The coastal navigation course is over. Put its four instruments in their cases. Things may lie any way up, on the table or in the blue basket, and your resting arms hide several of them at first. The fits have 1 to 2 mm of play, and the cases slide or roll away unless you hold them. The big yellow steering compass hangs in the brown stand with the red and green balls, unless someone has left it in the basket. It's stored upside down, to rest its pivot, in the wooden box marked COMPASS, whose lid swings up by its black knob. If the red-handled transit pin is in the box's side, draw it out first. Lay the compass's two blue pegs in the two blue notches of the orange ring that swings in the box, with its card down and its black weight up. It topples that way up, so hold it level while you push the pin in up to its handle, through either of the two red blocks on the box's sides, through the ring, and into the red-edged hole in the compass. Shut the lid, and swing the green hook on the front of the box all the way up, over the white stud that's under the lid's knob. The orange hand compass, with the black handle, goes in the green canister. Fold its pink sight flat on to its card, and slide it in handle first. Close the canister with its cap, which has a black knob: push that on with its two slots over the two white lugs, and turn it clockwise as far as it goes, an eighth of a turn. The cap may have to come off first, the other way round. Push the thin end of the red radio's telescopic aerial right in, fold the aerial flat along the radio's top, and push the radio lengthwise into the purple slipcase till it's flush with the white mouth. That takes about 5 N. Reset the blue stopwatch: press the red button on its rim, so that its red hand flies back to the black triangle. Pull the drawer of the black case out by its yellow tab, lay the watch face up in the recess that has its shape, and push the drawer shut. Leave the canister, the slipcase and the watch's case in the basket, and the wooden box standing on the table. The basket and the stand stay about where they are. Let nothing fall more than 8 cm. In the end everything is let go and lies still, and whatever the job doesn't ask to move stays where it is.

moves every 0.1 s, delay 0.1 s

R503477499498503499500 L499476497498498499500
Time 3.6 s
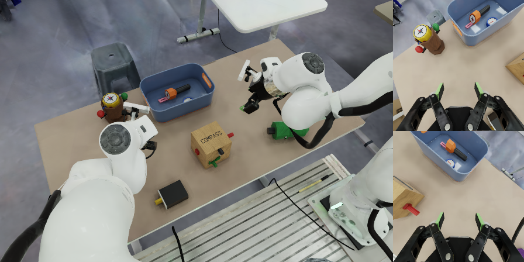C556 R549713432461586534542484589083e650603346 L450713383493586551599513491082e467603252

R507454499496506499500 L498452494496495497500
R512439497495507498500 L496436489495494497500
R514446495494507498500 L496443486495495497500
R517454496494506498500 L494452484495495497500
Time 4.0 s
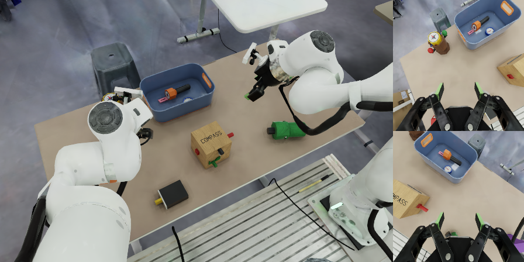C556 R552694431465588532549488586083e659604337 L449694380493588546600509497082e469605239

R521452497495506498500 L493450480495494497500
R529454494495507498500 L490452473495494497500
R531459493495507498500 L489457470495495497500
R532469494495507498500 L488469468495495497500
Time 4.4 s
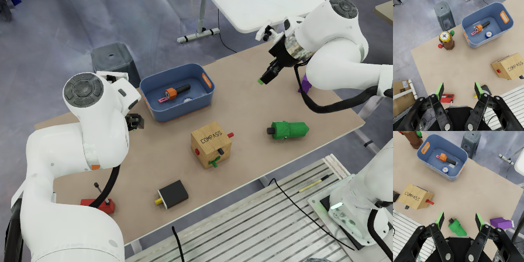C556 R562675429470591529557493582083e667607328 L445674371493592540600505505082e472608228

R533474494495507498500 L488475468495494497500
R533482493496507498500 L488485467495494498500
R533486493496507498500 L488490468495494498500
R532494494496507497500 L489501470495494498500
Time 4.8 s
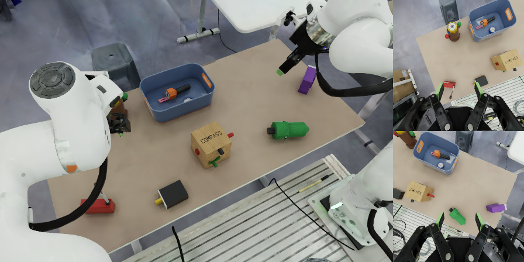C556 R576665427475594525566497575083e672611321 L440664357494594532599502514082e474611220

R532497495496507497500 L489507472496494498500
R518499497498504499500 L493507484498497499500
R515503496498504499500 L496507489498498500500
R516508496498505499500 L497508490498497500500
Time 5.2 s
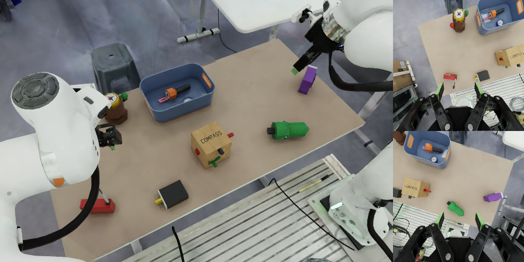C556 R586664425480595522572499570083e674614317 L436666348494596527598500520082e476614216

R520507497498505499500 L496510489498497499500
R511502498 L497505494
R507504498499502499500 L499502497
R506506499 L500502498499499500500
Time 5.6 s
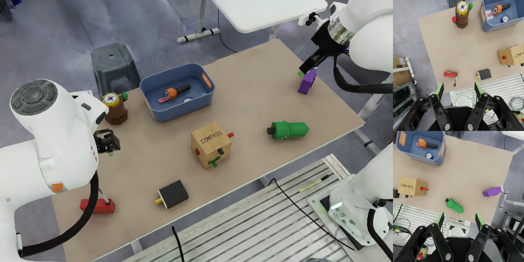C556 R592666424482596521576500566083e675615314 L435669345494597525597500523082e477615215

R508507498499502499500 L500503498
R507505498499502499500 L499502498
R507504498 L499502499
R504502500500502500500 L499502499
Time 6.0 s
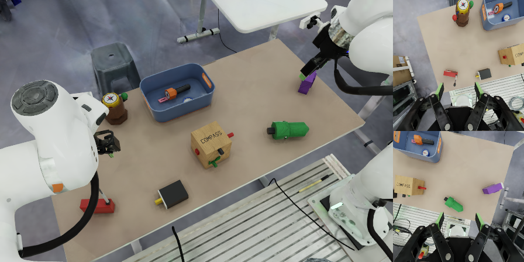C556 R594669423484597520577500564083e675616313 L435670344494597524597500524082e477615215

R504503500
R505505499499502500500
R504505499
R502501500
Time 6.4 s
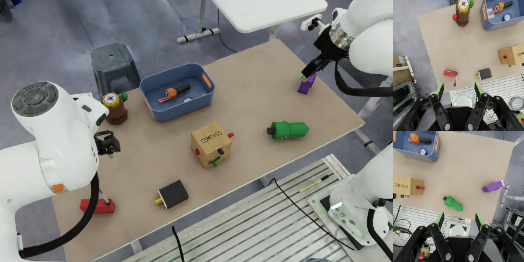C556 R596671423485597519579500562083e675616313 L435671344494597524597500524082e477615215

hold
hold
hold
L512499502503507503460
L524499505506513507460
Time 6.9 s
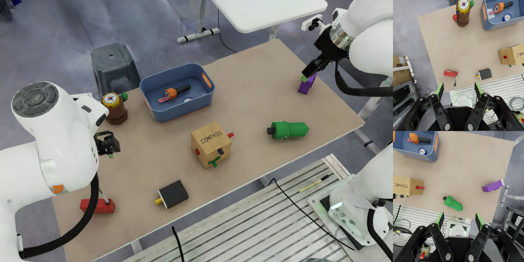C556 R596671423485597519579500561083e675616313 L435671344494597524598501522081e477616214

L532501505507515508460
L528502505506515508463
L526501506506515508472
L528500506506515508480
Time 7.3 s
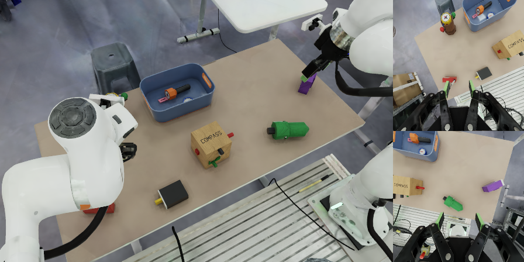C556 R596671423485597519579500561083e675616312 L447670347489593535599512500049e476621206

L529500505506514509489
L528500506506514509500
L529501506506514510500
L528501505506514510500
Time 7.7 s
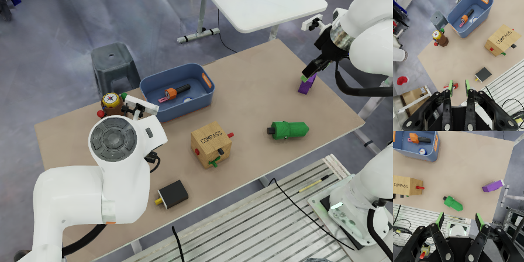C556 R596671423485597519579500561083e675616312 L461670350485587548593528477033e473626200

L528500505505513511500
L528500506505513511500
L529500506505513512500
L528501505505512512500
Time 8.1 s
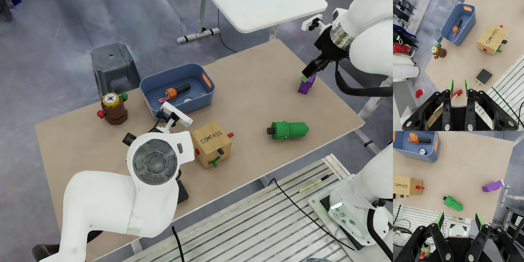C556 R596671423485597519579500561083e675616312 L471670352481580556582544464033e471628197

L528502505504512512500
L528503506504512512500
L527507506504511512500
L527509506504511513500
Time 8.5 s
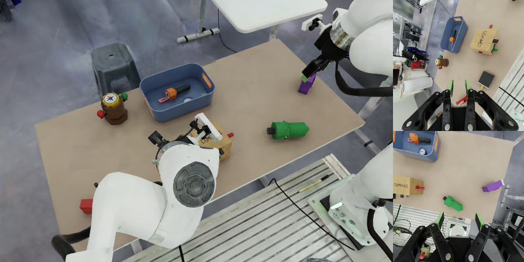C556 R596671423485597519579500561083e675616312 L483671354478573565564561454033e471629196

L526512506504511514500
L525514506504511514500
L523517506504510514500
L521518506504509514500
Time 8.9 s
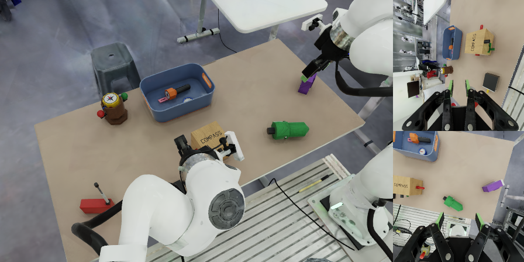C556 R596671423485597519579500561083e675616312 L494676356475563573540576448033e474629197

L521519506504509515500
L521520506504509515500
L521520506504508515500
L521519506504508515500
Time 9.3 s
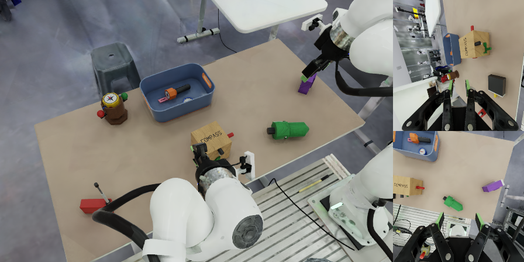C556 R596671423485597519579500561083e675616312 L502685358472553580514585449033e483629199

L522519506504507515500e529504508
L522519506503507515500e530506508
L523519505503506516500
L522519506503506516500
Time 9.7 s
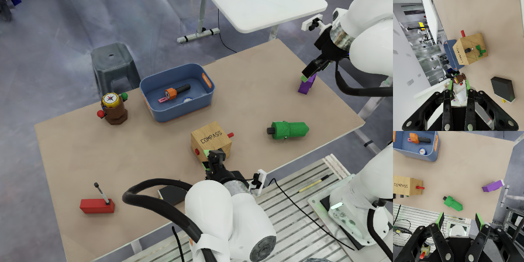C556 R596671423485597519579500561083e675616312 L510693359470542585487587452033e496632201

L523518506504506517500
L523518505504506516500
L515509503503503508500
L513508503502502507500e512507504
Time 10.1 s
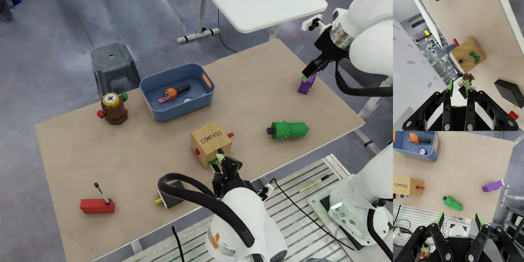C556 R596671423485597519579500561083e675616312 L518701361468531590462583458033e509640202

L514509502501503510500e510504506
L516513503502502510500
L510506503502501505500
L507503502501501504500
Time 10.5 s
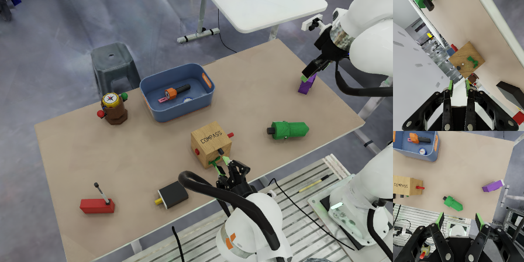C556 R596671423485597519579500561083e675616312 L523706362467524591450577461033e514644203

L509504501501502505500
L510506501501502505500
L509504502502501504500
L508503502501501503500
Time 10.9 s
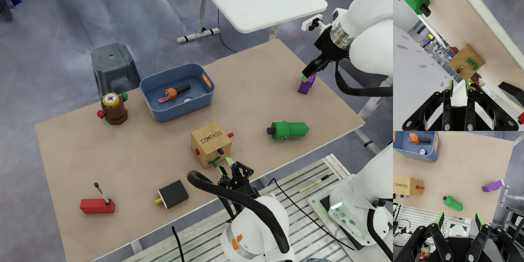C556 R596671423485597519579500561083e675616312 L525708363467522592444574463033e516647204

L507501501
L506501501501501503500
L506503501501501504500
L507502501
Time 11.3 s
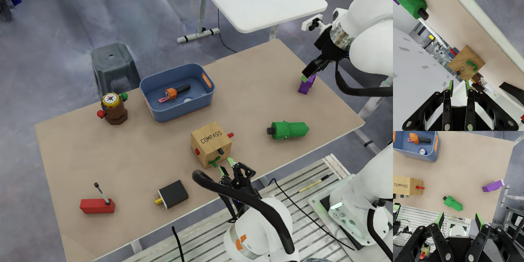C556 R596671423485597519579500561083e675616312 L526709363467519592440571464033e518648204

L505500501
L503498500
L503498499
L503498499
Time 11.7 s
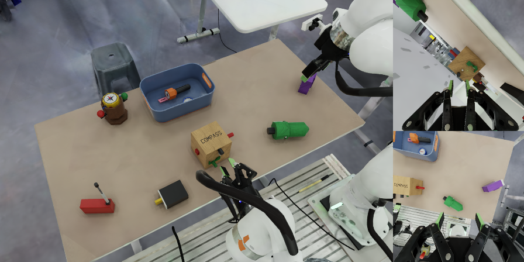C556 R596671423485597519579500561083e675616312 L527710363467518593438570464033e519650204

L502499499
hold
hold
hold
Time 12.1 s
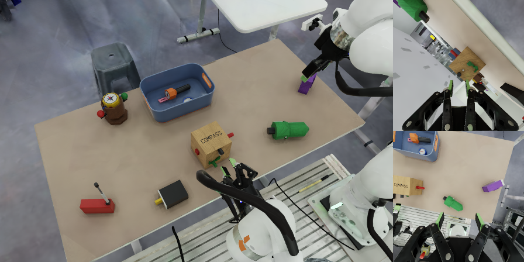C556 R596671423485597519579500561083e675616312 L528709363467518593439571464033e519650205

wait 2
L497502510
L495504518
L496504518
L498504514
L499502510
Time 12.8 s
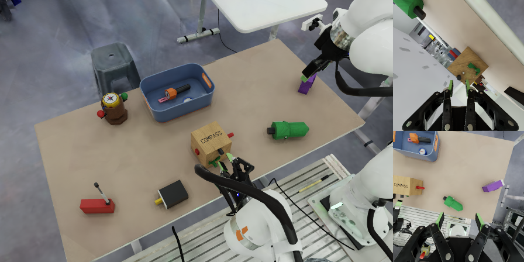C556 R596671423485597519579500561083e675616312 L526711369467519592439571464033e524652208

L497502511
L498503510
L499502507
L499501506
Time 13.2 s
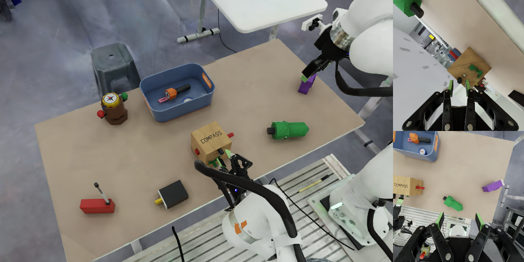C556 R596671423485597519579500561083e675616312 L525711372467519592439571464033e528655211

L498502507
L497503509
L498503508
L499502506
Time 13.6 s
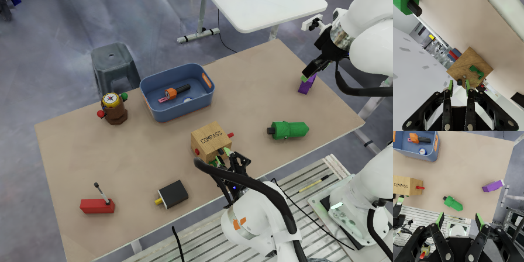C556 R596671423485597519579500561083e675616312 L524712375467519593439571464033e530657213

L500501503
hold
hold
hold
L500501501500500500466
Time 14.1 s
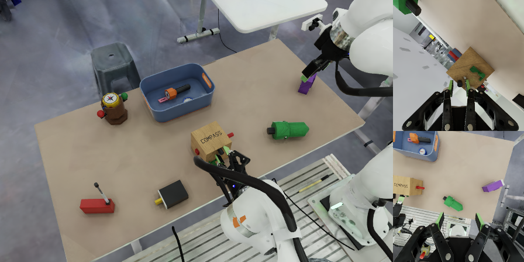C556 R596671423485597519579500561083e675616312 L524712376467519593439571464033e531658214

L500501501500500500466
L500501501500500500469
L500500500500500500477
L500500500500500500485
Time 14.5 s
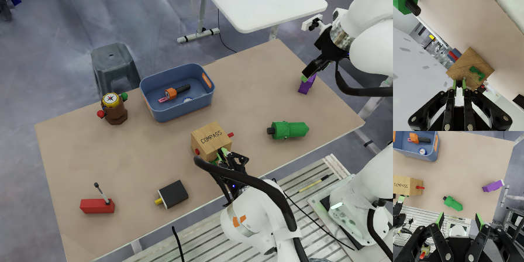C556 R596671423485597519579500561083e675616312 L524712376467519593439571464015e530657214

L500500500500500500485
L500500500500500500485
hold
L498492503493500496490
L497484506486500492490
L494479509480500489490
L492480509481500490490
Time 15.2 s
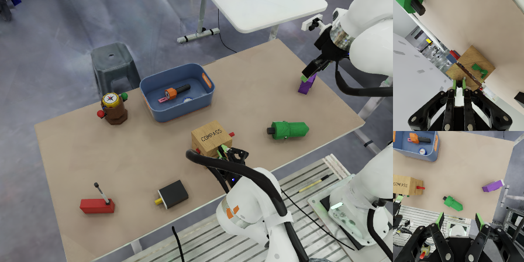C556 R596671423485597519579500561083e675616312 L523708378470532590445570456015e525644219

L494484507483500491490
L495485506484500491490
L494485508483500491490
L493485510482500491490
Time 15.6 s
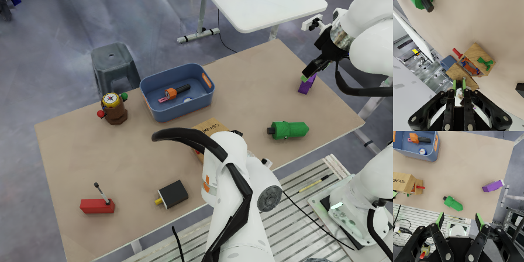C556 R596671423485597519579500561083e675616312 L521701382477558578455565439015e503615236

L493487511482500491490
L492488511482500491490
L492490512482501491490
L492491513482501491490
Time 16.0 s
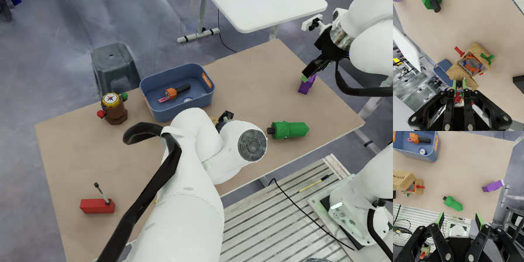C556 R596671423485597519579500561083e675616312 L517695387486578561464554424015e482605249

L492493514482501491490
L492494515482501490490
L493496515481501490490
L493497516482502490490
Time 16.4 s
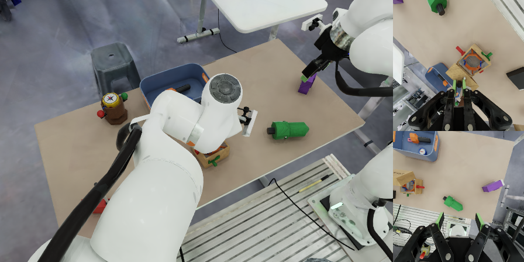C556 R596671423485597519579500561083e675616312 L513692394498592540471538412015e475604260

L493499516482502490490
L493501516482501490490
L493502516482501490490
L493504516482502490490
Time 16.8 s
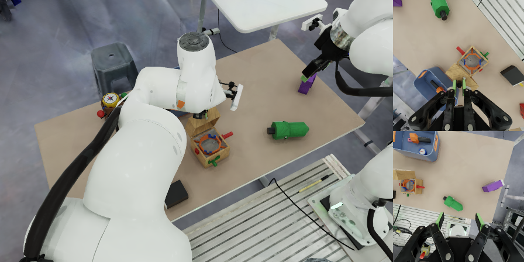C556 R596671423485597519579500561083e675616312 L508691401512598516475519405015e472606276

L493506516482502489490
L493507516481501489490
L495508514483501490490
L497508511486502492490
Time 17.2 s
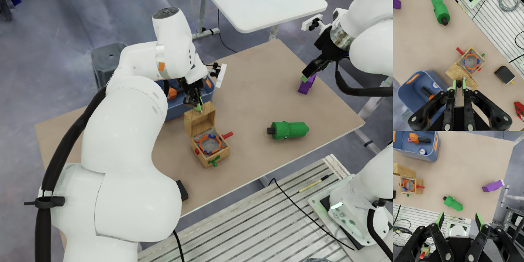C556 R596671423485597519579500561083e675616312 L503692409529595489476496403015e467614297

L499507508489502494490
L501505504493501497490
L501505503494501497490
L501505503495501497490
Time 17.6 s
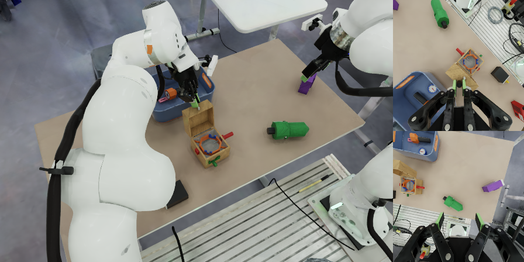C556 R596671423485597519579500561083e675616312 L502694412533592479475488404015e464622308

L500506504493501496490
L499506504493500496490
L500505503495500497490
L501504502496501497490
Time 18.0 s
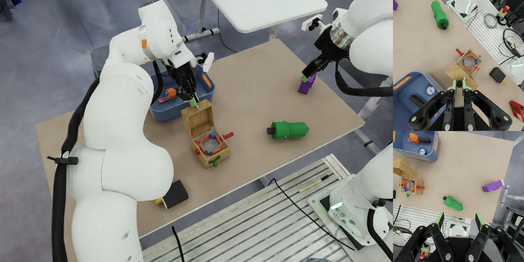C556 R596671423485597519579500561083e675616312 L501695414537589472474481405015e463627314

L501504502496501497490
L501504502497501497490
L502503500
L503502499
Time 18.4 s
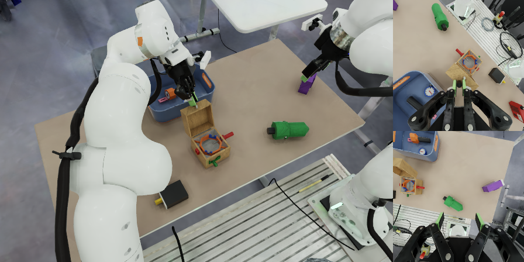C556 R596671423485597519579500561083e675616312 L500696415540586469474478406015e462631318

L503502499
L503502499
L503502499
L502502499
L502502499
L501502499
L501502499
L500502499
L500502499
L500502499
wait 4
R500500500500500499460 L500502499499500500515
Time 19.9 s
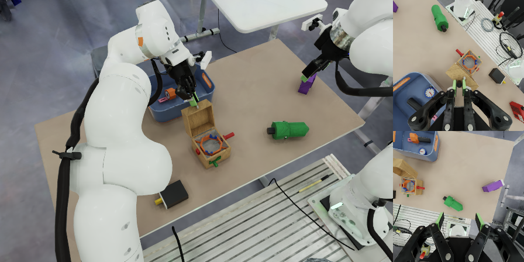C556 R596671423485597519579500561083e675616312 L501696415540586469473479406015e462631318

R500500500500500499460 L500502499499500500515
R500500500500500500460 L500502500500500501515
R500500500500500500463 L500501500500500501514
R500500500500500500472 L499497501501500500506
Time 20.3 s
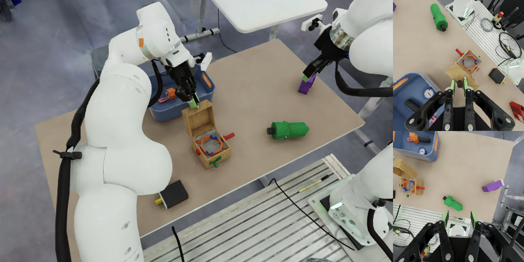C556 R596671423485597519579500561055e675616312 L502697414540586468473478406027e462632318

R500500500500500500482 L498497500
R500500500500500500491
hold
hold
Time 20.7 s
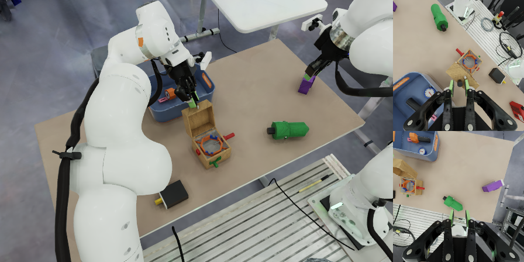C556 R596671423485597519579500561032e675616313 L501697414540586468473478406030e462631318

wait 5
R489508496499492502500
R479516493497484503500
R474521492496482505500
R476520494497483505500
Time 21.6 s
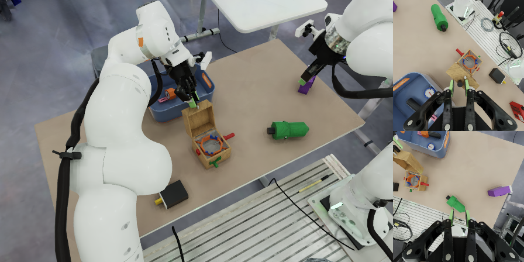C556 R591675421480597514568504573032e677615316 L501696414540586468473478406030e462631318

R477518492498483506500
R476519491498483506500
R475519493498483506500 L496487501501501501500
R475519493498483506500 L491475503502502501500
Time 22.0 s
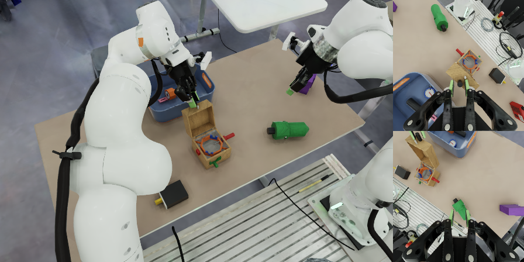C556 R580683417470595504547511588032e679613324 L501696415540586469473479406030e462631318

R475519492499483507500 L490471496504506502500
R476519492499483508500 L494477489506508502500
R476519492499483508500 L501489480508511504500
R476519493499483508500 L502494474511513504500
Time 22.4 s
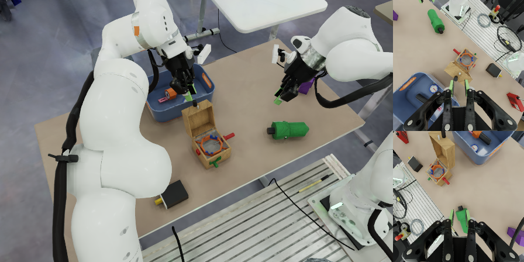C556 R570691413461592494521516597032e679610334 L498686412535589472464485408030e462627313

R475519493500484509500 L503504471511514505500
R476519493501484510500 L502510471511514505500
R476519492501484510500 L503516474510514505500
R475519492501485510500 L503518475510514506500
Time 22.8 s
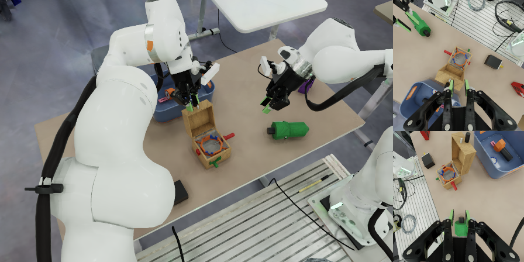C556 R560699410452586483494516599032e676607345 L500687401524595480445496416030e465614297

R475519493501485510500 L502522478510515506500
R475519493502485511500 L502524481510515506500
R477517494502487510500 L501525487508514506500
R480514495501489509500 L500522491507512506500
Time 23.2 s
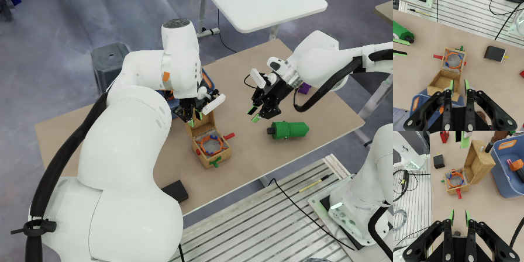C556 R550707406445579474470510595032e670606356 L501696393513599490428502431030e469608284

R484511496501491507500 L501517495505509505500
R491505499501496504500 L500509496503505503500
R493505498501496503500 L499507498502504502500
R493505498501495504500 L499507499503505503500
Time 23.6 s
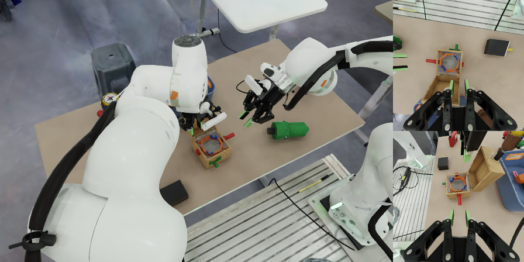C556 R545711404442575469459506591032e664605361 L501702390506600495420502440030e470607280

R492507498500496504500 L500510498503505503500
R493506499500497503500 L501508497502504502500
R494504498500497503500 L500506498502504502500
R496503500500497502500 L499504500502503502500
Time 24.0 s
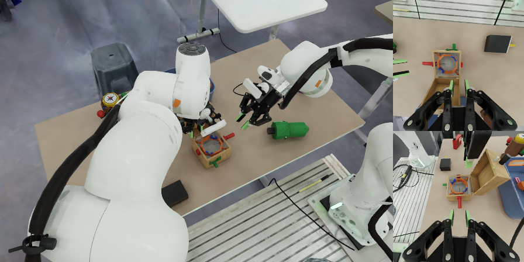C556 R542713403440573466454503589032e661604363 L501706390503600497416501445030e471606279

R496503499501497502500 L501504499502503502500
R494503498501497502500 L500505499501503502500
R496504499 L500504499501502502500
R498503501
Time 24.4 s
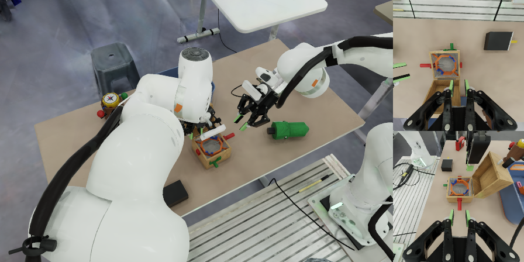C556 R540714403439571465450500587032e658604364 L501708389501600499414500449030e471606279

hold
hold
hold
R494507495 L501511499500500500486
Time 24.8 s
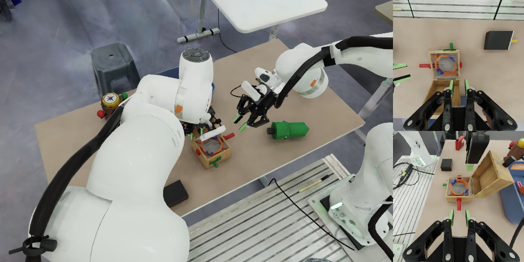C556 R540715403439571465450500587032e657604364 L501708389500600500414500449030e471606279

R489514491 L501520499500500500486
R490515492 L502520500500500500489
R491511496 L501514502
R493506498 L500510501
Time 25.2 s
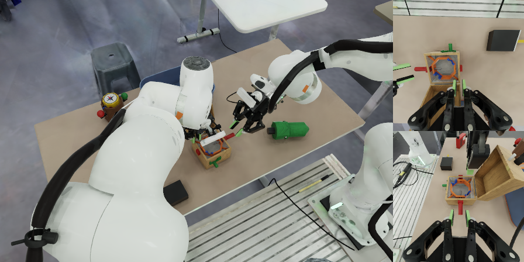C556 R537719400440571465450501587032e651604364 L502714389500600499414500449015e471607281

R494508497 L500512501
R495506498 L501509501
R495504499 L501506501
R496504499 L500506501
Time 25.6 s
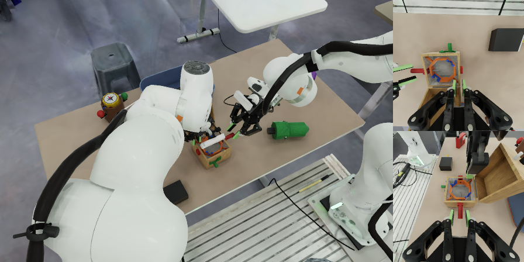C556 R534721399439571465450500587032e647604364 L502718389500600499414500449016e471607282

R496507497 L500508501
R495506498 L500509501
R495505498 L500508501
R497503499 L500505501
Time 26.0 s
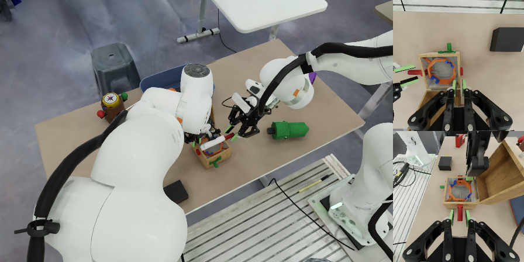C556 R533724398439571465450500587032e644604364 L502721389500600499414500449016e470608283

R499502500 L500502501
hold
hold
hold
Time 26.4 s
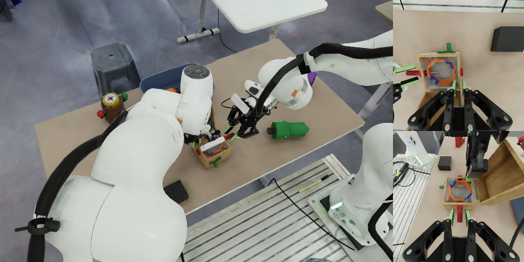C556 R532724398439571465450500587032e643604363 L502722389500600499414500449016e470608284

hold
R500501500500500501468 L500501500500500500484
R500500500500500501468 L500501500500500500484
R500500500500500500472 L500501500500500500486
R500500499500500500481 L500500500500500500493
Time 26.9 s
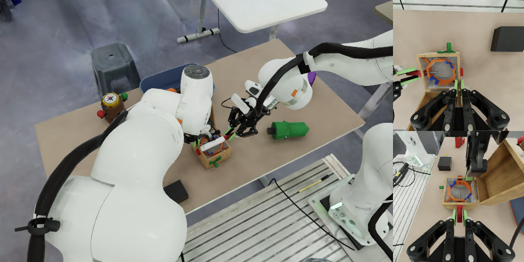C556 R532724398439571465450500587014e642604363 L502722389500600499414500449006e470608284

R500500499500500500487 L500500500500500500493
R500500499500500500487 L500500500500500500493
R500500499500500500487
hold
R507500503
R514500507
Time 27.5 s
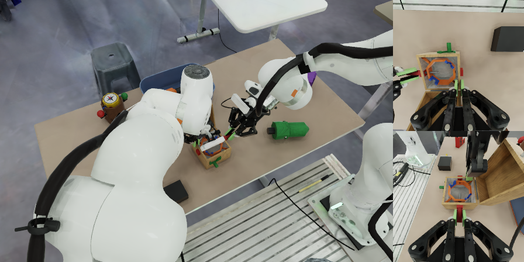C556 R532724398439571465450500587014e643604364 L502722389500600499414500449006e470608284

R519500511
R519500510
R515500508
R513500507
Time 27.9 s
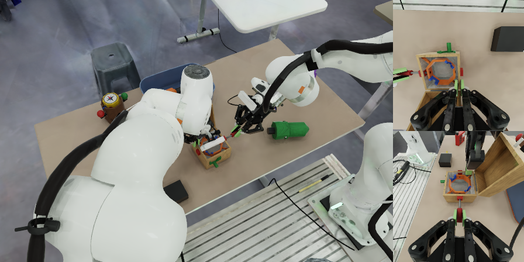C556 R539724401439571465450500587014e647604364 L502722389500600499414500449007e470608284

R511500506
R507499504
R505499503
R506499503
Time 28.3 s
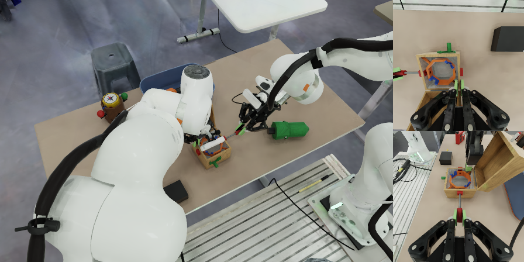C556 R542724403439571465450500587014e650604365 L502722389500600499414500449007e470608284

R508499504
R508499505
R507499505
R504499503
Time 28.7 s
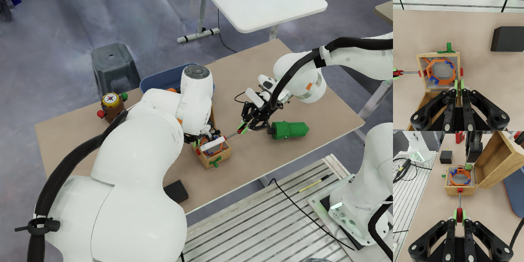C556 R545724405439571465450500587014e652604365 L502722389500600499414500449007e470608284

R502499501
hold
hold
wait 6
L500500500500500500514
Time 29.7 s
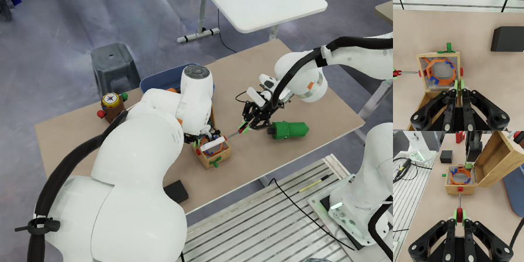C556 R546724405439571465450500587014e652604365 L502722389500600499414500449007e470608284

L500500500500500500510
L500500500500500500510
hold
hold
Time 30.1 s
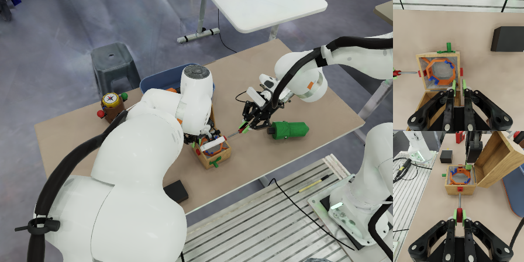C556 R546724405439571465450500587014e653604365 L502722389500600499414500449016e470608284

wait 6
R508478503 L498485498
R517457506 L496469496
R516442503500503499490 L489457489
R510449498500505497490 L485458485
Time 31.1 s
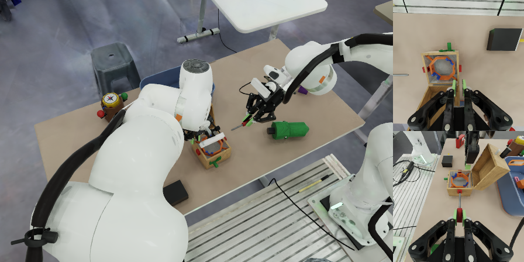C556 R549712407438570465451500587014e664605363 L500713388500600500414500449016e471606279

R492461490501508495490 L477462480
R483464488500511495490 L473462477
R481475488501511496490 L474469477
R482485490501509496490 L478476481
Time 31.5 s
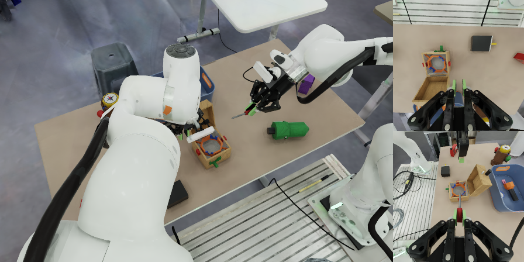C556 R546694404438574473462503593014e676607355 L490696380499600500414500449016e474604265

R482492491501509496490 L480482484
R479493490501510496490 L478480484
R476495488501512497490 L478479482
R481499491501509497490 L484486486
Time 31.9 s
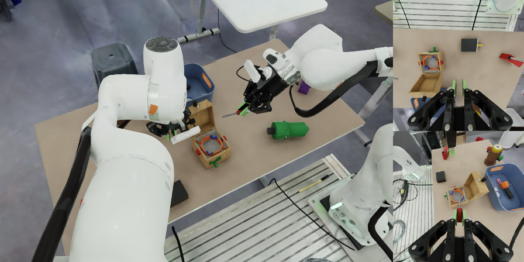C556 R538690399439577482476504597014e673606351 L481687374500600500414499449016e475603255

R479502491501510497490 L482487487e494500485
R475501490500513497490 L479486486e492500485
R468504485501514497490 L473483483
R468507485501514497490 L474484482
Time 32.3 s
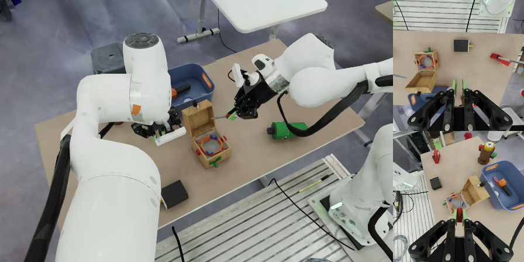C556 R528690394440580493493504600014e666604348 L472681368500600500414500449016e474604249

R470508489501515498490 L475487483
R470508487502514498490 L473487484
R470510487502514498490 L472488484e488502485
R470511488501515499490 L472490484e485502486
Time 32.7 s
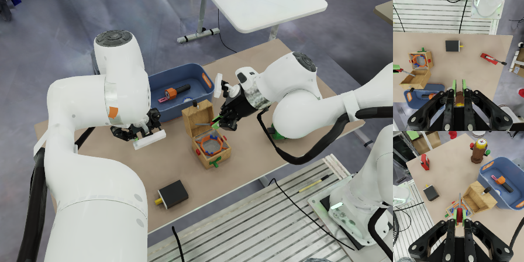C556 R516693388442582506514503599014e654603346 L461675362500600500414500449016e474604242

R471513488501515499490 L472492485
R471514487502514500490 L472492485
R471515488502514500490 L471494485
R475514490502513500490 L470496486e483502488
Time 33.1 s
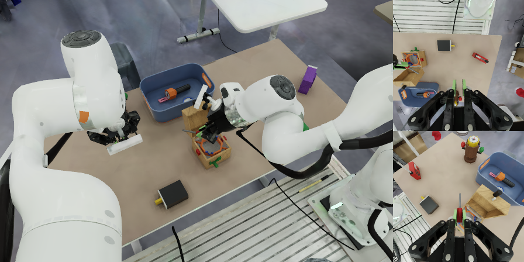C556 R504698383446582519535501594014e641603344 L449671356500600500414500449016e470605238

R482510493501509500490 L483499492e479502491
R483509493501508501490 L484501494
R487508494500506501490 L490501496
R483511491501508501490 L480502493e486502494
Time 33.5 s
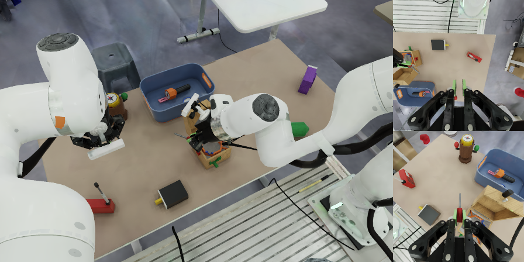C556 R497703380449581528548500588014e633604348 L440670352500600500414500449016e464606235

R487508494500507501490 L489502496e481503494
R480511490502509502490 L486508498
R477517490501512502490 L484512501
R472522486502513502490 L485520507
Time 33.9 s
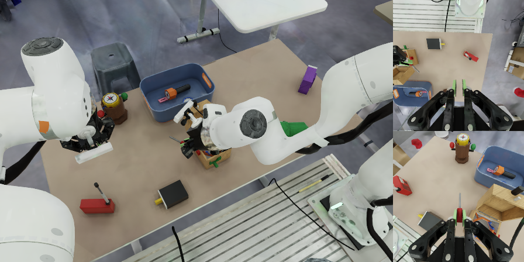C556 R491707378452580536559499581014e625606356 L434672351500600500414500449016e459606234

R472522487502513502490 L493523513e482499510
R475521489502511503490 L504522517e480499511
R475522488501508503490 L508518516
R477525489500505502490 L506512510
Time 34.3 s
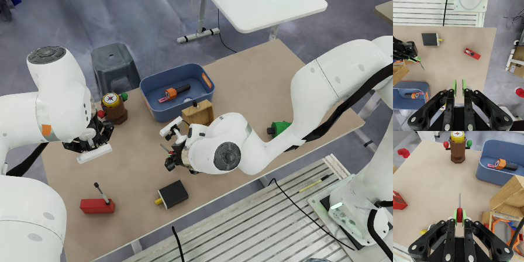C556 R481717374457577546573499569014e611614367 L432681356500600499414500449016e455606238

R479524490 L505507507
R487515492 L503503503e488502500
R491513495 Le484503498
R493514496
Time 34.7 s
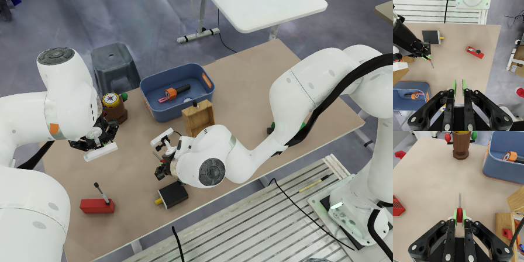C556 R474725371458577548575500566014e601621371 L434683359500600500414500449016e454605241

R492519493 L499499498
R493512494
R496508496 Le488503498
R498508496 Le485504497
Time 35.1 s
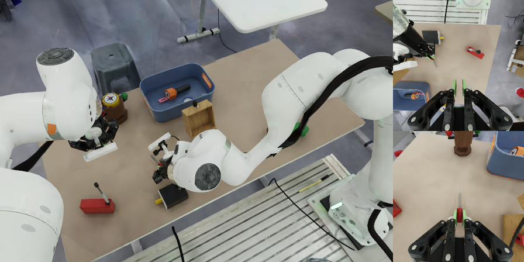C556 R472730370458577548575500566014e598624372 L433683359500600500414500449016e451606240

R498511496
R497509496
R497508496
R499508496 Le485504499
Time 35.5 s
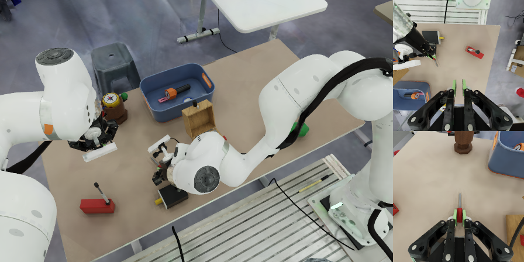C556 R471733370458577548575500566014e596625372 L433683359500600500414500449016e448607239

R499508497 Le482505498
R499505497
R499503496
R499502496
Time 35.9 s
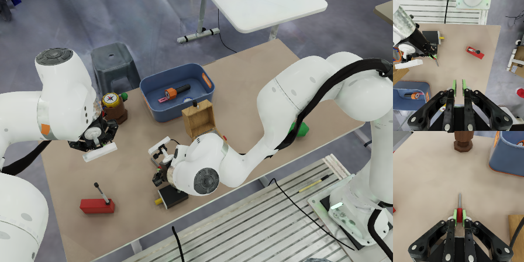C556 R471735370458577548575500566014e595626372 L433683359500600500414500449016e444608239

R499502496
R499501498
hold
hold
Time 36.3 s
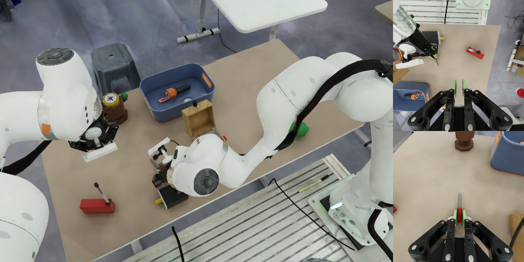C556 R471735369457577548575500566014e595627372 L434683359500600499414500449016e444608239

hold
hold
hold
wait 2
R500500500500501500528 L500500500500500500540
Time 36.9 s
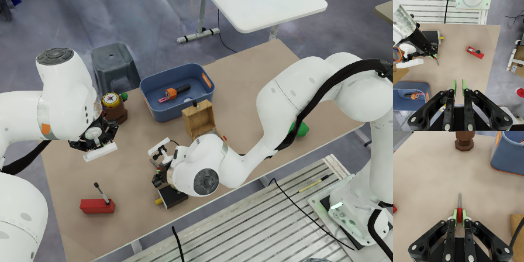C556 R471736369457577548575500566014e595627372 L433683359500600500414500449016e444608239

R500500500500501500528 L500500500500500500540
R500500500501501500527 L500500500500500500540
R500500500500500500518 L500500500500500500540
R500500500500500500509 L500500500500500500540
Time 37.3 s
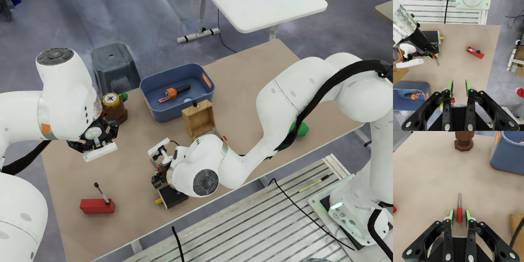C556 R471736369458577548575500566037e595627372 L433683359500600500414500449039e444608239

L500500500500500500536
L500500500500500500528
L500500500500500500519
L500500500500500500511
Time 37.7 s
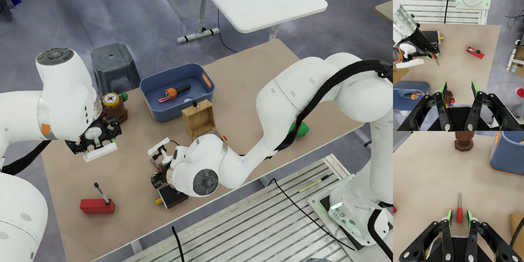C556 R471736369458577548575500566042e595627372 L433683359500600500414500449072e444608239

hold
hold
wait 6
R507489494499501501500 L499505514505498505500
R514478489498501502500 L497510527510497511500
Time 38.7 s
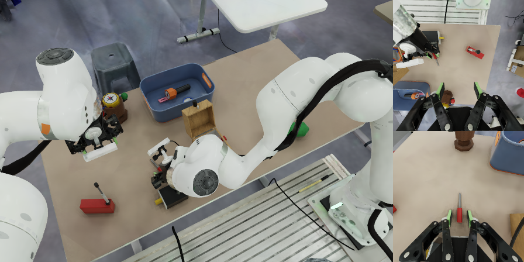C556 R471735369458577548575500566042e596626371 L433683360499600501414500449079e444608239

R521469490497503505500 L499514533513496514500
R523470494495504507500 L497514531512496513500
R514485498496502504500 L497507518507498507500
R515484501494503506500 L497507517507498507500
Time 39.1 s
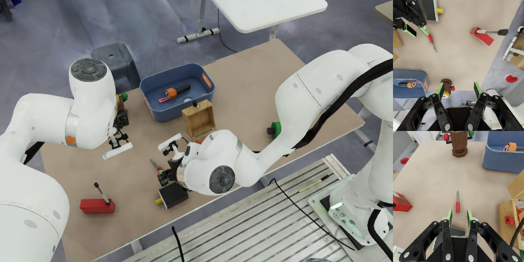C556 R478724365454576546577509563042e606617367 L433688372482597516417494444079e447606242

R517479501491506509500 L496507524510496510500
R518480502494504507500 L499509520508497508500
R519481501493504507500 L499511521507498507500
R518480499489506510500 L494506525510497509500
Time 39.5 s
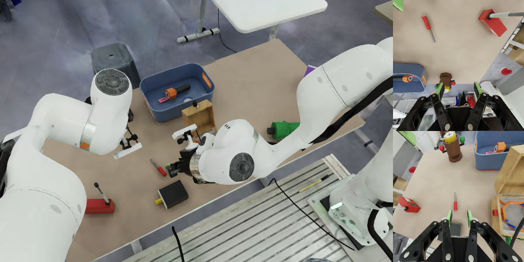C556 R484716366449575542580523556042e616610362 L432691380471592526420492440079e451605246

R516481505493504508500 L497508519508498508500
R519481503493504507500 L500511520508498508500
R518480499489506508500 L494506525511497509500
R516480504492504507500 L497508520508498507500
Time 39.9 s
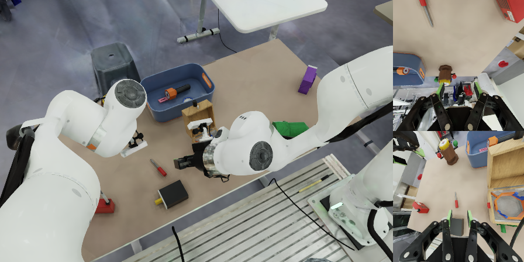C556 R491709366443574536580539546042e626606354 L431693389459583537424491436079e455604252

R518480503492505507500 L500511521508498507500
R518480500488506509500 L495505526511497510500
R516480504493503507500 L497508521509498508500
R519481502493503506500 L500511522508498507500
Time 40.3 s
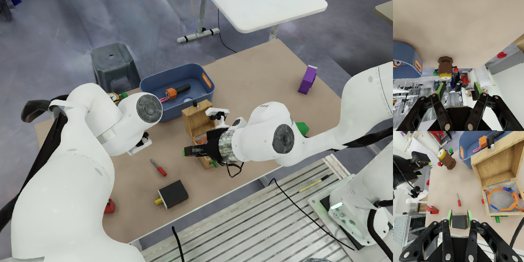C556 R499698368436570531577555534042e638603343 L431698399447571547427491432079e460603262

R517478500488506508500 L495504525512498508500
R516479504491504507500 L496507520509498507500
R519481501491503506500 L500512521508499507500
R518477501487504507500 L496506525511498509500
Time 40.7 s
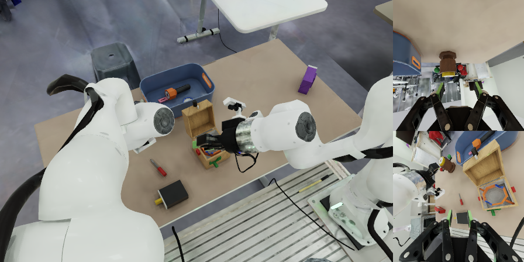C556 R505692368432569525573566519042e649603339 L429700407439559554430493429079e463605273

R516479504492503506500 L498507521509499507500
R518482500491503506500 L500512522508499506500
R518478501487505508500 L496506525512498508500
R516480503491503506500 L497507520509499507500
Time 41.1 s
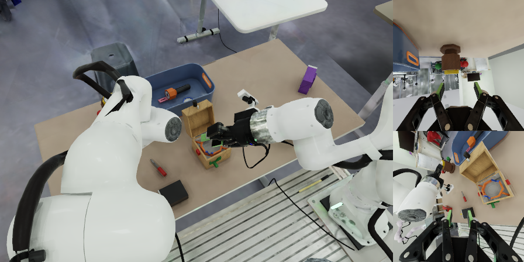C556 R511684369427565520568573506042e659604342 L428702415433545560432496427079e466607281

R517482501492503504500 L502512517506499505500
R513482501489503505500 L497502515507499504500
R515480502490502505500 L497504515507500505500
R511490500494501503500 L500509508503500503500
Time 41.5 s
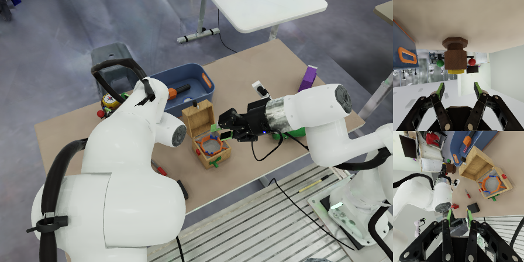C556 R518676370423562515562578492042e671606347 L428704422430532563433499426079e469610289

R507492500495502502500 L500504505502499502500
R506491502494502503500 L498500503
R508488501495501503500 L499503503
R508492500496501502500 L500505503501500501500
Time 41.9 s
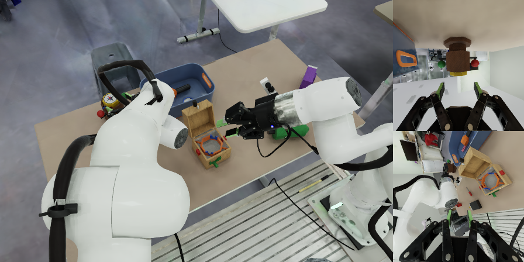C556 R521672371421560512559580485042e678608350 L428705424428528564433500425079e471612293

R506493500496501502500 L499504503
R504494501496501502500 L499504503
R505494500497500502500 L499502502
R505494500497500501500 L499502501
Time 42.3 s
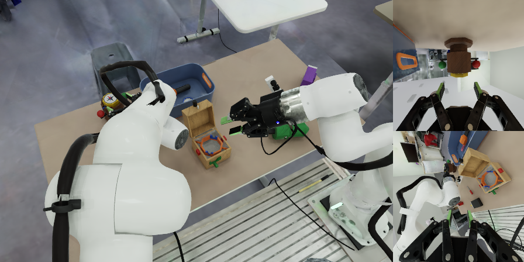C556 R523669371420559511556580480042e683610352 L428705425428526565433500426079e471612294

R505494500496501501500 L499503500
R503496500 L499503500
R501498500 L499503500
L500503500
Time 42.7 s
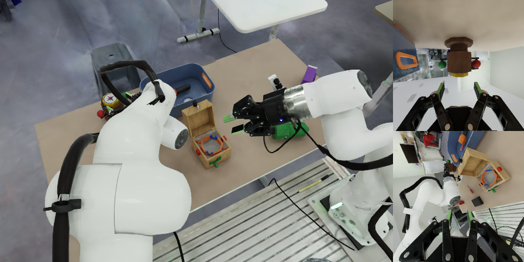C556 R525668371420559509556580477042e685611353 L428705425428526564433500426079e471612294

hold
hold
hold
hold
hold
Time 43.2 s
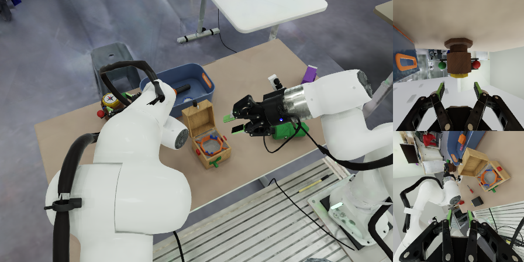C556 R525668371420559509556580477042e685611353 L428706425428527564433500425079e471613295

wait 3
L492503506500498500500
L485505511
L487505510500498501500
L492503508
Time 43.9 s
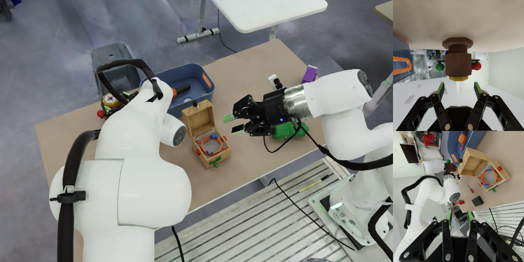C556 R525668371419559509555580477042e685611353 L424707428427527562435500424079e471614298

L494501507
L491502508
L493503505
L496501504
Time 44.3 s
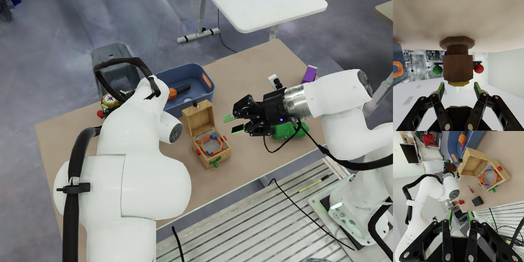C556 R525668371419559509555580477042e685611353 L421709430426526562436499423079e471616301

L496501504
L494502505
L494502505
L495501505
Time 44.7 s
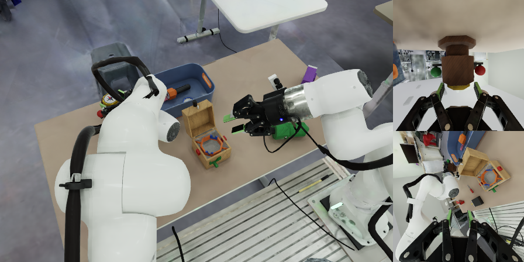C556 R525668371419559509555580477042e685611353 L419709432426526562436499423079e471618303

L496501504
L498500502
hold
hold
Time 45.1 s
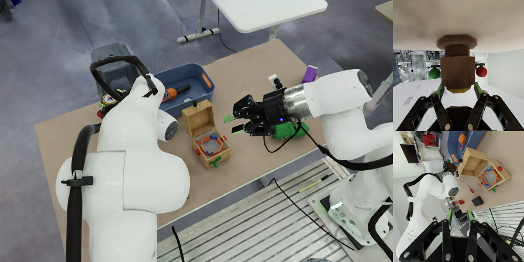C556 R525668371419559509555580477042e685611353 L417710433426526562436499423079e471618304

hold
L500499500501500500460
L500499500501500500460
L500500500500500500460
L500500500500500500460
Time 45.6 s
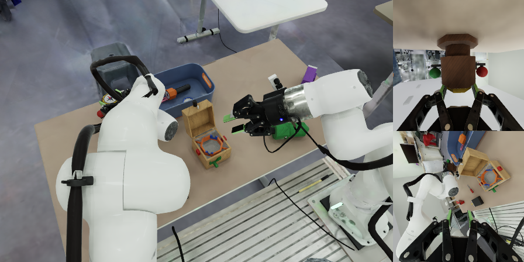C556 R525668371419559509555580477042e685611353 L418710433426526562435500424063e471618304

L500500499500500500460
L500500499500500500460
L500500499500500500460
hold
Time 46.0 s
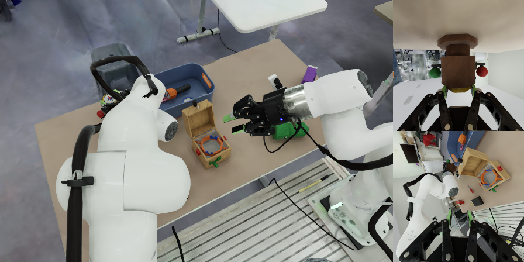C556 R525668371419559509555580477042e685611353 L418710433426526562435500424059e471618303

R499500506500502495500 L500485500
R498501513500504489500 L501470500
R497498513500504489500 L504462498499500497490
R496498507501503493500 L507466495497501494490
R499502502 L513479492495502490490
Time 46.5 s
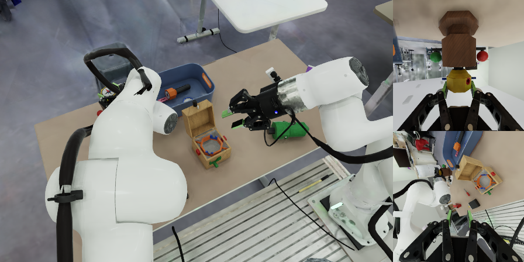C556 R524667375427568512564573474042e684611353 L419699433427529563435501424059e469614297

R500501501 L518485490495502487490
R499500501 L523493487493503485490
L525497486493503484490
L526499485492503482490
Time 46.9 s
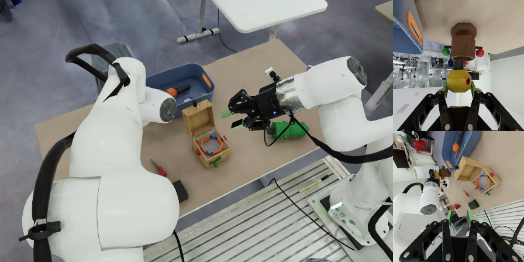C556 R524668375428569513564572474042e683610352 L427694428437547562433508426059e466609287

L525498485492503483490
L526497485492503483490
L527497485492503483490
L528498486491503482490
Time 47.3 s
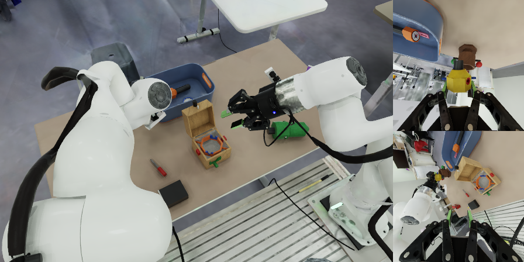C556 R524668375429569513564572474042e683610352 L438694421455568558434518427059e464606279

L527497486491502482490
L527497486490502483490
L528497485490503483490
L529497486490502483490
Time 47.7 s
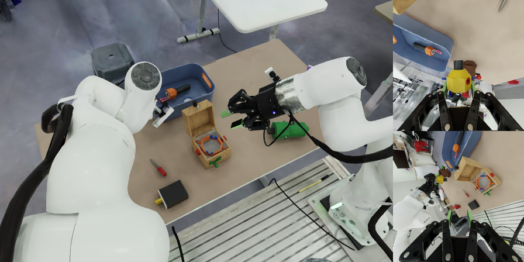C556 R524668375429569513564572474042e683610352 L450694415476584548437525426059e464605273

L527496487491502483490
L527495487490502483490
L527495486490502483490
L527495487490502483490
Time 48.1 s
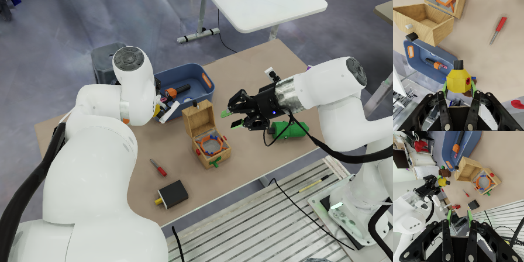C556 R524668375429569513564572474042e683610352 L461693408500594535443529423059e464604270

L528495488490502484490
L527496488489502484490
L527496488489501484490
L528496489489501484490
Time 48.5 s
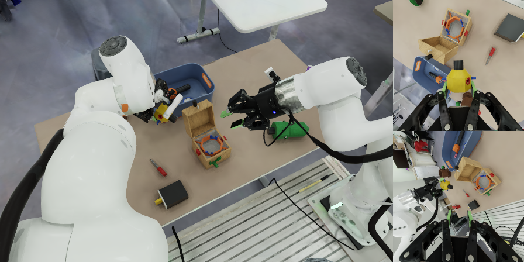C556 R524668375429569513564572474042e683610352 L473693401523595519449529419059e464604271

L527496488489502484490
L527495489489502485490
L527495489489502485490
L527495488488502485490
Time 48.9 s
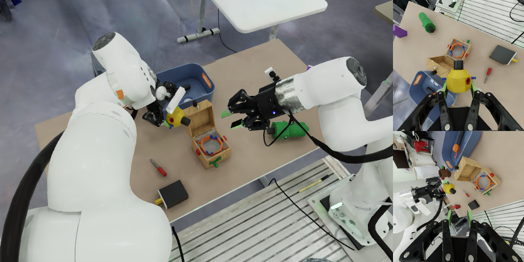C556 R524668375429569513564572474042e683610352 L485692395544590502453525415059e465605276

L526495488488502485490
L526495488488502485490
L527494488487502485490
L524495490488502487490
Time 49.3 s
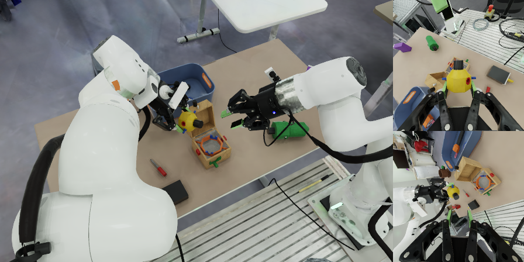C556 R524668375429569513564572474042e683610352 L496691388562577485456518412059e466607283

L519496493490502490490
L517495494493501491490
L509496497496500495490
L507497498497501496490
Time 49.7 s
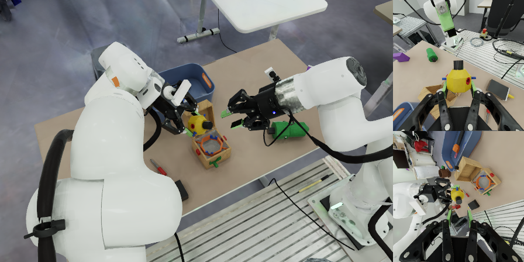C556 R524668375429569513564572474042e683610352 L504690384572565474457512411059e468610289

L509496497496501495490
L510497498496501495490
L507498499497501496490
L507496498497501496490
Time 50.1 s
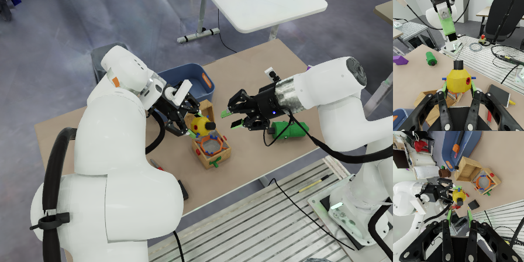C556 R524668375429569513564572474042e683610352 L507690382575559470456509411059e468611291

L505496500498500497490
L505497500498500497490
L507496499497501497490
L505498500498501497490
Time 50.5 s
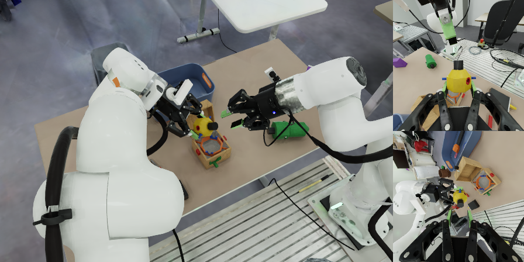C556 R524668375429569513564572474042e683610352 L509689381577555467456508411059e469611292

L502498503
L500497502
L500497501
L501497501
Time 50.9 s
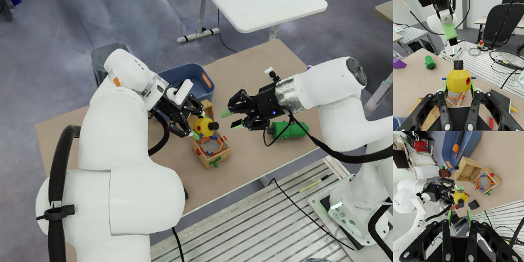C556 R524668375429569513564572474042e683610352 L509690381577553466456507411059e469612293

L501497501
L501498501
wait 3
R494508502500499501500
R488516504
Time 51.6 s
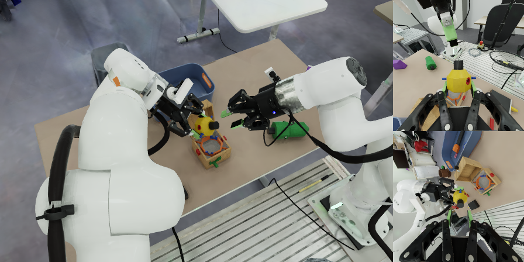C556 R524668375428569513564572474042e682610352 L510689381578553466455508411059e469612293

R490515504
R491509503501500501500
R493505503
R491509503
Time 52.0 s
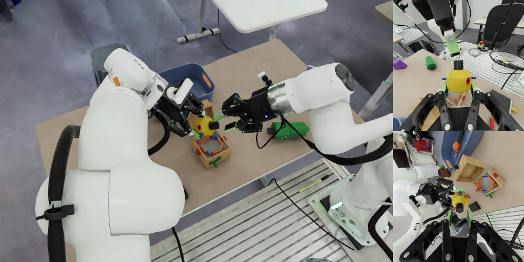C556 R520673377428568513564573475042e676607352 L510689381578553466455508411059e469612293

R493506501
R496503501
R497503501
R495505501
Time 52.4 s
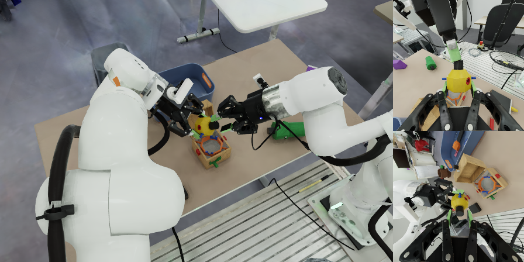C556 R517676377428568514564573475042e671606352 L510689381578553466455508411059e469612293

R494505501
R494505501
R495504501
R497501500
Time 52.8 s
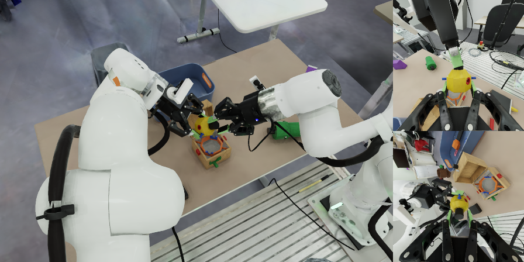C556 R515678378428568514564573475042e668605352 L510689381578553466455508411059e469612293

hold
hold
hold
hold
R501500500500499500460
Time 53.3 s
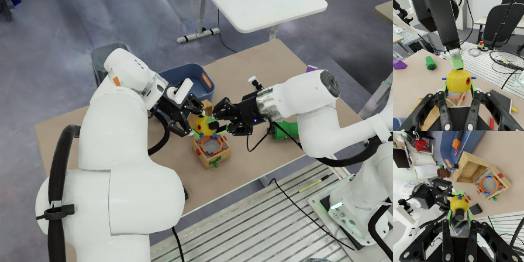C556 R514678378427567514563573475042e667604352 L510689381578553466455508411059e469612293

R501500500500499500460
R501500500500500500462
R501500500500500500472
R500500500500500500475
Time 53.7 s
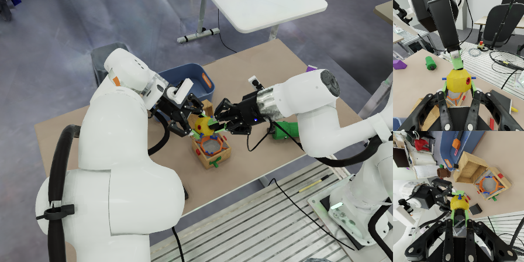C556 R514678378427567513563573475025e667605353 L510689381578553466455508411059e469612293

R500500500500500500475
R500500500500500500475
hold
L500500500500500501516
L500500500500500501516
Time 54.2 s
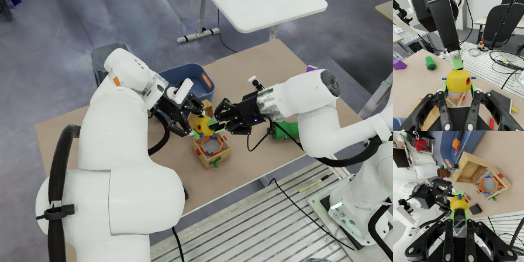C556 R514678378427567513563573475025e667605353 L510689381578553466455508411059e469612293

L500500500500500501516
L500501499500500500511
R499498500 L500502499
hold
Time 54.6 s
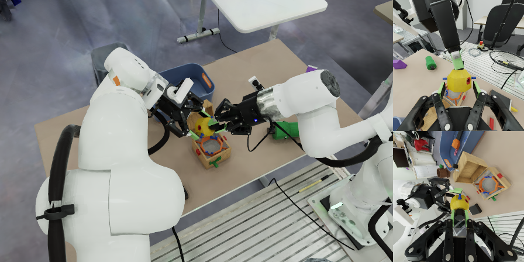C556 R514679378428568513564573475025e667605353 L510689381577553466456507411075e469612293

hold
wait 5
L491494503499499501500
L481489507
L477488507496498503500
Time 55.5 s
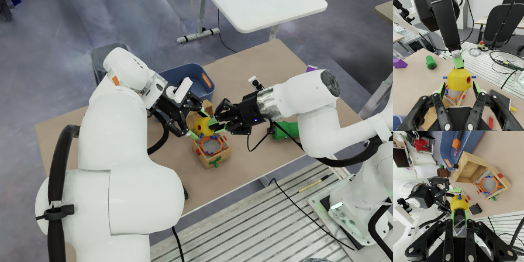C556 R514678378427567513563573475025e667605353 L506687382578554467457507410075e468612293

L481494504494496506500
L489502501492494508500
L491504499491492510500
L492507497490490511500
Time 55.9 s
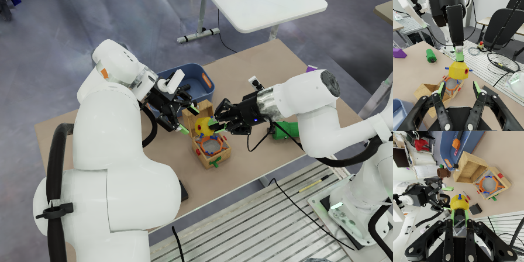C556 R514678378427567513563573475025e667605353 L501686383575557467464494407075e467612294

L493508495489489512500
L493508494489489511500
L493508495490489511500
L493509495490489511500
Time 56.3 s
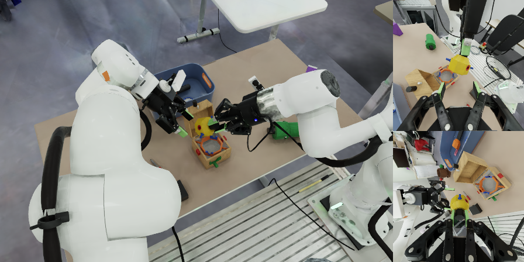C556 R514678378427567513563573475025e667605353 L497689382570564469482474405075e467611291

L493509495490489512500
L492509496490488511500
L493508496491488511500
L493508495492487511500
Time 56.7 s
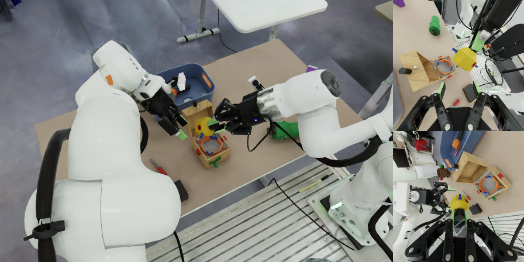C556 R514678378427567513563573475025e667605353 L494694380564572471507457410075e467609287

L493508495492487511500
L493508494491487511500
L492509495491487511500
L493509496492486511500
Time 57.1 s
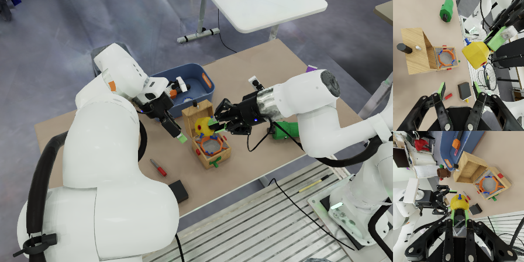C556 R514678378427567513563573475025e667605353 L491697379558577473529450418075e467608284

L493509495493486510500
R501507504497498493490 L493508495493486510500
R502514508493497486490 L493508495493485510500
R500516510491496482490 L493508496494485510500
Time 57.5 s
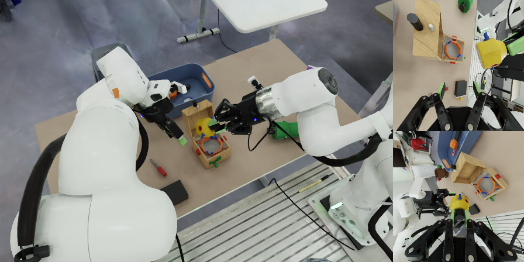C556 R515681379432572511568568474025e666605355 L489701377551582476553448433075e466607281

R498514509492495483490 L492509495494485510500
R499517508492496483490 L492508495494485510500
R500516509491496484490 L493508496494485510500
R500515509492496484490 L494508495495485510500
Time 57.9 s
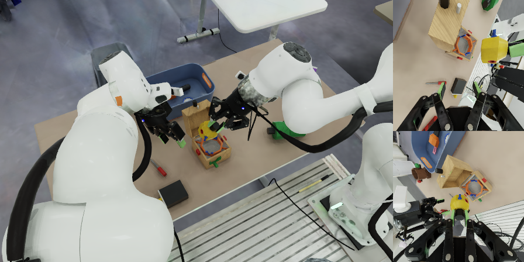C556 R516688383452588498584545471025e659604361 L485704376544587479574451453075e465606277

R500515508492496483490 L493509495495485510500
R500515508492496483490 L493509495496484509500
R500514508491496483490 L492508496496484509500
R500512508492496485490 L493508495496484509500
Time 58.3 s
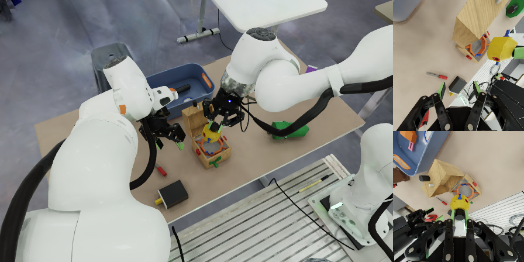C556 R517695387476596486594519471025e644603361 L482708374537591482588460476075e464605274

R499511506493496487490 L493508496496484510500
R499507503496498491490 L493509496497483509500
R500504502497498494490 L493508495497483509500
L493508495498483509500
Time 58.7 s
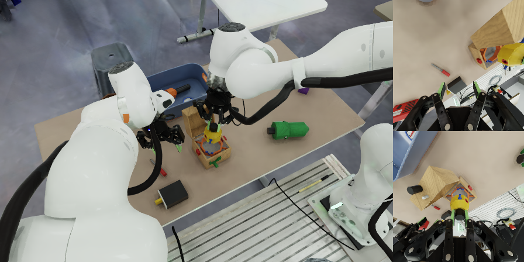C556 R517700390493597478596501474025e629605357 L480712372528595485596472502075e463604271

L493508496498483509500
L492509496498483508500
L491508495498483508500
L492507496499483508500
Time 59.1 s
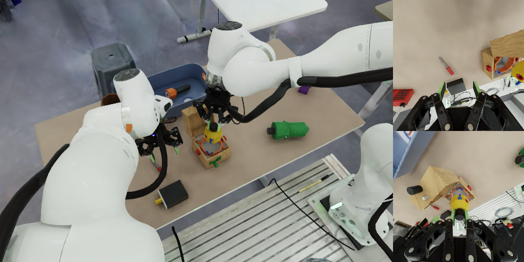C556 R517699390494597477597500475025e627606357 L477716371520597488595484528075e463604268

L493508495500483508500
L495505497500491505500
L496504497500492504500
L495503499500489505500
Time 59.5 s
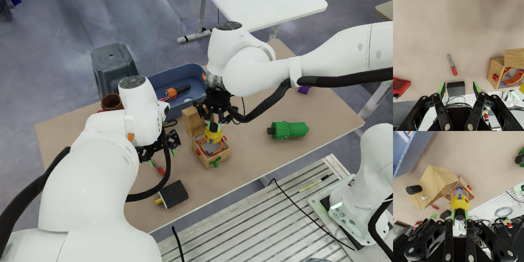C556 R517699390494597477597500475025e627606357 L474718369514599491589492546075e462604266

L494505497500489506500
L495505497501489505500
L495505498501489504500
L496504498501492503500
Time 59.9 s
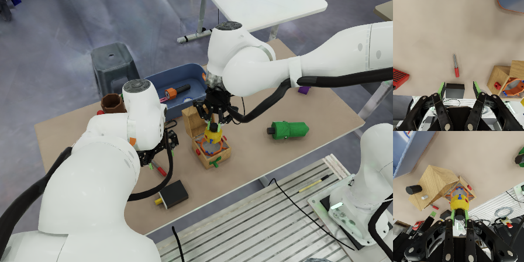C556 R517699390494597477597500475025e627606357 L473720369509599493580497560075e462603265

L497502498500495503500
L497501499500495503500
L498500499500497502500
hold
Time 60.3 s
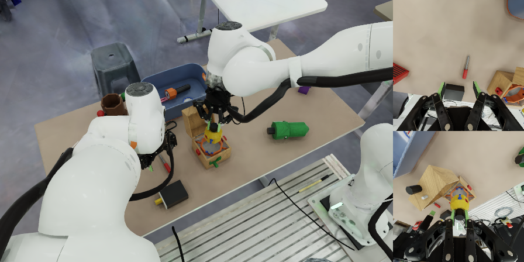C556 R517699390494597477597500475025e627606357 L472722368506600494575500566075e462603265

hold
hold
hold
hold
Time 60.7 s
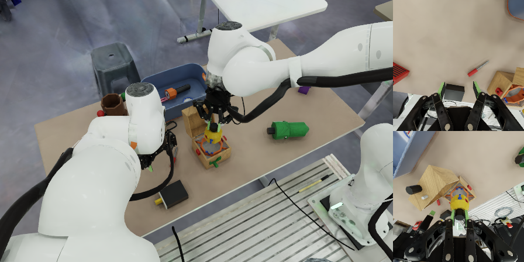C556 R517699390494597477597500475025e627606357 L472722368505600494575500566075e462603264

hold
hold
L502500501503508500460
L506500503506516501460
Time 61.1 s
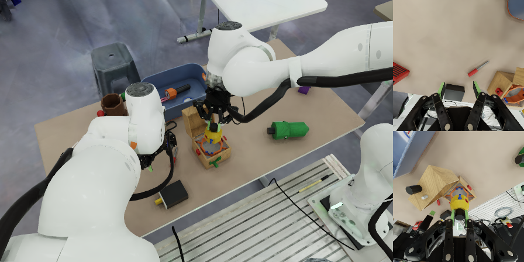C556 R517699390494597477597500475025e627606357 L472721368505600494576500565074e462603264

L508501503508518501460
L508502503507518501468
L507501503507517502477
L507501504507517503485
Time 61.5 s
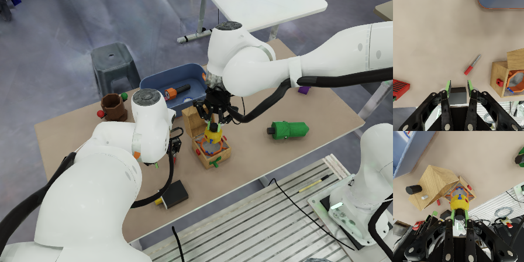C556 R517699390494597477597500475025e627606357 L475722369503600504591496542042e461603261

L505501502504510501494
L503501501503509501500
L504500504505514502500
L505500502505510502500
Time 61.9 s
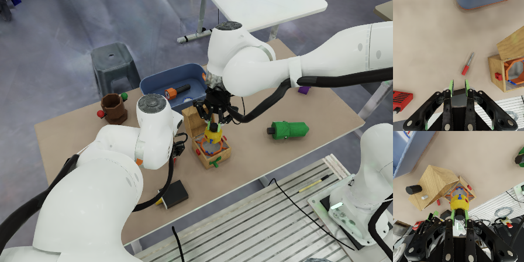C556 R517699390494597477597500475025e627606357 L477722371501599510597497524031e461603259

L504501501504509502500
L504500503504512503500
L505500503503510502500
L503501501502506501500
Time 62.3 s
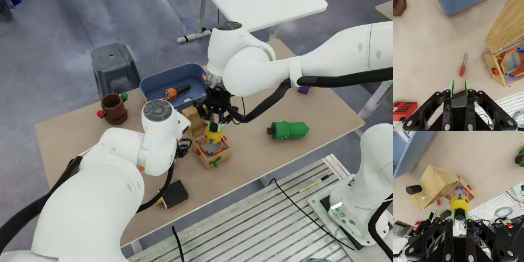C556 R517699390494597477597500475025e627606357 L479722371499599516600499507031e460603258

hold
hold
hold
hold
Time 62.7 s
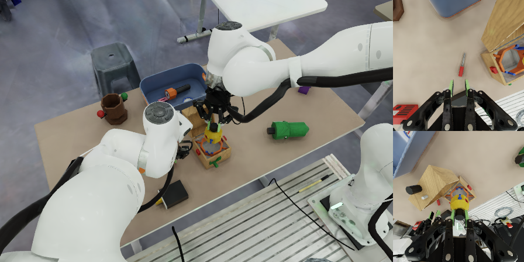C556 R517699390494597477597500475025e627606357 L479722372499598518600500504031e460603257

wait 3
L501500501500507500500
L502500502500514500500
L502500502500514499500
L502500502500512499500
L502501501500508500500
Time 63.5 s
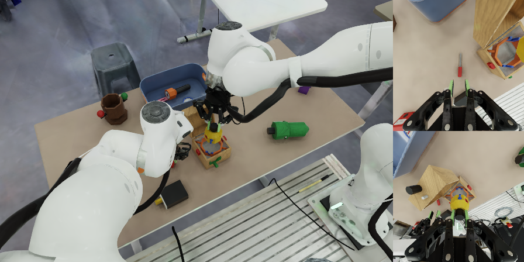C556 R517699390494597477597500475025e627606357 L480722372502598518599500486031e459603258

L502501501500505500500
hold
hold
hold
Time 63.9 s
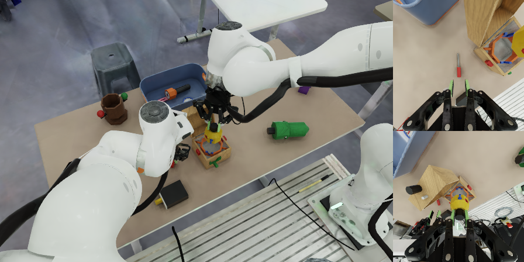C556 R517699390494597477597500475025e627606357 L480722372504598518598500479031e459603258

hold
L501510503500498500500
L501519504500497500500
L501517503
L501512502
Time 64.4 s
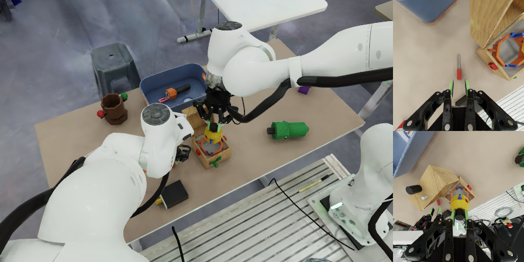C556 R517699390494597477597500475025e627606357 L480727373503598518598500482031e461603262

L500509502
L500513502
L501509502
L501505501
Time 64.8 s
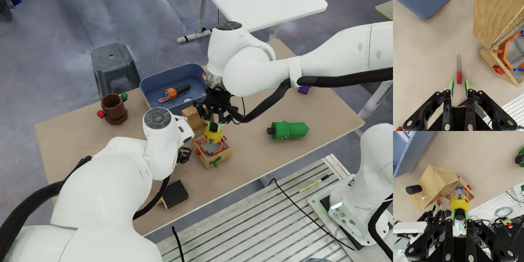C556 R517699390494597477597500475025e627606357 L481731374503598518598500482031e463604266

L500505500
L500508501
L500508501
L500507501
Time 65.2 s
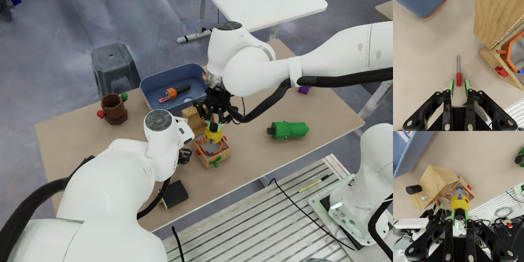C556 R517699390494597477597500475025e627606357 L481734375503598518598500482031e464604268

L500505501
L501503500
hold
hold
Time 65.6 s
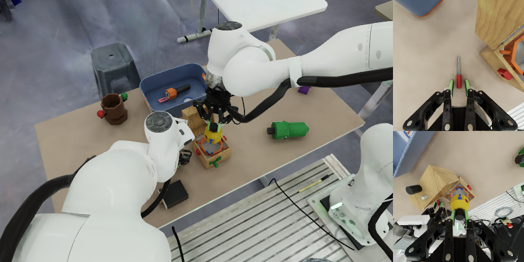C556 R517699390494597477597500475025e627606357 L481735375503598518598500482031e465604270

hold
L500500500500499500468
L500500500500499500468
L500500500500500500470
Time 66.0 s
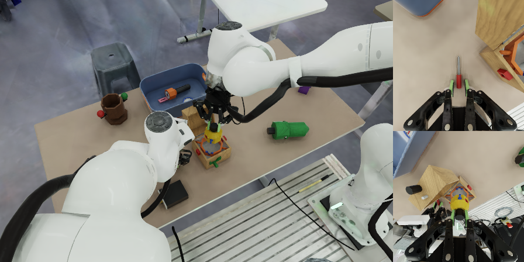C556 R517699390494597477597500475025e627606357 L481735375503598518598500483025e465604270

L500500500500500500480
L500500500500500500486
L500500500500500500486
L500500500500500500486
hold
R500507499 L497488498500501500490
R499514497 L495477497501502501490
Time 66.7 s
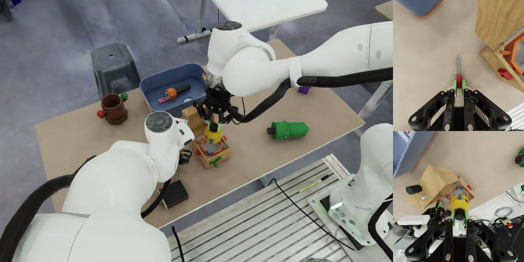C556 R517700390495597477597499475025e627606357 L481734375503598518598500482014e464604267

R498518496 L489471492502506502490
R497515496 L485476488503508503490
R498508498 L481483484505511503490
R499505499 L478483483506512504490
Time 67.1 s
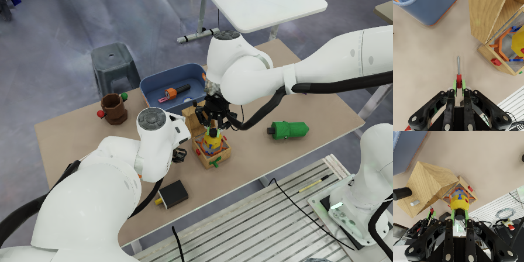C556 R517706388495597477597499475025e625606356 L476724372502598522596504472014e458603257

R500503500 L477483481506513504490
L478483481506513505490
L480485481506513505490
L481486481506513506490
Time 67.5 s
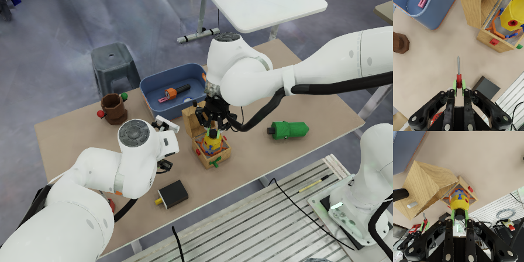C556 R517707388495597477597499475025e625606356 L467717365501595530588513455014e452606241

L490490483506513506490
L497493487506512506490
L509501495506512507490
L515506502506513507490
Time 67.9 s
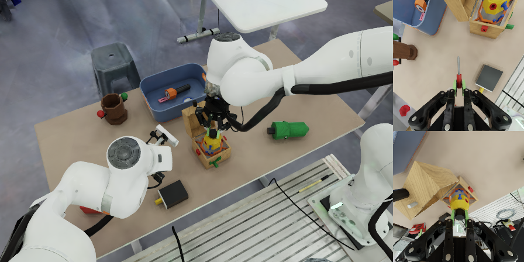C556 R517707388494597477597500475025e625606356 L465713359500592539576525441014e449610228

L523512510506512507490
L524515514505512507490
L522515515505510508490
L517511513505508506490
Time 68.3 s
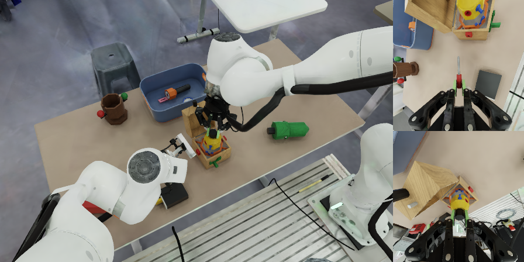C556 R517707388494597477597500475025e625606356 L474718363499589546561537430014e453607235

L512507511504506505490
L506504506502503503490
L506503506501503503490
L506504506502504503490e505498512
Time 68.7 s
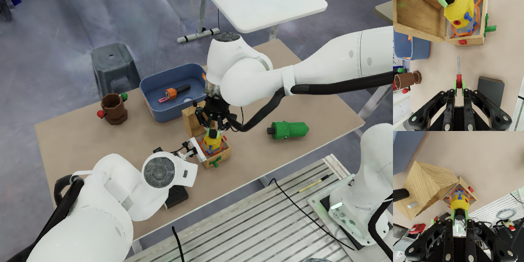C556 R517707388494597477597500475025e625606356 L479721366497586550552544427014e460604243

L507506506502503503490
L505505506502502502490
L505503505501503502490
L503503503
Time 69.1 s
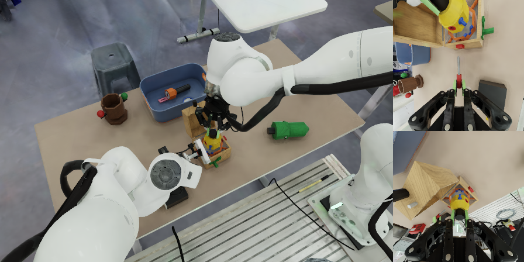C556 R517707388494597477597500475025e625606356 L482722368497585553547548426014e463603247

L503503504501502502490
L505502505502502502490
L504503504
L501502502
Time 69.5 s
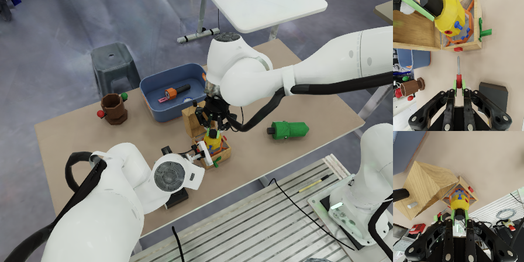C556 R517707388494597477597500475025e625606356 L484723369497584554544550425014e465603250

hold
hold
hold
R499508500499500501490
R499514500497500501490
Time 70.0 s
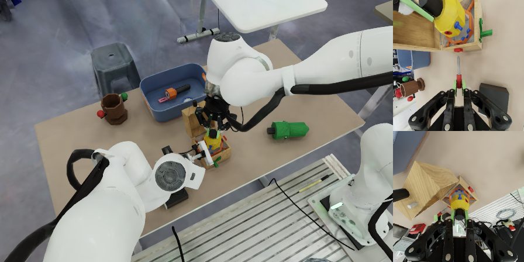C556 R517707388494597476597500475025e625606356 L484724370497584554544550425014e465603251

R500518500497500501490
R500509500
R499504499
R500505499
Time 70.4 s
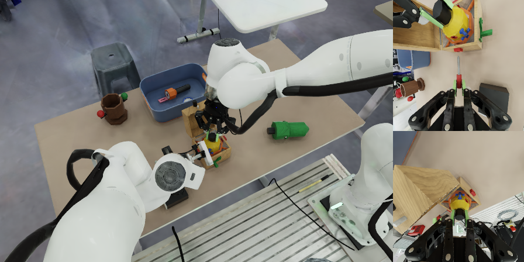C556 R516712388493596474597500475025e622607356 L484724370497584554544550425014e465603251

R501508500
R501509500
R500507500
R500506500
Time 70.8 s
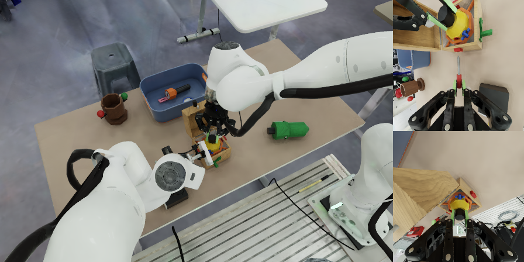C556 R516715388493596474597500475025e621607355 L484724370497584554544550425014e465603251

R500506500
R501503499
hold
hold
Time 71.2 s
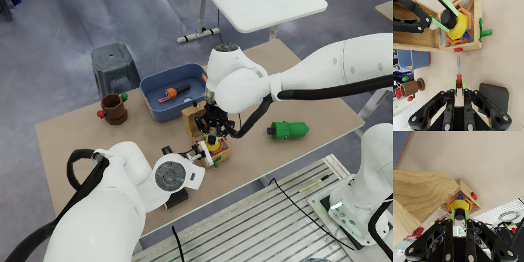C556 R516717388493596474597500475025e620608355 L484724370497584554544550425014e466603251

hold
L506501504500501499490
L512501507501501499490
L514502510
L513501510
L512500508
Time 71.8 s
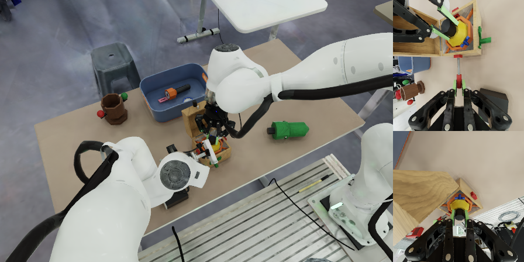C556 R517717388493596473597500475025e620608355 L488724372498583555544550425014e467603254

L512500507
L513500508
L512501509
L507501506
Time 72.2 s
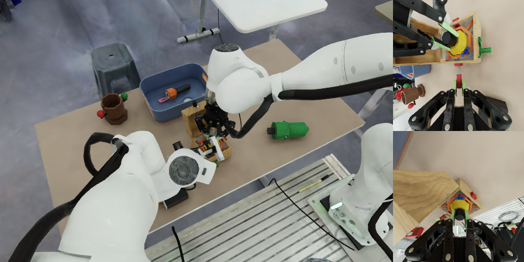C556 R517717388493596474597500475025e620608355 L493724375498583555544550425014e468603257

L506501504
L506500504
L507500505
L505501504
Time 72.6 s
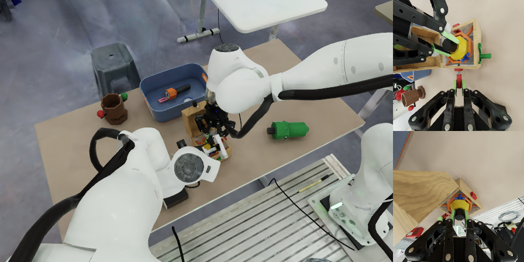C556 R517717388493596474597500475025e620608355 L496724376498583555544550425014e469603259

L505501504
L506501504
L506500505
L503501503
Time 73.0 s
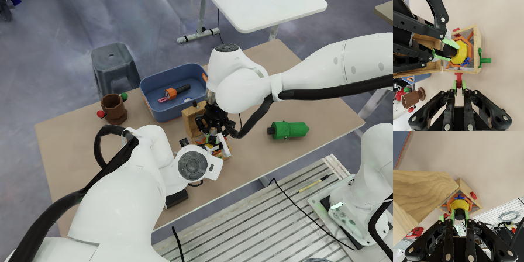C556 R517717388493596474597500475025e620608355 L498724378498583555544550425014e469603261

L502500502
L502500501
L502500501
L502500501
L502500501
L502500501
L502500501
L502500501
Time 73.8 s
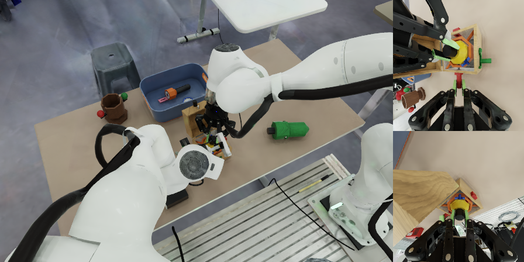C556 R517717388493596474597500475025e620608355 L498724378497584555544550425014e469603261

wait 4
R499500500500500500516 L501500501500500499516
R499500500500500500516 L501500501500500499516
R499500500500500500516 L501500501500501499516
R500500503500500500509 L498501500500500501509
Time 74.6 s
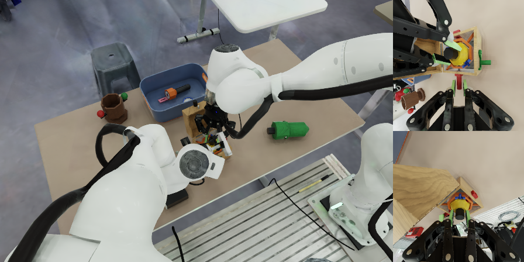C556 R516717387493596473597500475037e620608355 L499724378499584555544550425024e469603262

R501500504 L498500499
hold
hold
hold
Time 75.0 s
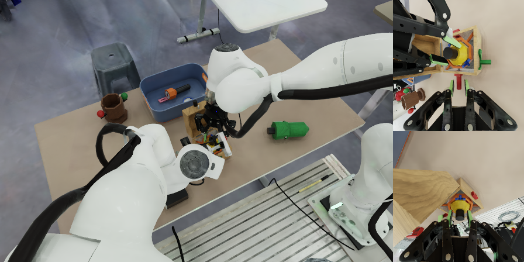C556 R516717388493596473597500475041e620608355 L499724378498584555544550425030e469603260

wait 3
R501486504 L498490494
R502473507500499500500 L496480488501501501500
R503463508501496500500 L490478487504501504500
R503464507502495500500 L486484491506502506500
R500478505502496500500 L490493498504501504500
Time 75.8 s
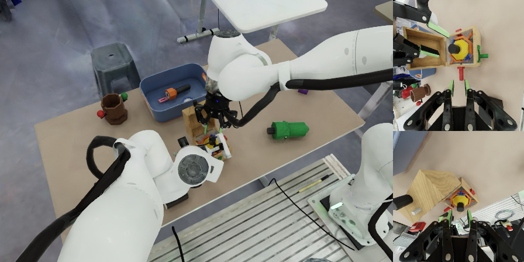C556 R517706391493596474598501479041e624607357 L496717374495581559540555427030e468603250

R499477506502494500500 L488494501505501505500
R497472509503491500500 L482493502507502508500
R496471509503492500500 L482493503508502507500
R494474511503491500500 L482495504508503507500
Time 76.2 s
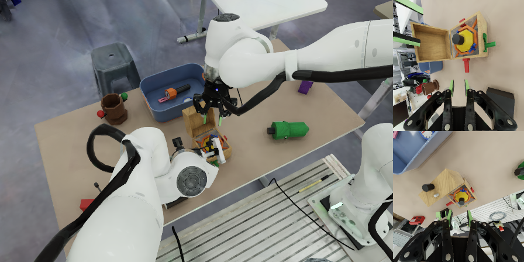C556 R515694394495597476599502489041e624606357 L489714375489575565533565431030e472604246

R491477515504488501500 L478496506509503510500
R492479512503490500500 L483495505508501508500
R491481514504489500500 L482494505508501509500
R488483520505485500500 L475494505509502512500
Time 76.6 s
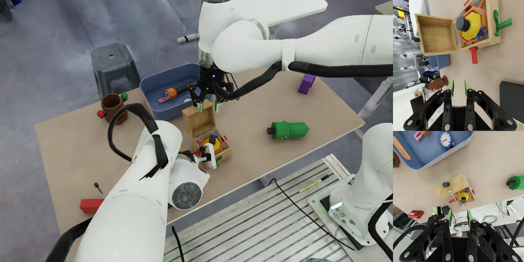C556 R512685399497598480600504505041e620608357 L480712376482565574522576439030e475604245

R484484524505484500500 L469494506511502513500
R485489523504484499500 L472494505511502513500
R486497520503486500500 L474494504509501512500
R489500516502488500500 L478495503507500510500
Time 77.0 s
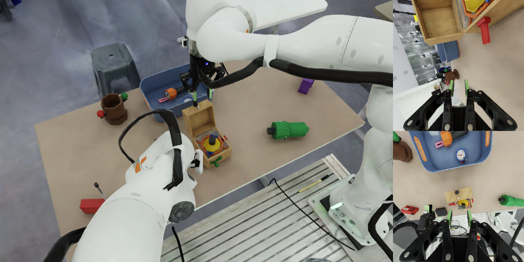C556 R505680409502599488595502532041e609613358 L466708379471546584502588452030e474604244

R491501513502490500500 L483496503506500508500
R495499507502495500500 L491499502504500504500
R497500505501496499500 L493501501502500504500
R498502505501495499500 L492499503502500505500
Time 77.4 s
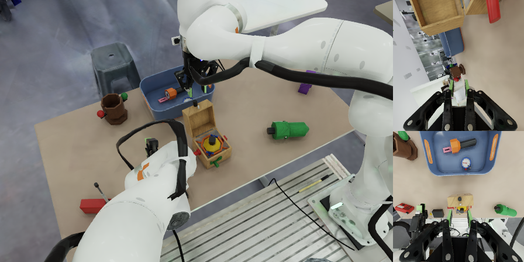C556 R503680412503599490591502541041e604616359 L461707380467538586494590458030e474604244

R496503508502496500500 L491500502503500504500
R496503506502496500500 L493501501502500503500
R497501505501496500500 L493500501502500503500
R498501504 L495500502
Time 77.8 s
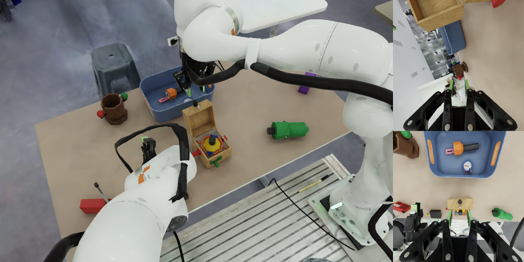C556 R502682414504600492588500547041e602618360 L458706381465533588489592461030e474604245

R498502504501498500500 L495501502501500502500
R498502503501496500500 L494501502501500503500
R498501503 L495502501
R499500503 L498502500
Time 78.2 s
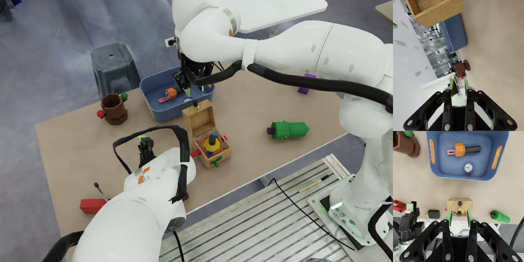C556 R501683416505600492586500551041e601619360 L456706381464530588485592463030e473604245

hold
hold
hold
hold
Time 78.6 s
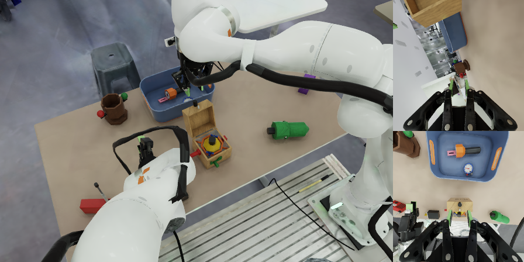C556 R501683416505600493586500551041e600619360 L455706381464530588485592463030e473604246

R501510499501501500493
R501519499501501501493
R501517499501500501495
R501511499
R501508499
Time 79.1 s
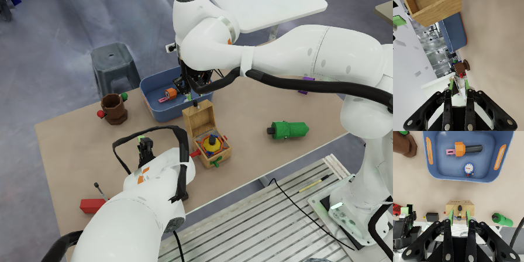C556 R501689416504600493586500550034e601618359 L455706381464530588485592463030e473604246

R501513499
R500509500
R500505500
R501505500
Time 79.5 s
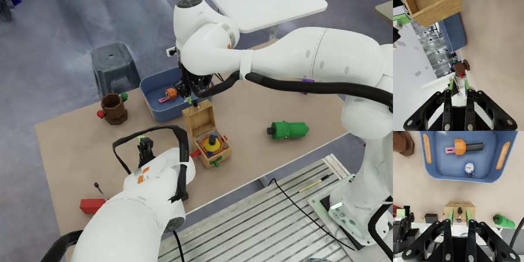C556 R501692415504600493586500551034e601618359 L455706381464530588485592463030e473604246

R501508499
R501508499
R500507499
R501505500
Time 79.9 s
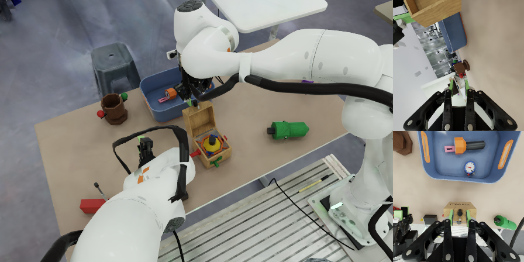C556 R501695415504600493586500551034e601618359 L455706381464530588485592463030e473604246

R501502500
hold
hold
hold
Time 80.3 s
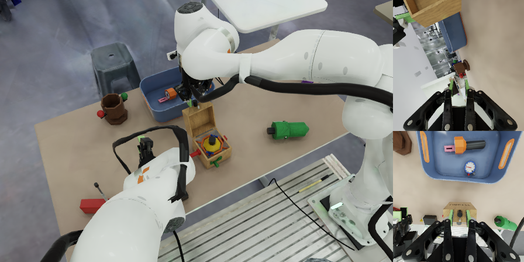C556 R501696415504600493586500551034e601618359 L455706381464530588485592463030e473604246

hold
hold
hold
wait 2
R500500500500501500466
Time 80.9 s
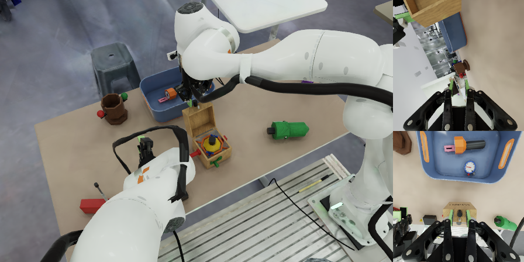C556 R501696415504600494586500551034e602618359 L455706381464530588485592463030e473604246

R500501500500501500466
R500500500500500500470
R499500500500500500480
R500500500500500500486
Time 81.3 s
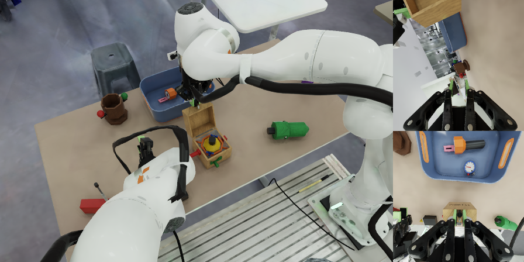C556 R501696415504600494587500550015e602618359 L455706381464530588485592463030e473604246

R500500500500500500486
R500500500500500500486
hold
R503496494507500504490
R507492488514500508490
R511491481517500510490
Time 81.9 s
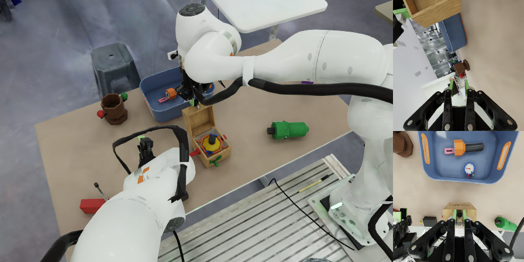C556 R501695414501600500586499550015e606615358 L455706381464530588485592463030e473604246

R514493481516500510490
R512496486516500509490
R511496485516500510490
R512497484516501509490
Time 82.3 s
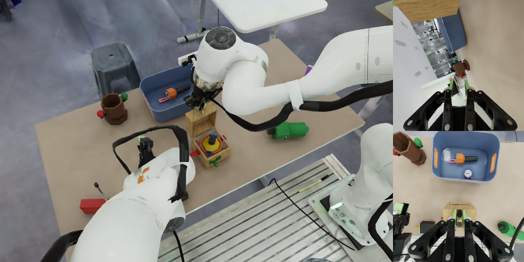C556 R506692407486596524586500551015e626606355 L455706381464530588485592463030e473604246

R512498483517501510490
R512500483517500510490
R511501483516500510490
R512503483515500509490
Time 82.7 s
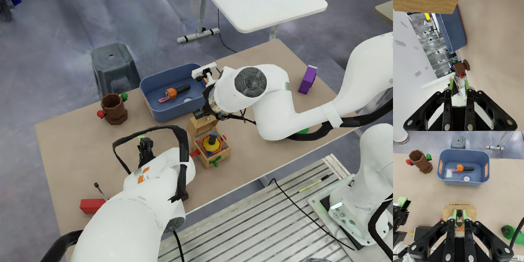C556 R510691400473585546586500550015e641603358 L455706381464530588485592463030e473604246

R512505482515501509490
R513508480513500508490
R514510479511500507490
R514515478507501504490
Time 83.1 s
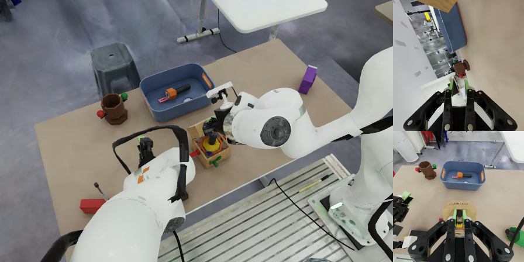C556 R515693392464570562586500551015e647603357 L455706381464530588485592463030e473604246

R514518477504501502490
R513522478
R513524480
R510525485501500501490
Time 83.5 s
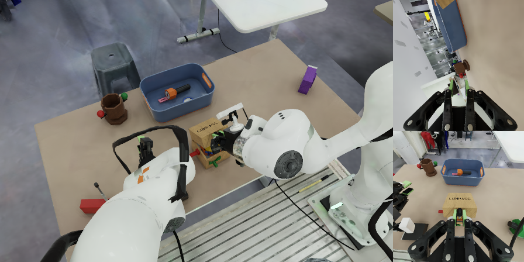C556 R520700382462565566586500550015e648603355 L455706381464530588485592463030e473604246

R507522489
R505519492
R503510497
R502509498
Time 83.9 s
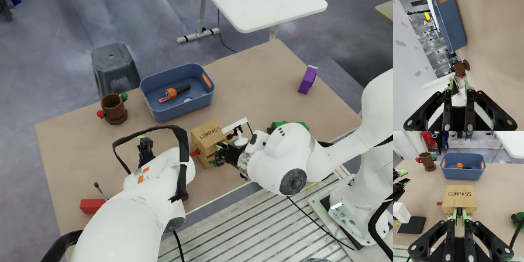C556 R523708377462564566586500550015e646602354 L455706381464530588485592463030e473604246

R502510497
R503512496
R502510497
R501508498
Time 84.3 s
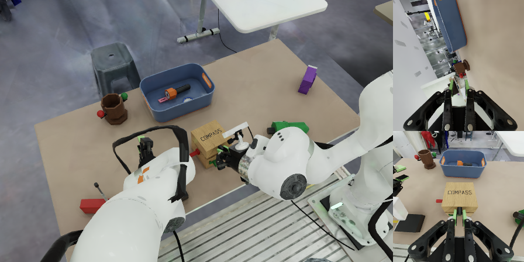C556 R524711376462564566586500550015e645603353 L455706381464530588485592463030e473604246

R501507499
R501507498
R501508498
R501507498
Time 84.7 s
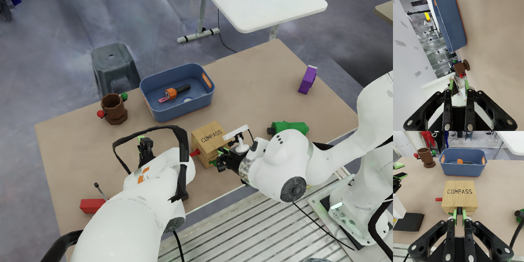C556 R524714375462564566586500550015e643603353 L455706381464530588485592463030e473604246

R501505499
R500502500
R500502500
R500502500
R500502500
R500502500
R500502500
R500502500
R500502500
R500502500
R500502500
R500502500
R500502500
R500502500500500500540 L500500500501500501470
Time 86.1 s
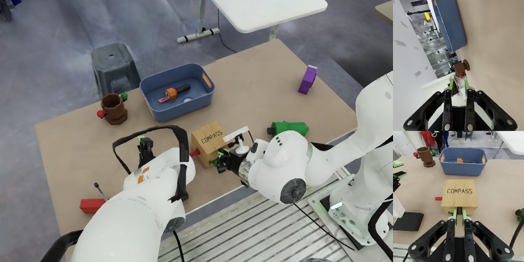C556 R524714375462564566586500550015e643603352 L455706381464530588485592463030e473604246

R500502500500500500540 L500500500501500501470
R500502500500500500539 L501501500500500500473
R499497500500500500530 L501500500500500499481
R500497500500500500521 L500499500500500500490
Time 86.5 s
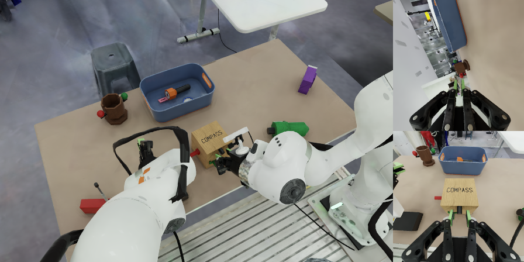C556 R524715375462564566586500550039e642603352 L455706381464529588485592463005e473604246

R501499500500500500512 L499500500
hold
hold
hold
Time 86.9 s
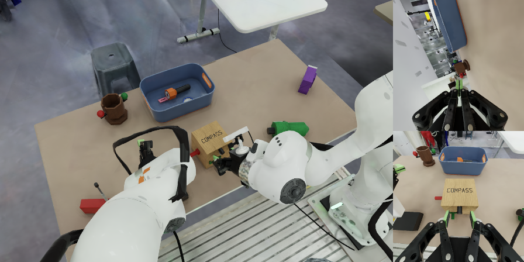C556 R525715375462564566586500550056e643603352 L455706381464529588485592463000e473604246

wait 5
R504489493 L514504495500501492500
R508479486498500499500 L527508490500502485500
R509470487495500496500 L534508487500503483500
R506468495492500494500 L529508487499502483500
R498469506489500493500 L529510488498501483500
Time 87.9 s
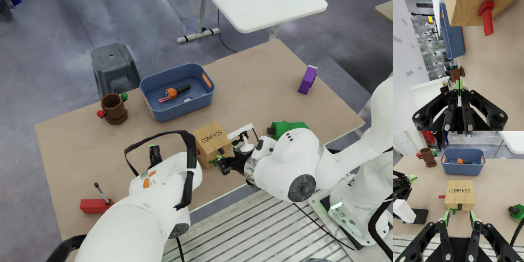C556 R527706371463568563586500550056e651603354 L466710377473536589504593464000e472604243

R495471513487500492500 L530509489499501483500
R496485509491500494500 L518504493500501491500
R494491510491500494500 L518504492499501491500
R492492514487500492500 L523507490498500485500
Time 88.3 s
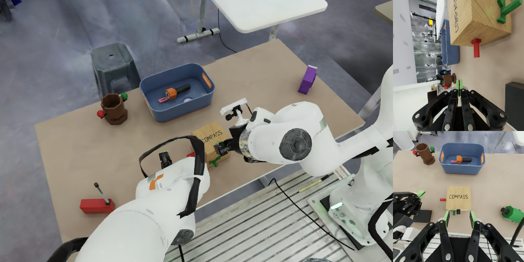C556 R526696375470580552587500550056e656603358 L476713373482542589521590462000e470604241

R486490525484500490500 L534508488497501482500
R487496524484499490500 L531508489497500483500
R488509517484499490500 L530509489496500484500
R487510519484499491500 L531509489496500484500
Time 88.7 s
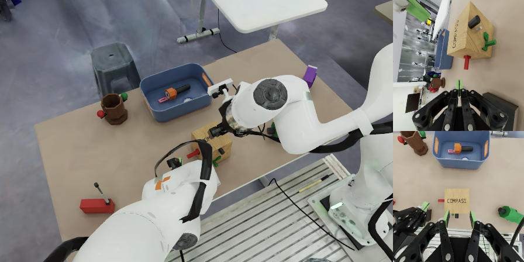C556 R522694384481592533587500550056e650603359 L489717369493549587543580458000e468604241

R489514517485500491500 L531510489495500483500
R490518512484500491500 L531510489495500483500
R492518508487499493500 L529509491495500485500e500499510
R494513507490499495500 L525507492495499488500e502499509
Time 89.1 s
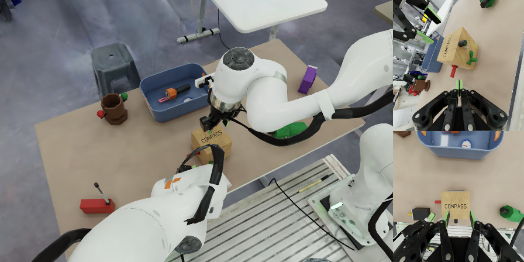C556 R519700391494599512587500550056e637604358 L502721363505555584561564454000e466604244

R497510503493500496500 L520505494496499490500
R497504502496500498500 L511502497498500495500
R496502502498500499500 L508503497498500496500
R498502499 L509503497498499495500
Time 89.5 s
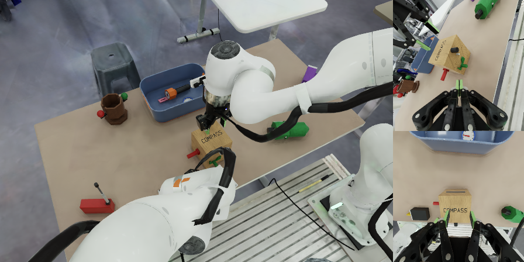C556 R518704393499600503587500550056e629605356 L508723361511558581569554452000e466603247

R498503501498499499500 L512503497498500495500
R498503501 L509503498498500496500
R498502502 L506502499498500496500
R498501501499500499500 L506501498498501497500
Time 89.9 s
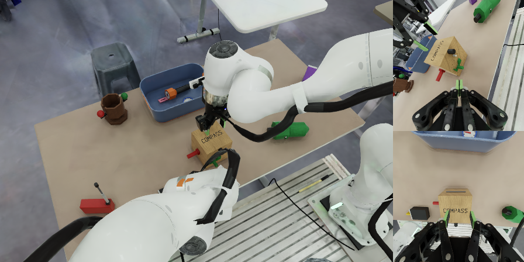C556 R518705393500600501586500550056e628605356 L512724360514559580573548451000e466603248

L507501498499501497500
R498500501 L507502498498500497500
L506502499
L503500500
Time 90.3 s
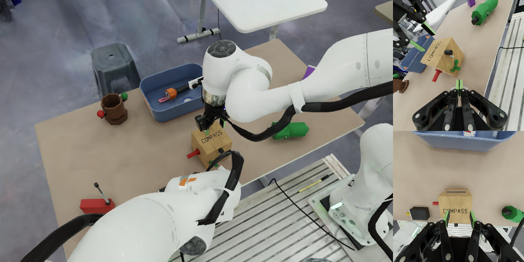C556 R518705393501600500587499550056e627606355 L514725359517560578574544450000e466603250

hold
hold
hold
hold
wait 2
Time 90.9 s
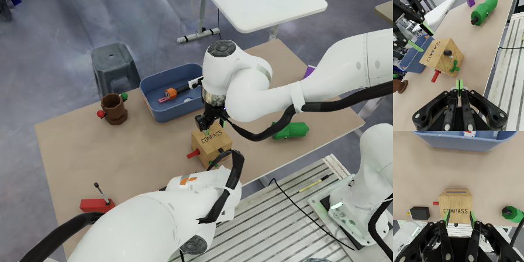C556 R518705393500600500586499550056e627606355 L515725359517560578574544450000e466603250

hold
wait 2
R498507500
R497514500500499500500
R497514501
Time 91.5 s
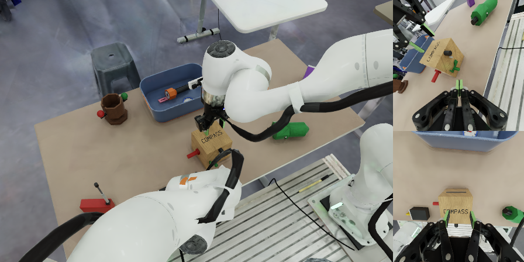C556 R517707393501600500586499551056e626606355 L515725359517560578574544450000e466603250

R499508501
R501503500
R501504500
R501505500 L501505507
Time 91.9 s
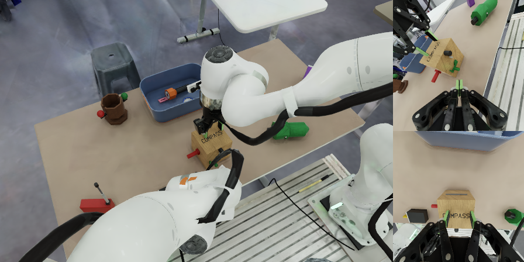C556 R517710393501600500586499551056e624606354 L515725359517560578574544450000e466603251

R500504500 L503510514500499499500
R500504500 L505515520
R500505500 L506514519
R500507500 L505508516
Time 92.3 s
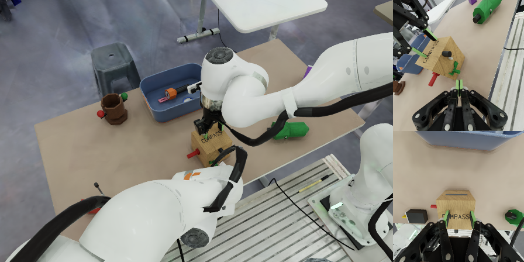C556 R517711393501600500586500551056e623606354 L516730365516560578575544451000e469603259

R500508500 L505505514
R500510500 L505500510
R500511500 L506496508
R501511500 L506491505
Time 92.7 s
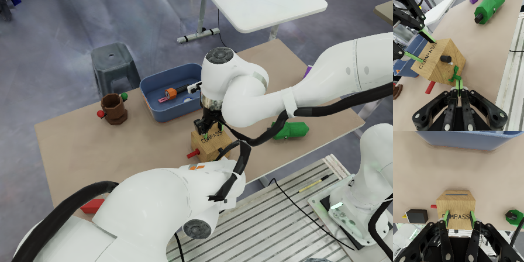C556 R517711393500600500586500551056e623606354 L517730369517560578575543451000e471603264

R502511499 L508487506
R502511498 L509489506
R502511498 L508493504
R502511498 L506497504
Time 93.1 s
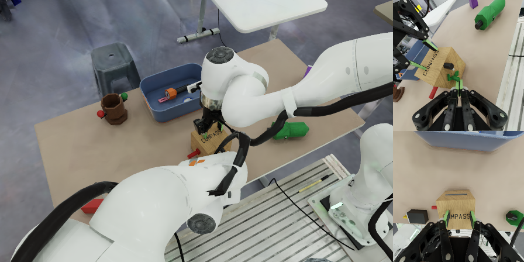C556 R516711393500600500586500551056e623606354 L521725371517560578575543451000e471603263

R502511498 L506498504
R502511498 L506499505
R502511498 L506500504
R502511498 L505500504
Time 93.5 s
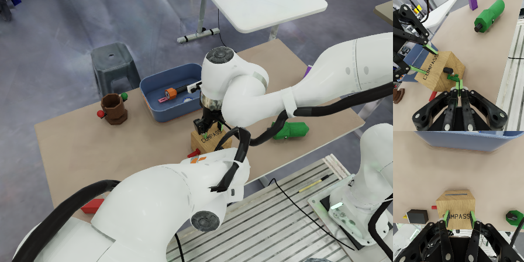C556 R516711393500600500586500551056e623606354 L523724372517560578575543451000e471603263

R502511498 L505500503
R502511498 L503501502
R502511498 L502501502
R502511498 L502501501
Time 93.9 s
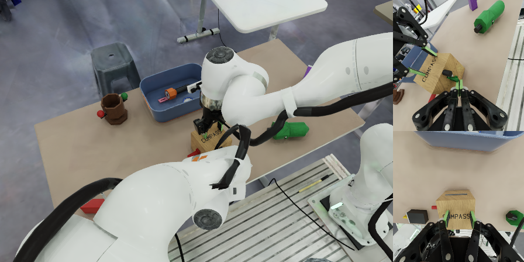C556 R516711393500600500586500551056e623606354 L524724373517560578575543451000e471603264

R502511498 L502501501
R502511498 L501501501
R502511498 L501500502
R502511498
R502511498
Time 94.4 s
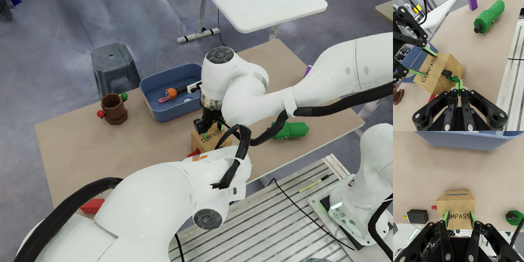C556 R516711393500600500586500551056e623606354 L524725373517560578575543450000e472603264

R502511498
R502511498
R502511498
R502511498
R502511498
R505499499500499499527 L501500500500500500540
R507487499501498499527 L501500500500500500540
R514480501501496499524 L500500500500499500540
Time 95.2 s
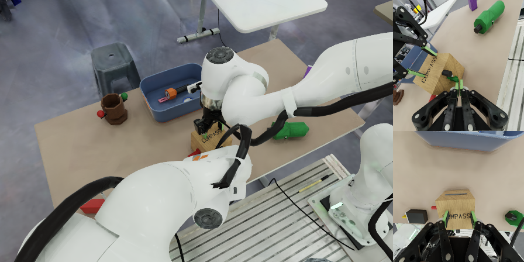C556 R517711393500600500585500552063e624606355 L524724373517560578575543450006e472603265

R519478503501494499515 L497502498500499501535
R528490505501492498506 L498502498500500501527
R530498505502490498500 L499501499500500500519
R534500506502489499500 L496495492500497500511
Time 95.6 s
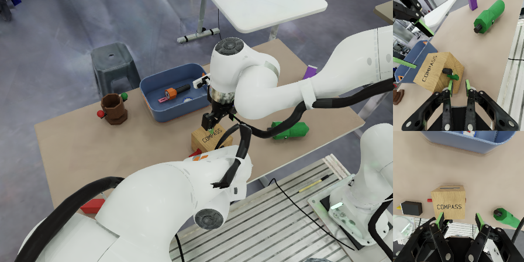C556 R526704395502600502579497561083e634604358 L524725373516560578575544451039e471603264

R535499507501489499500 L492491484501495501500
R535499507501489498500 L494485480502497504500
R534500506502488498500 L498484482503500505500
R533499505502488498500 L504482491505502508500
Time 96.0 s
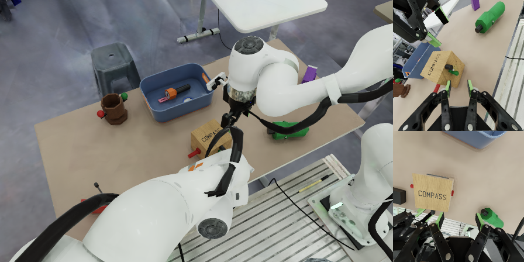C556 R540704398505600504568494573083e646603361 L523720368512559580576547454046e469603256

R535500506502489498500 L506481497506504511500
R535499508502489498500 L511480500507505514500
R534499507502488498500 L511479503508506515500
R535499506501488498500 L512479503508505515500
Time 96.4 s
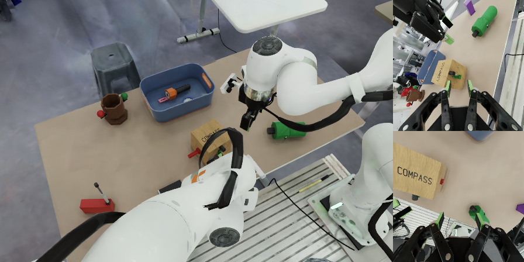C556 R555704401507599507551490585083e661605364 L527710367508551586560566455046e469603247

R535499506501489497500 L512479503507505515500
R534500506501489497500 L511479504507504515500
R533500506502489498500 L512479504507504515500
R534501507502489498500 L512480503507504516500
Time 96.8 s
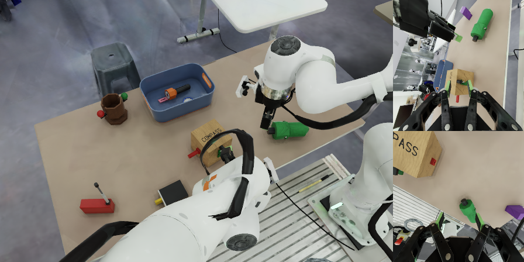C556 R568704403510599509537488592083e672607364 L532702369505543590543581459046e469604244

R535501507501488497500 L512479503507503516500
R533504507501488497500 L512478504507503516500
R531507507501489497500 L513479503506503516500
R531513506501489498500 L512480503506502516500
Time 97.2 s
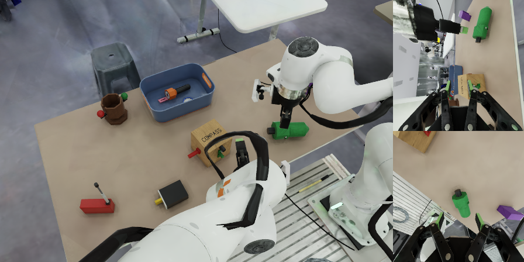C556 R581705406513598512520486597083e684612363 L537692370501534594519592467046e471604242

R530515506501489498500 L512480504506501516500
R526517505501490498500 L512483504505501515500
R520516505501491498500 L510486504504501513500
R514513504501493498500 L507489503503500510500
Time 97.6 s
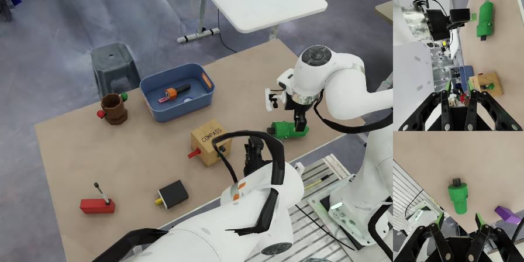C556 R593712408515598514504485599083e693616361 L542684372497525597497597475046e472604242

R507507503501497499500 L504494501502500505500
R506506502501497500500 L504495501501500504500
R507506503501496500500 L503495502501500506500
R509508502501496500500 L504494502502500506500
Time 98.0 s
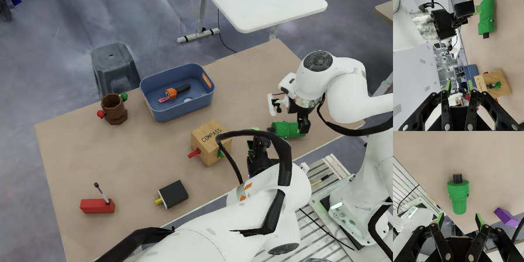C556 R597716409516597515497485599083e694617361 L544680372495521598488597479046e473604243

R507505502501497500500 L504497501501500504500
R506505502501498499500 L503497501501500504500
R504504502 L502497501501500503500
R504504502500498500500e506505503 L502498501501500503500
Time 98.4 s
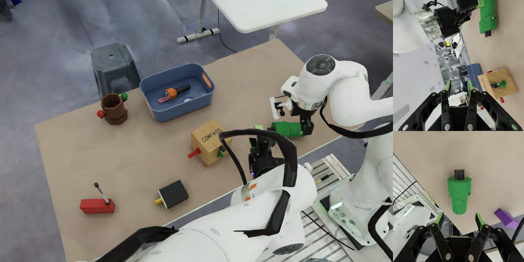C556 R599718409517597516493485599083e696619360 L546678373494518598481596481046e474604244

R504504502500497500500e507506503 L502498501501500504500
R504504501 L503497501501500503500
R503501500
hold
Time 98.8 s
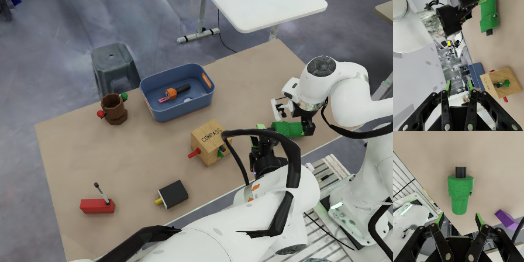C556 R601720409517597516490486598083e698620361 L547677373494516598478596483046e474604244

hold
hold
hold
hold
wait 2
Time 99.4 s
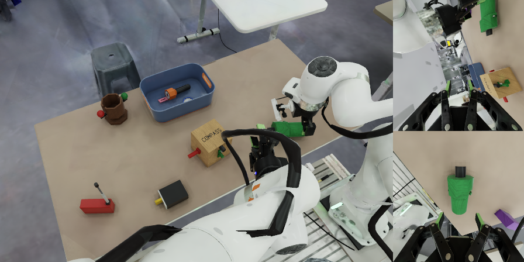C556 R601720410516597516490485598083e698620360 L547677373494517598478596482046e474604244

hold
R503511501
R505520502501501500500
R503518502
R501513503
R501511503
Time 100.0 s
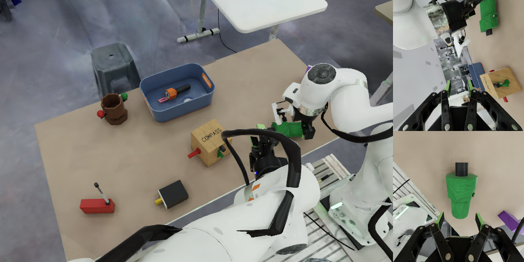C556 R603725410517597517491484598083e697619360 L547677373494517598478596482046e474604244

R502515503
R501510502
R501507502
R500507502
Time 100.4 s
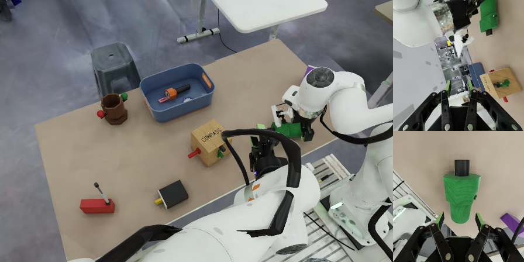C556 R603729411517597517491484598083e695618360 L547677373494517598478596482046e474604244

R500509502
R500508502
R501508502
R501507502e499500507
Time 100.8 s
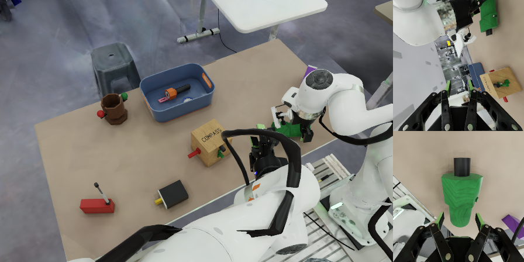C556 R604732411517597517491484598083e694617361 L547677373494517598478596482046e474604244

R500505502e499501506
R499502500
R499500500
hold
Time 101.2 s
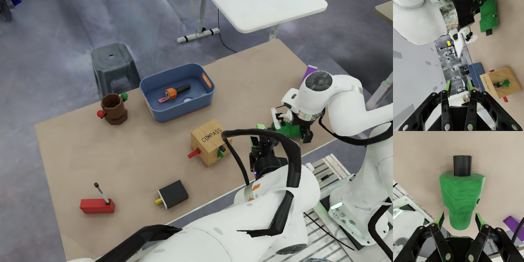C556 R604734411517597517491484598083e693617362 L547677373494517598478596482046e474604244

hold
R499500501499501500460
R499500501499501500460
R499500500500500500460
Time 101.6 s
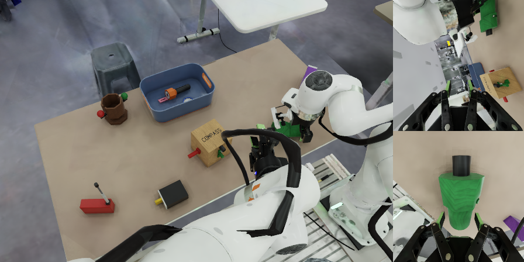C556 R604734412517597517492484598075e693617362 L547677373494517598478596482046e474604244

R500500499500500500460
R501500500500500500460
R501500500500500500460
R500500500500500500460
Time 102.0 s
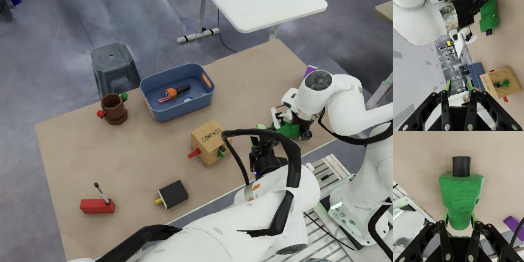C556 R604734411517597517491484598058e693617362 L547677373494517598478596482046e474604244

R500500500500500500460
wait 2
R498489500500499501490
R496479500499497502490
R490474501498494504490
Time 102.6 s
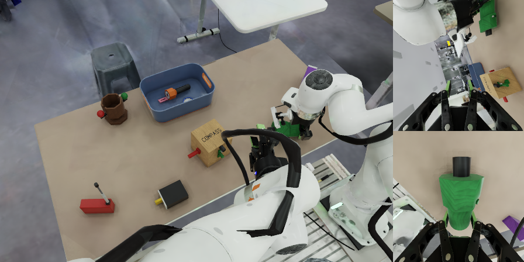C556 R603731411516597517490484598058e695618362 L547677373494517598478596482046e474604244

R486478501498491505490
R480484500499488506490
R478486499498486508490
R476487501498485509490
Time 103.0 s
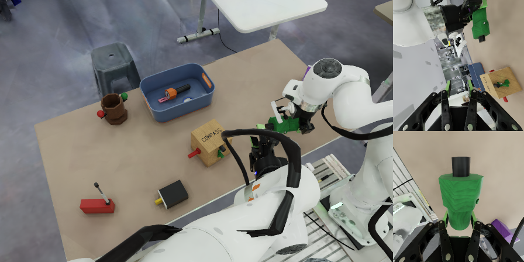C556 R597723412505598516476485596058e701623363 L547677373494517598478596482046e474604244

R477488502499485509490
R475488501500485509490
R475489501500485509490
R476489502500485510490
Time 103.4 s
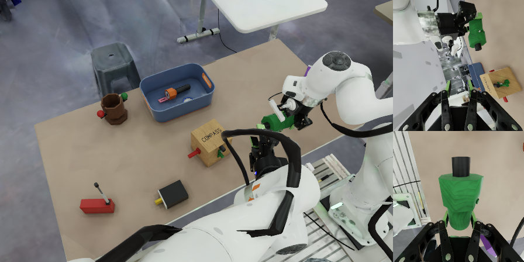C556 R587718412488598515457482589058e706628367 L547677373494517598478596482046e474604244

R476489502501485510490
R476489501502485509490
R476488502503485509490
R475488502503485510490 L503507504496505503500
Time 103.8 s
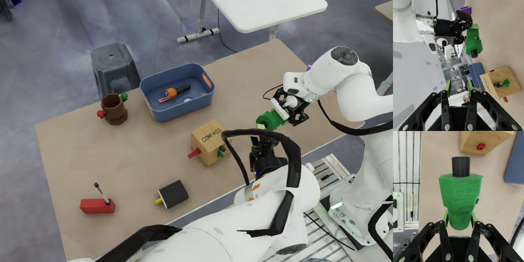C556 R577713413472595513441473576058e709633372 L547677373494517598478596482046e474604244

R477489502502487509490 L506513506494510505500
R486494501501492505490 L503510507495508503500
R487494501502493504490 L503508506496508503500
R487494500503493505490 L508509504496509503500
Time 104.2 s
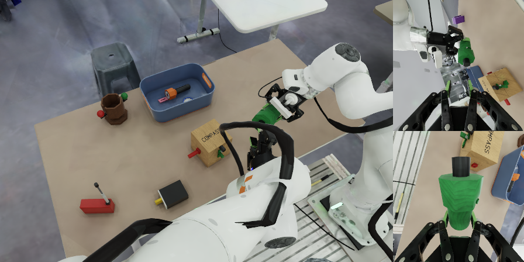C556 R569709413461591510433464564058e709637377 L548681375503523597470593479046e474604246

R488495500502494506490 L504510506495509503500
R494498500500496503490 L502506505497505502500
R496499500500498502490 L503504502498504501500
R496498500 L503505502498505502500
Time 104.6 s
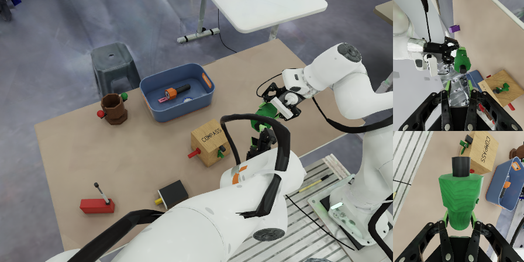C556 R566708413455589509430458559058e710639379 L550684377511529595464590477046e474604249

R495497500501498501490e501508509 L503507503498506502500
R495498500500498501490e501509510 L502506504498505502500
R496499500 L503505502498505501500
L502504502498504501500
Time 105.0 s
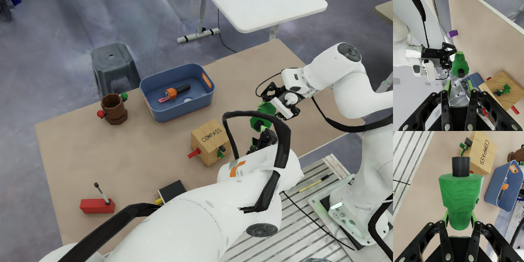C556 R565707413454588509430457557058e710641381 L552687378517531593460589477046e474603251

L500502502
hold
hold
hold
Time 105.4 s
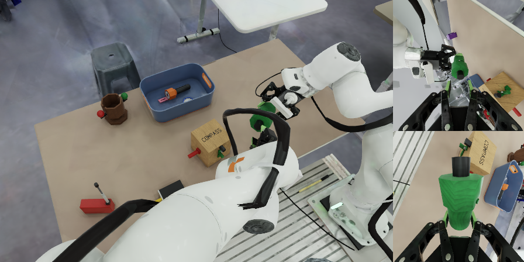C556 R564707413453588509430457557057e710641381 L552687378519533593459588477046e474603252

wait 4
L501505509502502502500
L502508517504504504500
L502509516503503503500
L503505514
L503501511501500501500
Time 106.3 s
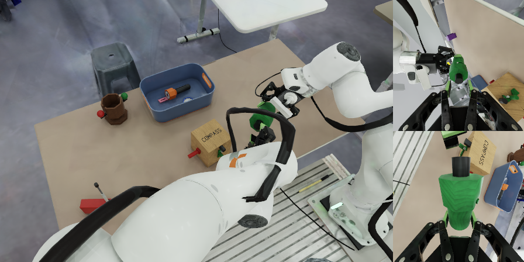C556 R564707413453588509430457557057e710641382 L552690383521530593454587482046e476603258

L503504513
L502505509501500501500
L502501507
L501501506
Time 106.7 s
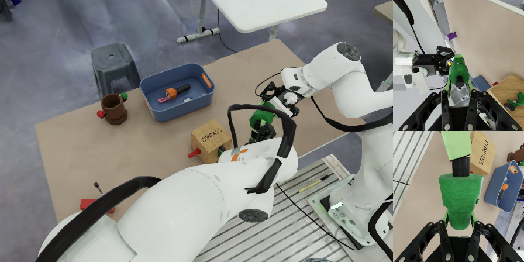C556 R564707413453588509430457557057e710641382 L553691387521529593453587483046e477604262

L502503508
L502503509
L502502508
L502502506
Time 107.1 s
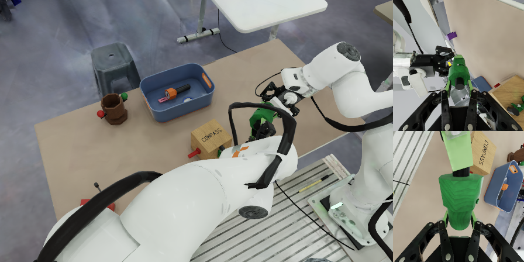C556 R564707413453588509430457557057e710641382 L554692390521529593453587484046e477604265

L501501504
L501500502
hold
hold
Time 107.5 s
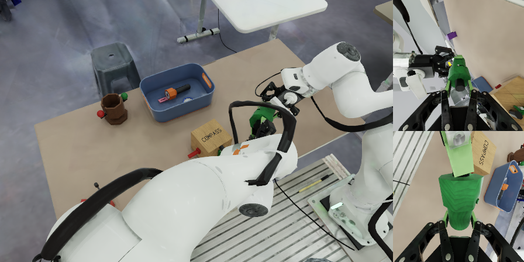C556 R564707413453588509430457557057e710641382 L554692391521529593453587484046e478604266

L500500501500500500460
L500500501500500500460
L500500501500500500460
L500501500500500500465
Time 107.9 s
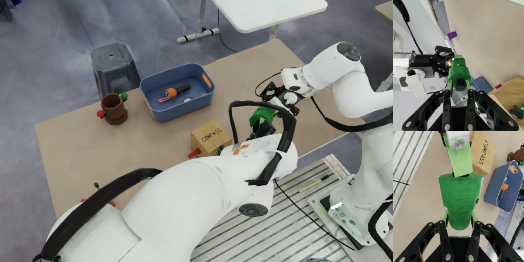C556 R564707413453588509430457557057e710641382 L554692391521529593453587484031e478604266

L501501500500500500473
L501501500500500500473
L500500500500500500473
hold
L500500500497498494490
L500500500494495488490
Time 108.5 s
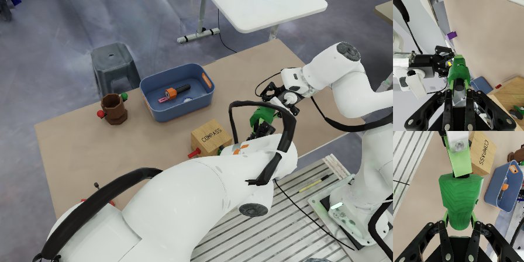C556 R564707413453588509430457557057e710641382 L554692391521529593455588483027e478604266

L500500500492494487490
L500500500492493487490
L500501499492494487490
L500501499493494487490
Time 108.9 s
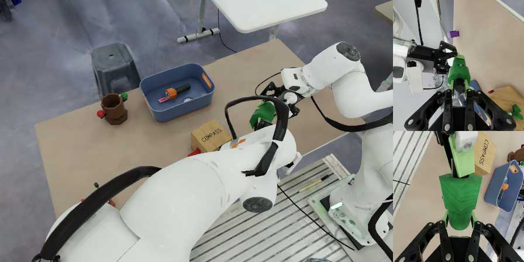C556 R564707413454588509430457557057e710641382 L554693391519535592475592470027e477604266

L500501499492494487490
L500500499492493487490
L500500500492494487490
L500501500493494487490
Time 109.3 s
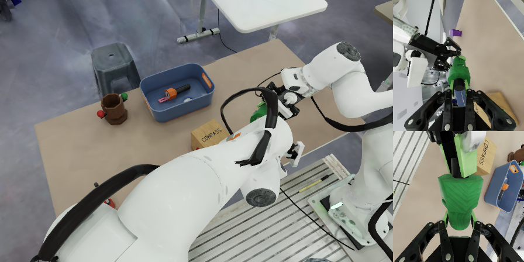C556 R564707413454588509430457557057e710641382 L554693391518542589497591458027e477604267

L500501499493494487490
L500501499493494487490
L500501499493494488490
L500501500493495490490
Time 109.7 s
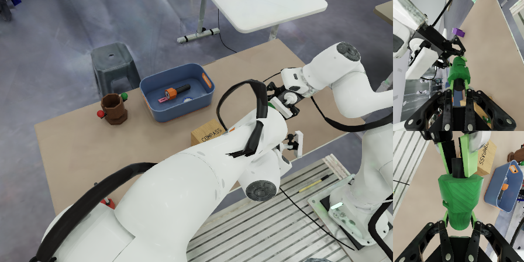C556 R564707413453588509430457557057e710641382 L554693391518547586519585450027e477604267

L500501500496497493490
L500501500497498495490
hold
hold
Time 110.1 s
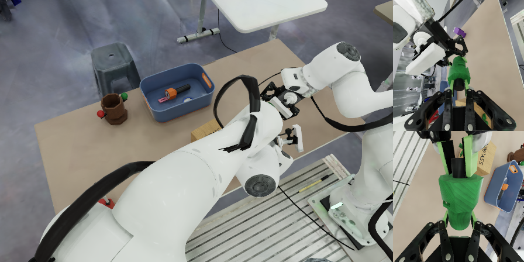C556 R564707413453588509430457557057e710641382 L554693391519549585529580447027e476604267

L500501500501501502490
L500501500501502503490
L499500498502502504490
L499499497502502504490
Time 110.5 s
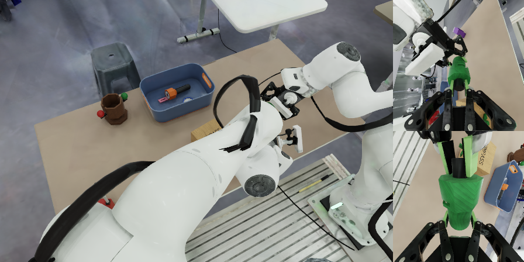C556 R564707413453588509430457557057e710641382 L554693391519549585526581447027e476604267

L497497492
L495496489
R502501503 L494495488
R503501504 L495496490
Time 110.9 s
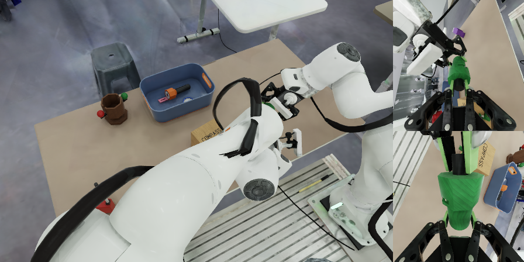C556 R563707412453588508430457557058e710641382 L553692389519548586523583448027e476604264

R503501504 L496496491
L496497492
L495497492
L495495493
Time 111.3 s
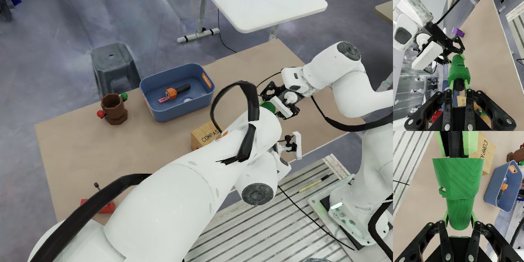C556 R564707413453588509430457557058e710641382 L551690385519548585523582448027e475603260

L496496495
L497497498
L498499499
L498499499
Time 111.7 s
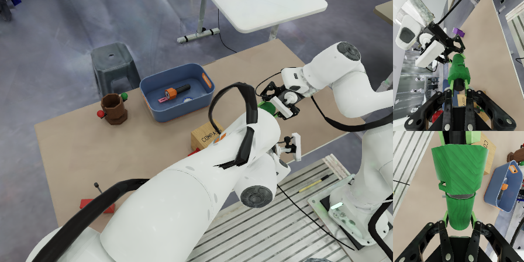C556 R564707413453588509430457557058e710641382 L550690384519548585523582448027e474603258

hold
L499499499
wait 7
L489489501496499501490
L479478501493498502490
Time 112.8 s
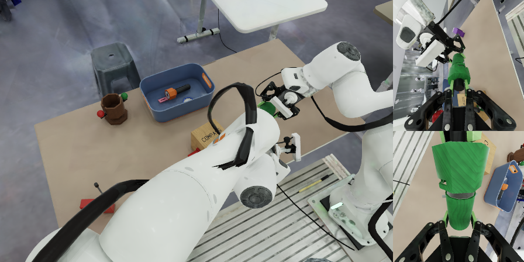C556 R564707413453588509430457557058e710641382 L550689384519549585523582448027e474603257

L478476501493498502490
L479485499492498502490
L489498498494499502490
L480489501493499502490
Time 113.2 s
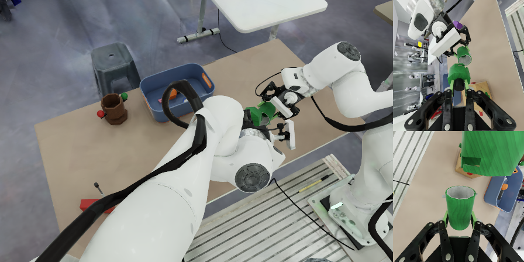C556 R564707413453588509430457557058e710641382 L541682384514558580522577441027e471603250

L487492500496500501490
Re502506503 L479493500493499502490
Re502506504 L474495500491498503490
R504501500501503494490 L468494501488497503490
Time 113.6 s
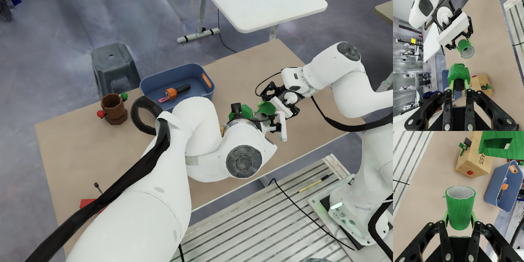C556 R564707413453588509430457557058e709640382 L533679385511565575522572434027e466603247

R508502502503507488490 L468494500489497503490
R507507503505509484490 L469499501489498503490
R504513502504509485490 L469499502490498503490
R503521502504509486490 L468501502490498503490
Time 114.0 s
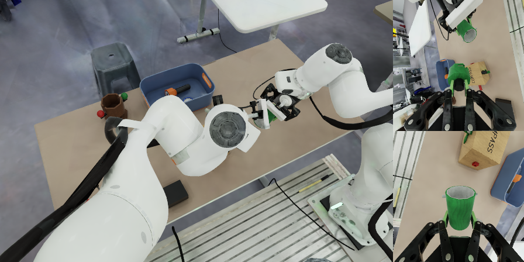C556 R568710414470594517429467562058e703632381 L519677385505577564522562424027e458604246

R502523502504509486490 L468501501490497503490
R501526502504509486490 L469503502490497503490
R500525502504508487490 L469504503490497503490
R500525501504507490490 L470507503490498503490
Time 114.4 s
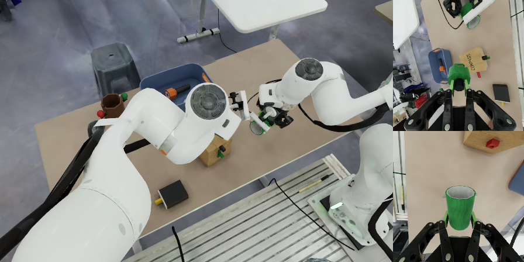C556 R569722415496597526432478570058e683618381 L503679385498587550523549416027e455604247

R500525501503506492490e456478491 L470509504490498503490
R499522501502503495490e464484491 L470510504490497503490e509498511
R498519502501502497490 L471511504490497503490e511498513
R499512500 L472514504490497504490
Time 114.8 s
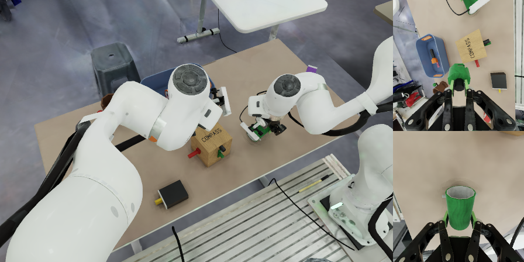C556 R569731415505596529434482573058e669610378 L491684386493592538524538411027e455604251

R500507500 L473516504490497504490
R499502500 L474517504490497503490
L474518504490497503490
L476521504490497504490
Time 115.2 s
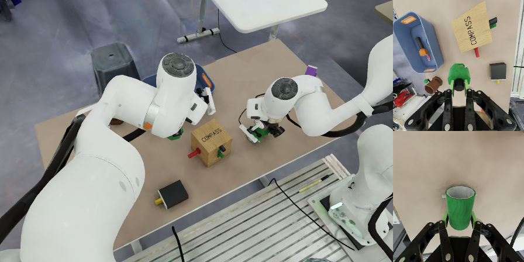C556 R569733415506596528435482574058e666609378 L479691386487597522527525407027e459603258

L479524504491497504490
L482526504491497504490
L483527503490497503490
L486527504490497503490
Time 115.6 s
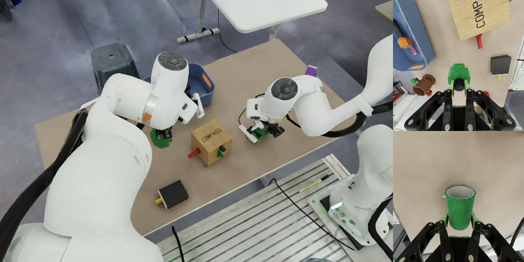C556 R569734415506596529435482574058e665609378 L471702386481598507530513405027e464604268

L489527505491497504490
L494516503495498503490
L497514503497499501490
L497514501498499501490
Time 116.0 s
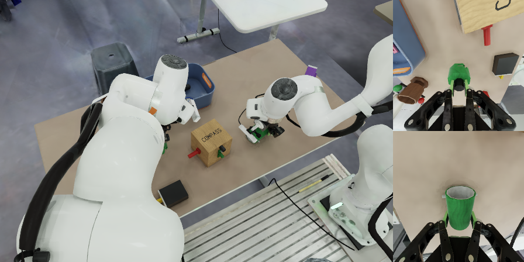C556 R569734415506596529435482574058e665609378 L467712386478597496533503406027e469606278

L496519502497499502490
L498513504
L499507503499499501490
L498507502
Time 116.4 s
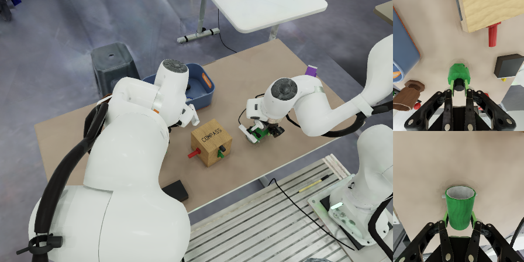C556 R569734415506596529435482574057e665609378 L467718386476597492533500406027e471607282

L498509502
L499508503
L499507502
L499505502
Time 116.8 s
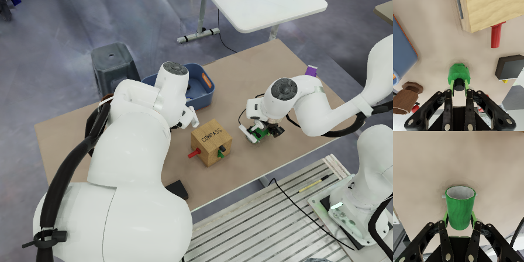C556 R569734415506596529435482574057e665609378 L466721386476597491534500406027e472608283

L498506503
L499506503
L499505502
L499502502
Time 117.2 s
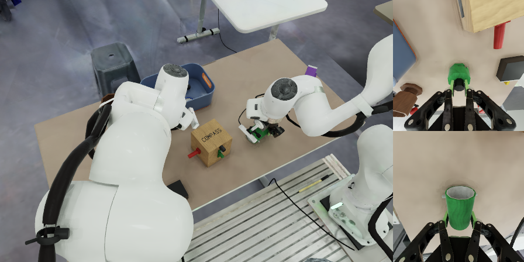C556 R569734415506596529435482574057e665609378 L466723386476597491534500406027e472608284

L499500502
L499500502
L499500502
L499500502
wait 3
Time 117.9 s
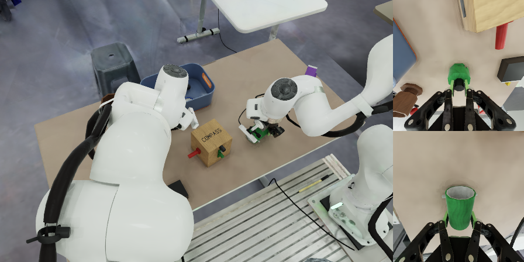C556 R569734415506596529435482574057e665609378 L466723387476597491534500406027e472608284

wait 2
R500500500500500500516 L500500500499500500539
R500500500500500500516 L500500500499500500539
R500500500500500500516 L500500500499500500539
R500500500500500500509 L501500499500500500532
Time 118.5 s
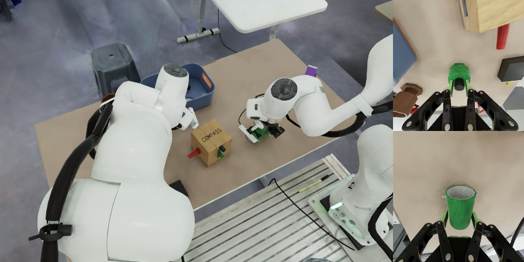C556 R569734415506596529435482574068e665609378 L466723387475597491534500406038e473608285

L500500499500500500524
L500500499500500500516
L500500499500500500508
hold
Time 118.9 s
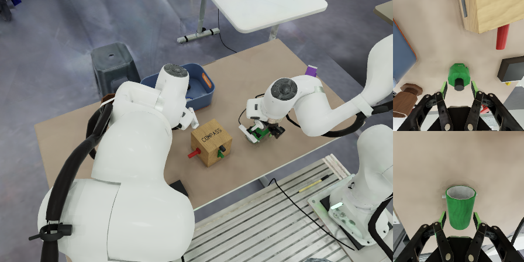C556 R569734415506596529435482574073e666609378 L466723387475597491534500406066e473608285

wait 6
R499487497501500501500 L503485505500499499500
R497475494502501502500 L506471509
R496469494504504504500 L506464516501499497500
R496473496506506504500 L505469521502498496500
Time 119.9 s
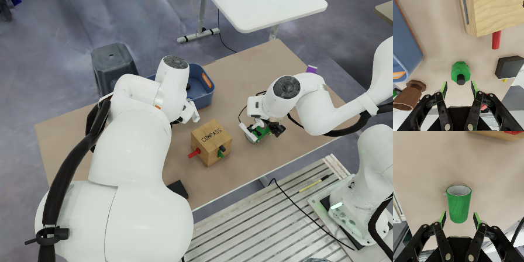C556 R568727414504595531436479574073e670611378 L467715389477597492535500406066e472608284

R493478499509507506500 L502478527504497494500
R491479500511508508500 L501481530504498493500
R491481503512509510500 L501489532504498492500
R491482502512509511500 L500493533504497492500
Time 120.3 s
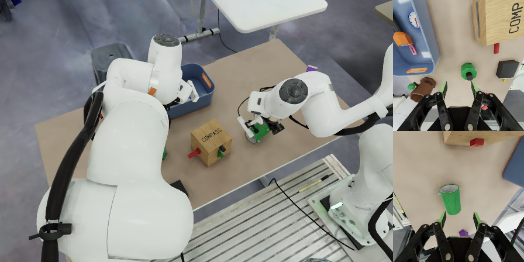C556 R563716414498589545450460577073e674611375 L468705402487599498539503408066e473609287

R490483503512508512500 L501497535504497492500
R490483503511508512500e501496485 L501498535504497492500
R491482503511508512500e500496485 L500499535504497491500
R489482502511508512500 L500501535504497491500
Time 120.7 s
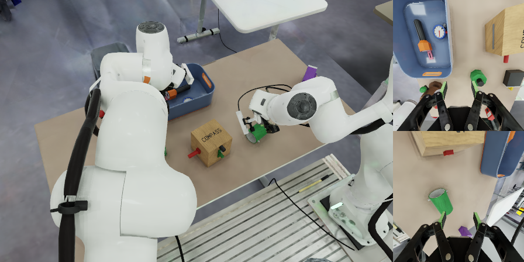C556 R559709415490581558466442574073e675610371 L469704414498600503544504410066e474613295

R489483502511507513500 L501502535504497492500
R490483504510507513500 L502503536504498492500
R490482504510507514500 L502505535504498491500
R490482503510506514500 L500507534504497491500
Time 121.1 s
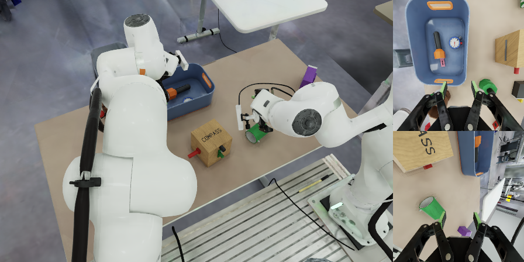C556 R554700416482567572490426566073e674608367 L469705430511599511549504413066e473620305

R489483502510506515500 L501511532504497491500
R490483503510505515500 L503515532504497491500
R489482503510504515500 L501519530504498491500
R490482503509504515500 L500521529504498491500
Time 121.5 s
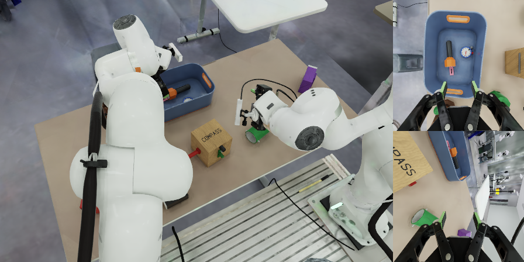C556 R550693417475553581509418556073e673607364 L469710441521596516554502416066e472626313

R490483503509504515500 L501519524503498492500
R489482503509504516500e490495489 L502517521503498493500
R488482502509503516500 L502511515502499495500
R488482503508502516500 L501508510502499497500
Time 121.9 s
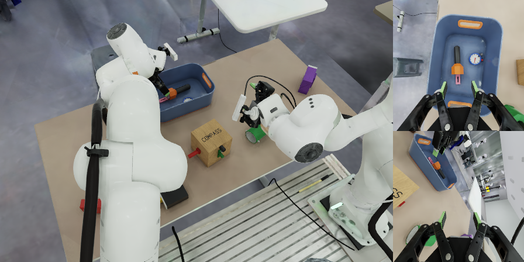C556 R545686418470535589532416544073e670606362 L469717450530593521557500418066e469634320

R490484503507501515500 L500503505
R492486502506500513500 L501501502
R493489501505500510500
R497495501503500505500
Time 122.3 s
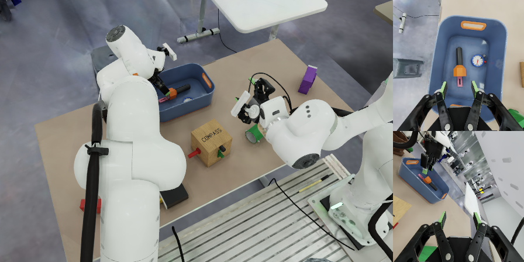C556 R541678419465519592551421535073e666605360 L469718452532592523558500418066e468635321

R497496501502500504500
R496494501503500506500
R496493501503500506500
R496495501503500506500
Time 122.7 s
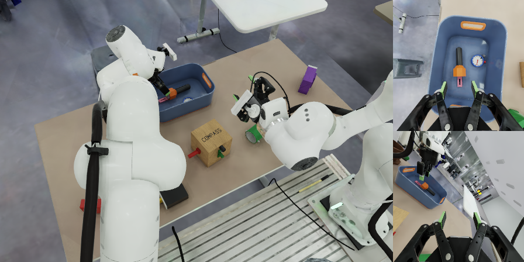C556 R540676419464514592555423533073e665605359 L469719452532592523557500418066e468635321

R497495501502500504500
R497496501502500503500
R497496500502500504500
R498497500501500503500
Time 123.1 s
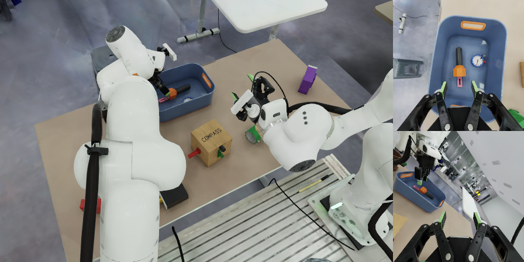C556 R539674419464509593560426531073e663604359 L469719452532592523557500418066e468635321

hold
hold
hold
L504509502
L507518503
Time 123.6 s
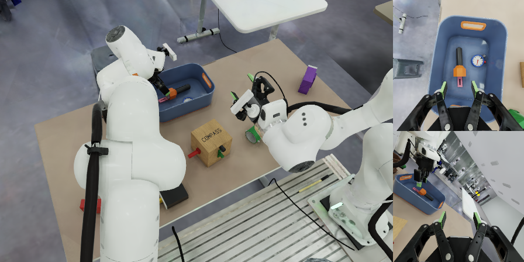C556 R538674419464508593561427530073e663604359 L469719452532592523557500418066e468636321

L506516504
L504511503
L503507502
L504511502
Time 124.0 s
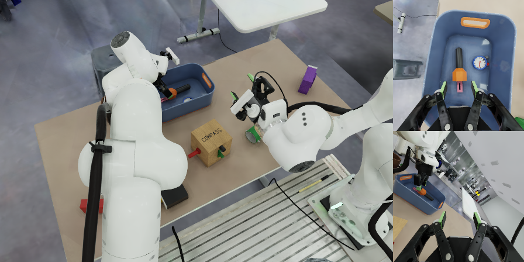C556 R538674419464508593561427530073e663604359 L472725453532592523557500418066e469638323

L503508503
L502505502
L502504501
L503507501
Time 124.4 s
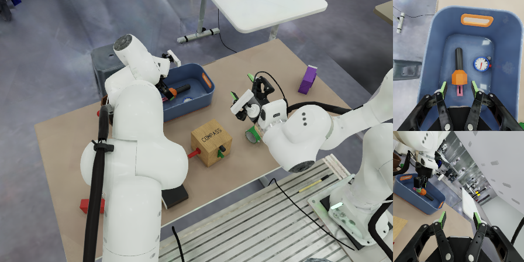C556 R538674419464508593561427530073e663604359 L473728454532592523557500418066e469640324

L503507502
L503506502
L502505501
L501502501
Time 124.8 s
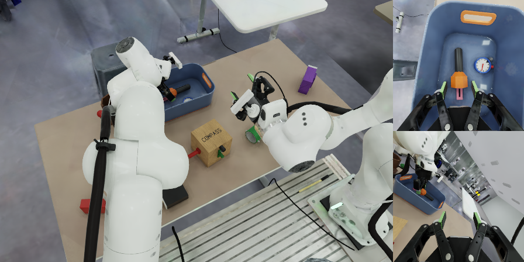C556 R538674419464508593561427530073e663604359 L474731455532592523557500418066e470641325

hold
hold
hold
hold
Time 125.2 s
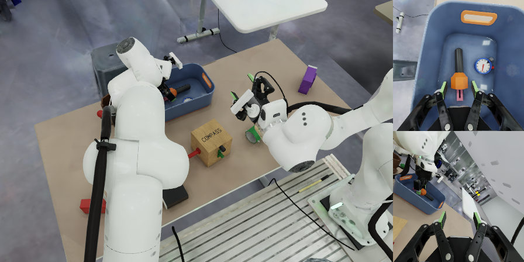C556 R538674419464508593561427530073e663604359 L474731455532592523557500418066e470641325

L500500499499500500460
L500501499499500500460
L499500500500500500460
L500500500500500500460
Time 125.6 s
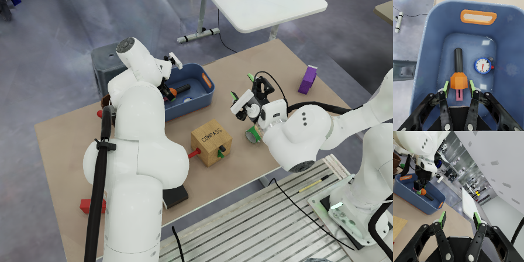C556 R538674419464508593561427530073e663604359 L474732455532592522557500418046e470642325

L500500500500500500460
L500500500500500500460
L500500500500500500460
hold
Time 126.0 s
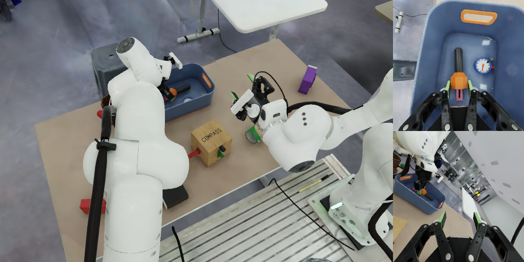C556 R538674419464508593561427530073e662604358 L474732455532592522557500418045e470641325

R489508496498500497460 L500485500
R477515491496501495460 L500471500
R470517489495502494460 L500460499
R473515490496502495460 L500463498
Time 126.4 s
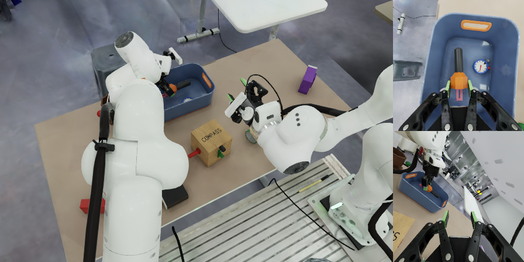C556 R533678417464513593558425533055e657603358 L474724455532592523557500418045e469640324

R483510494497501496460 L500476499
R482512493497501496460 L501475498499498499490
R476516490495501495469 L502469496499496498490
R480512493497501496479 L502475496499498498490
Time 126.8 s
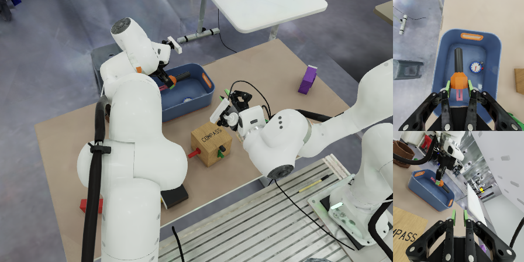C556 R523685412467522592552423537012e645603355 L475709455533591523560499420045e469636322

R484508496498501497489 L504485493497495496490
R485510494497500496500 L508491493496490494490
R483510494497500497500 L512488489496487492490
R487507497498501498500 L513489485495486491490
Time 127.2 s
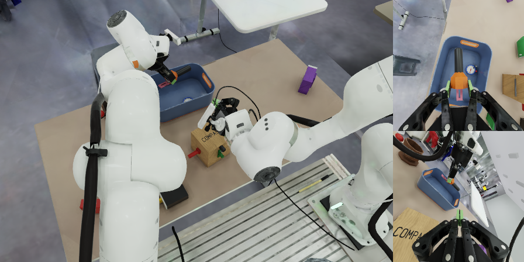C556 R517688410468527591549422540000e638603353 L477704452537590523567491427045e469633319

R496503499 L512495485495486490490
L511495487495486490490
L512493487494486490490
L513492486494486490490
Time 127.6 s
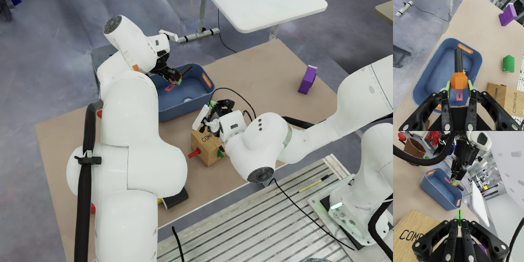C556 R515689410469529591548422541000e634604352 L482701446545586524579474444045e469627314

L513494486494487490490
L513494486493487490490
L513493486493487490490
L513492487493487490490
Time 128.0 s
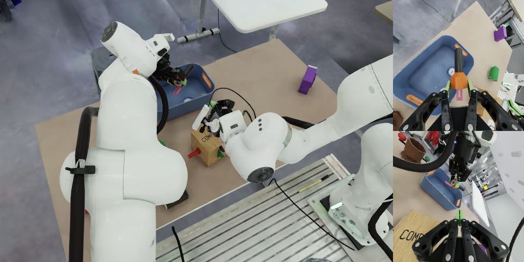C556 R515689410469529591548422541000e634604352 L487699441553581525583457464045e469622308

L513493486492488490490
L512493486492488490490
L512493487491488490490
L513493486491488490490
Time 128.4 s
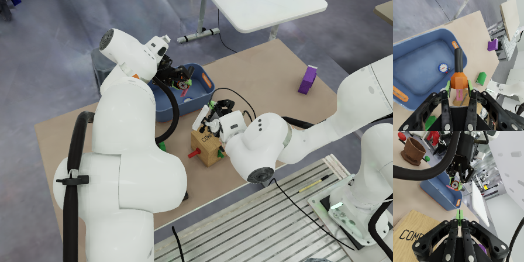C556 R515689410469529591548422541000e634604352 L492696435560576525580442487045e469618304

L514493486491488490490
L513493486491489490490
L512493486491489490490
L513493487490489490490
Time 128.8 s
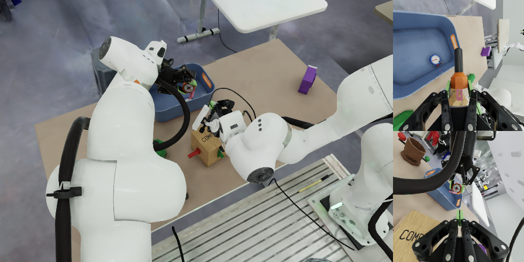C556 R515689410469529591548422541000e634604352 L498693430566570526571430510045e469615299

L508496491495494494490
L507495492496495495490
L507495492494493493490
L508495490493494493490
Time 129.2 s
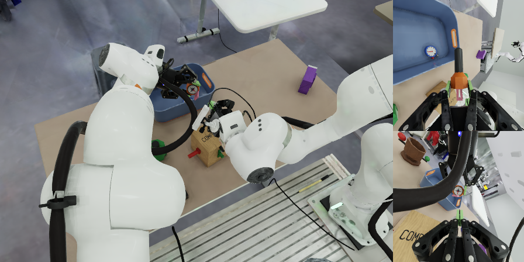C556 R515689410469529591548422541000e634604352 L501692426570566527561425525045e469613296

L505497495496497496490
L504497496497498497490
L505497495496497496490
L505496494496496496490
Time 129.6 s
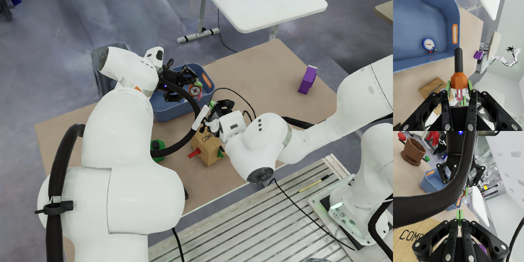C556 R515689410469529591548422541000e634604352 L503691424573563526555423533045e469612294

L505496494497496496490
L505497495497497497490
L504498496497497498490
L502498498
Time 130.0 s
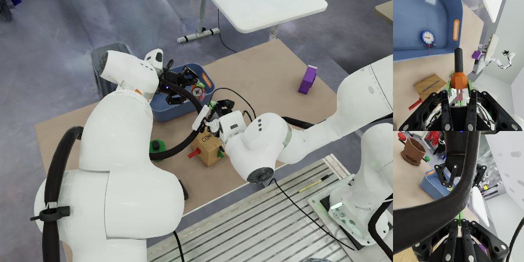C556 R515689410469529591548422541000e634604352 L505690422575561526549423541045e468611292

L501498499
hold
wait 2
R492498505
R483495509
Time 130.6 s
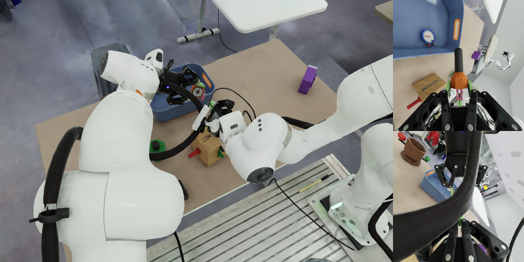C556 R515689410470528591548422540000e633604352 L505689422575561527548423541045e468611291

R479494510
R481495509
R485496509
R486497511 L502500499
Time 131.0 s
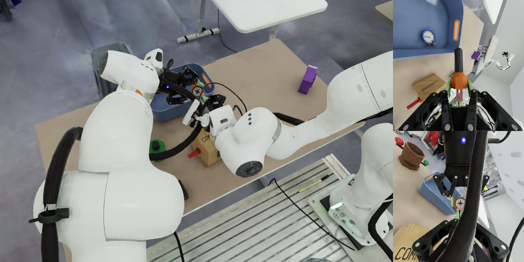C556 R508687414470528591548422540000e629605352 L505689422574561527548423541045e468611291

R490500512
R493501511
R496501508
R497501506
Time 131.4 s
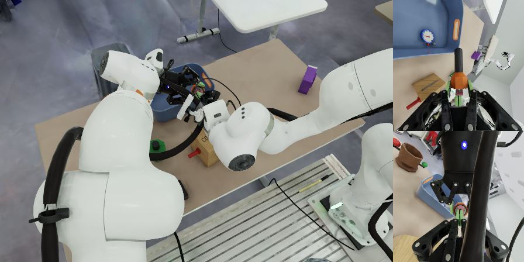C556 R504687418470529591548422540000e625606351 L505689422574561527548423541045e469611291

R499501504
R499501504
R500498498
R500496494
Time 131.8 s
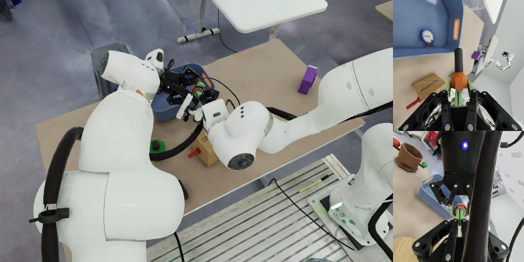C556 R504687418470529591548422541000e625606351 L506689422575561527548423541045e469611291

R501495492
R501496494 L498501501
R502497496 L498501501
R502497495
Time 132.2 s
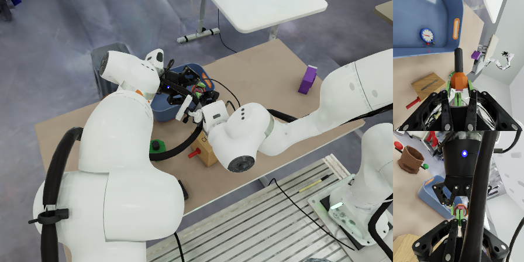C556 R503686416469528591548422541000e626606351 L506689421575561527548423541045e469611291

R502496493
R502496492
R501497495
R501498497
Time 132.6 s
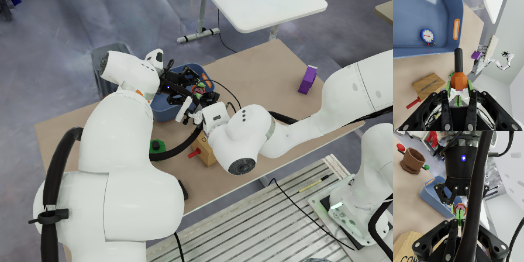C556 R503684413469528591548422541000e626605351 L505689421575561527548423541045e468611291

R501499500
hold
hold
R514507499496499492540 L500492495495499494490
R527515499493498485540 L499483489491498488490
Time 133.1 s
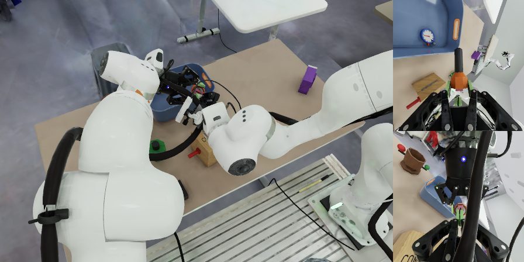C556 R504685413470530591546421541002e628605351 L506689421575560526547423543045e468611291

R534517499491496483540 L498477486490498485490
R532516500492496483540 L499477486489498486490
R530517499492496483540 L502479486489499487490
R529517498492495484540 L500479487489499487490
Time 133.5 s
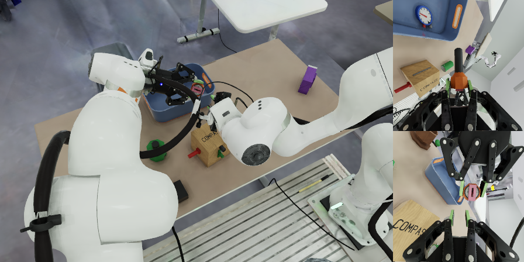C556 R517692413476547585524418552035e637603354 L505680416585548520530423556045e466610290

R530517498491494485540 L498478487488499487490
R532517499490494484534 L499478486488500487490
R531516499490493484525 L500478487488500488490
R530517498491493485516 L500478487488501488490
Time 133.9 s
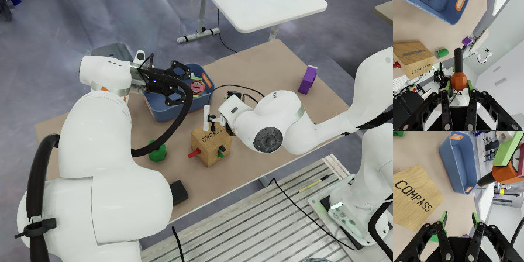C556 R530699412482562576499423563072e647603357 L505671410593534514515430570045e464610289

R531518499491492486507 L500478487487501488490
R530517498490492486500 L499478487487502488490
R530516499489492487500 L499479488487502488490
R530516498489491487500 L499479488487503488490
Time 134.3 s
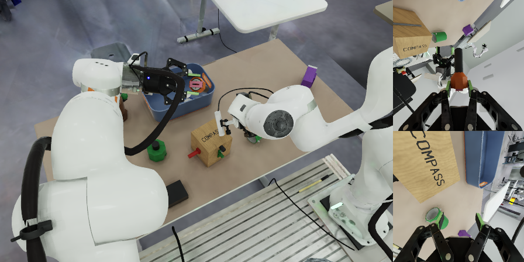C556 R545707411490577563473437573083e657604361 L504661404598518506505445583045e462610289

R530517498489490487500 L499479488487503489490
R530517498489490488500e519504503 L499478488487503489490
R517509499494495493500e510502499 L499487494493502493490
R515508499494495495500 L499492495495502495490
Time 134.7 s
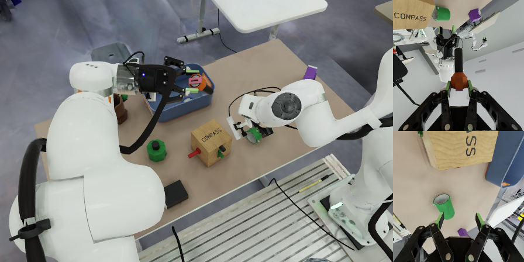C556 R556713411496586551455453576083e664605364 L504653399600504500501458591045e461610290

R516509497494493493500 L500492495494502495490
R521511499492494493500 L500488494494502495490
R510504499496497497500 L499494497496501497490
R507504499497497498500 L500496498498501498490
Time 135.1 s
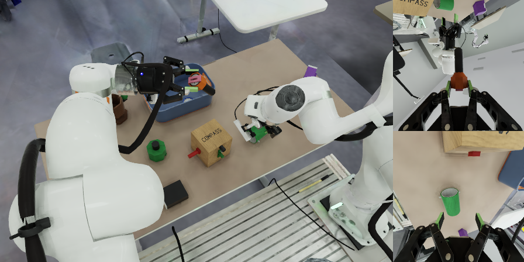C556 R562717410500590544446463575083e668606365 L504650398600499498502465594045e461611291

R509505499497496497500 L500497498
R511506499496497497500 L500497499498500498490
R508503500497498497500 L500497499
R506503499497498497500 L500497498
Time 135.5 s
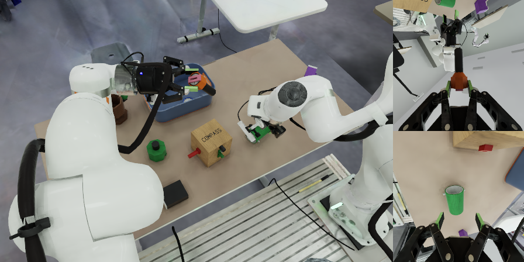C556 R565719410502592540441469574083e670607366 L504650397600498497502467594045e461611291

R504503499498498498500 L500498498499501499490
R505503500498498499500 L500498499
R506503500498498499500
R506502500498498499500
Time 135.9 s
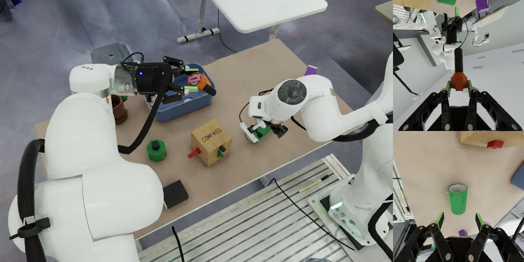C556 R567720410503593537438473573083e670607366 L504649397600497497502468595045e461611291

R502501500
R501500499
hold
hold
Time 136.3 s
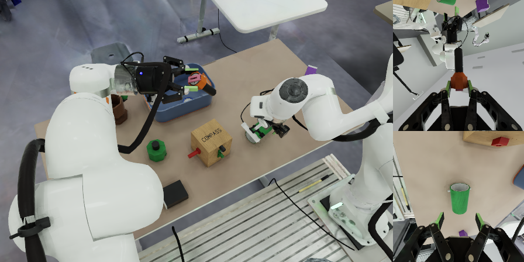C556 R568720410504593536437474573083e671607367 L504649397600496497502468595045e461611291

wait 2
R501510503
R502519507
R500517507
R499513506
R499510506500499500500
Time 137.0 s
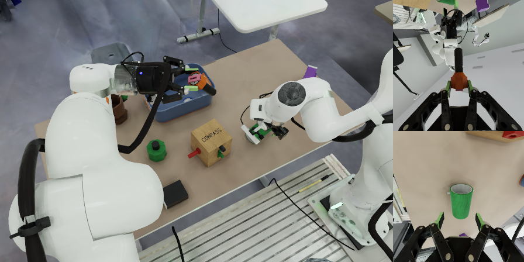C556 R569726412504593536437474573083e668606367 L504649397600496497502468595045e461611291

R500514507
R499509504
R499506503
R499506503
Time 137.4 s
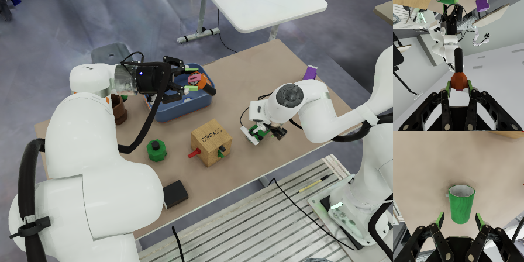C556 R569730413504593536436475573083e664606366 L504649397600496497502468595045e461611291

R500508504
R499508504
R499507504
R499507503
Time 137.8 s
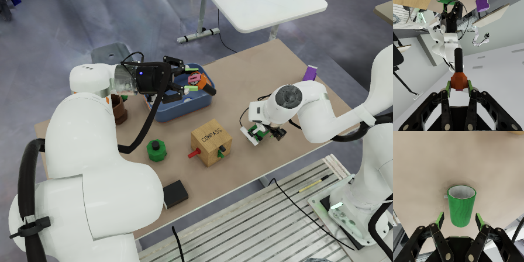C556 R569732414504593536436475573083e662605366 L504649397600496497502468595045e461611291

R499504502
R499502502
R500500501
hold
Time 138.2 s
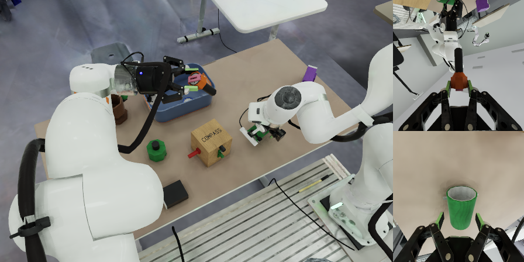C556 R569734415504593536436475573083e660605366 L504649397600496497502468595045e461611291

R499500501500500501460
R499500501500500501460
R500501501500500500460
R501500500500500500460
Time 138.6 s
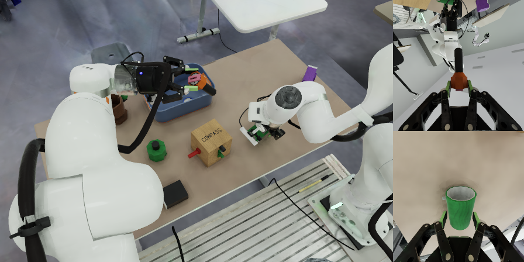C556 R569734415503593536436474573065e660605366 L504649397600496497502468595045e461611291

R500500500500500500460
R500500500500500500460
R500500500500500500460
R500500500500500500460
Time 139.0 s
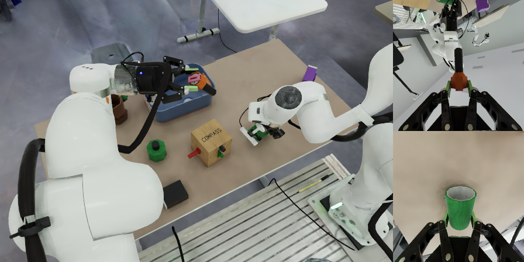C556 R569734415503593536436474573057e660605366 L504649397600496497502468595045e461611291

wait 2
R499489500501501502490
R497478499501502503490
R495474499501503507490
R493479498501505509490
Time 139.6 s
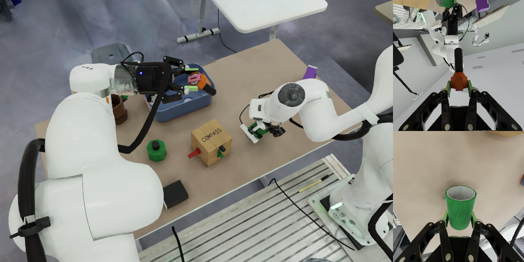C556 R568728415500593536439471574057e665606366 L504649397600496497502468595045e461611291

R490485497502506513490
R488486497503506515490
R488487497503506516490 L511506498503504504490
R488488497502507516490 L522512496507508507490
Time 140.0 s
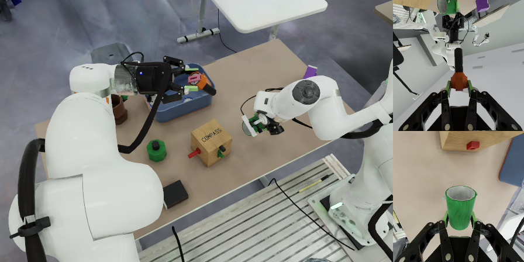C556 R563721414485591540453458578057e674608365 L504649397600497496503467594045e461611291

R486488497501507516490 L528514496508511509490
R487488498500507516490 L525515497507510509490
R488487497500506517490 L522514496508510508490
R487487497500506517490 L524514496508510508490
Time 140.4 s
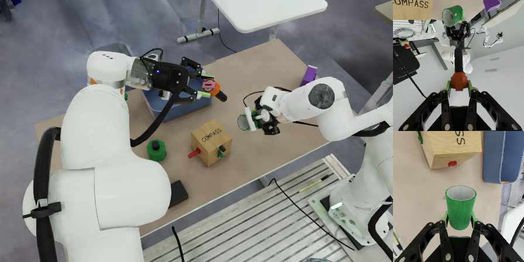C556 R557716412468585542473449582057e678609362 L515655394598510481521458588045e463613295

R488488497499506517490 L522513497507509507490
R486488498498506517490 L519511498506509506490
R486489497498505517490 L511508498504506504490
R486488498498505517490 L507506499503504503490
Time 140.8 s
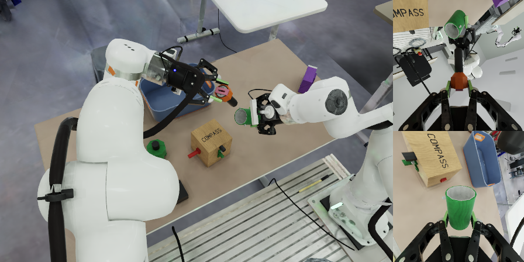C556 R552711411452576544494447585057e679609360 L524659393593520470536453581045e466615299

R487488498497504515490 L502503499
R489490499497503513490e496499504
R490493499498503510490e498500508
R494496500499501506490
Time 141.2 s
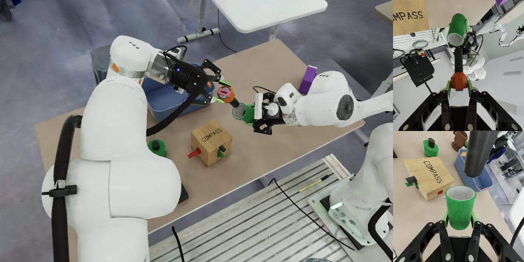C556 R548706410439566544510451587057e678609360 L525660393592522468539452579045e467616300

R494497499499501505490
R495495500498501506490
R494493499499501507490
R495494500499501506490
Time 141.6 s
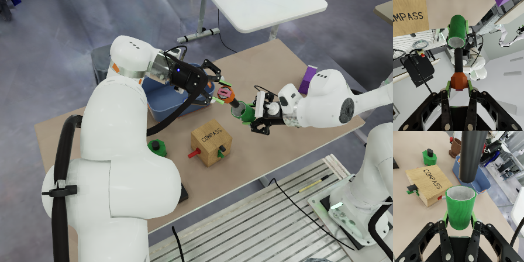C556 R545705409435562544516454588057e679610364 L525660393592523468539452579045e467616300

R496495500499501505490
R496496500499501505490
R497497500499501503490
R498499500e498499499
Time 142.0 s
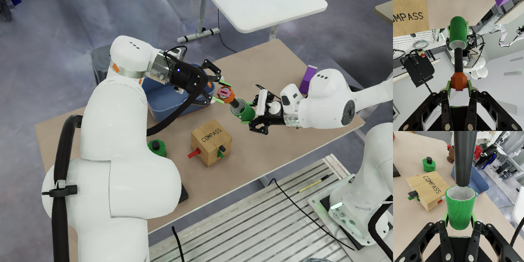C556 R544703409431558544520457588057e681611367 L525660393592523468539452579045e467616300

Re496497496
hold
hold
hold
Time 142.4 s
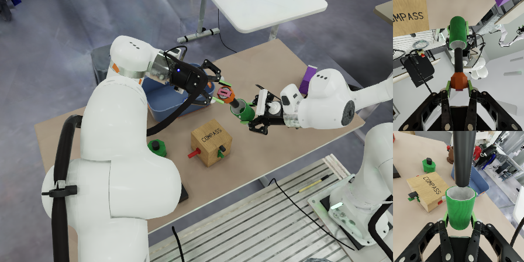C556 R544703409431558544521458588057e681611367 L525660393592523468539452579045e467616300

hold
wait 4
L505509502
L509519504500501498490
L513525507
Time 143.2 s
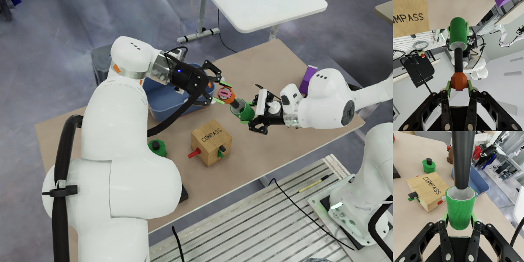C556 R543703409431558544521458588057e680611367 L526663393592523468539452579045e467616301

L513524510
L513519510
L513518508
L508512506
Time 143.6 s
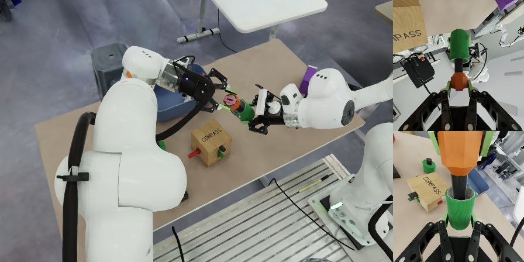C556 R544703409431558544521458588057e680611367 L532673396592522468539451578045e469620306

L506512505
L506510505
L508513505
L506510504
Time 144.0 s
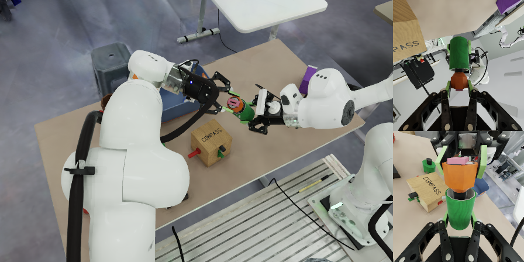C556 R543703409431558544521458588057e680611367 L535678398592522468539451578045e470622308

L504506503
L503505503
L504507503
L504507503
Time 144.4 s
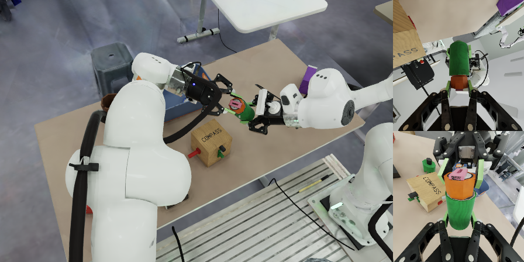C556 R544703409431558544521458588057e680611367 L536680399592522468539451578045e471623310

L505508503
R499498500 L505508503
R498497499 L504507503
R497496499 L503506502
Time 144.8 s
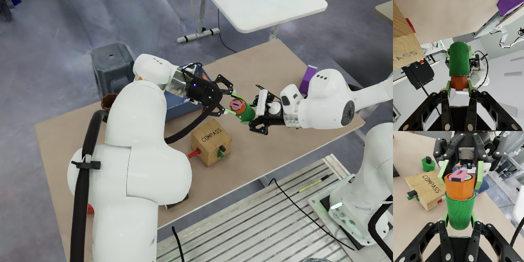C556 R544704409432558544521458588057e680611367 L537681399592521468539451578045e471624311

R497496499 L503506502
R497496499 L503506502
R497497499 L504507502
R498497499 L504507502
R498498499 L504508502
R498498499 L504508502
R498498499 L504507502
R498498499 L504507502
R498498499 L504508502
R498498499 L504508502
R498498499 L504507502
R498498499 L504507502
R498498499 L504508502
R498498499 L504507502500499501515
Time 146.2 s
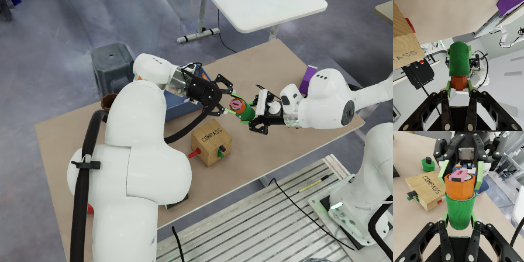C556 R544703409432558544521457588057e680611367 L537681399592521468539451578045e471624311

R498498499 L504507502500499501515
R498498499 L504508502500499501515
R501502500 L503504500499500500510
R502503499 L501502502
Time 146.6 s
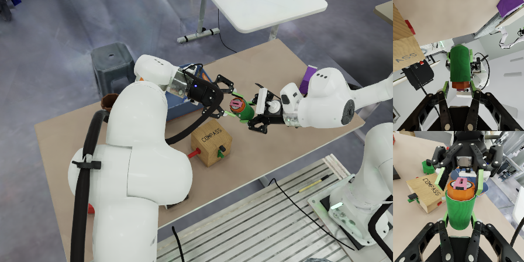C556 R543702409431557544521458588058e681611367 L538683399592521468538451579059e472624311

R501502499 L500500502
hold
hold
hold
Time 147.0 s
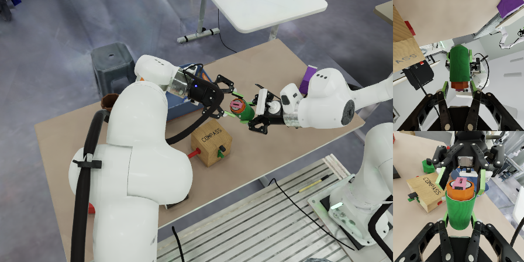C556 R543703409431558544521458588058e681611367 L538683399592521468538452579060e471624311

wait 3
L488495503501501501500
L477491507
L468485505502502504500
L470484501502503506500
L473488496504504509500
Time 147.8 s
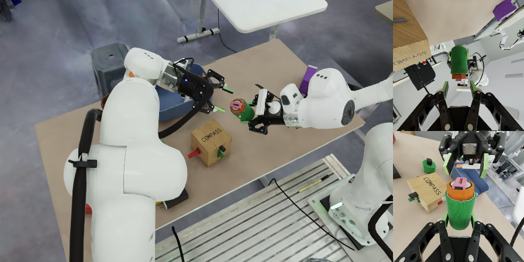C556 R543703409431558544521458588058e680611367 L528679402591526468541452577060e469625312

L471493493505504511500
R493498500505507501490 L469503491506504512500
R484495499509514501490 L470508490507505513500
R478493494511517502490e470487489 L471514491507506513500
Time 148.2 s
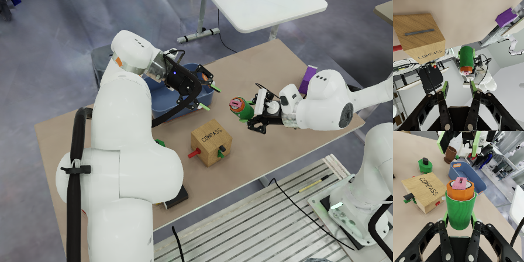C556 R542702410434555551527454585058e679610366 L516678401584543466553453571060e467622309

R478494495510516502490 L472516492507505513500
R480492500510515503490 L472517491506505514500
R480491497510515503490 L472517490506505514500
R480492497510516503490 L472517490506506513500
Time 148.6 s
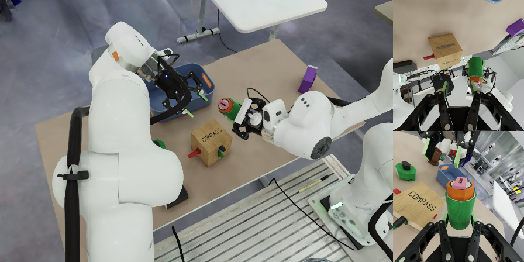C556 R534699409447544573546443568058e664605362 L504686398570562466567459562060e468620306

R480492497511516503490 L471518490506506513500
R480492497511515503490 L471518490506506513500
R481492498511515503490 L472517491506505513500
R481492498511516503490 L472517490506505513500
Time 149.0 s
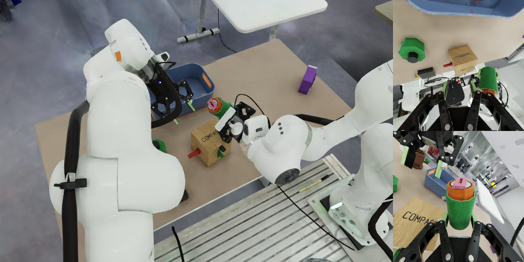C556 R526696408464529589562436546058e643603355 L492693396554578467579468553060e469617302

R480491498511516504490 L471518490506506513500
R481492496510513504490 L472517490505506514500
R484493498509511503490 L471517490505506514500
R491495500506508502490 L474515491504506512500
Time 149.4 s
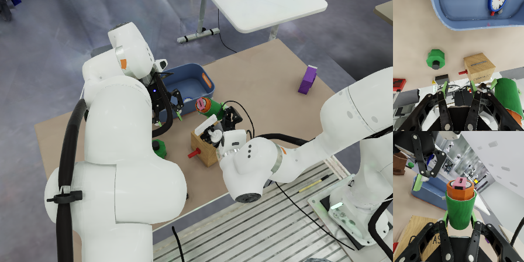C556 R518693407482513598572434522058e623607347 L480701393534589470588481544060e469614297

R495496499504505501490 L478513491504505510500
R498497499 L482510493503504508500
R499497500 L490505494501502504500
L491503495501501503500
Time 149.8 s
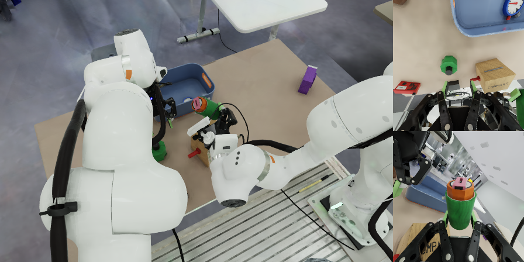C556 R516692407488509599574434514058e616609344 L473706391520594474592491537060e470612294

L489504496501502504500
L490505494501502505500
L492504495501502504500
L492503496501501503500
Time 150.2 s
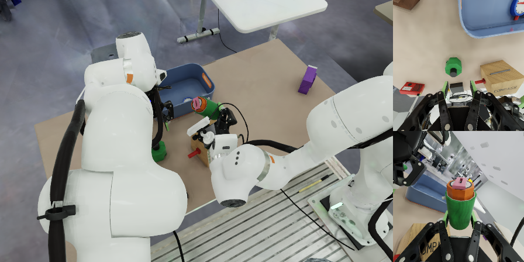C556 R516692407488509599574434514058e616609344 L469709390514596475594496535060e470611292

L494502495
L494502495500501502500
L493502496501502503500
L494502496501501503500
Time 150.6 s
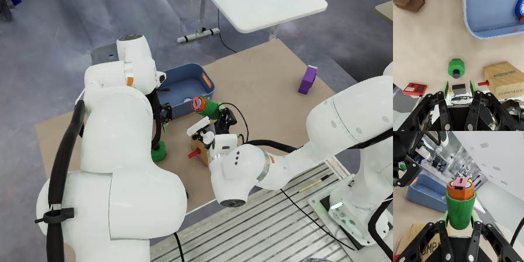C556 R516692407488508599574434514058e616609344 L467710390510597476594498534060e470611292

L497501496
L498499496
L499499497
L498499497
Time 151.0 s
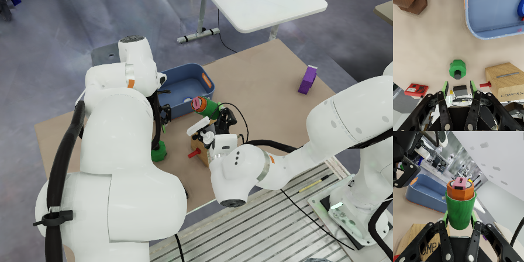C556 R516692407488508599574434514058e616609344 L466710390508597477594500533060e470611291

L499499497
hold
hold
hold
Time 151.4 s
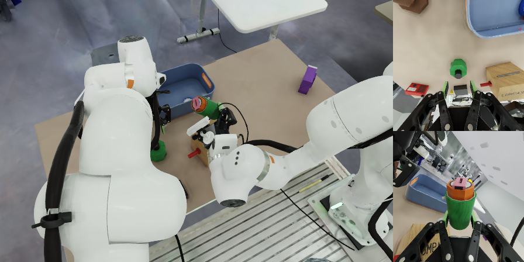C556 R516692407488508599574434514057e616609344 L466710389508597477594500533060e469610290

hold
L499510498500501500486
L499519496500501500486
L499517498500500500488
L500513500
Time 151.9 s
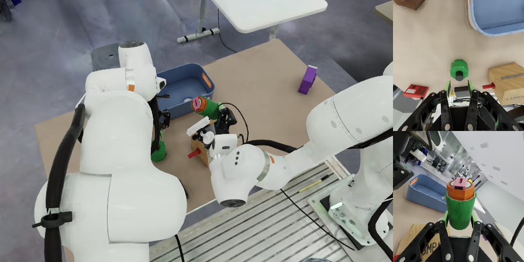C556 R516692407488508599574434514058e616609344 L465715388508597476595500532047e470611291

L501510500
L501514499
L502510500
L502506500
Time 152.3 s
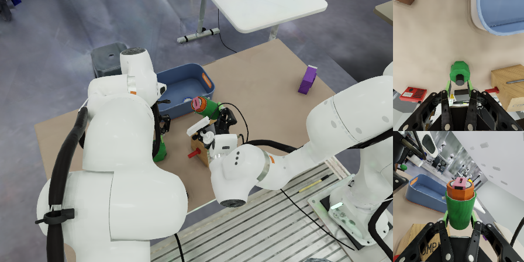C556 R516692407488508599574434514057e616609344 L465719387508597476595501533046e470611291

L501506500
L501508499
L501508500
L502508500
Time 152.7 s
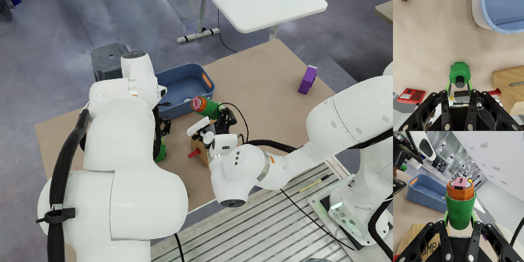C556 R516692407488508599574434514057e616609344 L466722386508597476595501533046e470611292

L502507500
L501504501
L500501502
hold
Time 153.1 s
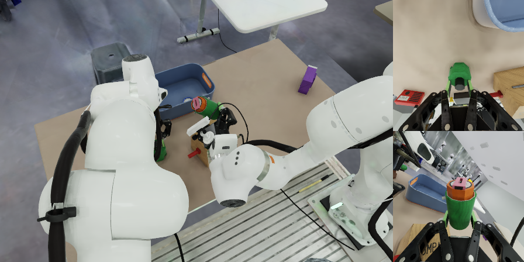C556 R516692407488508599574434514057e616609344 L466724386508597476595500533046e470611292

hold
hold
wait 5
L501501500500500500460
L501501500500500500460
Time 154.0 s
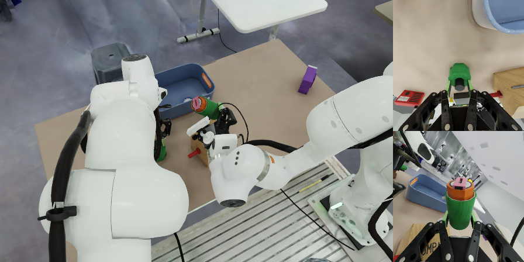C556 R516692407488508599574434514057e616609344 L466724386508597476595500533043e470611292

L500500500500500500460
L500500500500500500465
L500500499500500500473
L500500499500500500473
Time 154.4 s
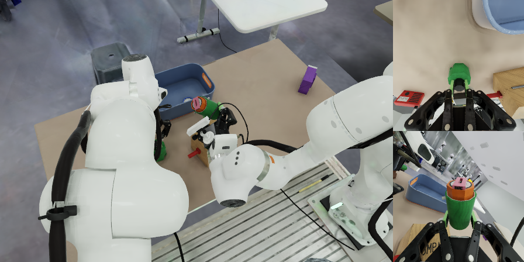C556 R516692407488508599574434514057e616609344 L466724386508597476595500533027e470611292

L500500499500500500473
hold
L500487499500499498490
L501474499500498497490
L501467500500494493490
L502471500500491491490
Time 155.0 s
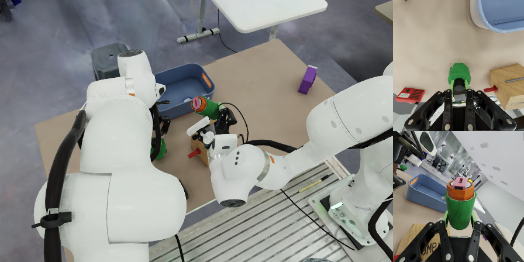C556 R516692407488508599574434514057e616609344 L466717386513596477593496535027e469610290

L502477500500489488490
L503476500500489487490
L503475500499488486490
L503476501498488486490
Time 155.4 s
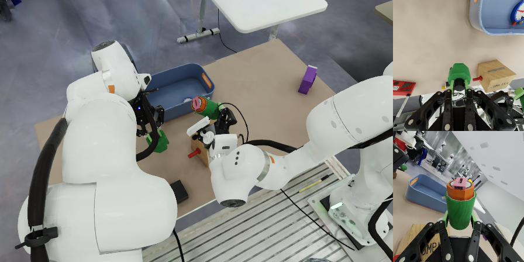C556 R516692407488508599574434514057e616609344 L467707386533592481584480550027e466609286

L504476501498488485490
L504475501498488485490
L503475500497488485490
L504475500497489486490
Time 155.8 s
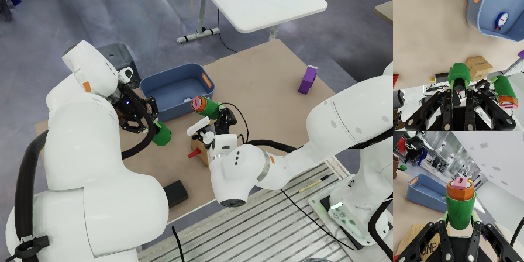C556 R516692407488508599574434514057e616609344 L469697386556582486567465565027e463608285

L504475501496489485490
L504475500496489485490
R491501493500503495490 L502476500496490485490
R482502487500506490490 L503476500495491485490
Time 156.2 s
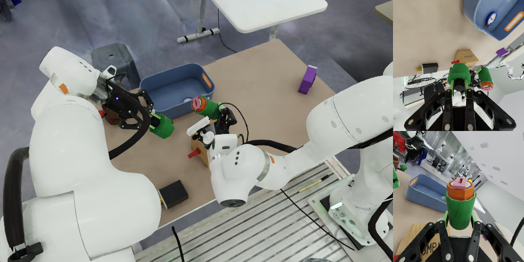C556 R516692407489508599573433514057e615610343 L470686386574567493547457577027e460608284

R484501488500505493490 L503486500497495491490
R487502491500505494490 L501488501497496492490
R491501494499505492490 L503486502496495490490
R485500490499505492490 L501485501496494489490
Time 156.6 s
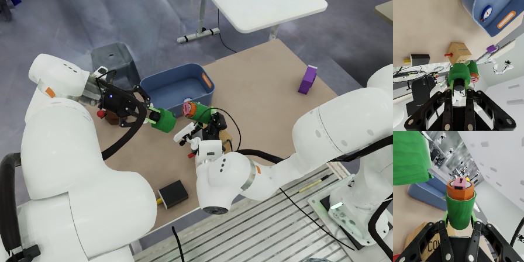C556 R510693402497509600566425509057e608614340 L472679387584554497532455583027e459608284

R491502492500503496490 L499492500498497495490
R496501496500502497490 L502493500499498496490
R495500497499502496490 L502491500498497495490
R492500495499503496490 L501491499498497495490
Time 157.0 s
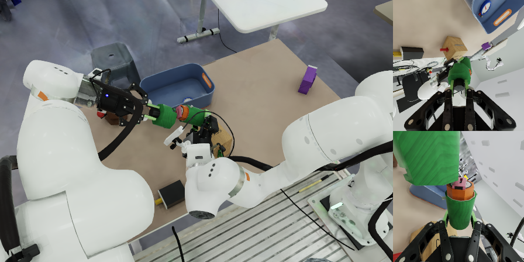C556 R506693400501509600561421507057e603618337 L472675387589546500523455586027e458608284

R493502495499503497490 L500493499498498496490
R494502496499502497490 L501492500498498496490
R497500498 L500495500499499497490
R497500498500501498490 L500496500499499497490
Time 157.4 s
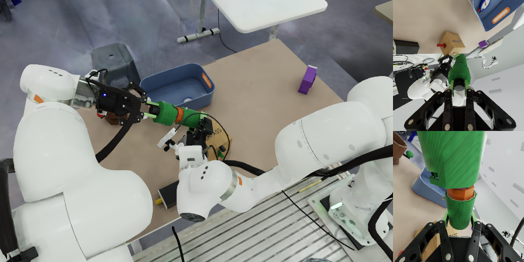C556 R503693398504510599558418506057e599620336 L472673387591541502518456588027e458608283

R496501497500502497490 L501495500499498496490
R496501497500502498490 L500496500499499497490
R498500498
hold
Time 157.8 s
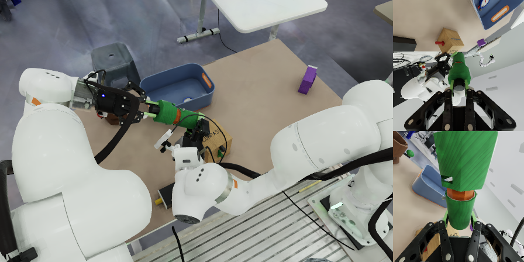C556 R502694397506509599556417504057e597622335 L472671387593537503514456589027e457608283

hold
hold
hold
hold
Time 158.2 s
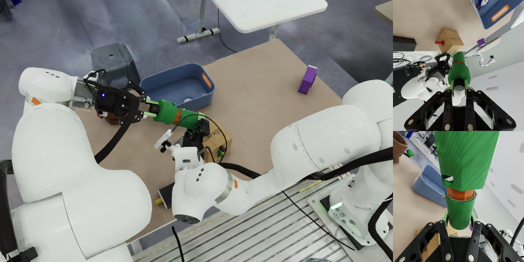C556 R502694397506509599555417504057e598622335 L472671387593537503515456589027e457608283

hold
hold
L503505499503499501490
L506509497505498501490
L509509497504498501490
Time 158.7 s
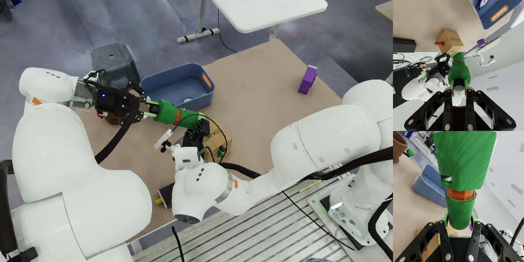C556 R502694397507509599555417504057e598622336 L473672387592538504515455588027e457608283

L509506499
L508505503
L509506503
L508506502
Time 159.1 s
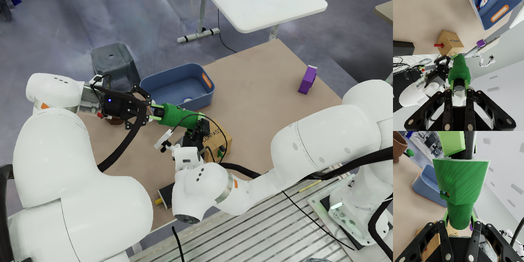C556 R502694397507510599555417504057e598622336 L476675386592538506514453587027e458607280

L507505502
L506505501
L506505501
L506505501
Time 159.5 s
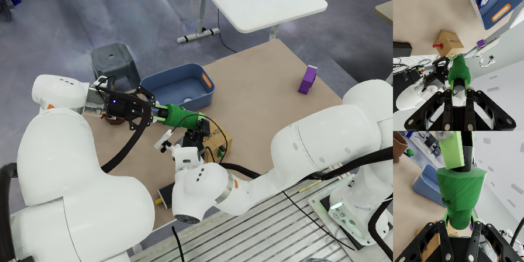C556 R502694397507510599555417504057e598622336 L479676387592538506514453587027e459607281

L506505501
L504503501
hold
hold
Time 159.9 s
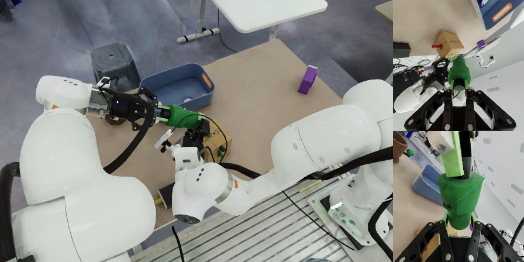C556 R502694397506510599555417504057e598622336 L480678387592538506514453587027e459607281

hold
L500501500506505501490
L499500500512509503490
L499500500513511503490
L499500499513510503490
L499500499513510503490
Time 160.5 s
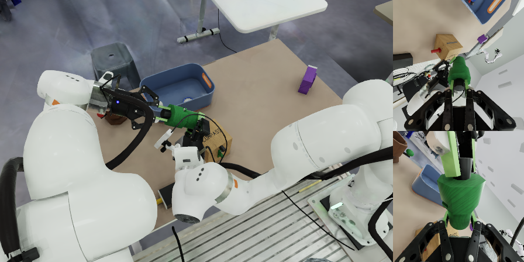C556 R502694397507510599555417504057e598622336 L480678388591541501527437573027e459608283

L499500499514510504490
L499500500513510503490
L499500500513510503490
L499500500513511503490
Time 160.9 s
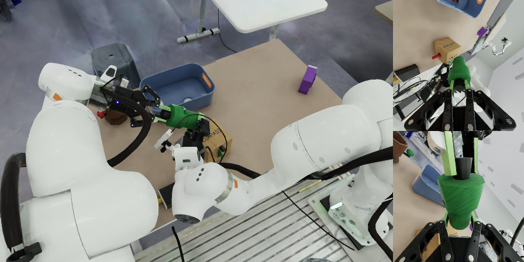C556 R502694397506510599555417504057e598622336 L480678387589545497539427556027e460608284

L499500500513510504490
L499500500514510503490
L500500500514510503490
L500500499512509503490
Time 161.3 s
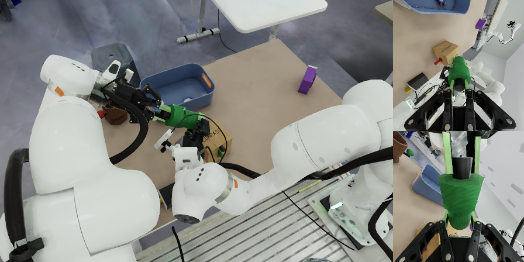C556 R502694397506510599555417504057e598622336 L480678387586551494550419530027e460608285

L500500500510507503490
L499500500508505502490
L499500499505504502490
L500500498502502502490
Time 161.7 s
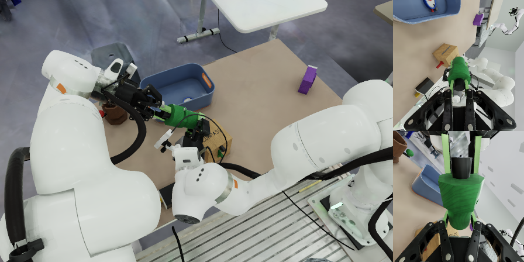C556 R502693397507509599556417504057e598622336 L480678388584553493554417518027e460608285

hold
hold
hold
hold
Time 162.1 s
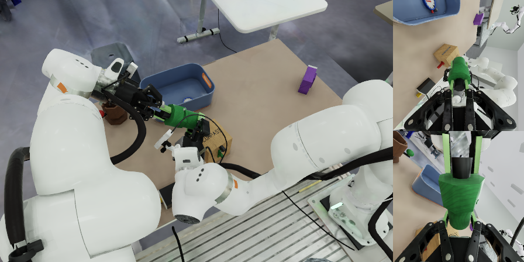C556 R502694397507509599555417504057e598622335 L480678388584554493555418517027e460608285

L500500499501501500515
L500500499500501500515
L500500499500500500515
L500499501500499500510
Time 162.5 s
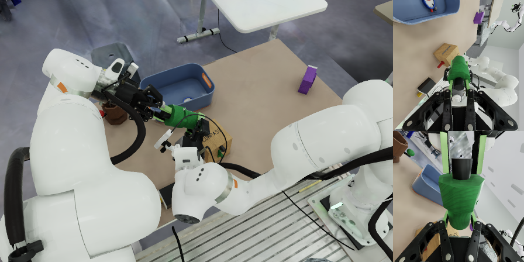C556 R502694397506510599555417505057e598622336 L480678387583555492555418515036e460608284

hold
hold
hold
hold
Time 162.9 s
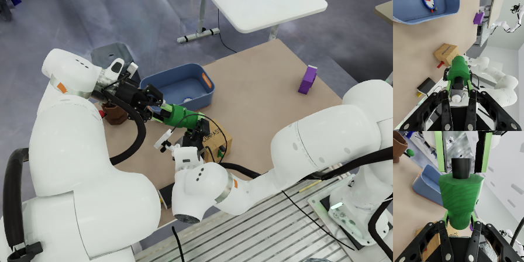C556 R502694397506510599555417504057e598622336 L480678387583555493555418516042e460608284

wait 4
L491495501
L483490502
L480487501
L483489500
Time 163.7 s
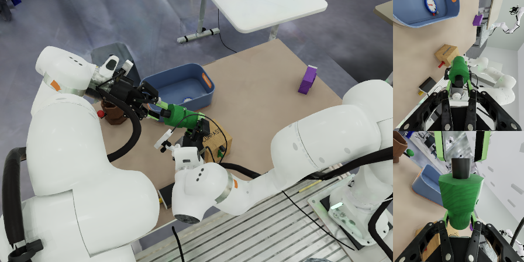C556 R502694397507509599555417504057e598622336 L476675388584555494555418516042e460608285

L490494500
L493496499
R496493510497499507490 L497498499
R492486519494498515490 L498499499
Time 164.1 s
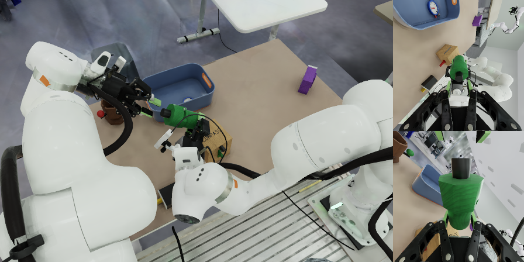C556 R502693397506510599557418505057e598621336 L472673388584555493555418516042e459609286

R491483525492498517490
R493488522492498517490
R492495516493499517490
R492496517493499517490
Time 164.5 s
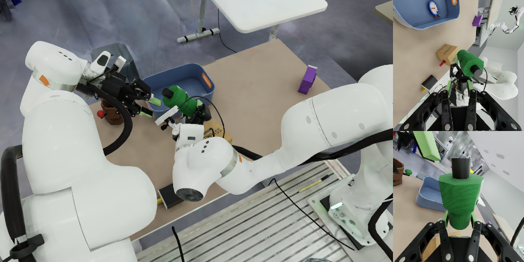C556 R499687406500522598576437514057e604616342 L472673388584555493555418516042e459609286

R492498519492500517490
R492501519492500516490
R492503518492500516490
R491505517491501517490
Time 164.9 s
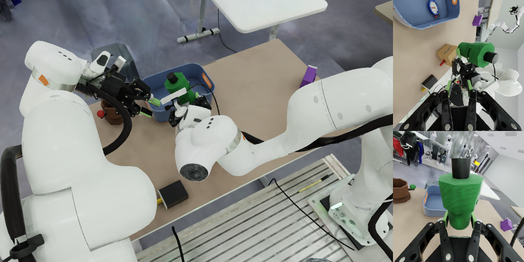C556 R496687414494532594590460519057e608613346 L472673388583555493555418516042e459609286

R492506517491502516490
R492506518491502515490
R491507517490502516490
R492507518490502516490
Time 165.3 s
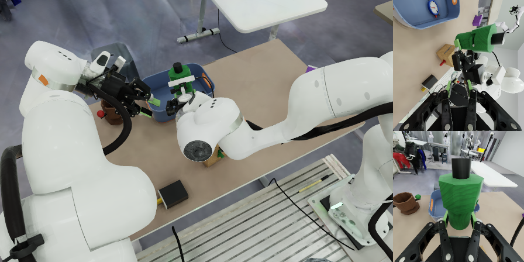C556 R492689421488543590597486520057e609612349 L471673388583555493555418516042e459609286

R492506518490503515490
R492508516490504515490
R491507516489504515490
R490507517489504514490
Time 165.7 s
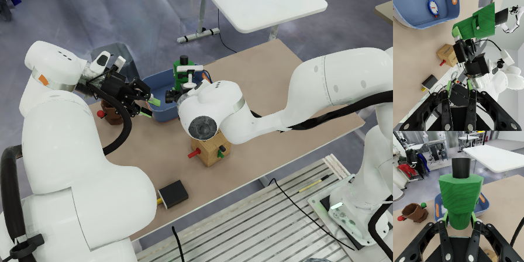C556 R490692428482552583598512514057e610612353 L471673388583555493555418516042e459609286

R490507518489505514490
R490507518489505514490
R490507517489505514490
R491507518488506513490
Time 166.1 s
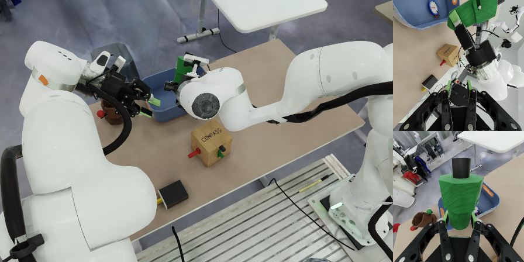C556 R487695435476561575594535502057e608613357 L471673388583555493555418516042e459609286

R490506518488506512490
R489507517488506512490
R490507517488507513490
R490507517488507512490
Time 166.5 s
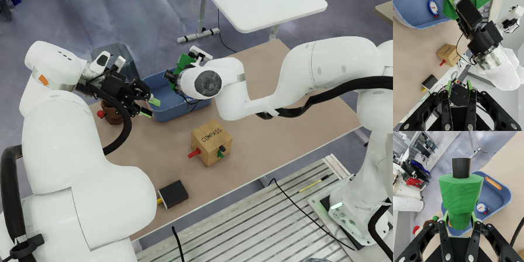C556 R484698442471569566585551484057e606615361 L471673388583555493555418516042e459609286

R489506517487507511490
R489506517487507511490
R490506517487507511490
R490506517487507510490
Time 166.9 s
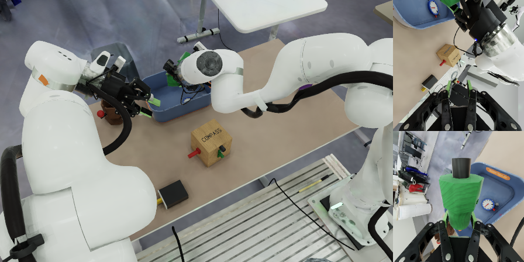C556 R481701449466575556572560464057e603618366 L471673388583555493555418516042e459609286

R490506518486508509490
R489505518486508509490
R493503510493504505490
R493502509494503504490
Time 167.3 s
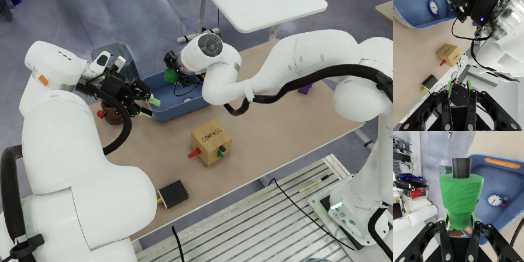C556 R478703456462580546558559444057e601622373 L471673388583555493555418516042e459609286

R493503508491506506490
R494504514491505505490
R496502510496502503490
R495500504496502502490
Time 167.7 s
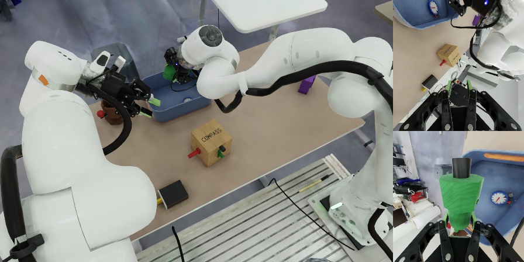C556 R477705460460583540550556434057e600624377 L471673388583555493555418516042e459609286

R495500504495503503490
R496502509495504503490
R495503510496503503490
R495502504497502502490
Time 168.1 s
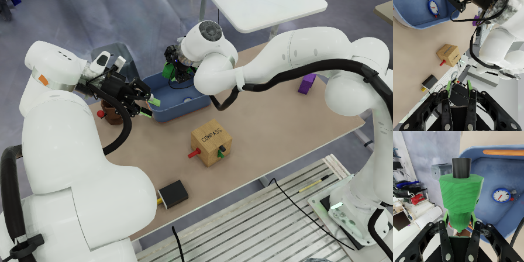C556 R476706462459584536545553428057e599626379 L471673388583555493555418516042e459609286

R496500504497501502490
R498500505497502502490
R498500505
R498500503
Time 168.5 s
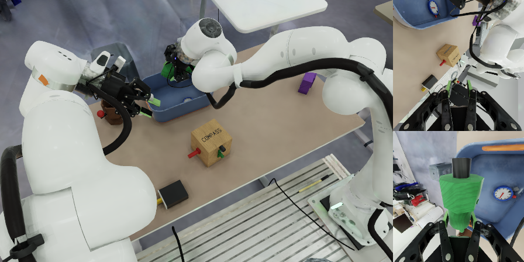C556 R475706463458584533542551424057e599627380 L471673388583555493555418516042e459609286

R498500501
R499499502
R499500502
hold
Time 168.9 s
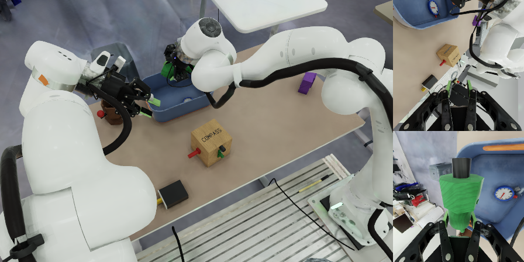C556 R475706464458584533541551424057e599627381 L471673388583555493555418516042e459609286

hold
hold
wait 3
R502500497492500498490
R504501495485500497490
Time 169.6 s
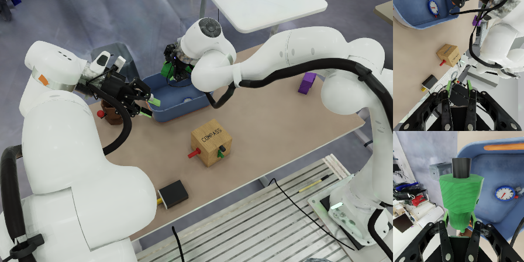C556 R475707463458585532541549423057e599628381 L471673388583555493555418516042e459609286

R504498495481499496490
R503499496482499496490
R501502492482499495490
R501500494482499495490
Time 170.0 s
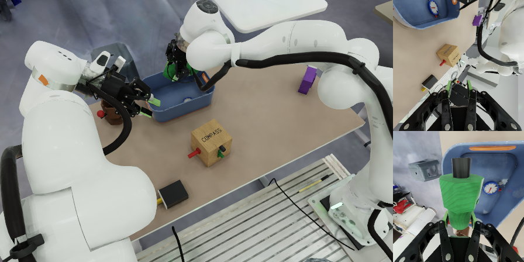C556 R477707460464593506544522413057e598633388 L471673388583555493555418516042e459609286

R503499495482500495490
R504498496483500495490
R503502495485500494490
R502505494486500494490
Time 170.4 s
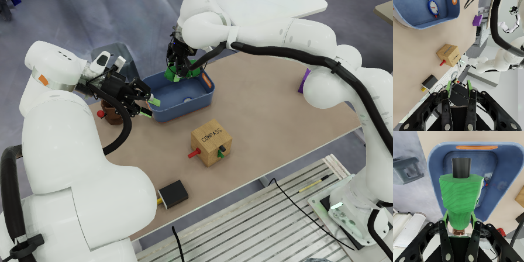C556 R479708458472594482545497411057e594646396 L471673388583555493555418516042e459609286

R501513497490500496490
R501519500493501498490
R500523500497501499490
R501522499
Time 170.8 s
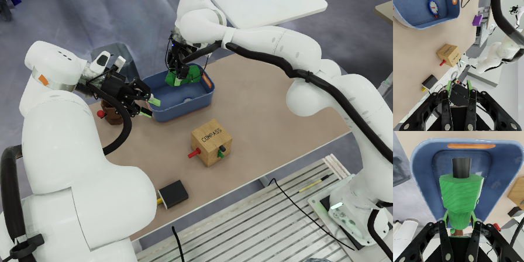C556 R479715457475593473544486412057e590659400 L471673388583555493555418516042e459609286

R501516500
R502513500
R501510500
R501511500
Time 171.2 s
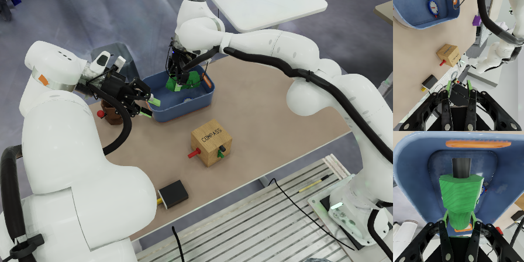C556 R479722457476593472545485412057e590658400 L471673388583555493555418516042e459609286

R500509500
R501505500
R501504500
R501505500
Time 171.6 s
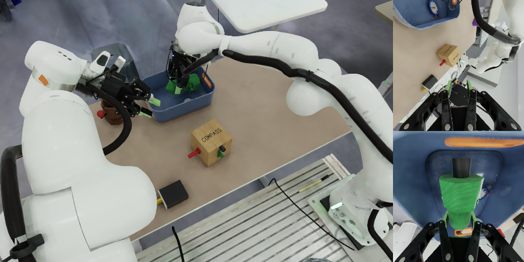C556 R479726457476593473544486412057e590658401 L471673388583555493555418516042e459609286

R501507500
R500505499
R500503500
R501502500
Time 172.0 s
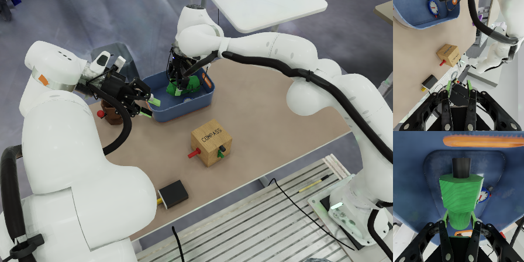C556 R479728457476593473544485412057e590658401 L471673388583555493555418516042e459609286

hold
hold
hold
hold
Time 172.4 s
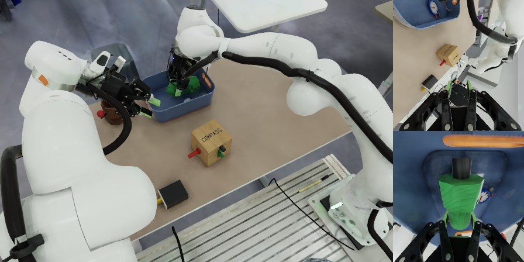C556 R479729457476593473544486412057e590658401 L471673388583555493555418516042e459609286

hold
hold
hold
hold
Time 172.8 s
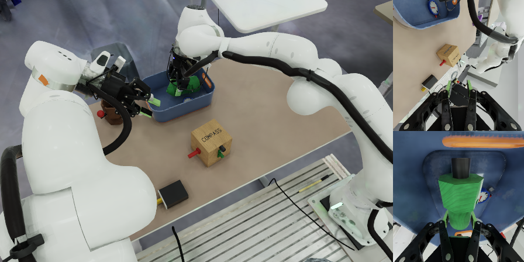C556 R480728457476593472544485412057e591657400 L471673388583555493555418516042e459609286

R499496502505500501490
R497493504510500503490
R497493504514500504490
R498498504515501504490
R498503507517501504490
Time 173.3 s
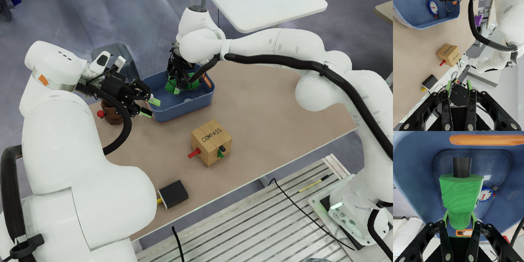C556 R478725459471595486545501410057e593647396 L471673388583555493555418516042e459609286

R498503507518500504490
R498503508518501504490
R498504508517501505490
R497506509517501505490
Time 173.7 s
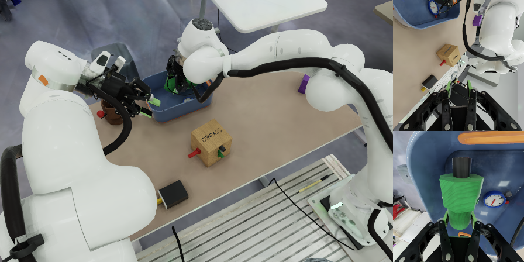C556 R476726462465593511543526414057e595638390 L471673388583555493555418516042e459609286

R497507509517501505490
R498506507514501504490
R499506505511501503490
R500503506508501501490
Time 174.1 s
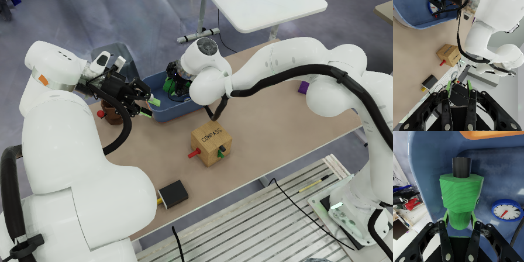C556 R475729464459586530540547421057e593636385 L471673388583555493555418516042e459609286

R500504505506501501490
R499506504504500501490
R499504504
R499502503
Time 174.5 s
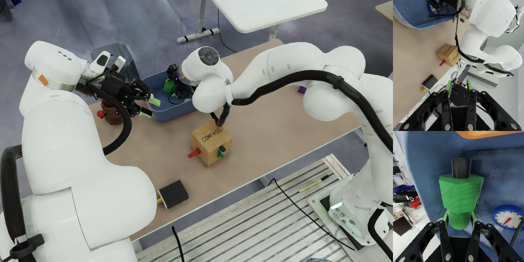C556 R475731465458583536540553425057e591636383 L471673388583555493555418516042e459609286

R500503502
R500503502
R500503502
R500503502
R500503502
R500502502
R500502502
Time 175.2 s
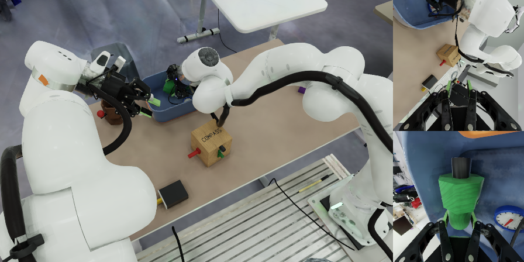C556 R475732465457583537539553425057e591637383 L471673388583555493555418516042e459609286

R501502501
R501502501
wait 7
R501501501500500500526 L500500500500500500483
R501501501500500500526 L500500500500500500483
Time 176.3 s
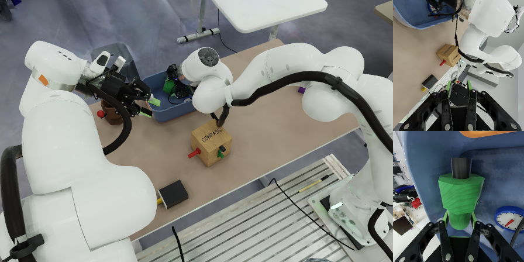C556 R475732465457583537539553425057e591637383 L471673388583555493555418516041e459609286

R501501501500500500526 L500500500500500500486
R501501499500500499518 L500500500500500500495
R500501498500500499509
hold
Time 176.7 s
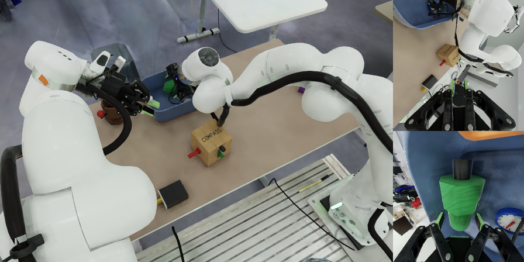C556 R475732466458583537539554425083e591637383 L471673388583555493555418516026e459609286

hold
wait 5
R505487494
R510474490
R510472491
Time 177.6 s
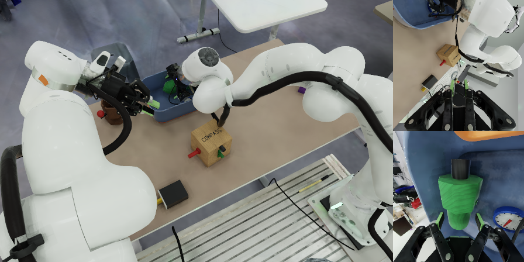C556 R476730464458583537540553425083e592635382 L471673388583555493555418516026e459609286

R509471493
R506471493501498500500
R505471493
R506470489501495498500
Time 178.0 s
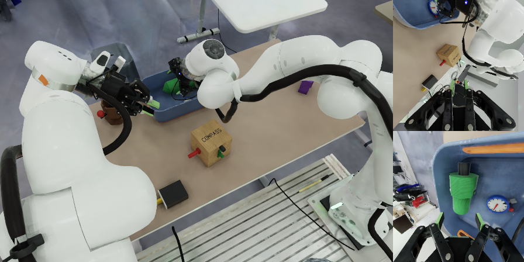C556 R479717460458583537541553426083e598627378 L471673388583555493555418516026e459609286

R504471486503492496500
R503477489502495498500
R504479486502492496500
R502483481504486494500
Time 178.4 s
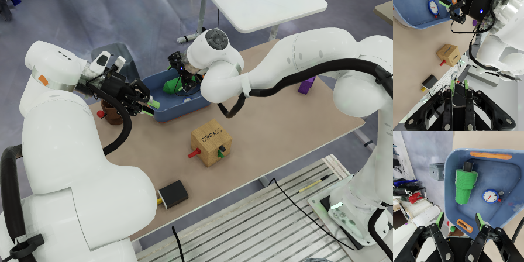C556 R481709455459584535550553432083e603621375 L471673388583555493555418516026e459609286

R502481476504484494500
R504483476505484494500
R504491477505484493500
R503493477504484494500
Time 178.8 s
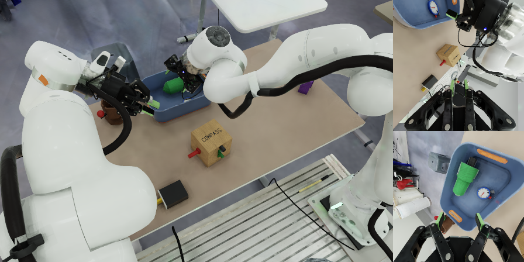C556 R482704445460586531570551449083e607617372 L471673388583555493555418516026e459609286

R503492477504483494500
R504493477504483494500
R503496475504483494500 L493509496494496501500
R503496475504483495500 L486518491487493503500
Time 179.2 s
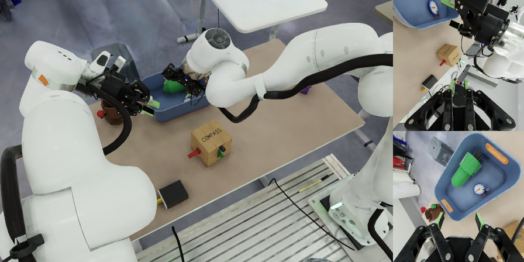C556 R483703435462589527585545472083e610615370 L471673388583555493555419518026e459609287

R504495477504483495500 L482523488486491504500
R504495477504483495500 L483521489486491505500
R502495476504483495500 L484520489486491505500
R503496476504483496500 L484520489487491504500
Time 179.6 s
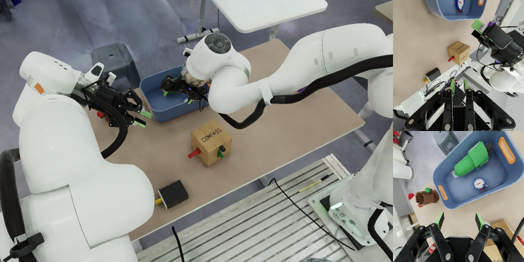C556 R484703424463590522593538499083e613613368 L464682383581558491556428542026e458609287

R503496476503483496500 L484521490487491504500
R504496476503483496500 L484522489486491505500
R503496476503482496500 L484521489486490505500
R503496476504482496500 L483521490487490505500
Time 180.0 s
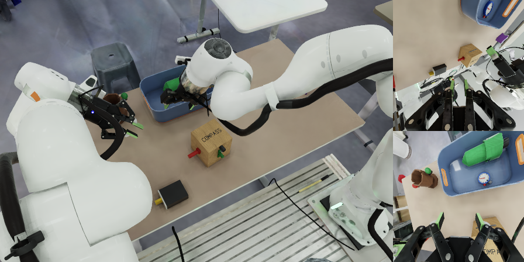C556 R485703413465592518592530525083e615611365 L457691379578561490553443563026e457610288

R503496476503483497500 L483521489488490505500
R503496476503483497500 L484521489487490505500
R503496476503482497500 L484521489487490505500
R503496476503482497500 L483522490487490505500
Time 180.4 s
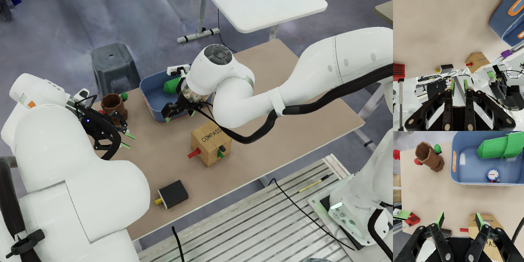C556 R486703402467593513583523550083e617610363 L449700374575565489545462581026e456610288

R502495476503482497500 L483522490488490505500
R503496476503482497500 L484521489488490505500
R502496476503482498500 L484521489488489505500
R503497476502482498500 L484521489488489505500
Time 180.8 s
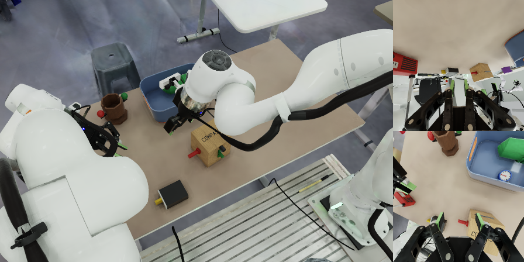C556 R487703391469595509567515572083e619609360 L442709369572568488533481592026e455611291

R503497476502482498500 L485520491489490504500
R503497476502482499500 L487517492490492504500
R502499476503482499500 L491511495494495503500
R503501476503482499500 L495506497497497502500
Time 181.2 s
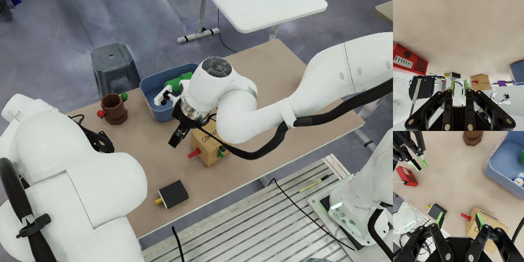C556 R489703381471595504545510589083e620608358 L436716366570570487521498598026e455613293

R502503477502482499500 L498502498
R502505478502482499500 L499502499
R502508480502482499500 L501501500
R501510480502482500500
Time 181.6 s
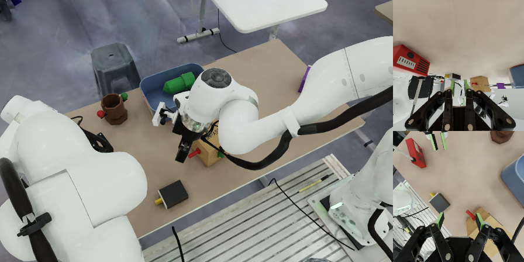C556 R490707369473596499516505599083e620608357 L435717365570571487519500598026e455613293

R500512481501481500500
R499513482501481501500
R499514482501482501500
R500515483501482501500
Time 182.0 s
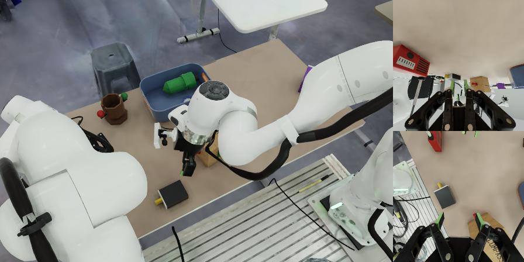C556 R491713362475597494491503600083e618609357 L435717365569571487519500598026e455613293

R500513484501483501500
R498510488501486501500
R498507491501489501500
R498503495500494501500
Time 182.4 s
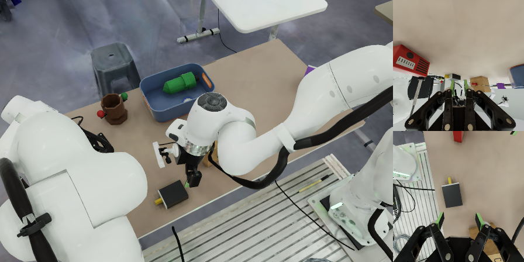C556 R492719355477597490468502595083e616610358 L435717365569571487519500598026e455613293

R498501496500496502500
R499502496501494502500
R499503495501494501500
R498503496500495501500
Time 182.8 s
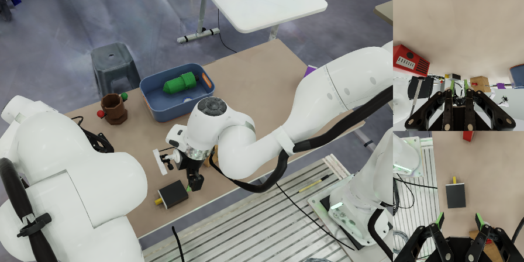C556 R492722353477597489460501592083e615610358 L435717365569571487519500598026e455613293

R497501497500495501500
R497501496500495501500
R498501496500495501500
R497500498
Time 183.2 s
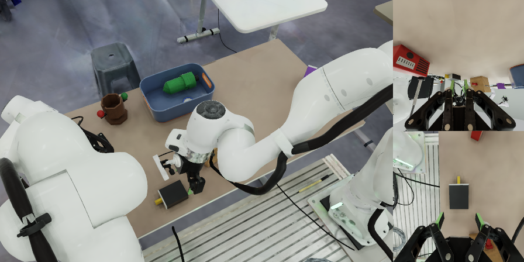C556 R492724351478597488454501589083e614611358 L435717365569571487519500598026e455613293

R497498500
R497496501
R498496501
R498497501
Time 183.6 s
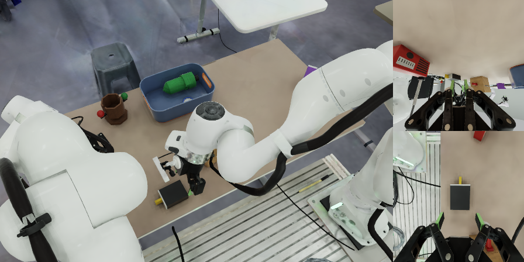C556 R492724351478597487452501588083e613611359 L435717365569571487519500598026e455613293

R499498501
hold
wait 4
R497509498
R495518496
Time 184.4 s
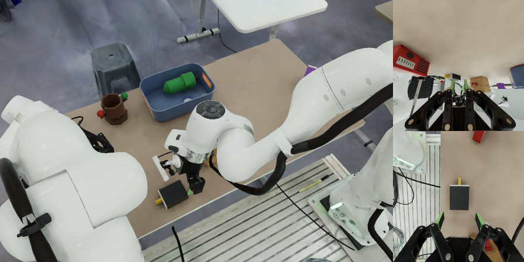C556 R492724351478597487452501588083e613611359 L435717365569571487519500598026e455613293

R494517496
R495513499
R496509500
R496512499
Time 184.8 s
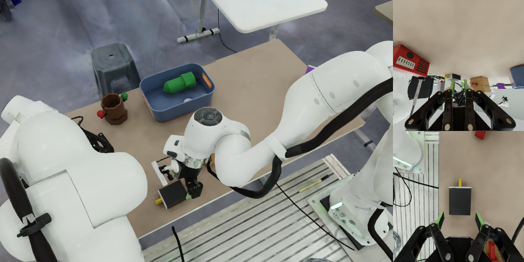C556 R490729350478597487452501588083e609613360 L435717365569571487519500598026e455613293

R496510499
R497506500
R498505500
R497508499
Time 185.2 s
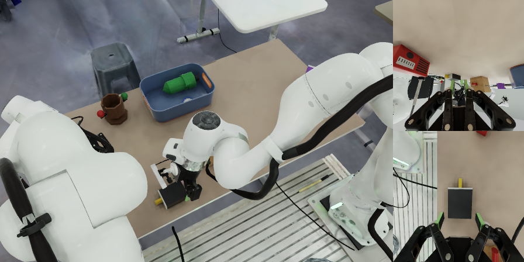C556 R490733349478597487452501588083e607615361 L435717365569571487519500598026e455613293

R496509500
R496508500
R497506500
R498504500
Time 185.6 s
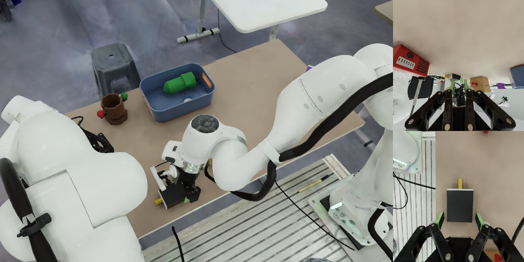C556 R489736349478597487452501588083e605616362 L435717365569571487519500598026e455613293

R499502500
hold
hold
R499501500501501500460
R499501500501501500460
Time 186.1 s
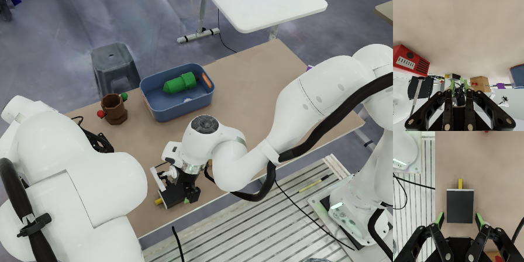C556 R489736349478597487452501588081e605616362 L435717365569571487519500598026e455613293

R499500500500500500460
R500500501500500500460
R500500501500500500460
R500500499500500500460
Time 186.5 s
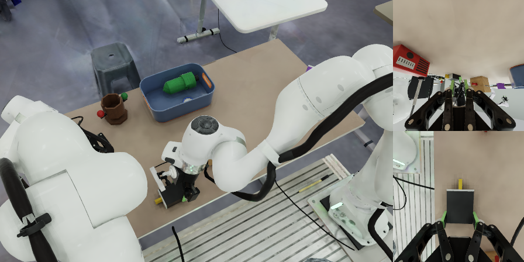C556 R488736349478597488453500588065e605616362 L435717365569571487519500598026e455613293

R500500499500500500460
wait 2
R498490501500502500490
R496479502500504500490
R493478505500509499490
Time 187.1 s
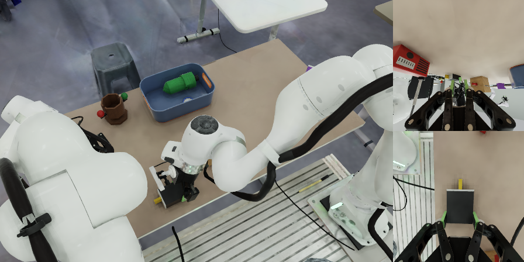C556 R488734349477597488454500589065e605616361 L435717365569571487519500598026e455613293

R491486507500512499490
R486498509501515499490
R483501510501518499490
R481501510501519499490 L506507499
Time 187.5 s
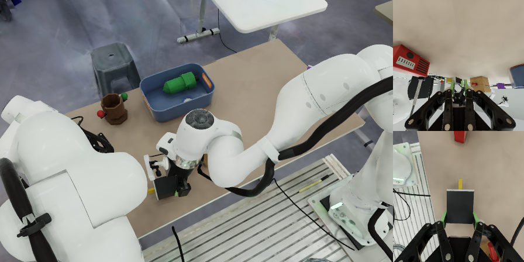C556 R483729352476597493473501596065e605616360 L435717365569571487519500598026e455613293

R481500511501519500490 L513514497
R482501512501518500490 L517517497
R484502510501517500490 L514513498
R490501506501509500490 L506506500
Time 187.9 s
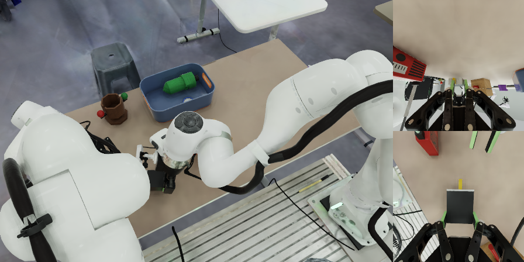C556 R476730356476597500502501600065e600619359 L440723364569571486519500598026e456612293

R492504505501507501490 L503503500
R493506505500509501490 L503502501
R492506505501507501490 L504503500
R495505502500503500490 L502502500
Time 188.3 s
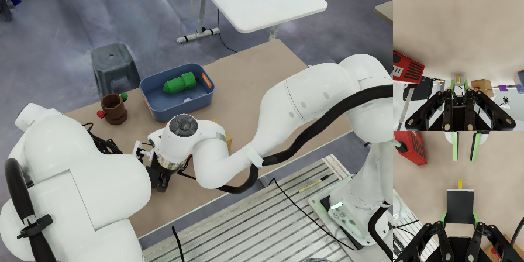C556 R473732358475597503514500599065e597622358 L442724364569571486519500598026e456612293

R497504502500502500490
R498506503
R498507502500502500490
R498505501
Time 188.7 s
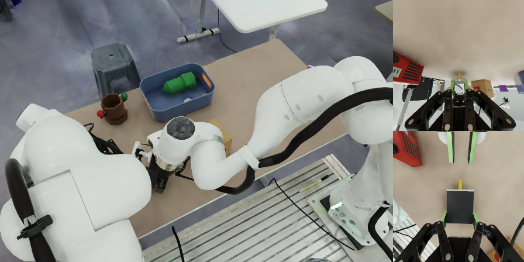C556 R472735359476597504518500598065e595623358 L442724364569571487519500598026e456612292

R499504500
R499502500
hold
hold
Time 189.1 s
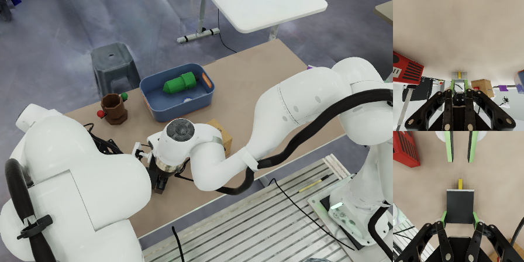C556 R471736359476597504518500598065e594624358 L442724364569571487519500598026e456612293

hold
L507507499
L513514499
L511513500
L508510500
L507507499
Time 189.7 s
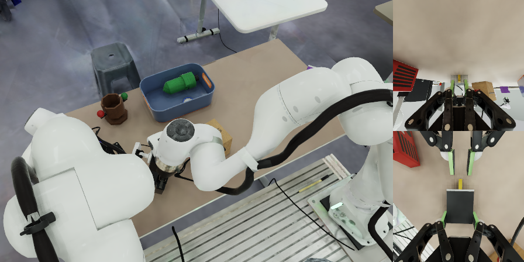C556 R471736359476597504518500598065e594624358 L446729363569571487519500598026e457612293

L509509498
L506506500
L503504500
L504504499
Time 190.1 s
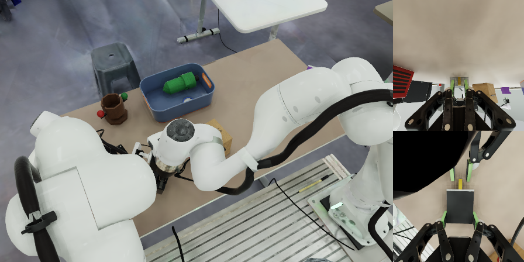C556 R471736359476597504518500598065e594624358 L449731363569571487519500598026e458612293

L506506499
L506505500
L505505500
L504504500
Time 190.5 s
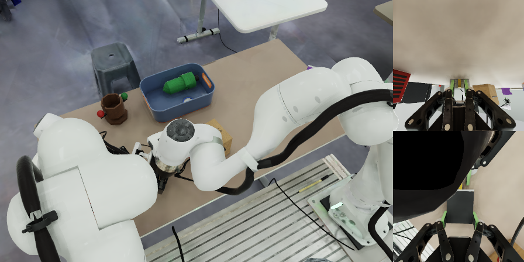C556 R471736359476597504518500598065e594624358 L451733362569571487519500598026e458612294

L502502500
hold
hold
hold
L500500501500500500474
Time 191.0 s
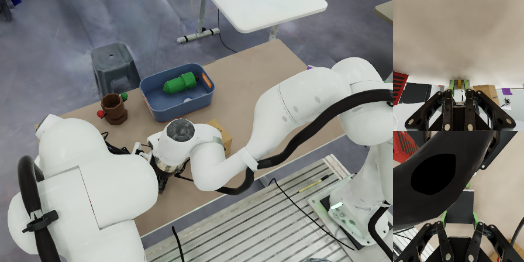C556 R471736359476597504518500598065e594624358 L452734362569571487519500598026e459612294

L500500500500500500474
L500500500500500500476
L500500500500500500485
L500500500500500500491
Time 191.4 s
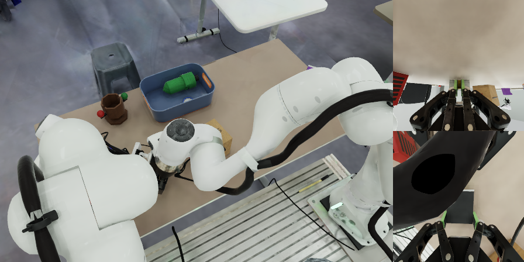C556 R471736359476597504518500598065e594624358 L452734362569571487519500598009e459612294

L500500500500500500491
L500500500500500500491
hold
L488500502
L475500505
L469500506
L475500505
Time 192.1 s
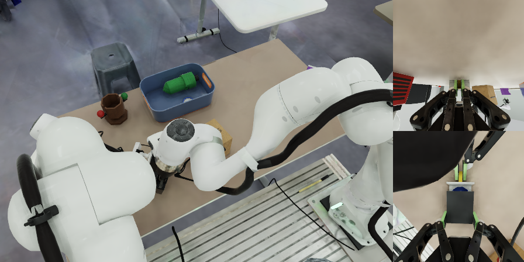C556 R471736359475597505518500598065e594624358 L446734363569571487518499598009e457614296

L483500503
L489500502
L490500501
L491501501
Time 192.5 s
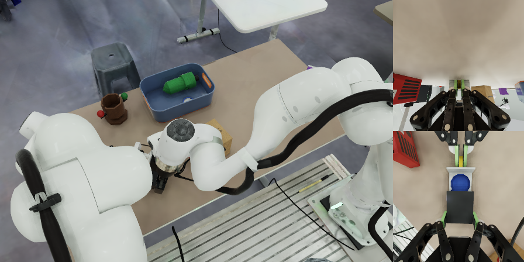C556 R471736359475597505519500598065e594624358 L439734365570571487519500598009e455616300

L489501502
L489501501
L491501501
L491501501
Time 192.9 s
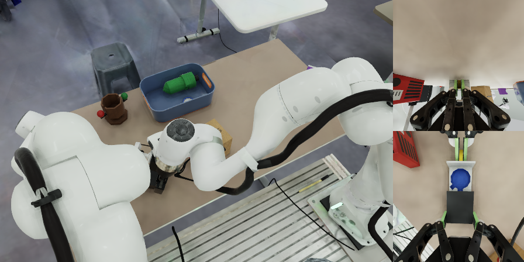C556 R471736359475597505519500598065e594624358 L436734365570571487519500598009e454618301

L491501501
L493501501
L496501500
L498501500
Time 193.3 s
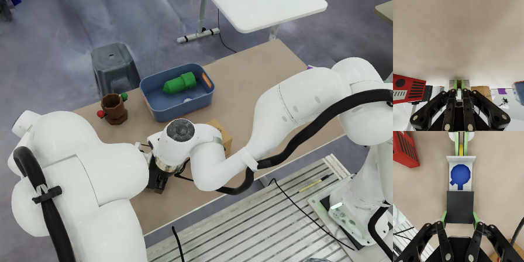C556 R471736359475597505519500598065e594624358 L434734366570571487519500598009e454619303

hold
hold
hold
hold
hold
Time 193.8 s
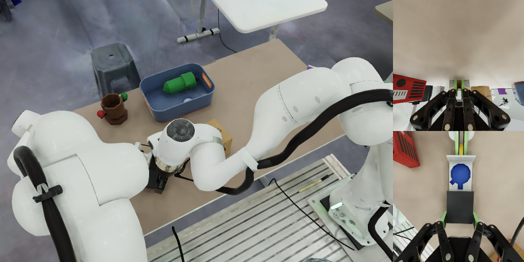C556 R471736359475597505519500598065e594624358 L433734366570571487519500598009e454619303

hold
R501500500500500500517 L500500500500500500540
R501500500500500500517 L500500500500500500540
R501501500500500500517 L500500500500500500540
R498497499500499501511 L501499500500500499540
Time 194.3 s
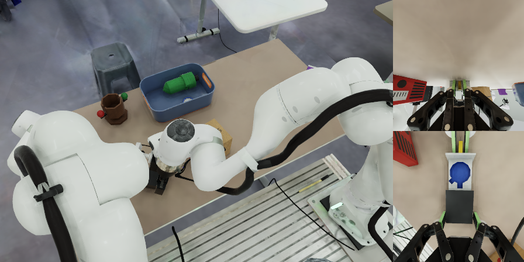C556 R472738360476597505519500598081e594624358 L433735366569571487519500598026e454619303

R498495499 L501498500500500499540
R500497499 L501499500500500500535
L500499501500500500527
L501500500500500500519
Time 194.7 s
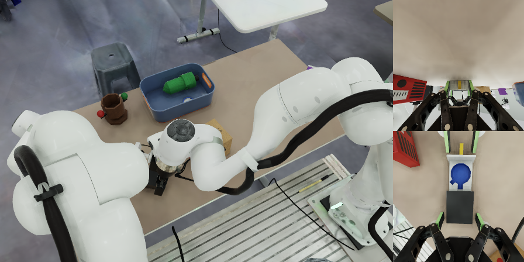C556 R471736359475597505518500598083e594624358 L433734366570571487519500598055e454619303

L500500500500500500511
hold
hold
hold
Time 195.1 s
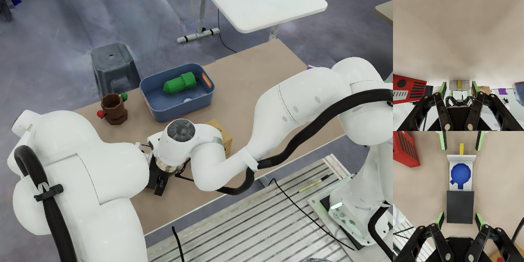C556 R471736359475597504518500598083e595623358 L433734366570571487519500598070e454619303

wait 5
R506486502 L494488504
R511471504499501502500 L488476508501501501500
R520460510498501504500 L493466515502502502500
R524463515497500506500 L503466519503503503500
R528467521496500509500 L517467525504505505500
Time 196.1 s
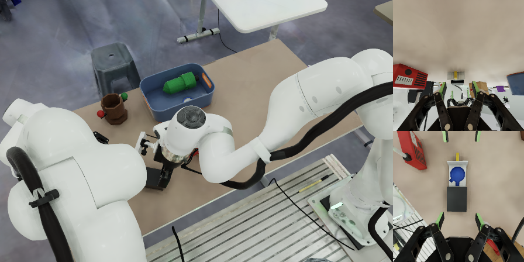C556 R476724362471596503519503598083e604616358 L431724371568572488521497598070e454617301

R530466524495501511500 L522466529505505506500
R533464526495501512500 L525466531505505507500
R532464526495500512500 L525469530505506507500
R527471521495500510500 L521479525504505505500
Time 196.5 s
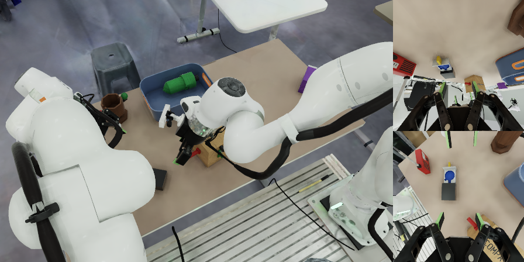C556 R489708373456590498519512597083e622607356 L440709383561579488529492595070e458614296

R522476517495500508500 L516486519503504504500
R518478514496499507500 L512490515503504504500
R512486510497499505500 L509492511503503503500
R513485510497500505500 L510494512502502503500
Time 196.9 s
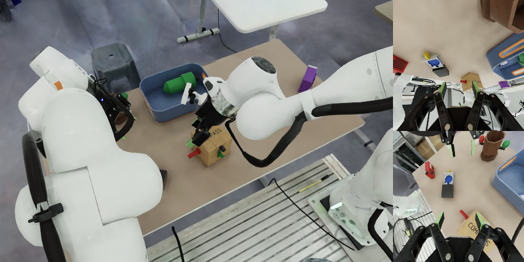C556 R498698381445583493517520596083e635603350 L447703391555583489536489593070e460613296

R515482513497500506500 L509497512503503503500
R521475519496500508500 L514496517503504505500
R515483509496499505500 L510498512502503504500
R512486508497499505500 L507500511502503503500
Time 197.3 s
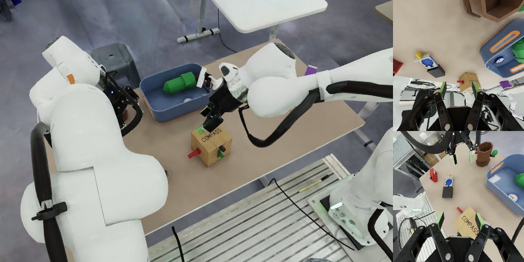C556 R505690388438578489516526595083e644603348 L453701397550586490540487591070e462613296

R513483513497500506500 L509500513503503503500
R520474519496500508500 L514500518503504504500
R515482509497499505500 L510501512501503503500
R512486509497499505500 L507501512501503503500
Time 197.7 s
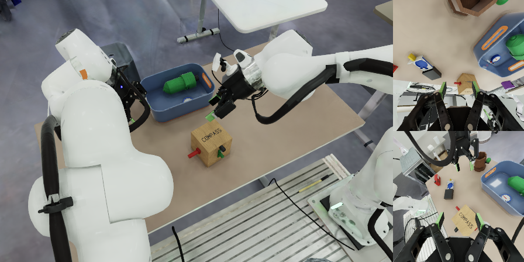C556 R511682394431571486513531594083e652603346 L457700402546588491545485588070e464614298

R514484513496500506500 L510500514503504504500
R521475519495500508500 L516500519503505505500
R523476517495499509500 L517502520503505505500
R520481516494499509500 L515502522503505506500
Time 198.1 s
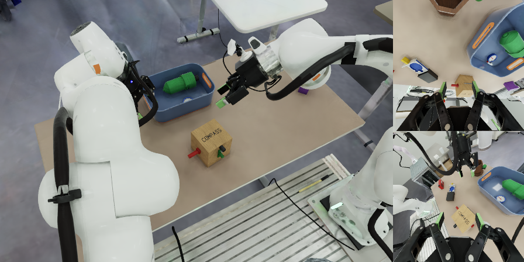C556 R518674400425564483510537592083e658603345 L463700408541591492551484584070e467616300

R515488513495499507500e508502497 L512501517503504505500
R516490514495499508500e507501497 L515501518503505505500
R520491517494500511500 L517501523503507506500
R525496522493499513500 L523502528503508507500
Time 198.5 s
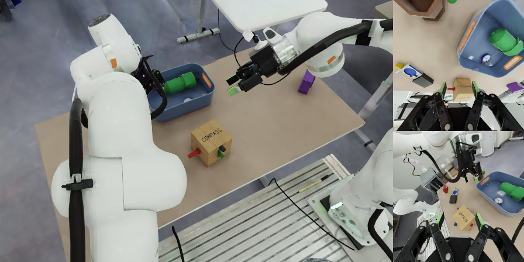C556 R526668407418552478505545589083e663604344 L469700416533594494559484579070e470619304

R525501521494498512500 L523503528503507507500
R522506520494498511500 L519505525503507507500
R522508521493499511500 L518506525503507507500
R523509522493499512500 L520512525503507507500
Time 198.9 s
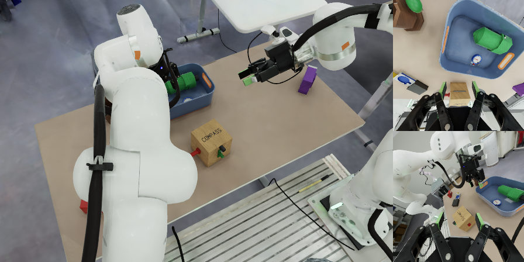C556 R537669416410535473496553584083e665604347 L478702427523597495569487572070e475625311

R523508522493499512500 L518516525503507507500
R519507519494498510500 L517519522502507508500
R517507518495498509500 L516520521502508508500
R510504512497499506500 L515521519502507507500e505522516
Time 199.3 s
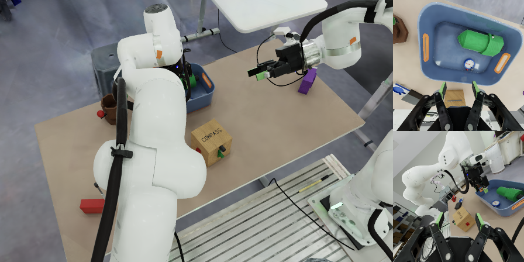C556 R546673424406517470486560579083e662604353 L486709437513599497577492563070e479634318

R505502507498499503500 L511518516502506505500
R501499502 L507513512501504504500
R501500502 L504507507500503502500
R501501501 L505507505500503502500
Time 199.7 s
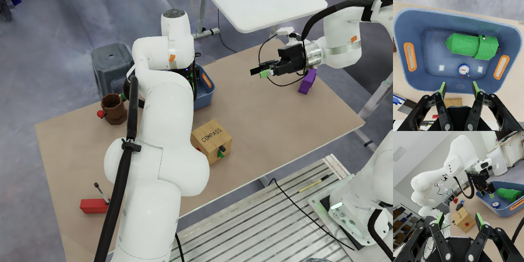C556 R549674427406512469482561577083e659603357 L491716442506600499582496557070e481641323

L504507506501503503500
L505508507501502503500
L506507506500502502500
L503505504500502502500
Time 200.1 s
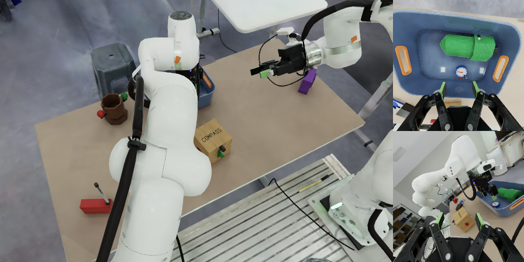C556 R549674427406512469482561577083e658603357 L493719445503600499584498554070e483645325

L502504503
L503505503500502502500
L503506505
L503505504500502502500
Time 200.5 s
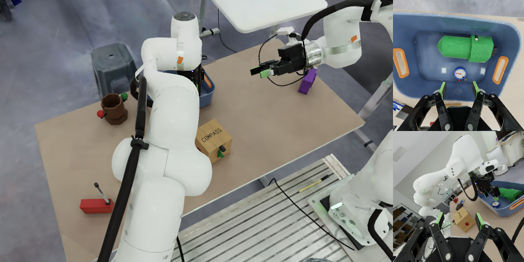C556 R549674427406513468482561577083e658603357 L494720446501600500585500553070e483647327

L502502502
hold
hold
hold
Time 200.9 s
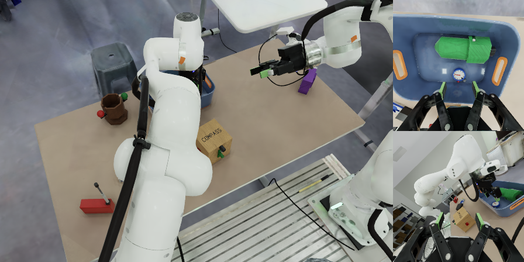C556 R549674427406513468482561577083e658603357 L494721447500600500586501552070e484649328

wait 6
L499509500500493500500
L499518499500488500500
L501516500501492499500
L502512500501496499500
L501509500500497500500
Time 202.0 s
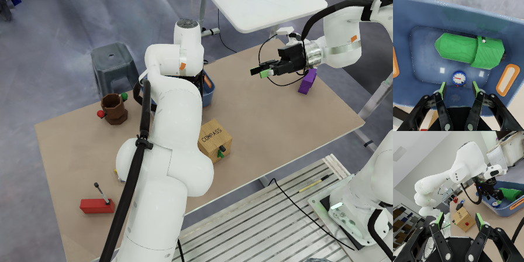C556 R549674427406513468482561577083e658603357 L494727447500600500579501561070e484650328

L500512500500497500500
L501509501
L501506500
L500505499
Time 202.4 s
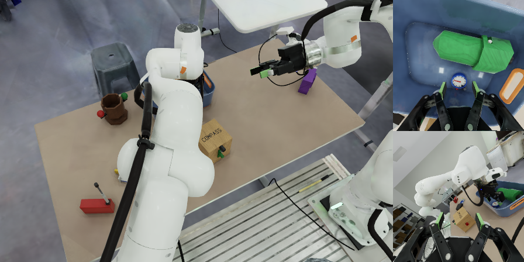C556 R549674427406513468482561577083e658603357 L494731447499600499577501563070e485651328

L501507500
L501508500
L501507500
L500507500
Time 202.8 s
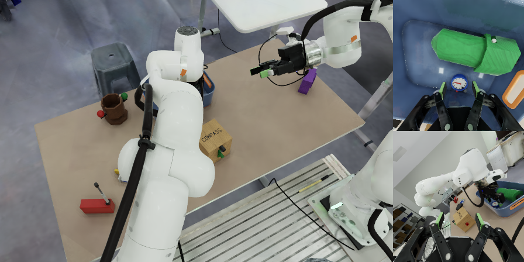C556 R549674427406513468482561577083e658603357 L494734446499600499577501563070e485651328

L501503500
L501501500
hold
hold
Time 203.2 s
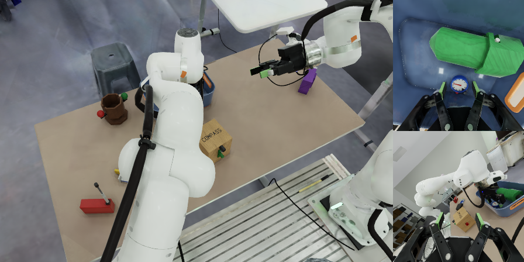C556 R549674427406513468482561577083e658603357 L494735446499600499577501563070e485651328

hold
L501500500500500499460
L500500500500500500460
L500500500500500500460
L500500500500500500460
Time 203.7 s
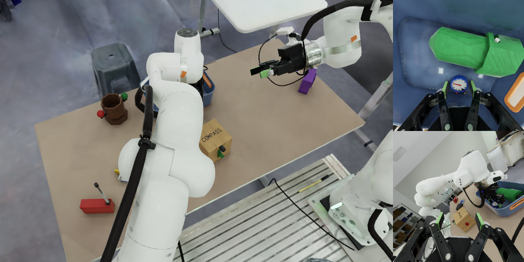C556 R549674427406513468482561577083e658603357 L494735447500600500577501563054e485651328

L500500500500500500460
L500500500500500500460
L500500500500500500460
L500500500500500500460
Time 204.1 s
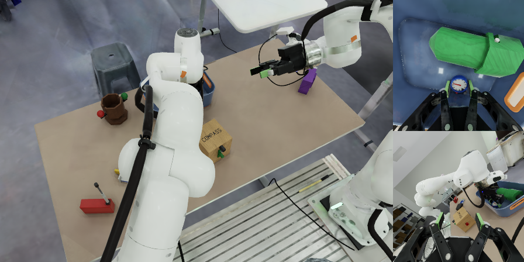C556 R549674427406513468482561577083e658603357 L494735447500600500577501563048e485651328

L500485500
L500470500
L500460499
L499463499
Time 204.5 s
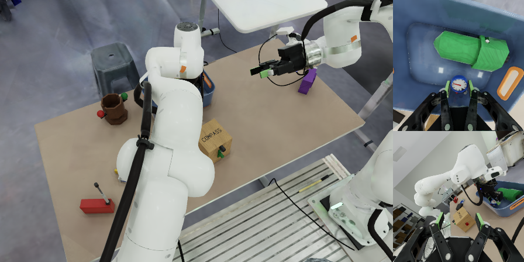C556 R549674427406513468482561577083e658603357 L495727447500600500577500563048e485649327

L499476500
L499475497500499497490
L499470493500499495490
L499478493500500496490
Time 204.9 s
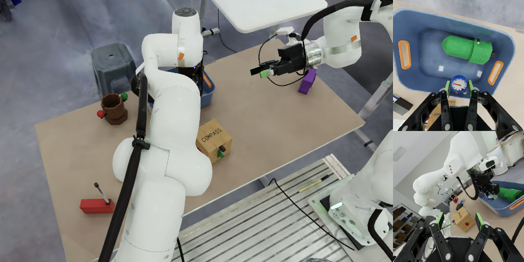C556 R549674427406513468482561577083e658603357 L494714446502600500577498564048e483646326

R487506494500499499500 L499489489499499493490
R475511489501497497500 L500497485499497487490
R466515486501497496500 L495494479500497482490
R469513488501498496500 L493493475500497481490
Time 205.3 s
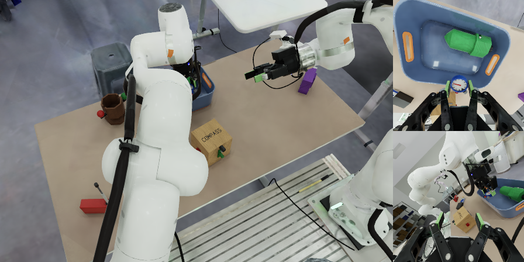C556 R542677424408515465481561577083e655603359 L494709441516599500574488566048e480638321

R473512488501498496500 L497501475500497482490
R472512488502498496500 L498502477500497482490
R469513488501498496500 L497498476500497481490
R469513488501498496500 L496497476499497481490
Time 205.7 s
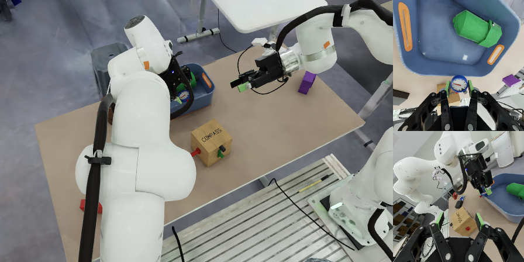C556 R530682418410522462482561577083e648603361 L492708430542591500565470570048e473626313

R471512488501497496500 L496499477499497481490
R471512488501497495500 L498499477499497481490
R471513488501498495500 L497497477499497481490
R470513488501498496500 L496496476498498481490
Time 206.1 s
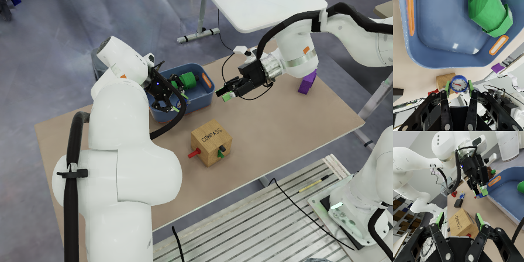C556 R518688412414528458482561577083e639604363 L490707420566576501551455574048e466621307

R470512488501498496500 L496496477498498481490
R470513489501497496500 L496497477498498481490
R470512488502497496500 L496496477498498481490
R473511489501498497500 L496496480499498483490
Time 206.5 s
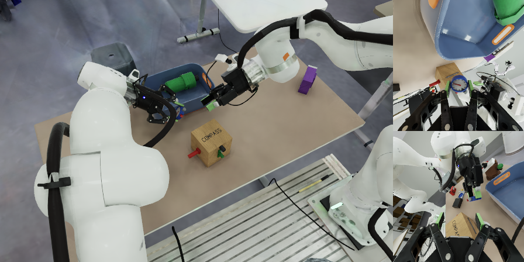C556 R505694406418534454482561577083e630606365 L488706410584555501534446577048e461619305

R483507494 L497497488499498489490
R487505495500500498500 L498497488499499490490
R488505496501499498500 L499495487499500488490
R485505494501498498500 L496498486499499488490
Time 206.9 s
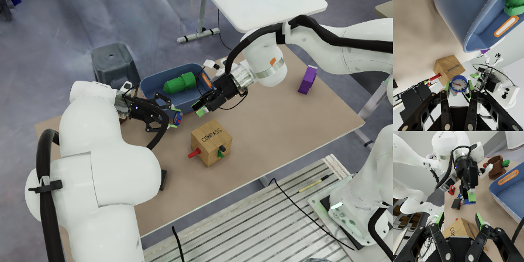C556 R498697403420537453483561578083e624608365 L487705403592539502523443579048e458619304

R491504497 L496500494499499493490
R497502500 L500498496500500495490
R498500499 L500496496500500494490
R497500498500500499500 L497498494499499493490
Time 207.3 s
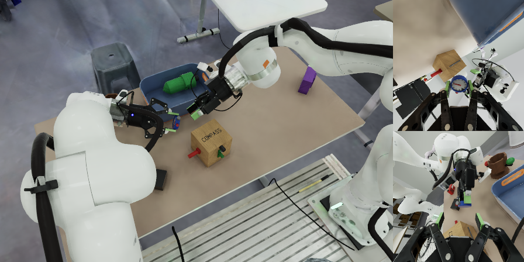C556 R495699402421539452483561578083e621609366 L486705399596528502516442580048e455620305

R496501498 L497499494499499494490
R497501499 L499498496500500495490
L499498496500500495490
L498499496499500494490
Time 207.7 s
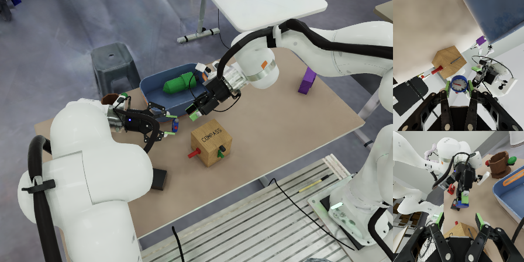C556 R494699401422540452483561577083e620609366 L485704396598521502511442581048e454620305

L498499498500500496490
hold
L500498503
L500499502
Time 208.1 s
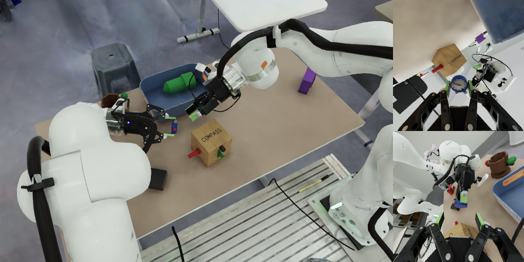C556 R493699401422540452483561578083e620609366 L485704395599517502509442581048e453621306

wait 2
R491504496500502498500
R483508492500503497500
R485507492
R488507494
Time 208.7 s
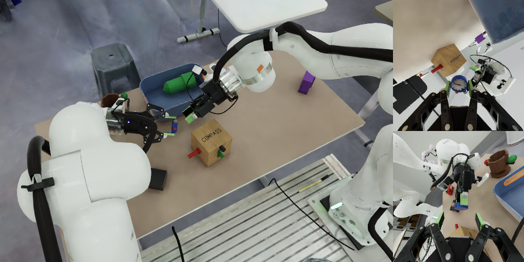C556 R490701399422542454487561578083e618610365 L485704395599517502508442581048e453621306

R491505498500501499500
R488506495
R491505496
R494503497
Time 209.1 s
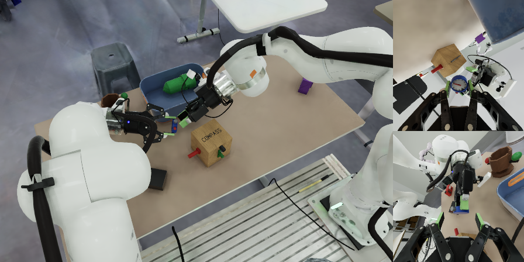C556 R485703396422543455488561578083e615611365 L485704396599517502508442581048e453621306

R495503499
R493504497
R493505497
R494504497
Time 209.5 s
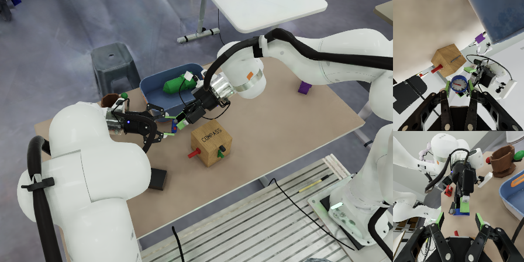C556 R483704395422543455488561578083e614612365 L485704396599517502508442581048e453621306

R494503498
R496503499
R498502500
hold
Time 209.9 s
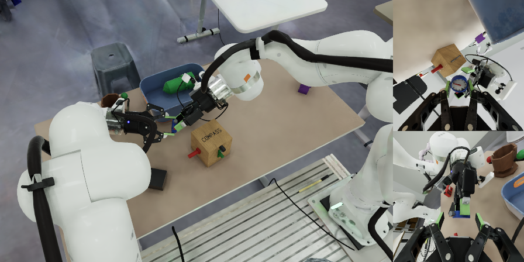C556 R482705394422543455488561578083e612612365 L485704396599517502508442581048e453621306

hold
R500501500500500500460
R500501500500500500460
R500501500500500500460
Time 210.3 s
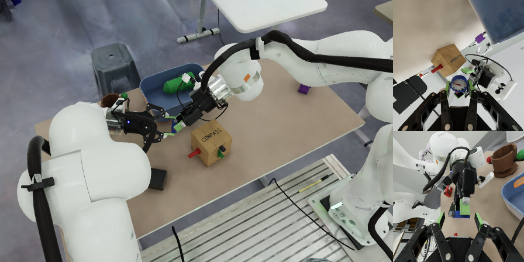C556 R482705395422543455488561578074e612612365 L485704396599517502508442581048e453621306

R500500500500500500460
R500500500500500500460
R499500498500499500460
R499500498500499500460
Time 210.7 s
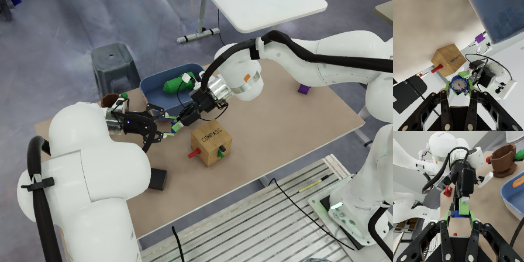C556 R482705395422543455488561578052e612612365 L485704395599516502508442581048e453621306

R499500499500500500460
R500500499
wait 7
R499499499499500500532
R499499499499500500532
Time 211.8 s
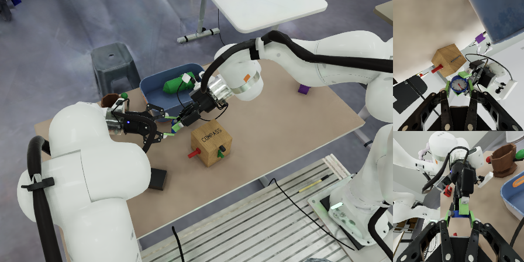C556 R482705395422543455488561578052e612612365 L485704395599517502508442581048e453621306

R499499499500500500532
R500500502500500500523
R502501504500500500514 L497500498
R502500502500500500505 L497500498
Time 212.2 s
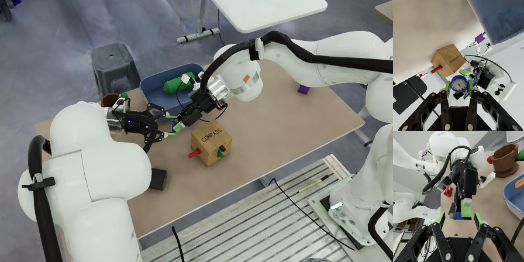C556 R481705394422543455488561578081e612612365 L485704396599517502508442581048e453621306

L499500498
hold
hold
hold
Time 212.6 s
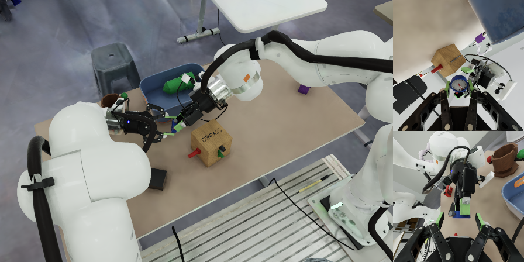C556 R482705394422543455488561578083e613612365 L485704396599517502508442581048e453621306

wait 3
R509494504
R518488508501500499500
R521484504504501496500
R517486495506501493500
R510492484509501489500
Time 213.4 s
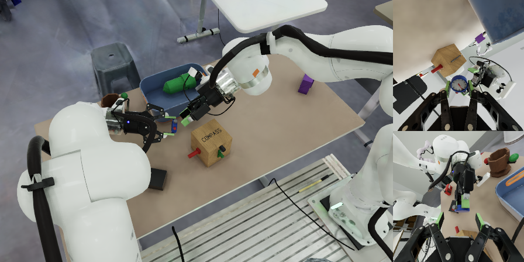C556 R488700397423547457491558581083e619609363 L485704396599517502508442581048e453621306

R507496479510502487500
R505500477512503486500 L493504493500500508490
R505504474513502485500 L485509487500500516490
R505509475513502484500 L482507484501500519490
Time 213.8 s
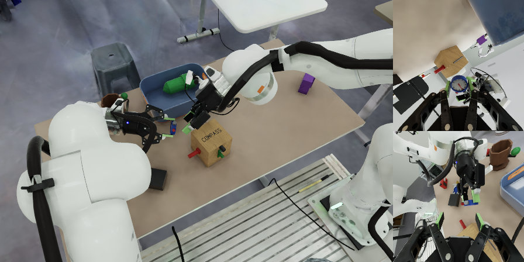C556 R491699388433567468503545589083e627606358 L482706394597524501513442581048e454620305

R505511477512502485500 L484507484501500518490
R505515479512502485500 L485512485500500518490
R505517481512502484500 L484511485500500519490
R503521485513503484500 L484509484501501519490
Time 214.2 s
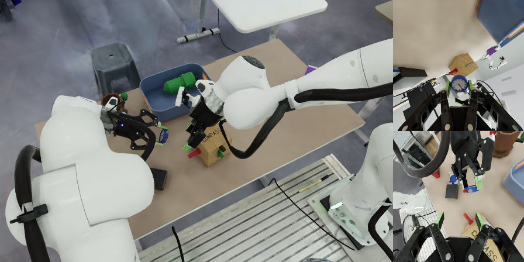C556 R493704377449585483512526596083e628605354 L475710387587550501529447580048e457613294

R501523488513503485500 L483509485501501518490
R500523492511502486500 L483510484500500518490
R500520495510502487500 L482510485500500518490
R500513499506501491500 L484508484500501518490
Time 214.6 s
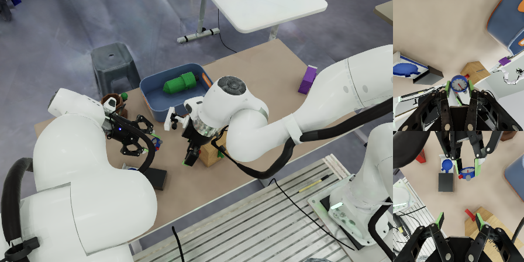C556 R495713372468595500518506598083e622607353 L467714381570571500544456579048e459608284

R499508499504501495500 L483509485500501518490
R500503501 L482510485501500519490
L483509485501500519490
L483509484500501519490
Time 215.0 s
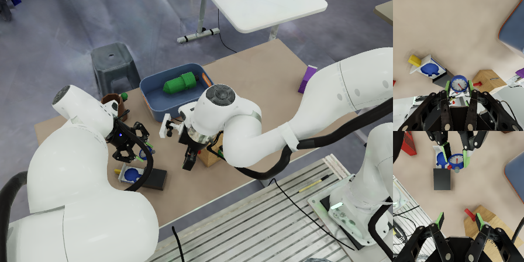C556 R495716372475597505519500598083e619608353 L459718375549587500555470578048e460605274

L483508485500501518490
L482509486500501518490
L482508485501501518490
L490504492501500511490
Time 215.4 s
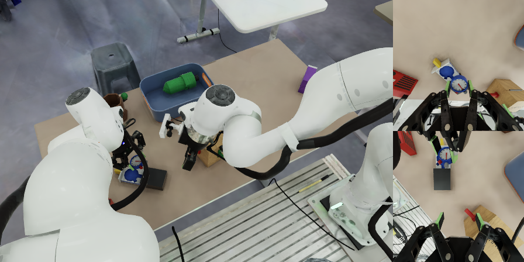C556 R495716372475597505519500598083e619608352 L451722368524597498563486576048e461604267

L492506494501499508490
L490508494500500509490
L491509493500500510490
L496507496501500506490
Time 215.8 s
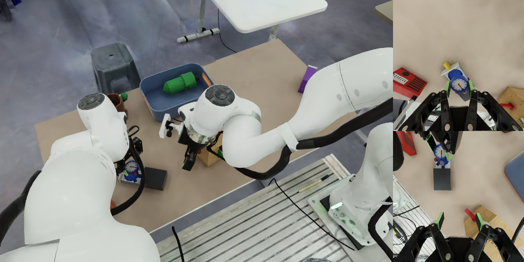C556 R495716372475597505520500598083e619608352 L447726365510599498565495576048e462603264

L496506498501500504490
L497507499
L498506500500500503490
L498505501
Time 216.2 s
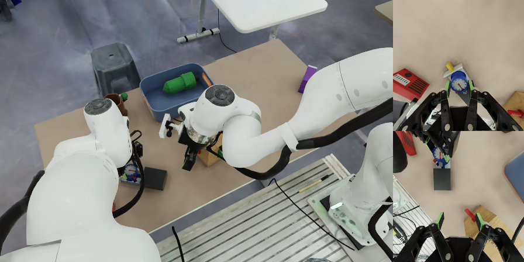C556 R495716372475597505520500598083e619608352 L446729363505600498566498576048e462603263

L499505501
L499506501
L500505501
L500502502
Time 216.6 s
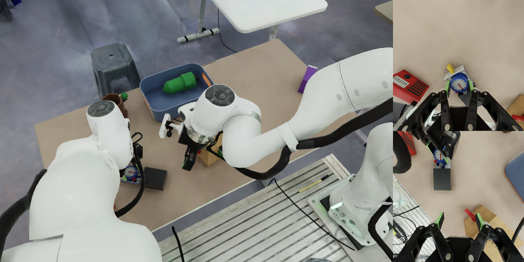C556 R495716372475597505520500598083e619608352 L445731363503600498566500576048e462603265

hold
hold
hold
hold
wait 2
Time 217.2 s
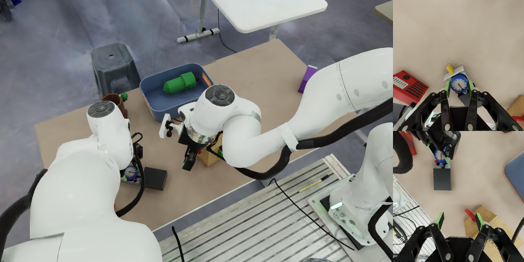C556 R495716372475597505520500598083e619608352 L445731363503600498565499576048e462603265

hold
L500501501501500503490
L499502501502500505490
L499503500501500504490
L499502499
L499502500
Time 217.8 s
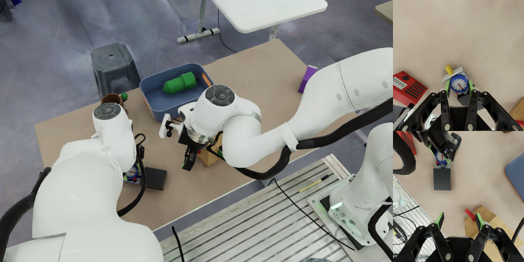C556 R495716372475597505520500598083e619608352 L445732364499600500566501575048e463603265

L500504500
L500506500
L500506500
L500506500
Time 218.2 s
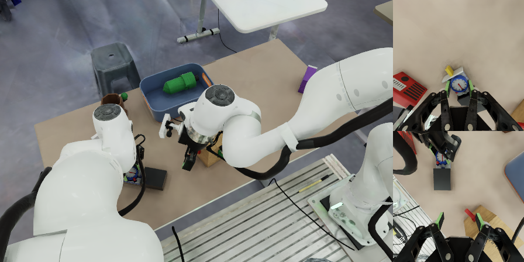C556 R495716372475597505520500598083e619608352 L445733364499600500566501575048e463603266

L500506500
L500504500
L500504500
L500504500
L500504500
L500504500
L500504500
L500504500
L500504500
L500504500
L500504500
L500504500
L500504500
L500504500
L500504500500500500515
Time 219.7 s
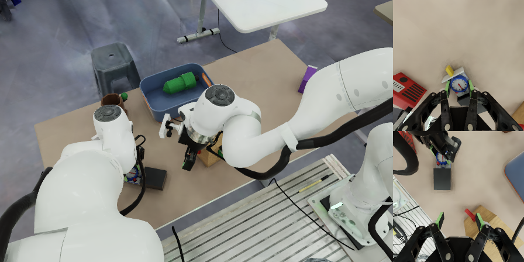C556 R495716372475597505520500598083e619608352 L445734364499600500566501575048e463604266

L500504500500500500515
L500504500500500500515
L500503499500500500510
hold
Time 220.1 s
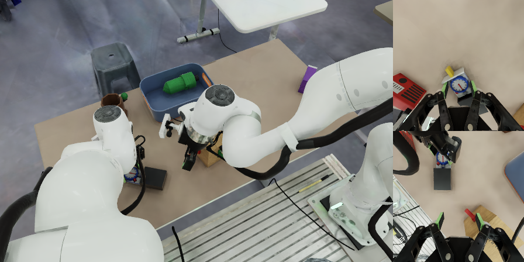C556 R495716372475597505520500598083e619608352 L445735364499600500566501575062e463604267

hold
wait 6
R490504494 L500489499499499499500
R480507487 L498476499499498497500
R473510483 L494472501499495494500
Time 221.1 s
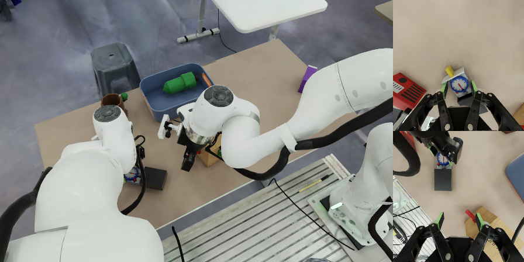C556 R492717370475597505519500598083e617609352 L445733364500600499565500576063e463604267

R475509484 L490477501498493492500
R477507486 L487491501496492489500
R477507485 L486495504496490487500
R478507486 L484497504495489486500
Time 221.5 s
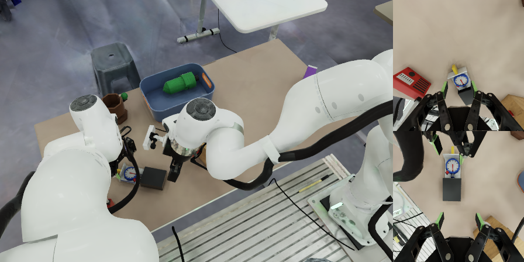C556 R482721363475597505519500598083e607614350 L441727365513599497555495583063e461604266

R480506489 L484498504495489486500
R487503493 L485497505494490486500
R492502496 L484498505494490486500
R498501499 L491497503496494492500
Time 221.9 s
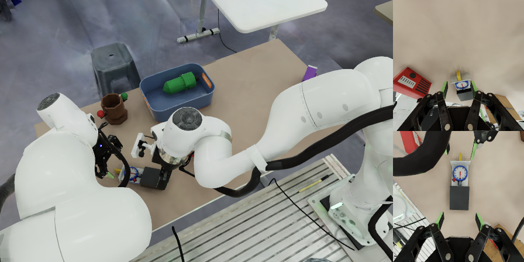C556 R475723359475597505519500598083e601617349 L434727366534594493538493592063e458606276

L492496503496495493500
L494495502495494492500
L488497503495494490500
L493497503498497495500
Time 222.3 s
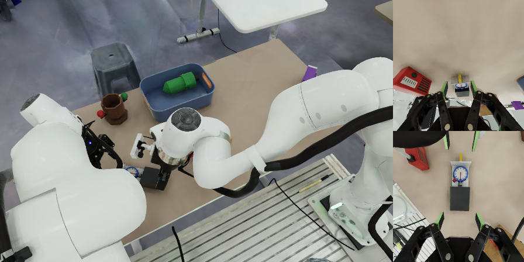C556 R474724359475597505519500598083e601618349 L430728367545589490528496596063e455609284

L498495502499498496500
L497494501498497495500
L493496500496496494500
L493497502496497495500
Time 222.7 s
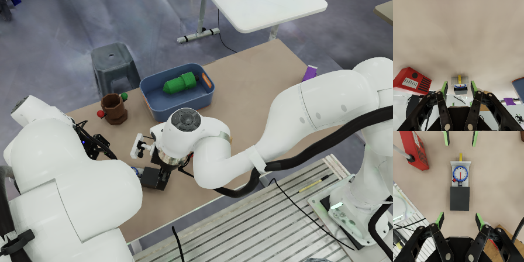C556 R474724359475597505520500598083e601618349 L427728367553584489522498597063e453611289

L496495502497498496500
L496495501498497496500
L497495500499498497500
L500495501
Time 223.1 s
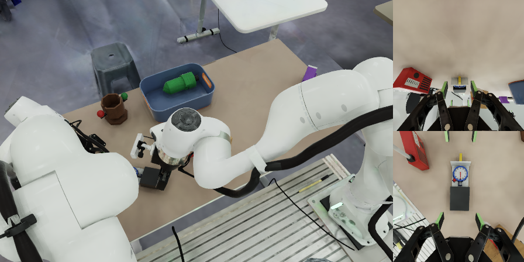C556 R474724359475597505520500598083e601618349 L425728368557581489519501598063e451613293

L501495501
L501495500
L500496499
L500495500
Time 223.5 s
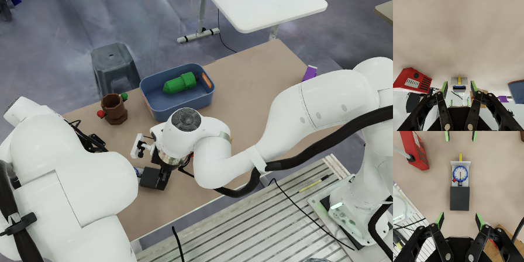C556 R474724359475597505520500598083e601618349 L425728368557581489519501598063e450614294

L500496500
L501497500
hold
hold
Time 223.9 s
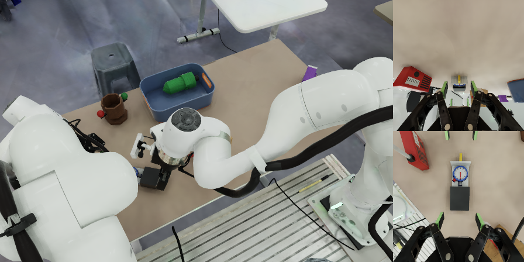C556 R474724359475597505520500598083e600618349 L425727368558581489519500598063e450614293

R497509500
R495518500500501500500
R494517500
R494513500
R495508500
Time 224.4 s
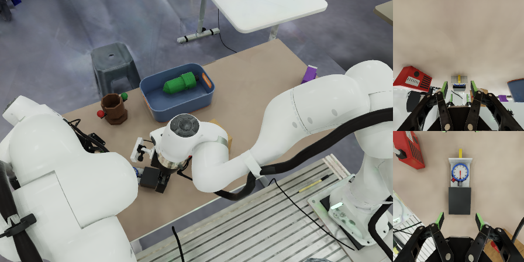C556 R473729359475597506520500598083e598620349 L425727368558581489519500598063e450613293

R495512501
R495509501
R496506500
R497505499
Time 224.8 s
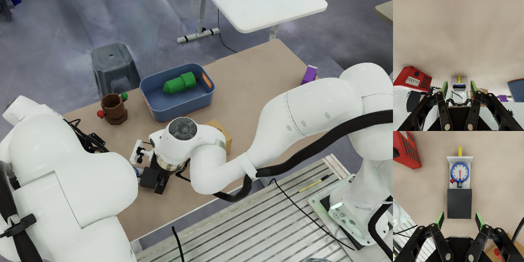C556 R472733359475597506521500598083e595622349 L425727368558581489519500598063e451613293

R497508500
R496508501
R496507501
R497505500
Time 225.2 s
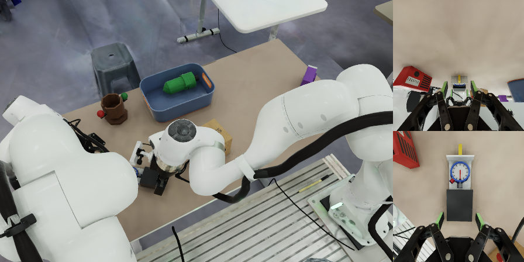C556 R472735359475597506521500598083e594623349 L425727368558581489519500598063e451613293

R497503499
R498501499
hold
hold
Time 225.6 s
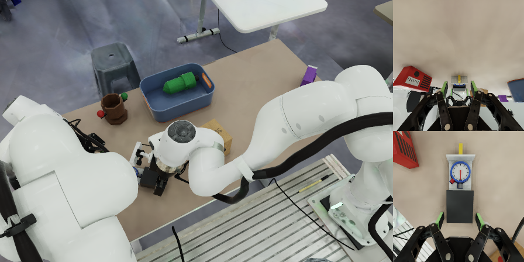C556 R471736359475597506521500598083e594624349 L425727368558581489519500598063e451613293

hold
hold
hold
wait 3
R499500501500501500460
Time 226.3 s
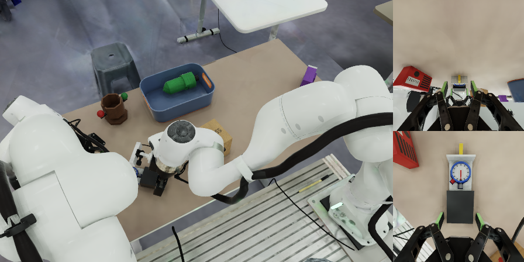C556 R471737359475597505520500598083e593624349 L425727368558581489519500598063e451613293

R500500501500501500460
R500500500500500500460
R501500499500500500460
R501500500500500500460
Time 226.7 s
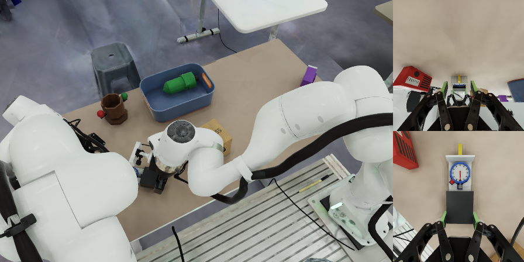C556 R471737359475597505521500598065e593624349 L425727368558581489519500598063e451613293

R501500500500500500460
R501500500500500500460
hold
L500500500500500500460
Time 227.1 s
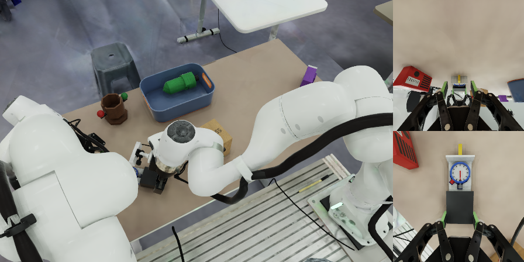C556 R471737359475597505521500598065e593624349 L425727368558581489519500598063e451613293

L500500500500500500460
L500500500500500500460
L500500500500500500460
L500500500500500500460
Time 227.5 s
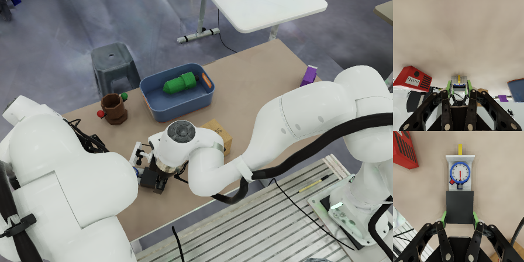C556 R471737359475597505521500598065e593624349 L425727368558581489519500598039e451613293

L500500500500500500465
L500500500500500500474
L500500500500500500482
L500500500500500500491
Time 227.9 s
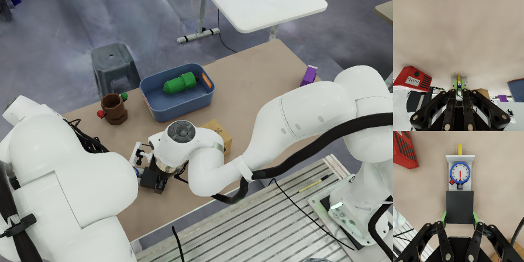C556 R471737359475597505521500598065e593624349 L425727368558581489519500598004e451613293

L500500500
hold
hold
hold
L500500500
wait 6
L503509499
L506518499500501501500
L512519498
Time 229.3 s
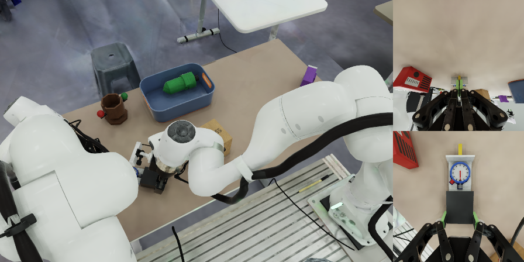C556 R471737359475597505521500598065e593624349 L426729367557581488519501598000e451613293

L515512499
L519503497
L524500495
L527500495
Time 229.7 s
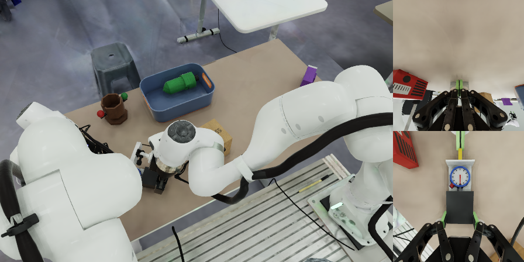C556 R471737359475597505521500598065e594624349 L433733366557582488520501598000e452613293

L523500496
L516500497
L514500498
L513500498
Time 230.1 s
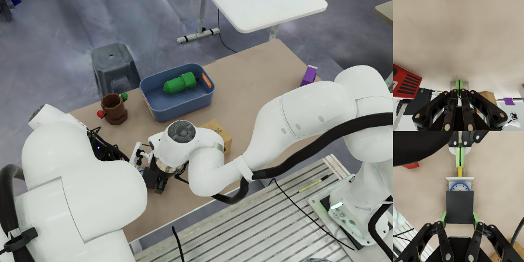C556 R471737359475597505521500598065e594624349 L441733365556582488520501598000e455610288

L512500498
L509500499
L505500499
L506500499
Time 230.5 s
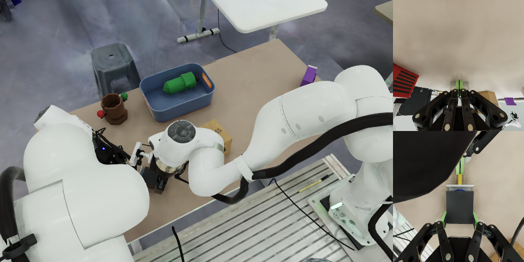C556 R471737359475597505521500598065e594624349 L445733364556582488520501598000e456609287

L508500499
L509500499
L506500499
L504500500
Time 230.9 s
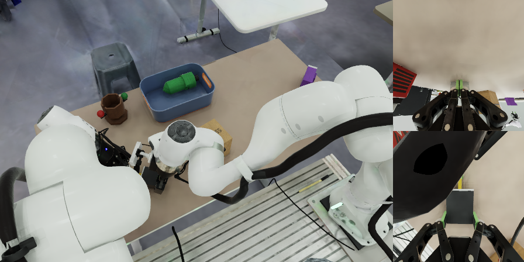C556 R471737359475597505521500598065e593624349 L447733363556582488520501598000e456609286

L503500500
L503500500
L503500500
L503500500
L503500500
L503500500
L503500500
L503500500
L503500500
L503500500
L503500500
L503500500
L503500500
R499485502 L503500500500500499540
R499470504500501500490 L503500500500500499540
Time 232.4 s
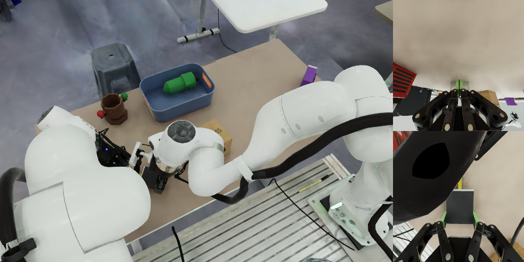C556 R471736359475597505521500598065e594623349 L447733363556582488520501598001e456609286

R499466505 L503500499500501500540
R501468509500503500490 L502500499500501500539
R505475508500503498490 L497499502501500501531
R503469508 L497499500500500500523
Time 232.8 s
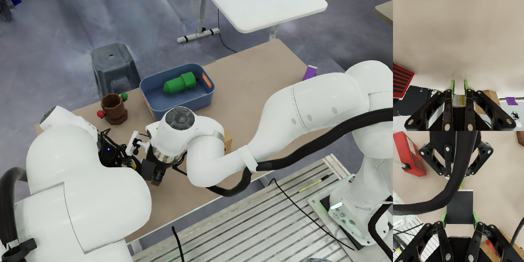C556 R470723362474596506523500597065e598620349 L448733363557582488520500598031e457609285

R505466510500503499490 L499500500500500500515
R505469514500503499490 L499500500500500500507
R504473515500503499490
R503475519500503499490 L491490500
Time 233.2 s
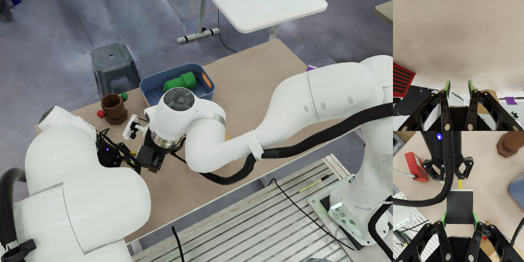C556 R470710367475596507527500596065e601617350 L448733363557581488520500598050e456609285

R503478525500504499490 L482479499
R504487530499504499490 L476471493500498499500
R504494528499504499490 L478473488499497498500
R503500518 L486484490
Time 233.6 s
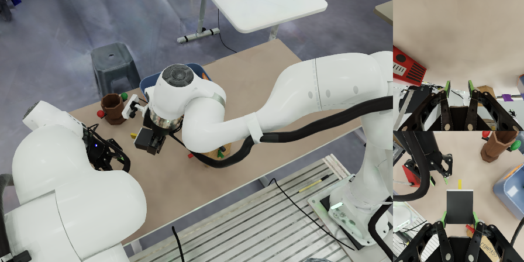C556 R471702378475597509532500595065e602617353 L440725362558581489518500598050e455608282

R502502517500502499490 L485485490500499499500
R502503522499503499490 L482482487500498498500
R503503522499503499490 L483482485500497498500
R502503523499503499490 L482485484500497498500
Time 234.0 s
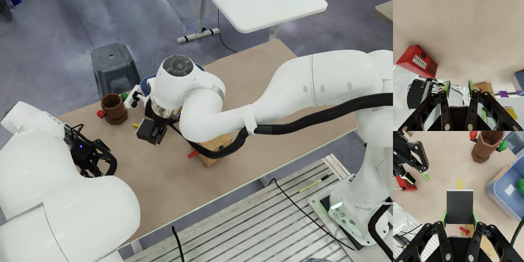C556 R471702387476597510536500593065e601618355 L433717357560580491515500599050e454607278

R502503525500504499490 L482489484500497498500
R502505533500504499490 L476490480500496497500
R503505534499504500490 L475491479500496497500
R502505530499504500490 L478498481500497497500
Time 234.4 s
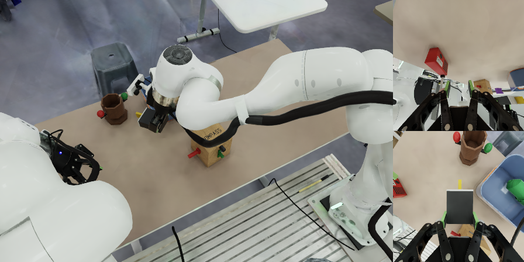C556 R471704401477597511542500591065e598620358 L422712348563577495509499600050e452606274

R502504531500504500490 L477501482500497497500
R501505531499504499490 L476505482499496497500
R502505531499504499490 L477507482499496497500
R502504532499504499490 L479511483500497496500
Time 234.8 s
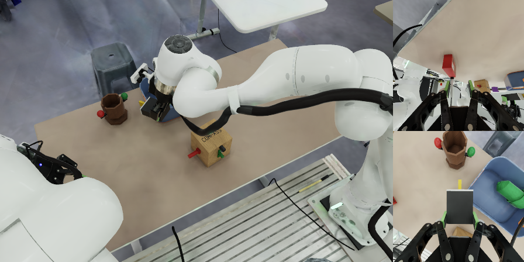C556 R471706413478597512547499588065e596623362 L414714341566575497504500600050e449607275

R502504531500504500490 L479514484500497496500
R502504531499504500490e495509516 L482515488500497497500
R502504531499504500490e495510517 L486515491500497498500
R502504530499504499490 L492509495500498498500
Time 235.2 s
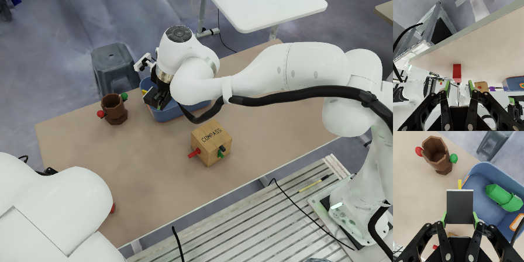C556 R471707427478597514552500586065e593627367 L406720334569572500499501600050e445609280

R501504523 L495505497
R500503516499502500490 L497502500
R502501509 L499501500501499499500
R503500508
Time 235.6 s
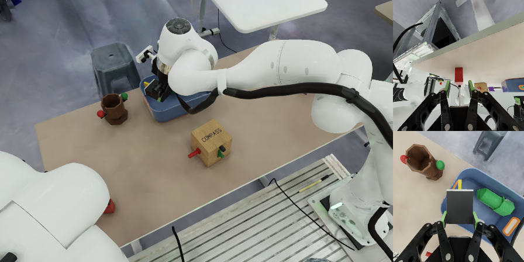C556 R472709437479597514555500583065e590631371 L404722333570571501498501600050e444610282

R501501508500501499490
R501502510
R502502509499502500490
R502500506
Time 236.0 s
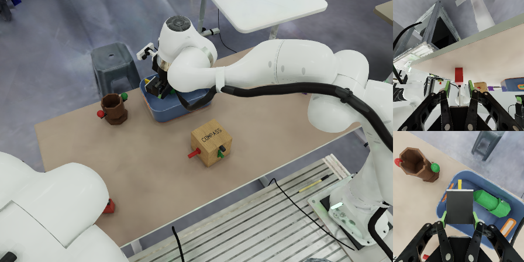C556 R471709440479597515556499583065e589633373 L403722333571571502498500600050e443610282

R502500505
R502501505
R502502505500501499490
R502501505
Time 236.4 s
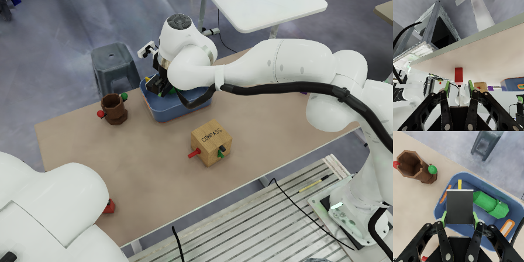C556 R472710443479597515557500582065e589634374 L404722333571571502498500600050e443611282

R502500502
R502500500
R503500499
R503500499
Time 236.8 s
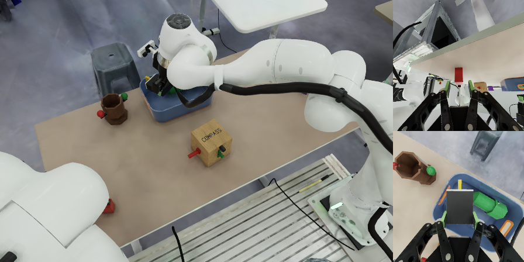C556 R471710444479597515557499582065e589634374 L404722333571571502498500600050e443611282

R502500500
hold
hold
hold
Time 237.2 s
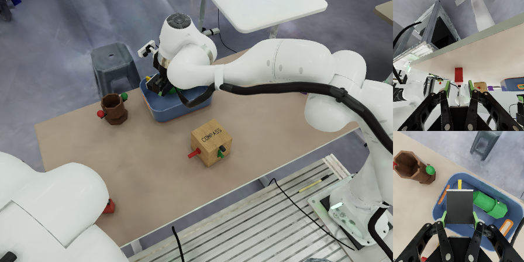C556 R472710444480597515558499582065e589634374 L404722333571571502498500600050e443611282

hold
R498512500501500502490
R496524500502500504490
R496532500502500505490
R498531500502500503490
R498526501
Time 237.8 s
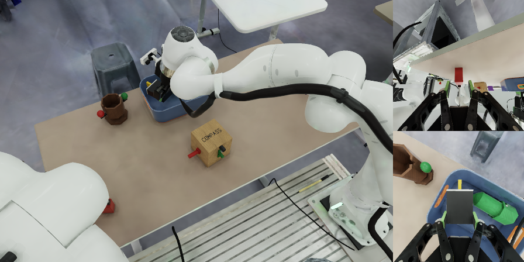C556 R471721444475595518558500582065e588635374 L404722333571571502498500600050e443611282

R498524501
R498517501
R499513501
R499511500
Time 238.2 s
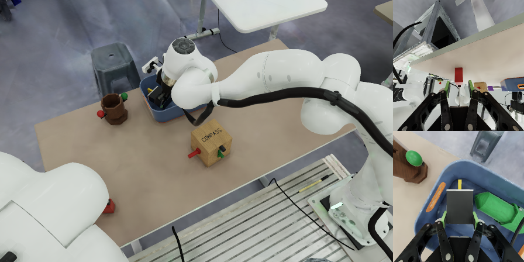C556 R471729444475595519558499582065e586637374 L404722333571571502498500600050e443611282

R498512500
R498510500
R498506501
R499505501
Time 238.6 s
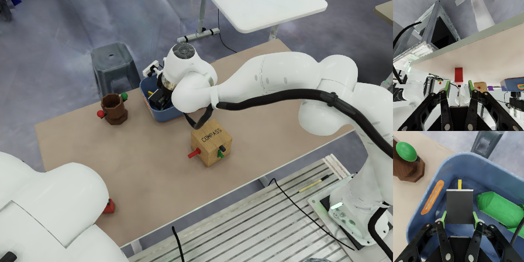C556 R471733444475595519558499582065e586638374 L404722333571571502498500600050e443611282

R499507501
R498508500
R498506500
R499503500
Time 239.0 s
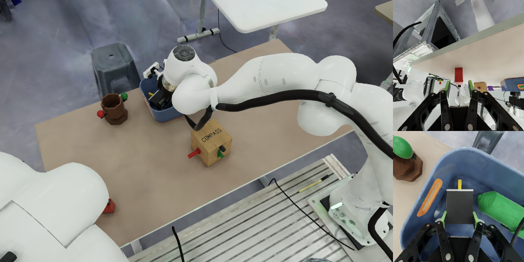C556 R471735444475595519558499582065e585639375 L404722333571571502498500600050e443611282

R499504500
R499504500
R499504500
R499504500
R499504500
R500503500
R500502500
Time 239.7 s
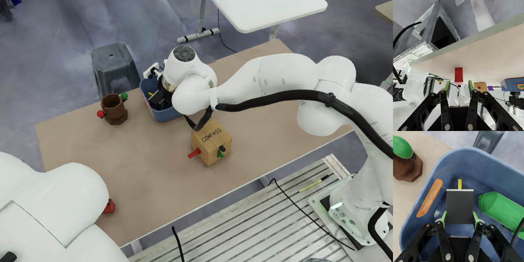C556 R471735444475595518558499582065e585639375 L404722333571571502498500600050e443611282

R500502500
R500502500
R500502500
R500502500
R500502500
R500502500
R500502500
R500502500
R500502500
R500502500500500500514
R500502500500500500511
R500502500500500500511
hold
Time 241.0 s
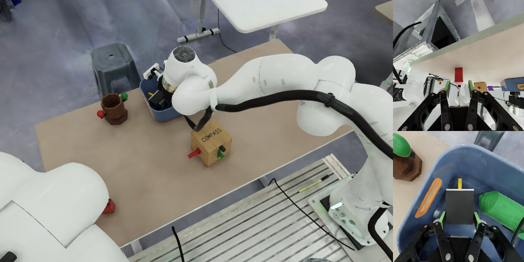C556 R471736444475595518558499582074e585639375 L404722333571571502498500600050e443611282

R500496501
R501498500
hold
hold
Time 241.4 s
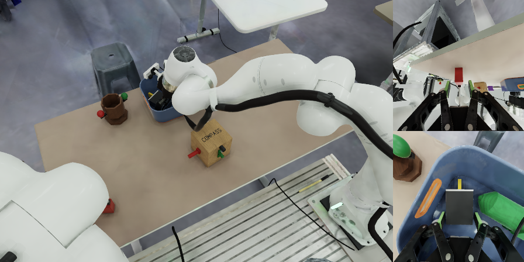C556 R471736444475595518558500582076e585639375 L404722333571571502498500600050e443611282

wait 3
R501481499
R503462498
R505454497
R505462498
R502480500
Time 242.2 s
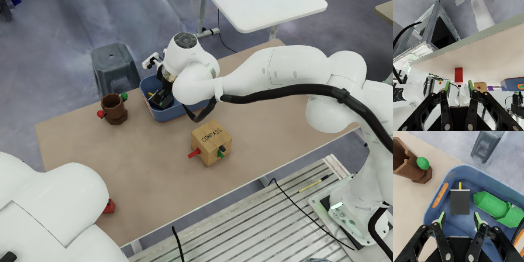C556 R472721443474595518557500582076e589634373 L404722333571571502498500600050e443611282

R500487501
R500493501
R500498501
hold
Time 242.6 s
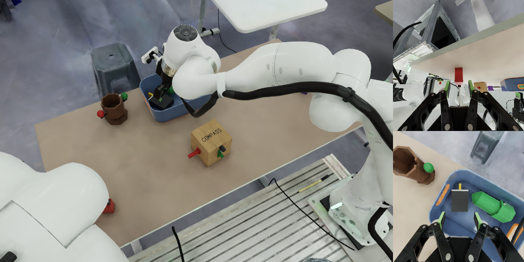C556 R472716443474595518557500582076e590632373 L404722333571571502498500600050e443611282

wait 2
L507508500500499500500
L514514499500497500500
L512512500
L509507500
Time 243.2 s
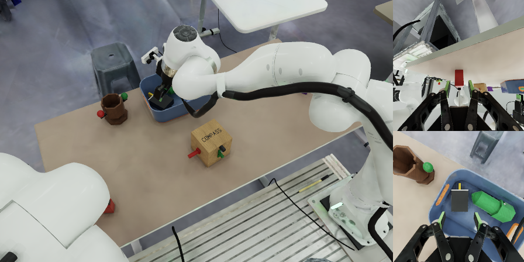C556 R472716443475595518558500582076e590632373 L407726333571570503495500600050e444610282

L508506501500499501500
L511510501
L508505501
L504502501
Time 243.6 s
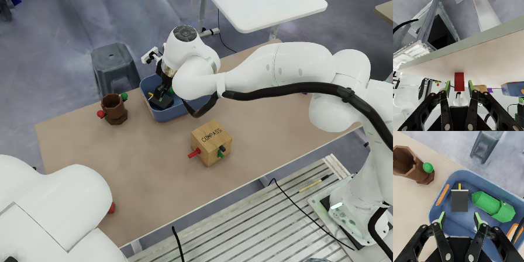C556 R472716443475595518558500582076e590632373 L410729333571571504494500600050e445610281

L504503501
L506505500
L506505501
L504503501
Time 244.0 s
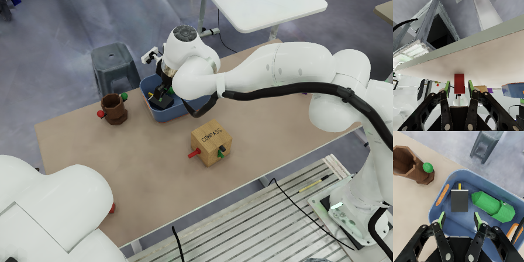C556 R472716443475595518558499582076e590632373 L412731333571571504494500600050e445610281

L504502501
L504502501
L503502501
hold
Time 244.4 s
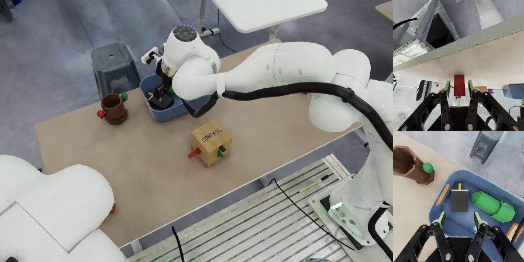C556 R472716443475595518558499582076e590632373 L413732333571571504494500600050e445610281

hold
hold
L500499500500499500460
L501499500500499500460
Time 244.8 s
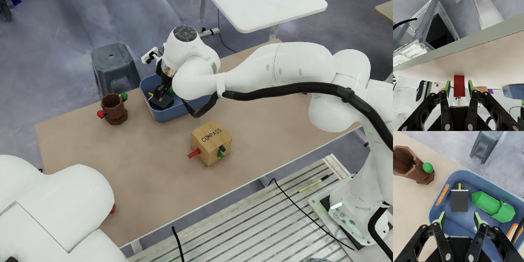C556 R472716443475595518558499582076e590632373 L413732333570571504494500600049e445610281

L500499500500500500460
L500500500500500500461
L500500500500500500469
L500500500500500500469
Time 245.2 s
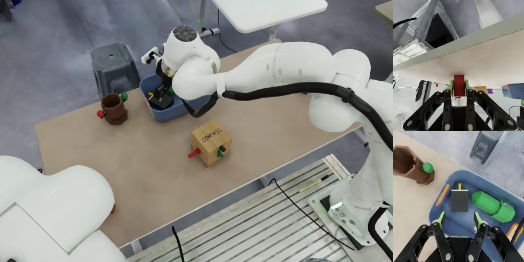C556 R472716443475595518558499582076e590632373 L414732333570571505494500600031e446609280

L500500500500500500469
hold
R501491492494506501460 L502489501499499501490
R503482485489513503460 L504478503498498502490
R505475480487514503460 L511472507497494504490
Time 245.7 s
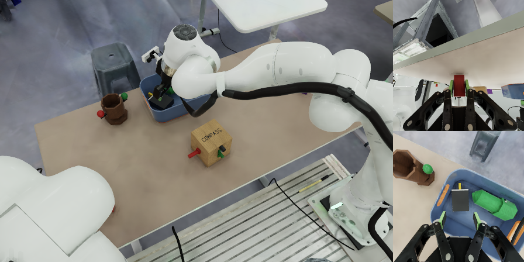C556 R472714441475595515563505577068e590631372 L414730334570572505493501600031e447609278

R505476481488514502460 L517476508495491506490
R504481481488514501460 L522484511494489508490
R503480481488514501460 L525485514494487509490
R504478481487514501466 L525485515494486510490
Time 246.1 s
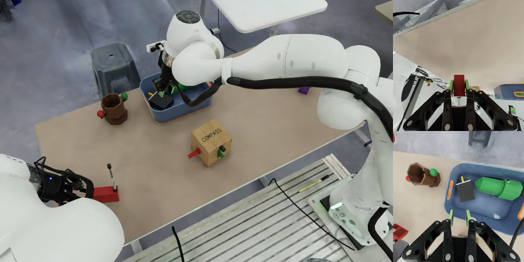C556 R473705434474596504579519559029e594628371 L421720339562578508478507597031e453604263

R504477481487514500476 L525486514494486510490
R504478482487514500486 L525486515495485510490
R503479482488514499495 L525487515495485509490
R504478481488514499500 L525487514496485509490
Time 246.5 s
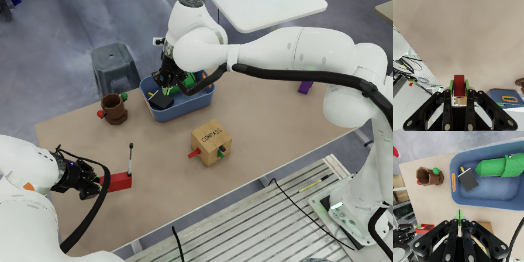C556 R475694425473596491590529532000e596625371 L433714346546588514453510588031e461604246

R504478481487514498500 L524486515496484509490
R504478481487514498500 L524486515497484509490
R504478483488514497500 L524486514498484509490
R504478482488514497500 L523486514498484509490
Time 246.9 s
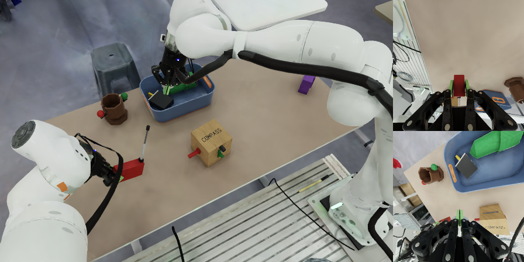C556 R476686419473594481595529509000e598623371 L442709352532593518435508576031e467605238

R504477481487513497500 L523486514498484509490
R504478482487513496500 L523486515499483508490
R504479483488512496500 L521486515500484508490
R502487489493507497500 L512492508500491505490
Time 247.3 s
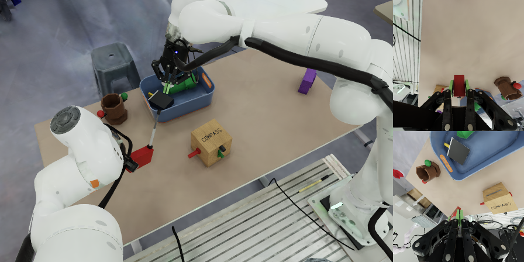C556 R477677411473591470596523484000e599623371 L452703359516596522418501557031e473606234

R502488490493507497500 L509493506500493504490
R502487489492508496500 L507493507500491503490
R502484488492507497500 L512492508500492504490
R501491494496504499500 L506495504500496503490
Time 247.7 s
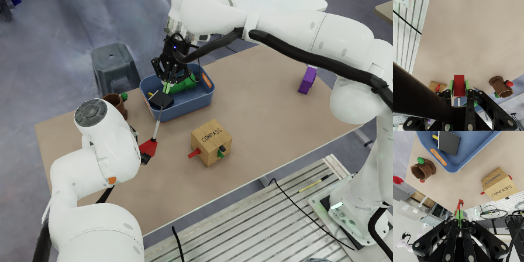C556 R478672407473589463594516470000e599622371 L457700362508597523412496547031e477607233

R501494495496503499500 L500497501
R502494494496504498500 L500497502501498501490
R502491493496504498500 L503497502
R501492494496503499500 L502497502500498501490
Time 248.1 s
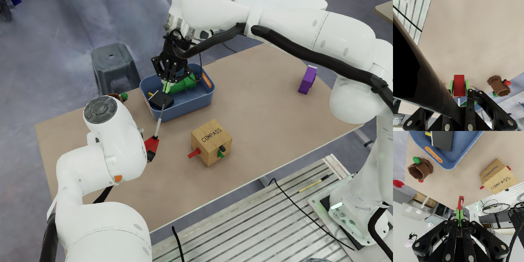C556 R478669405473588460592512463000e600622371 L459699363505597524410494544031e478607233

R502493494496503499500 L501498501
R502496497498502499500 L500498501
R502495496498501499500
R501494495497502499500
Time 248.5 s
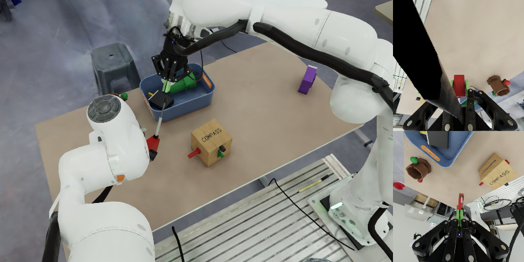C556 R479667403473587458591508459000e600622372 L459699363504597524410493543031e479607233

R501495496497502500500
R501498499
hold
R500499499
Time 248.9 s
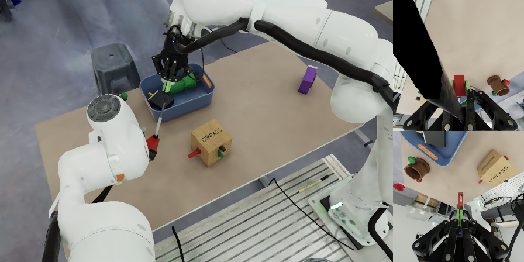C556 R479666402473586457590507457000e600622372 L459699363504597524410493542031e479607233

R500498498
R500498498
hold
hold
hold
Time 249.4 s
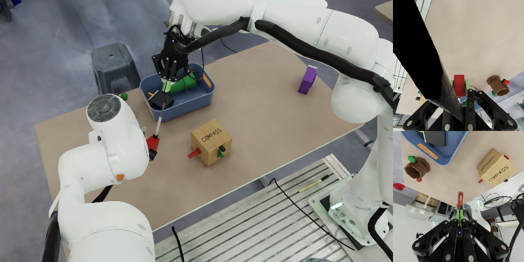C556 R479666402473586457590507457000e600622371 L459699363504597524410493542031e479607233

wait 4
R500507496
R501514493499502500500
R498519491
R496517490
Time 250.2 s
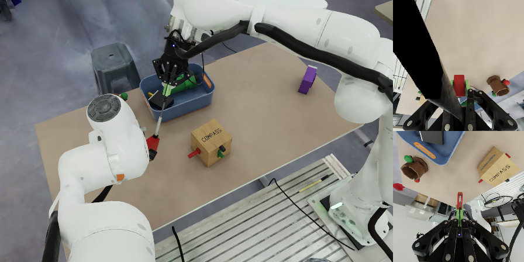C556 R479670400472585456590506456000e601621370 L459699363504597524410493542031e479607233

R494516491
R494518490 L501498501
R493519490 L501498501
R493518490
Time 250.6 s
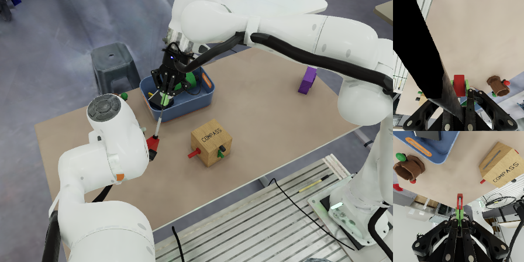C556 R477677396472585456589507456000e601620368 L459699363504597523410493542031e479607233

R494516491
R495515492
R497509496
R498504498
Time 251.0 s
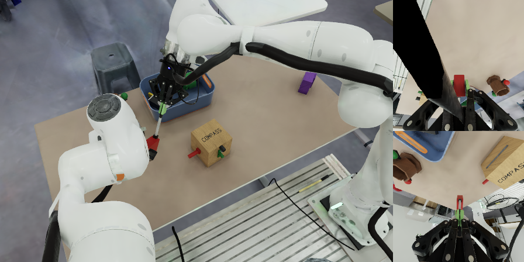C556 R475682393472585456589507455000e601620367 L459698363504597524410493542031e479607233

R500496502
R501492504
R506499514
R511509523
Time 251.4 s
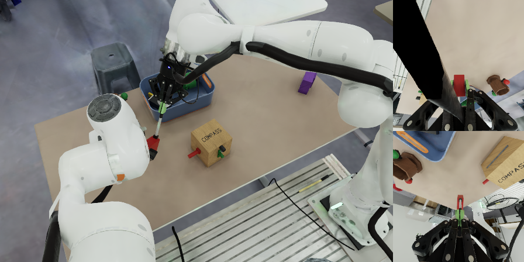C556 R475681394472585456589507456000e601620368 L459698363504597524410493542031e479607233

R506515515
R499511500
R492511488
R492514488
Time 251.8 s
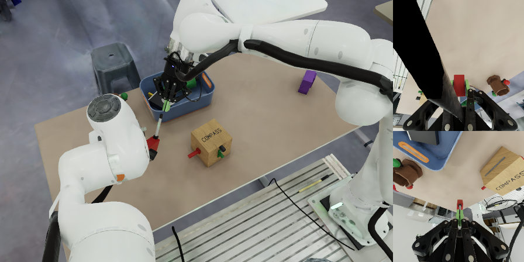C556 R477686398472585456589507456000e600621369 L459698363504597524410493542031e479607233

R490504483
R487491476
R486486471
R487491472
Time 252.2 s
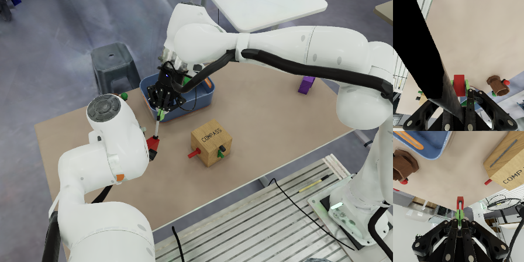C556 R473686389472585456589507456000e599621366 L459698363504597524410493542031e479607233

R486500473
R485504473
R485511476
R487514481
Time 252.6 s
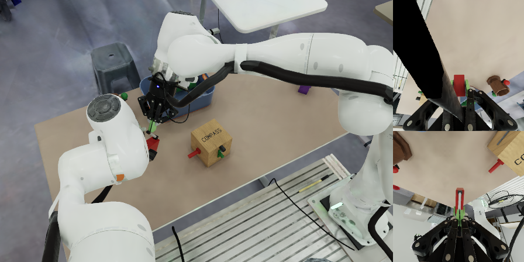C556 R467686377472585456589507456000e598621363 L459698363504597524410493542031e479607233

R493510491
R495509494
R495509493
R495509492
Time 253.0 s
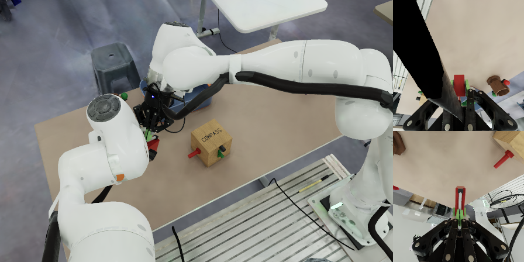C556 R464690373472585456589507456000e596623362 L459698363504597524410493542031e479607233

R496505496
L501498502
R502492504 L501498502
R505483508 L502499501
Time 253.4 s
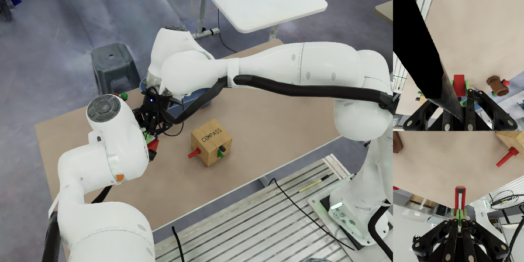C556 R463691372472585456589507456000e596623361 L459698363504597524410493542031e479607233

R505486507
R503495503 L499503498
R499504499 L498502499
R498502500
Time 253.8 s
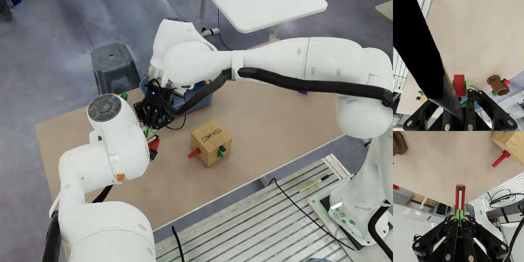C556 R465687373472585456589507456000e597622362 L459698363504597524410493542031e479607233

hold
hold
hold
hold
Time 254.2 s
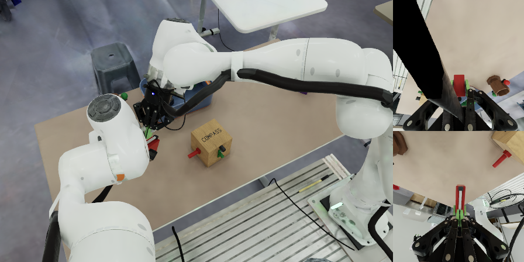C556 R465687374472585456589507456000e596622362 L459698363504597524410493542031e479607233

hold
hold
R513503507501500500540
R525505515502500499540
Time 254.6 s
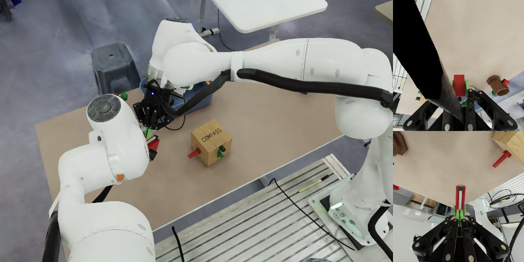C556 R465687374472586456589506456002e597622362 L459699363504597524410493542031e479607233

R533505518502500499540
R531503516502500499540
R529506516503500499540
R530506517503500499537
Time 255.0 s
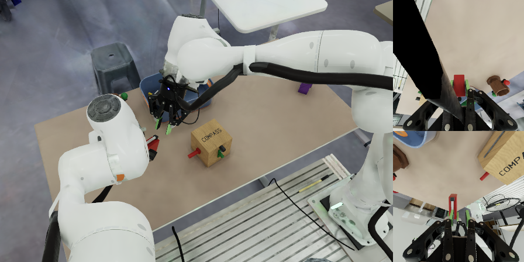C556 R477689381474588459589506456035e604616362 L459699363504597524410493542031e479607233

R531505516502500499528
R531505516502500499519
R530506516503500499510
R529506516503500499500
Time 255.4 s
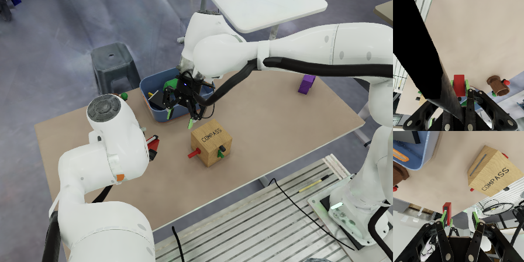C556 R491692390476590463589505456068e613611362 L459699363504597524410493542031e479607233

R530505516503500499500
R530505517502499499500
R530505516502499499500
R530506516502500498500
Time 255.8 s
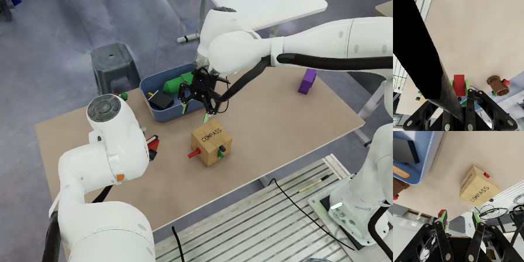C556 R502693397478591466590505456068e619609361 L459699363504597524410493542031e479607233

R531505516503500498500
R530505516503500499500
R530505516503500499500
R530506516
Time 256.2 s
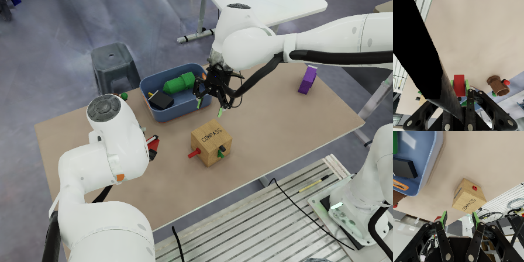C556 R516696405481593470590504456068e627606361 L459699363504597524410493542031e479607233

R530506516503499499500
R530505516503499499500
R529505515503500499500
R529505516502500499500
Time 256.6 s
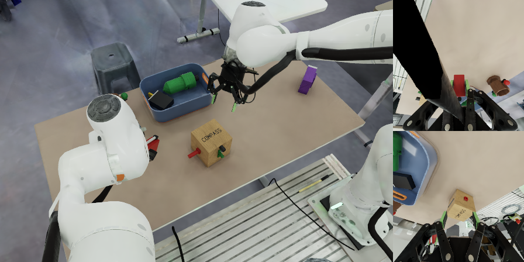C556 R527698411483595473590503456068e633605361 L459699363504597524410493542031e479607233

R530506517503500499500
R530506515503500499500
R530505515503500499500
R530505516503499499500
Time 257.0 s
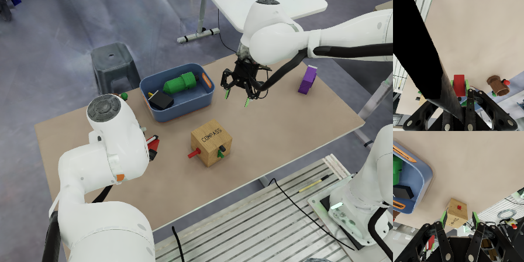C556 R539700419485596476590503456068e639604361 L459699363504597524410493542031e479607233

R524505514 L506490510501504500490
R520504509502500499500 L512480520501509500490
R518504509 L515475526501511499490
R512502506 L509484516500507499490
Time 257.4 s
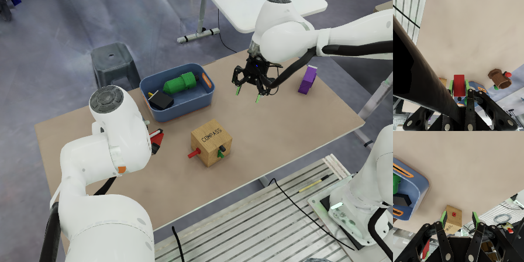C556 R550702425487597480590502456068e643603360 L463692370507597525415492552031e477606236

R513502506501499500500 L508485514500507499490
R515503507502499499500 L513481517500510499490
R520504509 L515475525501511498490
R513502506 L509484517500507498490
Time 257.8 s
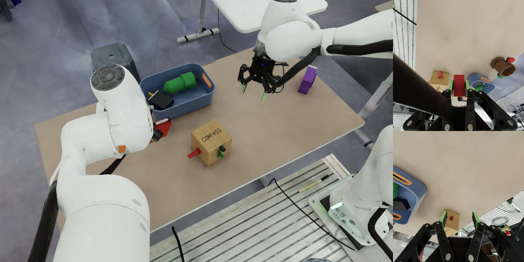C556 R555703428489597481590502456068e645603360 L467686376510596525421492561031e474605241

R512503506502500500500 L509485514501507499490
R514503508 L513480518501509499490
R520504510502500499500 L517474524501510498490
R514502506 L510484517500508498490
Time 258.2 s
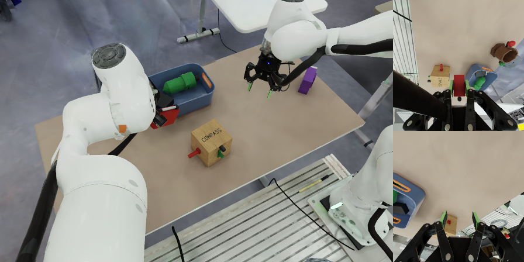C556 R562704432489598483590502456068e647603360 L472678384514596526429492570031e472604247

R512502505 L509485515501508499490
R515503507501499499500 L513481517502510499490
R521504511502499499500 L517474524502510498490
R513502505 L510483517500507498490
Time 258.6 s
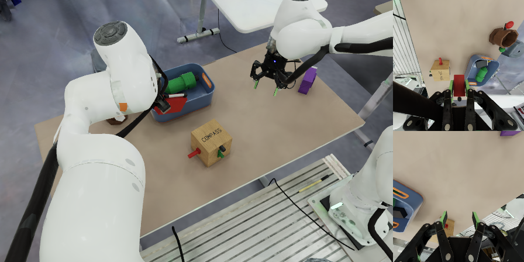C556 R568705436491598484590501456068e649603360 L477670392518595526438491578031e470603254

R512502505502500500500 L509485516501508499490
R516504509 L513480518502511499490
R521505511502500499500 L516476523503511498490
R523504512 L515479524503513498490
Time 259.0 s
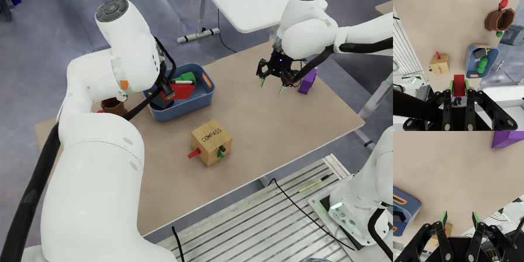C556 R575706440492599486590501456068e651603359 L481663400523594526449489585031e469603262

R524504513503499499500 L515481525504515498490
R518503509 L512486517502510498490
R519504509502500499500 L512489518502511498490
R523504512502500499500 L515491521504515498490
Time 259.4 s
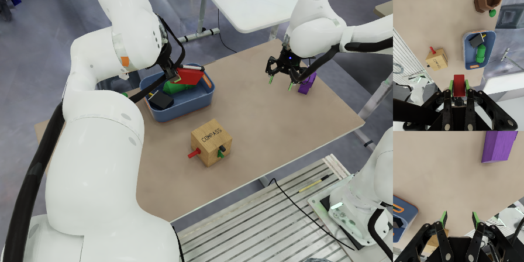C556 R584707445494599489590501456068e653603359 L486657410529592526465485592031e467605273

R531506518503500499500 L519492529506516498490
R530506517503499499500 L518496530506516498490
R527506515503499499500e500500497 L518499528506516498490
R528506515503499499500 L518502528506516497490
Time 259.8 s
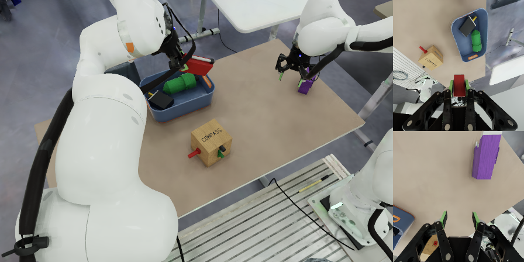C556 R596709452496600493590501456068e655603359 L493655421536589526487477597031e466608284

R529507516503500499500 L518508527507516497490
R527506516502500498500 L517511526508516498490
R527506517502499498500 L516515524508516498490
R528506518503499498500 L515516522508516497490
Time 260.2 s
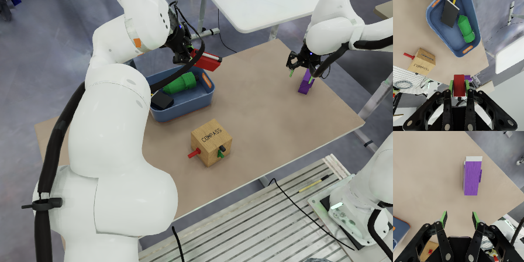C556 R608711459498600496590500456068e655603359 L500660432544586526509467594031e466613295

R516504510 L508509513505509498490
R511503506 L506507511504507498490
R509502506 L509506510506509499490
R514503508501500500500 L509512513505509498490
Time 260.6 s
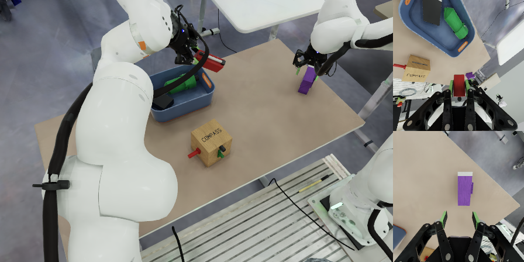C556 R616713464500600499590499456068e654603360 L504666439550583525523459588031e465617301

R507502504 L505508508503505498490
R502502501 L504501505503505498490
R501501501 L505500505503505499490
R503501502 L506505506503505498490
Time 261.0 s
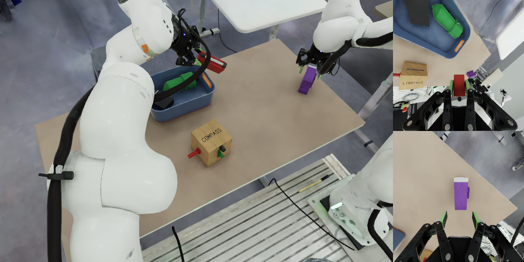C556 R619713466500600499590500456068e654603360 L506670442553581525530455584031e465619305

R502501502501499500500 L504504506503504498490
R502502501 L503501504502503498490
R501502500 L503500503501503499490
L504501504502503499490
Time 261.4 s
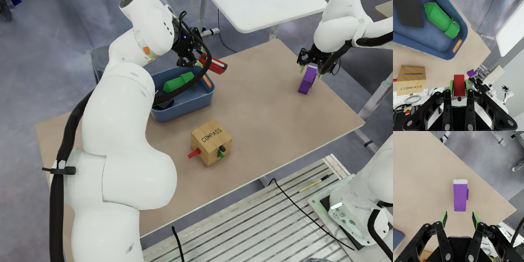C556 R620713466500600500590500456068e654603361 L507673444555580525534452581031e465621308

L503502504502503499490
L503500502502503499490
L503498501
L501497500
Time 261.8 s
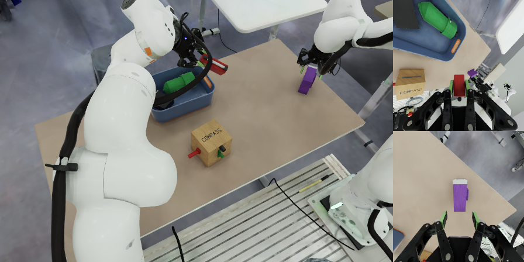C556 R620713466500600500590500457068e654603361 L508675446555580524537450578031e465623309

L501496500
L501497500
L501497500
hold
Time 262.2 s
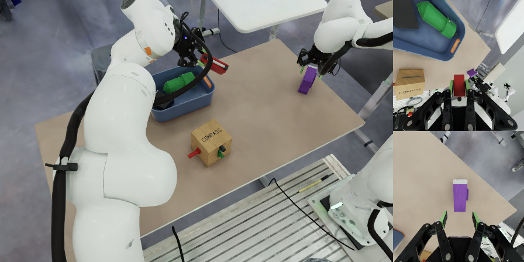C556 R620714466500600500590500457068e654603360 L508674446556579525537450578031e465623309

hold
hold
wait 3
R501510501
R501519502
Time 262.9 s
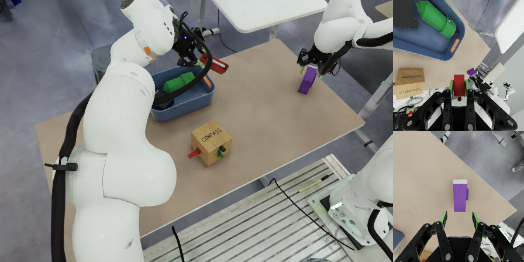C556 R620714466500600500590500457068e654603361 L508674446556579524537450578031e464623310

R501518503
R500514503
R500510501
R501513501
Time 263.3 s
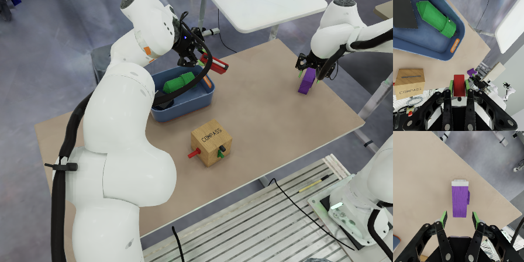C556 R620720467500600500590500457068e651604363 L509674446556579524537450578031e464623310

R500509502
R499506502
R500506501
R500509501
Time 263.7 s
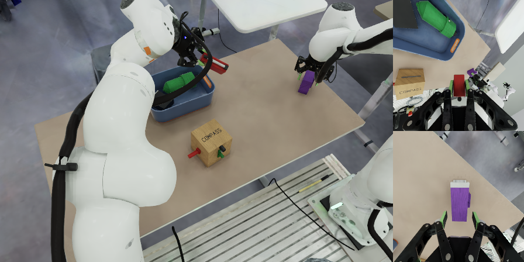C556 R620724467500600500590500457068e649604365 L509674446556579524537450578031e464623310

R500509501
R499508501
R500506501
R500503501
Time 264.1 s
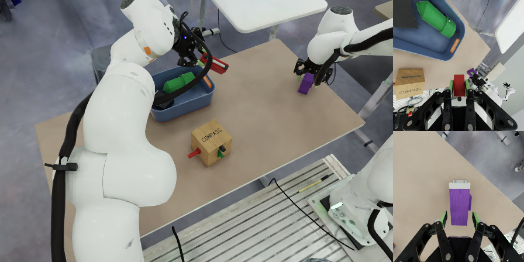C556 R620727467500600500590500457068e648604366 L509674446556579524537450578031e464623310

hold
hold
hold
R500500501501500499460
R500501501500500499460
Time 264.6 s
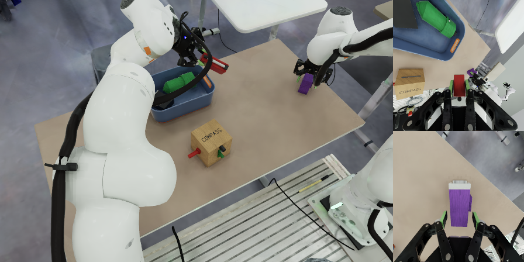C556 R620727467500600500590500457067e648604366 L509674446556579524537450578031e464623310

R500501500500501500460
R500500500500500500460
R500500501500500500460
R500500500500500500461
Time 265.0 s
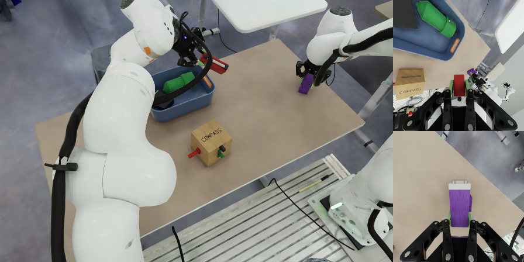C556 R620727467500600500590500457039e648604366 L509674446556579524537450578031e464623310

R500500500500500500461
R500500500500500500461
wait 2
R498489499501499500490
R496479497502497500490
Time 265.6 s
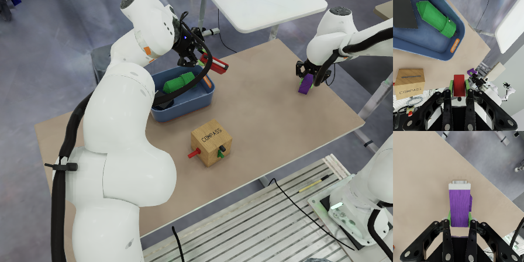C556 R620727467500600501590500457039e649604366 L509674446556579524537450578031e464623310

R492476492504493500490
R489482488505491500490
R483491485507488500490
R481492485509486500490
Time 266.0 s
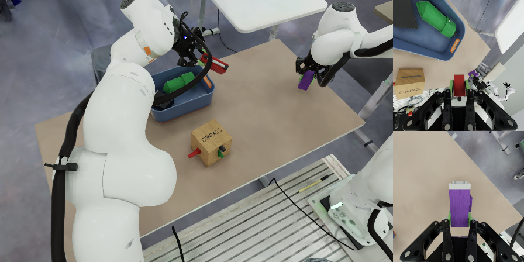C556 R616719464500600507595502468039e655603359 L509674446556579524537450578031e464623310

R481493484510485499490
R482494484509485499490
R481494484509486498490
R481494485510486498490
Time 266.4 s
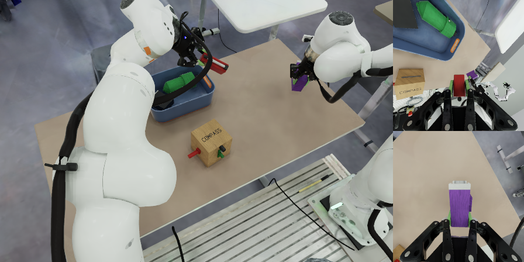C556 R607716458498598520600504491039e662604351 L509674446556579524537450578031e464623310

R481493484510486498490
R482494484510485497490
R481493485510486496490
R481494485510486496490
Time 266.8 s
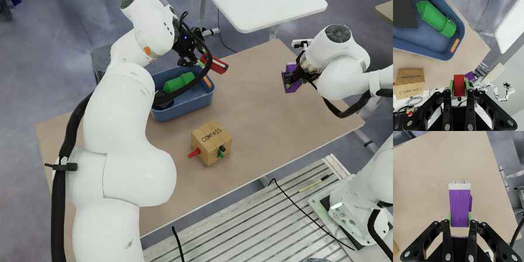C556 R598713451496594533599499514039e667605345 L509674446556579524537450578031e464623310

R482493485510486496490 L511505501502503502490
R482493484510487495490 L523509502504506503490
R481493484510487494490 L530512504505506504490
R481493485510487494490 L527511505505506505490
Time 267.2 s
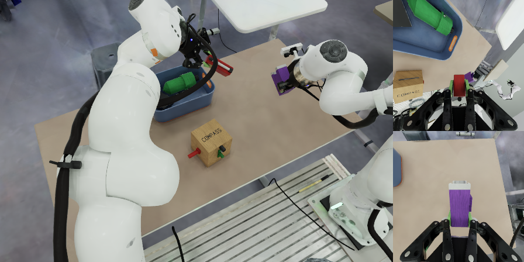C556 R590710445495589545593488534039e668605340 L515676446556579524543448574031e466624311

R482493486510488494490 L523510504504507505490
R482493485511488494490 L525510504504507504490
R480493484511488493490 L523510504504506504490
R481493485510488493490 L520509504504505504490
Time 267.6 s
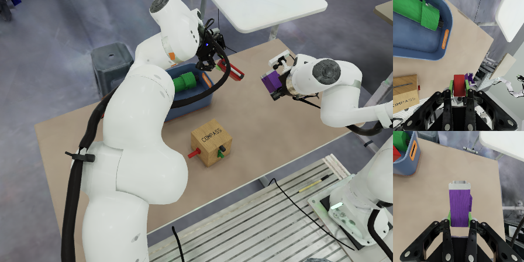C556 R581707438493582557583473549039e668606336 L526681447554581523554446565031e470627313

R484493487509490493490 L512504503503503503490
R487494489508492494490 L505502502
R489496491507494494490 L501501501501501501490
R494497495504497497490
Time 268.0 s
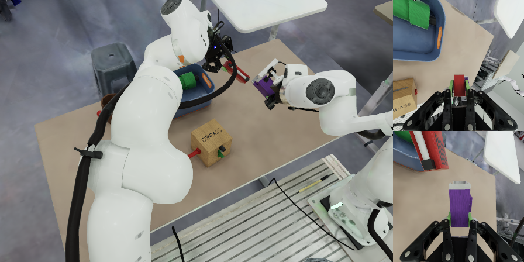C556 R574705433492575566571458557039e667606333 L531683448552582524558446561031e472628315

R495497496503497498490
R494497497503496497490
R493498495504496497490
R495498496503498498490
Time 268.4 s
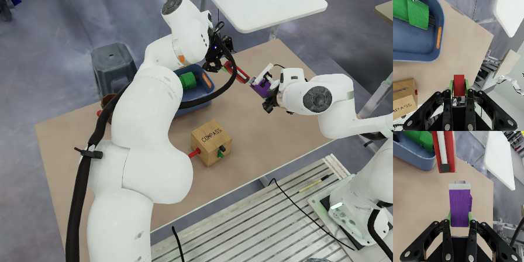C556 R571704431491572569566452558039e666606333 L531683448552582523558446560031e472628315

R495498496503498498490
R495498496503497497490
R494498496503497497490
R497499499
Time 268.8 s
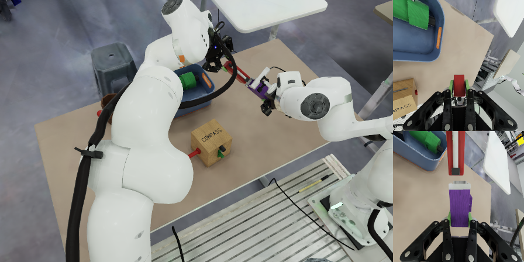C556 R569703429491569571562448559039e666606332 L531683448552582524558446560031e472628315

hold
hold
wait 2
L505502497499500499490
L509504494498499498490
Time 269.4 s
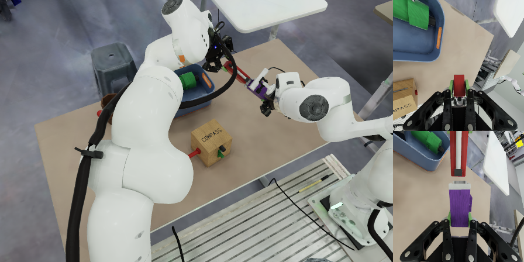C556 R569703429491569572561447559039e665606332 L531683448552582523558446561031e472628315

L512505493
L509505494
L513506492
R498499499 L519510489
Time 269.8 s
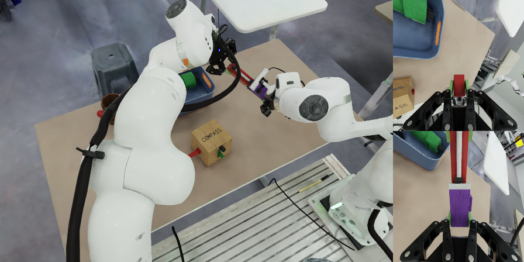C556 R569703429491569572561446559039e665606332 L535685446552582523557446562031e473628314

R498497500 L523513488
R499498500 L520513489
L519511488
L522511486
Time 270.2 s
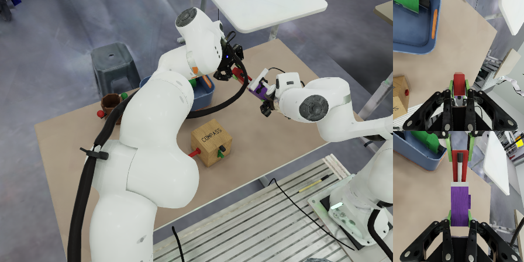C556 R569703429491569572561447559039e665606332 L541689444552582524557446562031e475627313

R498497501 L523512486
R497496501 L500500500500500500490
R498497501 L500500500
R498497500 L495496501
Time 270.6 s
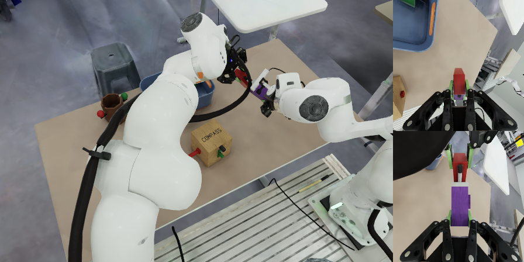C556 R569703429491569572561447559039e665606332 L543691443552582525557445562031e476627313

R502502499
R503503499
R503503499
R503503499
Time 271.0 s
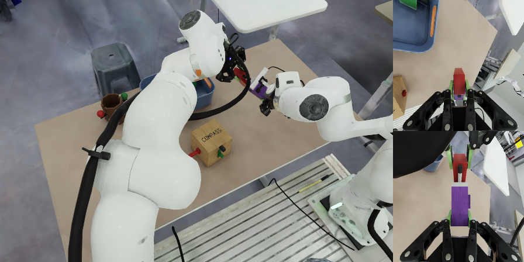C556 R568702429490569572561447559039e665606332 L543690444552582524557446562031e476627313

R502502500
hold
hold
R500498500501498500490 L496499501498499497490
R500495500501495500490 L491499502497499495490
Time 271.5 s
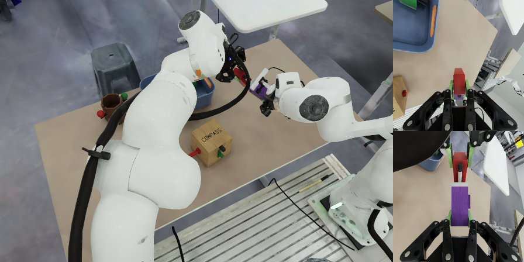C556 R568702429490568572560446559039e666606332 L542690443553581524556446563031e475627313

R499493500501492500490 L486498503496500492490
R500493501502492499490 L487498503495500491490
R499493501502492499490 L486498502494501489490
R499492501502491499490 L485497501493501488490
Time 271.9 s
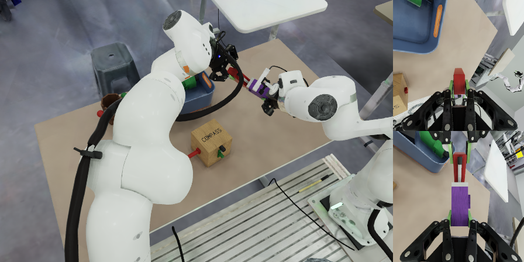C556 R568699429483567572552444564039e670608330 L536689444563575518548444567031e470629315

R499491501502490499490 L485496499493502486490
R500492501502490499490 L486496497494503486490
R499492499502490499490 L489495495494503485490
R499492500502490499490 L490495494494503485490
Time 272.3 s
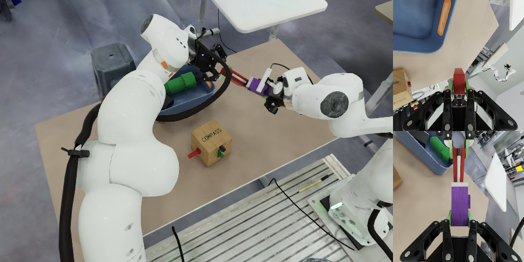C556 R567696429474565572543441569039e673609329 L530688443576564510539442571031e464632318

R498492500502490499490 L491494492495503484490
R498493500502491499490 L492495492496503485490
R499495500501494500490 L496497495498502491490
R500496499501495500490 L499497496498502493490
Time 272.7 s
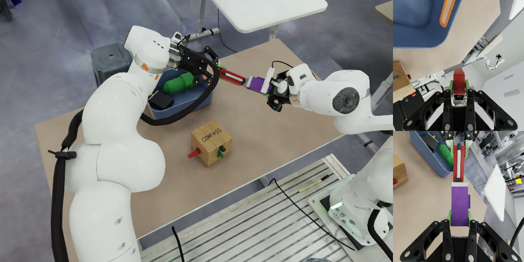C556 R567693430466563570533438572039e676610328 L526686440588547503530440574031e458635320

R499497500501495500490 L501495495498502492490
R499496500501495500490 L497497494498502491490
R500498500500497500490e507501505 L496500496499501494490
R500497500500497500490e508502505 L500498495499501495490
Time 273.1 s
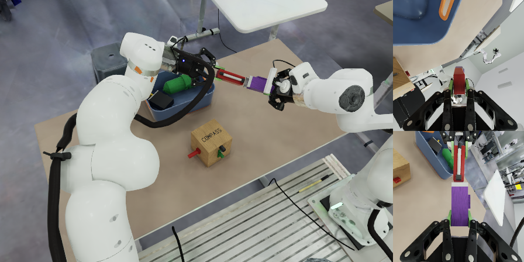C556 R566691430462562568528437573039e677611328 L525685438593537499525438575031e454637321

R498497499501496499490 L502497495498502494490
R499496499501496499490 L499498494498502493490
R499498500 L498500497499501495490
hold
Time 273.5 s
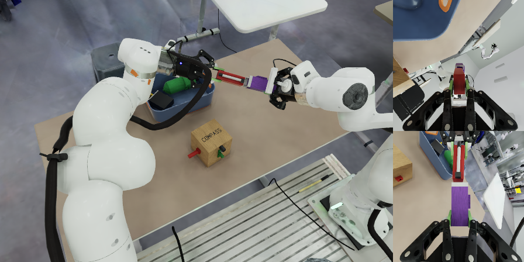C556 R566690430460562567524436573039e679611329 L525684436596529496522438575031e453638322

L502499500
hold
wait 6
L502500500500499500490
L504501500501498500490
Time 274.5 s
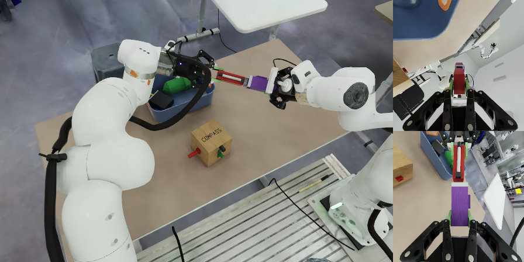C556 R566690430459562567524436573039e679611329 L525684436596528496521438575031e452638322

L505501500
L505501500501498500490
L502500500
hold
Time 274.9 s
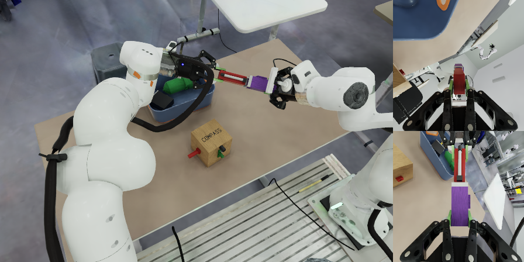C556 R566690430459562567524436573039e679611330 L527684436596529499519437575031e453637321

hold
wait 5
L501500500
L501499500499499500490
L503500500
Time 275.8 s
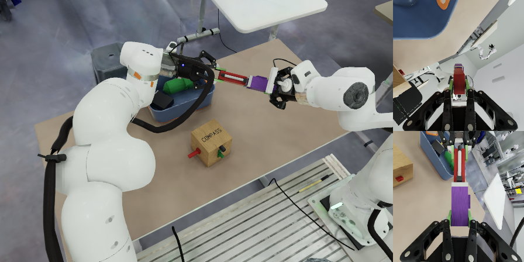C556 R566690430459562567524436573039e679611330 L527684436596528499519437575031e453636320

L505500499
L507501499500499501490
L506501499
L507500499
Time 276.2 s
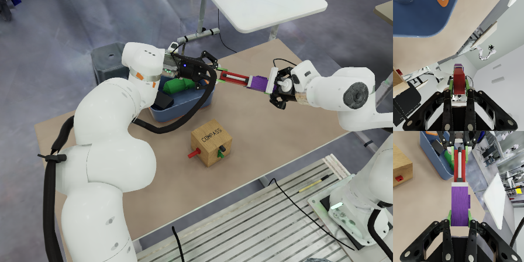C556 R566690430460562567524436573039e679611330 L528684436596529501518438576031e453635320

R499499499 L509501498500499500490
R499499499 L509501498
R498498498 L508500498
R497497498 L507499498
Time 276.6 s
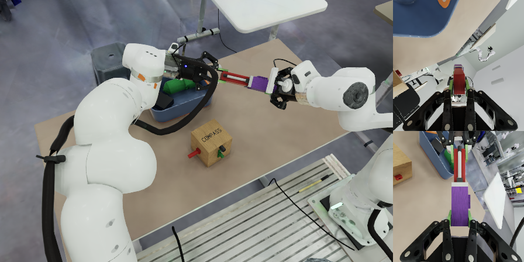C556 R567691430460563567524436573039e679611330 L529684436595530503517437576031e454634319

R497497498 L507500498
R497498498 L507500498
R497498498 L507500498
R497497498 L507500499
R496497498 L507499499
R496497498 L507499499
R497497498 L507500499
R497498498 L507500498
R497498498 L507500498
R497498498 L507500499
R497497498 L505500500
R497497498 L503500500500502499490
R497497498 L501500501
R497498499 L499501502
R498499499 L500502503
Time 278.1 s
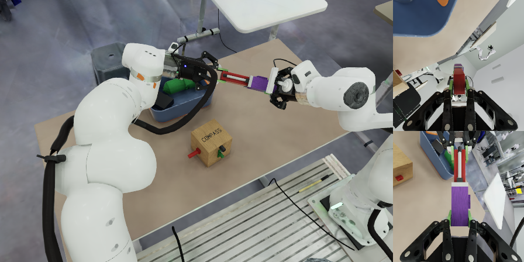C556 R566690429459562567523436573039e680611330 L528684436596529501518437576031e454634319

L500503503
L500503503
L500502502
L501501501
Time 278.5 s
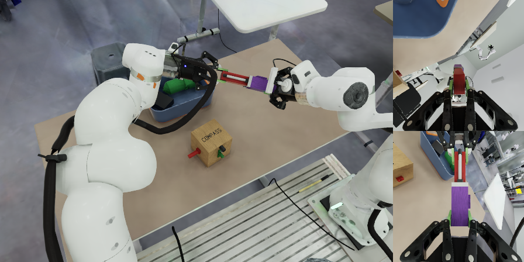C556 R566690429459562567523436573039e680611330 L529684436596528501518437576031e454635320

L503502501
L505502500
L505501500
L505501500
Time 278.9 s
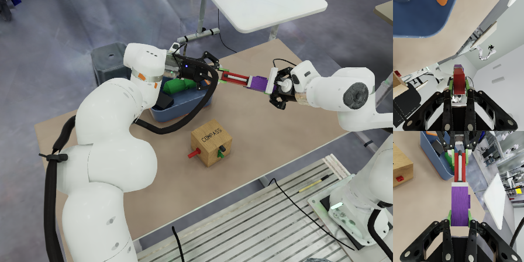C556 R566690429459562567524436573039e680611330 L530685436596529501518437576031e454635320

L504500499500499501490
L505500499
L505500499
L504501500
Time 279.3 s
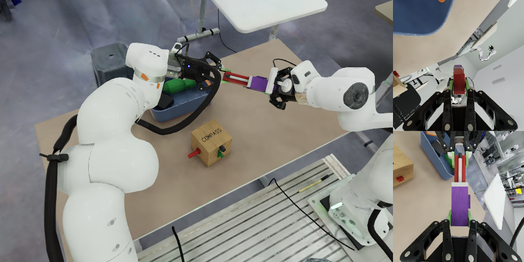C556 R566690429459562567524436573039e680611329 L531685435595530501519437575031e455634319

L502501500
hold
hold
L505501500
L510502499
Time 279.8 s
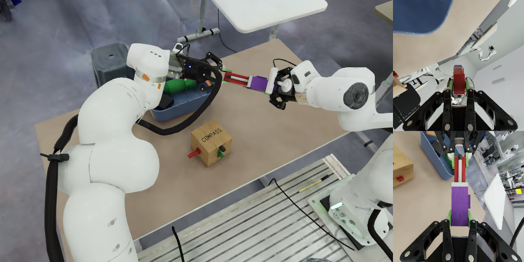C556 R566690429459562567524436573039e680611329 L532685435595530501519437576031e455634319

L513502498
L512502498
L511501498
L512502498
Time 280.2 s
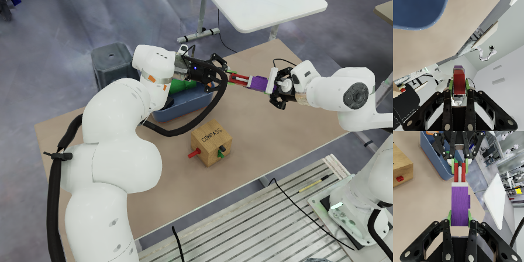C556 R566690430460562567524436573039e680611329 L537686435595530501518437576031e457634319

L514502497
L515502497
L512501498
L512501498
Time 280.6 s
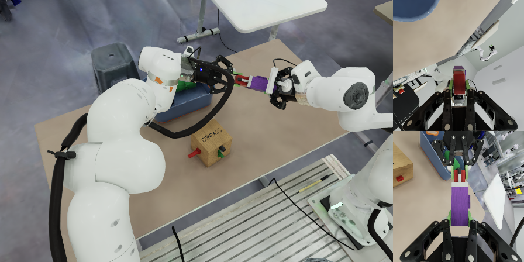C556 R566690429459562567524436573039e680611329 L542687434595530501519437576031e459634320

L513501498
L513502498
L511502498
L510501499
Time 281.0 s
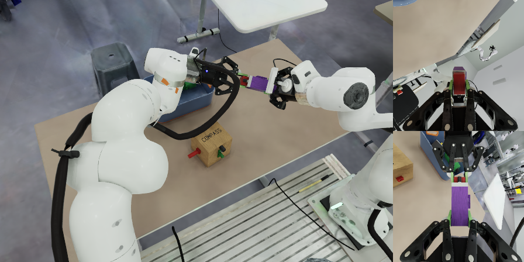C556 R566690429459562567524436573039e680611329 L546688433595530501519437576031e460634320

L507500499
L507500499
L507501499
L507501499
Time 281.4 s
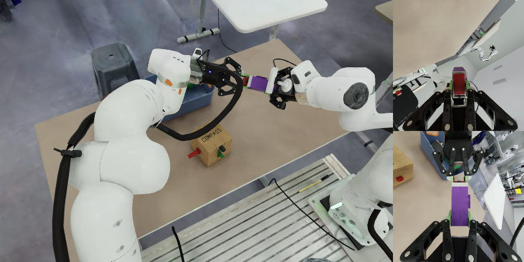C556 R566690429459562567524436573039e680611329 L549688433595530501519437576031e461634320

L507501499
L507501499
L507500499
L505500500
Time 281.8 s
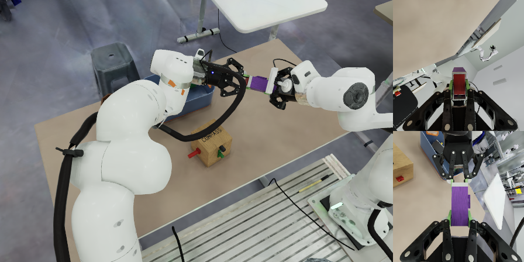C556 R566690429459562567524436573039e680611329 L551689432595530502519437576031e462634320

L503499500
L503499500
L503499500
L503500500
L503500500
L503500500
L503500499
L502499499
L502500499
L502500499
L502500499
L502500499
L502499499500500500515
L502499499500500500515
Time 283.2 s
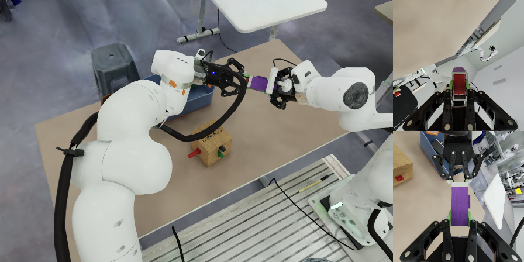C556 R566690430460562567524436573039e680611329 L551689432595530502518437576031e462634320

L502500499500500500515
L502501498500500500510
R500498502 L501502498
R500498502 L501502498
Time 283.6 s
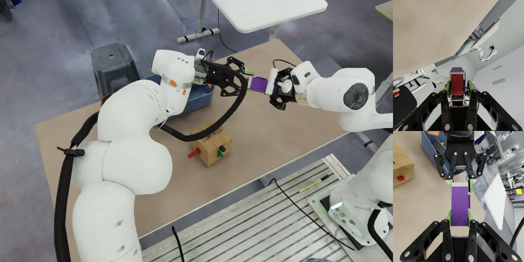C556 R566691429459562567523436574039e680611330 L552688433596529502518437576046e462634320

R500498501 L500501498
L500501498
hold
R502503499 L496500503
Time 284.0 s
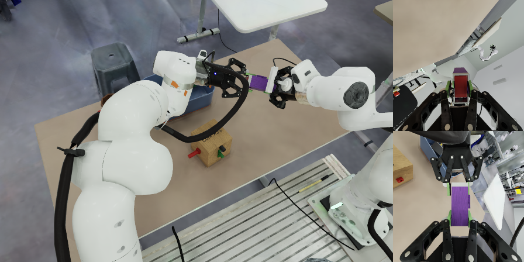C556 R566689430459562567524436573039e680611330 L553689432596530502518437576047e462633320

R502502500 L497500502
hold
L488496500
L477493499
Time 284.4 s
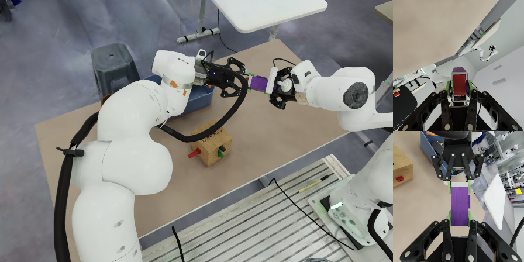C556 R566690429459562567524436573039e679611330 L552688432595530502518437576047e462633319

L469492494
L471494490
L474497487
L474496485
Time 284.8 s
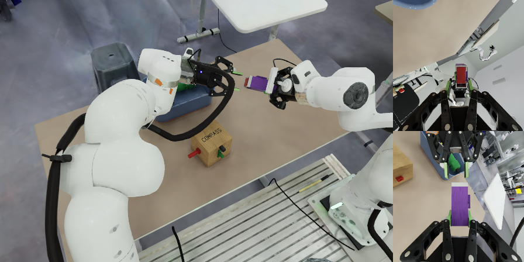C556 R566690430459562567524436573039e680611330 L540686430595530502518437576047e458630316

R488491504497496498490 L475497484
R476483508495493496490 L478498485
R474483509494494495490 L485499488
R474489509493494494490 L482499487
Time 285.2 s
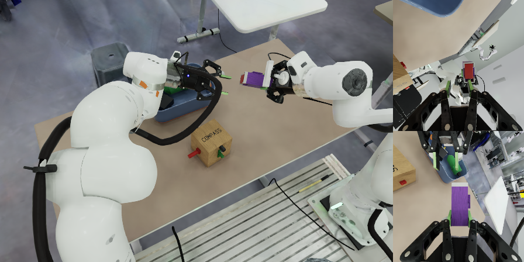C556 R561685432457566562517439577039e680610336 L530685424595530502518437576046e455625310

R473489509492492494490 L478498484
R479491508494494496490 L483498488
R478496507494494496490 L483498488
R475499508493492495490 L481498486
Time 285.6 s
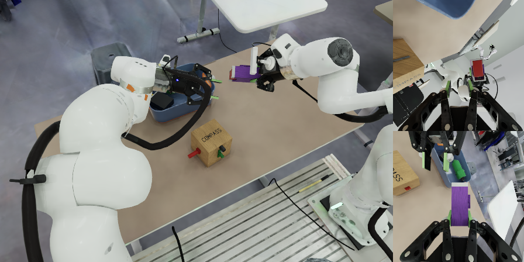C556 R551681435457574552505445583039e677608350 L522684419595530502518437576046e453621305

R466498512491490494490 L471497481
R463498512491490494490 L471497480
R466500511491489494490 L476498482
R468500512491489495490 L476499482
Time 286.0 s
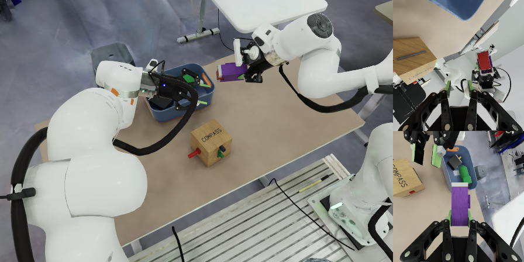C556 R539681439457583537489455589039e667606361 L511683412595530502518437576046e452617300

R466500511491490495490 L476497483
R465502511491490495490 L479498485
R466504511491489496490 L487499490
R466505511491489497490 L492500494
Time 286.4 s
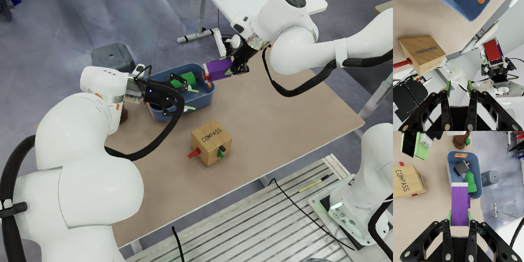C556 R526682444459589519472468591039e650605366 L502682406596530502518437576046e451615296

R470510511492490497490 L497501497
R479506506496493498490
R478509505495492498490
R479513506492490498490
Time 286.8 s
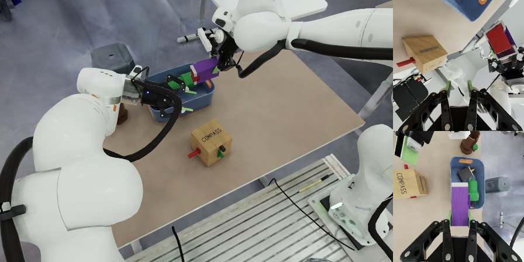C556 R516685447461592506460478589039e623608360 L501682405596530502518437576046e451614295

R473519511490489498490
R472522506492490498490
R478515502493491499490
R485509504494493499490
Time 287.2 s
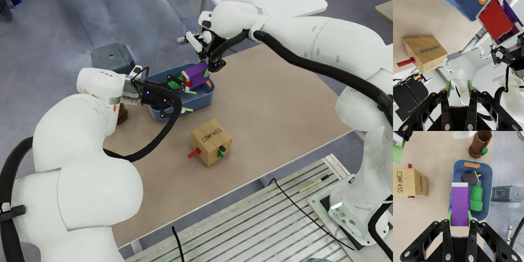C556 R507694451464593489446489584039e603617362 L501682405596530502518437576046e451614295

R490506501496496499490
R490508501497497499490
R490508499497497500490
R491508501497497500490
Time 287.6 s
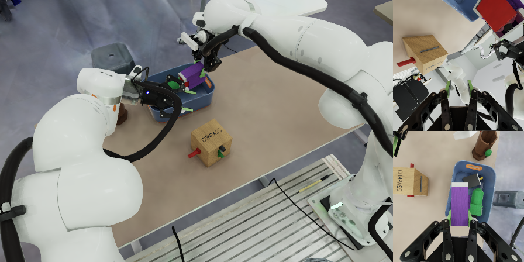C556 R504696452466592482441494581039e598623368 L501682404595530502518437576046e451614295

R493508501497497500490
R492505499497497499490
R493504499498498499490
R493506500498498500490
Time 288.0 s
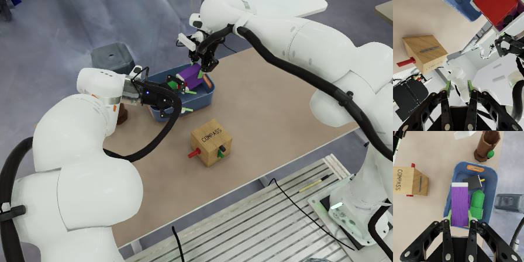C556 R502699453468592478438497578039e595627372 L501682404595530502518437576046e451614295

R493506498497498500490
R495505500
R496503500
R497502497
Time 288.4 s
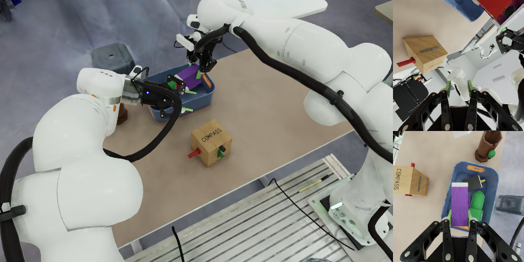C556 R500701454468592475436499577039e593629374 L501682404595530502518437576046e451614295

R498501496
R499501497
R499502497
R499502497
R499501498
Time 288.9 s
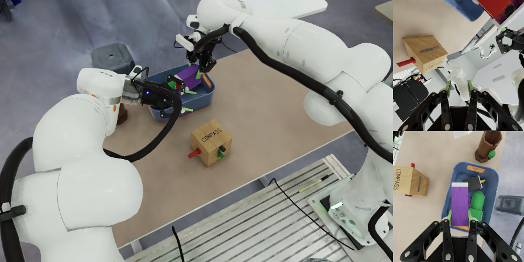C556 R500701453468592475436499577039e593630374 L501682404595530502518437576046e451614295

hold
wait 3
R500512498500498499490
R501525495500497498490
R501534497500497498490
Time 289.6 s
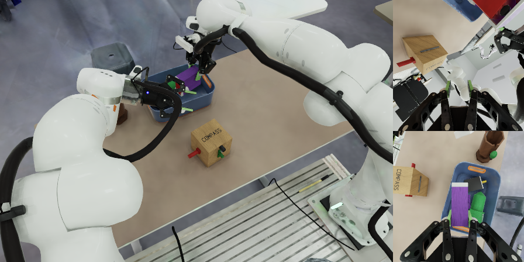C556 R500703452469592474435500576039e592630374 L501682404596530502518437576046e451614295

R500532500
R501526500
R501523500
R500518500
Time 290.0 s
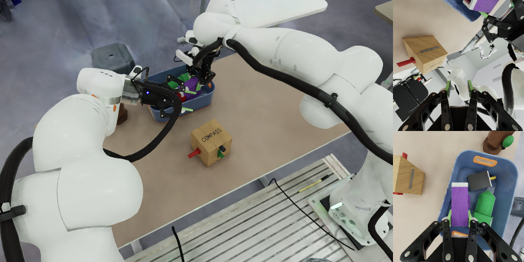C556 R500716451471592473434501575039e590632375 L501682405596530502518437576046e451614295

R499515501
R500512501
R500512501
R500510501
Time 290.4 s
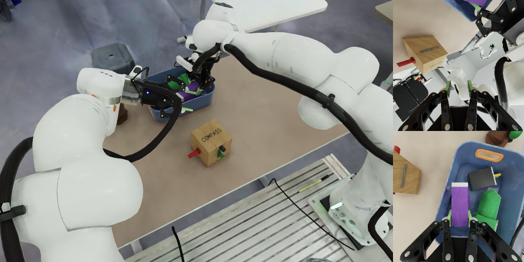C556 R500722451471592473434501575039e589634375 L501682405596530502518437576046e451614295

R500506501
R500505501
R500507501
R500509501
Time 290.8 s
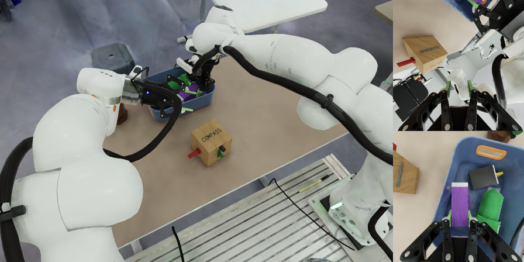C556 R500724451471592473434501575039e589634375 L501682405596530502518437576046e451614295

R500507501
R500505500
R500506500
R500506500
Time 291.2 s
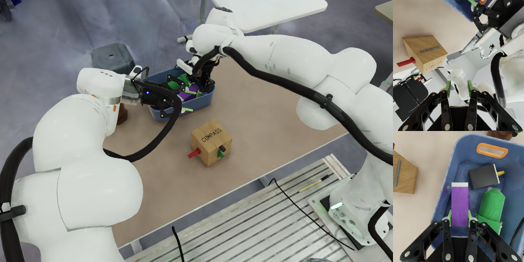C556 R500726451471592473434501575039e589635376 L501682405596530502518437576046e451614295

R500505500
R500505500
R500505500
R500505500
R500505500
R500505500
R500505500
R500505500
R500505500
R500505500
R500505500
R500505500
R500505500500500500514
R500505500500500500511
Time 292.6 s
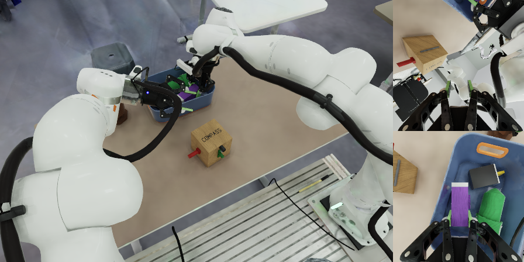C556 R500726451471592473434501575039e589635376 L501682405596530502518437576046e451614295

R500505500500500500511
R500503501501499500505
hold
hold
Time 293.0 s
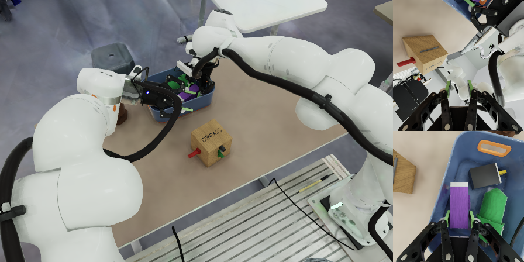C556 R500727451471592474433500574050e589635376 L501682405596530502518437576046e451614295

hold
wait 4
R502483501
R504466503
R504453502
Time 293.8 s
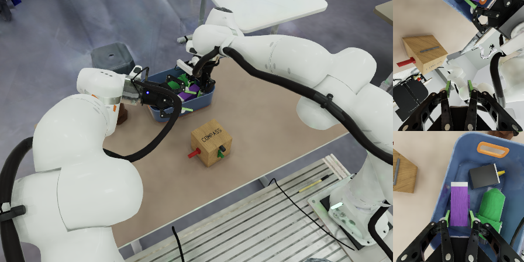C556 R500723452471592474433500574050e590634376 L501682405596530502518437576046e451614295

R504455500
R503457496
R503453493
R504455492
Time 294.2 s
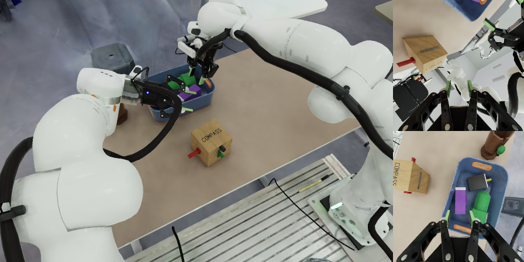C556 R502703451471592474433500574050e595628375 L501682405596530502518437576046e451614295

R504461492
R502478494
R500486496
R500496499
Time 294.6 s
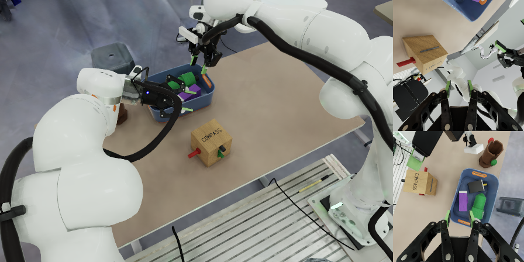C556 R504689448471592474433500574050e600623374 L501682405596530502518437576046e451614295

hold
hold
hold
hold
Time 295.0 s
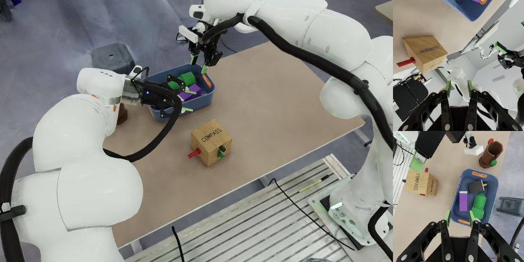C556 R504688448471592474433500574050e600623374 L501682405596530502518437576046e451614295

hold
hold
hold
hold
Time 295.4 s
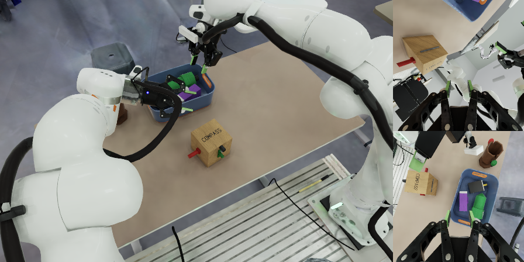C556 R504688448471592474433500574050e600623374 L501682405596530502518437576046e451614295

hold
hold
hold
hold
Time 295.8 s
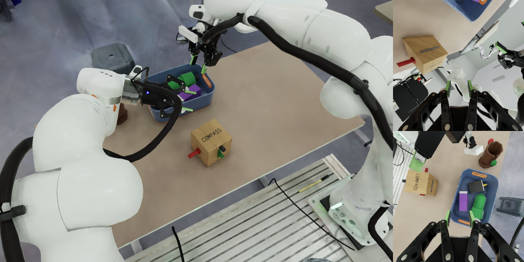C556 R504688448471592474433500574050e600623374 L501682405596530502518437576046e451614295

hold
hold
hold
hold
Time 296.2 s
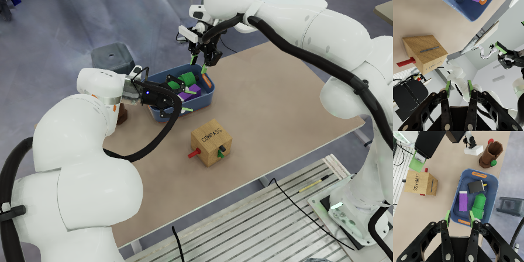C556 R504688448471592474433500574050e600623374 L501682405596530502518437576046e451614295

done
